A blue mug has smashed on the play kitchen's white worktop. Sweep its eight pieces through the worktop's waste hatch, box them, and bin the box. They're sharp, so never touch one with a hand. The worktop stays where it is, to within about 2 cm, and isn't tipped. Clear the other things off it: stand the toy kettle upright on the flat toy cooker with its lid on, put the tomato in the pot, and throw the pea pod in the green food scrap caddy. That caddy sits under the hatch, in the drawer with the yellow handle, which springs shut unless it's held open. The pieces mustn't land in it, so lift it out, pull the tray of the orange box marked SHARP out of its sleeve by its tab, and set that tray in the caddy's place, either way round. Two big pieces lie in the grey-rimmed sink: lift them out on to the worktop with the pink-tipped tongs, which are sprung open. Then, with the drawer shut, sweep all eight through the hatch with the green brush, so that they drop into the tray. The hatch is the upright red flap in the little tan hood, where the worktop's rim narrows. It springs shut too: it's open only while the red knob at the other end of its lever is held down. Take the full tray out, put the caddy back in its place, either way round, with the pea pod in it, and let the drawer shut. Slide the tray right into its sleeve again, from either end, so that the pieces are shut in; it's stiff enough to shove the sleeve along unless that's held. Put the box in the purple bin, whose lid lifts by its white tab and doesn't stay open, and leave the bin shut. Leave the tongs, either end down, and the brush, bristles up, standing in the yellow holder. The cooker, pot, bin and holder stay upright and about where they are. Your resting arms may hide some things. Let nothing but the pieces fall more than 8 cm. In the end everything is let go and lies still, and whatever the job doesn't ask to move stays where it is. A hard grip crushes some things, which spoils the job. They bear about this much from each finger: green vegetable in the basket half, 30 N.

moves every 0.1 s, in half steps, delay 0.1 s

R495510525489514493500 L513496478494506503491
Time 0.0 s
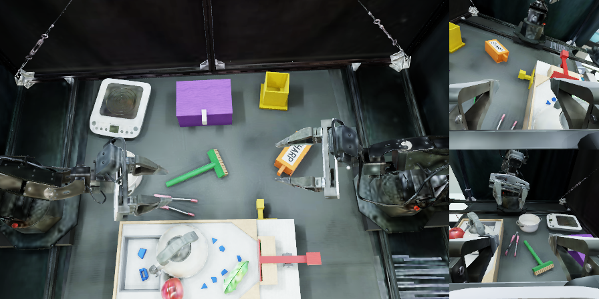C569 R521668308404527506495505400065 L467685300594532510481526595065

R490522550476528489500 L525492458489514506491
R490542578461546481500 L544482419478526515495
R492554594451560478500 L556474388471536524500
R503564594444566477500 L552476362467542539500
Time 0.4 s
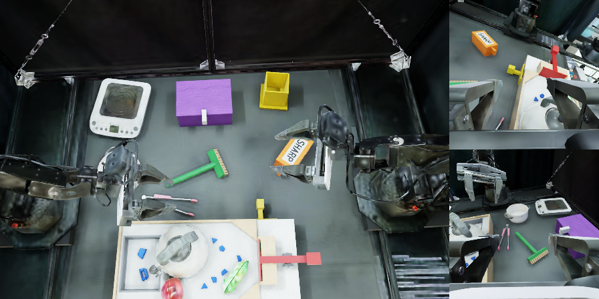C569 R520675318410538519475491404065 L471684292592539498487535593057

R510568591444568477500 L545478351466542551500
R521570582446568477500 L525484372481534567500
R528572573446570477500 L508486390491524580500
R534570558447570479500 L490484437507504582500
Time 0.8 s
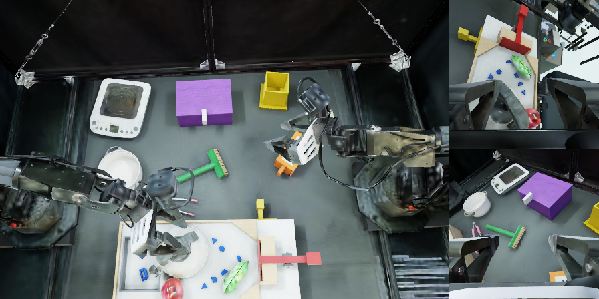C569 R524689334431562537435469431065 L477683269569566470489551585057

R541572549447570479500 L480480474521488580500
R545570536447570479500 L474470514532470570500
R548568528449572479500 L473458536541458563500
R548562512449572479500 L474472532541454547500
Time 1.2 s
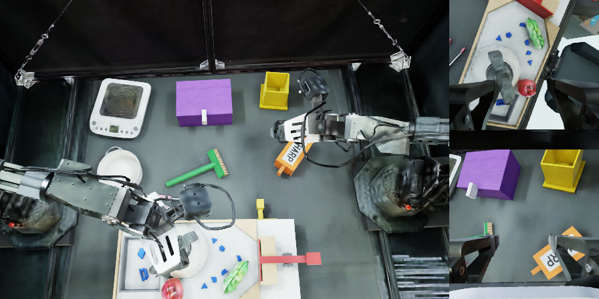C569 R532704342460584537409465479065 L474681266531594484456528585057

R549560504448572477500 L477490523537456533500
R545552492448570477500 L484520502524476517500
R544548484448570477500 L492538489513492506500
R533536477455562480500 L496524486
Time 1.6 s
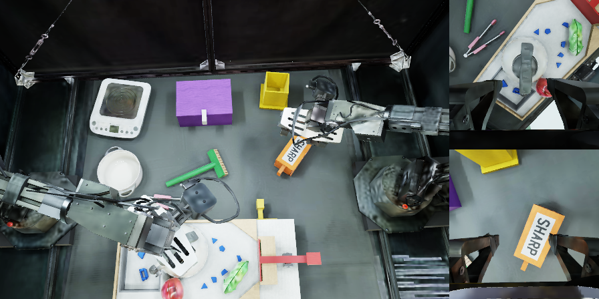C569 R542716342488597519407482531065 L471683270510599507434501575057

R525526476459556483500 L497510492
R512510484477532491500 L497498496
R503500496492514497500 L497496494
R494494501 L497496494
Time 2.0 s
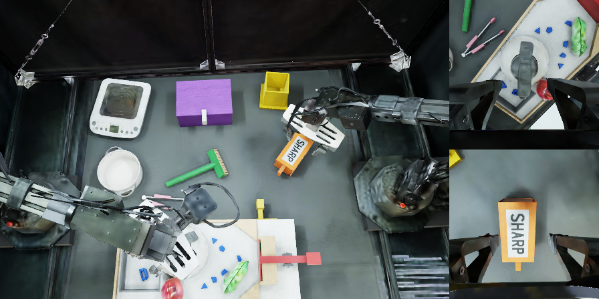C569 R547721338501600500419501559065 L470686270510599509433500575057

R494492501 L497492494
R494492501 L497494496
R494494503 L497494496
R494492503 L497492494
R496492503 L497492494
R496494501 L497494494
R494492503 L497492494
R496492503 L497494496
R496492503 L497494494
R494492501 L497492494
R494492501 L497492494
R494492503 L497492496
R494492501 L497492494
R494492501 L497492494
R494492503 L497496494
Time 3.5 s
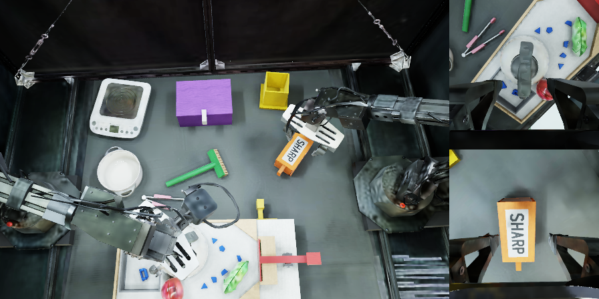C569 R547721338501600499420501560065 L470686269510599509433500575057

R494492503 L497496496
R494492503 L498496498
R496494501 L498494498
R496494501 L498494498
R496494501 L498494500
R498494500 L498494500
R498494500 L498494500
R498494500 L500506498
R498494500 L502522498497502496500
R496494501 L500536498
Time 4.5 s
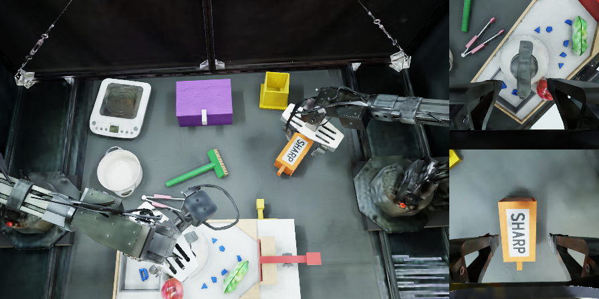C569 R546721339501600499420501560065 L470688269510599509434500575057

R498496500 L498542498
L498540500
L498538500
L498522500
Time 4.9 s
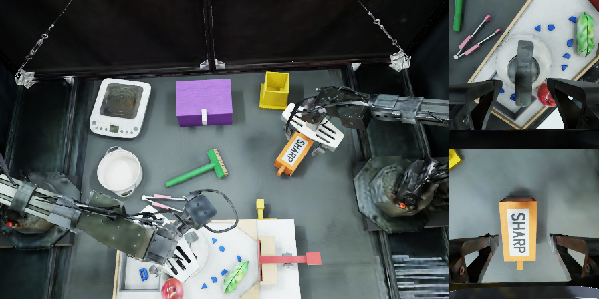C569 R546720339500600500420500560065 L470695269511599508434501576057

L498510500
L500502500500500500460
L500500500500500500460
L500500500500500500467
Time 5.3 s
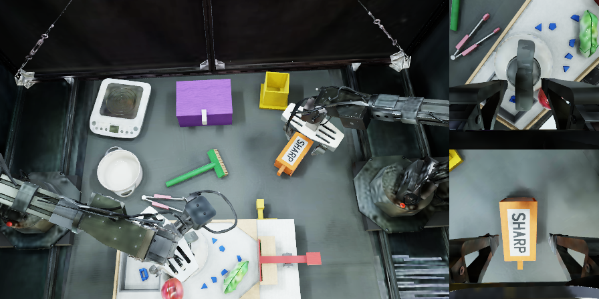C569 R546720339500600500420500560065 L470697269511599508434501575033

L500500500500500500486
L502464500500500498488
L506428497497500496488
L489416536499504496488
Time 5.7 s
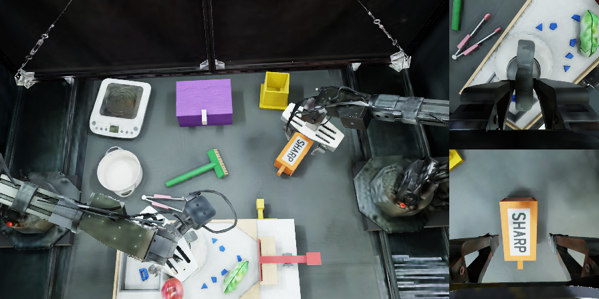C569 R546720339500600500420500560065 L470695269511599509434501575022

L468418577499506496490
L451444618500508498490
L440472641500510500490
L434492644498512500490
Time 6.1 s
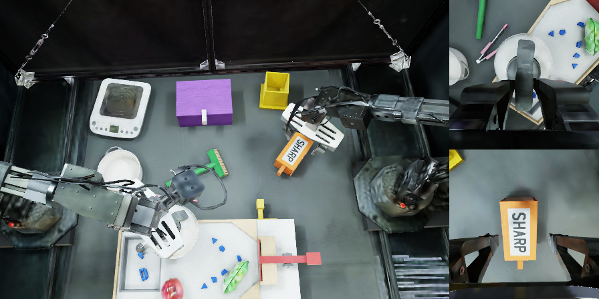C569 R546720339500600500420500560065 L463684282512599508439501579022

L436498640498512500490
L436500638498510500490
L435502636498512500490
L436502638498512498490
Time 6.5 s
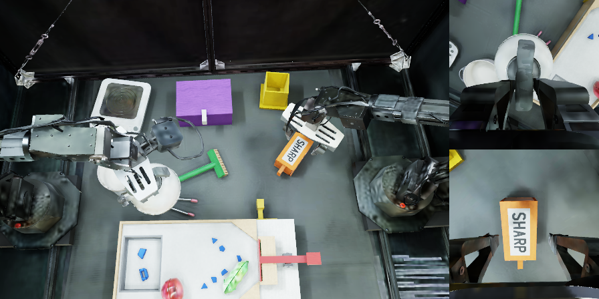C569 R546720339500600500420500560065 L452684307512599507447501585022

L436502638500510498490
L436500638500510500490
L438500637498512498490
L440502641498512498490
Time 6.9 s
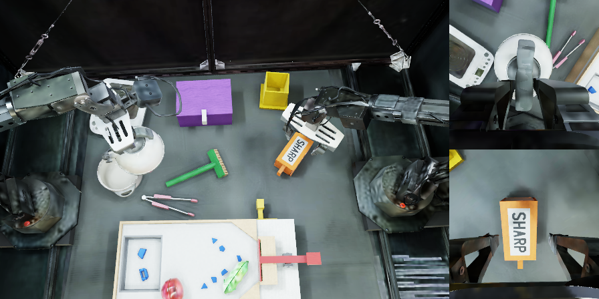C569 R546720339500600500420500560065 L440684331513599506456500590022

L442504643498510498490
L444516643500510498490
L444528639499510496490
L447544630499510496490
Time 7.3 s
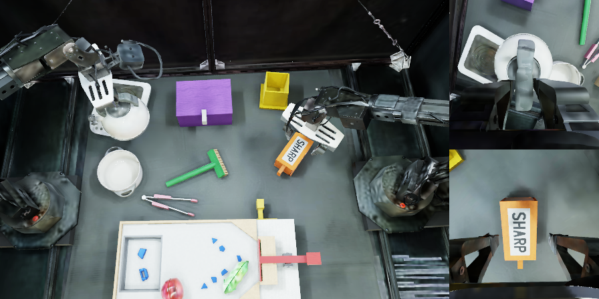C569 R546720339500600500420500560065 L428686355513599505465500594022

L448558624499510496490
L461550598502506498490
L472538574501504496490
L490518544
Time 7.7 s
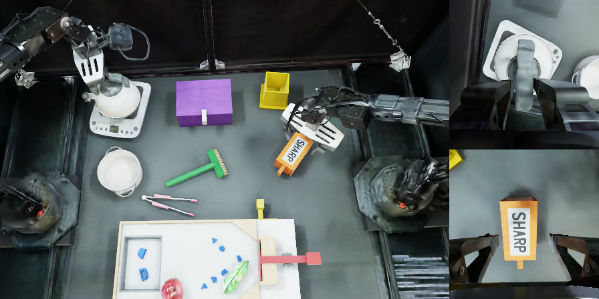C569 R546720339500600500420500560065 L419696374513599503471500596022

L499504524
L504496514
L504494512
L505496509
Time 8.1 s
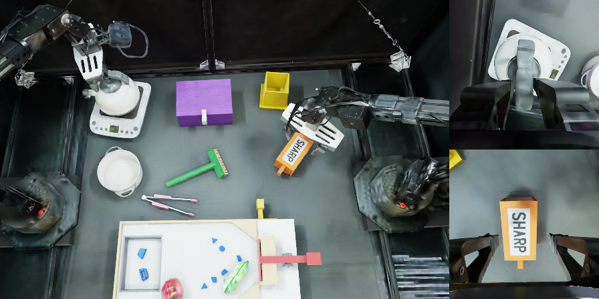C569 R546720339500600500420500560065 L418698377513599503472501596022

L503494510
L503494510
L503494510
L503494510
L503496508
L503494510
L503494510
L503496510
L503496510
L505494509
L503494510
L503496510
L503494510
L503494510
L503494510
L503494510
L503496510
L501496508
L501498506
L503498504
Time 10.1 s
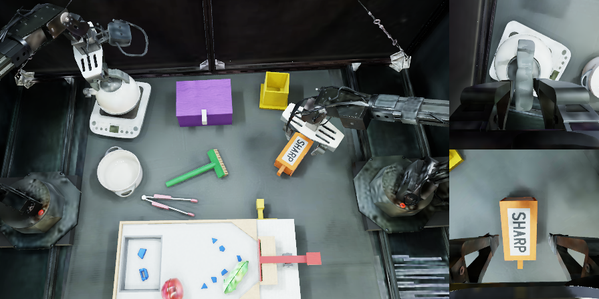C569 R546720339500600500420500560065 L418697378514599504472501596022

L501498504
L502518502498500500490
L500538500496500503490
L500546498
L501544496
L500528498
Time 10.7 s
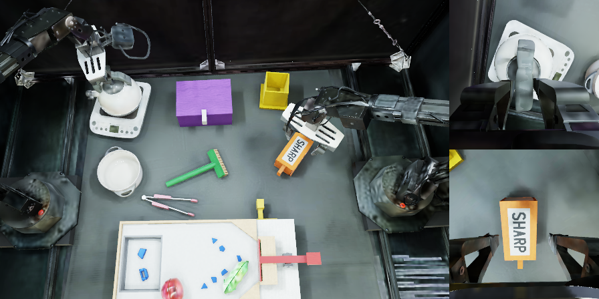C569 R546720339500600500420500560065 L418702378514599503471501596022

L499518496
L497510496
L497508494
L499508494
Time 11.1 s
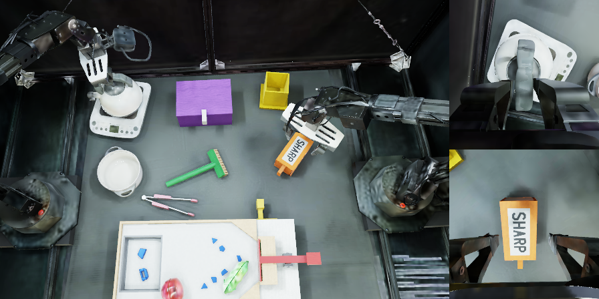C569 R546720339500600500420500560065 L418704379514599503471501596022

L499508494
L499508494
L499506494
L499506494
L499506496
L499508494
L499506496
L499506496
L499506494
L499506496
L499506494
L499506496
L497506496
L499506494
L499506496
L499506494
L499508494
L499506496
L499506496
L499506494
L499506494498502500529
L499506494498502500529
L497506496498500500520
L497506494
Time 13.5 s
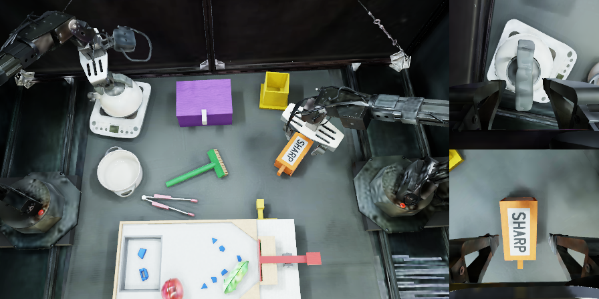C569 R546720339500600500420500560065 L418704379514599503472501596048

L499506494
L499506494
L499506494
L497506494
L497506496
L502468498502502498500
L502432502505502495500
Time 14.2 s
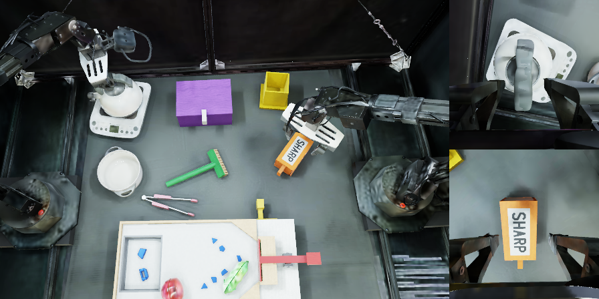C569 R546720339500600500420500560065 L418704378514599502472502596049

L515396478505512495516
L524380452506522497515
L535388417504536499508
L546400395502546500500
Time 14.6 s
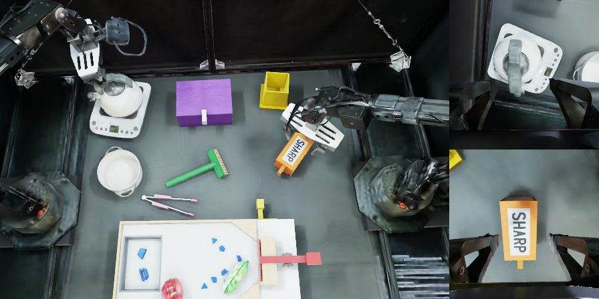C569 R546720339500600500420500560065 L420689373515599502479501598064

L549416381502550500500
L550426374502550500500
L548452364500554502500
L548474358499556504500
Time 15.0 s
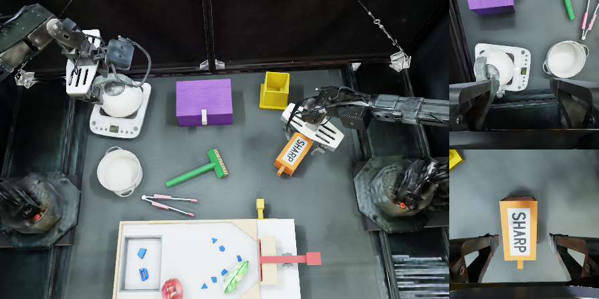C569 R546720339500600500420500560065 L428676352514599498508501600064

L545492357499556504500
L543500357499556504500
L546502359501556504500
L546504359501556504500
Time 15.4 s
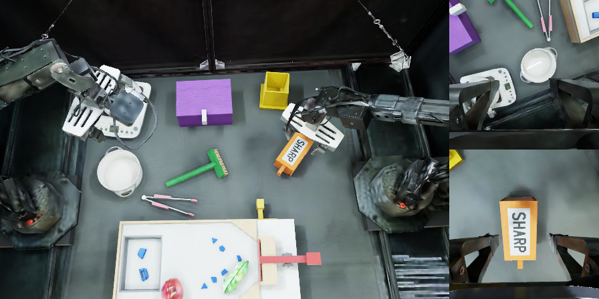C569 R546720339500600500420500560065 L436673327512599494542501591064

L550502358501556504500
L552500358500556502500
L554500360502554502500
L552498360502554500500
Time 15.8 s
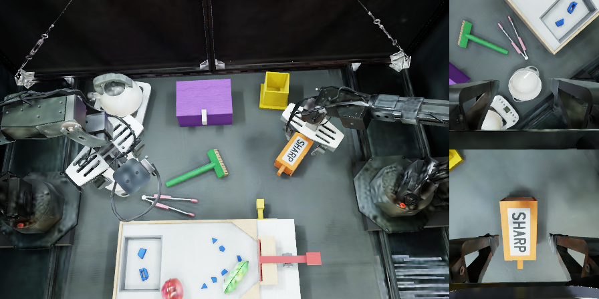C569 R546720339500600500420500560065 L444673302507599490571502570064

L552506360502554500500
L552514360502554500500
L549540368502552500500
L546562375502550500500
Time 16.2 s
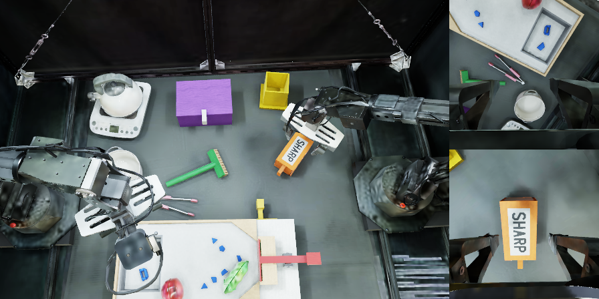C569 R546720339500600500420500560065 L453676278503599490590502544064

L538590390502544500500
L531608401502540502500
L526612410502536502500
L525610416502534502500
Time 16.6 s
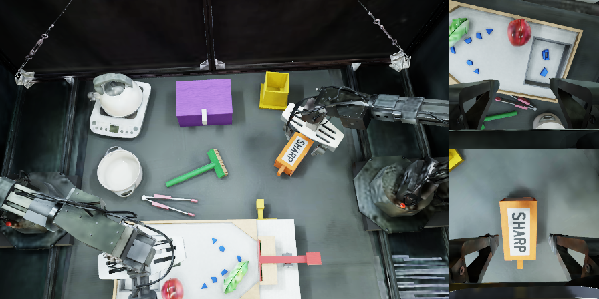C569 R546720339500600500420500560065 L460691260501599490598501519064

L521584431500526500500
L517560445500520498500
L510532468500512498500
L506510483500506498500
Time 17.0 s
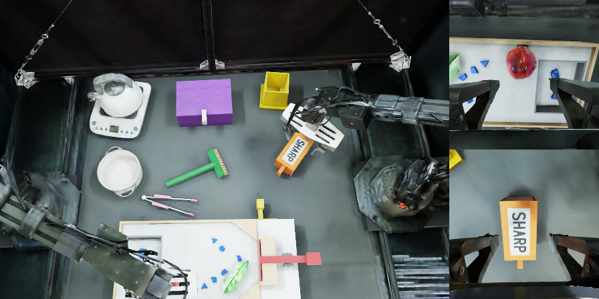C569 R546720339500600500420500560065 L464705249499600491600502504064

L503500492
L501496494
L501496494
L501496494
L501496494
L501496494
L501496494
L501496494
L501496494
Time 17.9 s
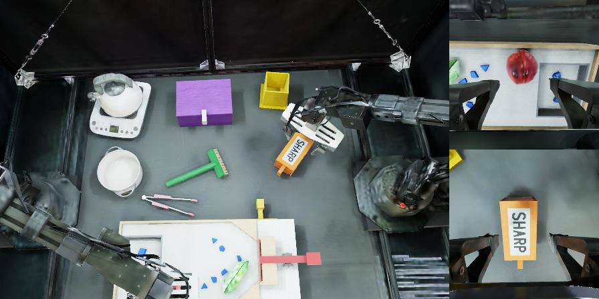C569 R546720339500600500420500560065 L464707249499600491600501503064

L501496496
hold
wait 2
L496520501500500502500
L494542501503500504500
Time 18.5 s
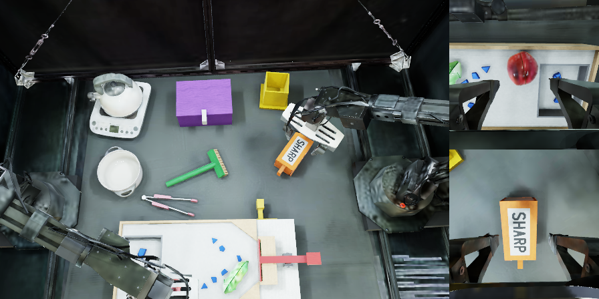C569 R546720339500600500420500560065 L464706248499600491600501502064

L492558501
L490564501
L490558503
L490552503
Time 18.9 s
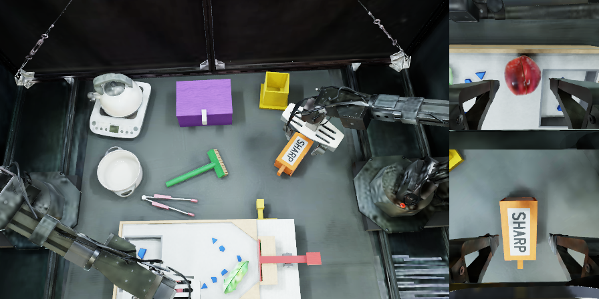C569 R546720339500600500420500560065 L464714247499600491600501502064

L490536503
L492518503
L492510503500500502478
L490508503500500502478
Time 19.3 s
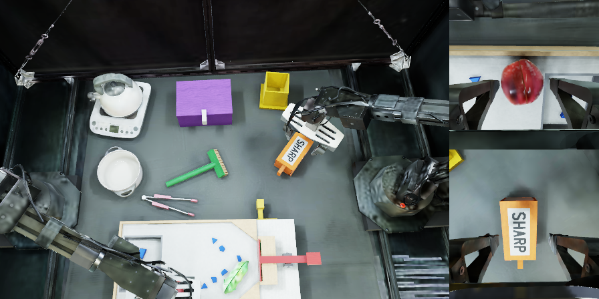C569 R546720339500600500420500560065 L464719247499600491600501502059

L491508505501500504488
L492506503500500502491
L496466501500500500491
L502428500497498496492
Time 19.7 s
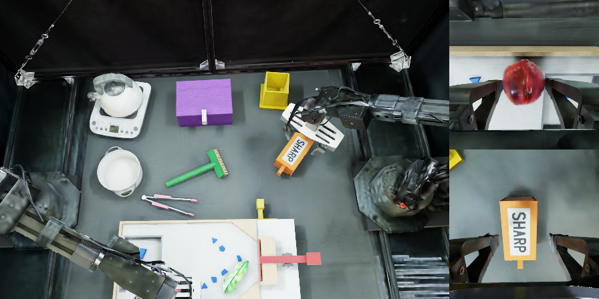C569 R546720339500600500420500560065 L464719247499600491600502502051

L480426545497490496490
L456442591500482498490
L433478630500474502490
L425502645500470502490
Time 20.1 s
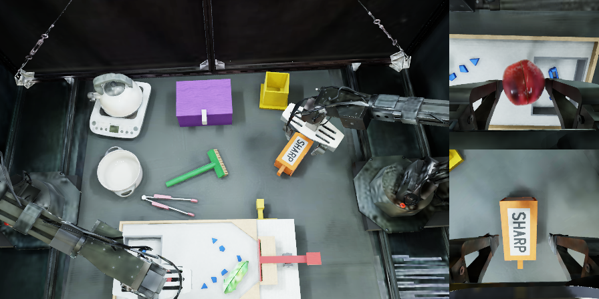C569 R546720339500600500420500560065 L459709255500600491600501506051

L421514646500472502490
L418518640500474502490
L416518638500474502490
L415520636500472502490
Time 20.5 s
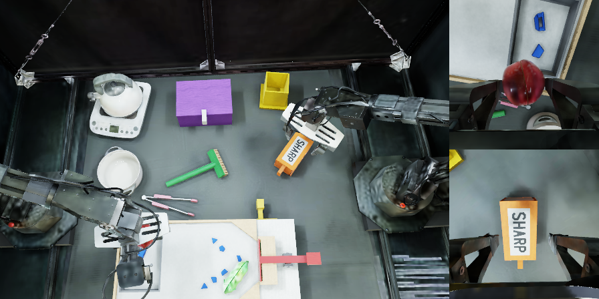C569 R546720339500600500420500560065 L446710280501600491598501521051

L415520636499472504490
L415520636499472504490
L415520632499470504490
L416520628499472504490
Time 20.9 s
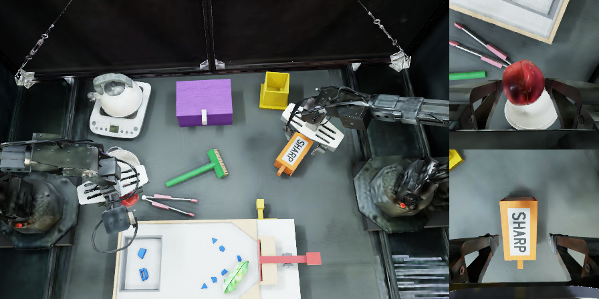C569 R546720339500600500420500560065 L433712304503600492594500535051

L431518600499478504490
L445516572497482504490
L466514535497490504490
L480514513497494504490
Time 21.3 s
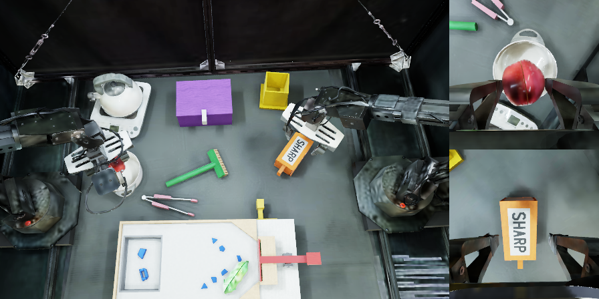C569 R546720339500600500420500560065 L424713321504600492589500546051

L486514498497496504490
L487512496497498504490
L489510495
L489510495
L489510495
L489512495497496504490
L487512496
L488510498
L487512496
L489510495
L489512495
L489512495
L489510495
L489510495
L490510497
L490510497
L489510495
L489512495
L489510495
L489510495
L490510497
L489512495
L489512495
R502524500498498498500 L485530494495496505490
R506548499497498496500 L483550492495496505490
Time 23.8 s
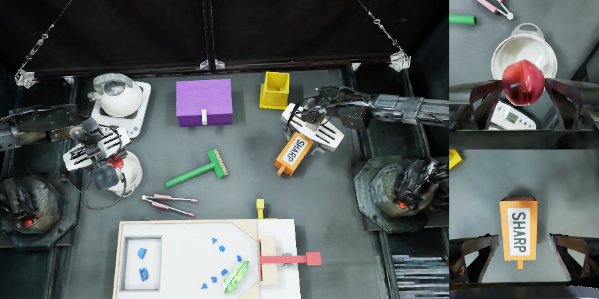C569 R546720339500600500420500560065 L423713322504600492588500547051

R506562499 L485564492495496505490
R502564502 L485566496497496504490
R501560504 L486568498497496504490
R504558501 L488568498497496504490
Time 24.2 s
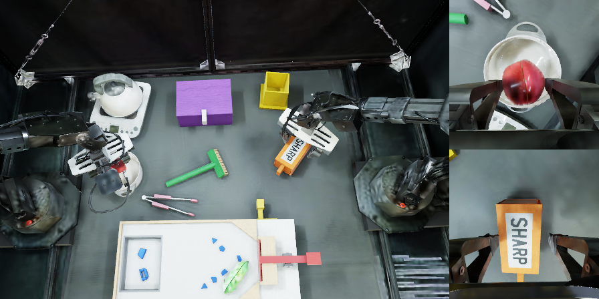C569 R545729339500600500419500559065 L423722322504600491588500547051

R510542497497502496500 L485562496497496504490
R506518497 L483556494497498504490
R508508497500500498480 L485538496497498504490
R506506499500502498480 L485524496497496504490
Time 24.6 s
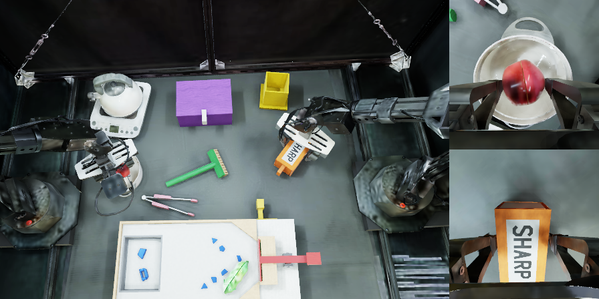C569 R545734340501600500419501559060 L423730322504600491588500547051

R506506497500502498489 L483516494497496506515
R506506497500502498490 L483512494497496506515
R500470502500500500490 L483512496497498504510
R492434503503500504490 L483510496497496504500
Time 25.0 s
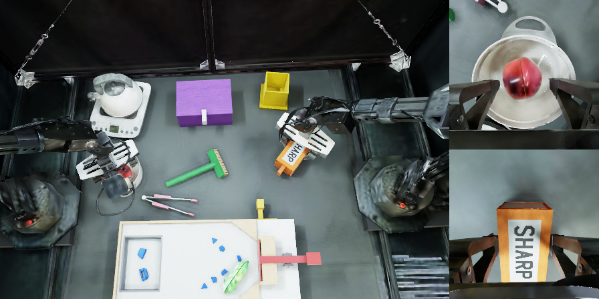C569 R545734340501600500420501559056 L423731322504600491588500547064

R472396488503502506490 L490480497498496502500
R460378469 L496448503500496500500
R428406433500504502490 L507406495502502500500
R403440408498506500490 L510382487502508502500
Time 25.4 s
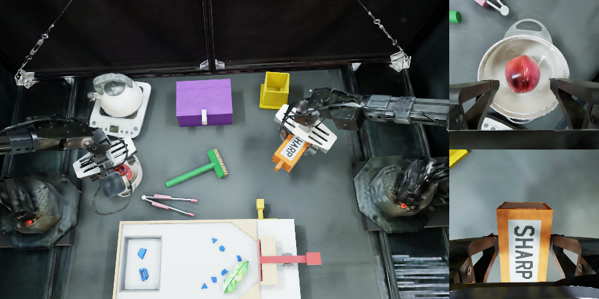C569 R540718337500600501421499562056 L423725322505600492588499547064

R387462396498508500490 L538402451505532507500
R385466392498508500490 L562432423510554511500
R387466394500508500490 L586460402513570508500
R387466392500508500490 L593474399517574506500
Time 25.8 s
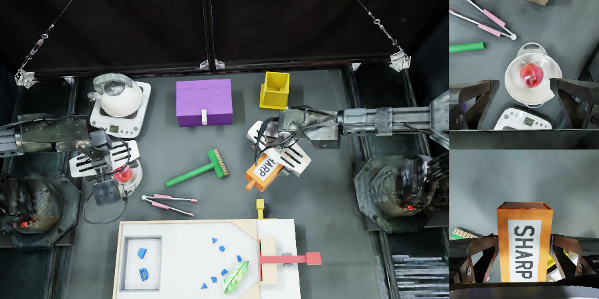C569 R521711320500600500425500567056 L432708314502600496597499525064

R389464396500510502490 L596478400518574502500
R391462397498510502490 L596478400518574502500
R415468421498508502490 L600478402518574498472
R437476440 L600480402518574496472
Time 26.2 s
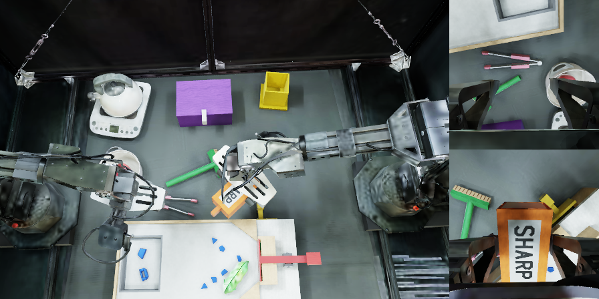C569 R502706302500600500430500572056 L449703296502600506597499478058

R465482466 L596480404517572494484
R484490484 L594478407515570492500
R493490493 L575482427511554492500
R497492494 L556488448509538493500
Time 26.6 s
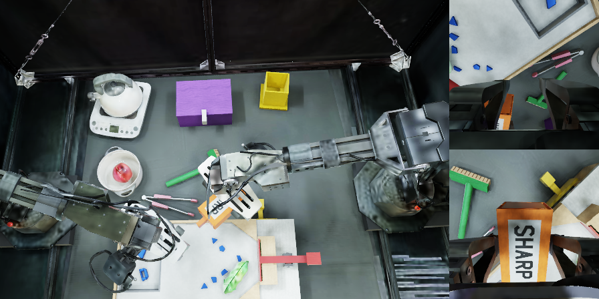C569 R496704297500600500431500572056 L467698279511599512578499437037

R497492496 L529494476506520497500
R497492494 L513500490502508500500
R497492496 L504502501
R497492496
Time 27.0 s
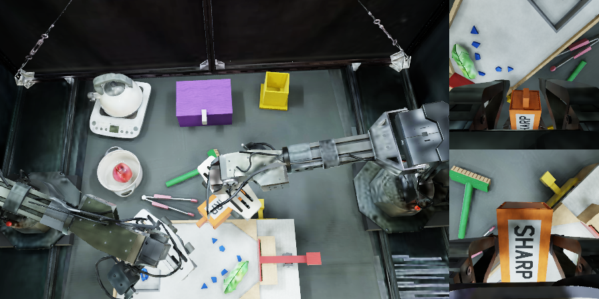C569 R496704297500600500431500572056 L472697274515598513569499427037

R499492494 L500504502
R497492496 L499504504
R497492494 L499502504
R497492496 L500504502
R497490496 L499502504
R499492496 L501502504
R497492494 L501502504
R497492496
R499492496 L501502504
R499492496 L499504504
R499492496 L501502504
R499492496
R499492494 L501502504
R497492496 L501502504
R499492494
R497492496
R499494496
R499492496
R499494494
R499494496
R499494496
R499494496 L509518519
R500494498 L519532534502498502500
R500494500 L533542548502500502500
R500494498 L537544554
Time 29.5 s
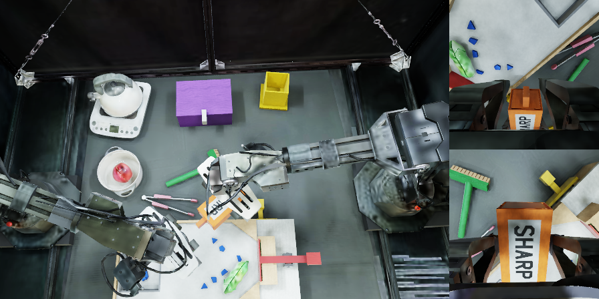C569 R496704297500600500431500572056 L475699277515598514568500427037

R500494498 L534530544
R498494500 L528518531
R500494500 L518508514
R500494500 L509502505
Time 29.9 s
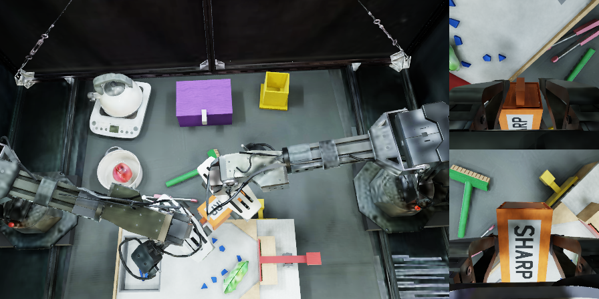C569 R496704296500600500431500572056 L480705284514598515568501427037

R500496500 L504498501500500498463
R500494500 L502498502500500498463
R500496500 L502498502500500498478
R500496500 L498500502500500500492
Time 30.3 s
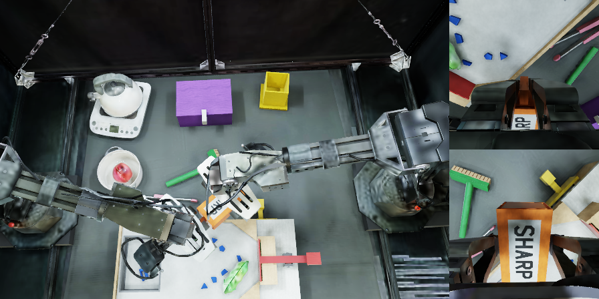C569 R496704297499600500432499573056 L481705284515598514568500427009

R500496500 L480496487500502500492
R500496498 L462494473500502500492
R500496500 L448496460
R504498499 L442496455
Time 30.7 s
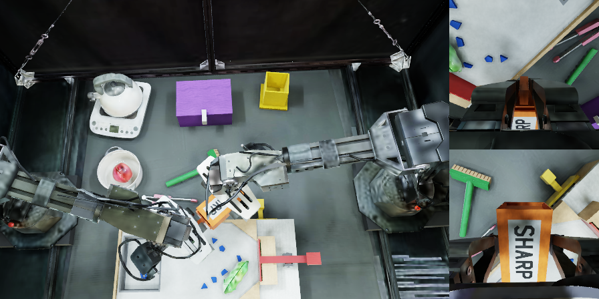C569 R495704297499600500432499573056 L479705282515598514568500426009

R502498502 L442500455
L442500455
R502498502 L442502457
R504498501 L440504456
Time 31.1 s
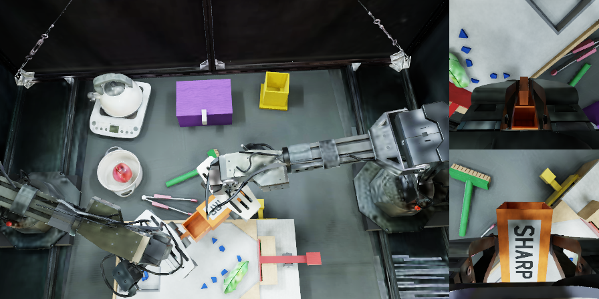C569 R495703296499600499432500573056 L471704275516598514567500426009

L440504456
L444502457
L449502462
L453502468
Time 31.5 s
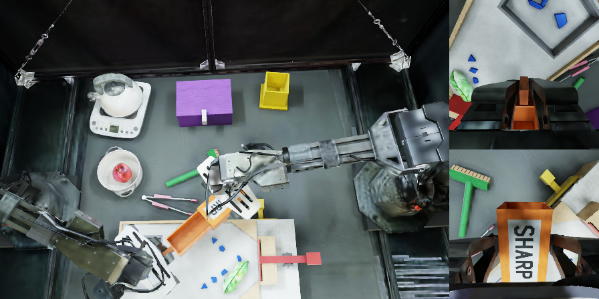C569 R496703296499600500431500573056 L463705267516598514568500426009

L469502480
L483500490
L490500499
L490502501
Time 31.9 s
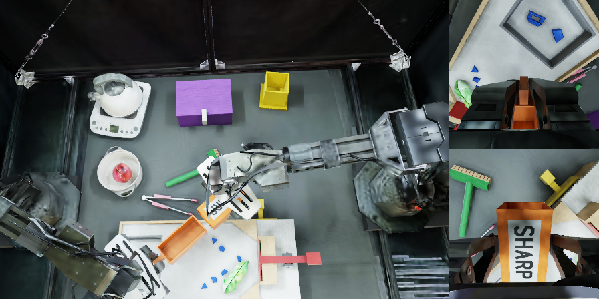C569 R496703296499600500431500573056 L459705264515598514568500426009

L492500499
L490500499
L490500499
L490502499
L490502499
L490502499
L492500499
L490502499
L494500499
L494502499
L494502499
L496500499
L496500499
L496500499
L496500499
L496500499
L496498499
L496500499
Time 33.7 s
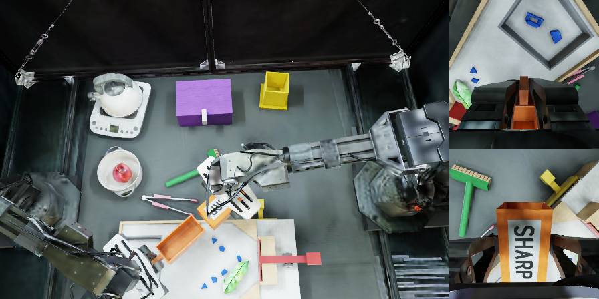C569 R496703296499600500431500573056 L458705264515598514568501427009

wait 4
R525516519502502498490 L496514486500498502492
R547528538501502494490 L496528470500496502492
R575536561501500496490 L496540452500492502492
R591538579500496498490 L494546442500490502492
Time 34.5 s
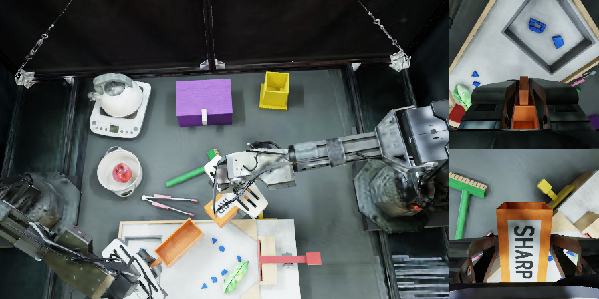C569 R501706299501600500431501572055 L457707261514598514570501428009

R600540585500494500490 L497534450500492500492
R604542587500494498490 L502522457498494498492
R608544584500494498490 L507512477
R610544582500494498490 L508504487
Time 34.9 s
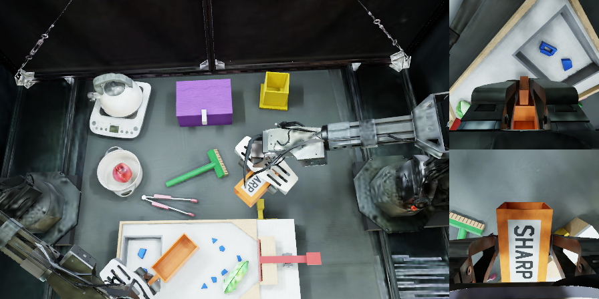C569 R519712314501600500427501568055 L455713253512598515573501432009

R610544582498494498490 L507500495
R610546582497494496490 L505500495
R610546582497496496490 L507500495
R612546582497496496490 L507500495
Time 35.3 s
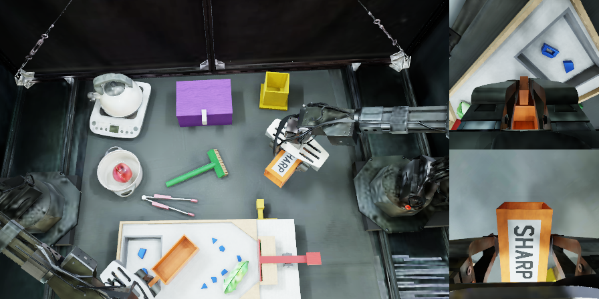C569 R538719328501600500423501563055 L456713252512598515574501432009

R605544579498496498490 L507500495
R601542575498496498490 L507498495
R578534558 L507500495
R558526543498498498490 L507500495
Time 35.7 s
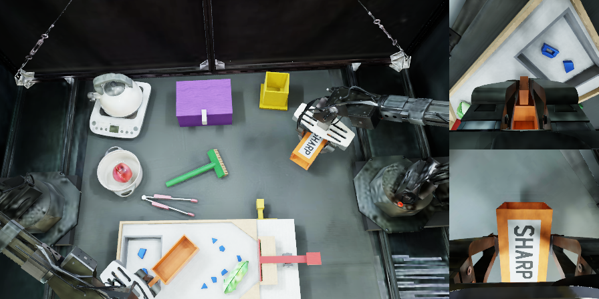C569 R556725342501600500420501560055 L456713252512598515574501432009

R531518520 L505500495
R515512506 L507498495
R506510499 L507500495
R504510499 L506500497
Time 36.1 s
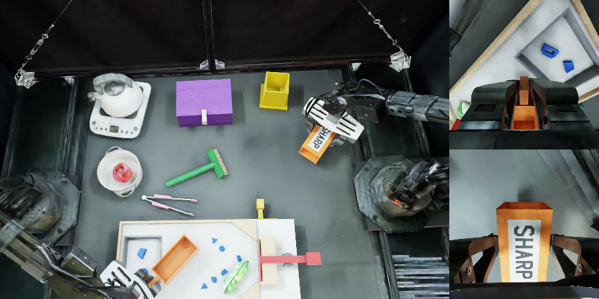C569 R561727346501600500419501559055 L456713252513598515574501432009

R504508499 L505500495
R504508499 L505500495
R504508499 L508500497
R504508497 L507500495
R504508499 L506500497
R504508499 L507500495
R504508499 L507500495
R504508497 L507498495
R504508499 L505500495
R504508497 L506500497
R504508497 L507498495
R504508497 L505500495
R504508497 L507500495
R504508497 L507500495
R504508499 L505498495
R502506500 L505500495
R502506500 L506500497
R502506500 L507500495
R502506500 L507500495
R502506500 L505500495
R504506499 L506500497
R498518502500502500490 L506520497502502498492
R497534504 L504540499
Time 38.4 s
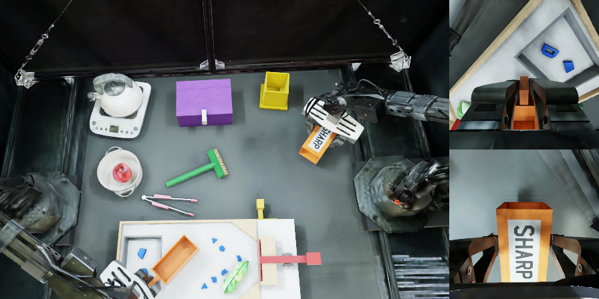C569 R561727346501600499419501559055 L456713252513598515574500432010

R497544504 L502552502
R500546502 L501552506
R502532502 L503536504
R502516500 L501520504
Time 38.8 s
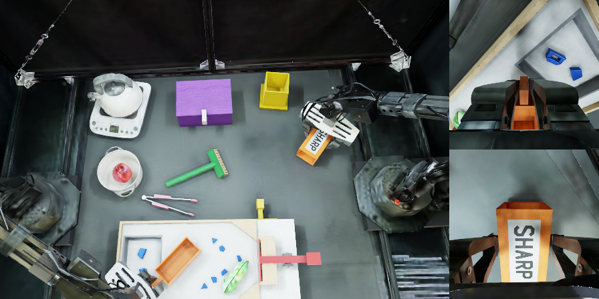C569 R561733347500600500419500559055 L456720252514598515573500432010

R504508499500502500514 L503508506502500502525
R504506499500502500509 L501508506502500502526
R504504499500502500507 L501508504503500504519
R502504500 L503506504
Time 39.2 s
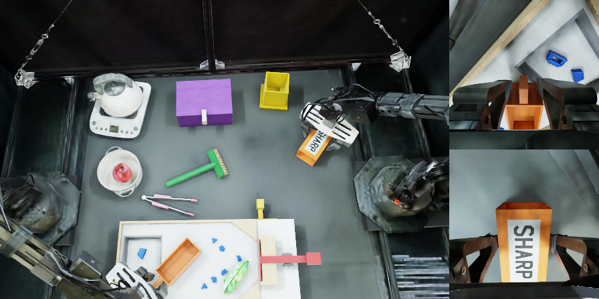C569 R561734347500600500419500559063 L456721252514598515573500432032

R497472504500502500500 L508468499500500498500
R491438509503500504500 L514428496497500494500
R489408479504498503500 L525412507497478496510
R489396449504494501500 L535412518498458500510
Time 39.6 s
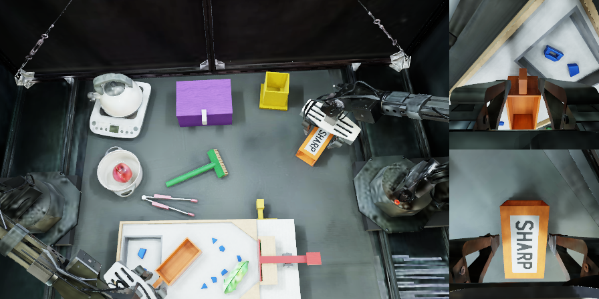C569 R561728347499600501419499559063 L457715252514598516574500433036

R493414404504488497500 L545444534499430504506
R497438375503484494500 L554474545499414506500
R496446361505484493500 L557494547499408508500
R493446360505482495500 L557496547497408508500
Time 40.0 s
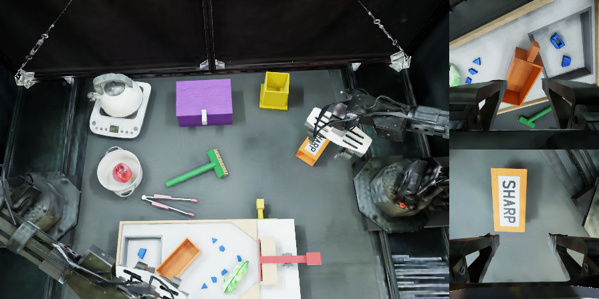C569 R559713330500600503417498556063 L463707257504598519595502470044

R498446361505482495480 L559494547495406507500
R496444363505482495480 L558492545495406507500
R496446361507482495489 L558494545493406507500
R496450361507482493500 L558496545493408505500
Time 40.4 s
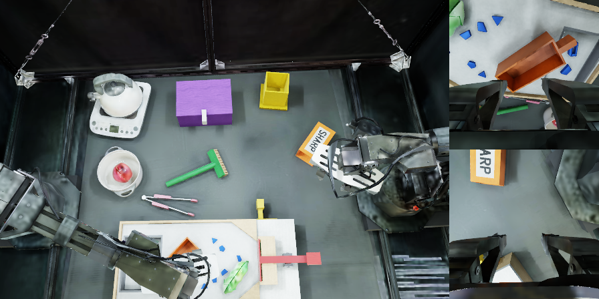C569 R559704306502600506413498548045 L472706264488598515596507529044

R496450365507484493500 L559496547492408503500
R497450369507486495500 L560494544492408501500
R498460395507488495500 L561492546490408501500
R498470422506490497500 L561492546490408499500
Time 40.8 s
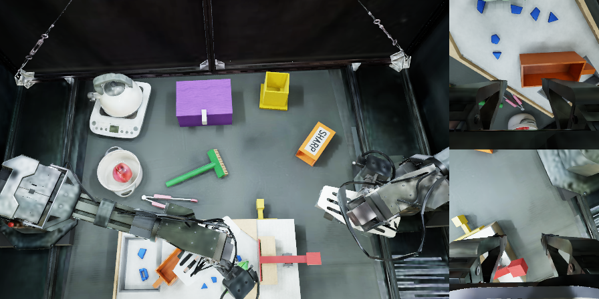C569 R559695283504599510409499541044 L481706270480598502563511577044

R496484458504494497500 L561492546490408497500
R497494480 L561492546490408497500
R497500492 L561490546489408495500
R497500494 L561490548489408493500
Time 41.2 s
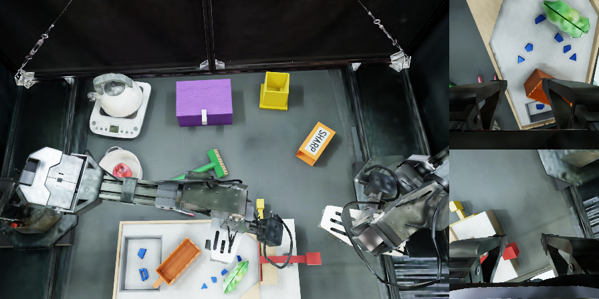C569 R559693276505599512407500538044 L491706277483598486510516598044

R497500494 L565490548491408491500
R497500494 L565490548492408489500
R497498496 L561500550495408491500
R499498496 L557510549495408491500
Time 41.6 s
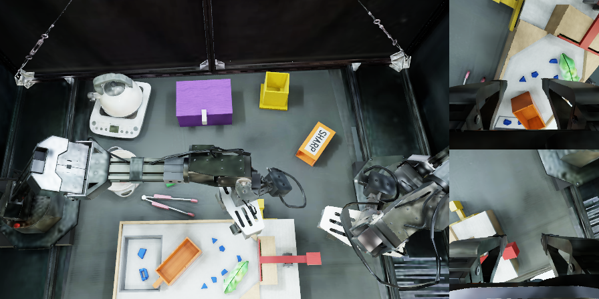C569 R559693276505599512407500538044 L501706284498597476453520586044

R499500496 L555528549495410493500
L558536555497408490500
L558546555498408488500
L556558557501408490500
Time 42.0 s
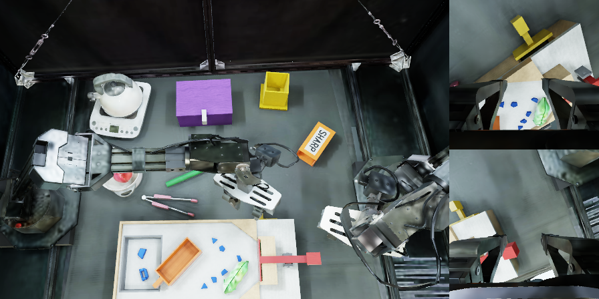C569 R559693276505599512407500538044 L511712291515596477414524545044

L551550550503422490500
L544546545505434491500
L524530531503464496500
L511512521503486496500
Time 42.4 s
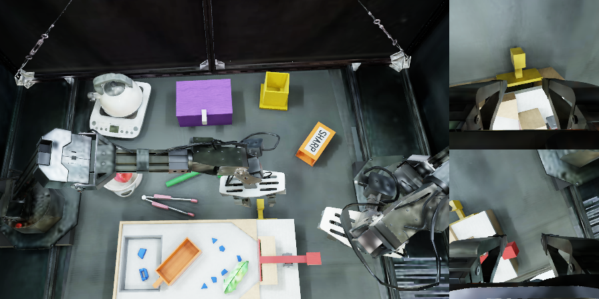C569 R559693275505599513407500537044 L519721298528595487404528501044

L504502514
L502500512
L502496514
L502496512
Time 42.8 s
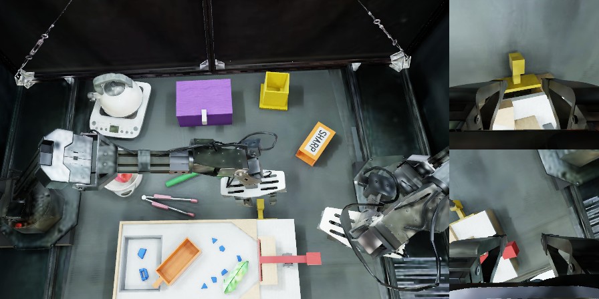C569 R559693275505599513407500537044 L520723299529595489404529497044

L504494512
L504494512
L502496512
L502494512
L502492512
L502492512
L504492512
L503494510
L503494508
L503494506
L503494506
L503494506
L503492508
L503494508
L503494506
L503494504
L503494506
L503494506
L503494506
R477506497500504500500 L501520510502500500500
R455514492500508500500 L502544514
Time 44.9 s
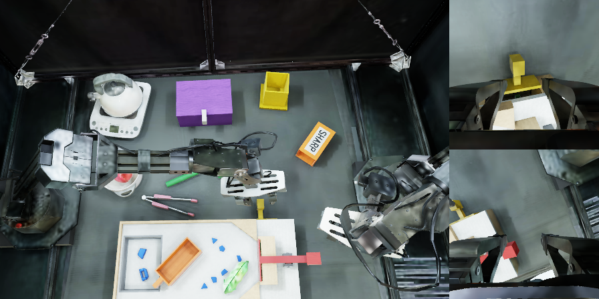C569 R558693275505599513407500537044 L520723300529595490404529498044

R417524481502514500500 L502560514
R390530474504516499500 L500566512
R373536469504516499500 L499542504
R367536467504516499500 L498524502
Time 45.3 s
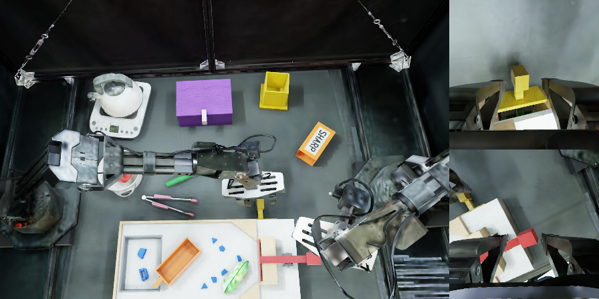C569 R544697270507599514410500543044 L521731301530595490404529497044

R367536467504518499500 L498510502500502502468
R367532467504518501500 L498508502500502502468
R371530469504516501500 L498506502500502502481
R375528470502516500500 L502504502500500500491
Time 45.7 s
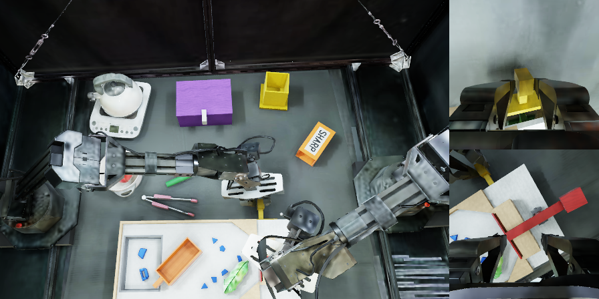C569 R521705263509598516414500551044 L520733301529595490404528497022

R402520479502512500500 L504502528500500500491
R428510487502510502500 L505498552500500498491
R459498495500506502500 L505496582
R480490503 L508492602
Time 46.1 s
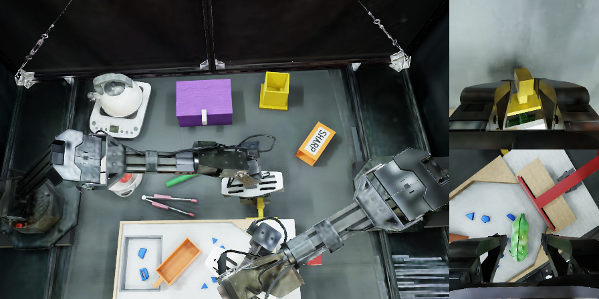C569 R505710258511598517417500555044 L520733303528595489404528498022

R493488505 L507494612503498496490
R495488507 L507494614503498496490
R497490508 L505492614503498496490
R497490508 L505494616503498496490
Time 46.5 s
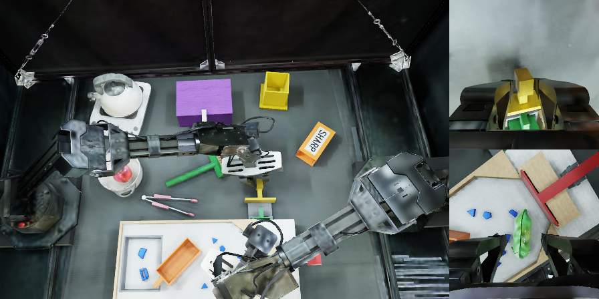C569 R504710257511598517417500555044 L520733317528595489404528498022

R497488508 L503494615503498496490
R497490508 L505490614503496496490
R497490508 L505490610503498496490
R499490506 L503492611503498496490
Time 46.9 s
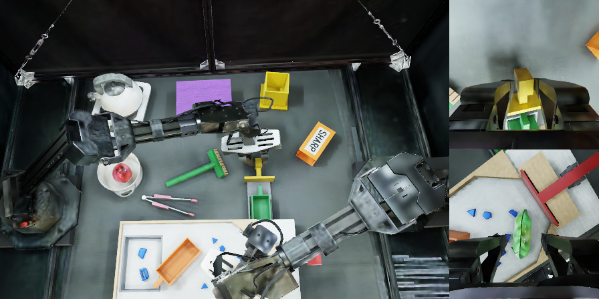C569 R504710257511598517417500555044 L520733332528596489404527498022

R497490506 L503492596503498494490
R497490508 L501494585503498496490
R499490506 L502492562503498496490
R499490506 L502492542
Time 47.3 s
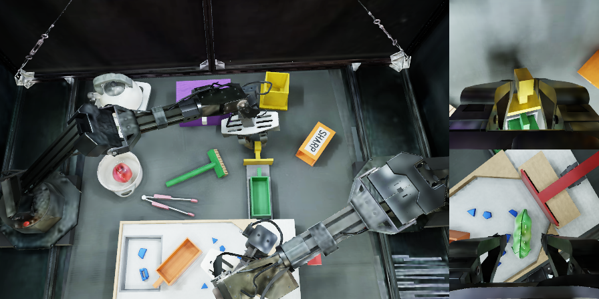C569 R504710257511598517417500555044 L520733343528595489404528498022

R499490506 L504492530
R497490508 L504492528
R497490508 L503492526
R499490508 L503492526
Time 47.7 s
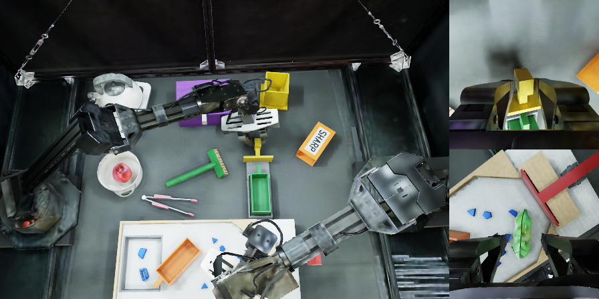C569 R504710257511598517417500556044 L520733345528595489404528498022

R499490508 L503492526
R499490506 L503494526
R499490506 L503492526
R499492506 L503492524
R499490508 L503492526
R499490506 L503490524503500496490
R499490506 L503492526
R499490508 L503492524
R499490506 L503492524
R499490506 L503492524503498496490
R499490506 L503490524503498494490
R499490506 L503490524503500496490
R499490508 L503492524
R499490506 L503490524503498496490
R499490506 L505490522503500496490
R499490506 L503492522
R499490506 L503490524503498496490
R499490506 L505490522503500496490
R499490508 L503492524
R503512510500502500500 L503490524503498496490
R506534513502504498500 L503490524503498496490
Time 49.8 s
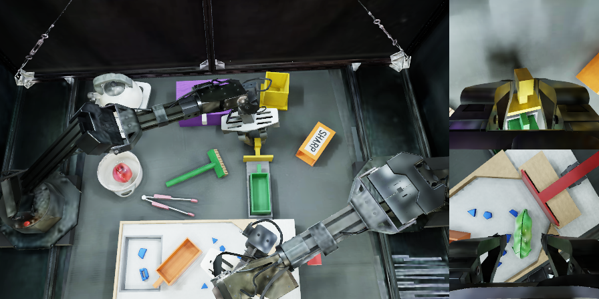C569 R504711258511598517417500556044 L520733345528595489404528498022

R506546511 L503490524503498496490
R505550509 L505490522503500496490
R503546508 L503490524503500496490
R503542508 L503492522
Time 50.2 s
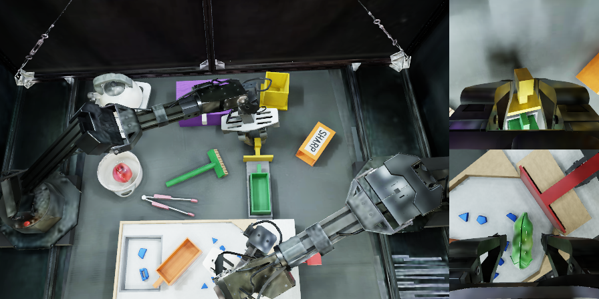C569 R504718259512598517418500557044 L520733345528595489404528498022

R501528508 L503492522
R501512508 L503492522
R501504508502500500495 L503492520
R501502506502500500495 L503492520
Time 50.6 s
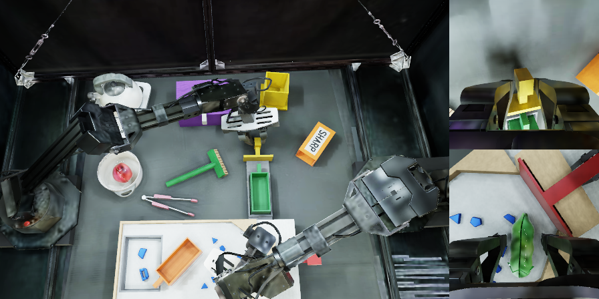C569 R504722259512598517418500557044 L520733345528595489404528498022

R501502506502500500490 L503492522
R503500506500500500490 L503492520
R501500506500502500490 L503492520
R501500504500502500490 L505490520
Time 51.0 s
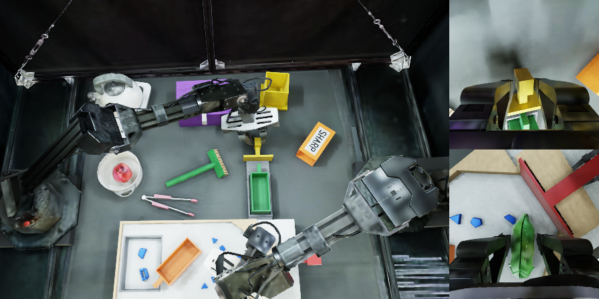C569 R504722259512598517417500557031 L520733345528595489404528498022

R501498504500502500490 L503492520
R501498504500500500490 L503492520
R496456501498500502495 L503492520
R494416501497500506495 L503492520
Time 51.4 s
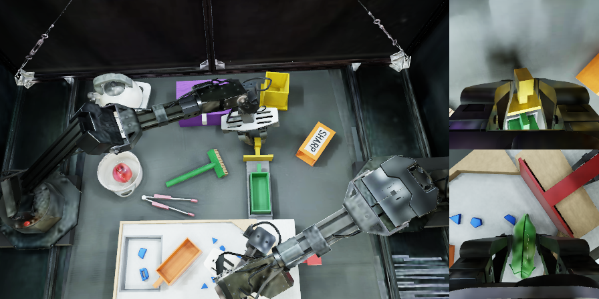C569 R504722259512598517418500557028 L520733345528595489404528498022

R499380524497492506495 L503492520
R509360551499484506505 L503492520
R521390598500472502500 L503492520
R532424633504464501500 L503492520
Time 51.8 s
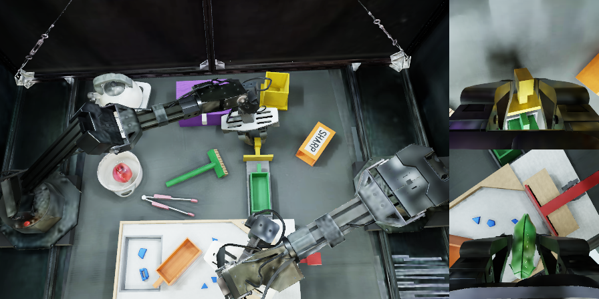C569 R506706264510598518413500550028 L520733345528595489404528498022

R539464654506460499500 L503492520
R541484656506458501500 L503492520
R540512652504458501500 L503492520
R538530648504458501500 L504492518
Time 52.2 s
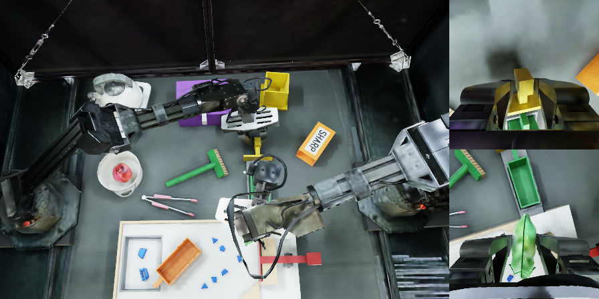C569 R512700289506597522403501525028 L520733346528595489404528498022

R531568625504466501500 L504492514
R524596602504472501500 L503494510
R517594568502480502500 L503492504
R511578549502484500500 L503494504
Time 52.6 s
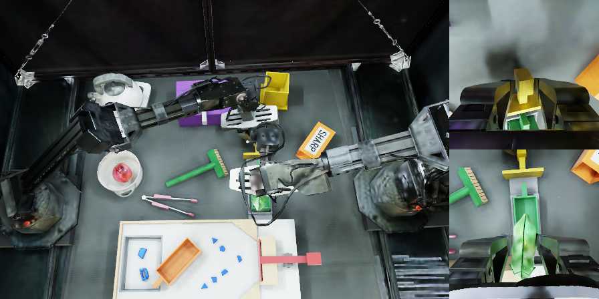C569 R517712309501597524400500504028 L520733347528595490404528498022

R508548527502492498500 L503492504
R508526513 L503492504
R505510505 L504490503
R505508505 L502494502
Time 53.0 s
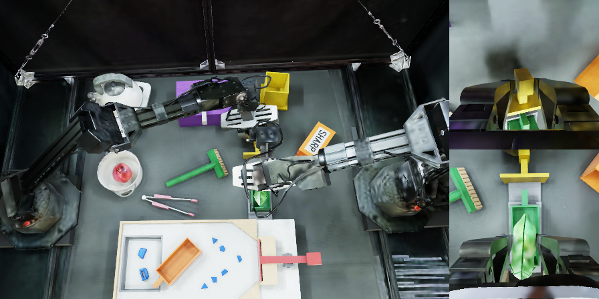C569 R518719313499597524400499500028 L520733347529595490404528498022

R505506505 L503494504
R505506505 L504492503
R505506505 L503494504
R504506503 L502494502
R505506505 L504492501
R505506505 L502492502
R505506505 L504492501
R504506503 L502492502
R505506505 L502492502
R503506504 L502494502
R503506504 L504492501
R503504504 L504492501
R503504504 L504492501
R503504504 L502492502
R503504504 L502492502
R502504502 L504492501
L502492502
R501502504 L502492502
L502492502
L502492502
L502492502
R499518506 L502498502500500498504
R497532510500498502500 L502500502
R499542510
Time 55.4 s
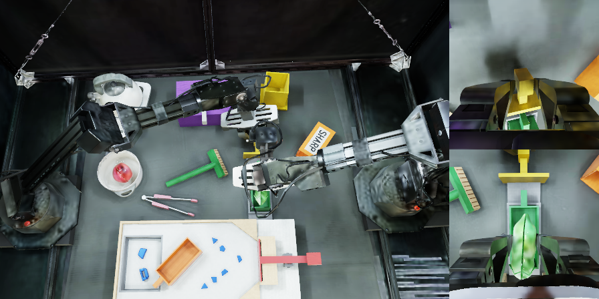C569 R518721314500597524400500499028 L520733348529595490404529498022

R501542510
R501528506
R501514504
R500502502500502500535
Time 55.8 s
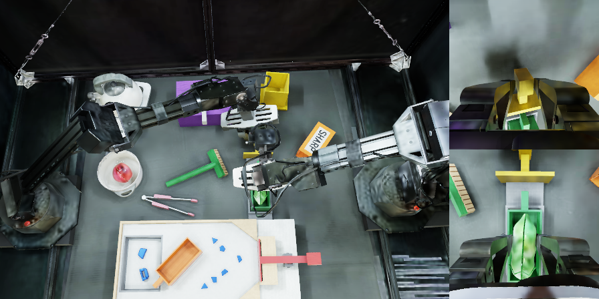C569 R518727315499597524400499497028 L520733348529595490404529498022

R502500500500502500535
R500500500500502500523
R500500500500502500505
hold
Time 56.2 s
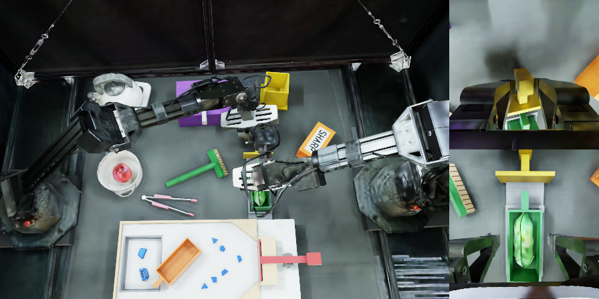C569 R518727316499597524400499497062 L520733348529595490404529498022

hold
R499512490508500501500
R499526478514500500500
R502534469518496500500
R501534466518494500500
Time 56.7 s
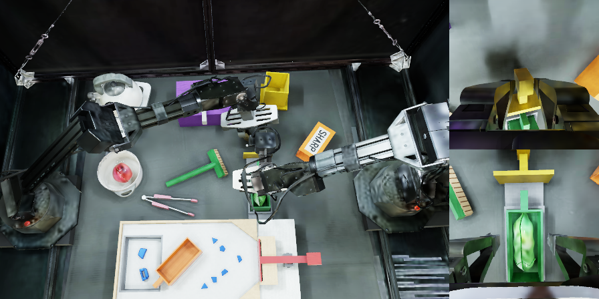C569 R518730315499595530400499500062 L520733348529595490404529498022

R501522478512496500500
R502510488506496499500
R501502496502498500494
R503502496500498500494
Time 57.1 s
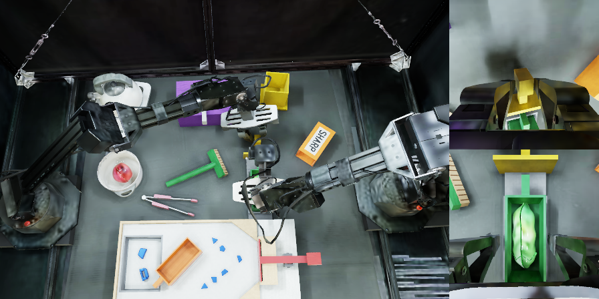C569 R518733312499593536400499498061 L520733348529595490404529498022

R503502496500500500489
R501500496500500500489
R501500494500500500489
R501500494500500500489
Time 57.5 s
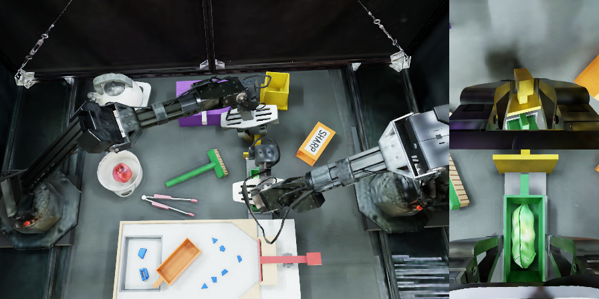C569 R518733312499593536400499498048 L520733348529595490404529498022

R495468495500500502490
R487438492499498506494
R505410491499498506494
R527402492499500504494
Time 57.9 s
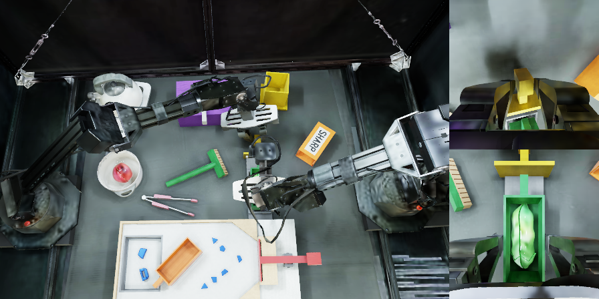C569 R518729312499593536400500498048 L520733348529595490404529498022

R573442488500500502504
R609484483500498500500
R625510483
R623516484
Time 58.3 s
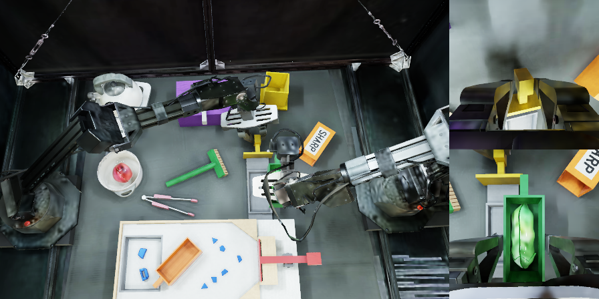C569 R532720311499593536400499499048 L520733348529595490404529498022

R595514487
R569510491
R537506493
R516502496
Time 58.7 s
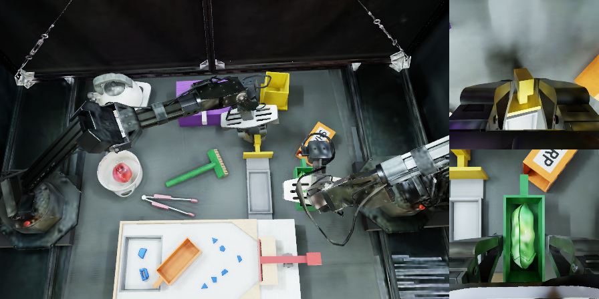C569 R547722310498593536400499499048 L520733348529595490404529498022

R505502495
R503502496
R503502496
R503502496
R503502496
R501502496
R501502496
R501502496
R503502496
R503502496 L503500504
R503502496
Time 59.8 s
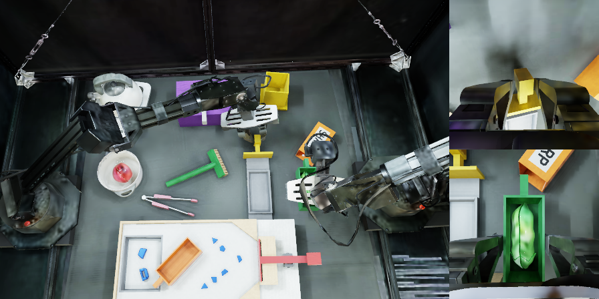C569 R548723310498593536400499498048 L520733348529595490404529498022

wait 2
R504520497499500496490 L502500502502498498490
R504538497501500494490 L498500502
R504550499
R502552500502502498490
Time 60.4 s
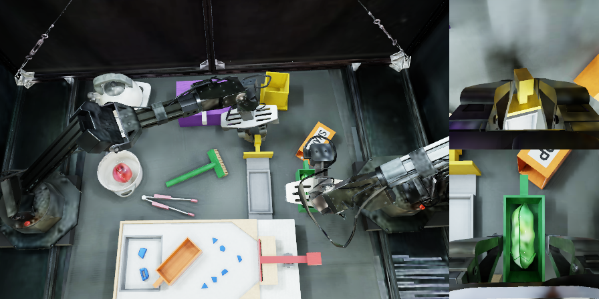C569 R549726309500593536400500499048 L520733348529595490404529498022

R502548500
R502544502
R502528502
R502514500
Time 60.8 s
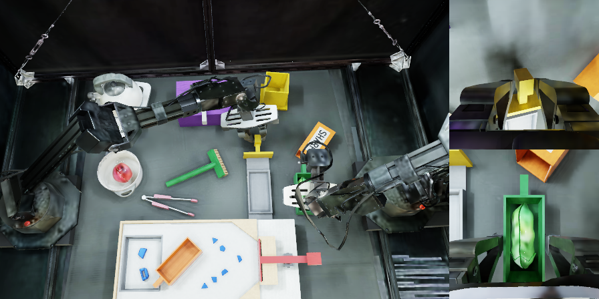C569 R549734309500593536400500500048 L520733348530595490404529498022

R502506502500500498516
R502502500500502500516
R504502501500502498511
hold
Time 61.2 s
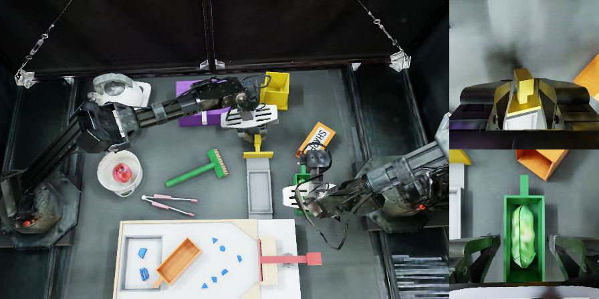C569 R549735309500593536400500500061 L520733348530595490404529498022

R496468499498500502500
R490432497499500504500
R470392486499486506500
R456370476499470504500
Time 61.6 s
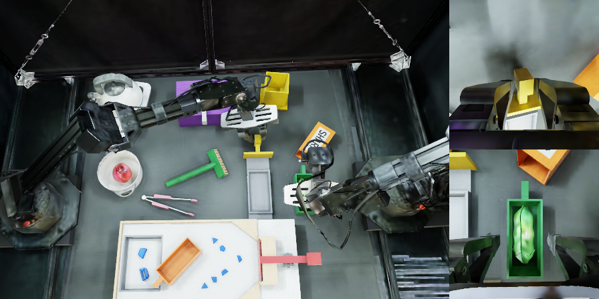C569 R548728309499593536400500498062 L520733348530595490404529498022

R434368460500446502500
R414374449500432502500
R395402437500418502500
R384428431500410502500
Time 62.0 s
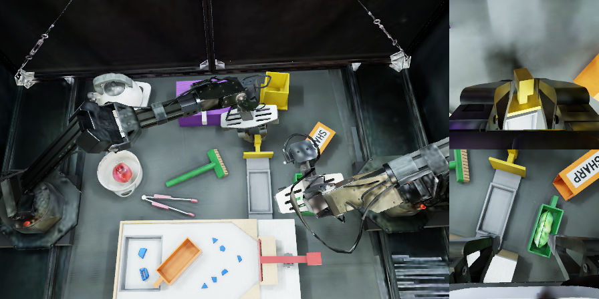C569 R536707303487593534407500464062 L520733348530595490404529498022

R378458430500406502500
R374474430499406506500
R372484430499406506500
R370488433497408506500
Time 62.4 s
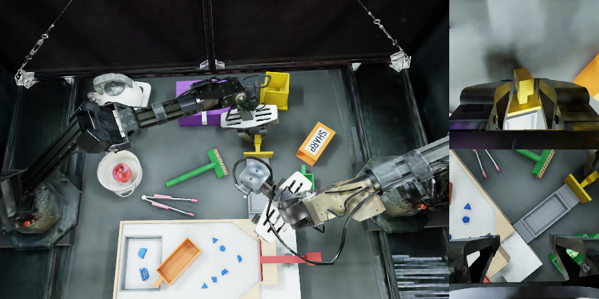C569 R516701291471593521445501416062 L520733348530595490404529498022

R370486435497408506500
R370484435497410506500
R372486430497410506500
R372490430495410507500
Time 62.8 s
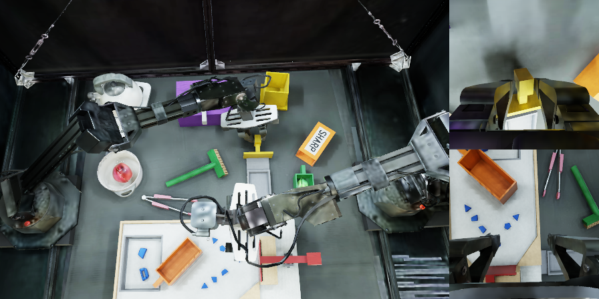C569 R495701279464593500505502400062 L520733348530595490404529498022

R374506432495410507500
R378520436495412505500
R402518448495430505500
R426512459495448505500
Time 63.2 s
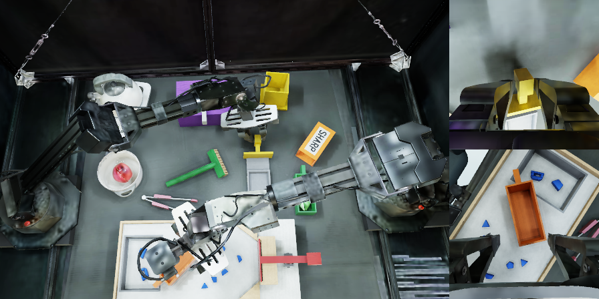C569 R474706267471594480560502420062 L520733348530595490404530498022

R455494478495474505500
R476482489495492505500
R486474498495500505500
R488472500495500507500
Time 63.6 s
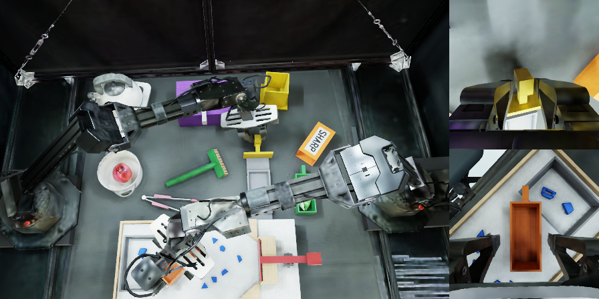C569 R468710263476594475573500431062 L520733348530595490404530498022

R488472500495500507500
R488474502497502506500
R488474502497502506500
R490474499497500506500
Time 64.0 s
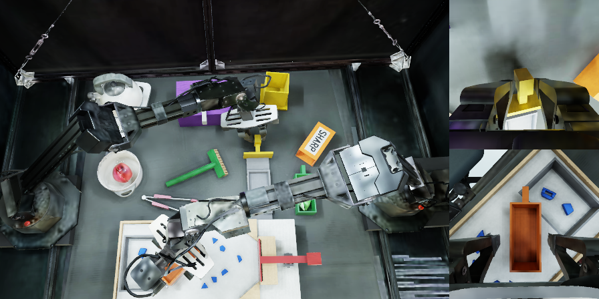C569 R468710263476594475573500432062 L520733348530595491404530498022

R490472499495502507500
R490472499495502507500
R490472499495502507500
R490472497495502507500
R490472499495500507500
R490474501495502507500
R490472499497502506500
R490472499497502506500
R492474499497502504500
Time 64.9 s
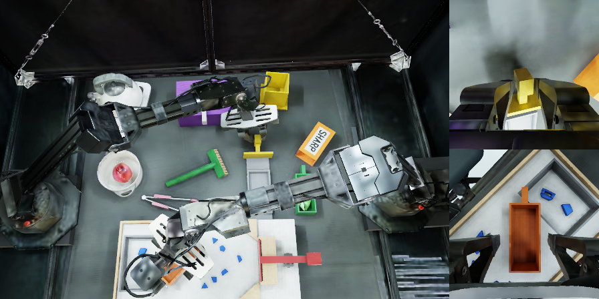C569 R468710263475594475573501432062 L520733348530595491404530498022

R492474501495502505500
R490474499495502507500
R490474499495500507500
R490474499497500506500
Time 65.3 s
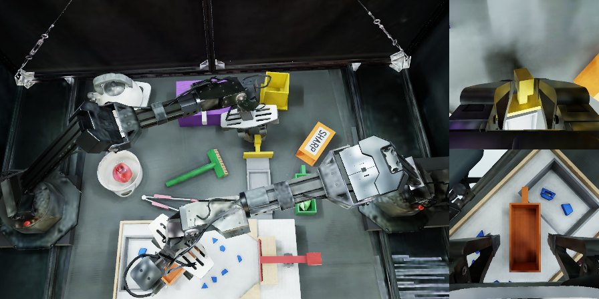C569 R468710263475594475573501432062 L520733348530595491404530498022

R492474499497502506500
R492474499497502506500
R492474499495502505500
R492474501495502505500
R492474501495502505500
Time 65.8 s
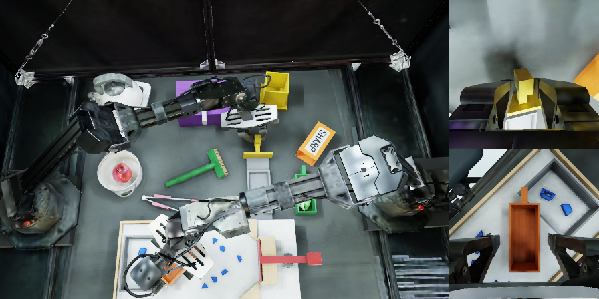C569 R468710263475594475573501432062 L520733348530595491404530498022

R490472499495502507500
R490474501497502506500
R494502501497502504500
R497532504496502503500 L498496498500500502490
R496548503 L498496498
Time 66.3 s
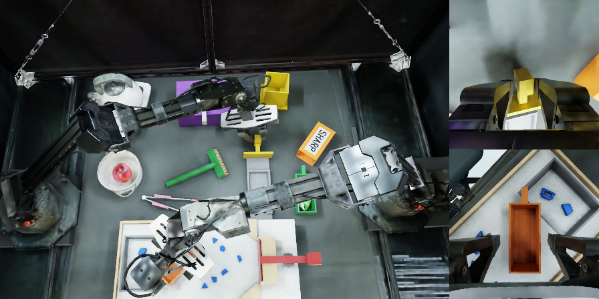C569 R468712263475594475573501431062 L520733348530595491404530498022

R494546503494502503500
R492520503495504505500
R494498501497502504500
R492484501497502504476
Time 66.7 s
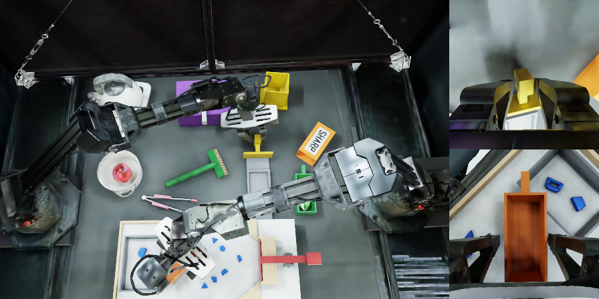C569 R469721263476594474572500431062 L520733348529595491404529498022

R492482501497502504476
R492482501497502504486
R492482501497502504491
R492482501497502504491
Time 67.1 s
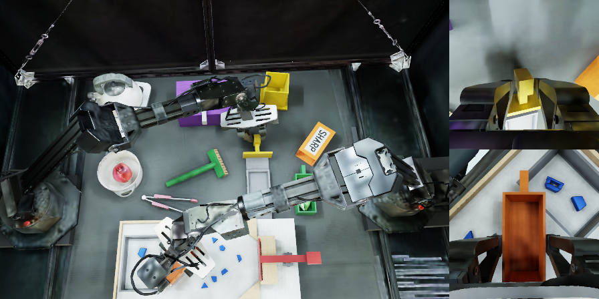C569 R469721263476594474572500431047 L519733348529595491404529499022

R492482501497502504491 L502496498
R488438500497502506490
R486396500495502511490 L502496500
R504374512495520509490
R522360525495540509490
R544392543495564509490
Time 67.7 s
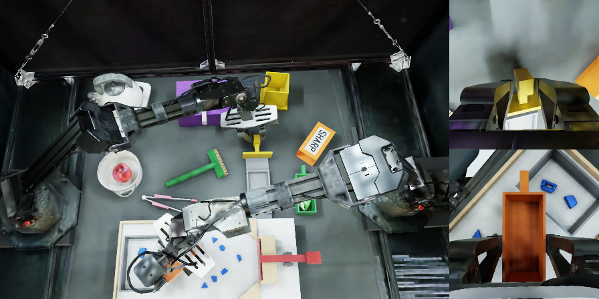C569 R470712265475594477567499426047 L519733348528595491404528499022

R558434557497580508490
R565462560497588508490
R568470557497588508490
R568472557499586508490
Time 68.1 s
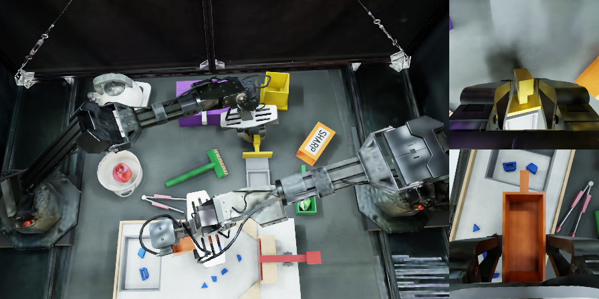C569 R480705276467594493519499402047 L519733348528595491404528499022

R567476562499586506490
R567478562499588506490
R569482563501588506490
R569484565501588504490
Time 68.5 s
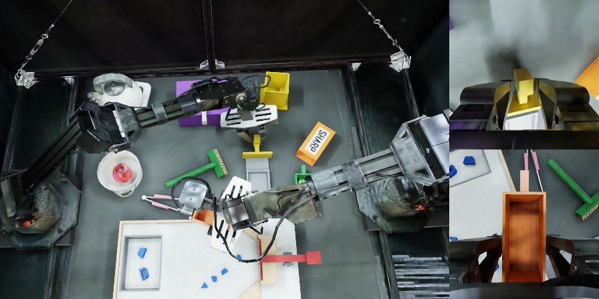C569 R493704288468594513461499408047 L519733348528595491404528499022

R572484569501590504490
R570502571500590502490
R571520577500592502490
R569558576502590500490
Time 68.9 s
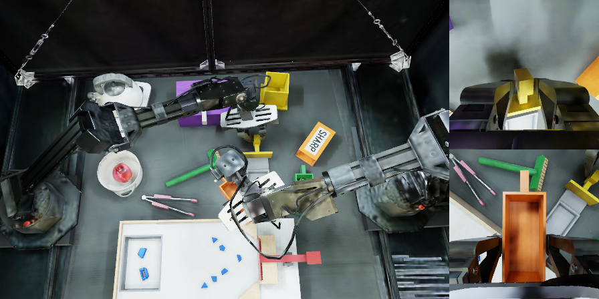C569 R506706299481594529417500445047 L519733348528595491404528499022

R566588572502586500490
R552582554502564500490
R536564540500546500490
R519534522500524500490
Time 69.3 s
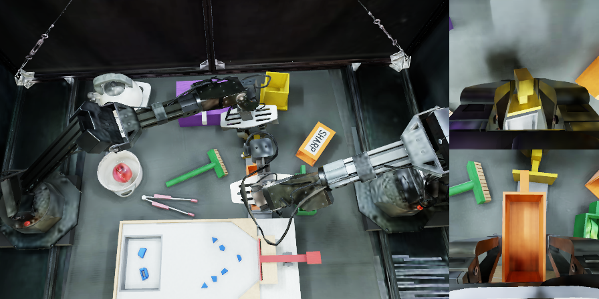C569 R517719310497593536400500491047 L519733348528595491404528499022

R508512511500510500490
R501502506
R501500504
R499500504
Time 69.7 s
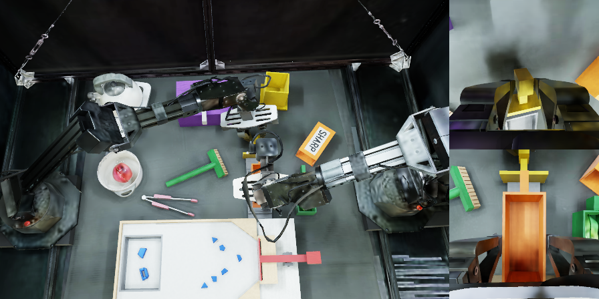C569 R518722311500593536400500498047 L519733348528595491404528499022

R499500504
R501500504
R501498504
R499498504
R501498504
R499498504
R499498504
R501498504
R501498504
R501498504
R499498504
R499498504
R499498504
R499500504
R499498504
R501498504
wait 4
R498516500492502501490 L498502500
R496534501486502502490 L498506498
R498548500484502502490 L496510497498500502490
R500552498486500500490 L494510497
R502550498492498499490 L493508495
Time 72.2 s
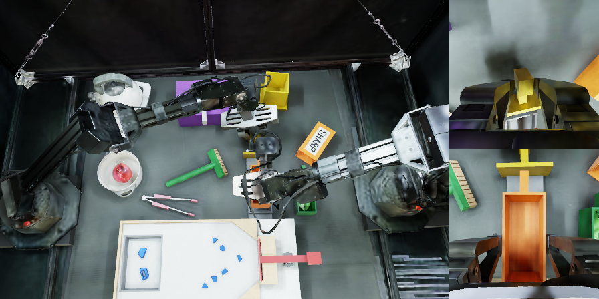C569 R518727312499596529400499500047 L520733348529595491404529498022

R504548497 L494510497
R502530498 L493510493
R502516500 L493510493
R502508500 L493508495
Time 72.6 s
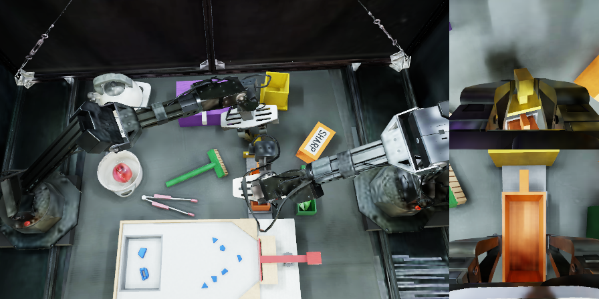C569 R518734311499596527400499499047 L520733348529595491404529498022

L493510495
R499502506 L493510493
R500502514 L493510493
R499502510 L493510493
R499502508 L491510495
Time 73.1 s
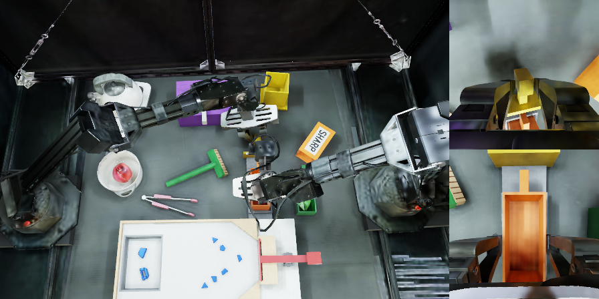C569 R518734312499596526400499499047 L520733348529595491404529498022

R498506500510500501490 L493510493
R497510494522498501490 L493510495
R497508494518498502490 L493510493
R497504494510498501490 L493510493
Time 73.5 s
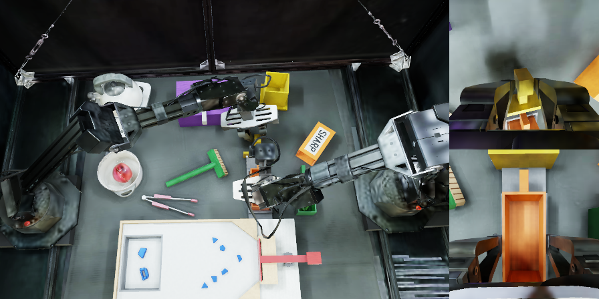C569 R518735312499594533400499499047 L520733348529595491404529498022

R497502496 L493510493
R497502496 L493510495
R497502496 L493508495
R497502496 L493510495
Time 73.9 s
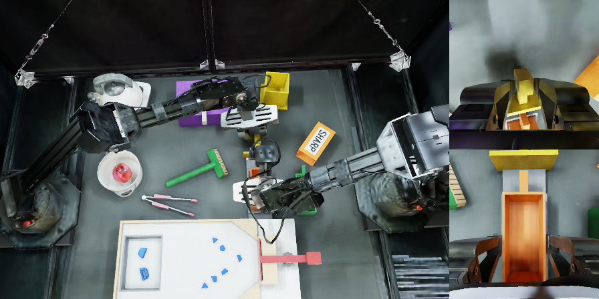C569 R518735312499593536400499499047 L520733348529595491404529498022

R497502496 L493510493
R497502496 L493510493
R497502494 L493510495
R497502496 L491510495
R497502496 L493510493
R497502496 L493510495
R497502496 L493510495
R497502494500498500516 L493510493
R497502494500498500516 L493510495
R497502496500498500512 L493510495
R497500494 L493510495
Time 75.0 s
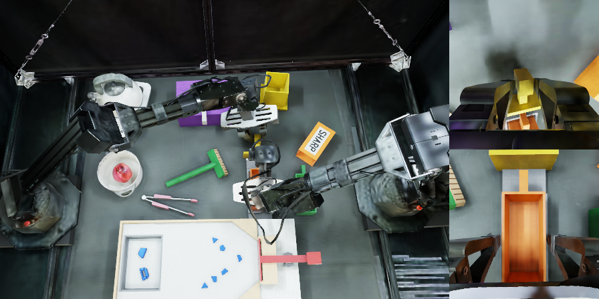C569 R518735312499593536400499499061 L520733348529595491404529498022

R497498496 L493510493
R497498496 L493510495
R497498494 L493510493
R495498495 L493508495
R495498495 L493510495
R491468493499498504500 L493510493
R487434492499498506500 L493508495
R494396485497496508500 L493510495
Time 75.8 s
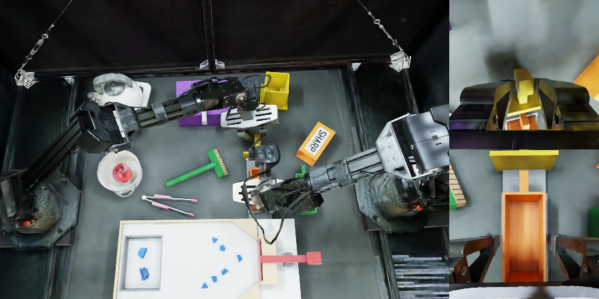C569 R518733312499593536400499499062 L520733348529595491404529498022

R503374475493494509500 L493510495
R532394441484488514500 L487516461497502506490
R557420410476482519500 L481522430495504511490
R570444388471476524500 L479522404495504511490
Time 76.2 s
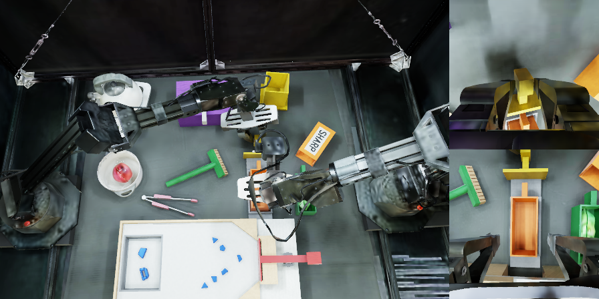C569 R520715306491595530400492496062 L520733346529595491404529498022

R571456380467472525500 L481522388497502510490
R568458378465472525460 L480522384497502508490
R569460380465472523460 L480522384497504508490
R569462382464474521460 L482520383497504508490
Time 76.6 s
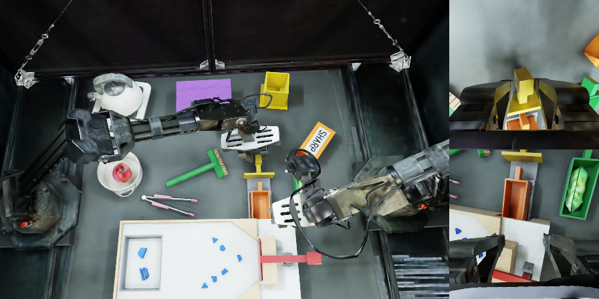C569 R532706286473596509405475484039 L520733330529595491404529498022

R566464386464476519470 L483520385499504508490
R553472410472480514483 L481524386499504508490
R542482434479484509500 L481522390499504508490
R524494465490492503500 L482520412499504508490
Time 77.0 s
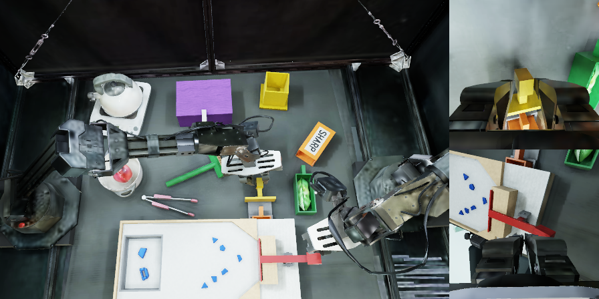C569 R542699268462591486411460478000 L520733314529595490404529497022

R510500483 L481522432499502508490
R503506496 L481522446501502508490
R502506498 L482522454501502508490
R502506498 L480522468501502508490
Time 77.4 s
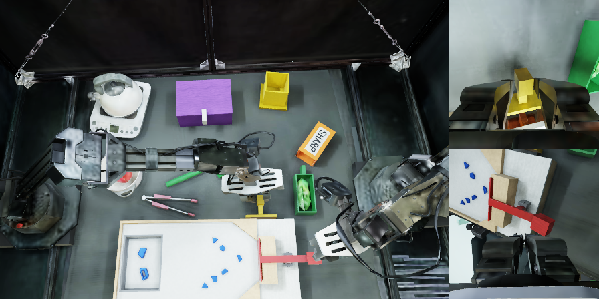C569 R543698265461591482412458478000 L520733303528595490404528497022

R502506498 L480522485501502506490
R502506498 L480522489501504508523
R501506496 L481522490501504508523
R502506498 L478522487501504508515
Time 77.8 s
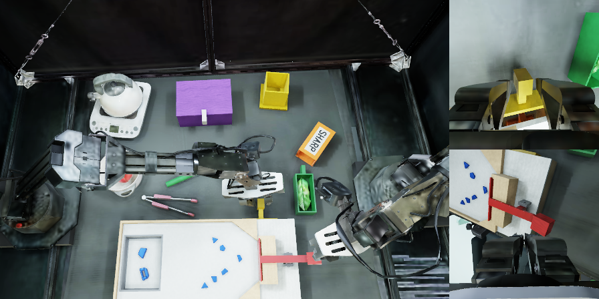C569 R543698265461591482412458478000 L521733301529595490404529497035

R502506498 L476524489501504510500
R502506498 L478492489501504510500
R502506498 L483460490501504508500
R502506498 L455438492508524511500
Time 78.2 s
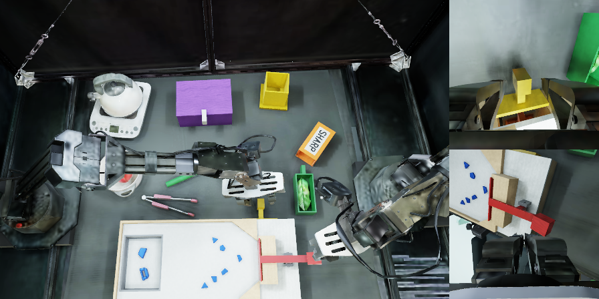C569 R543698265461590482412458478000 L521731302530595490404529498043

R502506498 L421436494512542517500
R502506498 L385470497522566517500
R502506498 L361504500527582519500
R502508498 L351524500530588516500
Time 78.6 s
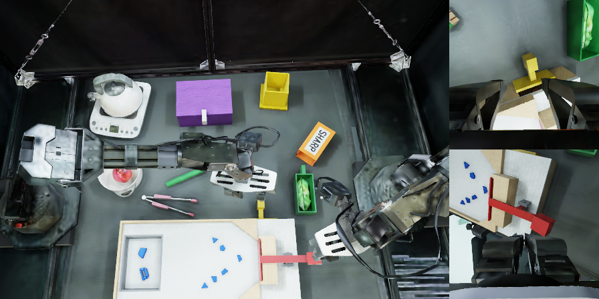C569 R543698265461590482412458478000 L511718302525596492408527528043

R504506497 L349530500532590512500
R502506498 L350532494531592506500
R502504498 L348532496529592504500
R502506498 L348532498526590499500
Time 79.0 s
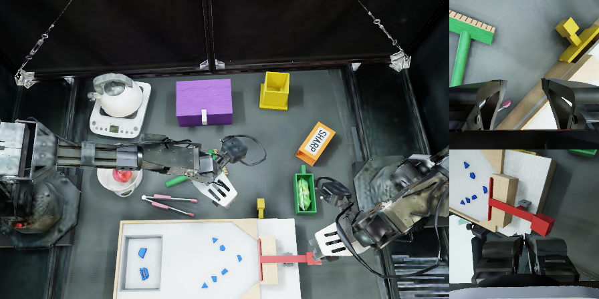C569 R543698265461590482412458478000 L489718304524597498438517577043

R502508500 L349534502524588497500
R502506498 L349534502519588491500
R502506498 L347538500515586492500
R502506498 L372572497510564497500
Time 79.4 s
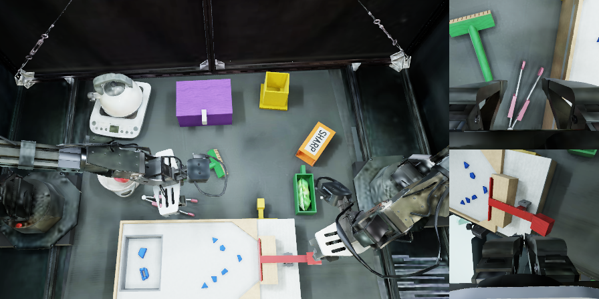C569 R543698265461590482412458478000 L467718304535594497493505600043

R502506498 L397606487502542502500
R502506500 L426616478497522510500
R502506498 L444610477496508515500
R502508498 L453584480496502517500
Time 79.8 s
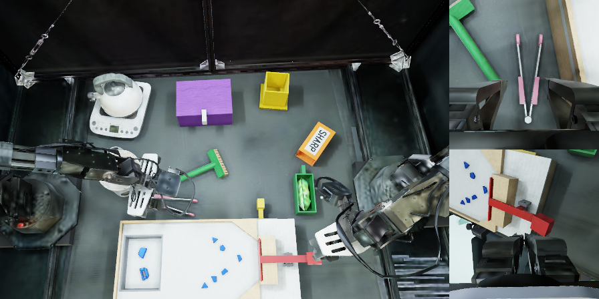C569 R543698265461590482412458478000 L457728304542591493518500598043

R502506500 L455558484496502519500
R502506498 L455546482496504519500
R502506500 L457544482496504519500
R502506498 L455544482496504519500
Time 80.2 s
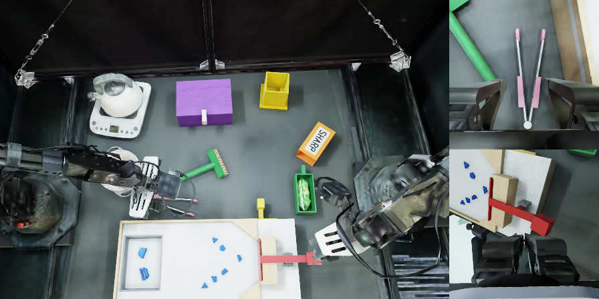C569 R543698265461590482412458478000 L457731304542590493517500599043

R502506498 L455544482496504519500
R502506500 L457542482496504519500
R502506500 L455542482496504519500
R502506498 L455542482496506519500
R502506498 L455542482496504519500
R502506500 L455542482496504519500
R502506498 L457542482496506519500
R502506498 L455542482496504519500
R502506498 L455542482496504519500
R502506498 L455542482496504519500
R502506498 L455542482496504519500
R502508500 L455542482496504519500
R502508500 L455542482496506519500
R502508500 L455542482496504519500
R502506498 L455542484496504519500
R502506498 L455542482496504519500
R500504498 L455542484496504519500
R502506498 L455542482496506519500
R502506498 L453542482496504519500
R500504498 L455542484496504519500
R502506498 L451544478497506521505
R500504498 L446546475497506523505
R502504498 L446546473497508521500
R502506498 L448546477497506521500
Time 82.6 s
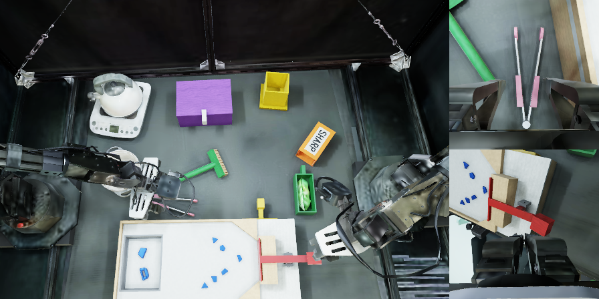C569 R544698265461590482412458478000 L456732303541591493518500598048

R502504498 L451546482497504521500
R502504498 L455542482496506519500
R500504498 L455542482496504519500
R502504498 L453548482496504519500
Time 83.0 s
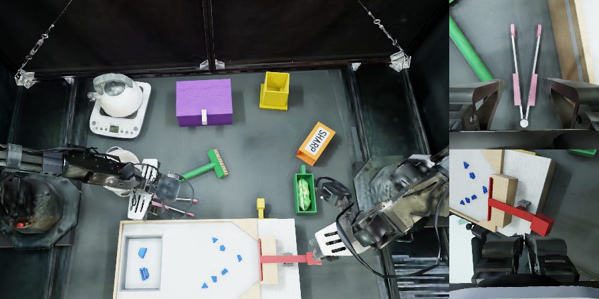C569 R544698265461590482412458478000 L455732303541591492518500598048

R502506498 L453554484496504519500
R500504498 L453554482496504519500
R500504498 L453556484496504519500
R500506498 L453558482496506519500
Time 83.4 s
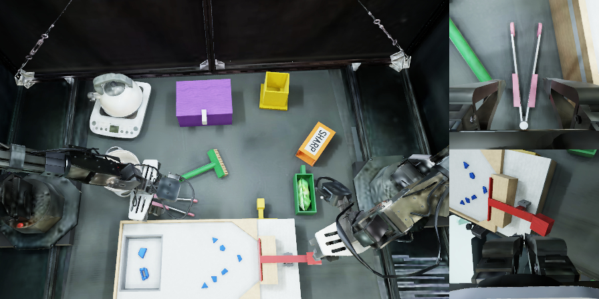C569 R544698265461590482412458478000 L456734302541591492518501598048

R502506498 L451556482497506521500
R500504498 L451552482496504519500
R500504498 L451550482496504519500
R502506500 L451550482496504519500
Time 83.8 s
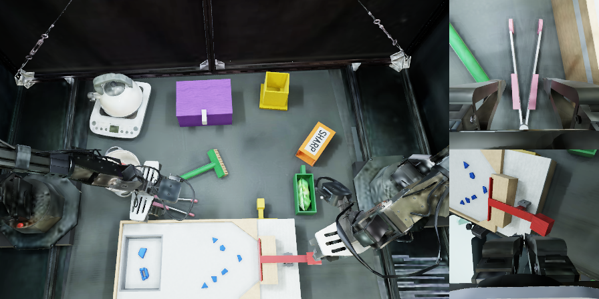C569 R544698265461590482412458478000 L455736302541591492518501598048

R502506500 L451550482496506519500
R502506498 L451550482496506519500
R500506498 L451550482496504519500
R502504498 L451548482496504519500
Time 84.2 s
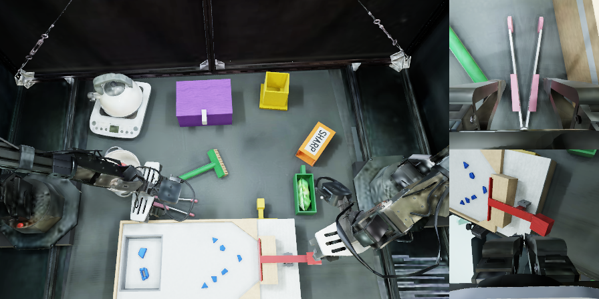C569 R544699265461590482412458478000 L456738302541591492519500598048

R500504498 L451548482496504519500
R502504498 L451548482496504519500
R500504498 L453546480496504519500
R500504498 L451544480496506519500
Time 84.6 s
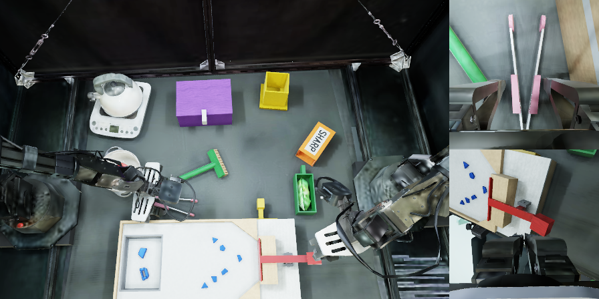C569 R544699265461590482412458478000 L456739303541591492518500598048

R500504498 L500500500500500500500
R502504500
R502504498 L490508497
R502504498 L475524491497502510500
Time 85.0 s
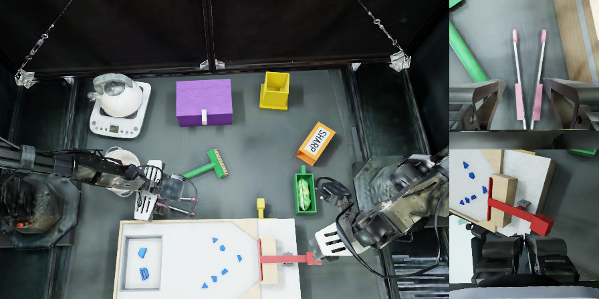C569 R544699265461591482412458478000 L459736304546589494517498598048

R500504498 L470528490498502512500
L468530490498502512500
L462534487496502517500
L453536484495502521500
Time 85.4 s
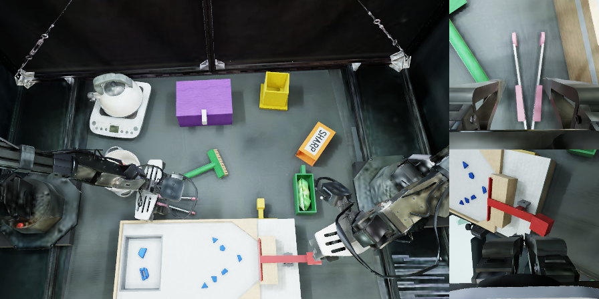C569 R544699265462591482412458478000 L460736304546588494517498599048

L447538483495504523500
L443542481495504523500
L446540485495502521500
L446542485495502521500
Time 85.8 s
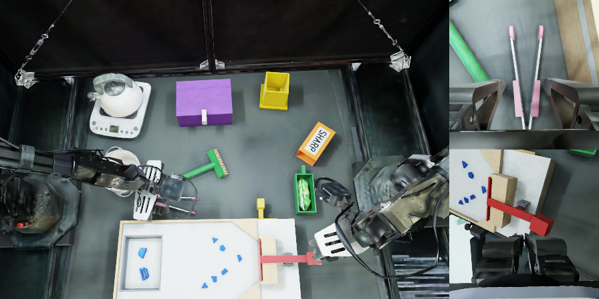C569 R544699265462591483412459477000 L458737303543590493517499599048

L446542485496502519500
L450540487496502519500
L452538486496502519500
L454538486496504517500
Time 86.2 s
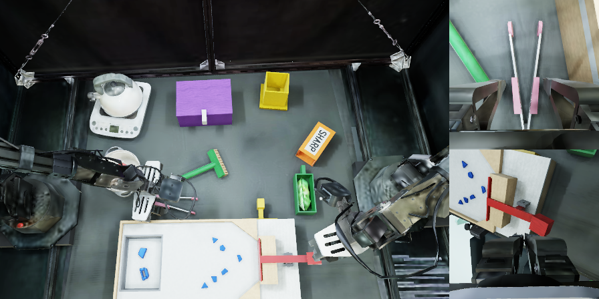C569 R544699265462591483412459477000 L457737303542590493517500599048

L456536486496504517500
L454538488496502517500
L454536488496502517500
L454536488496502517500
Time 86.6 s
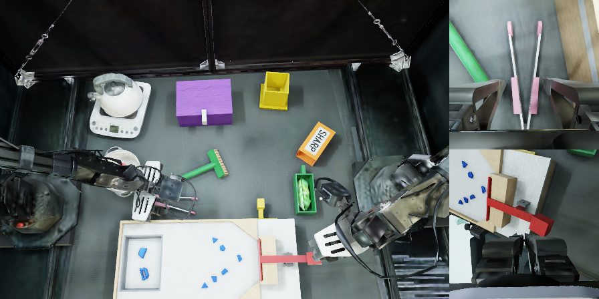C569 R544699265462591483412459477000 L457737303542590493517500599048

L454538488496502519500
L454536488496504517500
L454536488496504517500
L456536488496502517500
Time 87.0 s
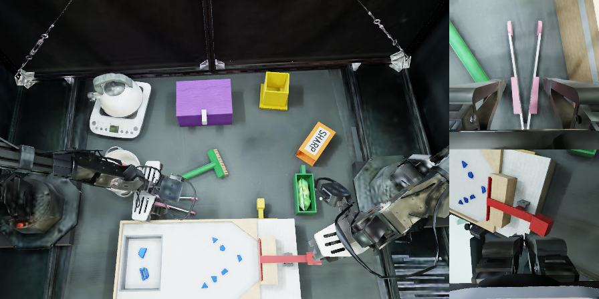C569 R544699265462591483412459477000 L457737303542590493517500599048

L454536488496502519500
L454538486496502519500
L456536486496502517500
L456536486496504517500
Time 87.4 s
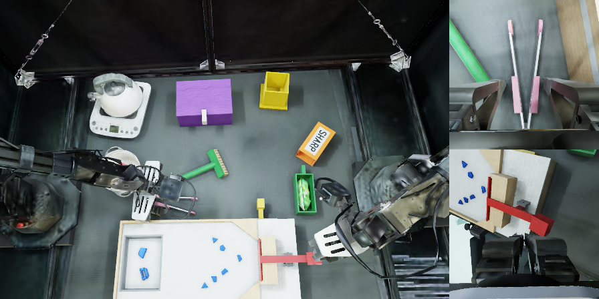C569 R544699265462591483412459477000 L457737303542590493517500599048

L456536486496504517500
L456536486496504517500
L456536486496504517500
L456536486496504517500
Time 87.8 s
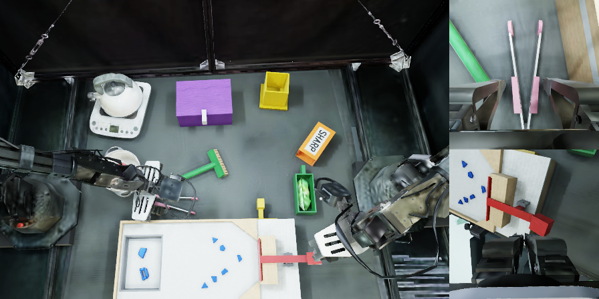C569 R544699265462591483412459477000 L457737303542590493517500599048

L454536488496502517500
L456536486496504517500
L456536488496504517500
L454536488496504519500
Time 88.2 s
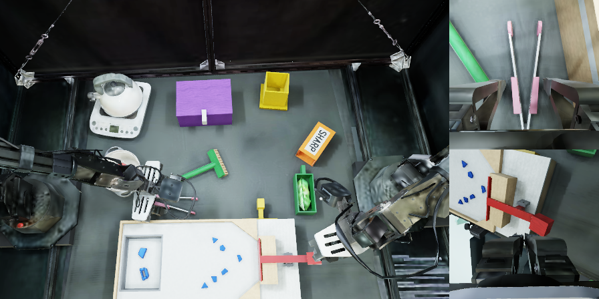C569 R544699265462591482412459477000 L457737303543590493517500599048

L456536488496502517500
L456536488496502517500
L456536488498502516500
L456536488496502517500
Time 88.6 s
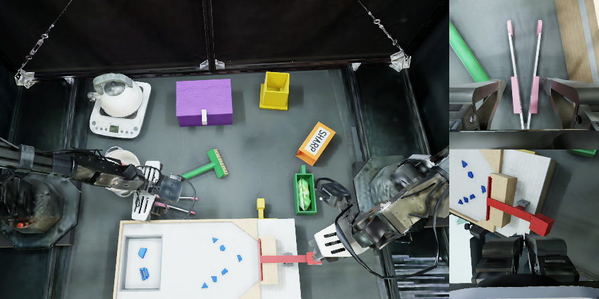C569 R544699265462591482412459477000 L457737303542590493517500599048

L456536488496504517500
L456536486496504517500
L454536486496502517500
L454536486496502519500
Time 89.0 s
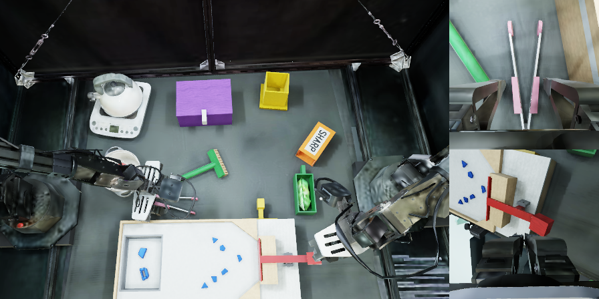C569 R544699265462591482412459477000 L457737303542590493517500599048

L451540484497504521500
L449542483497504521500
L451542482496504519463
L453540482496504519463
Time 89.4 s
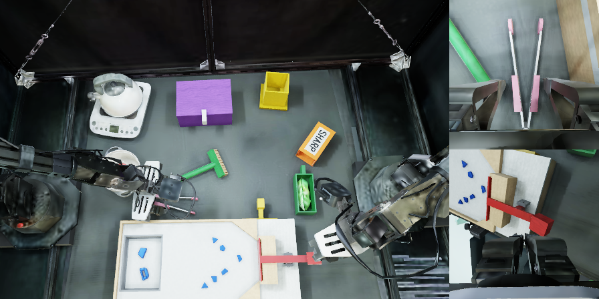C569 R544699265462591482412459477000 L456737303542591493517500599041

L453540482496504519477
L451540482496504519493
L451542482496504519493
L453540482496504519493
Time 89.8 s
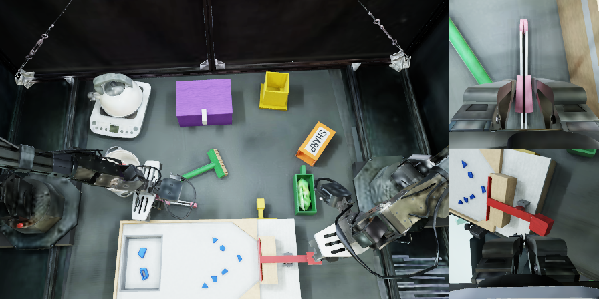C569 R544699265462591482412459477000 L456737303542591493516500599019

L453540482496504519490
L453540482496504519490
L453540482496504519490
L453540482496504519490
L462506485496504517490
L470472486498504514490
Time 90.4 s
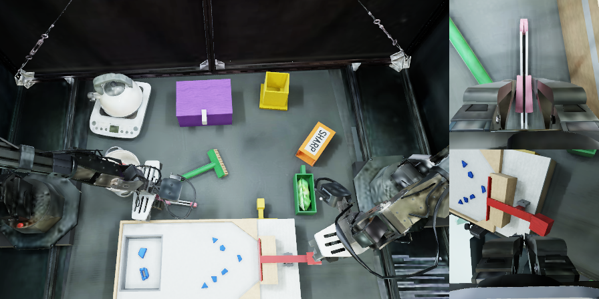C569 R544699265462591482412459477000 L456737303541591493516500599019

L474426487500506512490
L474400489502508514490
L467400478506530529490
L459412467510552543490
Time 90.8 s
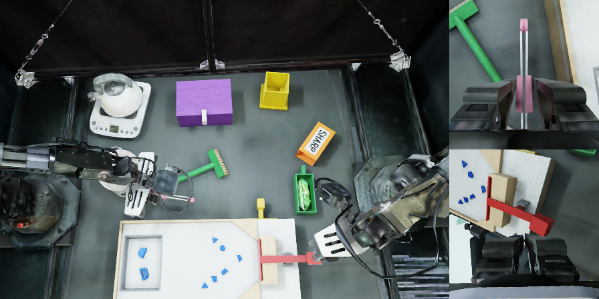C569 R544699265462591482412459477000 L456719303540591493518500598019

L456448455516570556490
L455476453522580562490
L458504455530584561490
L458516457536584558490
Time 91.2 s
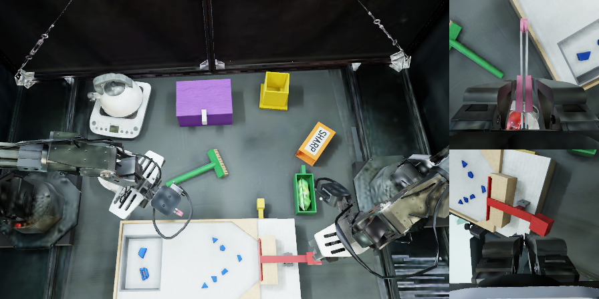C569 R544699265462591483412459477000 L452705297515599493556498583019

L460524461543584553490
L463522463549584546490
L463522465556584539490
L467518466559584532490
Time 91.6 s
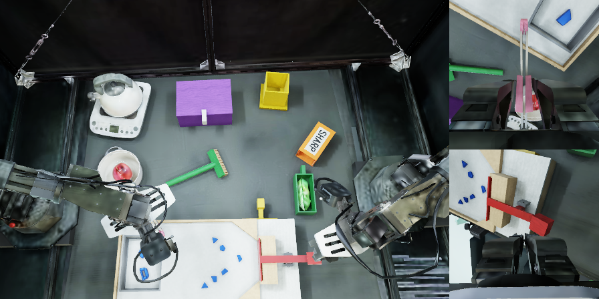C569 R544699265462591483412459477000 L449704291495598517589497545019

L468522470562586526490
L466524474563586522490
L465528480560576514490
L472526486556568509490
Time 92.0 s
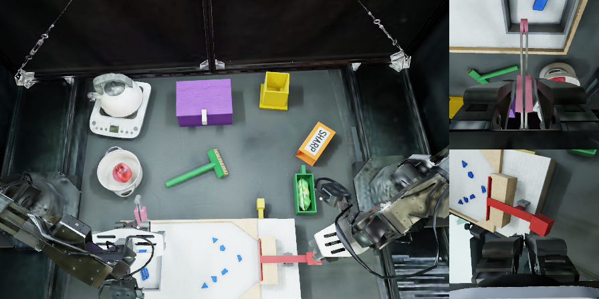C569 R544699265462591483412459477000 L447704284506588548600496495019

L476524499540542509490
L479524511526520511490
L480522519520506511490
L481522521518502512490
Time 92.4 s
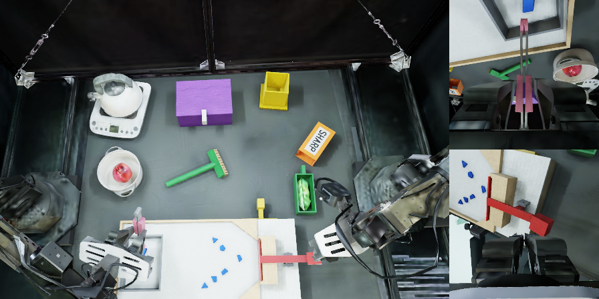C569 R544699265462591483412459477000 L446704280520580557596496472019

L479522521516500512490
L478522519516500512490
L478524519516500512490
L478524519516500512490
L478524519516502512490
L478524519516502512490
L478522519516500512490
L478522519516500512490
L478522519516500512490
L480524519514500512490
L478522517516500512490
L478522519516500512490
L478522517514500512490
L478522517514500512490
L480524519514500512490
L478524519516500512490
L478522519516500512490
L478522519516500512490
L478524519516500512490
L480522517514500512490
L480522519516502512490
L478540513506502517514
L475558509499502524512
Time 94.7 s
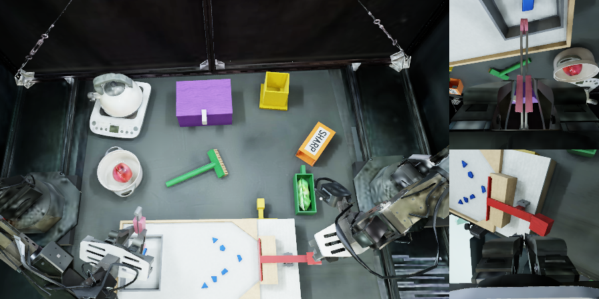C569 R544699265462591483412459477000 L446704280520580557596497471020

L473554512501500524508
L474540520509500519500
L474530520512500515500
L474528520514500514500
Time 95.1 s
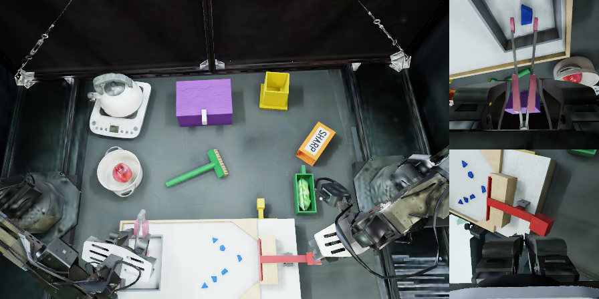C569 R544699265462591483412459477000 L446708279517584552595499470030

L475526522514500512500
L475526522514500514500
L477524521514500512500
L476524519514500512500
L475524522514500512500
L477524521514500512500
L476524519514500512500
L477524521514500512500
L476524519514500512500
L477524521514500512500
L475524522514500512500
L477522521514500512500
L477524521514500512500
L475524522514500512500
L477524521514500512500
L477522521514500512500
L477522521514500512500
L477524521514500512500
L477524521514500512500
L477524521514500512500
L475522522514500514500
L475522522514500514500
L477522521514500512500
L477522521514500512500
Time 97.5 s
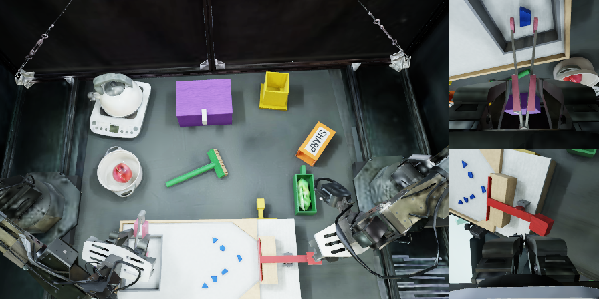C569 R544699265462591482412459477000 L446709279516584552595500470030

L477522521514500512500
L474530520516500512500
L472536518520500511500
L472540520522500511500
L474542518521502509500
L474536518519502510500
L474530518516502512500
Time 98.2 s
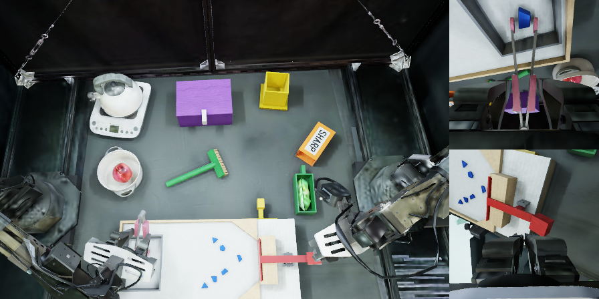C569 R544699265462591482412459477000 L446711279517582555596500471030

L474524520516502512500
L474524520516502512500
L474522520516502512490
L474522520516502512490
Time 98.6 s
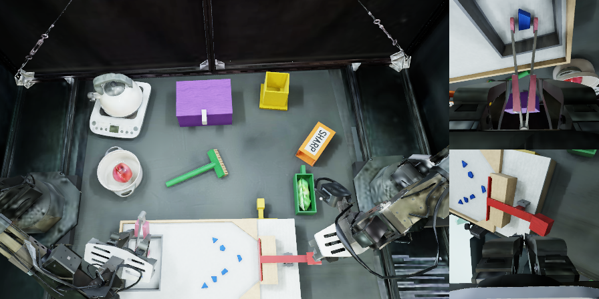C569 R544699265462591482412459477000 L446712279517582555596500470028

L474524520516502512494
L474524520516502512495
L474524518516502512495
L474522518516502512495
L474522518516502512505
L474524520516500512500
L474524518514502512500
L474524518514502512500
L478496515513502510500
L483468510511502507500
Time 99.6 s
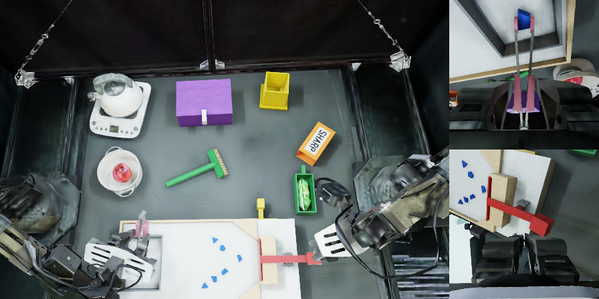C569 R544699265462591482412459477000 L446712280517582555595501470026

L485448508509500507500
L487444506507500509500
L508482499480490519500
L531518490455480528500
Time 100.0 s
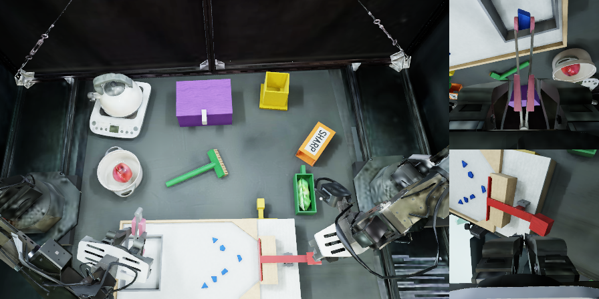C569 R544699265462591482412459477000 L446702278517584552595500470026

L551544489436472531500
L556558482425470530500
L557562472419470525500
L556564466414470524500
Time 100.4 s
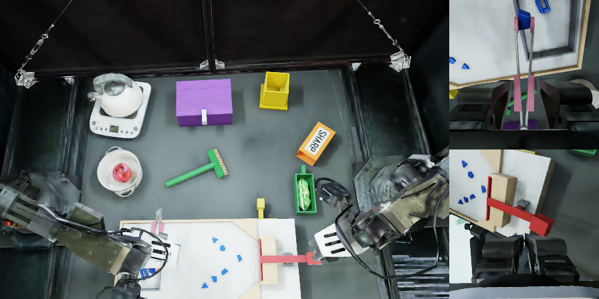C569 R544699265462591482412459477000 L458704275502599513599500483026

L552566465416472521500
L552564465420474517500
L521572473448482517500
L489582481474492518500
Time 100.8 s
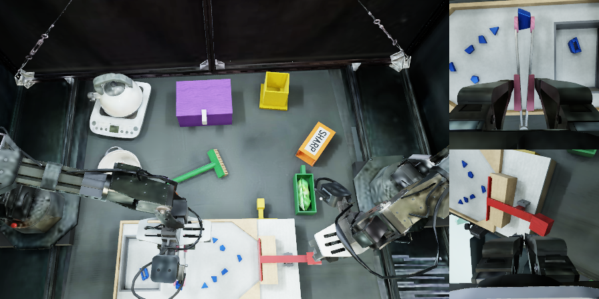C569 R544699265462591482412459477000 L471710270501594465600498499026

L469568482490500517500
L462554485496502519500
L462542489498504518500
L462540491498504518500
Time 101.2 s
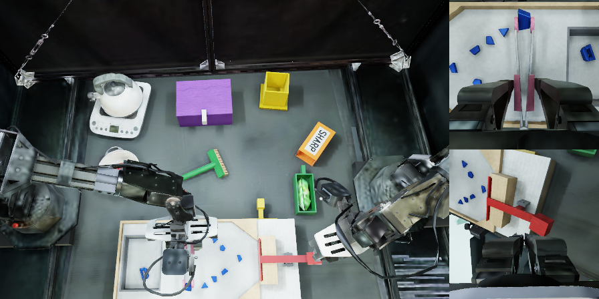C569 R544699265462591482412459477000 L474715269503591458600498503026

L462538491498504516500
L462536491498504516500
L462538491498504518500
L465534493498504516500
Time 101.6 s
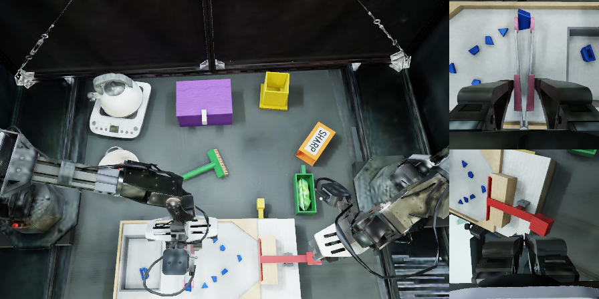C569 R544699265462591482412459477000 L473715269503591458600498503026

L463536493498504516500
L465536493498504516500
L465536493500504516500
L463536493500504518500
L463536493500504518500
L465534495500504516500
L463536493498504516500
L464534491498504516500
L465534493500504518500
L462534491500504518500
L465534493498504516500
L467534492498504516500
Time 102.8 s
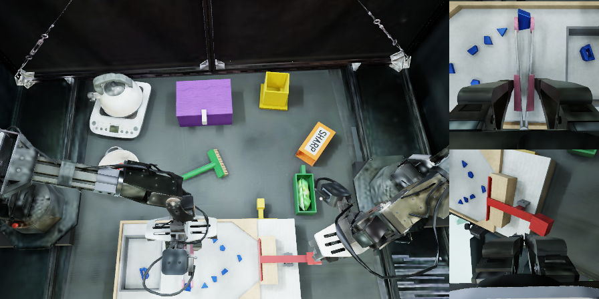C569 R544699265462591482412459477000 L473715269502591458600499502026

L464534491498504516500
L465534493500504516500
L464534491500504516500
L467536492500504516500
L465536493498504516500
L460554489500504518500
L456570488501506522500
L456578486501506522500
L455574484500506518500
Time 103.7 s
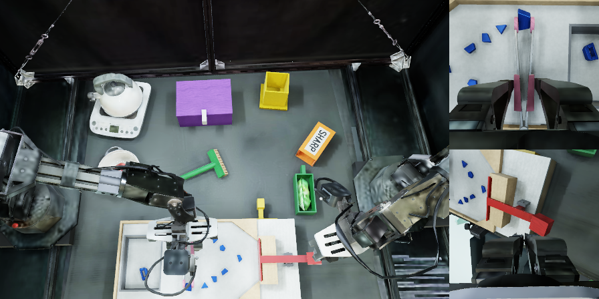C569 R544699265462591482412459477000 L473719269501591458600500503026

L457558483500506516500
L458546485500506518500
L456546488501506520500
L456544488500506518500
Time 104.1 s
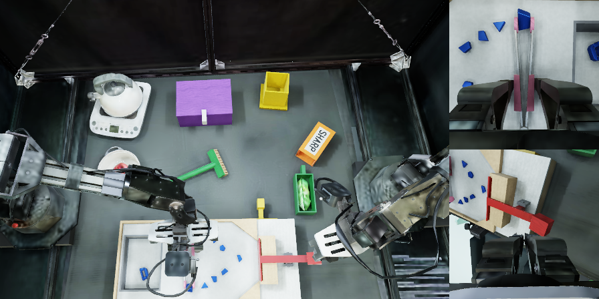C569 R544699265462591482412459477000 L473721269502591458600499503026

L456544488500506518514
L456546488501506520513
L456542488500506518508
L456540488500506518500
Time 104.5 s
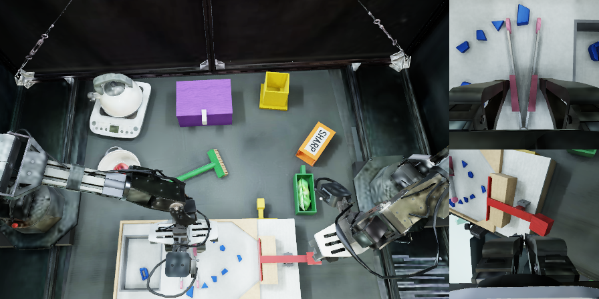C569 R544699265462591482412459477000 L473722268501591458600500503038

L456538490498506518500
L456538490500506518500
L458536489500506518500
L456538490500506518500
L458536489498504518491
L458536487498504518491
L458536489498504518494
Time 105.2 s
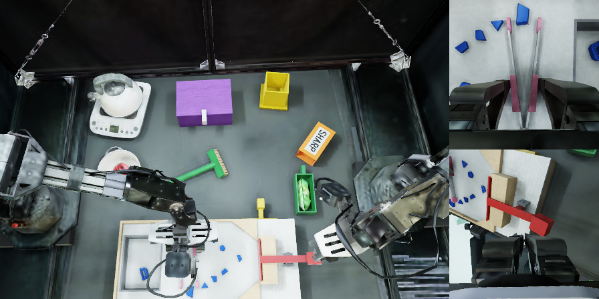C569 R544699265462591482412459477000 L473722268501591458600500502033

L458536489500506518500
L458536487500506518500
L458538489500504518500
L458536489500506518500
L458536489498506518500
L462520489500506516500
L468502488500504512500
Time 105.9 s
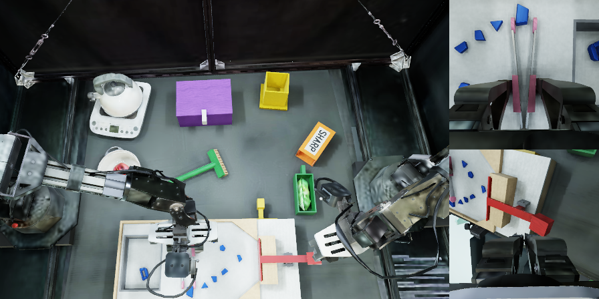C569 R544699265462591482412459477000 L473722268501591458600500502029

L472492490499504510500
L478482487499504508500
L474496487499504510482
L472510488500506512482
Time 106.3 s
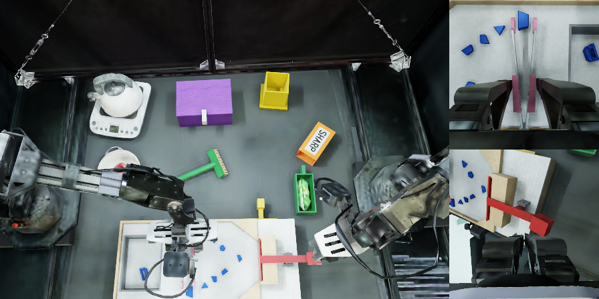C569 R544699265462591482412459477000 L473718268502591458600499502026

L470518488500506514490
L470520490500504514493
L470522488500504514493
L470522488500504512493
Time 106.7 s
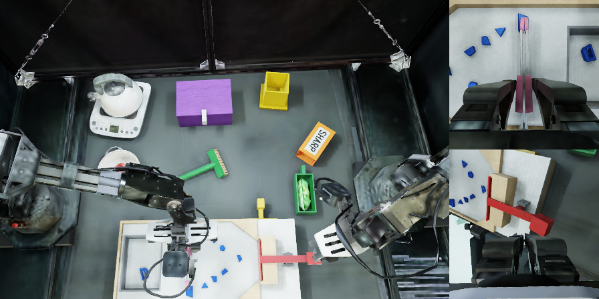C569 R544699265462591482412459477000 L473717268501591458600499502019

L470522488500504512490
L470522490500504512490
L470494488500504512490
L470466486500504512490
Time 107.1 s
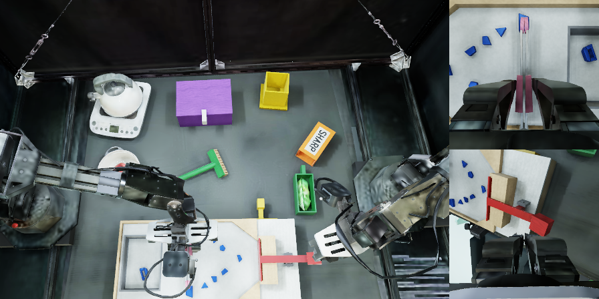C569 R544699265462591482412459477000 L473716268502591458600499502019

L440460488528496516490
L408466490559488518490
L388482489583486519490
L380492494596484522490
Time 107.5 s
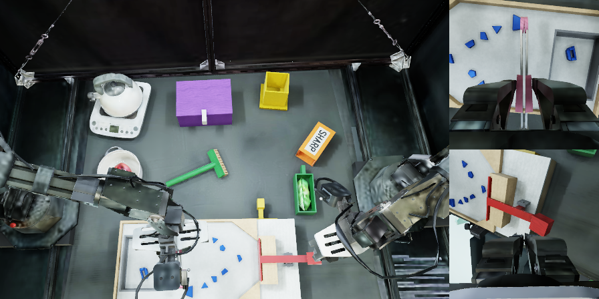C569 R544699265462591482412459477000 L467706268502598478599501512019

L379504504602482527490
L386502509605480530490
L399510512597480533490
L407516512589480532490
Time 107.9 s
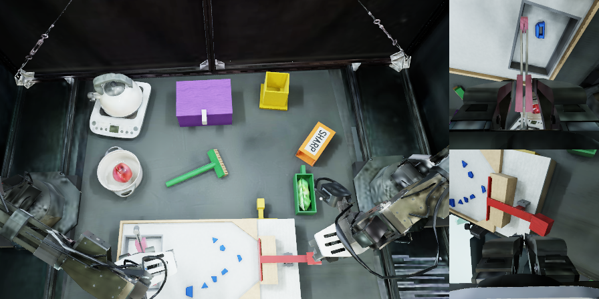C569 R544699265462591482412459477000 L449703266489594532596501529019

L431536515560488524490
L454554518535496520490
L472546518518500514514
L474532520516502514512
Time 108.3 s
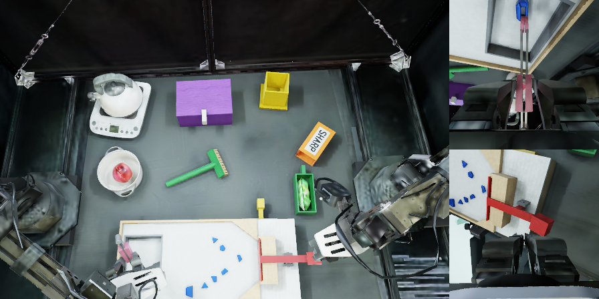C569 R544699265462591482412459477000 L441706266479581554593501536020

L476520519514500512508
L476518517514500512500
L476518517514500512500
L476518517514500512500
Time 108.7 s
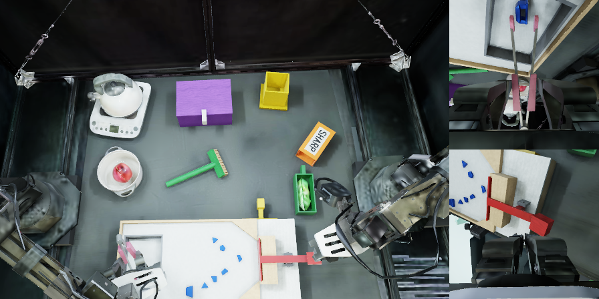C569 R544699265462591482412459477000 L441708266479581554593501536030

L476518517514500512500
L474518520514500512500
L476518517516500512500
L476516517514500512500
L476516517514500512500
L476518517514500512500
L476516517514500512500
L478516517514500512500
L476516517514500512500
L476516517514500512500
L476516517514500512500
L478516517514500512500
L478516517514500512500
L478516517514500512500
L476516517514500512500
L476516517514500512500
L476518517514500512500
L476516517514500512500
L476516517514500512500
L476516515514500512500
L476516517514500512500
L478516517514500512500
L476516517514500512500
L476516517514500512500
L476516515514502512500
L477526521514500512500
L477534523514498514500
L477540523514498514500
L477542521514498514500
L475534522514500512500
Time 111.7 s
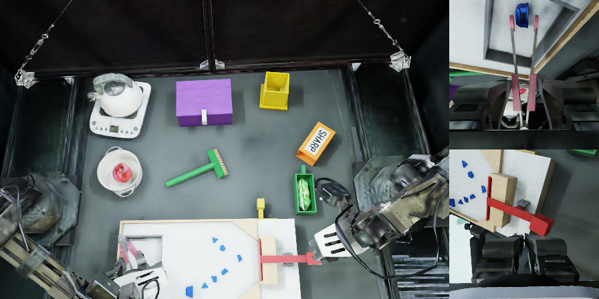C569 R544699265462591482412459477000 L441710266478581554593501536030

L474524520514500512500
L474518520512500513500
L474518520514500512500
L474518520514498512490
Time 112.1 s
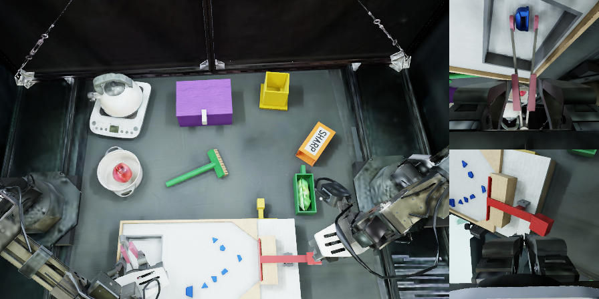C569 R544699265462591482412459477000 L441712266478581554593501536030

L474516520514498512490
L474516520514500512494
L474516520514500512495
L474516520514500512495
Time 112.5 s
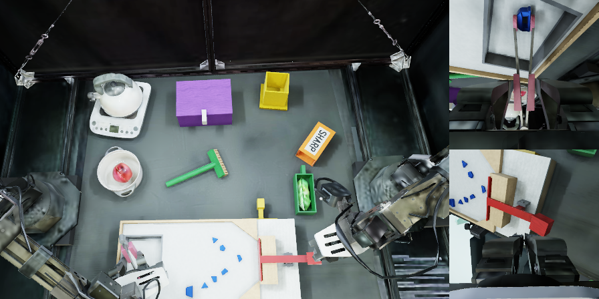C569 R544699265462591482412459477000 L441712266478581554593501536026

L474516520514500512505
L474516520514500512500
L478514515510500513500
L482512513510500511500
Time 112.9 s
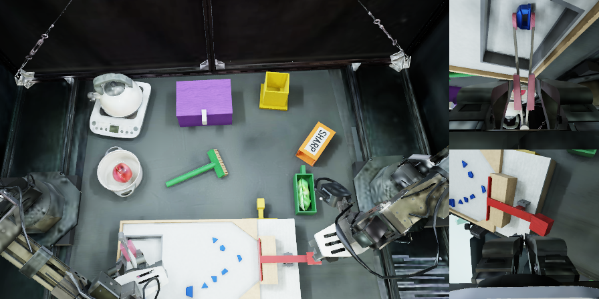C569 R544699265462591482412459477000 L440712267477580555593501536026

L482512513510500511500
L487486506507500507500
L490460503504500503500
L494440501
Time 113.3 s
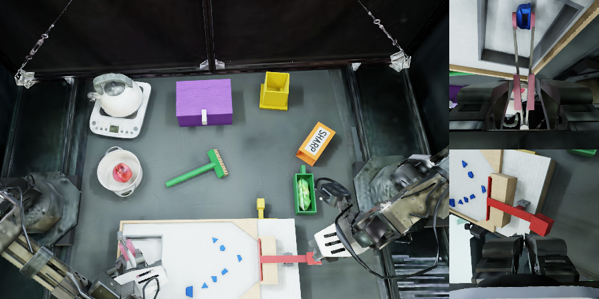C569 R544699265462591482412459477000 L440711267476579556593502537026

L496432501500502502500
L511466509475510497500
L528498514450518490500
L543528517430522487500
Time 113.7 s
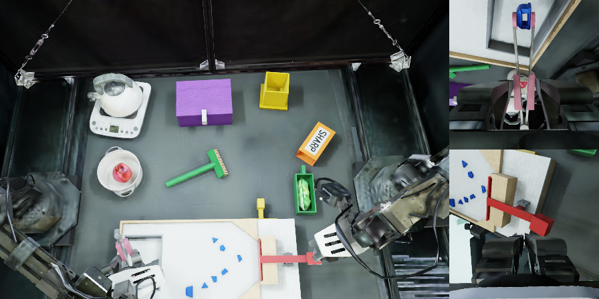C569 R544699265462591482412459477000 L442702267481586548595503532026

L549546516421522486500
L547554508416524491500
L549552502412522492500
L544556498413520498500
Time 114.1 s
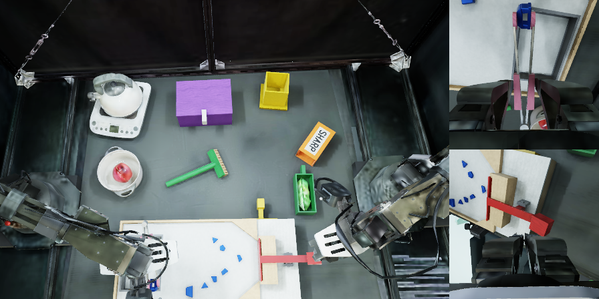C569 R544699265462591482412459477000 L453708268496600501599504513026

L542560496414516503500
L519566493444508507500
L497570492473500512500
L482552484489502512500
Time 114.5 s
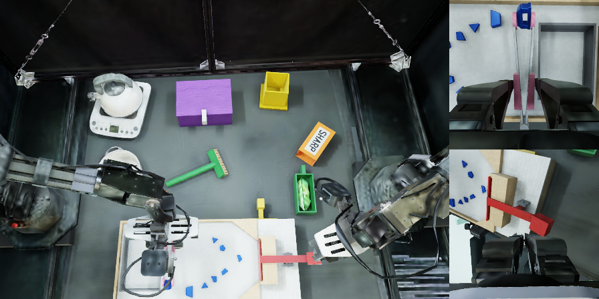C569 R544699265462591482412459477000 L462715270499592461600502502026

L476536487495502511500
L477524493497502510500
L477522493499502510500
L477522493499502510500
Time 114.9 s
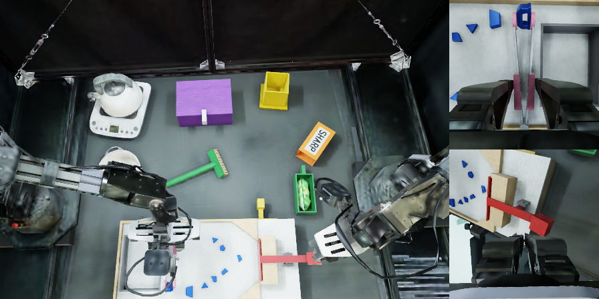C569 R544699265462591482412459477000 L463718269499591458600502502026

L477520493499502510500
L477520493497502510500
L477520493497504510500
L477520493499502510500
L477522493499502510500
L475522493500502512500
L477522493500502512500
L475520493499504510500
L477520493499504510500
L477520493497502510500
L477520493497502510500
L477520493499502510500
L477520493499502510500
L477520493499504510500
L477522495499502510500
L477520493499502510500
L477520493499504510500
L477520493499504510500
L477520493499504510500
L477520493499504510500
L481528490499502510500
L484536488499502508500
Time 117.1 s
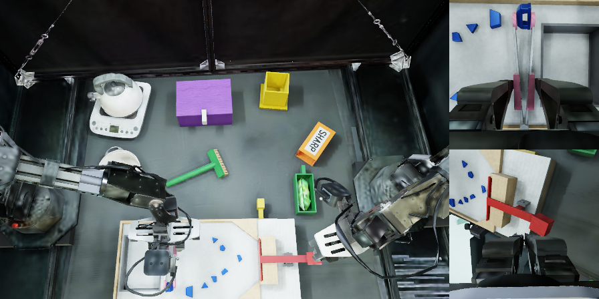C569 R544699265462591482412459477000 L463718269499591458600502502026

L482546486499504508500
L480550483499504508500
L476542485497504510500
L474534485497504510500
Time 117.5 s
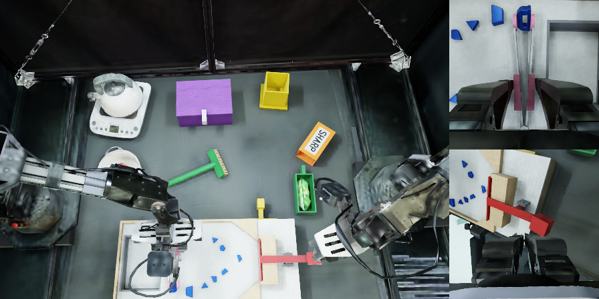C569 R544699265462591482412459477000 L464721269501591458600500503026

L472530490500504512500
L470532490500504512500
L473530492500504512514
L470532490500504512513
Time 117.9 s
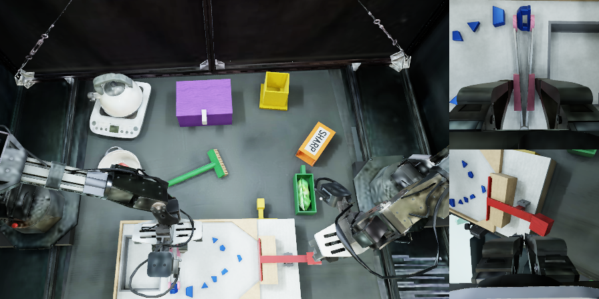C569 R544699265462591482412459477000 L464721268501591458600500503028

L472528490500504512507
L473526492500504512500
L473524492500506512500
L475522491499504510500
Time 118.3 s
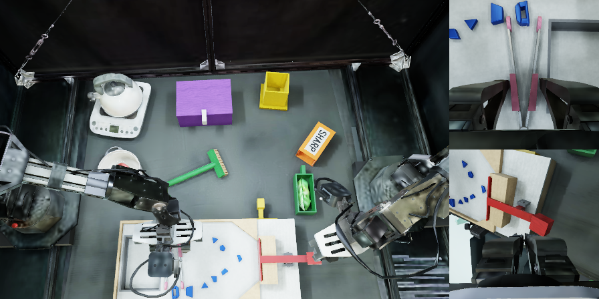C569 R544699265462591482412459477000 L464722268501591458600501503038

L474522489499504510500
L474520489499506510500
L474520489499504510491
L472522490499504510491
L472522490499504510495
L472522490499504510500
L472522490499504510500
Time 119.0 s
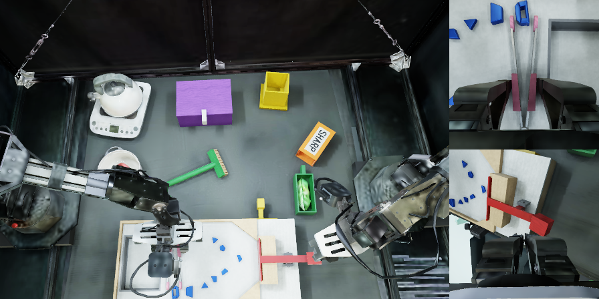C569 R544699265462591482412459477000 L464723268501591458600501503030

L472522490499504510500
L473520492499504510500
L472520490498506512500
L476504489499506510500
L483488490499504506500
L488476489
L492470489498504502500
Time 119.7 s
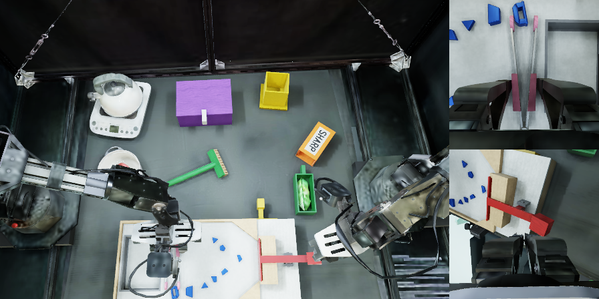C569 R544699265462591482412459477000 L464721268500591458600501502030

L490484489499504504481
L488496489499504504481
L489504491499502504489
L487506492499502504493
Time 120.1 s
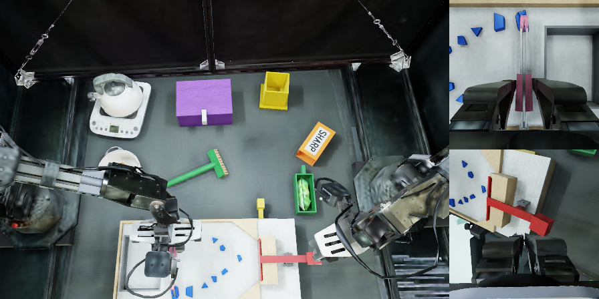C569 R544699265462591482412459477000 L464717268500591458600500501019

L488478489499502504493
L487452490499502506493
L498418512507506505490
L511402535515510506490
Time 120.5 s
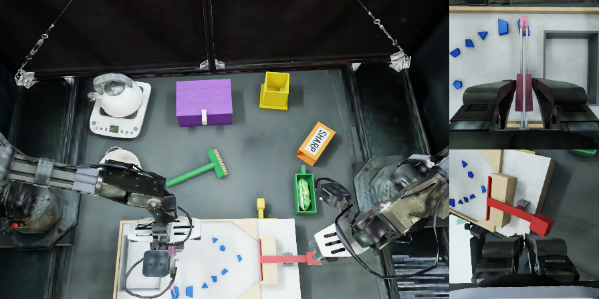C569 R544699265462591482412459477000 L465711269501591459600500502019

L535434580529516506490
L551478612541520507490
L562506633549520506490
L567508636551522503490
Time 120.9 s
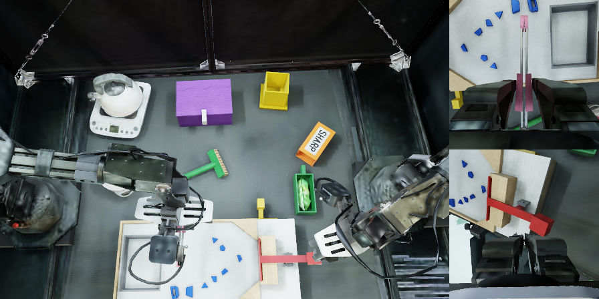C569 R544699265462591482412459477000 L473698283499597477600499492019

L569506636551524501490
L567506636550522499490
L569506636550522497490
L569506638548522496490
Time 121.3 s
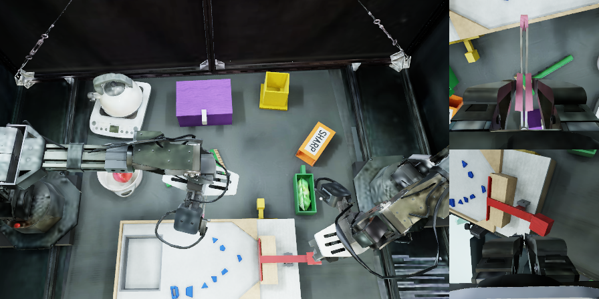C569 R544699265462591482412459477000 L486697307502600508598499479019

L571504638550522493490
L571504638549522491490
L573504636549522489490
L575502635549522487490
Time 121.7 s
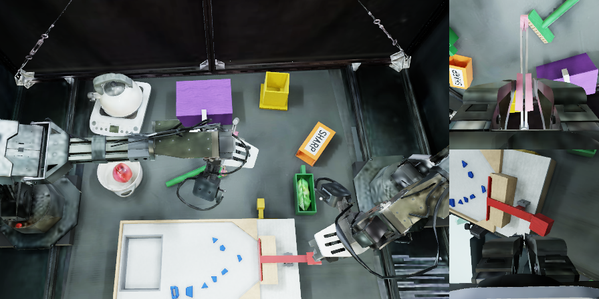C569 R544699265462591482412459477000 L500695332513592536594500466019

L575500637546522484490
L573500638546522484490
L575500637546522482490
L577500635546522480490
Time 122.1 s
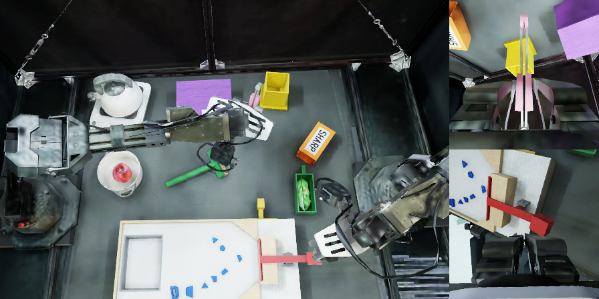C569 R544699265462591482412459477000 L514693356531576558589499454019

L576498631543522478490
L574496627541522478490
L556496601532518482490
L542498573524514485490
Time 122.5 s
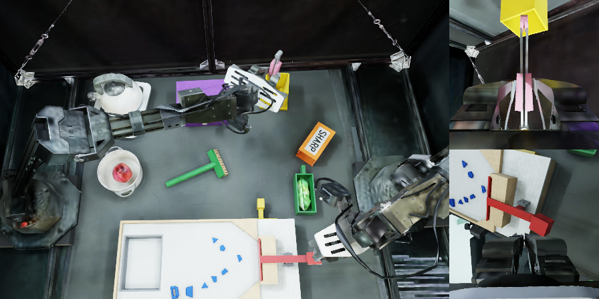C569 R544699265462591482412459477000 L527690380549553569582499443019

L525502537513508492490
L513508510506504499490
L506512497
L501514496
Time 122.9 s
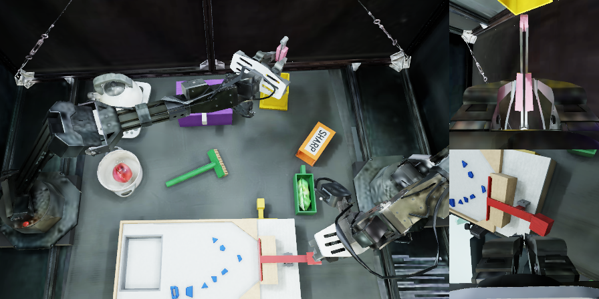C569 R544699265462591482412459477000 L531689388555544571579499439019

L499510496
L499510496
L499510496
L499512496
L499510496
L501512494
L499510496
L500510498
L501510496
L501510496
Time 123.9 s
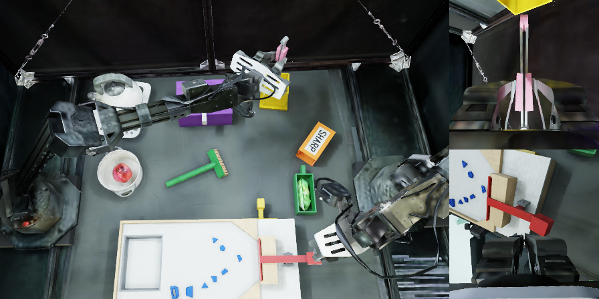C569 R544699265462591482412459477000 L531689388555544571579499439019

L501510496
L501508496
L501506494
L501504494
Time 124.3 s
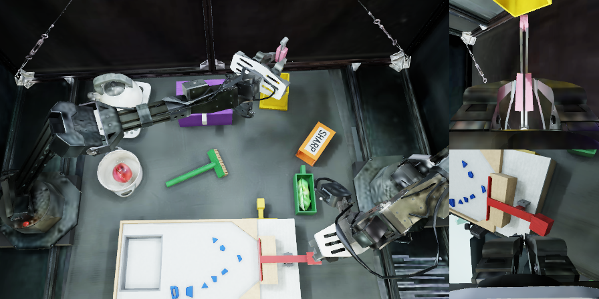C569 R544699265462591482412459477000 L531690388555545571579500439019

L501506496
L503502494
L501504494
L501504494
L501504494
L503502494
L503504494
L505526493
L505548495499502504490
L505564495
L502570498
L499572496
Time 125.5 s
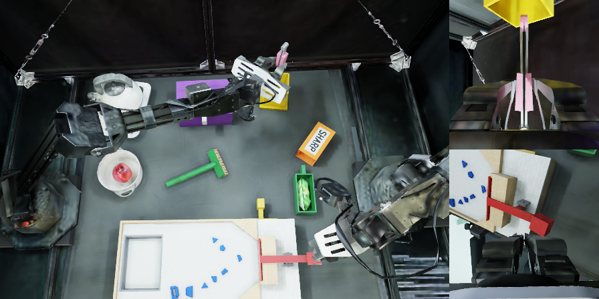C569 R544699265462591482412459477000 L532696388555545571579500439019

L497576496
L498568498
L498566498
L496558501500500502490
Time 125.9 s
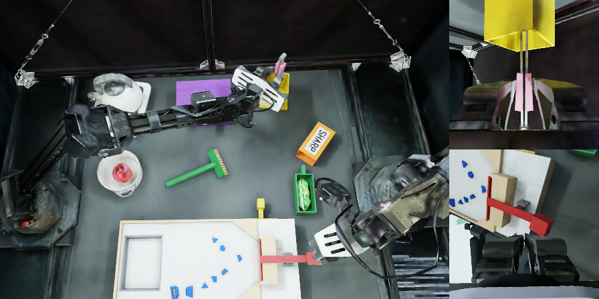C569 R544699265462591482412459477000 L532706388555545571579500439019

L496554501
L496534501
L494522501
L494512501
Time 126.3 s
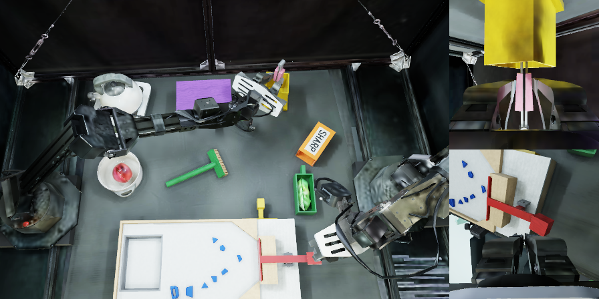C569 R544699265462591482412459477000 L532712388555545571579500439019

L494512503
L494512501
L494512501
L494510501
L494510501
L494510501
L496508503
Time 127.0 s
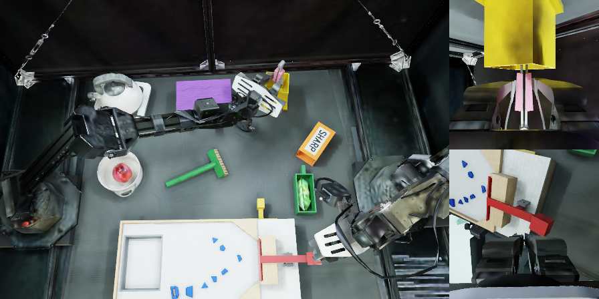C569 R544699265462591482412459477000 L532713388555545571579500438019

L496508503
L496510503
L496506503
L496504503
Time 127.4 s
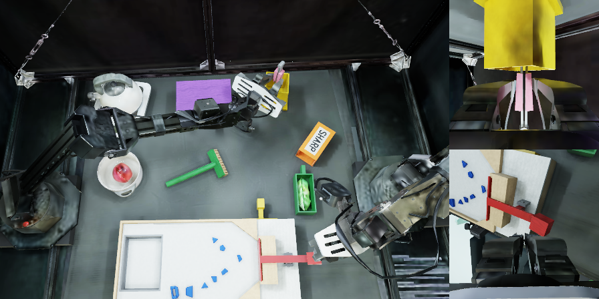C569 R544699265462591482412459477000 L532714388555545571579500438019

L496504503
L496506503
L498504500
L498506500
L498504500
hold
L498504500
L496504503
hold
L498502500500500498524
L498502500500500498524
L500500498500500500516
hold
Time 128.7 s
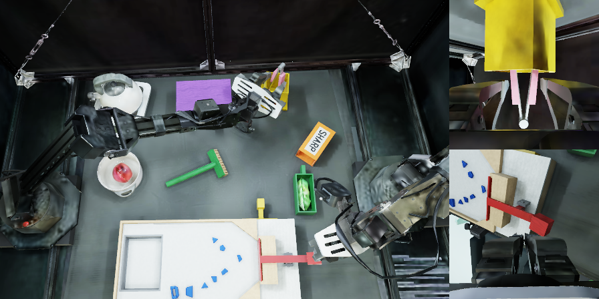C569 R544699265462591482412459477000 L532714388555545570579500439041

hold
L496500503
L484468488502500498500
L476434469
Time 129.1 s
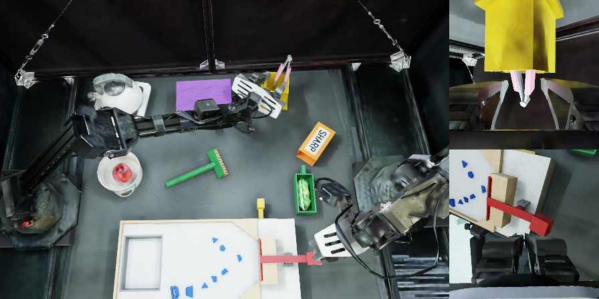C569 R544699265462591482412459477000 L532715387555546570579500439042

L461388453503500494500
L459360437503500494500
L458370427492496483500
L456386429482492474500
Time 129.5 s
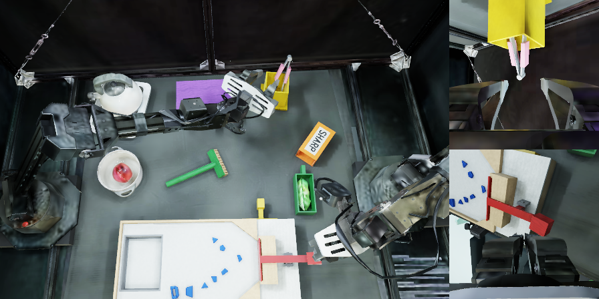C569 R544699265462591482412459477000 L524700381555545571580498440042

L459428433464482454500
L464462438452474442500
L465488438445474437500
L465496436443476437500
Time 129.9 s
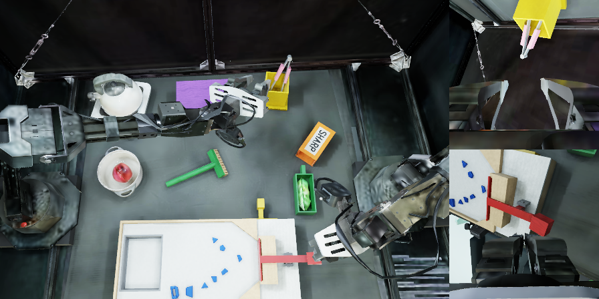C569 R544699265462591482412459477000 L517690370558544568581460457042

L463496434439476439500
L461502435438476442500
L457506433436474444500
L453510434434474446500
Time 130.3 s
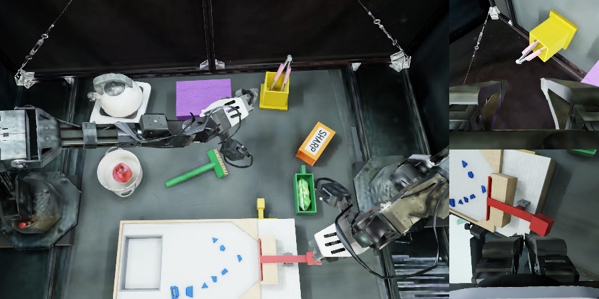C569 R544699265462591482412459477000 L510692360564546562561421495042

L451516432433474448500
L445522435431472453500
L442524431429472455500
L440530431428472457500
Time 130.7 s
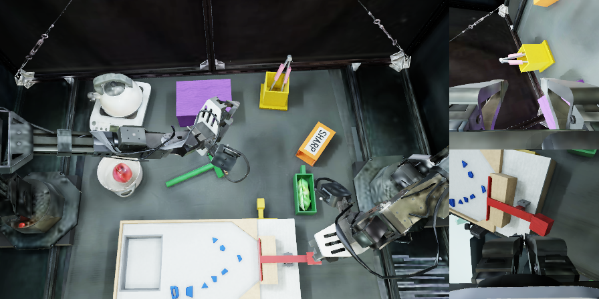C569 R544699265462591482412459477000 L501695349569548554528413541042

L436534432426470461500
L433538434425470464500
L428542433423468468500
L425548435424468472500
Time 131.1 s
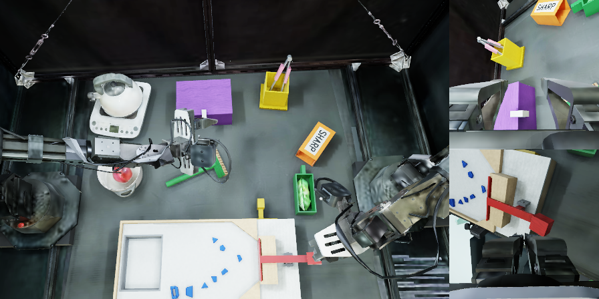C569 R544699265462591482412459477000 L490700338572552545493441580042

L421554436424466476500
L419560438427466480500
L435578450446474489500
L451594464463484497500
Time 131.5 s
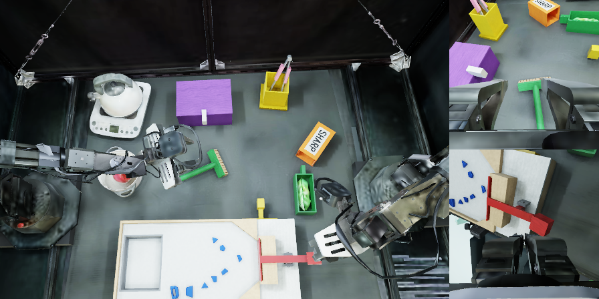C569 R544699265462591482412459477000 L477708328574558535465489593042

L471604478484496502500
L482608488497504506500
L491594493503506506500
L493582495505506505500
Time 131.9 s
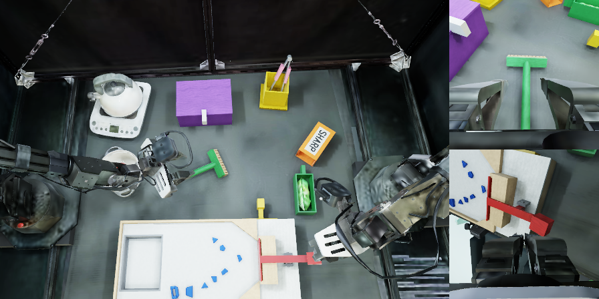C569 R544699265462591482412459477000 L473723324573561531458503591042

L494554497504504503500
L493532495503504504500
L491520495
L493516495
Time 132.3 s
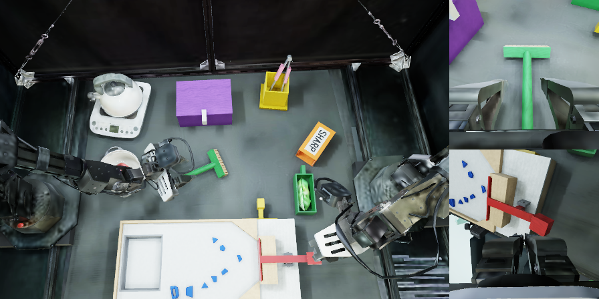C569 R544699265462591482412459477000 L473730324574560531460501592042

L494516497
L492516497
L492516497
L494514497
L492516497
L494514497
L494514497
L492514497
L492514497
L492514497
L492514497
L492514497
L494514497
L494514497
L494514497
L494514497
L494514497
L492516497
L494514497
L494514499
L494514497
L494530499
L498542500503500504500
L496552499
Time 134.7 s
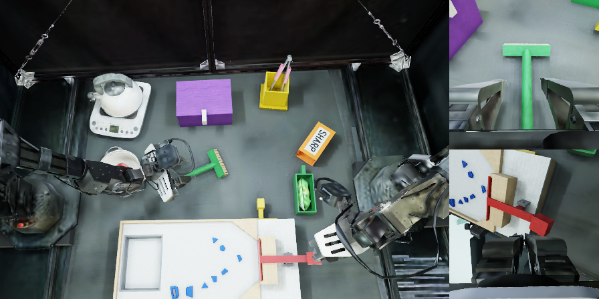C569 R544699265462591482412459477000 L473731324573560531460501592042

L498552498
L497538494
L497522496
L497512494
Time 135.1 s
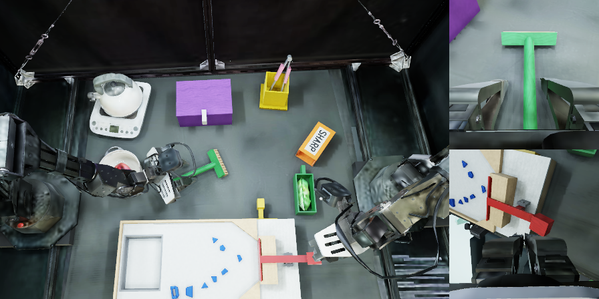C569 R544699265462591482412459477000 L473738325573561532460500592042

L497512494
L497510496500500502465
L497510494500502502465
L497510494500502502478
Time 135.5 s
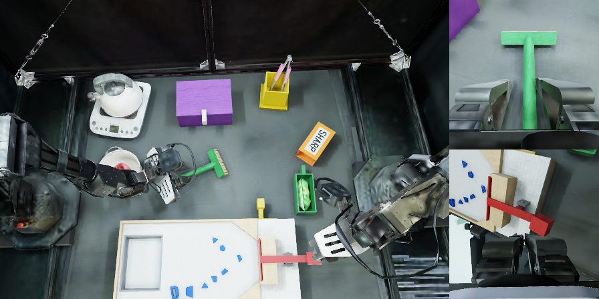C569 R544699265462591482412459477000 L473738325573561532460500592021

L497510496500502502492
L499478496500500500492
L501446496502500498492
L507402495
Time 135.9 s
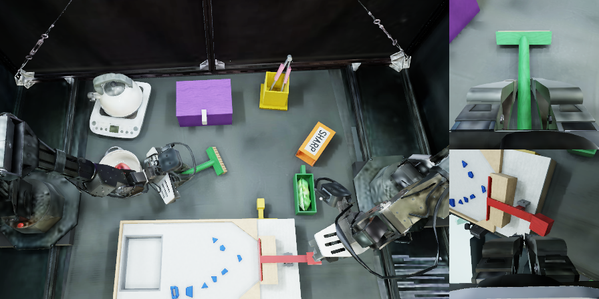C569 R544699265462591482412459477000 L473735325573561532460500592015

L509376493499502496490
L510384485496502499490
L505406477494502501490
L502436471490502501490
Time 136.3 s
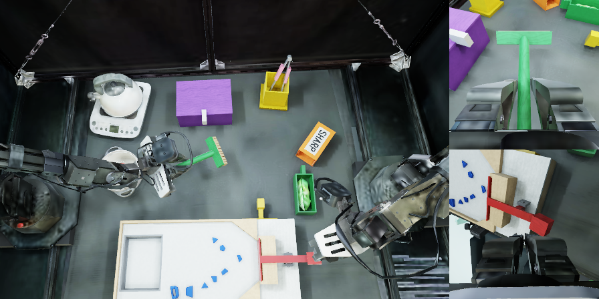C569 R544699265462591482412459477000 L473716324573560532462497592015

L503462475490500499490
L501468474490500501490
R504528503502498498500 L500468472493502505490
R504528503 L500472468493502505490
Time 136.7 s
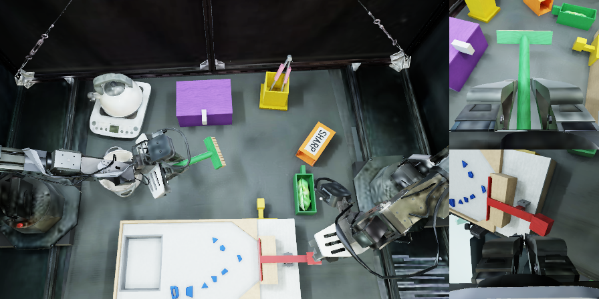C569 R544699265462591482412458477000 L472708321572563529464499593015

R506544503504498497500 L494468456489502510490
R509552505 L485464429489506520490
R508538503 L485472435488506518490
R510534499 L478470408483510524490
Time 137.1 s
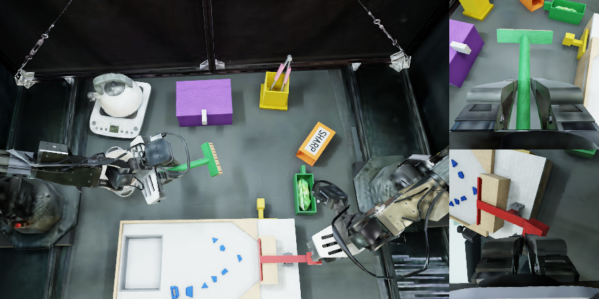C569 R544706265463591483412459476000 L470703314568569525467498595015

R516536498 L465482386482512535490
R520538497500500500500 L455490361483518543490
R520540499 L452504351486522548490
R518540500500498500500 L450510353490524550490
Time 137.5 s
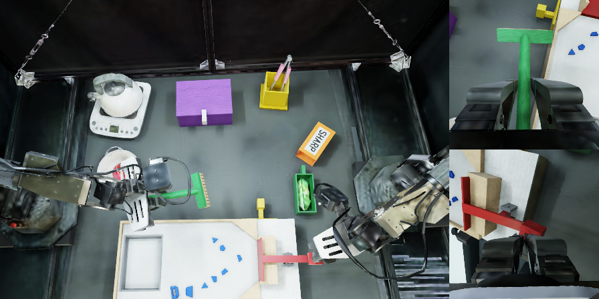C569 R546711265462591483412459477000 L462699294553584513475501597015

R512528500 L446512354493524551490
R510518501 L446508354495524551490
R506510501 L447510360496522549490
R506506501 L450510365496520547490
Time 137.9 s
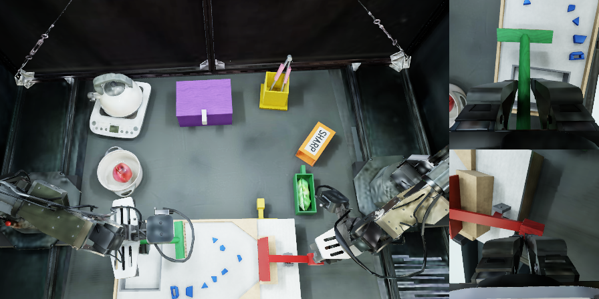C569 R547714265461590482412458477000 L453700269527596502488501599015

R506506501 L462510394497516537490
R506506501 L471508421500512528490
R506508501 L486506455500508516490
R504508501 L495506478501504508490
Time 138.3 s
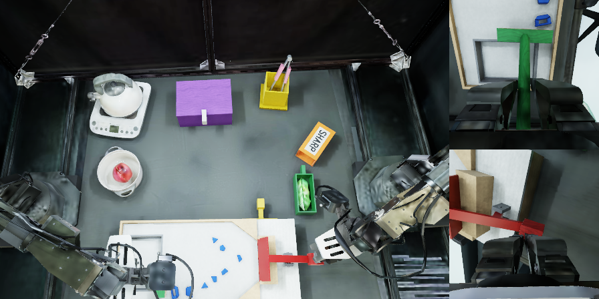C569 R547714265461590482412458477000 L446701253506600499497501600015

R506508501 L501504490
R506506501 L503504492
R506506501 L503506492
R506506501 L503504492
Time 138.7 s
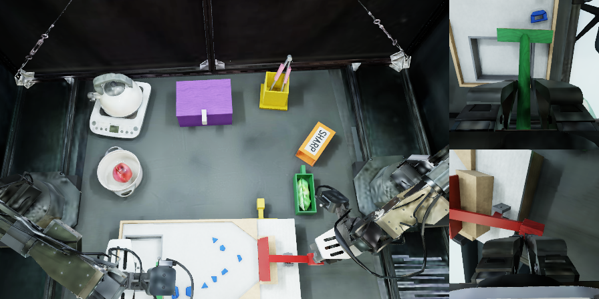C569 R547714265461591483412458477000 L445701251504600499497501600015

R506508501 L501506492
R504506501 L503506494
R506506501 L503506494
R506506501 L501506492
R506506501 L501506492
R504506501 L501506492
R506506501 L501506492
R504506501 L501506492
R504506501 L501504494
R504506501 L503500496
R502504500
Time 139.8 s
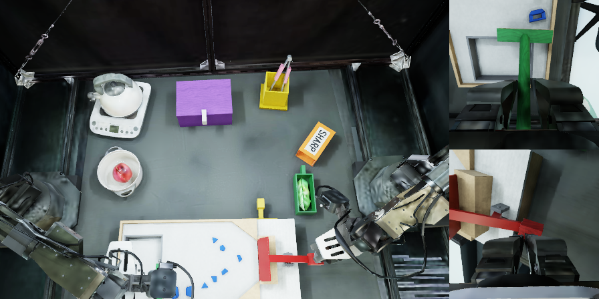C569 R547714265461591483412458476000 L445702251504600500498500600015

R502504500
R502502502
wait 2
L497516504
L495532507500500502490
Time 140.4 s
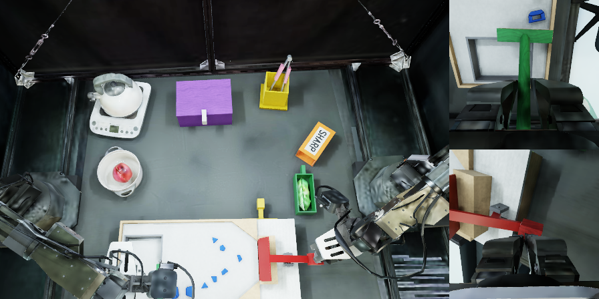C569 R547715265462591483412459476000 L446702250504600499498501600015

L493542509
L493542509
L493528509
L493516509
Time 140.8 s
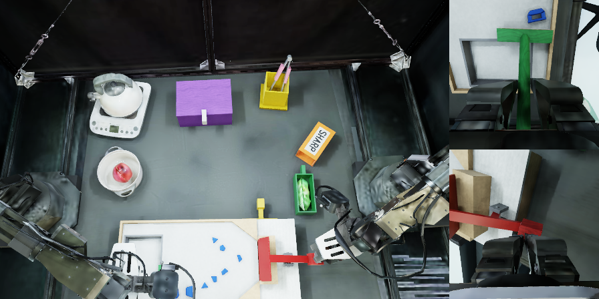C569 R548715265462591483412459476000 L446707250504600499498501600015

L493510509
L495508509
L521502507500498500490
L545498508
L564496508
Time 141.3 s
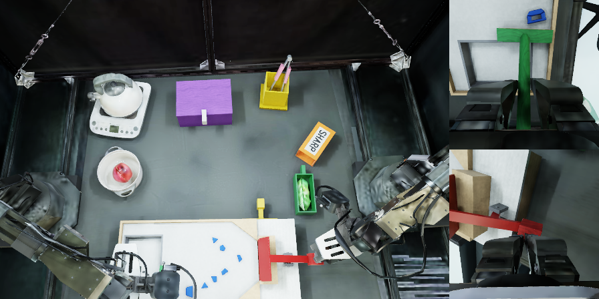C569 R548715265462591483412459476000 L447707250504600499499501600015

L568496511500496498490
L568494509
L566496507
L566496507
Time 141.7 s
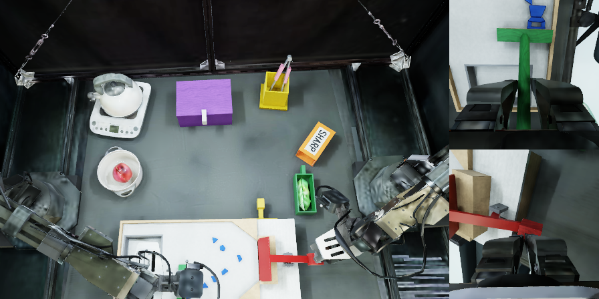C569 R548715265462591483412459476000 L459707251505600499498501600015

L566496509
L568494509
L568494509
L568492509
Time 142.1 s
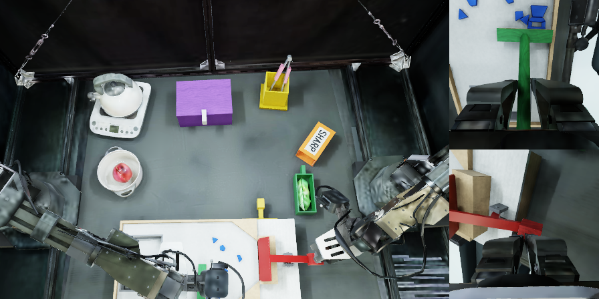C569 R548715265462591483412459476000 L470707251505600499498501600015

L566492509
L564490514
L563490520
L558490525
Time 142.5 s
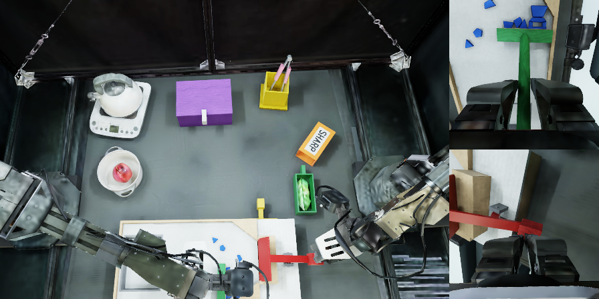C569 R548715265462591483412459476000 L482707251504600499498501600015

L555488531
L549488538497498496490
L547486538
L548486540
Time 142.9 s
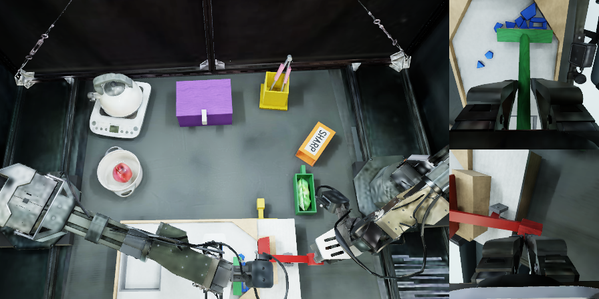C569 R548715265462591483412459476000 L491706256505600499498501600015

L546486542
L545486538
L545486538
L540484529
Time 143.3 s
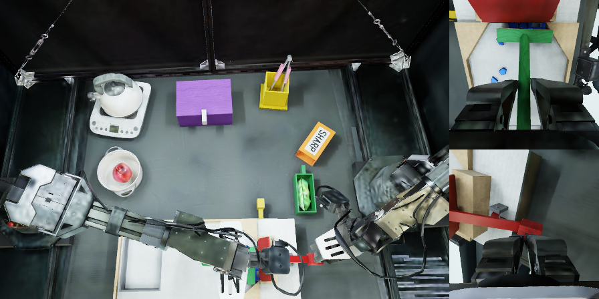C569 R548715265462591483412459476000 L498706261505600498498502600015

L537480519
L528482512
L518484512499496494490
L510482513499496494490
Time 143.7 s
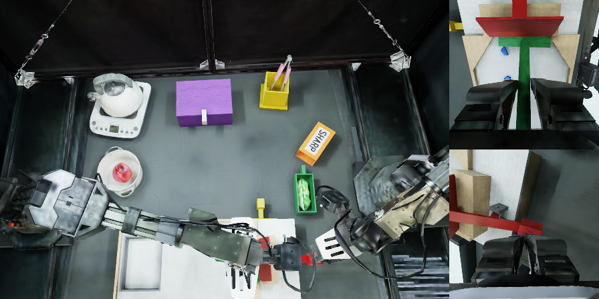C569 R548715265462591483412459476000 L503705262504600498500502600015

L504480514499496494490
L483474512499496494490
L461472509499496494490
L432462505
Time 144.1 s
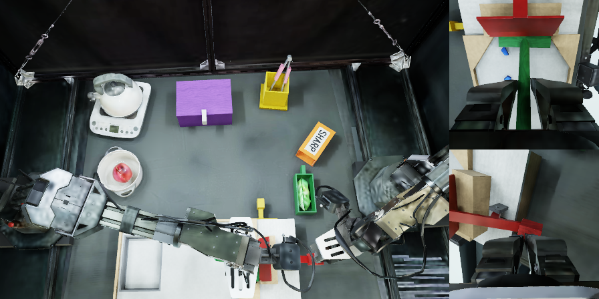C569 R548715265462591483412459476000 L501705263504600498500502600015

L418452503
L399456517
L387464533500500498490
L390476553
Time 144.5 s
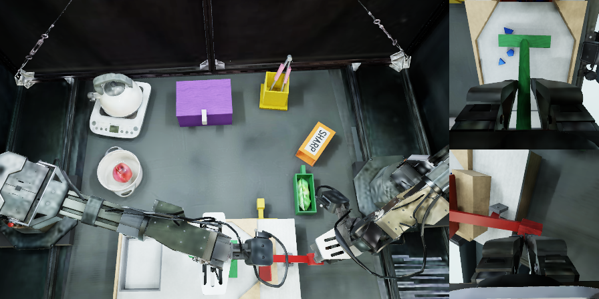C569 R548715265462591483412459476000 L487701265504600498498502600015

L395488562
L419496557
L439496544
L465496527
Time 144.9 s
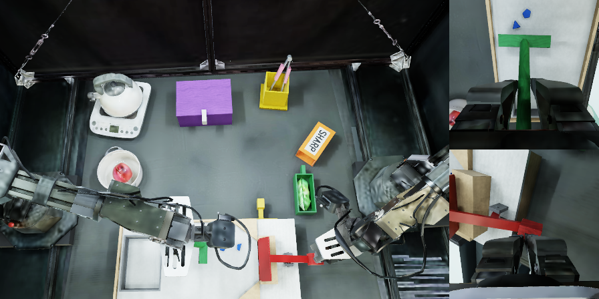C569 R548715265462591483412459476000 L471700273505600498499502600015

L482494513
L491496511
L495496509
L493496509
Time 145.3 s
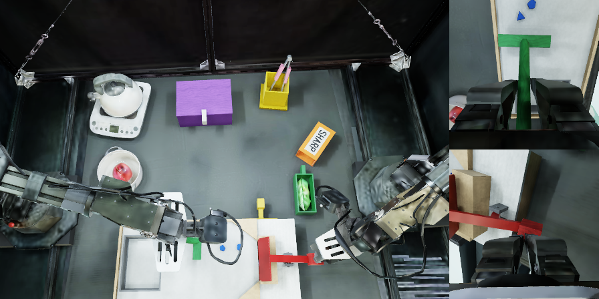C569 R548715265462591483412459476000 L468700274505600498498502600015

L493496509
L495494509
L495494509
L493494509
L495494509
L495494511
L495494509
L495494509
L495494509
L497496506
L497498504
hold
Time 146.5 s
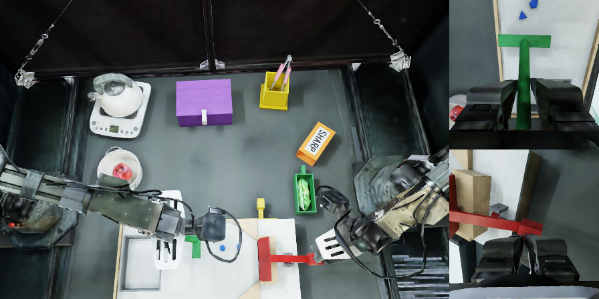C569 R548715265462591483412459476000 L468700275505600498498502600015

hold
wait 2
L499514496503500490490
L499528492503500479490
L501540490502500484490
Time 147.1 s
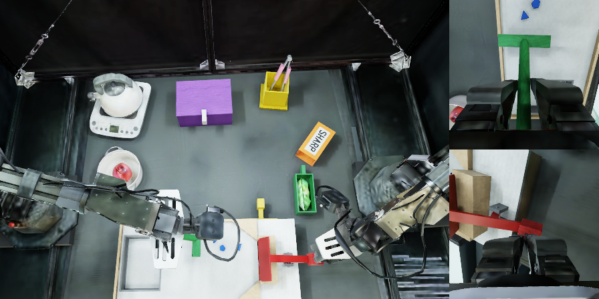C569 R548715265462591483412459476000 L467701276509600499498501600015

L498550488501502494490
L499534490
L499520492
L497514492
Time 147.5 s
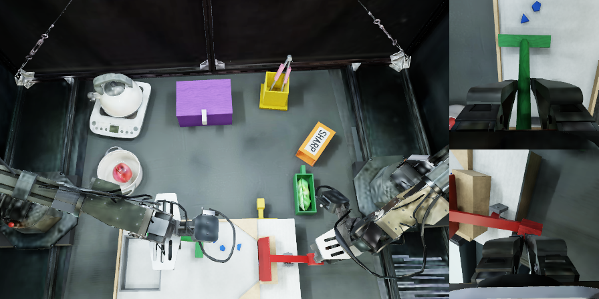C569 R548715265462591483412459476000 L468706275515599500498501600015

L499512492
L523510493
L550506493500500500490
L566502495
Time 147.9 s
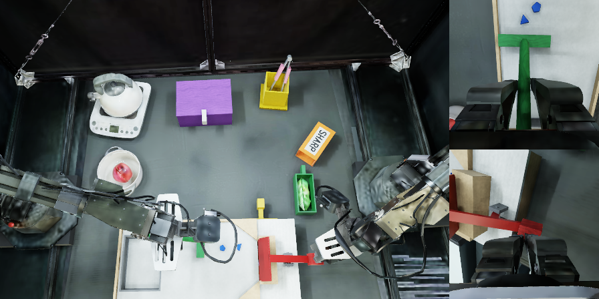C569 R548715265462591483412459476000 L469707275515599500498500600015

L571500501
L570500499
L569500491
L564502477
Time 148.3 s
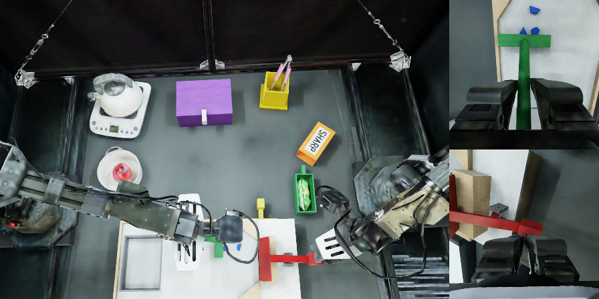C569 R548715265462591483412459476000 L481707275515599500498500600015

L559500470
L554500463
L549498457
L548498451
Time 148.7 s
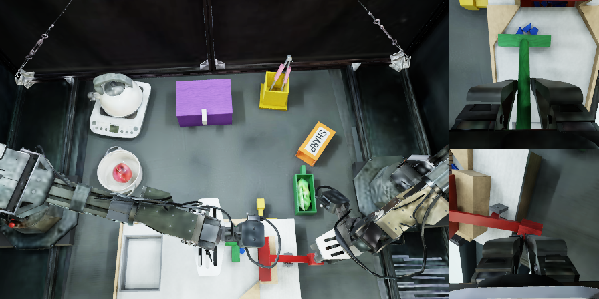C569 R548715265462591483412459476000 L490707272515599500498500600015

L546498453
L547496457
L547494459497502496490
L544492470
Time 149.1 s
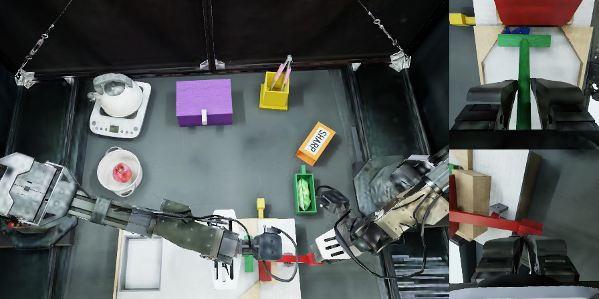C569 R548715265462591483412459476000 L498706266514599500498500600015

L541492478
L526492486
L519494491
L507488493
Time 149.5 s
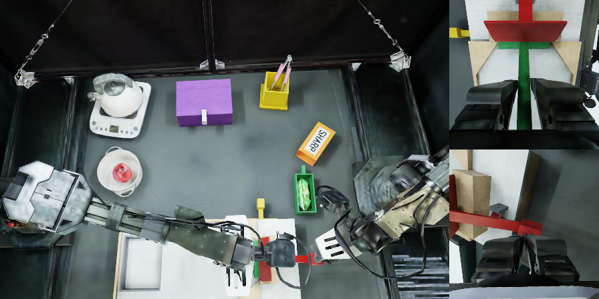C569 R548715265462591483412459476000 L503706264515599499498501600015

L501486494
L477482493
L453478494
L427464496
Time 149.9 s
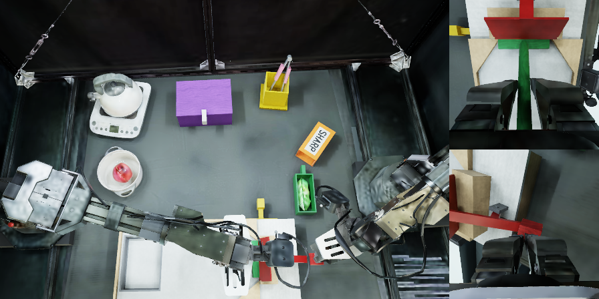C569 R548715265462591483412459476000 L501706264514599500498501600015

L408452490
L393454502500500498490
L385460513
L408472520
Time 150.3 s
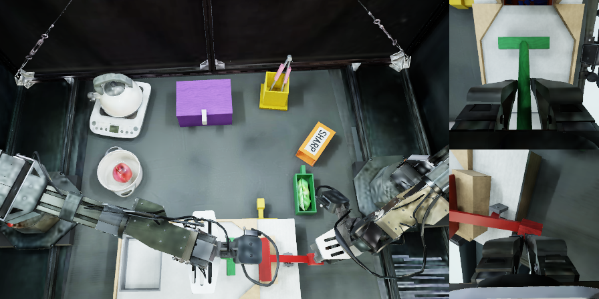C569 R548715265462591483412459476000 L485700266514599500499501600015

L431480515
L464490503
L483496496
L495500495
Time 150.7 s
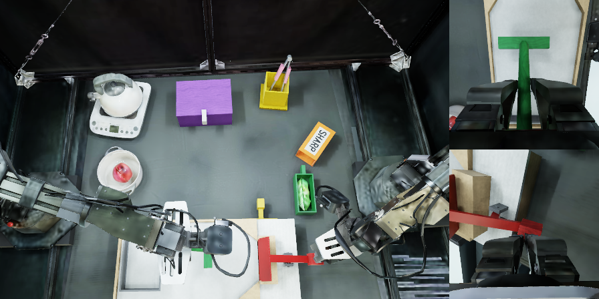C569 R548715265462591483412459476000 L474697269515599499499501600015

L497500492
L497498492
L497498492
L499498492
L499498494
L499500494
L499500494
L499500494
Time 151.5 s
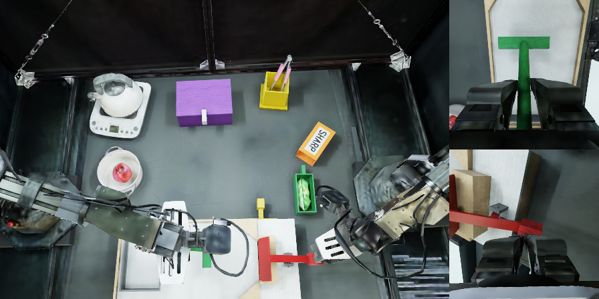C569 R548715265462591483412459476000 L473697269515599500498501600015

hold
hold
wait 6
R492478499498502500500 L514520496501492476490
R481452496 L527538490501486449490
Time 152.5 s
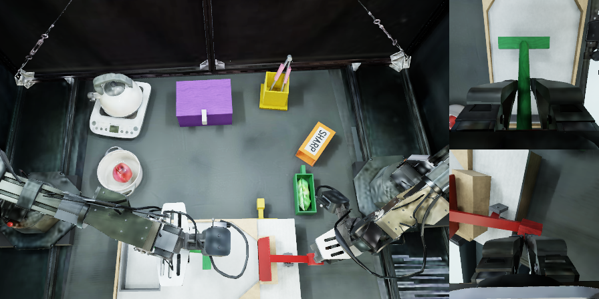C569 R548715265462591483412459476000 L474697268517599500497501600015

R469432496 L538550485505486429490
R466428499499502504500 L542556484510488422490
R485414520506508499540 L538556485513494434490
R507402539513512494540 L530556486515498446490
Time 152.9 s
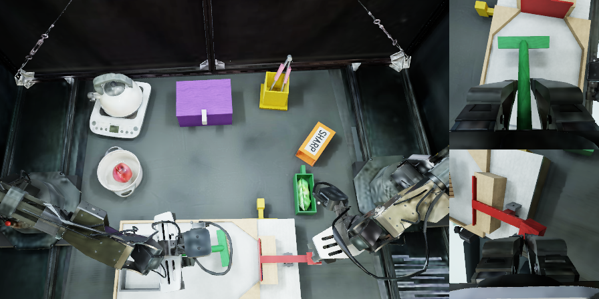C569 R545706265463591484411460476005 L480706267554584508482502598015

R531434585532524484540 L527550492518500453490
R549476623547534474532 L524548495520500457490
R559502639554536465519 L522550497521500461490
R562508645553538461508 L522552497521500463490
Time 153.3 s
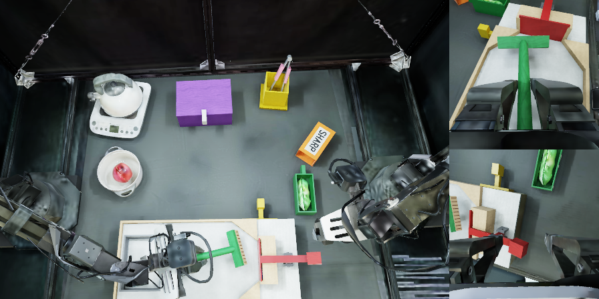C569 R552698281475597509404477482058 L485713265576562517476504597015

R550508616542532468500 L514550500517502478490
R540508589531526474500 L506546503513504492490
R523506549518516485500 L501532506510504499490
R509502523509508493500 L499518508506500499490
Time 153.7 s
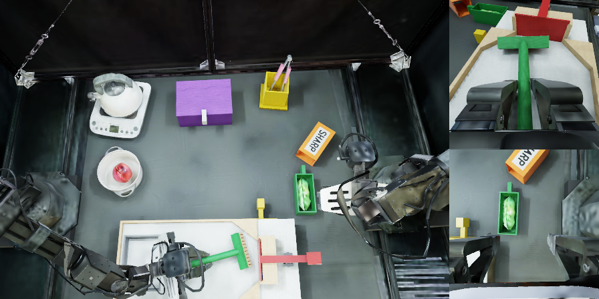C569 R560700300497594534400498496062 L488720264584551520476501597015

R503500508 L499512508506500501518
R501498506 L499512508506500501518
R499498504 L499510508504498501513
L497512508
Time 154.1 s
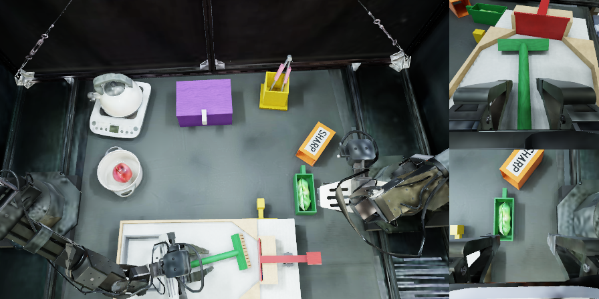C569 R561700301500593536400501498062 L488721264584550520477501597031

L509496509498498518500
L523484509491498536500
L532474510483496543500
L530478514480492543500
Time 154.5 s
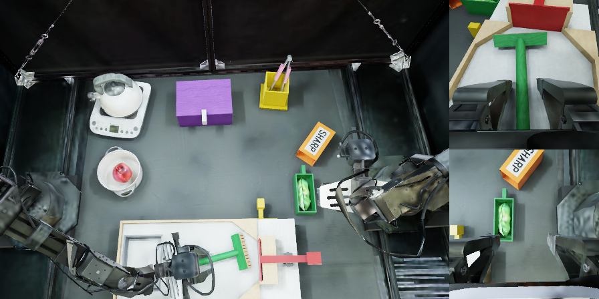C569 R561700301500593536400501498062 L488721264576563518479497598031

L523490507479492551500
L521502503478492559500
R500498500498500502500 L523512503476490576500
L523518505473490588500
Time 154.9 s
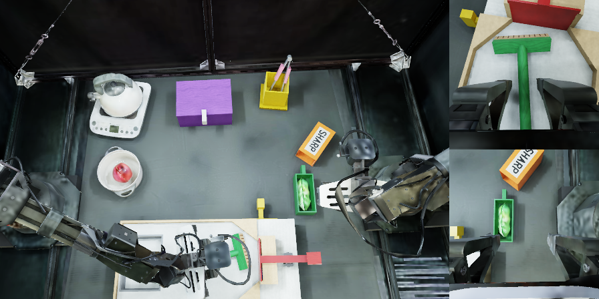C569 R561700302500593536400501498062 L492719265551585513480498598031

L521514505475492582500
L518510502475494572500
L512504500483498543500
L506498501492500517500
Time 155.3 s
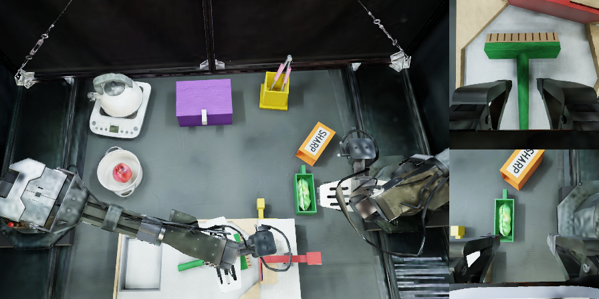C569 R561700302499593536400500498062 L495721266506600501476500597031

L506496501
L506498499
L504500501
L504500503
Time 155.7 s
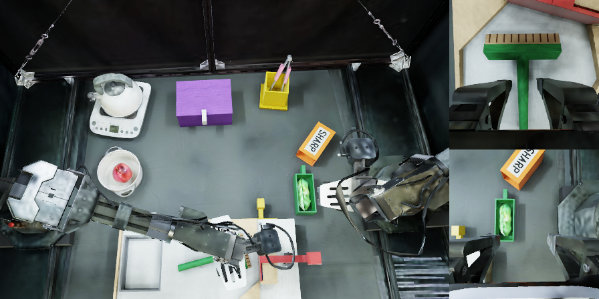C569 R561700302499593536400500498062 L495721266502600499476501597031

L506498501
L504500501
L504500503
L504500503
L504500501
L504500503
L506498501
L506498501
L504498501
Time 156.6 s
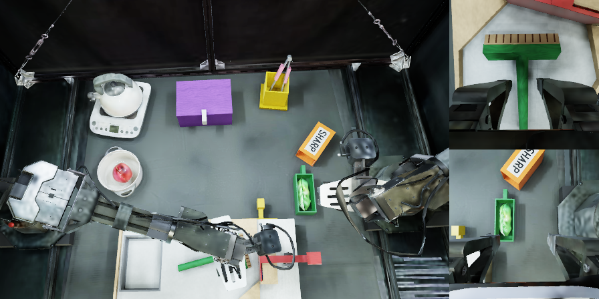C569 R561700302499593536400500498062 L495721266502600499476501597031

L503498504
L504498503
L504498503
L504498501
L504498501
L504498501
L504498503
L504498503
L504498501
L504498501
L504504503498498502500
L505508505499494504500
L505508505498496502475
L505502505498496500475
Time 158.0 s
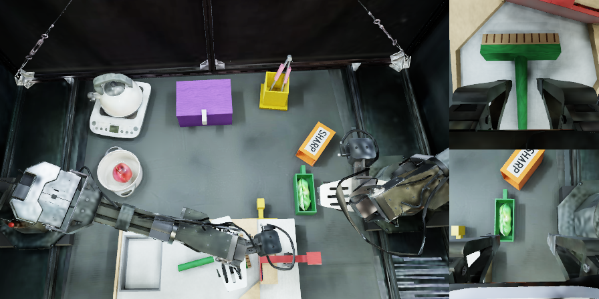C569 R561700302499593536400500498062 L495722265500600499476501597025

L507498505500498498487
L505498505500498500492
L507498505500498498492
L505498507500498498492
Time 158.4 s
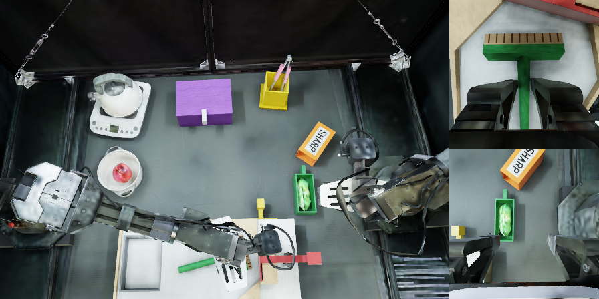C569 R561700302499593536400500498062 L495722265500600499476501597015

L505464507
L507430505499498496490
L511388519499496490490
L516358532500494482490
L527382579505488465490
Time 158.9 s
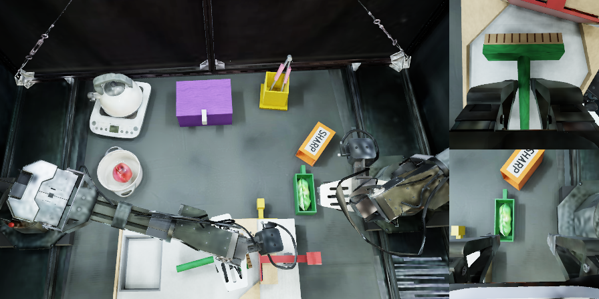C569 R561700302499593536400500498062 L495713266501600499475501597015

L532422621510482454490
L538452646515478448490
L541464656517476445490
L542466652519478443490
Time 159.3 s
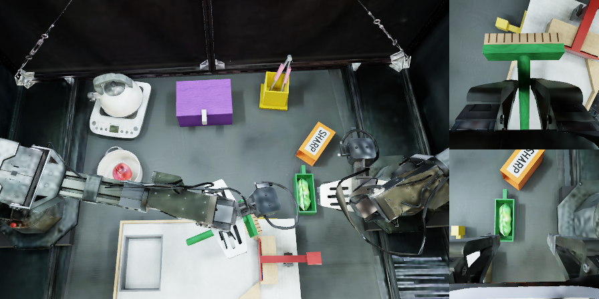C569 R561700302499593536400500498062 L501701285527596507467503594015

L542464648521480443490
L542464648523480443490
L540464650525480444490
L538470648527482448490
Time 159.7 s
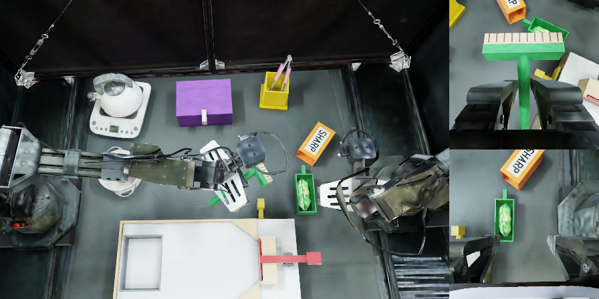C569 R561700302499593536400500498062 L509696310555580524455505589015

L536472649530482450490
L535476643530484454490
L532484631529488462490
L522498586524496481490
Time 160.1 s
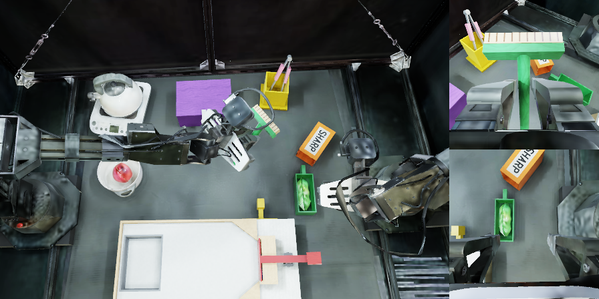C569 R561700302499593536400500498062 L516690336572554543444509582015

L519496578524494483490
L513496553517496488490
L518486572522494481490
L526474607528486468490
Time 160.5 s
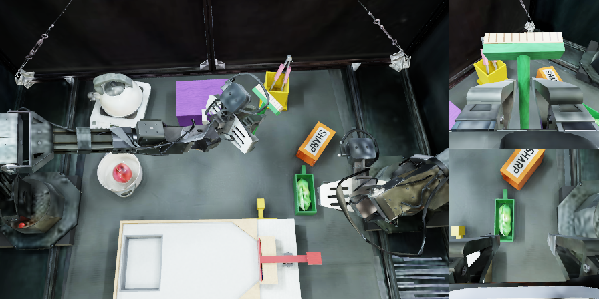C569 R561700302499593536400500498062 L519689347577539551442508581015

L533462641537482461490
L535458653545480458490
L532452647545480458490
L525460614538486469490
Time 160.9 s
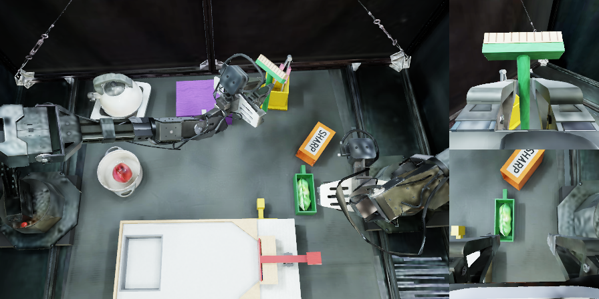C569 R561700302499593536400500498062 L525684369576511564435509576015

L517468584529490476490
L510474547516494486490
L505482524509496493490
L502484512505498495490
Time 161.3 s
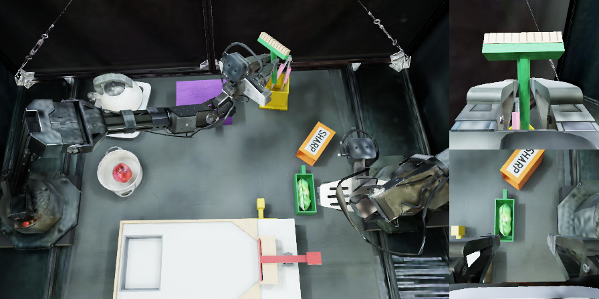C569 R561700302499593536400500498062 L527682382573493568432507573015

L499484508503498496490
L499486506
L499486508
L497488508
L497488508
L497488508
L497488508
L497486508503498496490
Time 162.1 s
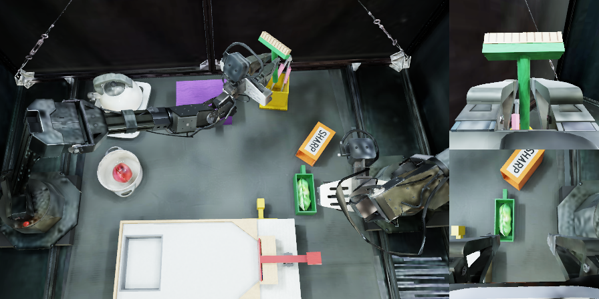C569 R561700302499593536400500498062 L528681382573493568432506573015

L499488506
L501490504
L501494504
L501496504
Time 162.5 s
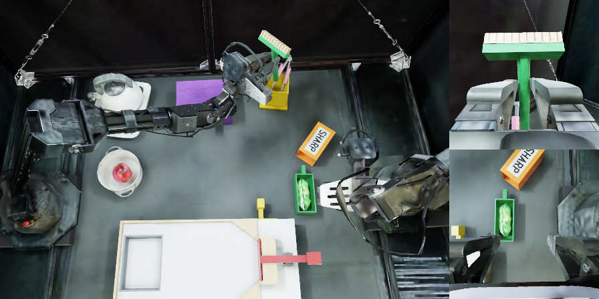C569 R561700302499593536400500498062 L528680382573491568432507573015

L501496504
L501496504
L501496504
L499496506
L501494504
L499498504
L501498504
L499498504
L501498504
L499498506
L500528500498500502490
L499556496499500504490
L500572498499500506490
L496578499
L496574499
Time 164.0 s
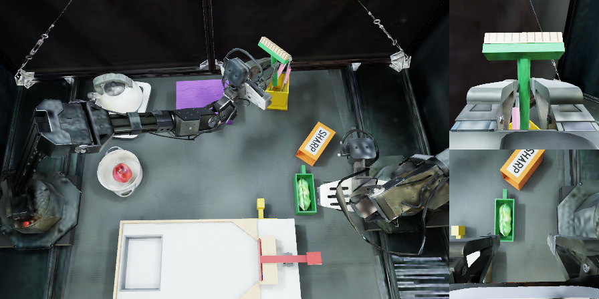C569 R561700302499593536400500498062 L528688382573492568432506573015

L496572499
L498568500
L498564500
L498554500500498500490
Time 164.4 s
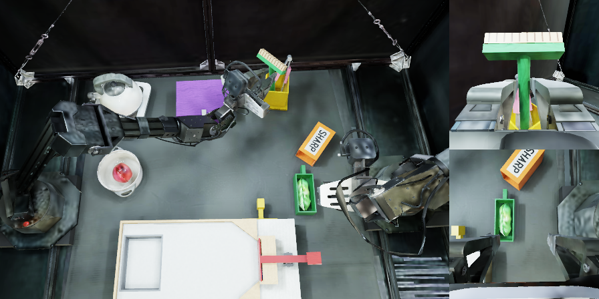C569 R561700302499593536400500498062 L528699382573493568432506573015

L498544502
L500524502
L502510500
hold
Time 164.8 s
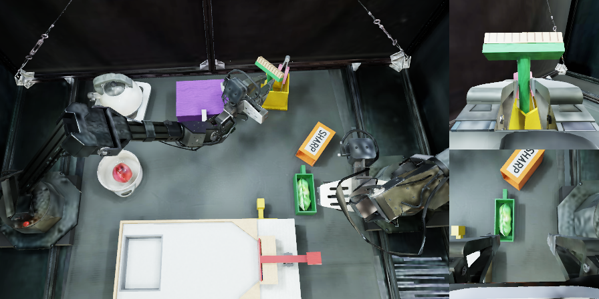C569 R561700302499593536400500498062 L527706382572494569431506572015

L502496498
L502496498
L502496498
L504496497
hold
L504498497
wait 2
L502500498502502500527
L502498498502502500527
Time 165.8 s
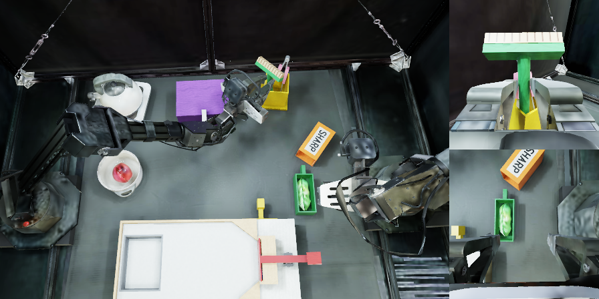C569 R561700302499593536400500498062 L528706382572493569431506572018

L502498498502500500519
hold
hold
hold
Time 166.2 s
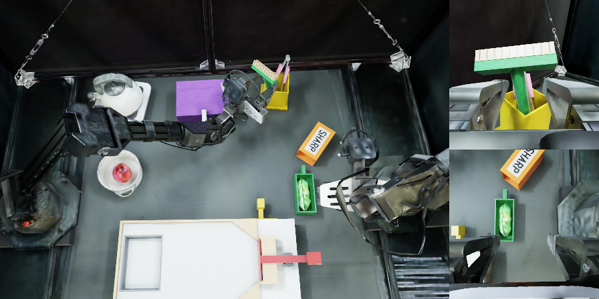C569 R561700302499593536400500498062 L528706382572492569432506573040

hold
hold
hold
L481492478500502500500
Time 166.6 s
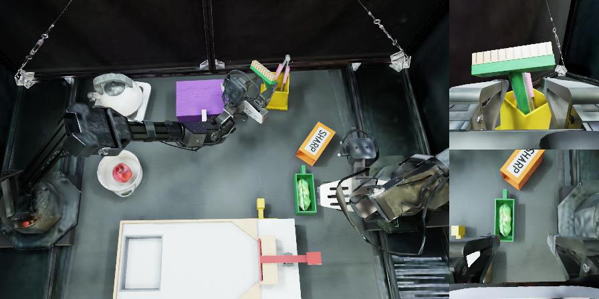C569 R561700302499593536400500498062 L528706382572492569431506572040

L462480457502504498500
L439452438
L428426427
L434400430494500501500
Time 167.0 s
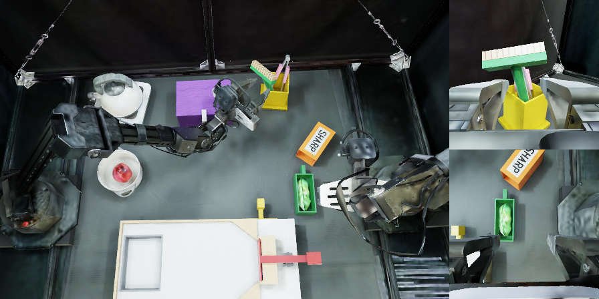C569 R561700302499593536400500498062 L521704375573492568432505573040

L445390435489498506500
L472432423466490517500
L490486411447484525500
L502512425456492518500
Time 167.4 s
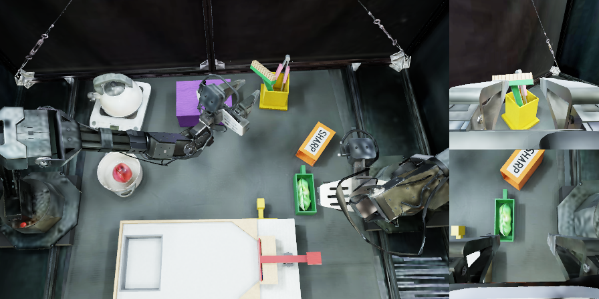C569 R561700302499593536400500498062 L513690363569505572428508569040

L510522424452492515500
L507534428444484520500
L507548418436480523500
L512536426450488515500
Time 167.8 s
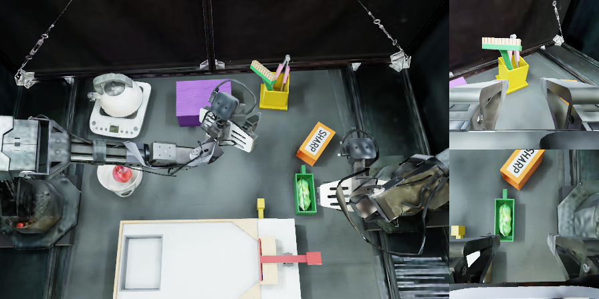C569 R561700302499593536400500498062 L514696351561536571421516559040

L513554420444488518500
L510568410430480521500
L513574389416476523500
L516572375412476520500
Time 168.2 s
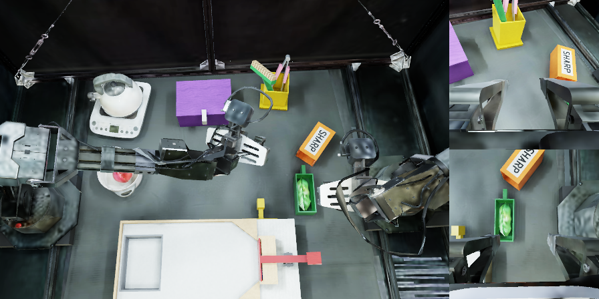C569 R561700302499593536400500498062 L516705336547568557413525543040

L518570375410476518500
L516562381411476514500
L517560387411476512500
L513544414429480510500
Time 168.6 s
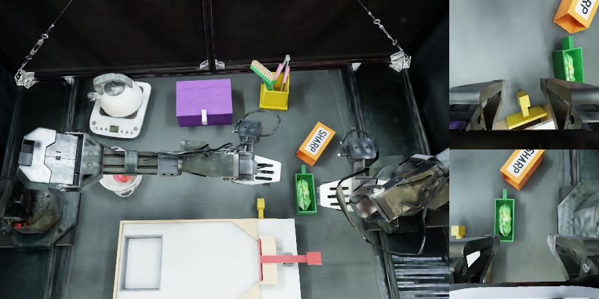C569 R561700302499593536400500498062 L519717312532593517406530515040

L512530442446482505500
L509514475470490500500
L507504495488494498500
L505500507
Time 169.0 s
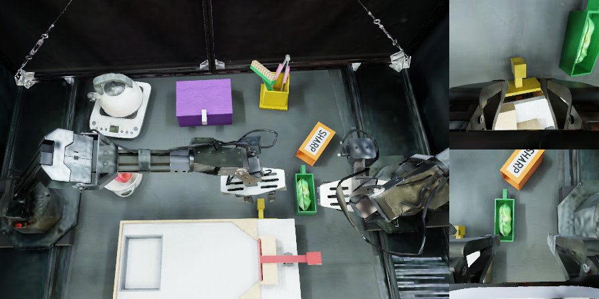C569 R561700302499593536400500498062 L520723301528596491404528499040

L506500511
L504500514
L504500514
L506498513
L504498514
L504500512
L504500514
L504500512
L504500514
L504500512
L504500512
L504498514
L506498513
L504500512
L504500514
L504500514
L504498514
L504500514
L504500512
L504500514
L502500512
L503500510
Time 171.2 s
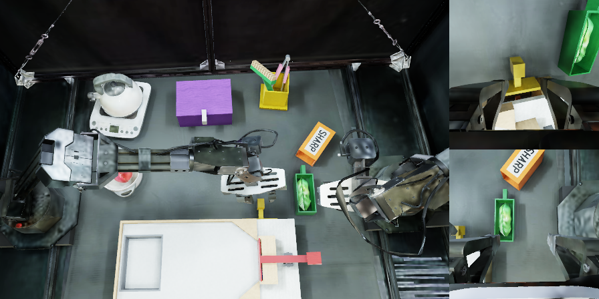C569 R561700302499593536400500498062 L520723301528595490404528498040

L501500508
L501500510
L500526502506494499500
L500552498514490500500
L496566501520488499500
L497566492522492499500
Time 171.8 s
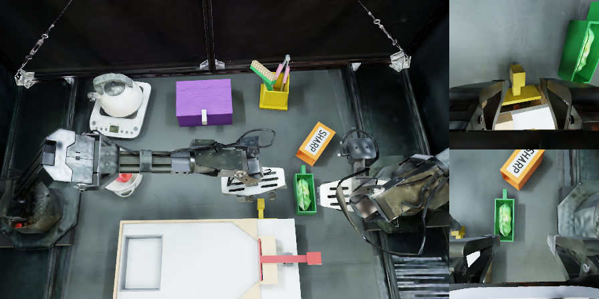C569 R561700302499593536400500498062 L521727303530595497405529495040

L495546495514496500500
L496524499506500501500
L496510503502500500472
L495508505502498502472
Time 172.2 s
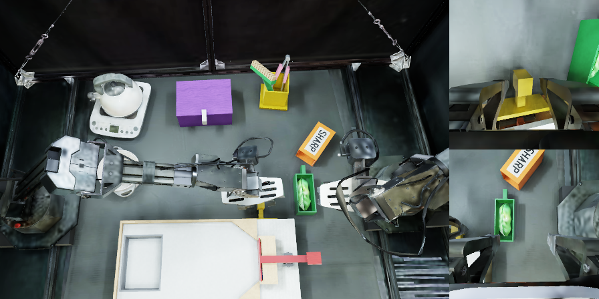C569 R561700302499593536400500498062 L521733302530595504405530495034

L497506504502498502484
L498504502502498500490
L498504533502498500490
L498504559500498500490
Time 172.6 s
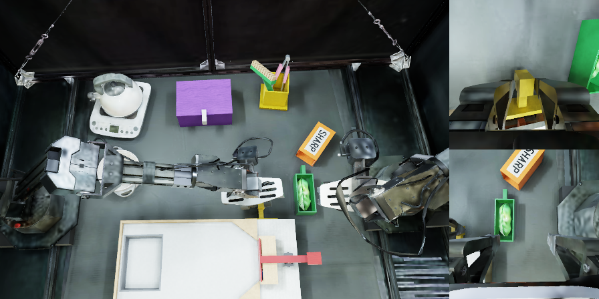C569 R561700302499593536400500498062 L521733302530595504405530495023

L499500583
L500498607502494498490
R474510503500502502500 L502494621501492496490
R448518507 L505492624501492496490
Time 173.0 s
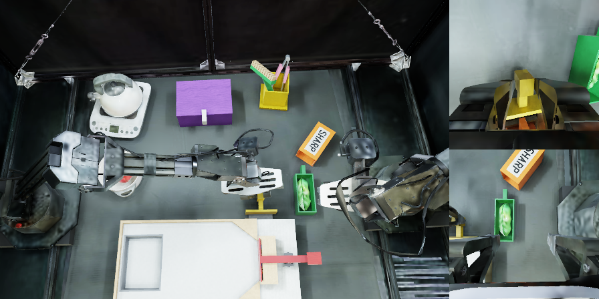C569 R561700302499593536400500498062 L520733309530595503405530497023

R412536518 L505492624501492496490
R388546523 L502492623501492496490
R373554529499500504500 L504490621501492494490
R367554530499500506500 L504490619501492494490
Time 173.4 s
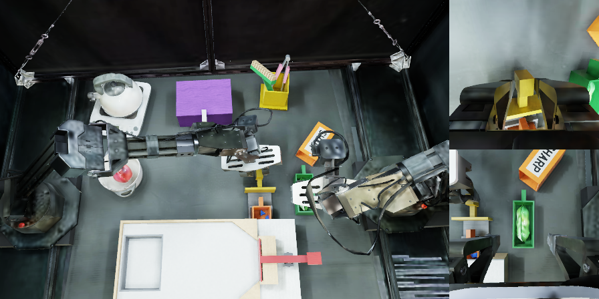C569 R546707305500593536400501499062 L520733324529596503404529497023

R371552529 L504490619503492494490
R372550527 L503488617503492494490
R400536519 L502486605503492494490
R423524516 L503484594503492494490
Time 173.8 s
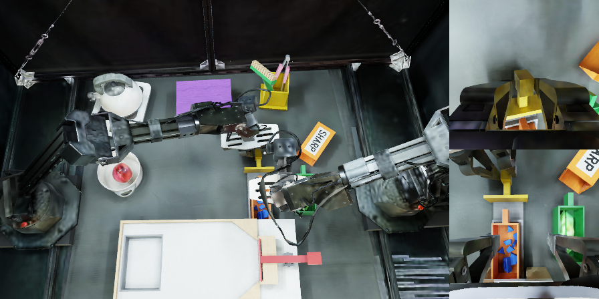C569 R525718309500593536400500499062 L520733338529596503404529497023

R455508508 L502484572503492494490
R476498503 L503484554503492494490
R488490502 L503484540503494494490
R492490501 L503486538503494494490
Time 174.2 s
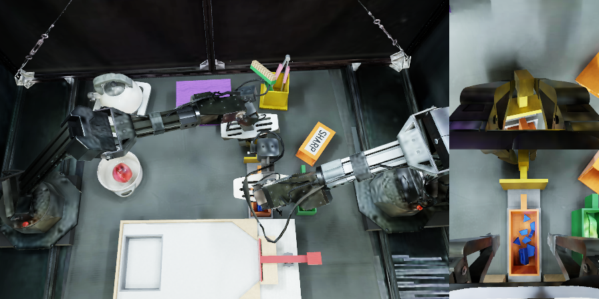C569 R518721311500593536400500499062 L520733344529596503404529497022

R492488501 L503484536503492494490
R492488501 L503484536503492494490
R492488501 L503482536503494494490
R492490501 L503482536503494494490
R492488501 L505482534503494494490
R492490501 L503484536503492494490
R494490503 L503484534503494494490
R496490501 L503486534503494494490
R496490501 L503484534503494494490
R496490501 L503484534503494494490
R494490501 L503484534503492494490
R494490501 L503484536503492494490
R494492501 L503486534503494494490
R494490501 L503484534503494494490
R496490501 L503484534503494494490
R496490501 L503484534503494494490
R494490501 L503484534503492494490
R494492501 L503484534503492494490
R496490501 L503484534503494494490
R494490501 L503484536503494494490
R496492501 L505484534503494494490
R502512498500498502500 L500484532501494496490
R508534497502496498500 L498486531501494496490
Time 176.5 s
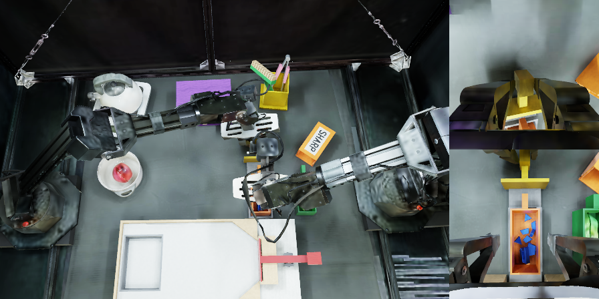C569 R518721311499593536400499499062 L520733345529596503404529497022

R509550493 L500486530501494496490
R509552489 L498488531501494496490
R506546487 L498488533501494496490
R504540487 L500486532501494496490
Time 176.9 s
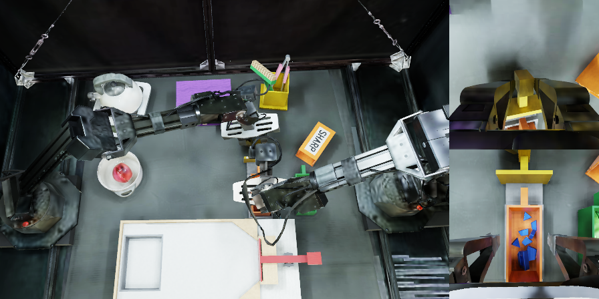C569 R518729311500593536400501498062 L520733344529596503404529497022

R505524489 L500486530501494496490
R505510491 L498486533501494496490
R503502494500498502475 L498486533501494496490
R503498494500498502475 L498488533501492496490
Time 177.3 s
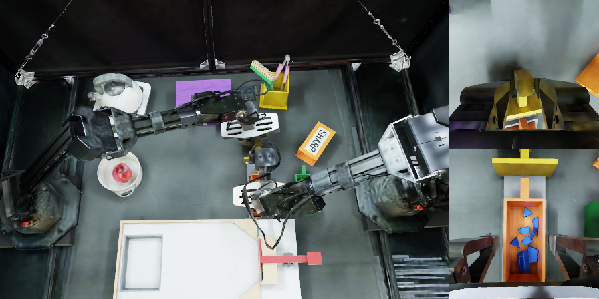C569 R518733310500593536400500498057 L520733344529596503404529497022

R503498494500498500486 L500484532503492494490
R503498496500498500491 L498486533503494494490
R497464492499498504491 L501486534503494494490
R491428491497498508491 L498486533503494496490
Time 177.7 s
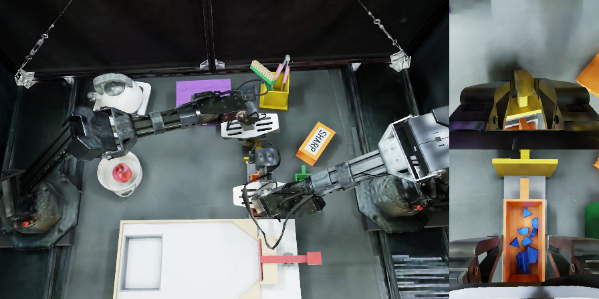C569 R519733310500593536400501498047 L520733344529596503404529498022

R490398489499498508490 L499486534503492496490
R492388489499498506490 L498488533501492496490
R495388476499496504490 L501486534503494494490
R493388461499492504490 L499486534503494496490
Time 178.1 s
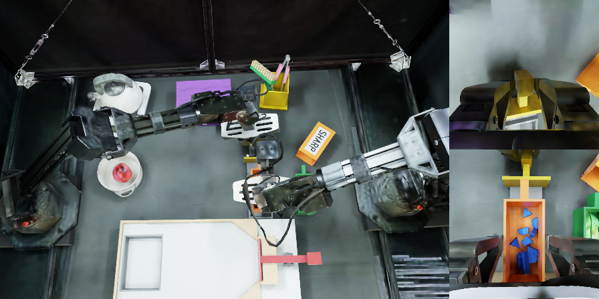C569 R518719309498593536400499497047 L520733344529596503404529498022

R466424440499462504490 L499486534503492496490
R440462425500434502490 L500486532503492494490
R422484418501418504490 L498486533503494496490
R416492418501414504490 L498486533503494496490
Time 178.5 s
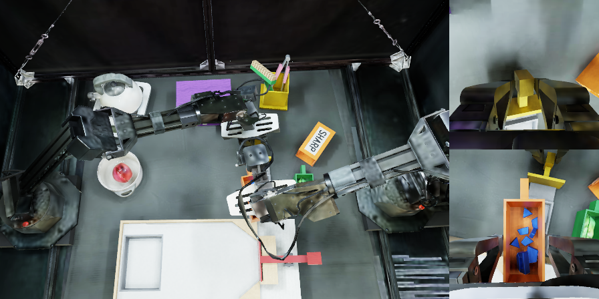C569 R512709300490593535404500471047 L520733344529596503404529498022

R414492419501412506490 L498486533503494496490
R414494419501412506490 L498486533503494496490
R412490415499412506490 L498486533503494496490
R414490413497414506490 L498486533503494496490
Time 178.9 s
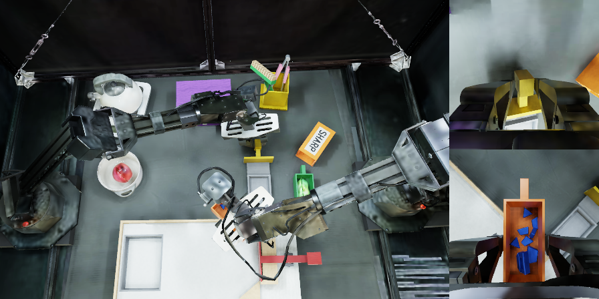C569 R497710288473593525435502424047 L520733344529596503404529498022

R412486415497414506490 L498486533503494496490
R414486415497414506490 L498488533503494496490
R412484419497416506490 L498486533503494496490
R413482421497418506490 L498486533503494496490
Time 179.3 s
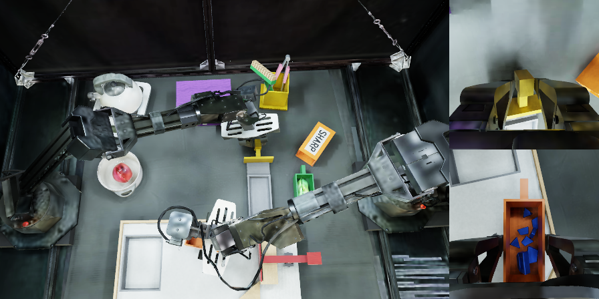C569 R483711274465593507487502401047 L520733344529596503404529498022

R413478423495418507490 L498488533503494496490
R416478427495418507490 L501486534503494494490
R427474435495430505490 L498486533503494496490
R440474441495442505490 L498486533503492496490
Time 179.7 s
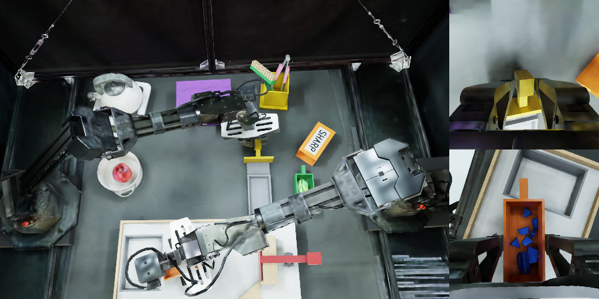C569 R469713261466593488541503409047 L520733344529596503404529498022

R463470465495468505490 L498486533503492496490
R481468480493490505490 L498486533503494496490
R489468491495500507490 L500486530501494496490
R491468495495500507490 L498486533503494496490
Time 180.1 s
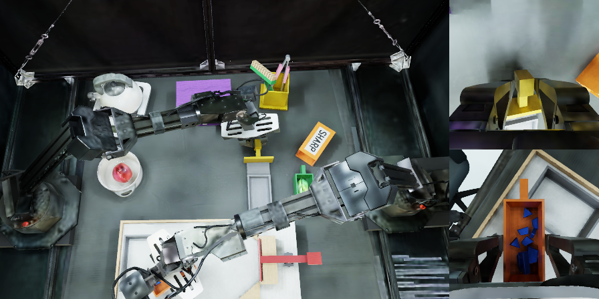C569 R464713256471594481558501418047 L520733344529596503404529498022

R494468497495500507490 L499486534503492496490
R491468495495500507490 L499486534503492496490
R493468495495500507490 L498486533503494494490
R493468495495500507490 L498486533503494496490
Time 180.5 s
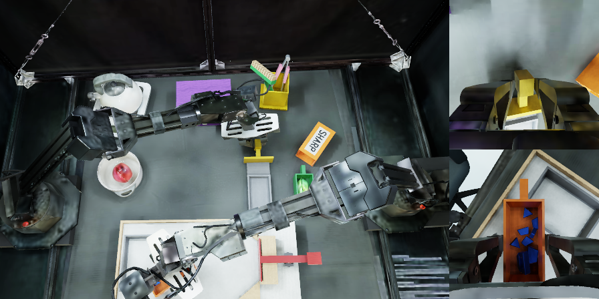C569 R464713256471594481558501418047 L520733344529596503404529498022

R494470497495500507490 L498486533503492496490
R493470495495502507490 L500486532503492494490
R494468497495502507490 L498486533503494496490
R494468497497502506490 L498486533503494496490
R494468497497502506490 L499486534503494496490
R496468497495502505490 L498488533503494496490
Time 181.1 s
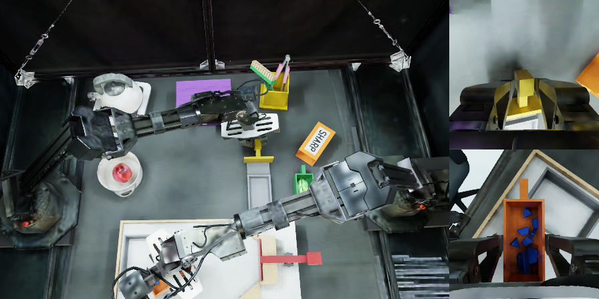C569 R463713256470593481558502418047 L520733344529596503404529498022

R495470495495500505490 L498486533503492496490
R493466495495500507490 L498488533501492496490
R493466495495502507490 L499486534503492494490
R491468495495502507490 L498486533503494494490
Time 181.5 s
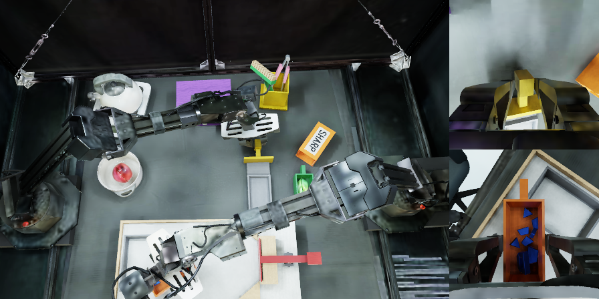C569 R463713256471594481558501418047 L520733344529596503404529498022

R493466495495500507490 L498486533503494496490
R493468495495500507490 L500486532503492496490
R493468495495502507490 L498486533501492496490
R493468495495500507490 L500486532501494496490
R493468495495502507490 L498486533503494496490
R493468495495500507490 L498486533503492494490
R493468495495500507490 L498486533503494494490
R493488491495502505490 L498484533501494496490
R492508489495502505490 L498482531501494496490
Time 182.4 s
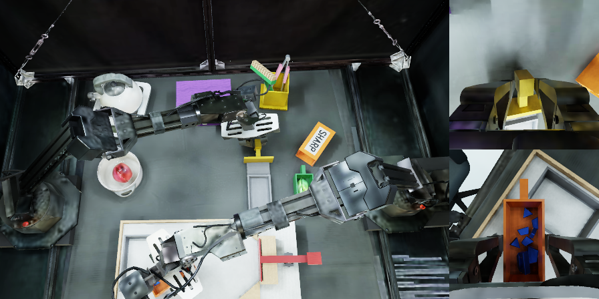C569 R463713256470594480558501418047 L520733344529596503404529498022

R492520489494502503490 L498484531501494496490
R495522491 L500484532501494496490
R497506492 L500484532501494496490
R497488490 L498484533501492496490
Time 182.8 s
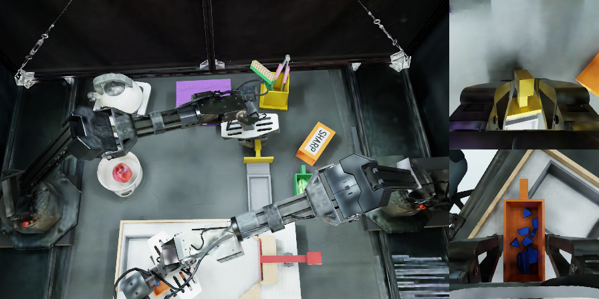C569 R463719255471593480557500418047 L520733344528596502404528498022

R499486494497500504516 L498486533501492496490
R499488496498500502516 L499484534503494496490
R499486494496500503511 L498484533503492496490
R497478494 L498484533503494496490
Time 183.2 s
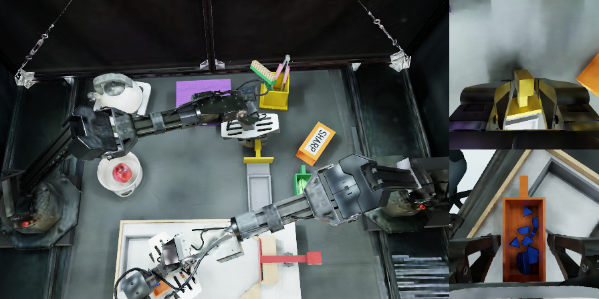C569 R463721255471594480557500418061 L520733344528596502404528498022

R493432493495500509500 L498484533503494496490
R491392491495500511500 L498484533503492496490
R524374511495522511500 L498484533503492496490
R558368527493542509500 L498484533503494496490
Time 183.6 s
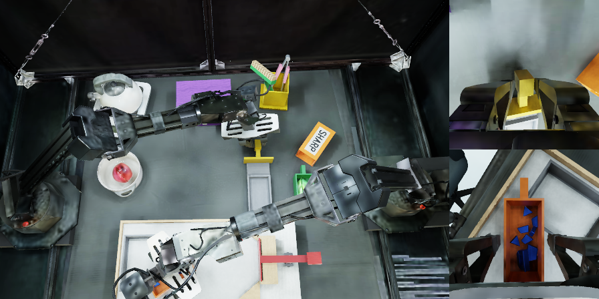C569 R463717256471594481556500417061 L520733344528596502404528498022

R595400548493564509500 L498484533503494496490
R617436557495576509500 L498484533503492496490
R626462564497582506500 L498484533503492496490
R628474570499582506500 L498484533503494496490
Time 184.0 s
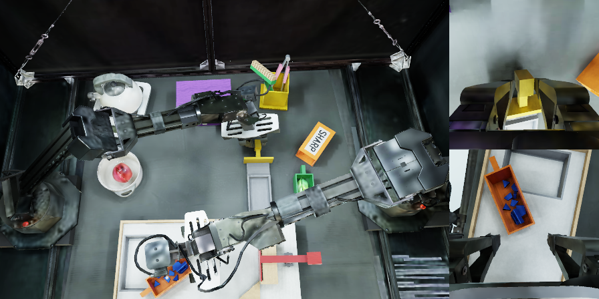C569 R479706267466594495514500401061 L520733344528596502404528498022

R629480574499582506500 L501482534503494494490
R629484576499584506500 L498484533503492496490
R629486576499584504500 L498484533503492496490
R629490576500584502500 L498484533503494496490
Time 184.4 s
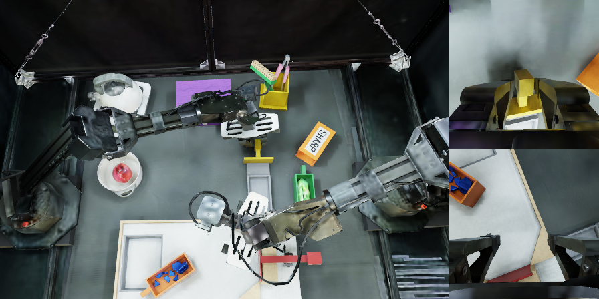C569 R502706281468594514458499409061 L520733344528596502404528498022

R632498579500584502500 L501482534503494494490
R630504580500584502500 L498484533503492496490
R625528578500582500500 L499484534503494496490
R621550579502580498500 L498484533503494496490
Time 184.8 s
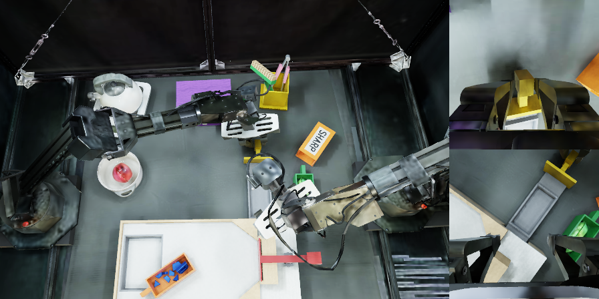C569 R525707295480593529417499445061 L520733344528596502404528498022

R609572572502572498500 L498484533503492496490
R600588565500564498500 L498484533503492496490
R577576548500548500500 L498484533503494496490
R557560535500536500500 L500484532503494494490
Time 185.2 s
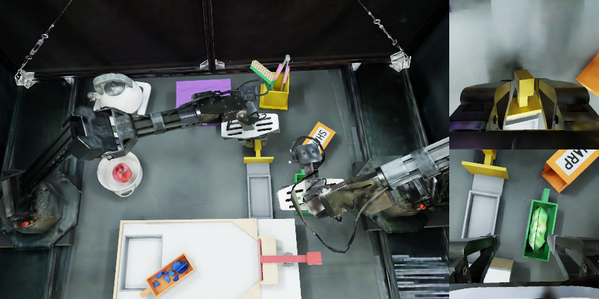C569 R543719307495593535401500486061 L520733344528596502404528498022

R533532520502518500500 L501482534503494494490
R517516510502508498500 L498484533503492496490
R509506505 L501484534503492494490
R506504503 L498484533503494496490
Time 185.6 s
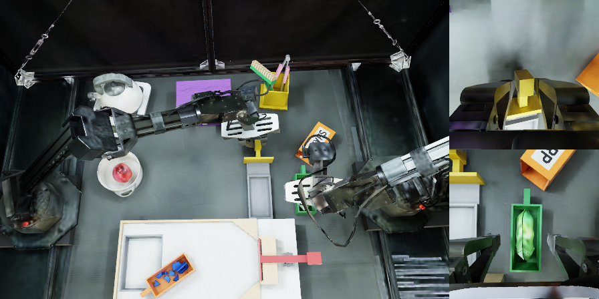C569 R548724310499593536400499497061 L520733344528596502404528498022

R506504503 L500482532503492496490
R506504503 L498484533503492496490
R504502503 L498484533503494496490
R504504503 L498484533501494496490
R506504503 L498484533503492496490
R504502503 L498486533503492496490
R504502503 L498484533503494496490
R504502503 L501482534503494494490
R506502501 L500482532503492494490
R504502503 L498484533503492496490
R504502501 L501484534503494496490
R506502503 L500484532503494494490
R506504503 L498484533503492496490
R504502503 L498484533503492496490
R506504503 L498486533503494496490
R506502501 L500484532503494494490
R504502503 L501482534503492494490
R504502501 L498484533503492496490
R506502501 L498484533503494496490
R504502501 L500482532503494494490
R506504503 L501482534503492494490
R504524501 L498484533501494496490
R508546499498502500500 L498486531501494496490
R507558495 L498484533501494496490
R507558495 L500484530501494496490
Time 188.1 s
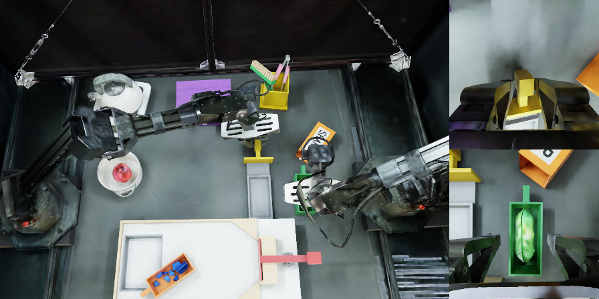C569 R548729310499593536400499499061 L520733344528596502404528498022

R508538499 L498486533501492496490
R508518499 L498488533501492496490
R508508499502498498476 L498484533501494496490
R508504499502500498476 L498484533503494496490
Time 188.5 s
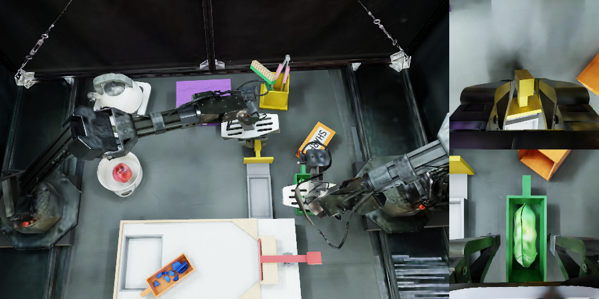C569 R548735309499594535400499499056 L520733344528596501404528498022

R508504499500500498486 L498486533503494496490
R508504497500500498491 L500484532503494496490
R506502497500500498491 L498486533503494496490
R508504499500500498491 L498486533503494496490
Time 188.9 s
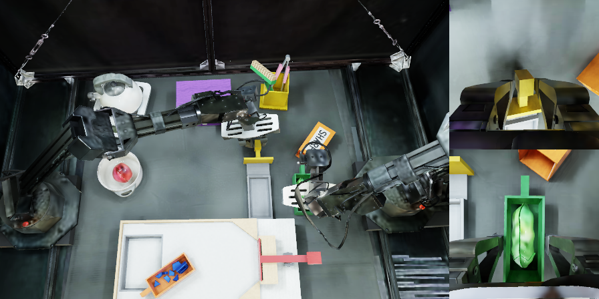C569 R548735309499593535400499499048 L520733344528596501404528498022

R499476496500500502490 L500484532503494496490
R493448495499500504490 L498486533503494496490
R477416495 L498486533503494496490
R463398497 L500484532503494496490
R429432497 L500484532503494496490
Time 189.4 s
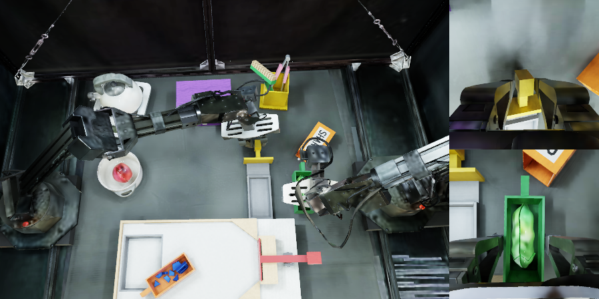C569 R546725309498594535400498498048 L520733344528596501404528498022

R395468500500502500490 L500486530503494496490
R381494502 L498486533503494496490
R381500502 L498486533501494496490
R407498500 L500484532503494496490
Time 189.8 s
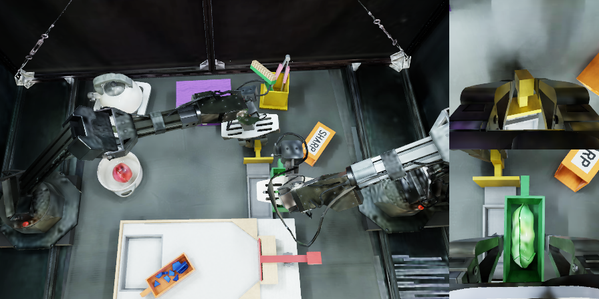C569 R528720309498593535400499498048 L520733344528596501404528498022

R429496499 L498486533501492496490
R462494499 L498486533503492496490
R482494500 L498486533503494496490
R494492501 L498488533503494496490
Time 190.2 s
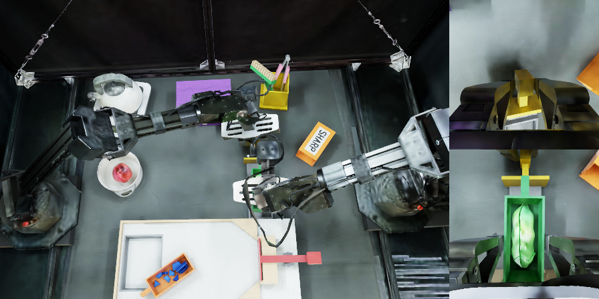C569 R518721309498593536400499498048 L520733344528596501404528498022

R496492501 L498486533503494496490
R496492501 L500484532501494496490
R496494501 L498486533503494496490
R496494501 L499486534503492496490
R496494501 L498486533503492496490
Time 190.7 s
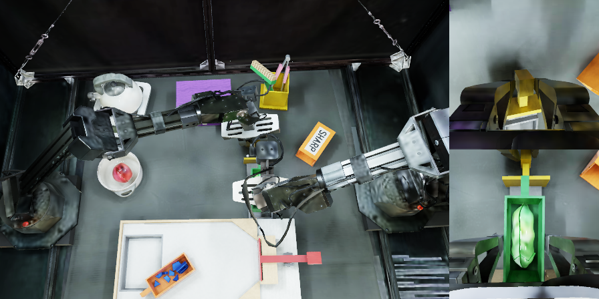C569 R518721309499593536400499499048 L520733344528596501404528498022

R496492501 L498486533503494496490
R496492501 L498486533503494496490
R498494500 L498486533501494496490
R498494498 L498486533503494496490
R498494498 L498486533503492496490
R498494500 L501484534503492496490
R498494500 L498486533501494496490
R496494501 L498486533503494496490
R498494500 L498486533503492496490
R498494500 L498486533503492496490
R498496500 L498486533503494496490
R498496500 L498486533501494496490
R498494500 L498486533501494496490
R498496500 L498486533503492496490
R500496500 L498486533503492496490
R498494500 L498486533503494496490
R500496498 L500486532503494494490
R508520497494496499490 L498486533503494496490
R517546494485496496490 L501484534503492496490
R520556495485496496490 L498486533503492496490
R516554500489498495490 L498486533503494496490
R512548498494500497490 L498486533503494496490
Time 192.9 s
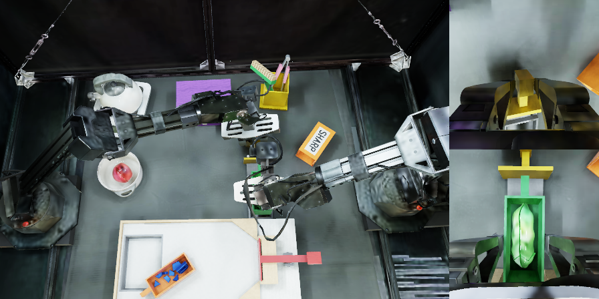C569 R518726308498596529400499497047 L520733344528596501404528498022

R510546501 L498486533503494496490
R508532501 L498486533503494496490
R508518501 L498486533503494496490
R510510503 L498486533503494496490
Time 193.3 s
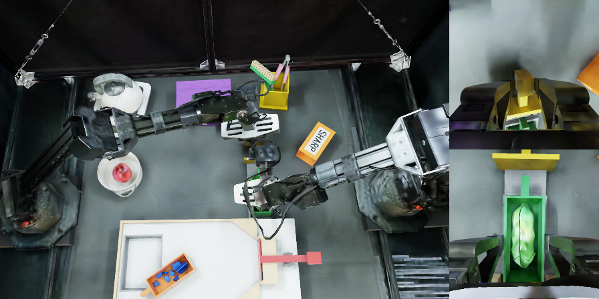C569 R518732308498596527400499496048 L520733344528596501404528498022

R510508503 L498486533503492496490
R511510507 L500486528501494496490
R508508513 L500486528501494496490
R510508513 L499486526501494496490
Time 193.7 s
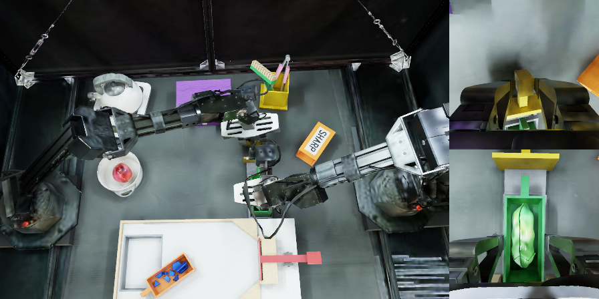C569 R518732308498596527400499496047 L520733345528596502404528498022

R511508509 L499486524501494496490
R510514499512500496490 L502486518501496496490
R507514493522500499490 L502488518501496496490
R508512487518498498490 L502488518501496496490
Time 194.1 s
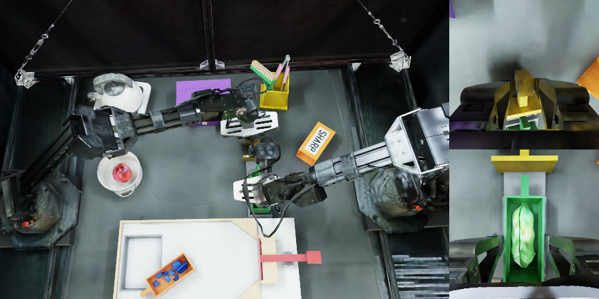C569 R518732310498595530400498498048 L519733346528596502404528497022

R506508485510498497490 L504486516501496496490
R507506489 L502488516501496496490
R507506489 L502488516501496496490
R505506489 L502486516501496496490
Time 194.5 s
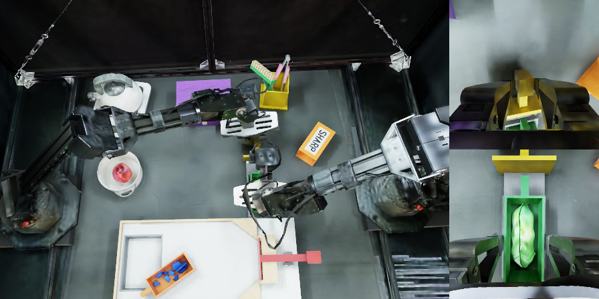C569 R518733310498593536400499497048 L519733346528596502404528497022

R505506489 L502486518501496496490
R505506489 L502486518501496496490
R507506491 L502486518501496496490
R505506489 L504486516501496496490
R505506491 L502486518501496496490
R505506491 L502486516501496496490
R507506491 L502486518501496496490
R505506489 L502488518501496496490
R505506491 L502486518501496496490
R505506491 L502486518501496496490
R505506489 L502486516501496496490
R505506489 L502488516
R507506491 L502486518501496496490
R505506489 L504488516501496496490
R505506489 L502486518501496494490
R505506491 L502486518501496496490
R505506491 L502486518501496496490
R505504491 L502486518501496496490
R507506491 L502486518501496496490
R507506491 L502488518501496496490
R505506491 L502486518501496496490
R505506491 L502486518501496496490
R505506491500498498516 L502486518501496496490
R505506491500498498516 L502486518501496496490
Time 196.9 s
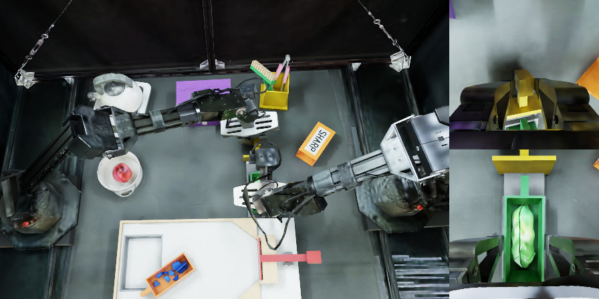C569 R518733309498593537400499497049 L519733346528596502404528497022

R503502494500498500511 L505484520501496494490
R503500504 L502486518501496496490
R503500506 L502488518501496496490
R505502505 L502486518501496496490
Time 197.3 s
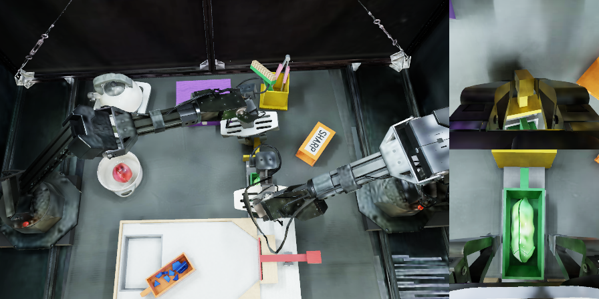C569 R519733308498593536400499496062 L519733346528596502404528497022

R505500507 L502486518501496496490
R505500505 L502488516501496496490
R503500506 L502488518501496496490
R497464504500500502500 L502486518501496496490
R493428505499500504500 L502488516501496496490
R529406520495508505500 L502488516501496496490
R570404537492516503500 L502486518501496496490
R610426556488526504500 L502488516501496496490
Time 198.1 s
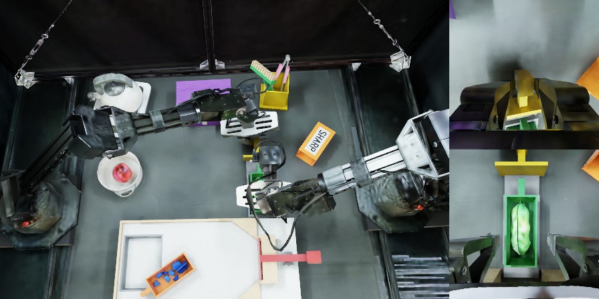C569 R521723308498594534400498498062 L519733346528596502404528497022

R634448565484532502500 L502488516501496496490
R637464575480538505500 L502488516501496496490
R634476585478544503500 L502488516501496496490
R611494608474552505500 L502488516501496496490
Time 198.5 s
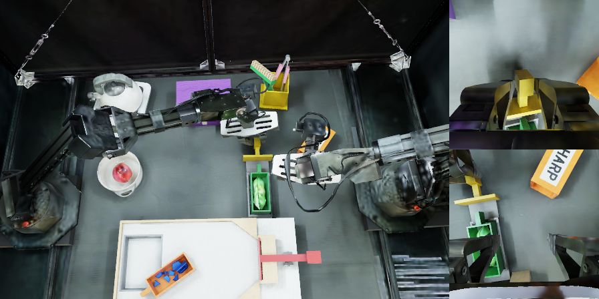C569 R543713318501597524402496518062 L519733346528596502404528497022

R593508625471558506500 L502486516501496496490
R572530630471560506500 L501490480
R559546625471558508500 L500496439500500498490
R536560576481536507500 L500496411
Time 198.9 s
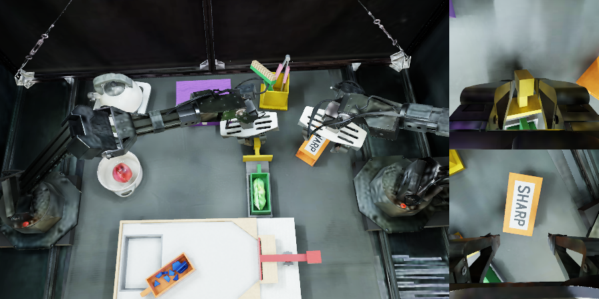C569 R558714339502600507413498549062 L519733344528596503404529497022

R517566536490518503500 L502494397
R505546505 L502494391500500498490
R506524501 L501496389
R506510503 L500494391502498498490
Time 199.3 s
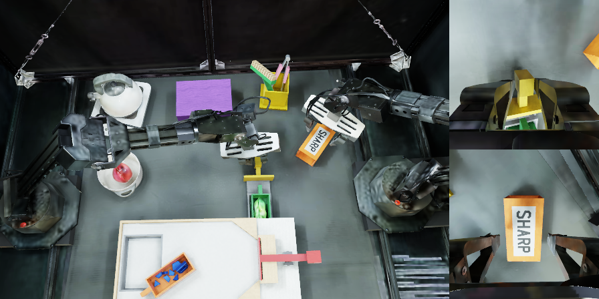C569 R560723346499600501419499559062 L520733329529596503404529497022

R506506503 L500496391
R506506503 L500496397
R508506503 L499496403
R506504503 L500494423
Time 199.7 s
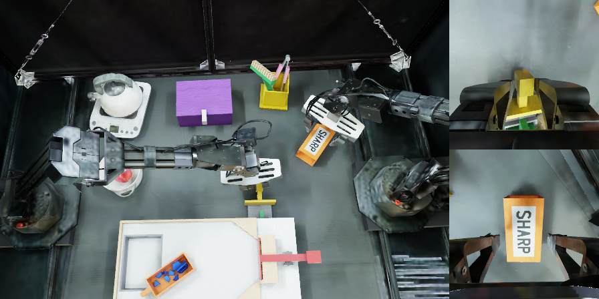C569 R560723346499600501419499559062 L520733312529596504405529496023

R508506501 L500494437
R506506503 L497496450
R506504503 L498498452
R506504503 L497496466
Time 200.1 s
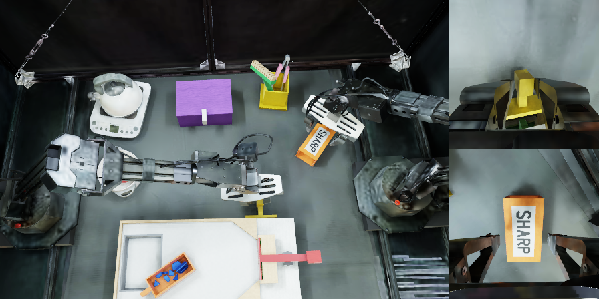C569 R560723346500600501419499559062 L520733303529596504405529496023

R506504503 L497496478
R507502505 L497496480500500498522
R507504505 L498496482502500498522
R506504503 L496496482500502500515
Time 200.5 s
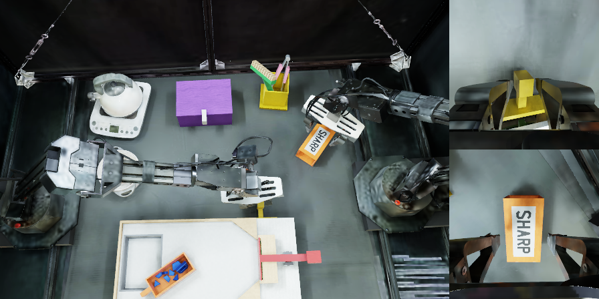C569 R560723346500600501419499559062 L520733302530595505405530495035

R506504503 L495494480
R504502503 L497468478
R506502503 L503442479500504498500
R507504505 L506410481
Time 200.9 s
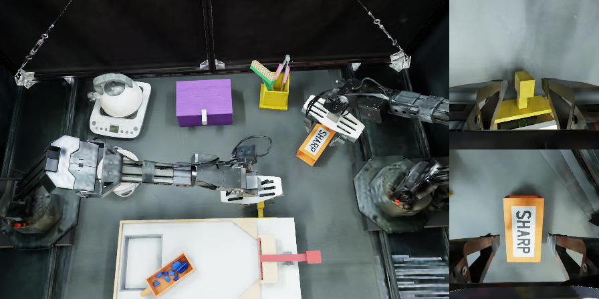C569 R560723346500600501419499559062 L520732303529595505405529494043

R503502506 L504392483
R505502505 L502406486
R504502503 L500426486
R503500504 L500456486
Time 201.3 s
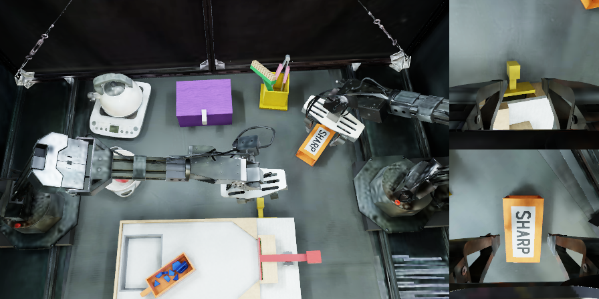C569 R560723346500600500419500559062 L521718303530595505405531494043

R504502503 L498476484
R503502504 L500484484
R503500504 L500486484
R504502503 L500486484
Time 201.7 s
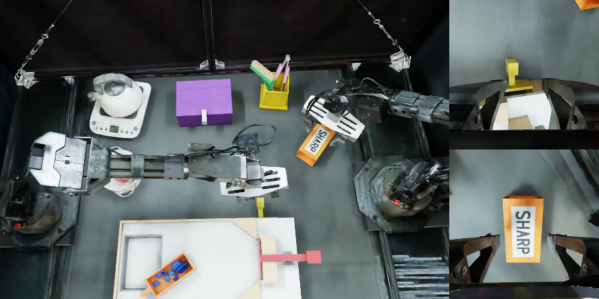C569 R560723346500600500419500559062 L520715303530595505405530495043

R503500504 L500484486
R503502504 L502484486
R503500504 L500486484
R503500506 L500484486
R503502504 L500486484
R503502504 L500486484
R503500506 L500486486
R503500504 L500486484
R503502504 L500486486
R503500506 L500486486
R503502504 L500486484
R503502504 L500486486
R503502504 L500488486
R503500504 L500490484
R503502504 L500486484
R503502504 L500488484
R503500504 L500486486
R505500505 L500486486
R503502504 L500488484
R503502506 L500486486
R505516507502502500500 L479480464498532502487
R506530511 L460472445497560506487
R509546509 L443466437495582509492
R509554505 L435468436493592511500
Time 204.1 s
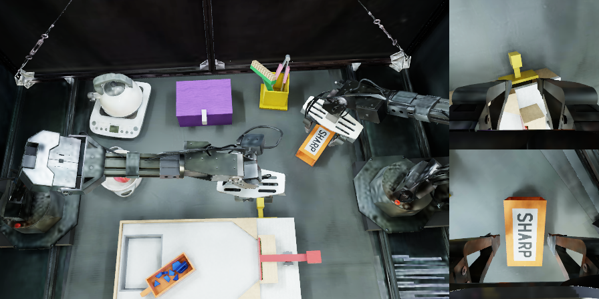C569 R560726347499600501419499559062 L517712299529596498406529518031

R508550503 L433470434495596511500
R506544503 L431474435496596513500
R506528501 L433480434498596512500
R508514501 L432484432497598510500
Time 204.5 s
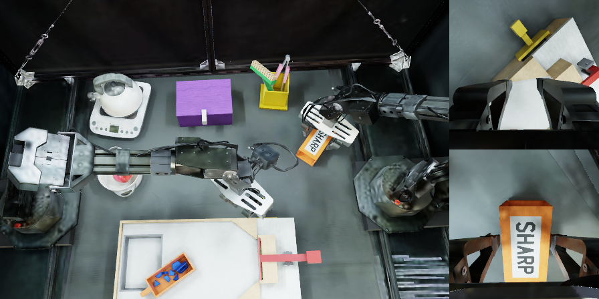C569 R560733347499600501419499559062 L506708291516597483430524568030

R508506501500502500483 L436486428499600508500
R508506501500502500483 L436486426501600508500
R506504499500502500489 L434490426503600508500
R508504499500502498490 L434492430505600507500
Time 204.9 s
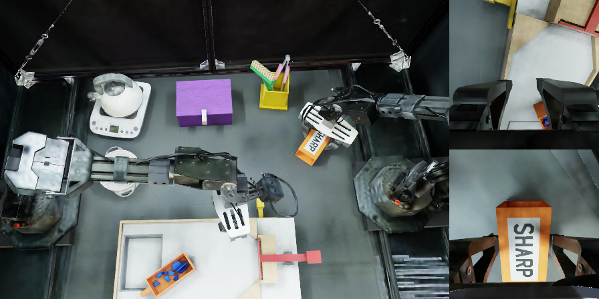C569 R560734347499600502419498559056 L495708283499598479481520596030

R503468504502500500490 L433496434507600507500
R499434508502502502490 L429498435507600507500
R495386509 L427498437509600505500
R496360503 L429498439509600505500
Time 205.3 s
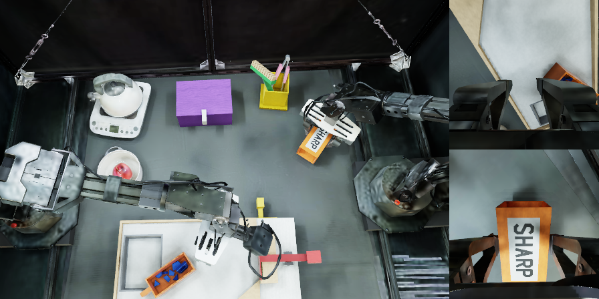C569 R560727347499600502419498559056 L485707274486598489540516590030

R467376468503504504490 L427500439511600505500
R434404432501508504490 L428502441510600503500
R404454402498506502490 L428502441508600501500
R393488391498508500490 L430504443508600499500
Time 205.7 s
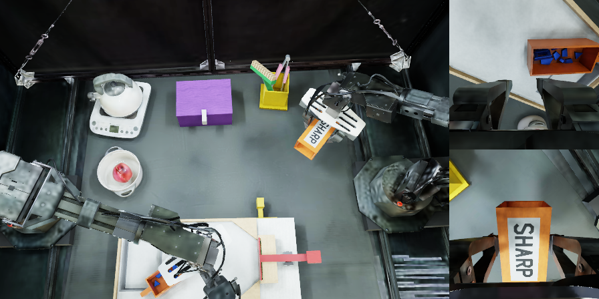C569 R553708340498600502423497563055 L474707267484599505585511551030

R388504388498510500490 L432506443508600497500
R386506388498510502490 L430508445508600497500
R386504388498510502490 L430510445508600497500
R386504390498510502490 L428512445508600497500
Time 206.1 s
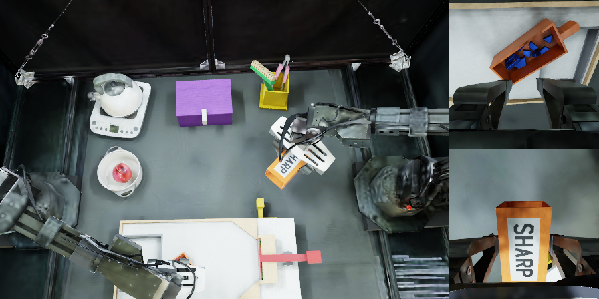C569 R533708320498600501428498570055 L464707259495598516600507493030

R388502390500510502490 L430514447505600495500
R386500388500512502490 L432516446503600496500
R388500388498512502490 L439516454501588496500
R388498388499512504490 L444516457502580498500
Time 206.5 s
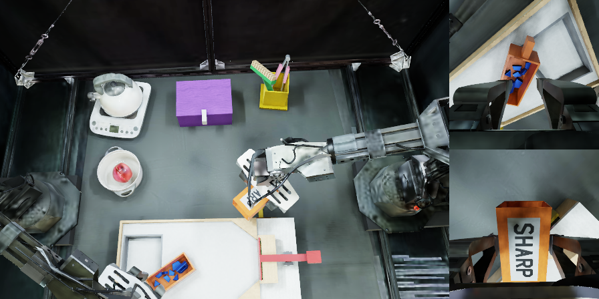C569 R513710300498600500434498575055 L455708252511598517578503437030

R392498389498512502490 L460516473502548500500
R393496391498510502490 L472516486502522502500
R416494414498508502490 L481514494503508504500
R437492438498506502490 L483514492503506506500
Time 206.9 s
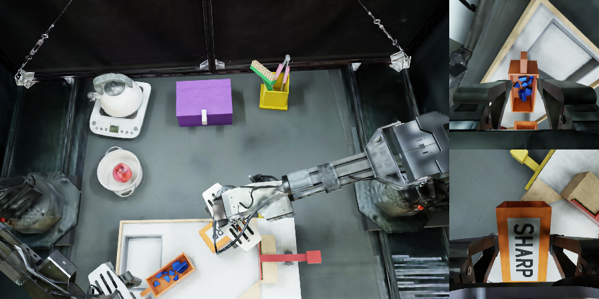C569 R495711281498600500440499580055 L451708249518597513559500419030

R465488466 L483514492503504506500
R484488486 L483514494503504506500
R494486497 L483514494503504506500
R496486499 L481514494503504506500
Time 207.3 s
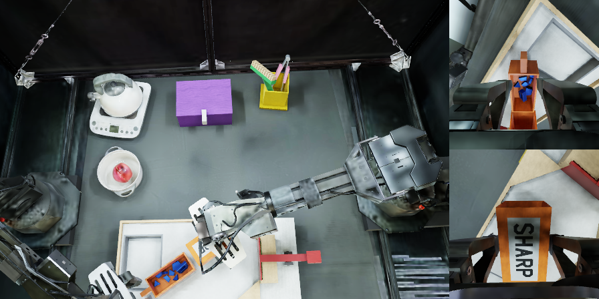C569 R489712275498600500442499581055 L451708249518597513559500419030

R496486499 L481514492503504506500
R498488498 L481516492503504506500
R498490500 L481516492503504506500
R498490500 L481514494503504506500
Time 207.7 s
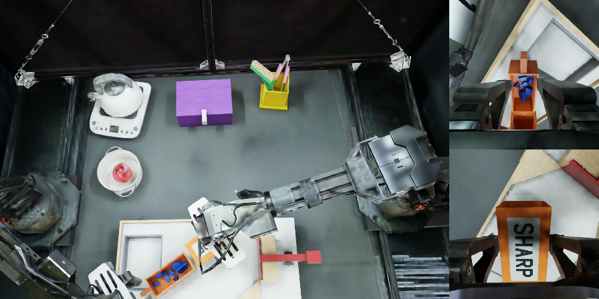C569 R489711275498600500442499582055 L451708249518597513559500419030

R498490500 L481516494503504506500
R498490500 L483514494503504506500
R498490500 L483514494503504506500
R498490498 L481514492503504506500
R498492500 L481514492503504506500
R498492500 L483514494503504506500
R500492498 L483514494503504506500
R500492500 L481514492503504506500
R500494500 L481514492503504506500
R498492500 L481516494503504506500
R500492500 L481514492503504506500
R498492500 L481514494503504506500
R500494500 L481514494503504506500
R498494500 L481514494503504506500
R500492500 L483516494503504506500
R500494500 L483514494503502506500
R500494500 L483514494503504506500
R504520499502500500490 L470538490503504510500
R510546499501500496490 L459558483502506512500
R508552499 L466566484503506510500
R506552497 L474566489503504508500
R504536499 L485558496503502506500
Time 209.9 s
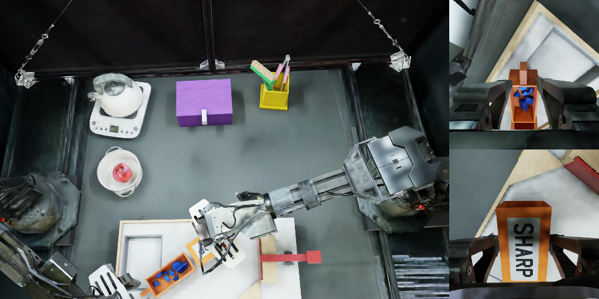C569 R489715275498600500442499582055 L450713247517598512558500418030

R504526501 L490554501
R506518499 L488542504505500505500
R506516501 L484532504505500505500
R506516501 L482524502505500505470
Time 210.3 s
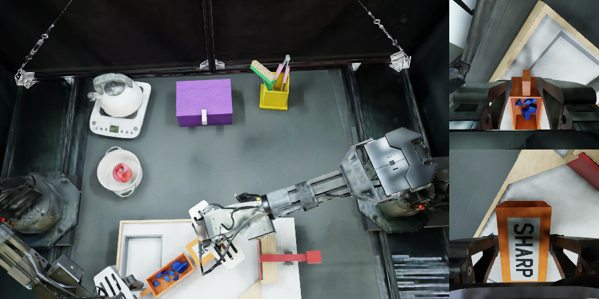C569 R489717275498600500442499582055 L450718247518598511557499418030

R506516499 L482522502505500507470
R506514501 L484522500505500507484
R506514501 L484522502505500505492
R506516499 L484520502503500506492
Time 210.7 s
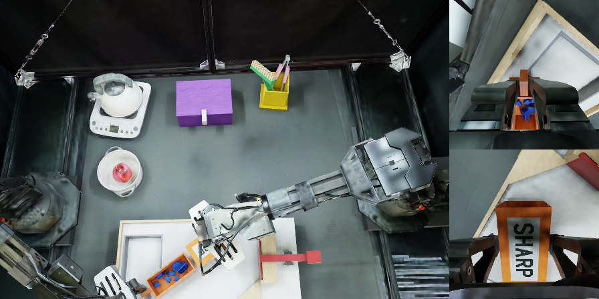C569 R489717275498600500442499582055 L451718247519598511557499418009

R506514501 L484522500503500506492
R504514501 L484520500503500508492
R506514501 L482520502505502507492
R506514499 L482522502505502507492
R504514501 L482522502505500507492
R504514501 L482520502503500508492
R506512499 L484520500503500506492
R506514499 L482520502505500507492
R504512501 L484520502505502507492
R504514501 L482522502505502507492
R506514501 L482522502503500508492
R506514501 L484520500503500506492
R504514501 L484520502503500506492
R506514499 L484520502505502507492
R506514499 L484520500505502507492
R506514499 L482520500503500508492
R506514499 L484520500503500506492
R506512499 L482520502505500507492
R504514501 L482520500505502507492
R504514501 L484520500505502507492
R504510501 L484520500503500506492
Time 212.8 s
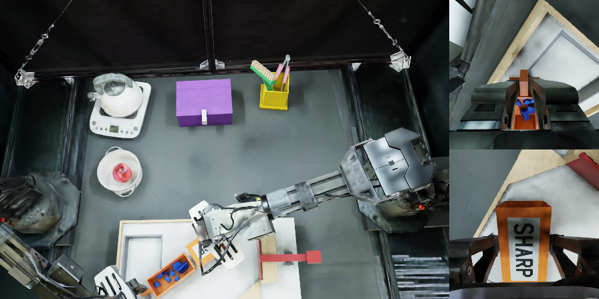C569 R489717275498600500442499582055 L451718247519598511557498418009

R504510499 L484520500503500506492
R504510501 L482520502505502507492
R506510499 L484520500503500508492
R504510499 L484520502505500505492
R504510499 L482520502505500507492
R504518499 L483506508499508510492
R504524499 L484492514494514515492
R504522501 L484484514490516517492
R506518499 L482484515490516517492
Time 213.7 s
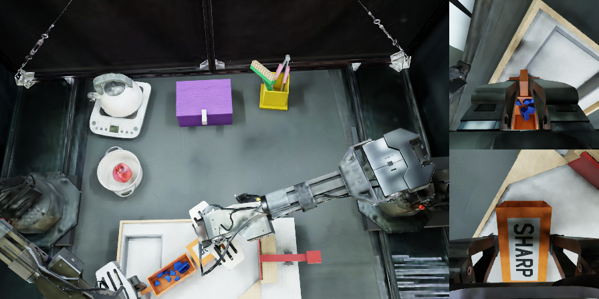C569 R489718275498600500442499582055 L451716249516598508553498415009

R506518501 L482496504494510515492
R506516501 L484504498497504510492
R506518501 L485508494499502506492
R506518501 L487508492
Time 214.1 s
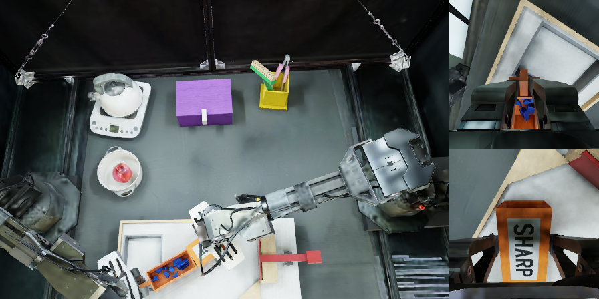C569 R489719275498600500442499582055 L450714251511599503549498413009

R506516499 L487508494
R506516499 L487510494
R506516501 L487512494
R508518499 L487512494
R506516501 L487510494
R506516501 L487510494
R506518501 L487512494503502506492
R506516501 L487512494503502506492
R506516501 L487512494501502506492
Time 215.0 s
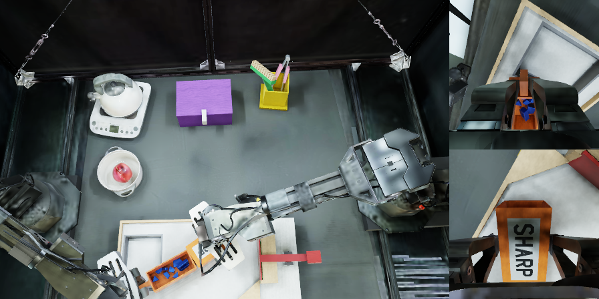C569 R488719275498600500442499582055 L450714251511599503549497413009

R506518501 L487510492
R506518501 L487512492
R506518501 L489512493
R506518501 L489512493
R506516501 L489512493
R506518501 L489510493
R506518501 L487512494
R506518501 L489510493
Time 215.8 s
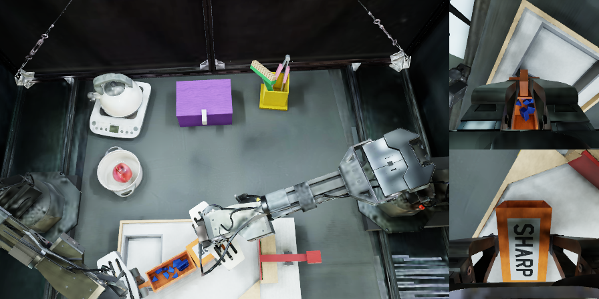C569 R488719275498600500442499582055 L450714251511599503549497413009

R506518501 L489510495
R506518501 L489510495
R506518501 L489510495
R506518501 L489510495
R506516501 L494518497504502503492
R506516501 L498524498507500505492
R506518501 L496524497507500505492
R506516501 L502522498506496501492
R506516501 L506520499508494497492
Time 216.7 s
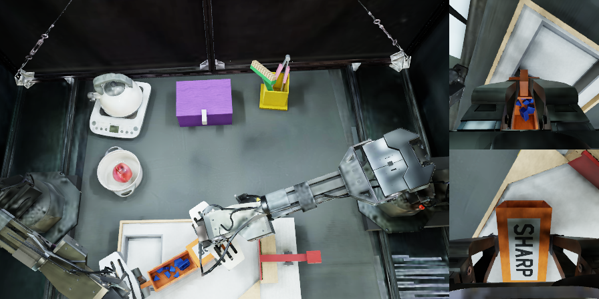C569 R488719275498600500442499582055 L451715251511599505549499413009

R506516501 L510522501507492493492
R506516499 L515524504509492493492
R506516499 L513522506509496495492
R506516501 L518520512509498495492
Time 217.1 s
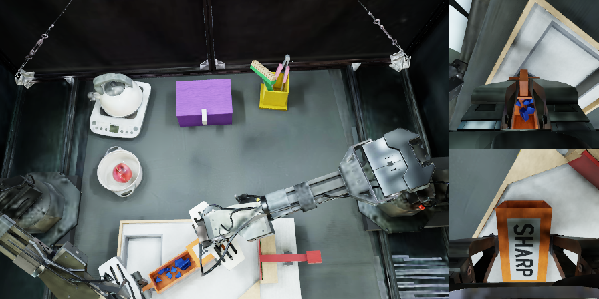C569 R488719275498600500442499582055 L451717250514599507554499416009

R506518501 L524518515509496495492
R506518501 L522516517507496495492
R506516499 L525512523508498497492
R504518501 L530510528508498497492
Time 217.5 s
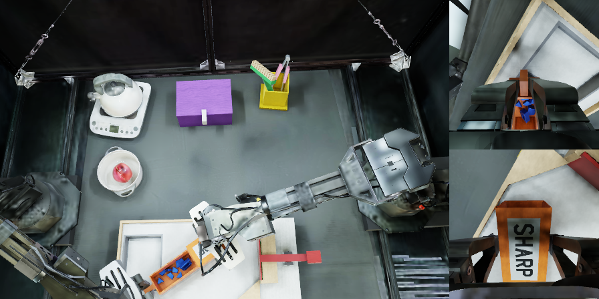C569 R489719275498600500442499582055 L452718249516598509556499417009

R504520499 L533510532508498497492
R504518499 L537510537506498497492
R502516498 L500500500500500500492
R502516498 L500500500
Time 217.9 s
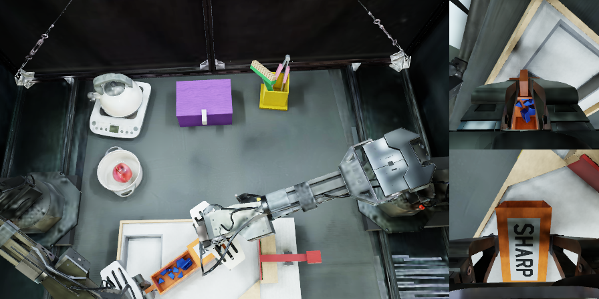C569 R489719275499600500442499582055 L453718249516598509555499417009

R502518498 L503500504
R502518498
R502516498 L497490504495504505492
R502512498 L493478507491510509492
R502516500 L489474508489514512492
R502514498 L486474504487514512492
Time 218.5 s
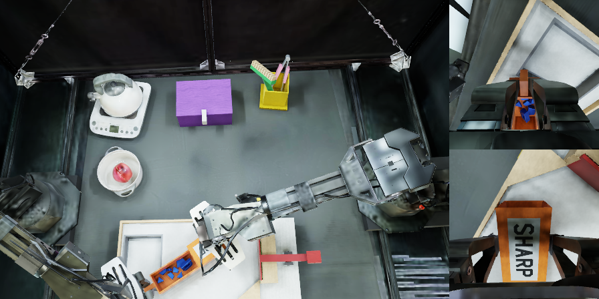C569 R489719275499600500442499582055 L452716250513599506552498415009

R502514498 L490484499491508509492
R504516499 L493492495497502504492
R502516500 L495498493
R504516497 L495500493
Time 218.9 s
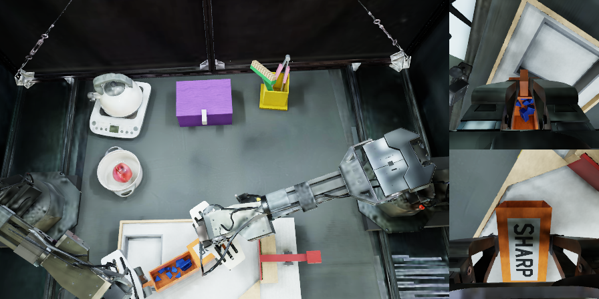C569 R489719275499600500442499582055 L451713251509600501548496413009

R502512498 L495500493
R504516499 L495500493
R504516499 L495500493
R502514500 L495500493
R504516499 L495500493
R504516499 L495500495
R504514499 L497500494
R504514499 L497500492
R504514499 L497500492
R504514499 L495500495
R504516499 L495500495
R504516499 L497502494
R504516499 L497500494
R504512499 L497500494
R502512500 L495500495
R504514499 L495500495
R504516497 L495502495
R504512499 L497500492
R504514499 L497500494
R504514499 L495500495
R504512499 L497500494
R504512499 L496494499498500502492
R502512500 L494488503499498506492
R504514499 L494490501
R504514499 L496494503
R504514499 L505498505500498500492
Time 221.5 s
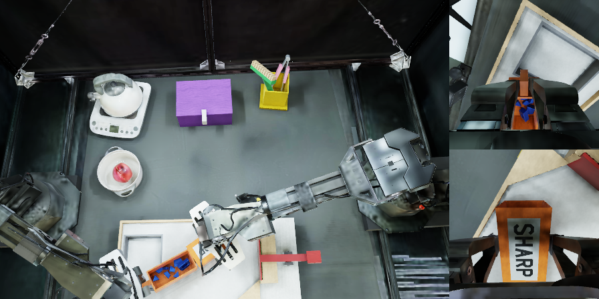C569 R489719275498600500442499582055 L450712251507600501549497413010

R504512499 L511502509502496498492
R504512499 L515510506505494493492
R504512499 L519518506509490491492
R504512499 L519522504511490490491
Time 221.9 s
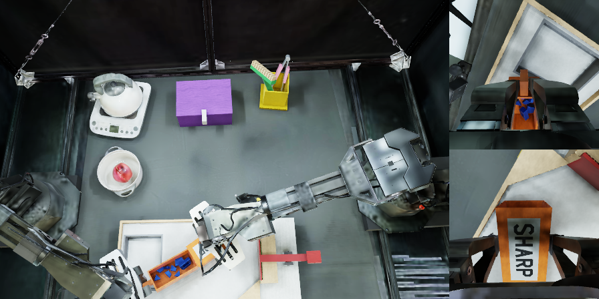C569 R489719275498600500442499582055 L452712251509600502552497414010

R504514499 L516524498511492490491
R502512500 L518526502511492490491
R504514499 L523526505511492490491
R504516499 L530520516507494493492
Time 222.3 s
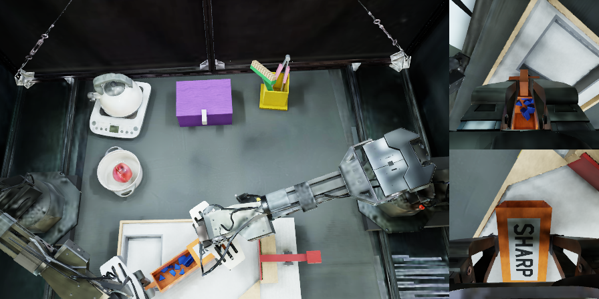C569 R489719275498600500442499582055 L453715250514599507557497418009

R504514499 L540512527505498495492
R504514499 L536508529506498497492
R504514499 L518506512
R504514497 L511506509
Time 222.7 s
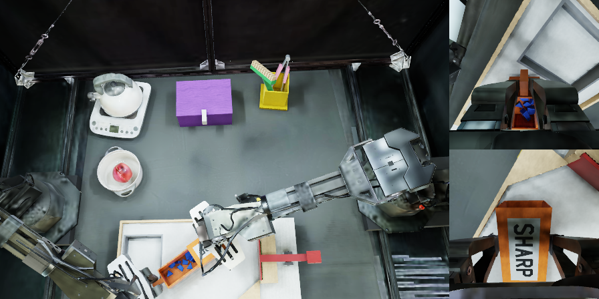C569 R489719275498600500442499582055 L457716252517598509559498419009

R504514499 L507506507
R504514499 L507506507
R504514499 L507504505
R504514499 L507506505
R504514499 L507504505
R504514499 L506506503
R502512500 L506506503
R504514499 L505504505
R502512500 L505504505
R502514500 L505504505
R502514500 L505504505
R504514499 L505504505
R502512500 L505504505
R504516497 L502504502
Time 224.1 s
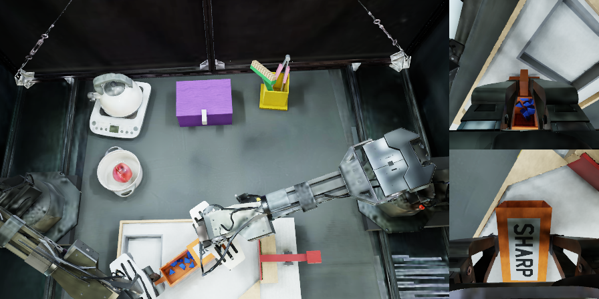C569 R489719275498600500442499582055 L458716253517598510559498419009

R502514500 L498504498
R504514499 L497502496
R502512500 L496504497
R502512500 L496504497
R502512500 L496504497
R502512500 L496502497
R504514497 L496504497
R502512500 L496504497
R504516499 L496506501
R504514499 L499510504
R504512499 L505508505
R504514499 L507508509
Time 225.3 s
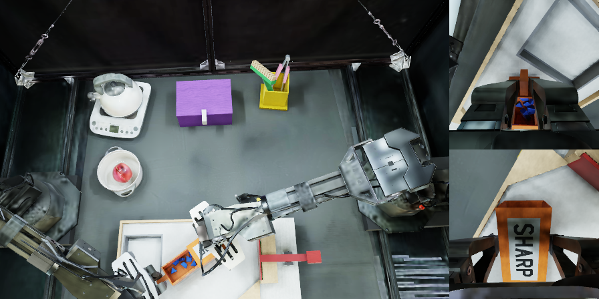C569 R489719275498600500442499582055 L459716254517598510559498419009

R504514499 L509506509
R504514499 L509504507
R504514499 L511502507
R504514499 L509502507498500500492
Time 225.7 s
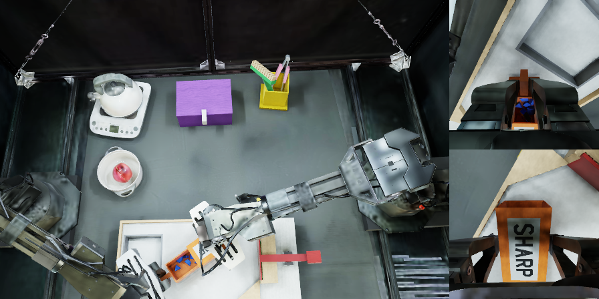C569 R489719275498600500442499582055 L462717255517598511559498419009

R504514499 L509502507
R504512499 L513502508
R502514500 L513504508
R504514499 L515500508
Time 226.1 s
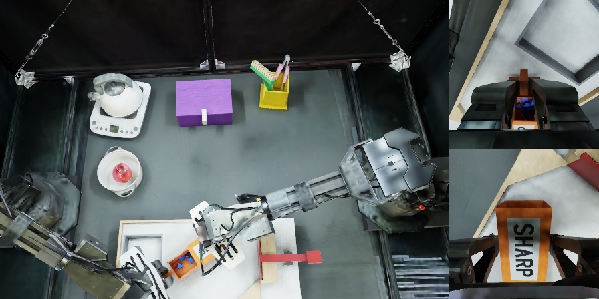C569 R489719275498600500442499582055 L463717257517598510558498419009

R504516499 L513502510
R502512500 L511502507
R504512497 L511502507
R502512500 L513500508
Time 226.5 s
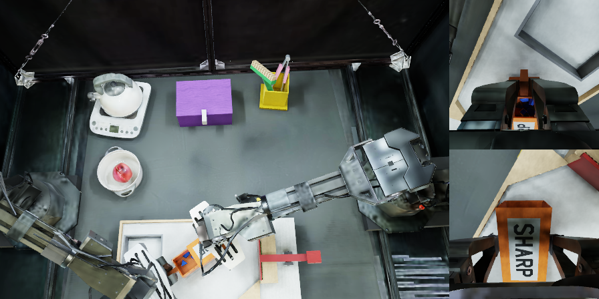C569 R489719275498600500442499582055 L465717258517598510558498419009

R502512500 L513500506
R504514499 L513500506500500498492
R504512497 L515498508
R504514499 L513500506
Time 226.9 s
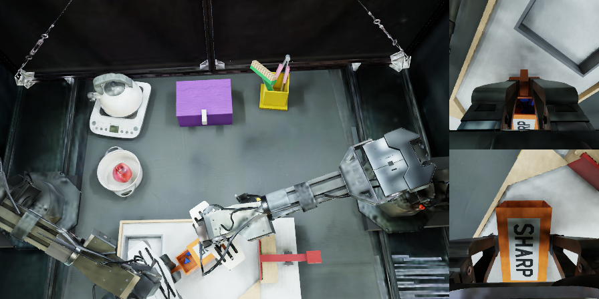C569 R489719275498600500442499582055 L467717260518598510558498419009

R502512500 L513498506
R504514499 L513498506
R504514499 L513500504
R504512499 L513498504
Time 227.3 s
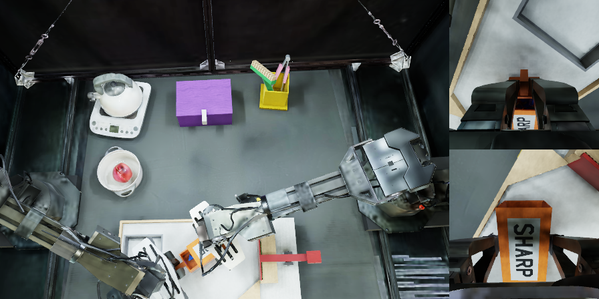C569 R489719275498600500442499582055 L469717261518598511558498419009

R504514499 L513498506
R504514499 L511498505
R504514499 L511498505
R504514499 L513496506498500498492
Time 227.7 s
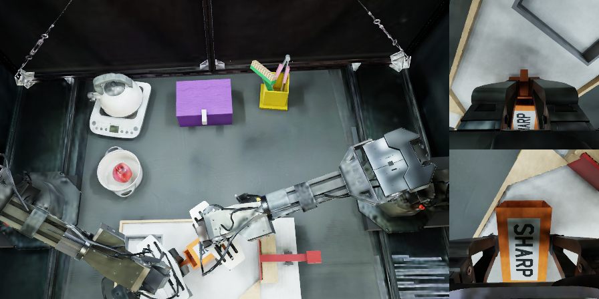C569 R489719275498600500442499582055 L471717263518598511558498419009

R504514497 L511498505
R502512500 L511498505
R504512499 L515496506500498498492
R502512500 L513496506
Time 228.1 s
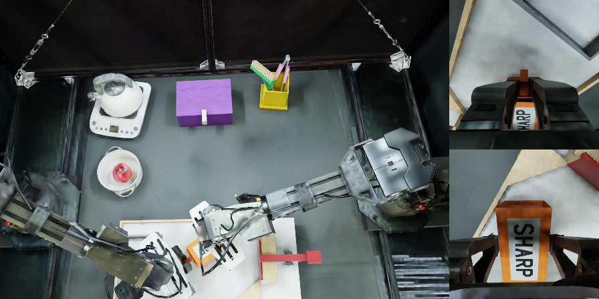C569 R489719275498600500442499582055 L473717264518598510558498418009

R504514499 L508494501
R502512500 L504496499
R502512500 L504496499
R502512500 L504494499
R504514499 L504496499
R502512500 L504496499
R504514499 L506494499
R502512500 L504496499
R502512500 L502496498
R504514499 L502496498
R502512500 L502496500
R504514499 L502496500
R502512500 L504496497
R504514499 L502496498
R504514499 L502496498
R504514499 L502496498
R504514499 L502496498
R504514499 L502496498
R504516499 L502496498
R502512500 L502496498
R504514499 L502496498
R502512500 L502496498
R502514500 L502496500
R504514499 L504496497
R504514499 L502496498
R504514499 L502496498500500498526
R504512497 L502496498500500498526
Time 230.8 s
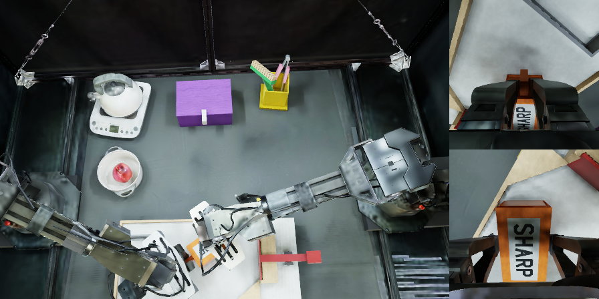C569 R489719275498600500442499582055 L474717265519598511558498419012

R502512500 L500498498498500498519
R504514499 L495500495
R504514499 L493502493
R502512500 L491500493
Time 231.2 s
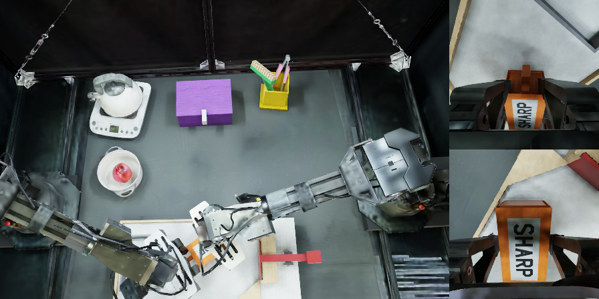C569 R489719275498600500442499582055 L476716265520597511558497419034

R504514499 L491500495
R502512500 L491500493
R504514499 L491500495
R504514499 L494466497500502498500
R502514500 L497430494
R504514497 L483396510498490498500
R502512500 L467378523496478501500
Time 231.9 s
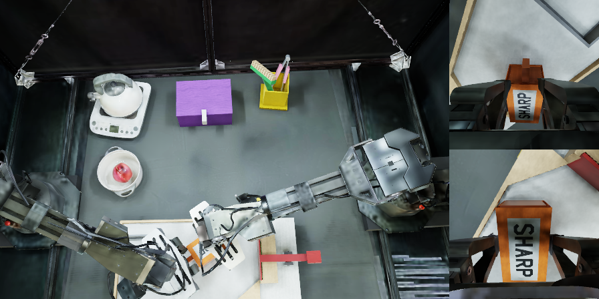C569 R489719275498600500442499582055 L475710266521597511559496419034

R502512500 L424414551491448511500
R504514499 L393454573488424518500
R504516499 L384482582484412518500
R504514499 L386490582482410517500
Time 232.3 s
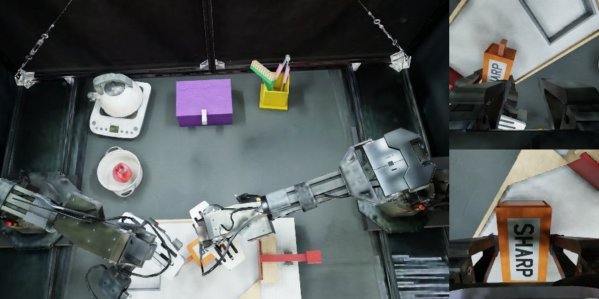C569 R489719275498600500442499582055 L464694276513598512583495445034

R502512500 L407496577480412515466
R504514499 L423500575480412513466
R504514499 L449506569477410511480
R504512499 L466508565477410507500
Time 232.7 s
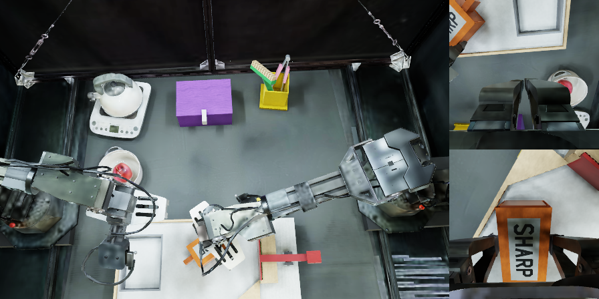C569 R489719275498600500442499582055 L450691291504600504600496500000

R504514499 L484514563476410505500
R504514499 L492514562476410501500
R502512500 L500512561477412495500
R504514501 L504512560479412493500
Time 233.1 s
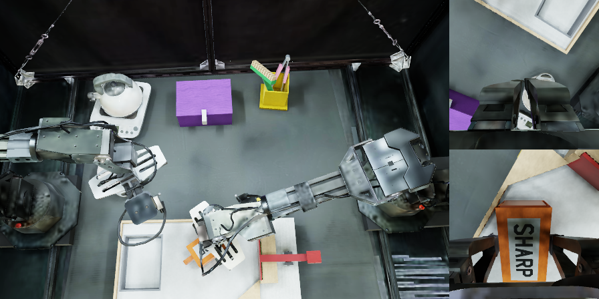C569 R489719275498600500442499582055 L449691304506600494583499555000

R504514499 L504514562481412490500
R504514497 L504514560483410490500
R504512499 L508514559483410490500
R504514499 L512516557481410490500
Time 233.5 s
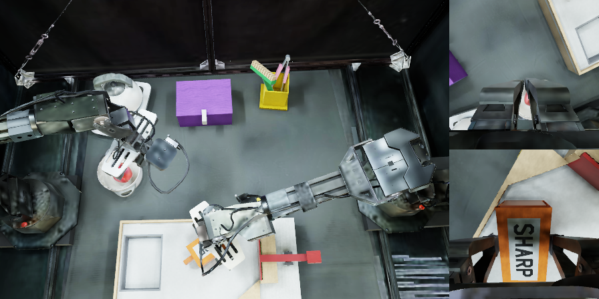C569 R489719275498600500442499582055 L451691317519598491539501592000

R504514499 L517522552475412493500
R504514499 L522530545467414498500
R504514499 L529530538460418499500
R504514499 L535526534453420496500
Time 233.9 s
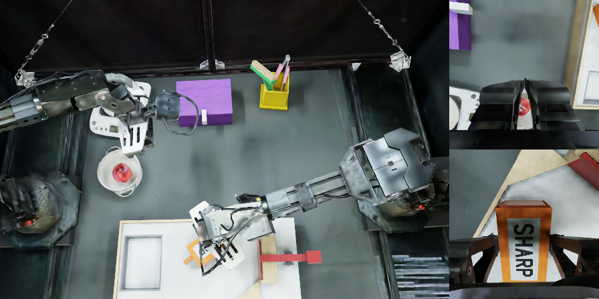C569 R489719275498600500442499582055 L454693328528595490483515597000

R502512500 L534530528448422491500
R504512499 L531536524448422487500
R504512499 L530536526449422483500
R502512500 L531538524451420478500
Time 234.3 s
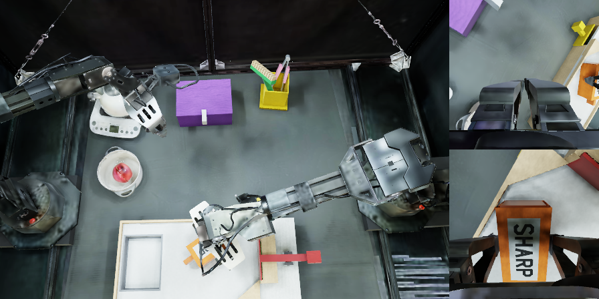C569 R489719275498600500442499582055 L460696336543588481442543570000

R504514499 L531534524456420472500
R504514499 L532532526461418467500
R504514499 L530532528469418462500
R504514499 L530528526474418459500
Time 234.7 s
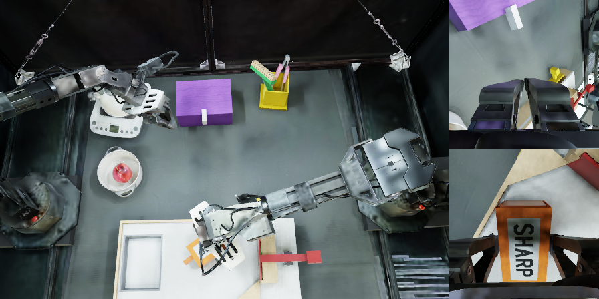C569 R489719275498600500442499582055 L466701343567574489430567523000

R504514499 L523544523479430466500
R504512499 L520558517482444474500
R504516499 L514552498486466486500
R504516499 L513570494487480494500
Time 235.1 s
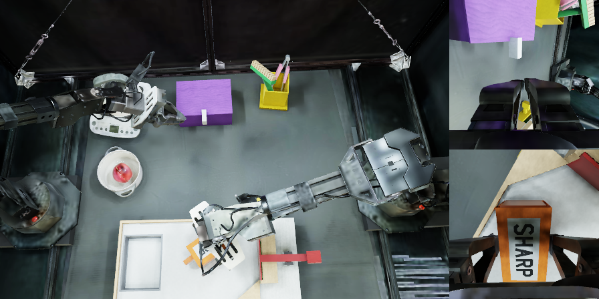C569 R489719275498600500442499582055 L471705351581557513444582492000

R504516499 L518586496492490497500
R504512499 L516588496492494499500
R504512499 L517576492492498499500
R504512499 L510550487494500501500
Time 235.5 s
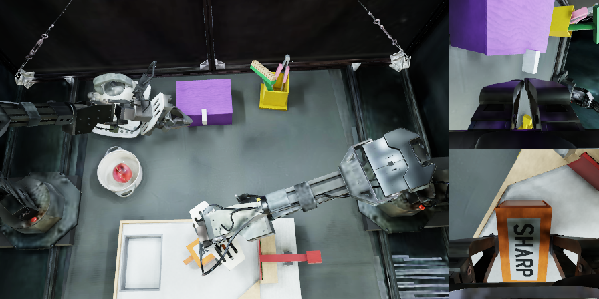C569 R489719275498600500442499582055 L473716354582554519447584486000

R504514499 L508528483
R504514497 L508512481
R504512499 L506508481
R504512499 L505508479
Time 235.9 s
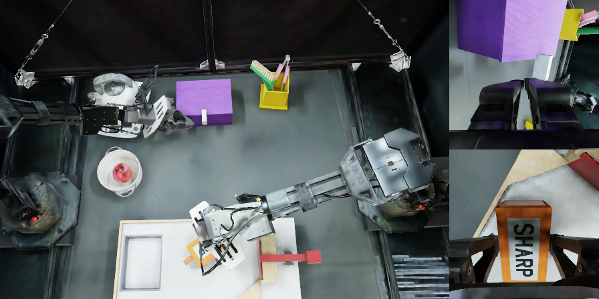C569 R489719275498600500442499582055 L474720355581555519448584484000

R504512499 L505508479
R502512500 L505508479
R504514499 L505510479
R504514499 L505506479
R504514499 L502510484
R504512499 L500510486
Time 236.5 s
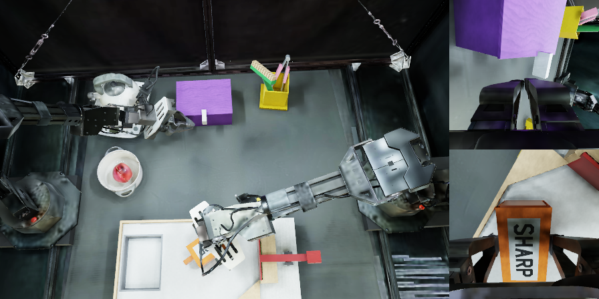C569 R489719275498600500442499582055 L474720354582555519448584484000

R504512499 L500508488
R504512499 L500508488
R504512499 L500508486
R504512499 L500508488
R504512499 L500508488
R504514499 L500508488
R504512499 L500508488
R504512499 L500508488
R504512499 L500508488
R504514499 L499506490
R504512499 L499508490
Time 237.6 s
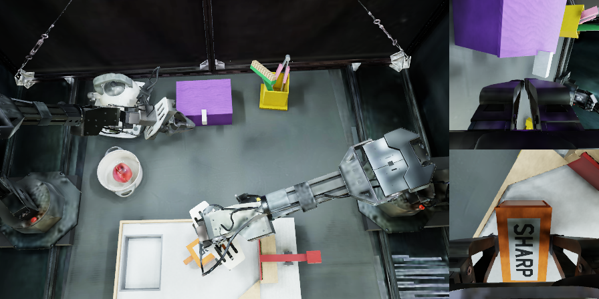C569 R489719275498600500442499582055 L475720353582555518448584485000

R504512499 L499506490
R504512499 L499508490
R504512499 L499506492
R504512499 L515518492
R504514499 L529528492501504504500
R504512499 L540532495503504504500
R502512500 L542532494503502504500
R504514499 L535528503503502504500
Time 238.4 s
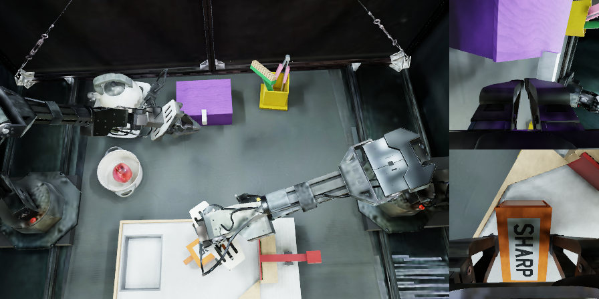C569 R489719275498600500442499582055 L479724353581556518446583486000

R504516499 L531522508
R504512499 L515512520502500502500
R504514499 L502502530
R500476500500500502490 L499496522
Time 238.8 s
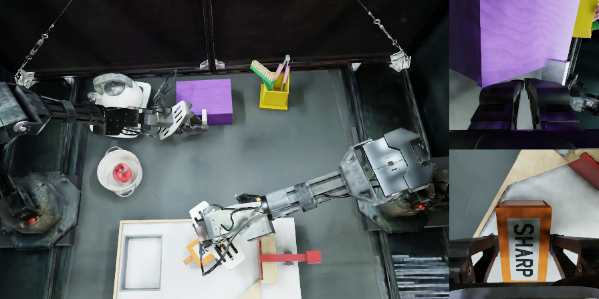C569 R489719275498600500442499582055 L484728355580557518445582488000

R494436503499502506490 L496498517
R499408522499506506490 L501476506
R500382544499510508490 L501452506502496498500
R512418573499514504490 L503438508
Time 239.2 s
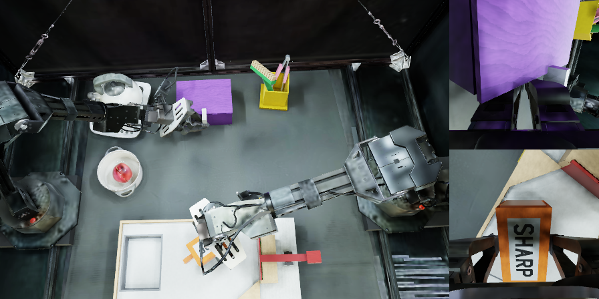C569 R490711276498600500443499582055 L484727357580558518444582487000

R519460598500520500490 L503436506
R522488608500522500490 L503440508
R524494606500520500490 L503442508
R524494602500518502490 L503442510
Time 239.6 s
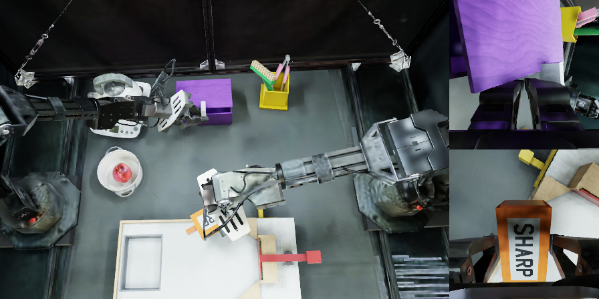C569 R493704291498600500453499588055 L484718358580557519444582486000

R523494600500518502490 L504442512
R523496600500518500490 L500442516
R523494600500518500490 L500442518
R525494600500518502490 L499444522
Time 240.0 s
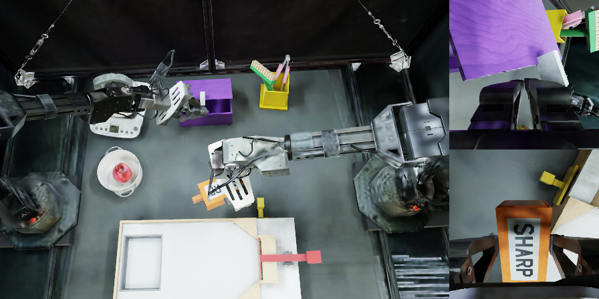C569 R497705307499600501462499593055 L484711360580557519444582486000

R525494600500518502490 L499444522
R523496600500518502490 L499446526
R523496600500518500490 L500446528503500496500
R522496586500516500490 L500446530503500496500
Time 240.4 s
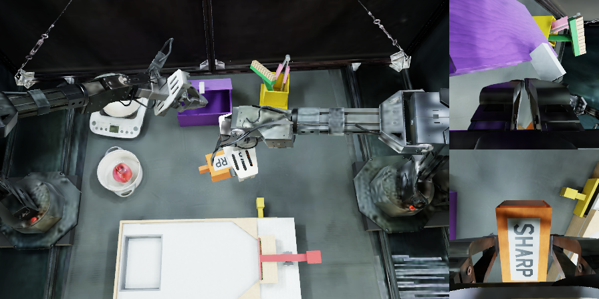C569 R501705324498600500473499596055 L484704363580557518444582487000

R517496570500514500490 L498450533
R512496541500508502490 L497452537
R507496519 L497454537
R505496507 L497462541
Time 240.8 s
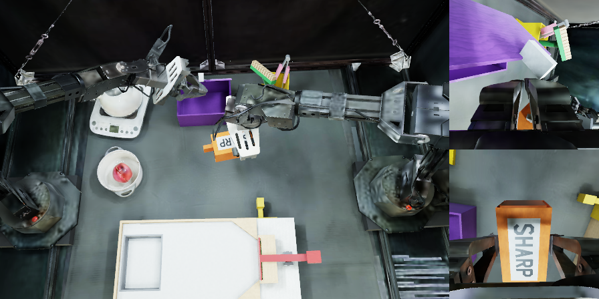C569 R503705334499600500480499598055 L484697368581556518445583487000

R503494508 L496472545
R505494507 L496478545
R503496506 L494482547
R503496508 L494484549
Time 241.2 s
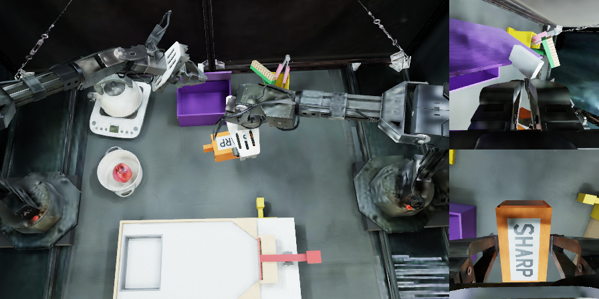C569 R503705334498600500480499598055 L484692374581556518446583488000

R501494506 L494484549
R503496508 L494484547
R503496508 L496486547
R503496508 L496488543
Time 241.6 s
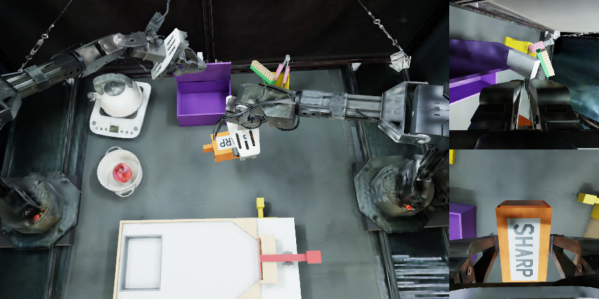C569 R503705334498600500480499598055 L484690381581556518445583488000

R503496508 L495488541
R503496506 L495492539
R503496506 L495492539
R503496506 L495494539
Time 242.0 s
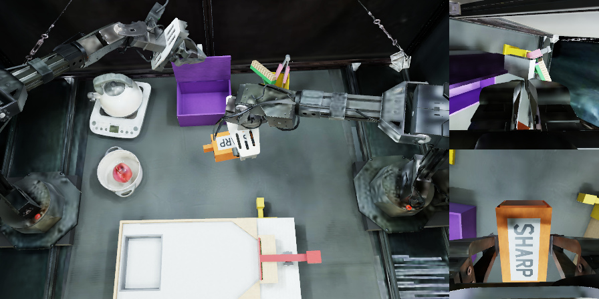C569 R503705334498600500480499598055 L484689387581556518445583489000

R503496506 L495492539
R503496506 L496494527
R503496506 L496494515
R501498506 L497494508
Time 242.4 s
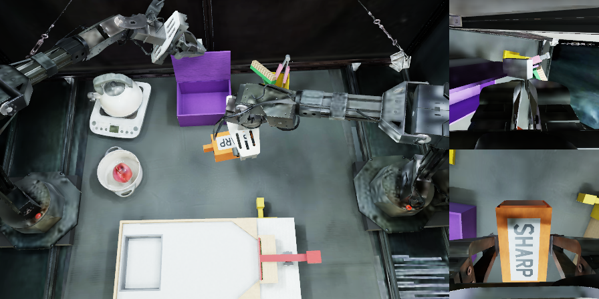C569 R503705334498600500480499598055 L483689392581556518445583488000

R501498504 L497494506
L497494508
L497494506
L497494506
L497492506
L497492506
L497492506
L497494508
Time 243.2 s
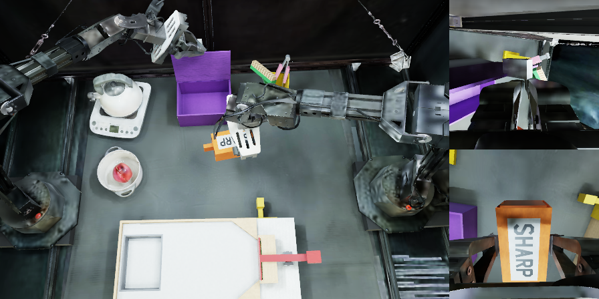C569 R503704334498600500480499598055 L483689392581556518445583488000

L499496504
L499496504
L500494502
L500496502
L500496502
L500496502
L500496502
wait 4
L500496502
hold
hold
R485504524504502499490
R470508548510504499490
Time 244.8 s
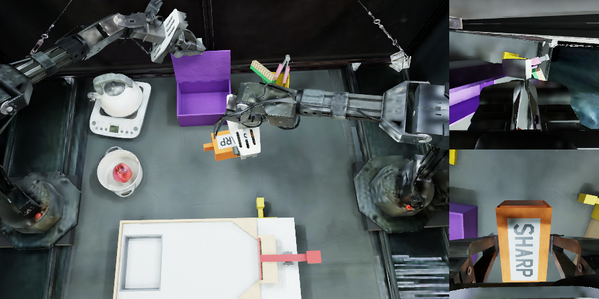C569 R503704335498600501480499598055 L483689393581556519445583488000

R460514580516512498490
R457520599520516497490
R454518607522520497490
R454516609522520497490
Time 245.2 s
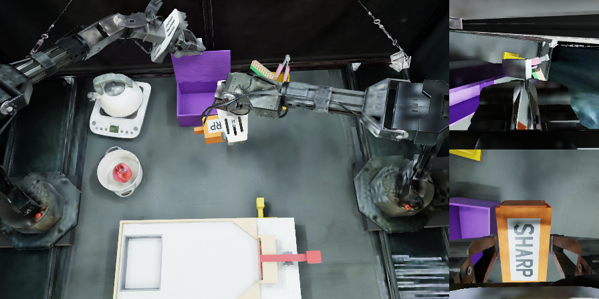C569 R496705348498599511485489598055 L483689393581556519446583488000

R454514607522518497490
R454516605522518497490
R462514590518516498490
R471510570514514498490
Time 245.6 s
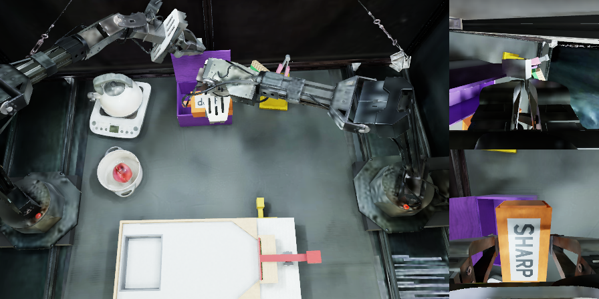C569 R488707366501597523496477597055 L483688393581556519446583488000

R483508541508508497490
R492504519504504499490
R497502504
R498502502
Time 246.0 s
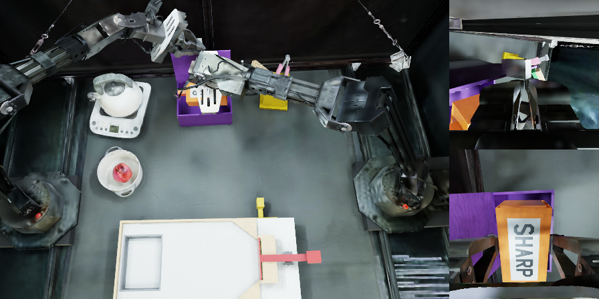C569 R485708372503596527499473596055 L483688393581556519446583488000

hold
R500504502
hold
hold
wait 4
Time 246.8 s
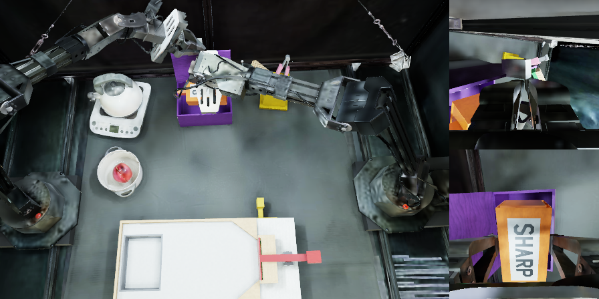C569 R485708373503596528500472596055 L483688393581556519446583488000

hold
hold
R504526503497500496490
R507552505495502495490
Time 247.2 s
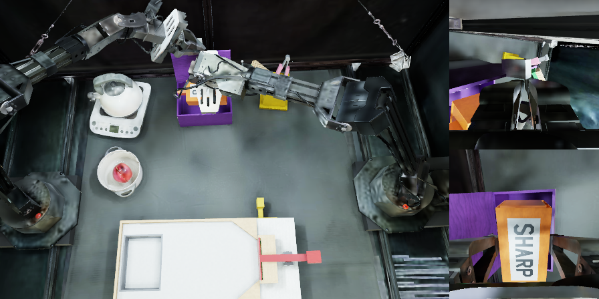C569 R485709373503596528500472596055 L483688393581556519446583488000

R507560509495502495490
R506558511
R504548514494500499490
R502546512490500501490
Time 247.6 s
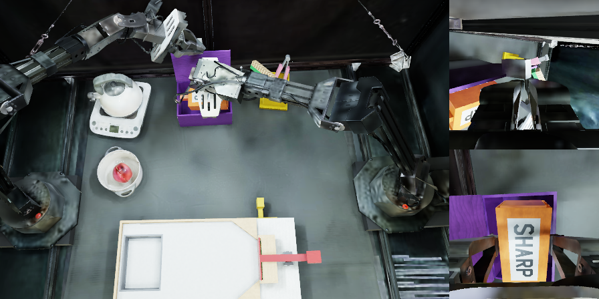C569 R486718374505596526500474597055 L483688393581556519446583488000

R502540512490500501490
R500538512490500501490
R495534509490500503490
R491530509490500503490
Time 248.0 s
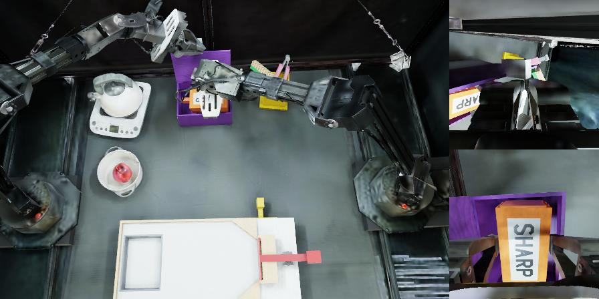C569 R486725376505598521501479598055 L483688393581556519446583488000

R492516503492498503490
R492504497
R493498495
R494498497
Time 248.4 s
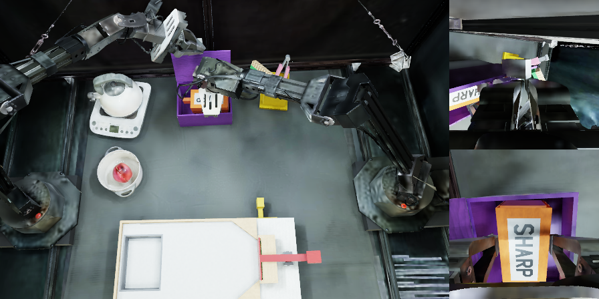C569 R486729378504598517501483598055 L483688393581556519446583488000

R494498497
R496498497
R494496497
R493496495
R493496495
R495500495
R493496495
R495496495
R496496497
R493496495
R494496497
R496496497
R495496495
R496496497
R493494495
R493494495
R496498497
R495496495
R493494495
R496496497
R494494497
R496498497500498502514
R495498495500498502510
R495496495498500502507
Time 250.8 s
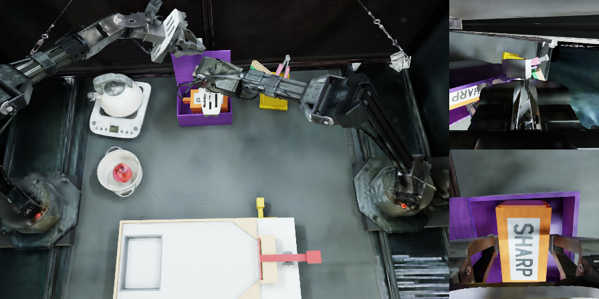C569 R486729378504598518501482598059 L483688393581556519446583488000

R496498488
R494496489
R494496489
R496498488
R494496489
R495468476502496502500
R495440466508496501500
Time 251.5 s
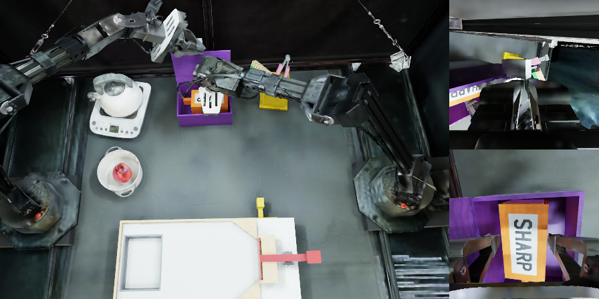C569 R486729379504598518501482598063 L483688393581556519446583488000

R498408456510496503500
R500386452513496504500
R517384433504490503500
R533390417497484504500
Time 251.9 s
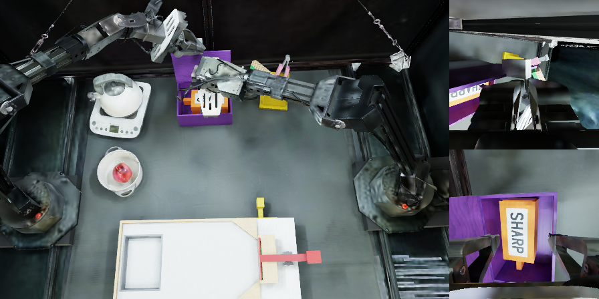C569 R486716373503597523500477597063 L483688393581556519446583488000

R551416396484474502500
R560438379476466501500
R564454378472464500500
R565458380472466500500
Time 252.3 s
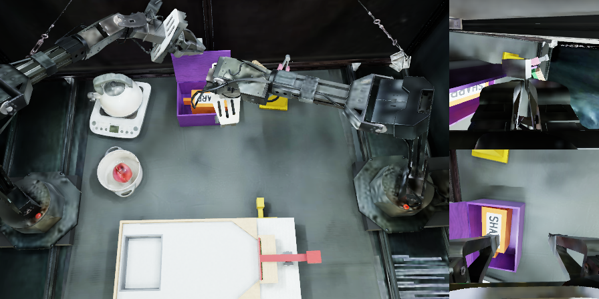C569 R495703356500599514485486598063 L483688393581556519446583488000

R552468404478474499500
R536476425484480500500
R520488457490488499500
R509492475496494501500
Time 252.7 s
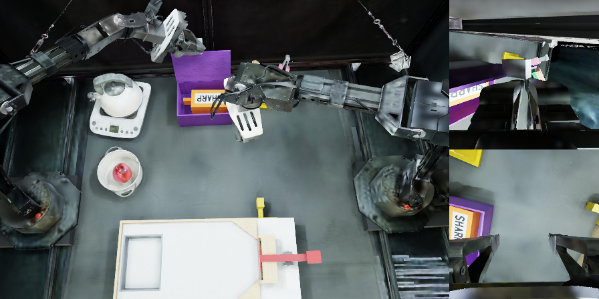C569 R504698341499600502471498596063 L483688393581556519446583488000

R502496488
R501498490
R499496490
R499498490
R498498488
R498496488
R499496490
R499498490
R499496492
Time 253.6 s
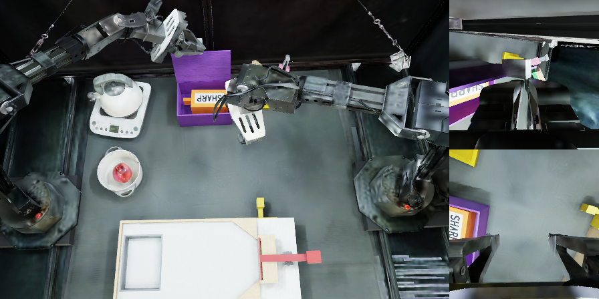C569 R504698340500600501470499595063 L483688393581556519446583488000

R499498494
hold
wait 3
L500498472498502502500
L502498441
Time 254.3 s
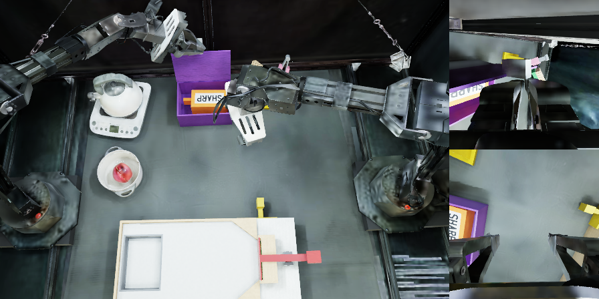C569 R504698339499600500469499595063 L483688393581556519446583488000

L504502427
L509510420
L508520426
L503526431498502502500
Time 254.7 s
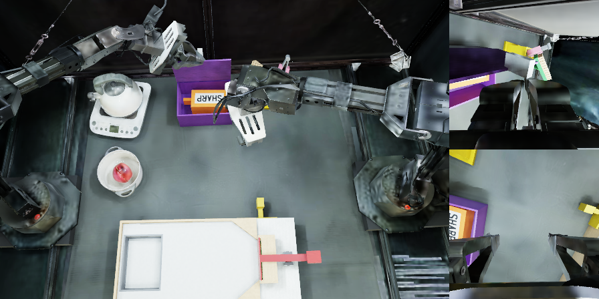C569 R504698339499600500469499595063 L483688383581556519445583488000

L503532435
L503538435
L502542439
L502548441
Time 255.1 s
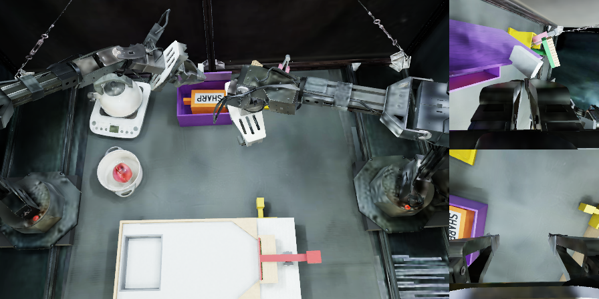C569 R504698339499600500469499595063 L483693372581556518445583488000

L502552443
L501556447
L500566452496500503500
L498576456495500505500
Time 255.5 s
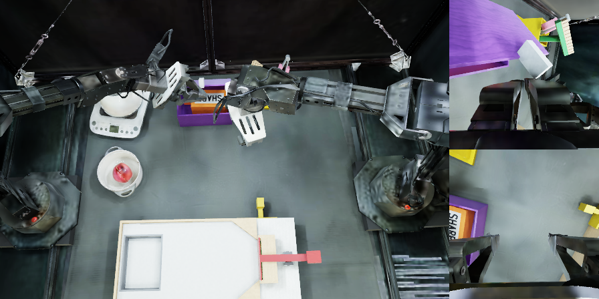C569 R504698339499600500469499595063 L484700364581556518445583490000

L497582462493500505500
L495588466491498505500
L495580474491496505500
L492574483492496503500
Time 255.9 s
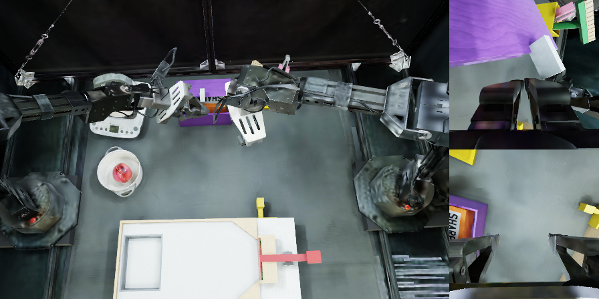C569 R504698339499600500469499595063 L485709357581556516445583491000

L488570489493496505500
L487566494493496505500
L488558498493496505500
L487556496494496503500
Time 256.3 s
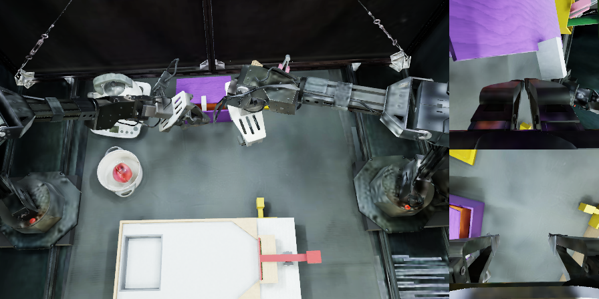C569 R504698339499600500469499595063 L485717356581556516445583491000

L490552497494496503500
L488552498494496503500
L488550500495498505500
L488550498495498505500
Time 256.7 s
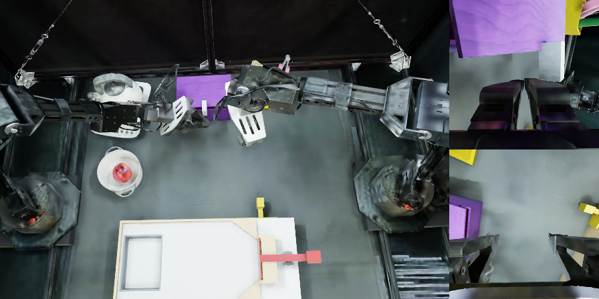C569 R504698339499600500469499595063 L485723355581556517445583490000

L475520495
L462494491496496501500
L450476485
L446468475
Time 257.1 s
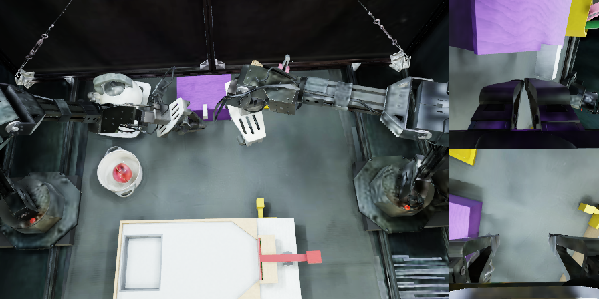C569 R504698339499600500469499595063 L481724355581556518445583489000

L445452463
L445434453
L451422450
L453422450
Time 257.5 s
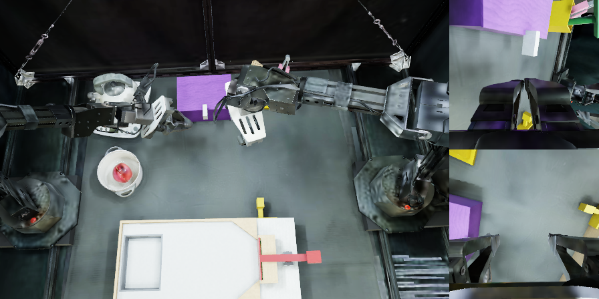C569 R504698339499600500469499595063 L473712350582555518447584487000

L462442461501502506500
L471464467501504508500
L485492476501504508500
L492512483501506506500
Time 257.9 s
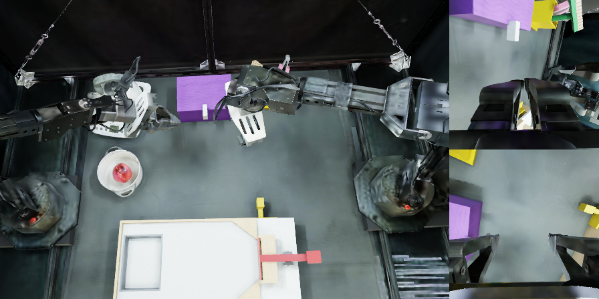C569 R504698339499600500469499595063 L467698346581555519447584487000

L498520486499504506500
L498522488497504504500
L498520488495502505500
L498520488495502505500
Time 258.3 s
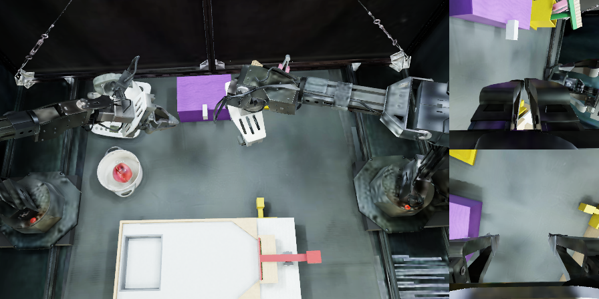C569 R504698339499600500469499595063 L467698345581555519446583489000

L499520490497502504500
L499520490
L499520490497502504500
L499520490497502504500
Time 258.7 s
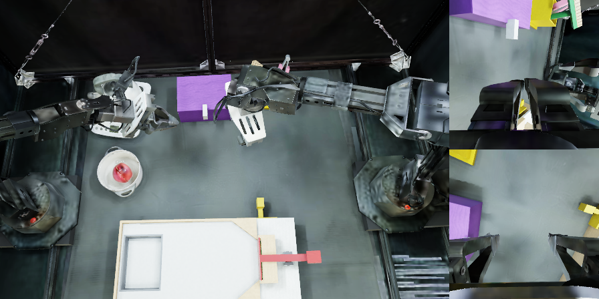C569 R504698339499600500469499595063 L467698345581555519446583488000

L499520490497502504500
L499520490497502504500
L499520490497502504500
L499520490497502504500
L499520490497502504500
L499520490497502504500
L499520490497502504500
L499518492
L499516494
L499512494
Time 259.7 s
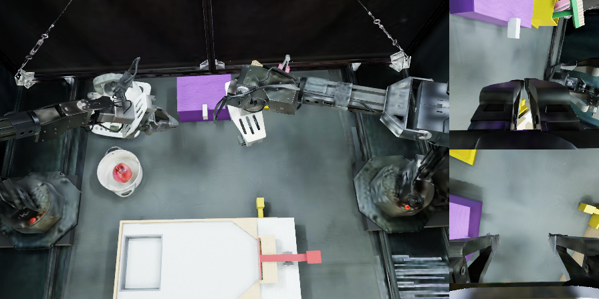C569 R504698339499600500469499595063 L467699344581556519445583488000

L499512494
L499512494
L499512496
L499512496
L499512494
L499512494496500503540
L499512494496500503540
L499512496496500503540
L499512494496500503534
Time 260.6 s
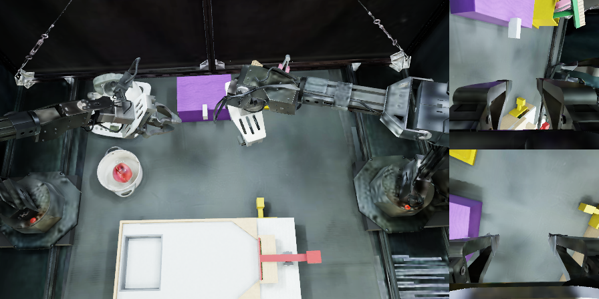C569 R504698339499600500469499595063 L467699344581556518445583488037

L499512494496500503521
L499512494496500503508
L499512494
L499512494
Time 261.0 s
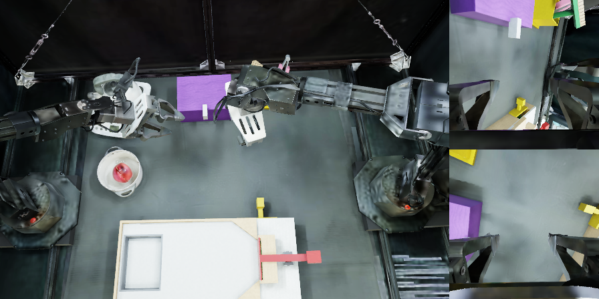C569 R504698339499600500469499595063 L467699344581556519445583488064

L499510494
L499510494
L499510496
L499512496
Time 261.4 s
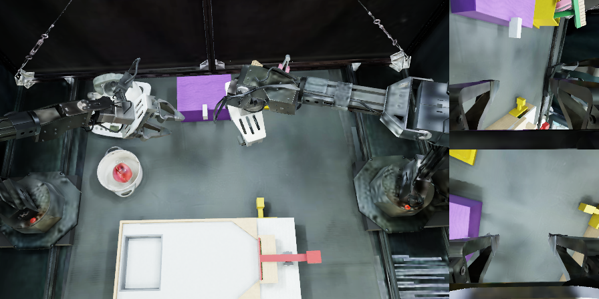C569 R504698339499600500469499595063 L467699344581556518445583488064

L499510496
L499510496
L499510496
L499510496
L499510496
L499512496
L499508496
L499506496
L501504496
L499504496
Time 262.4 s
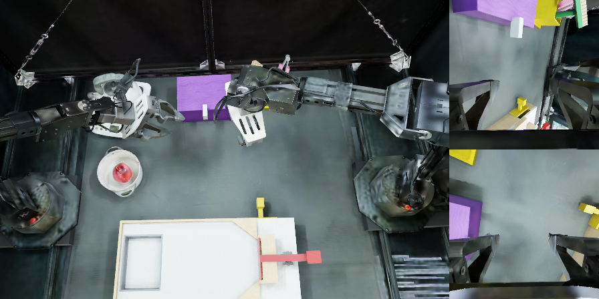C569 R504698339499600500469499595063 L467700344580557518445582487064

L501506496
L500504498
L500504498
L500504498
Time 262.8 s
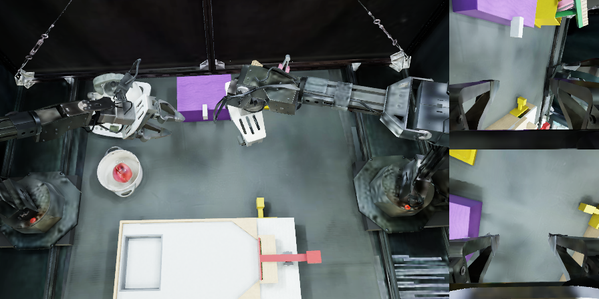C569 R504698339499600500469499595063 L467700344580557518445582487064

L499504496
L500504498
L500504498
L500504498
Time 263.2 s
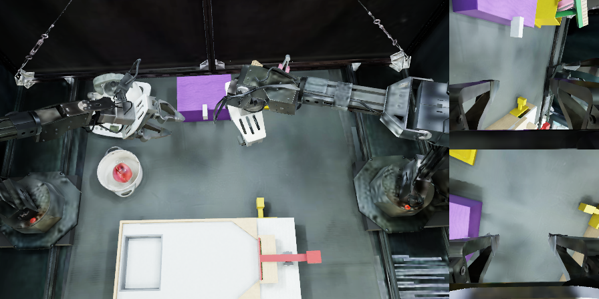C569 R504698339499600500469499595063 L467700344580557518445582487064

L502504498
hold
L499504496
hold
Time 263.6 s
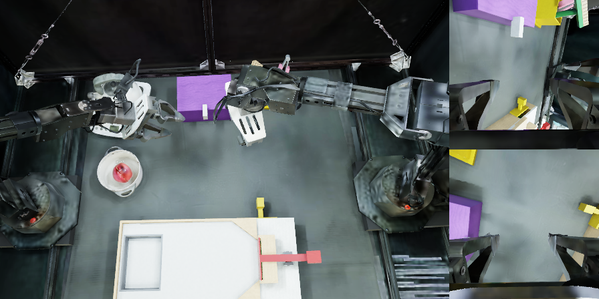C569 R504698339499600500469499595063 L467700344580557518444582487064

hold
hold
hold
hold
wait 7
done
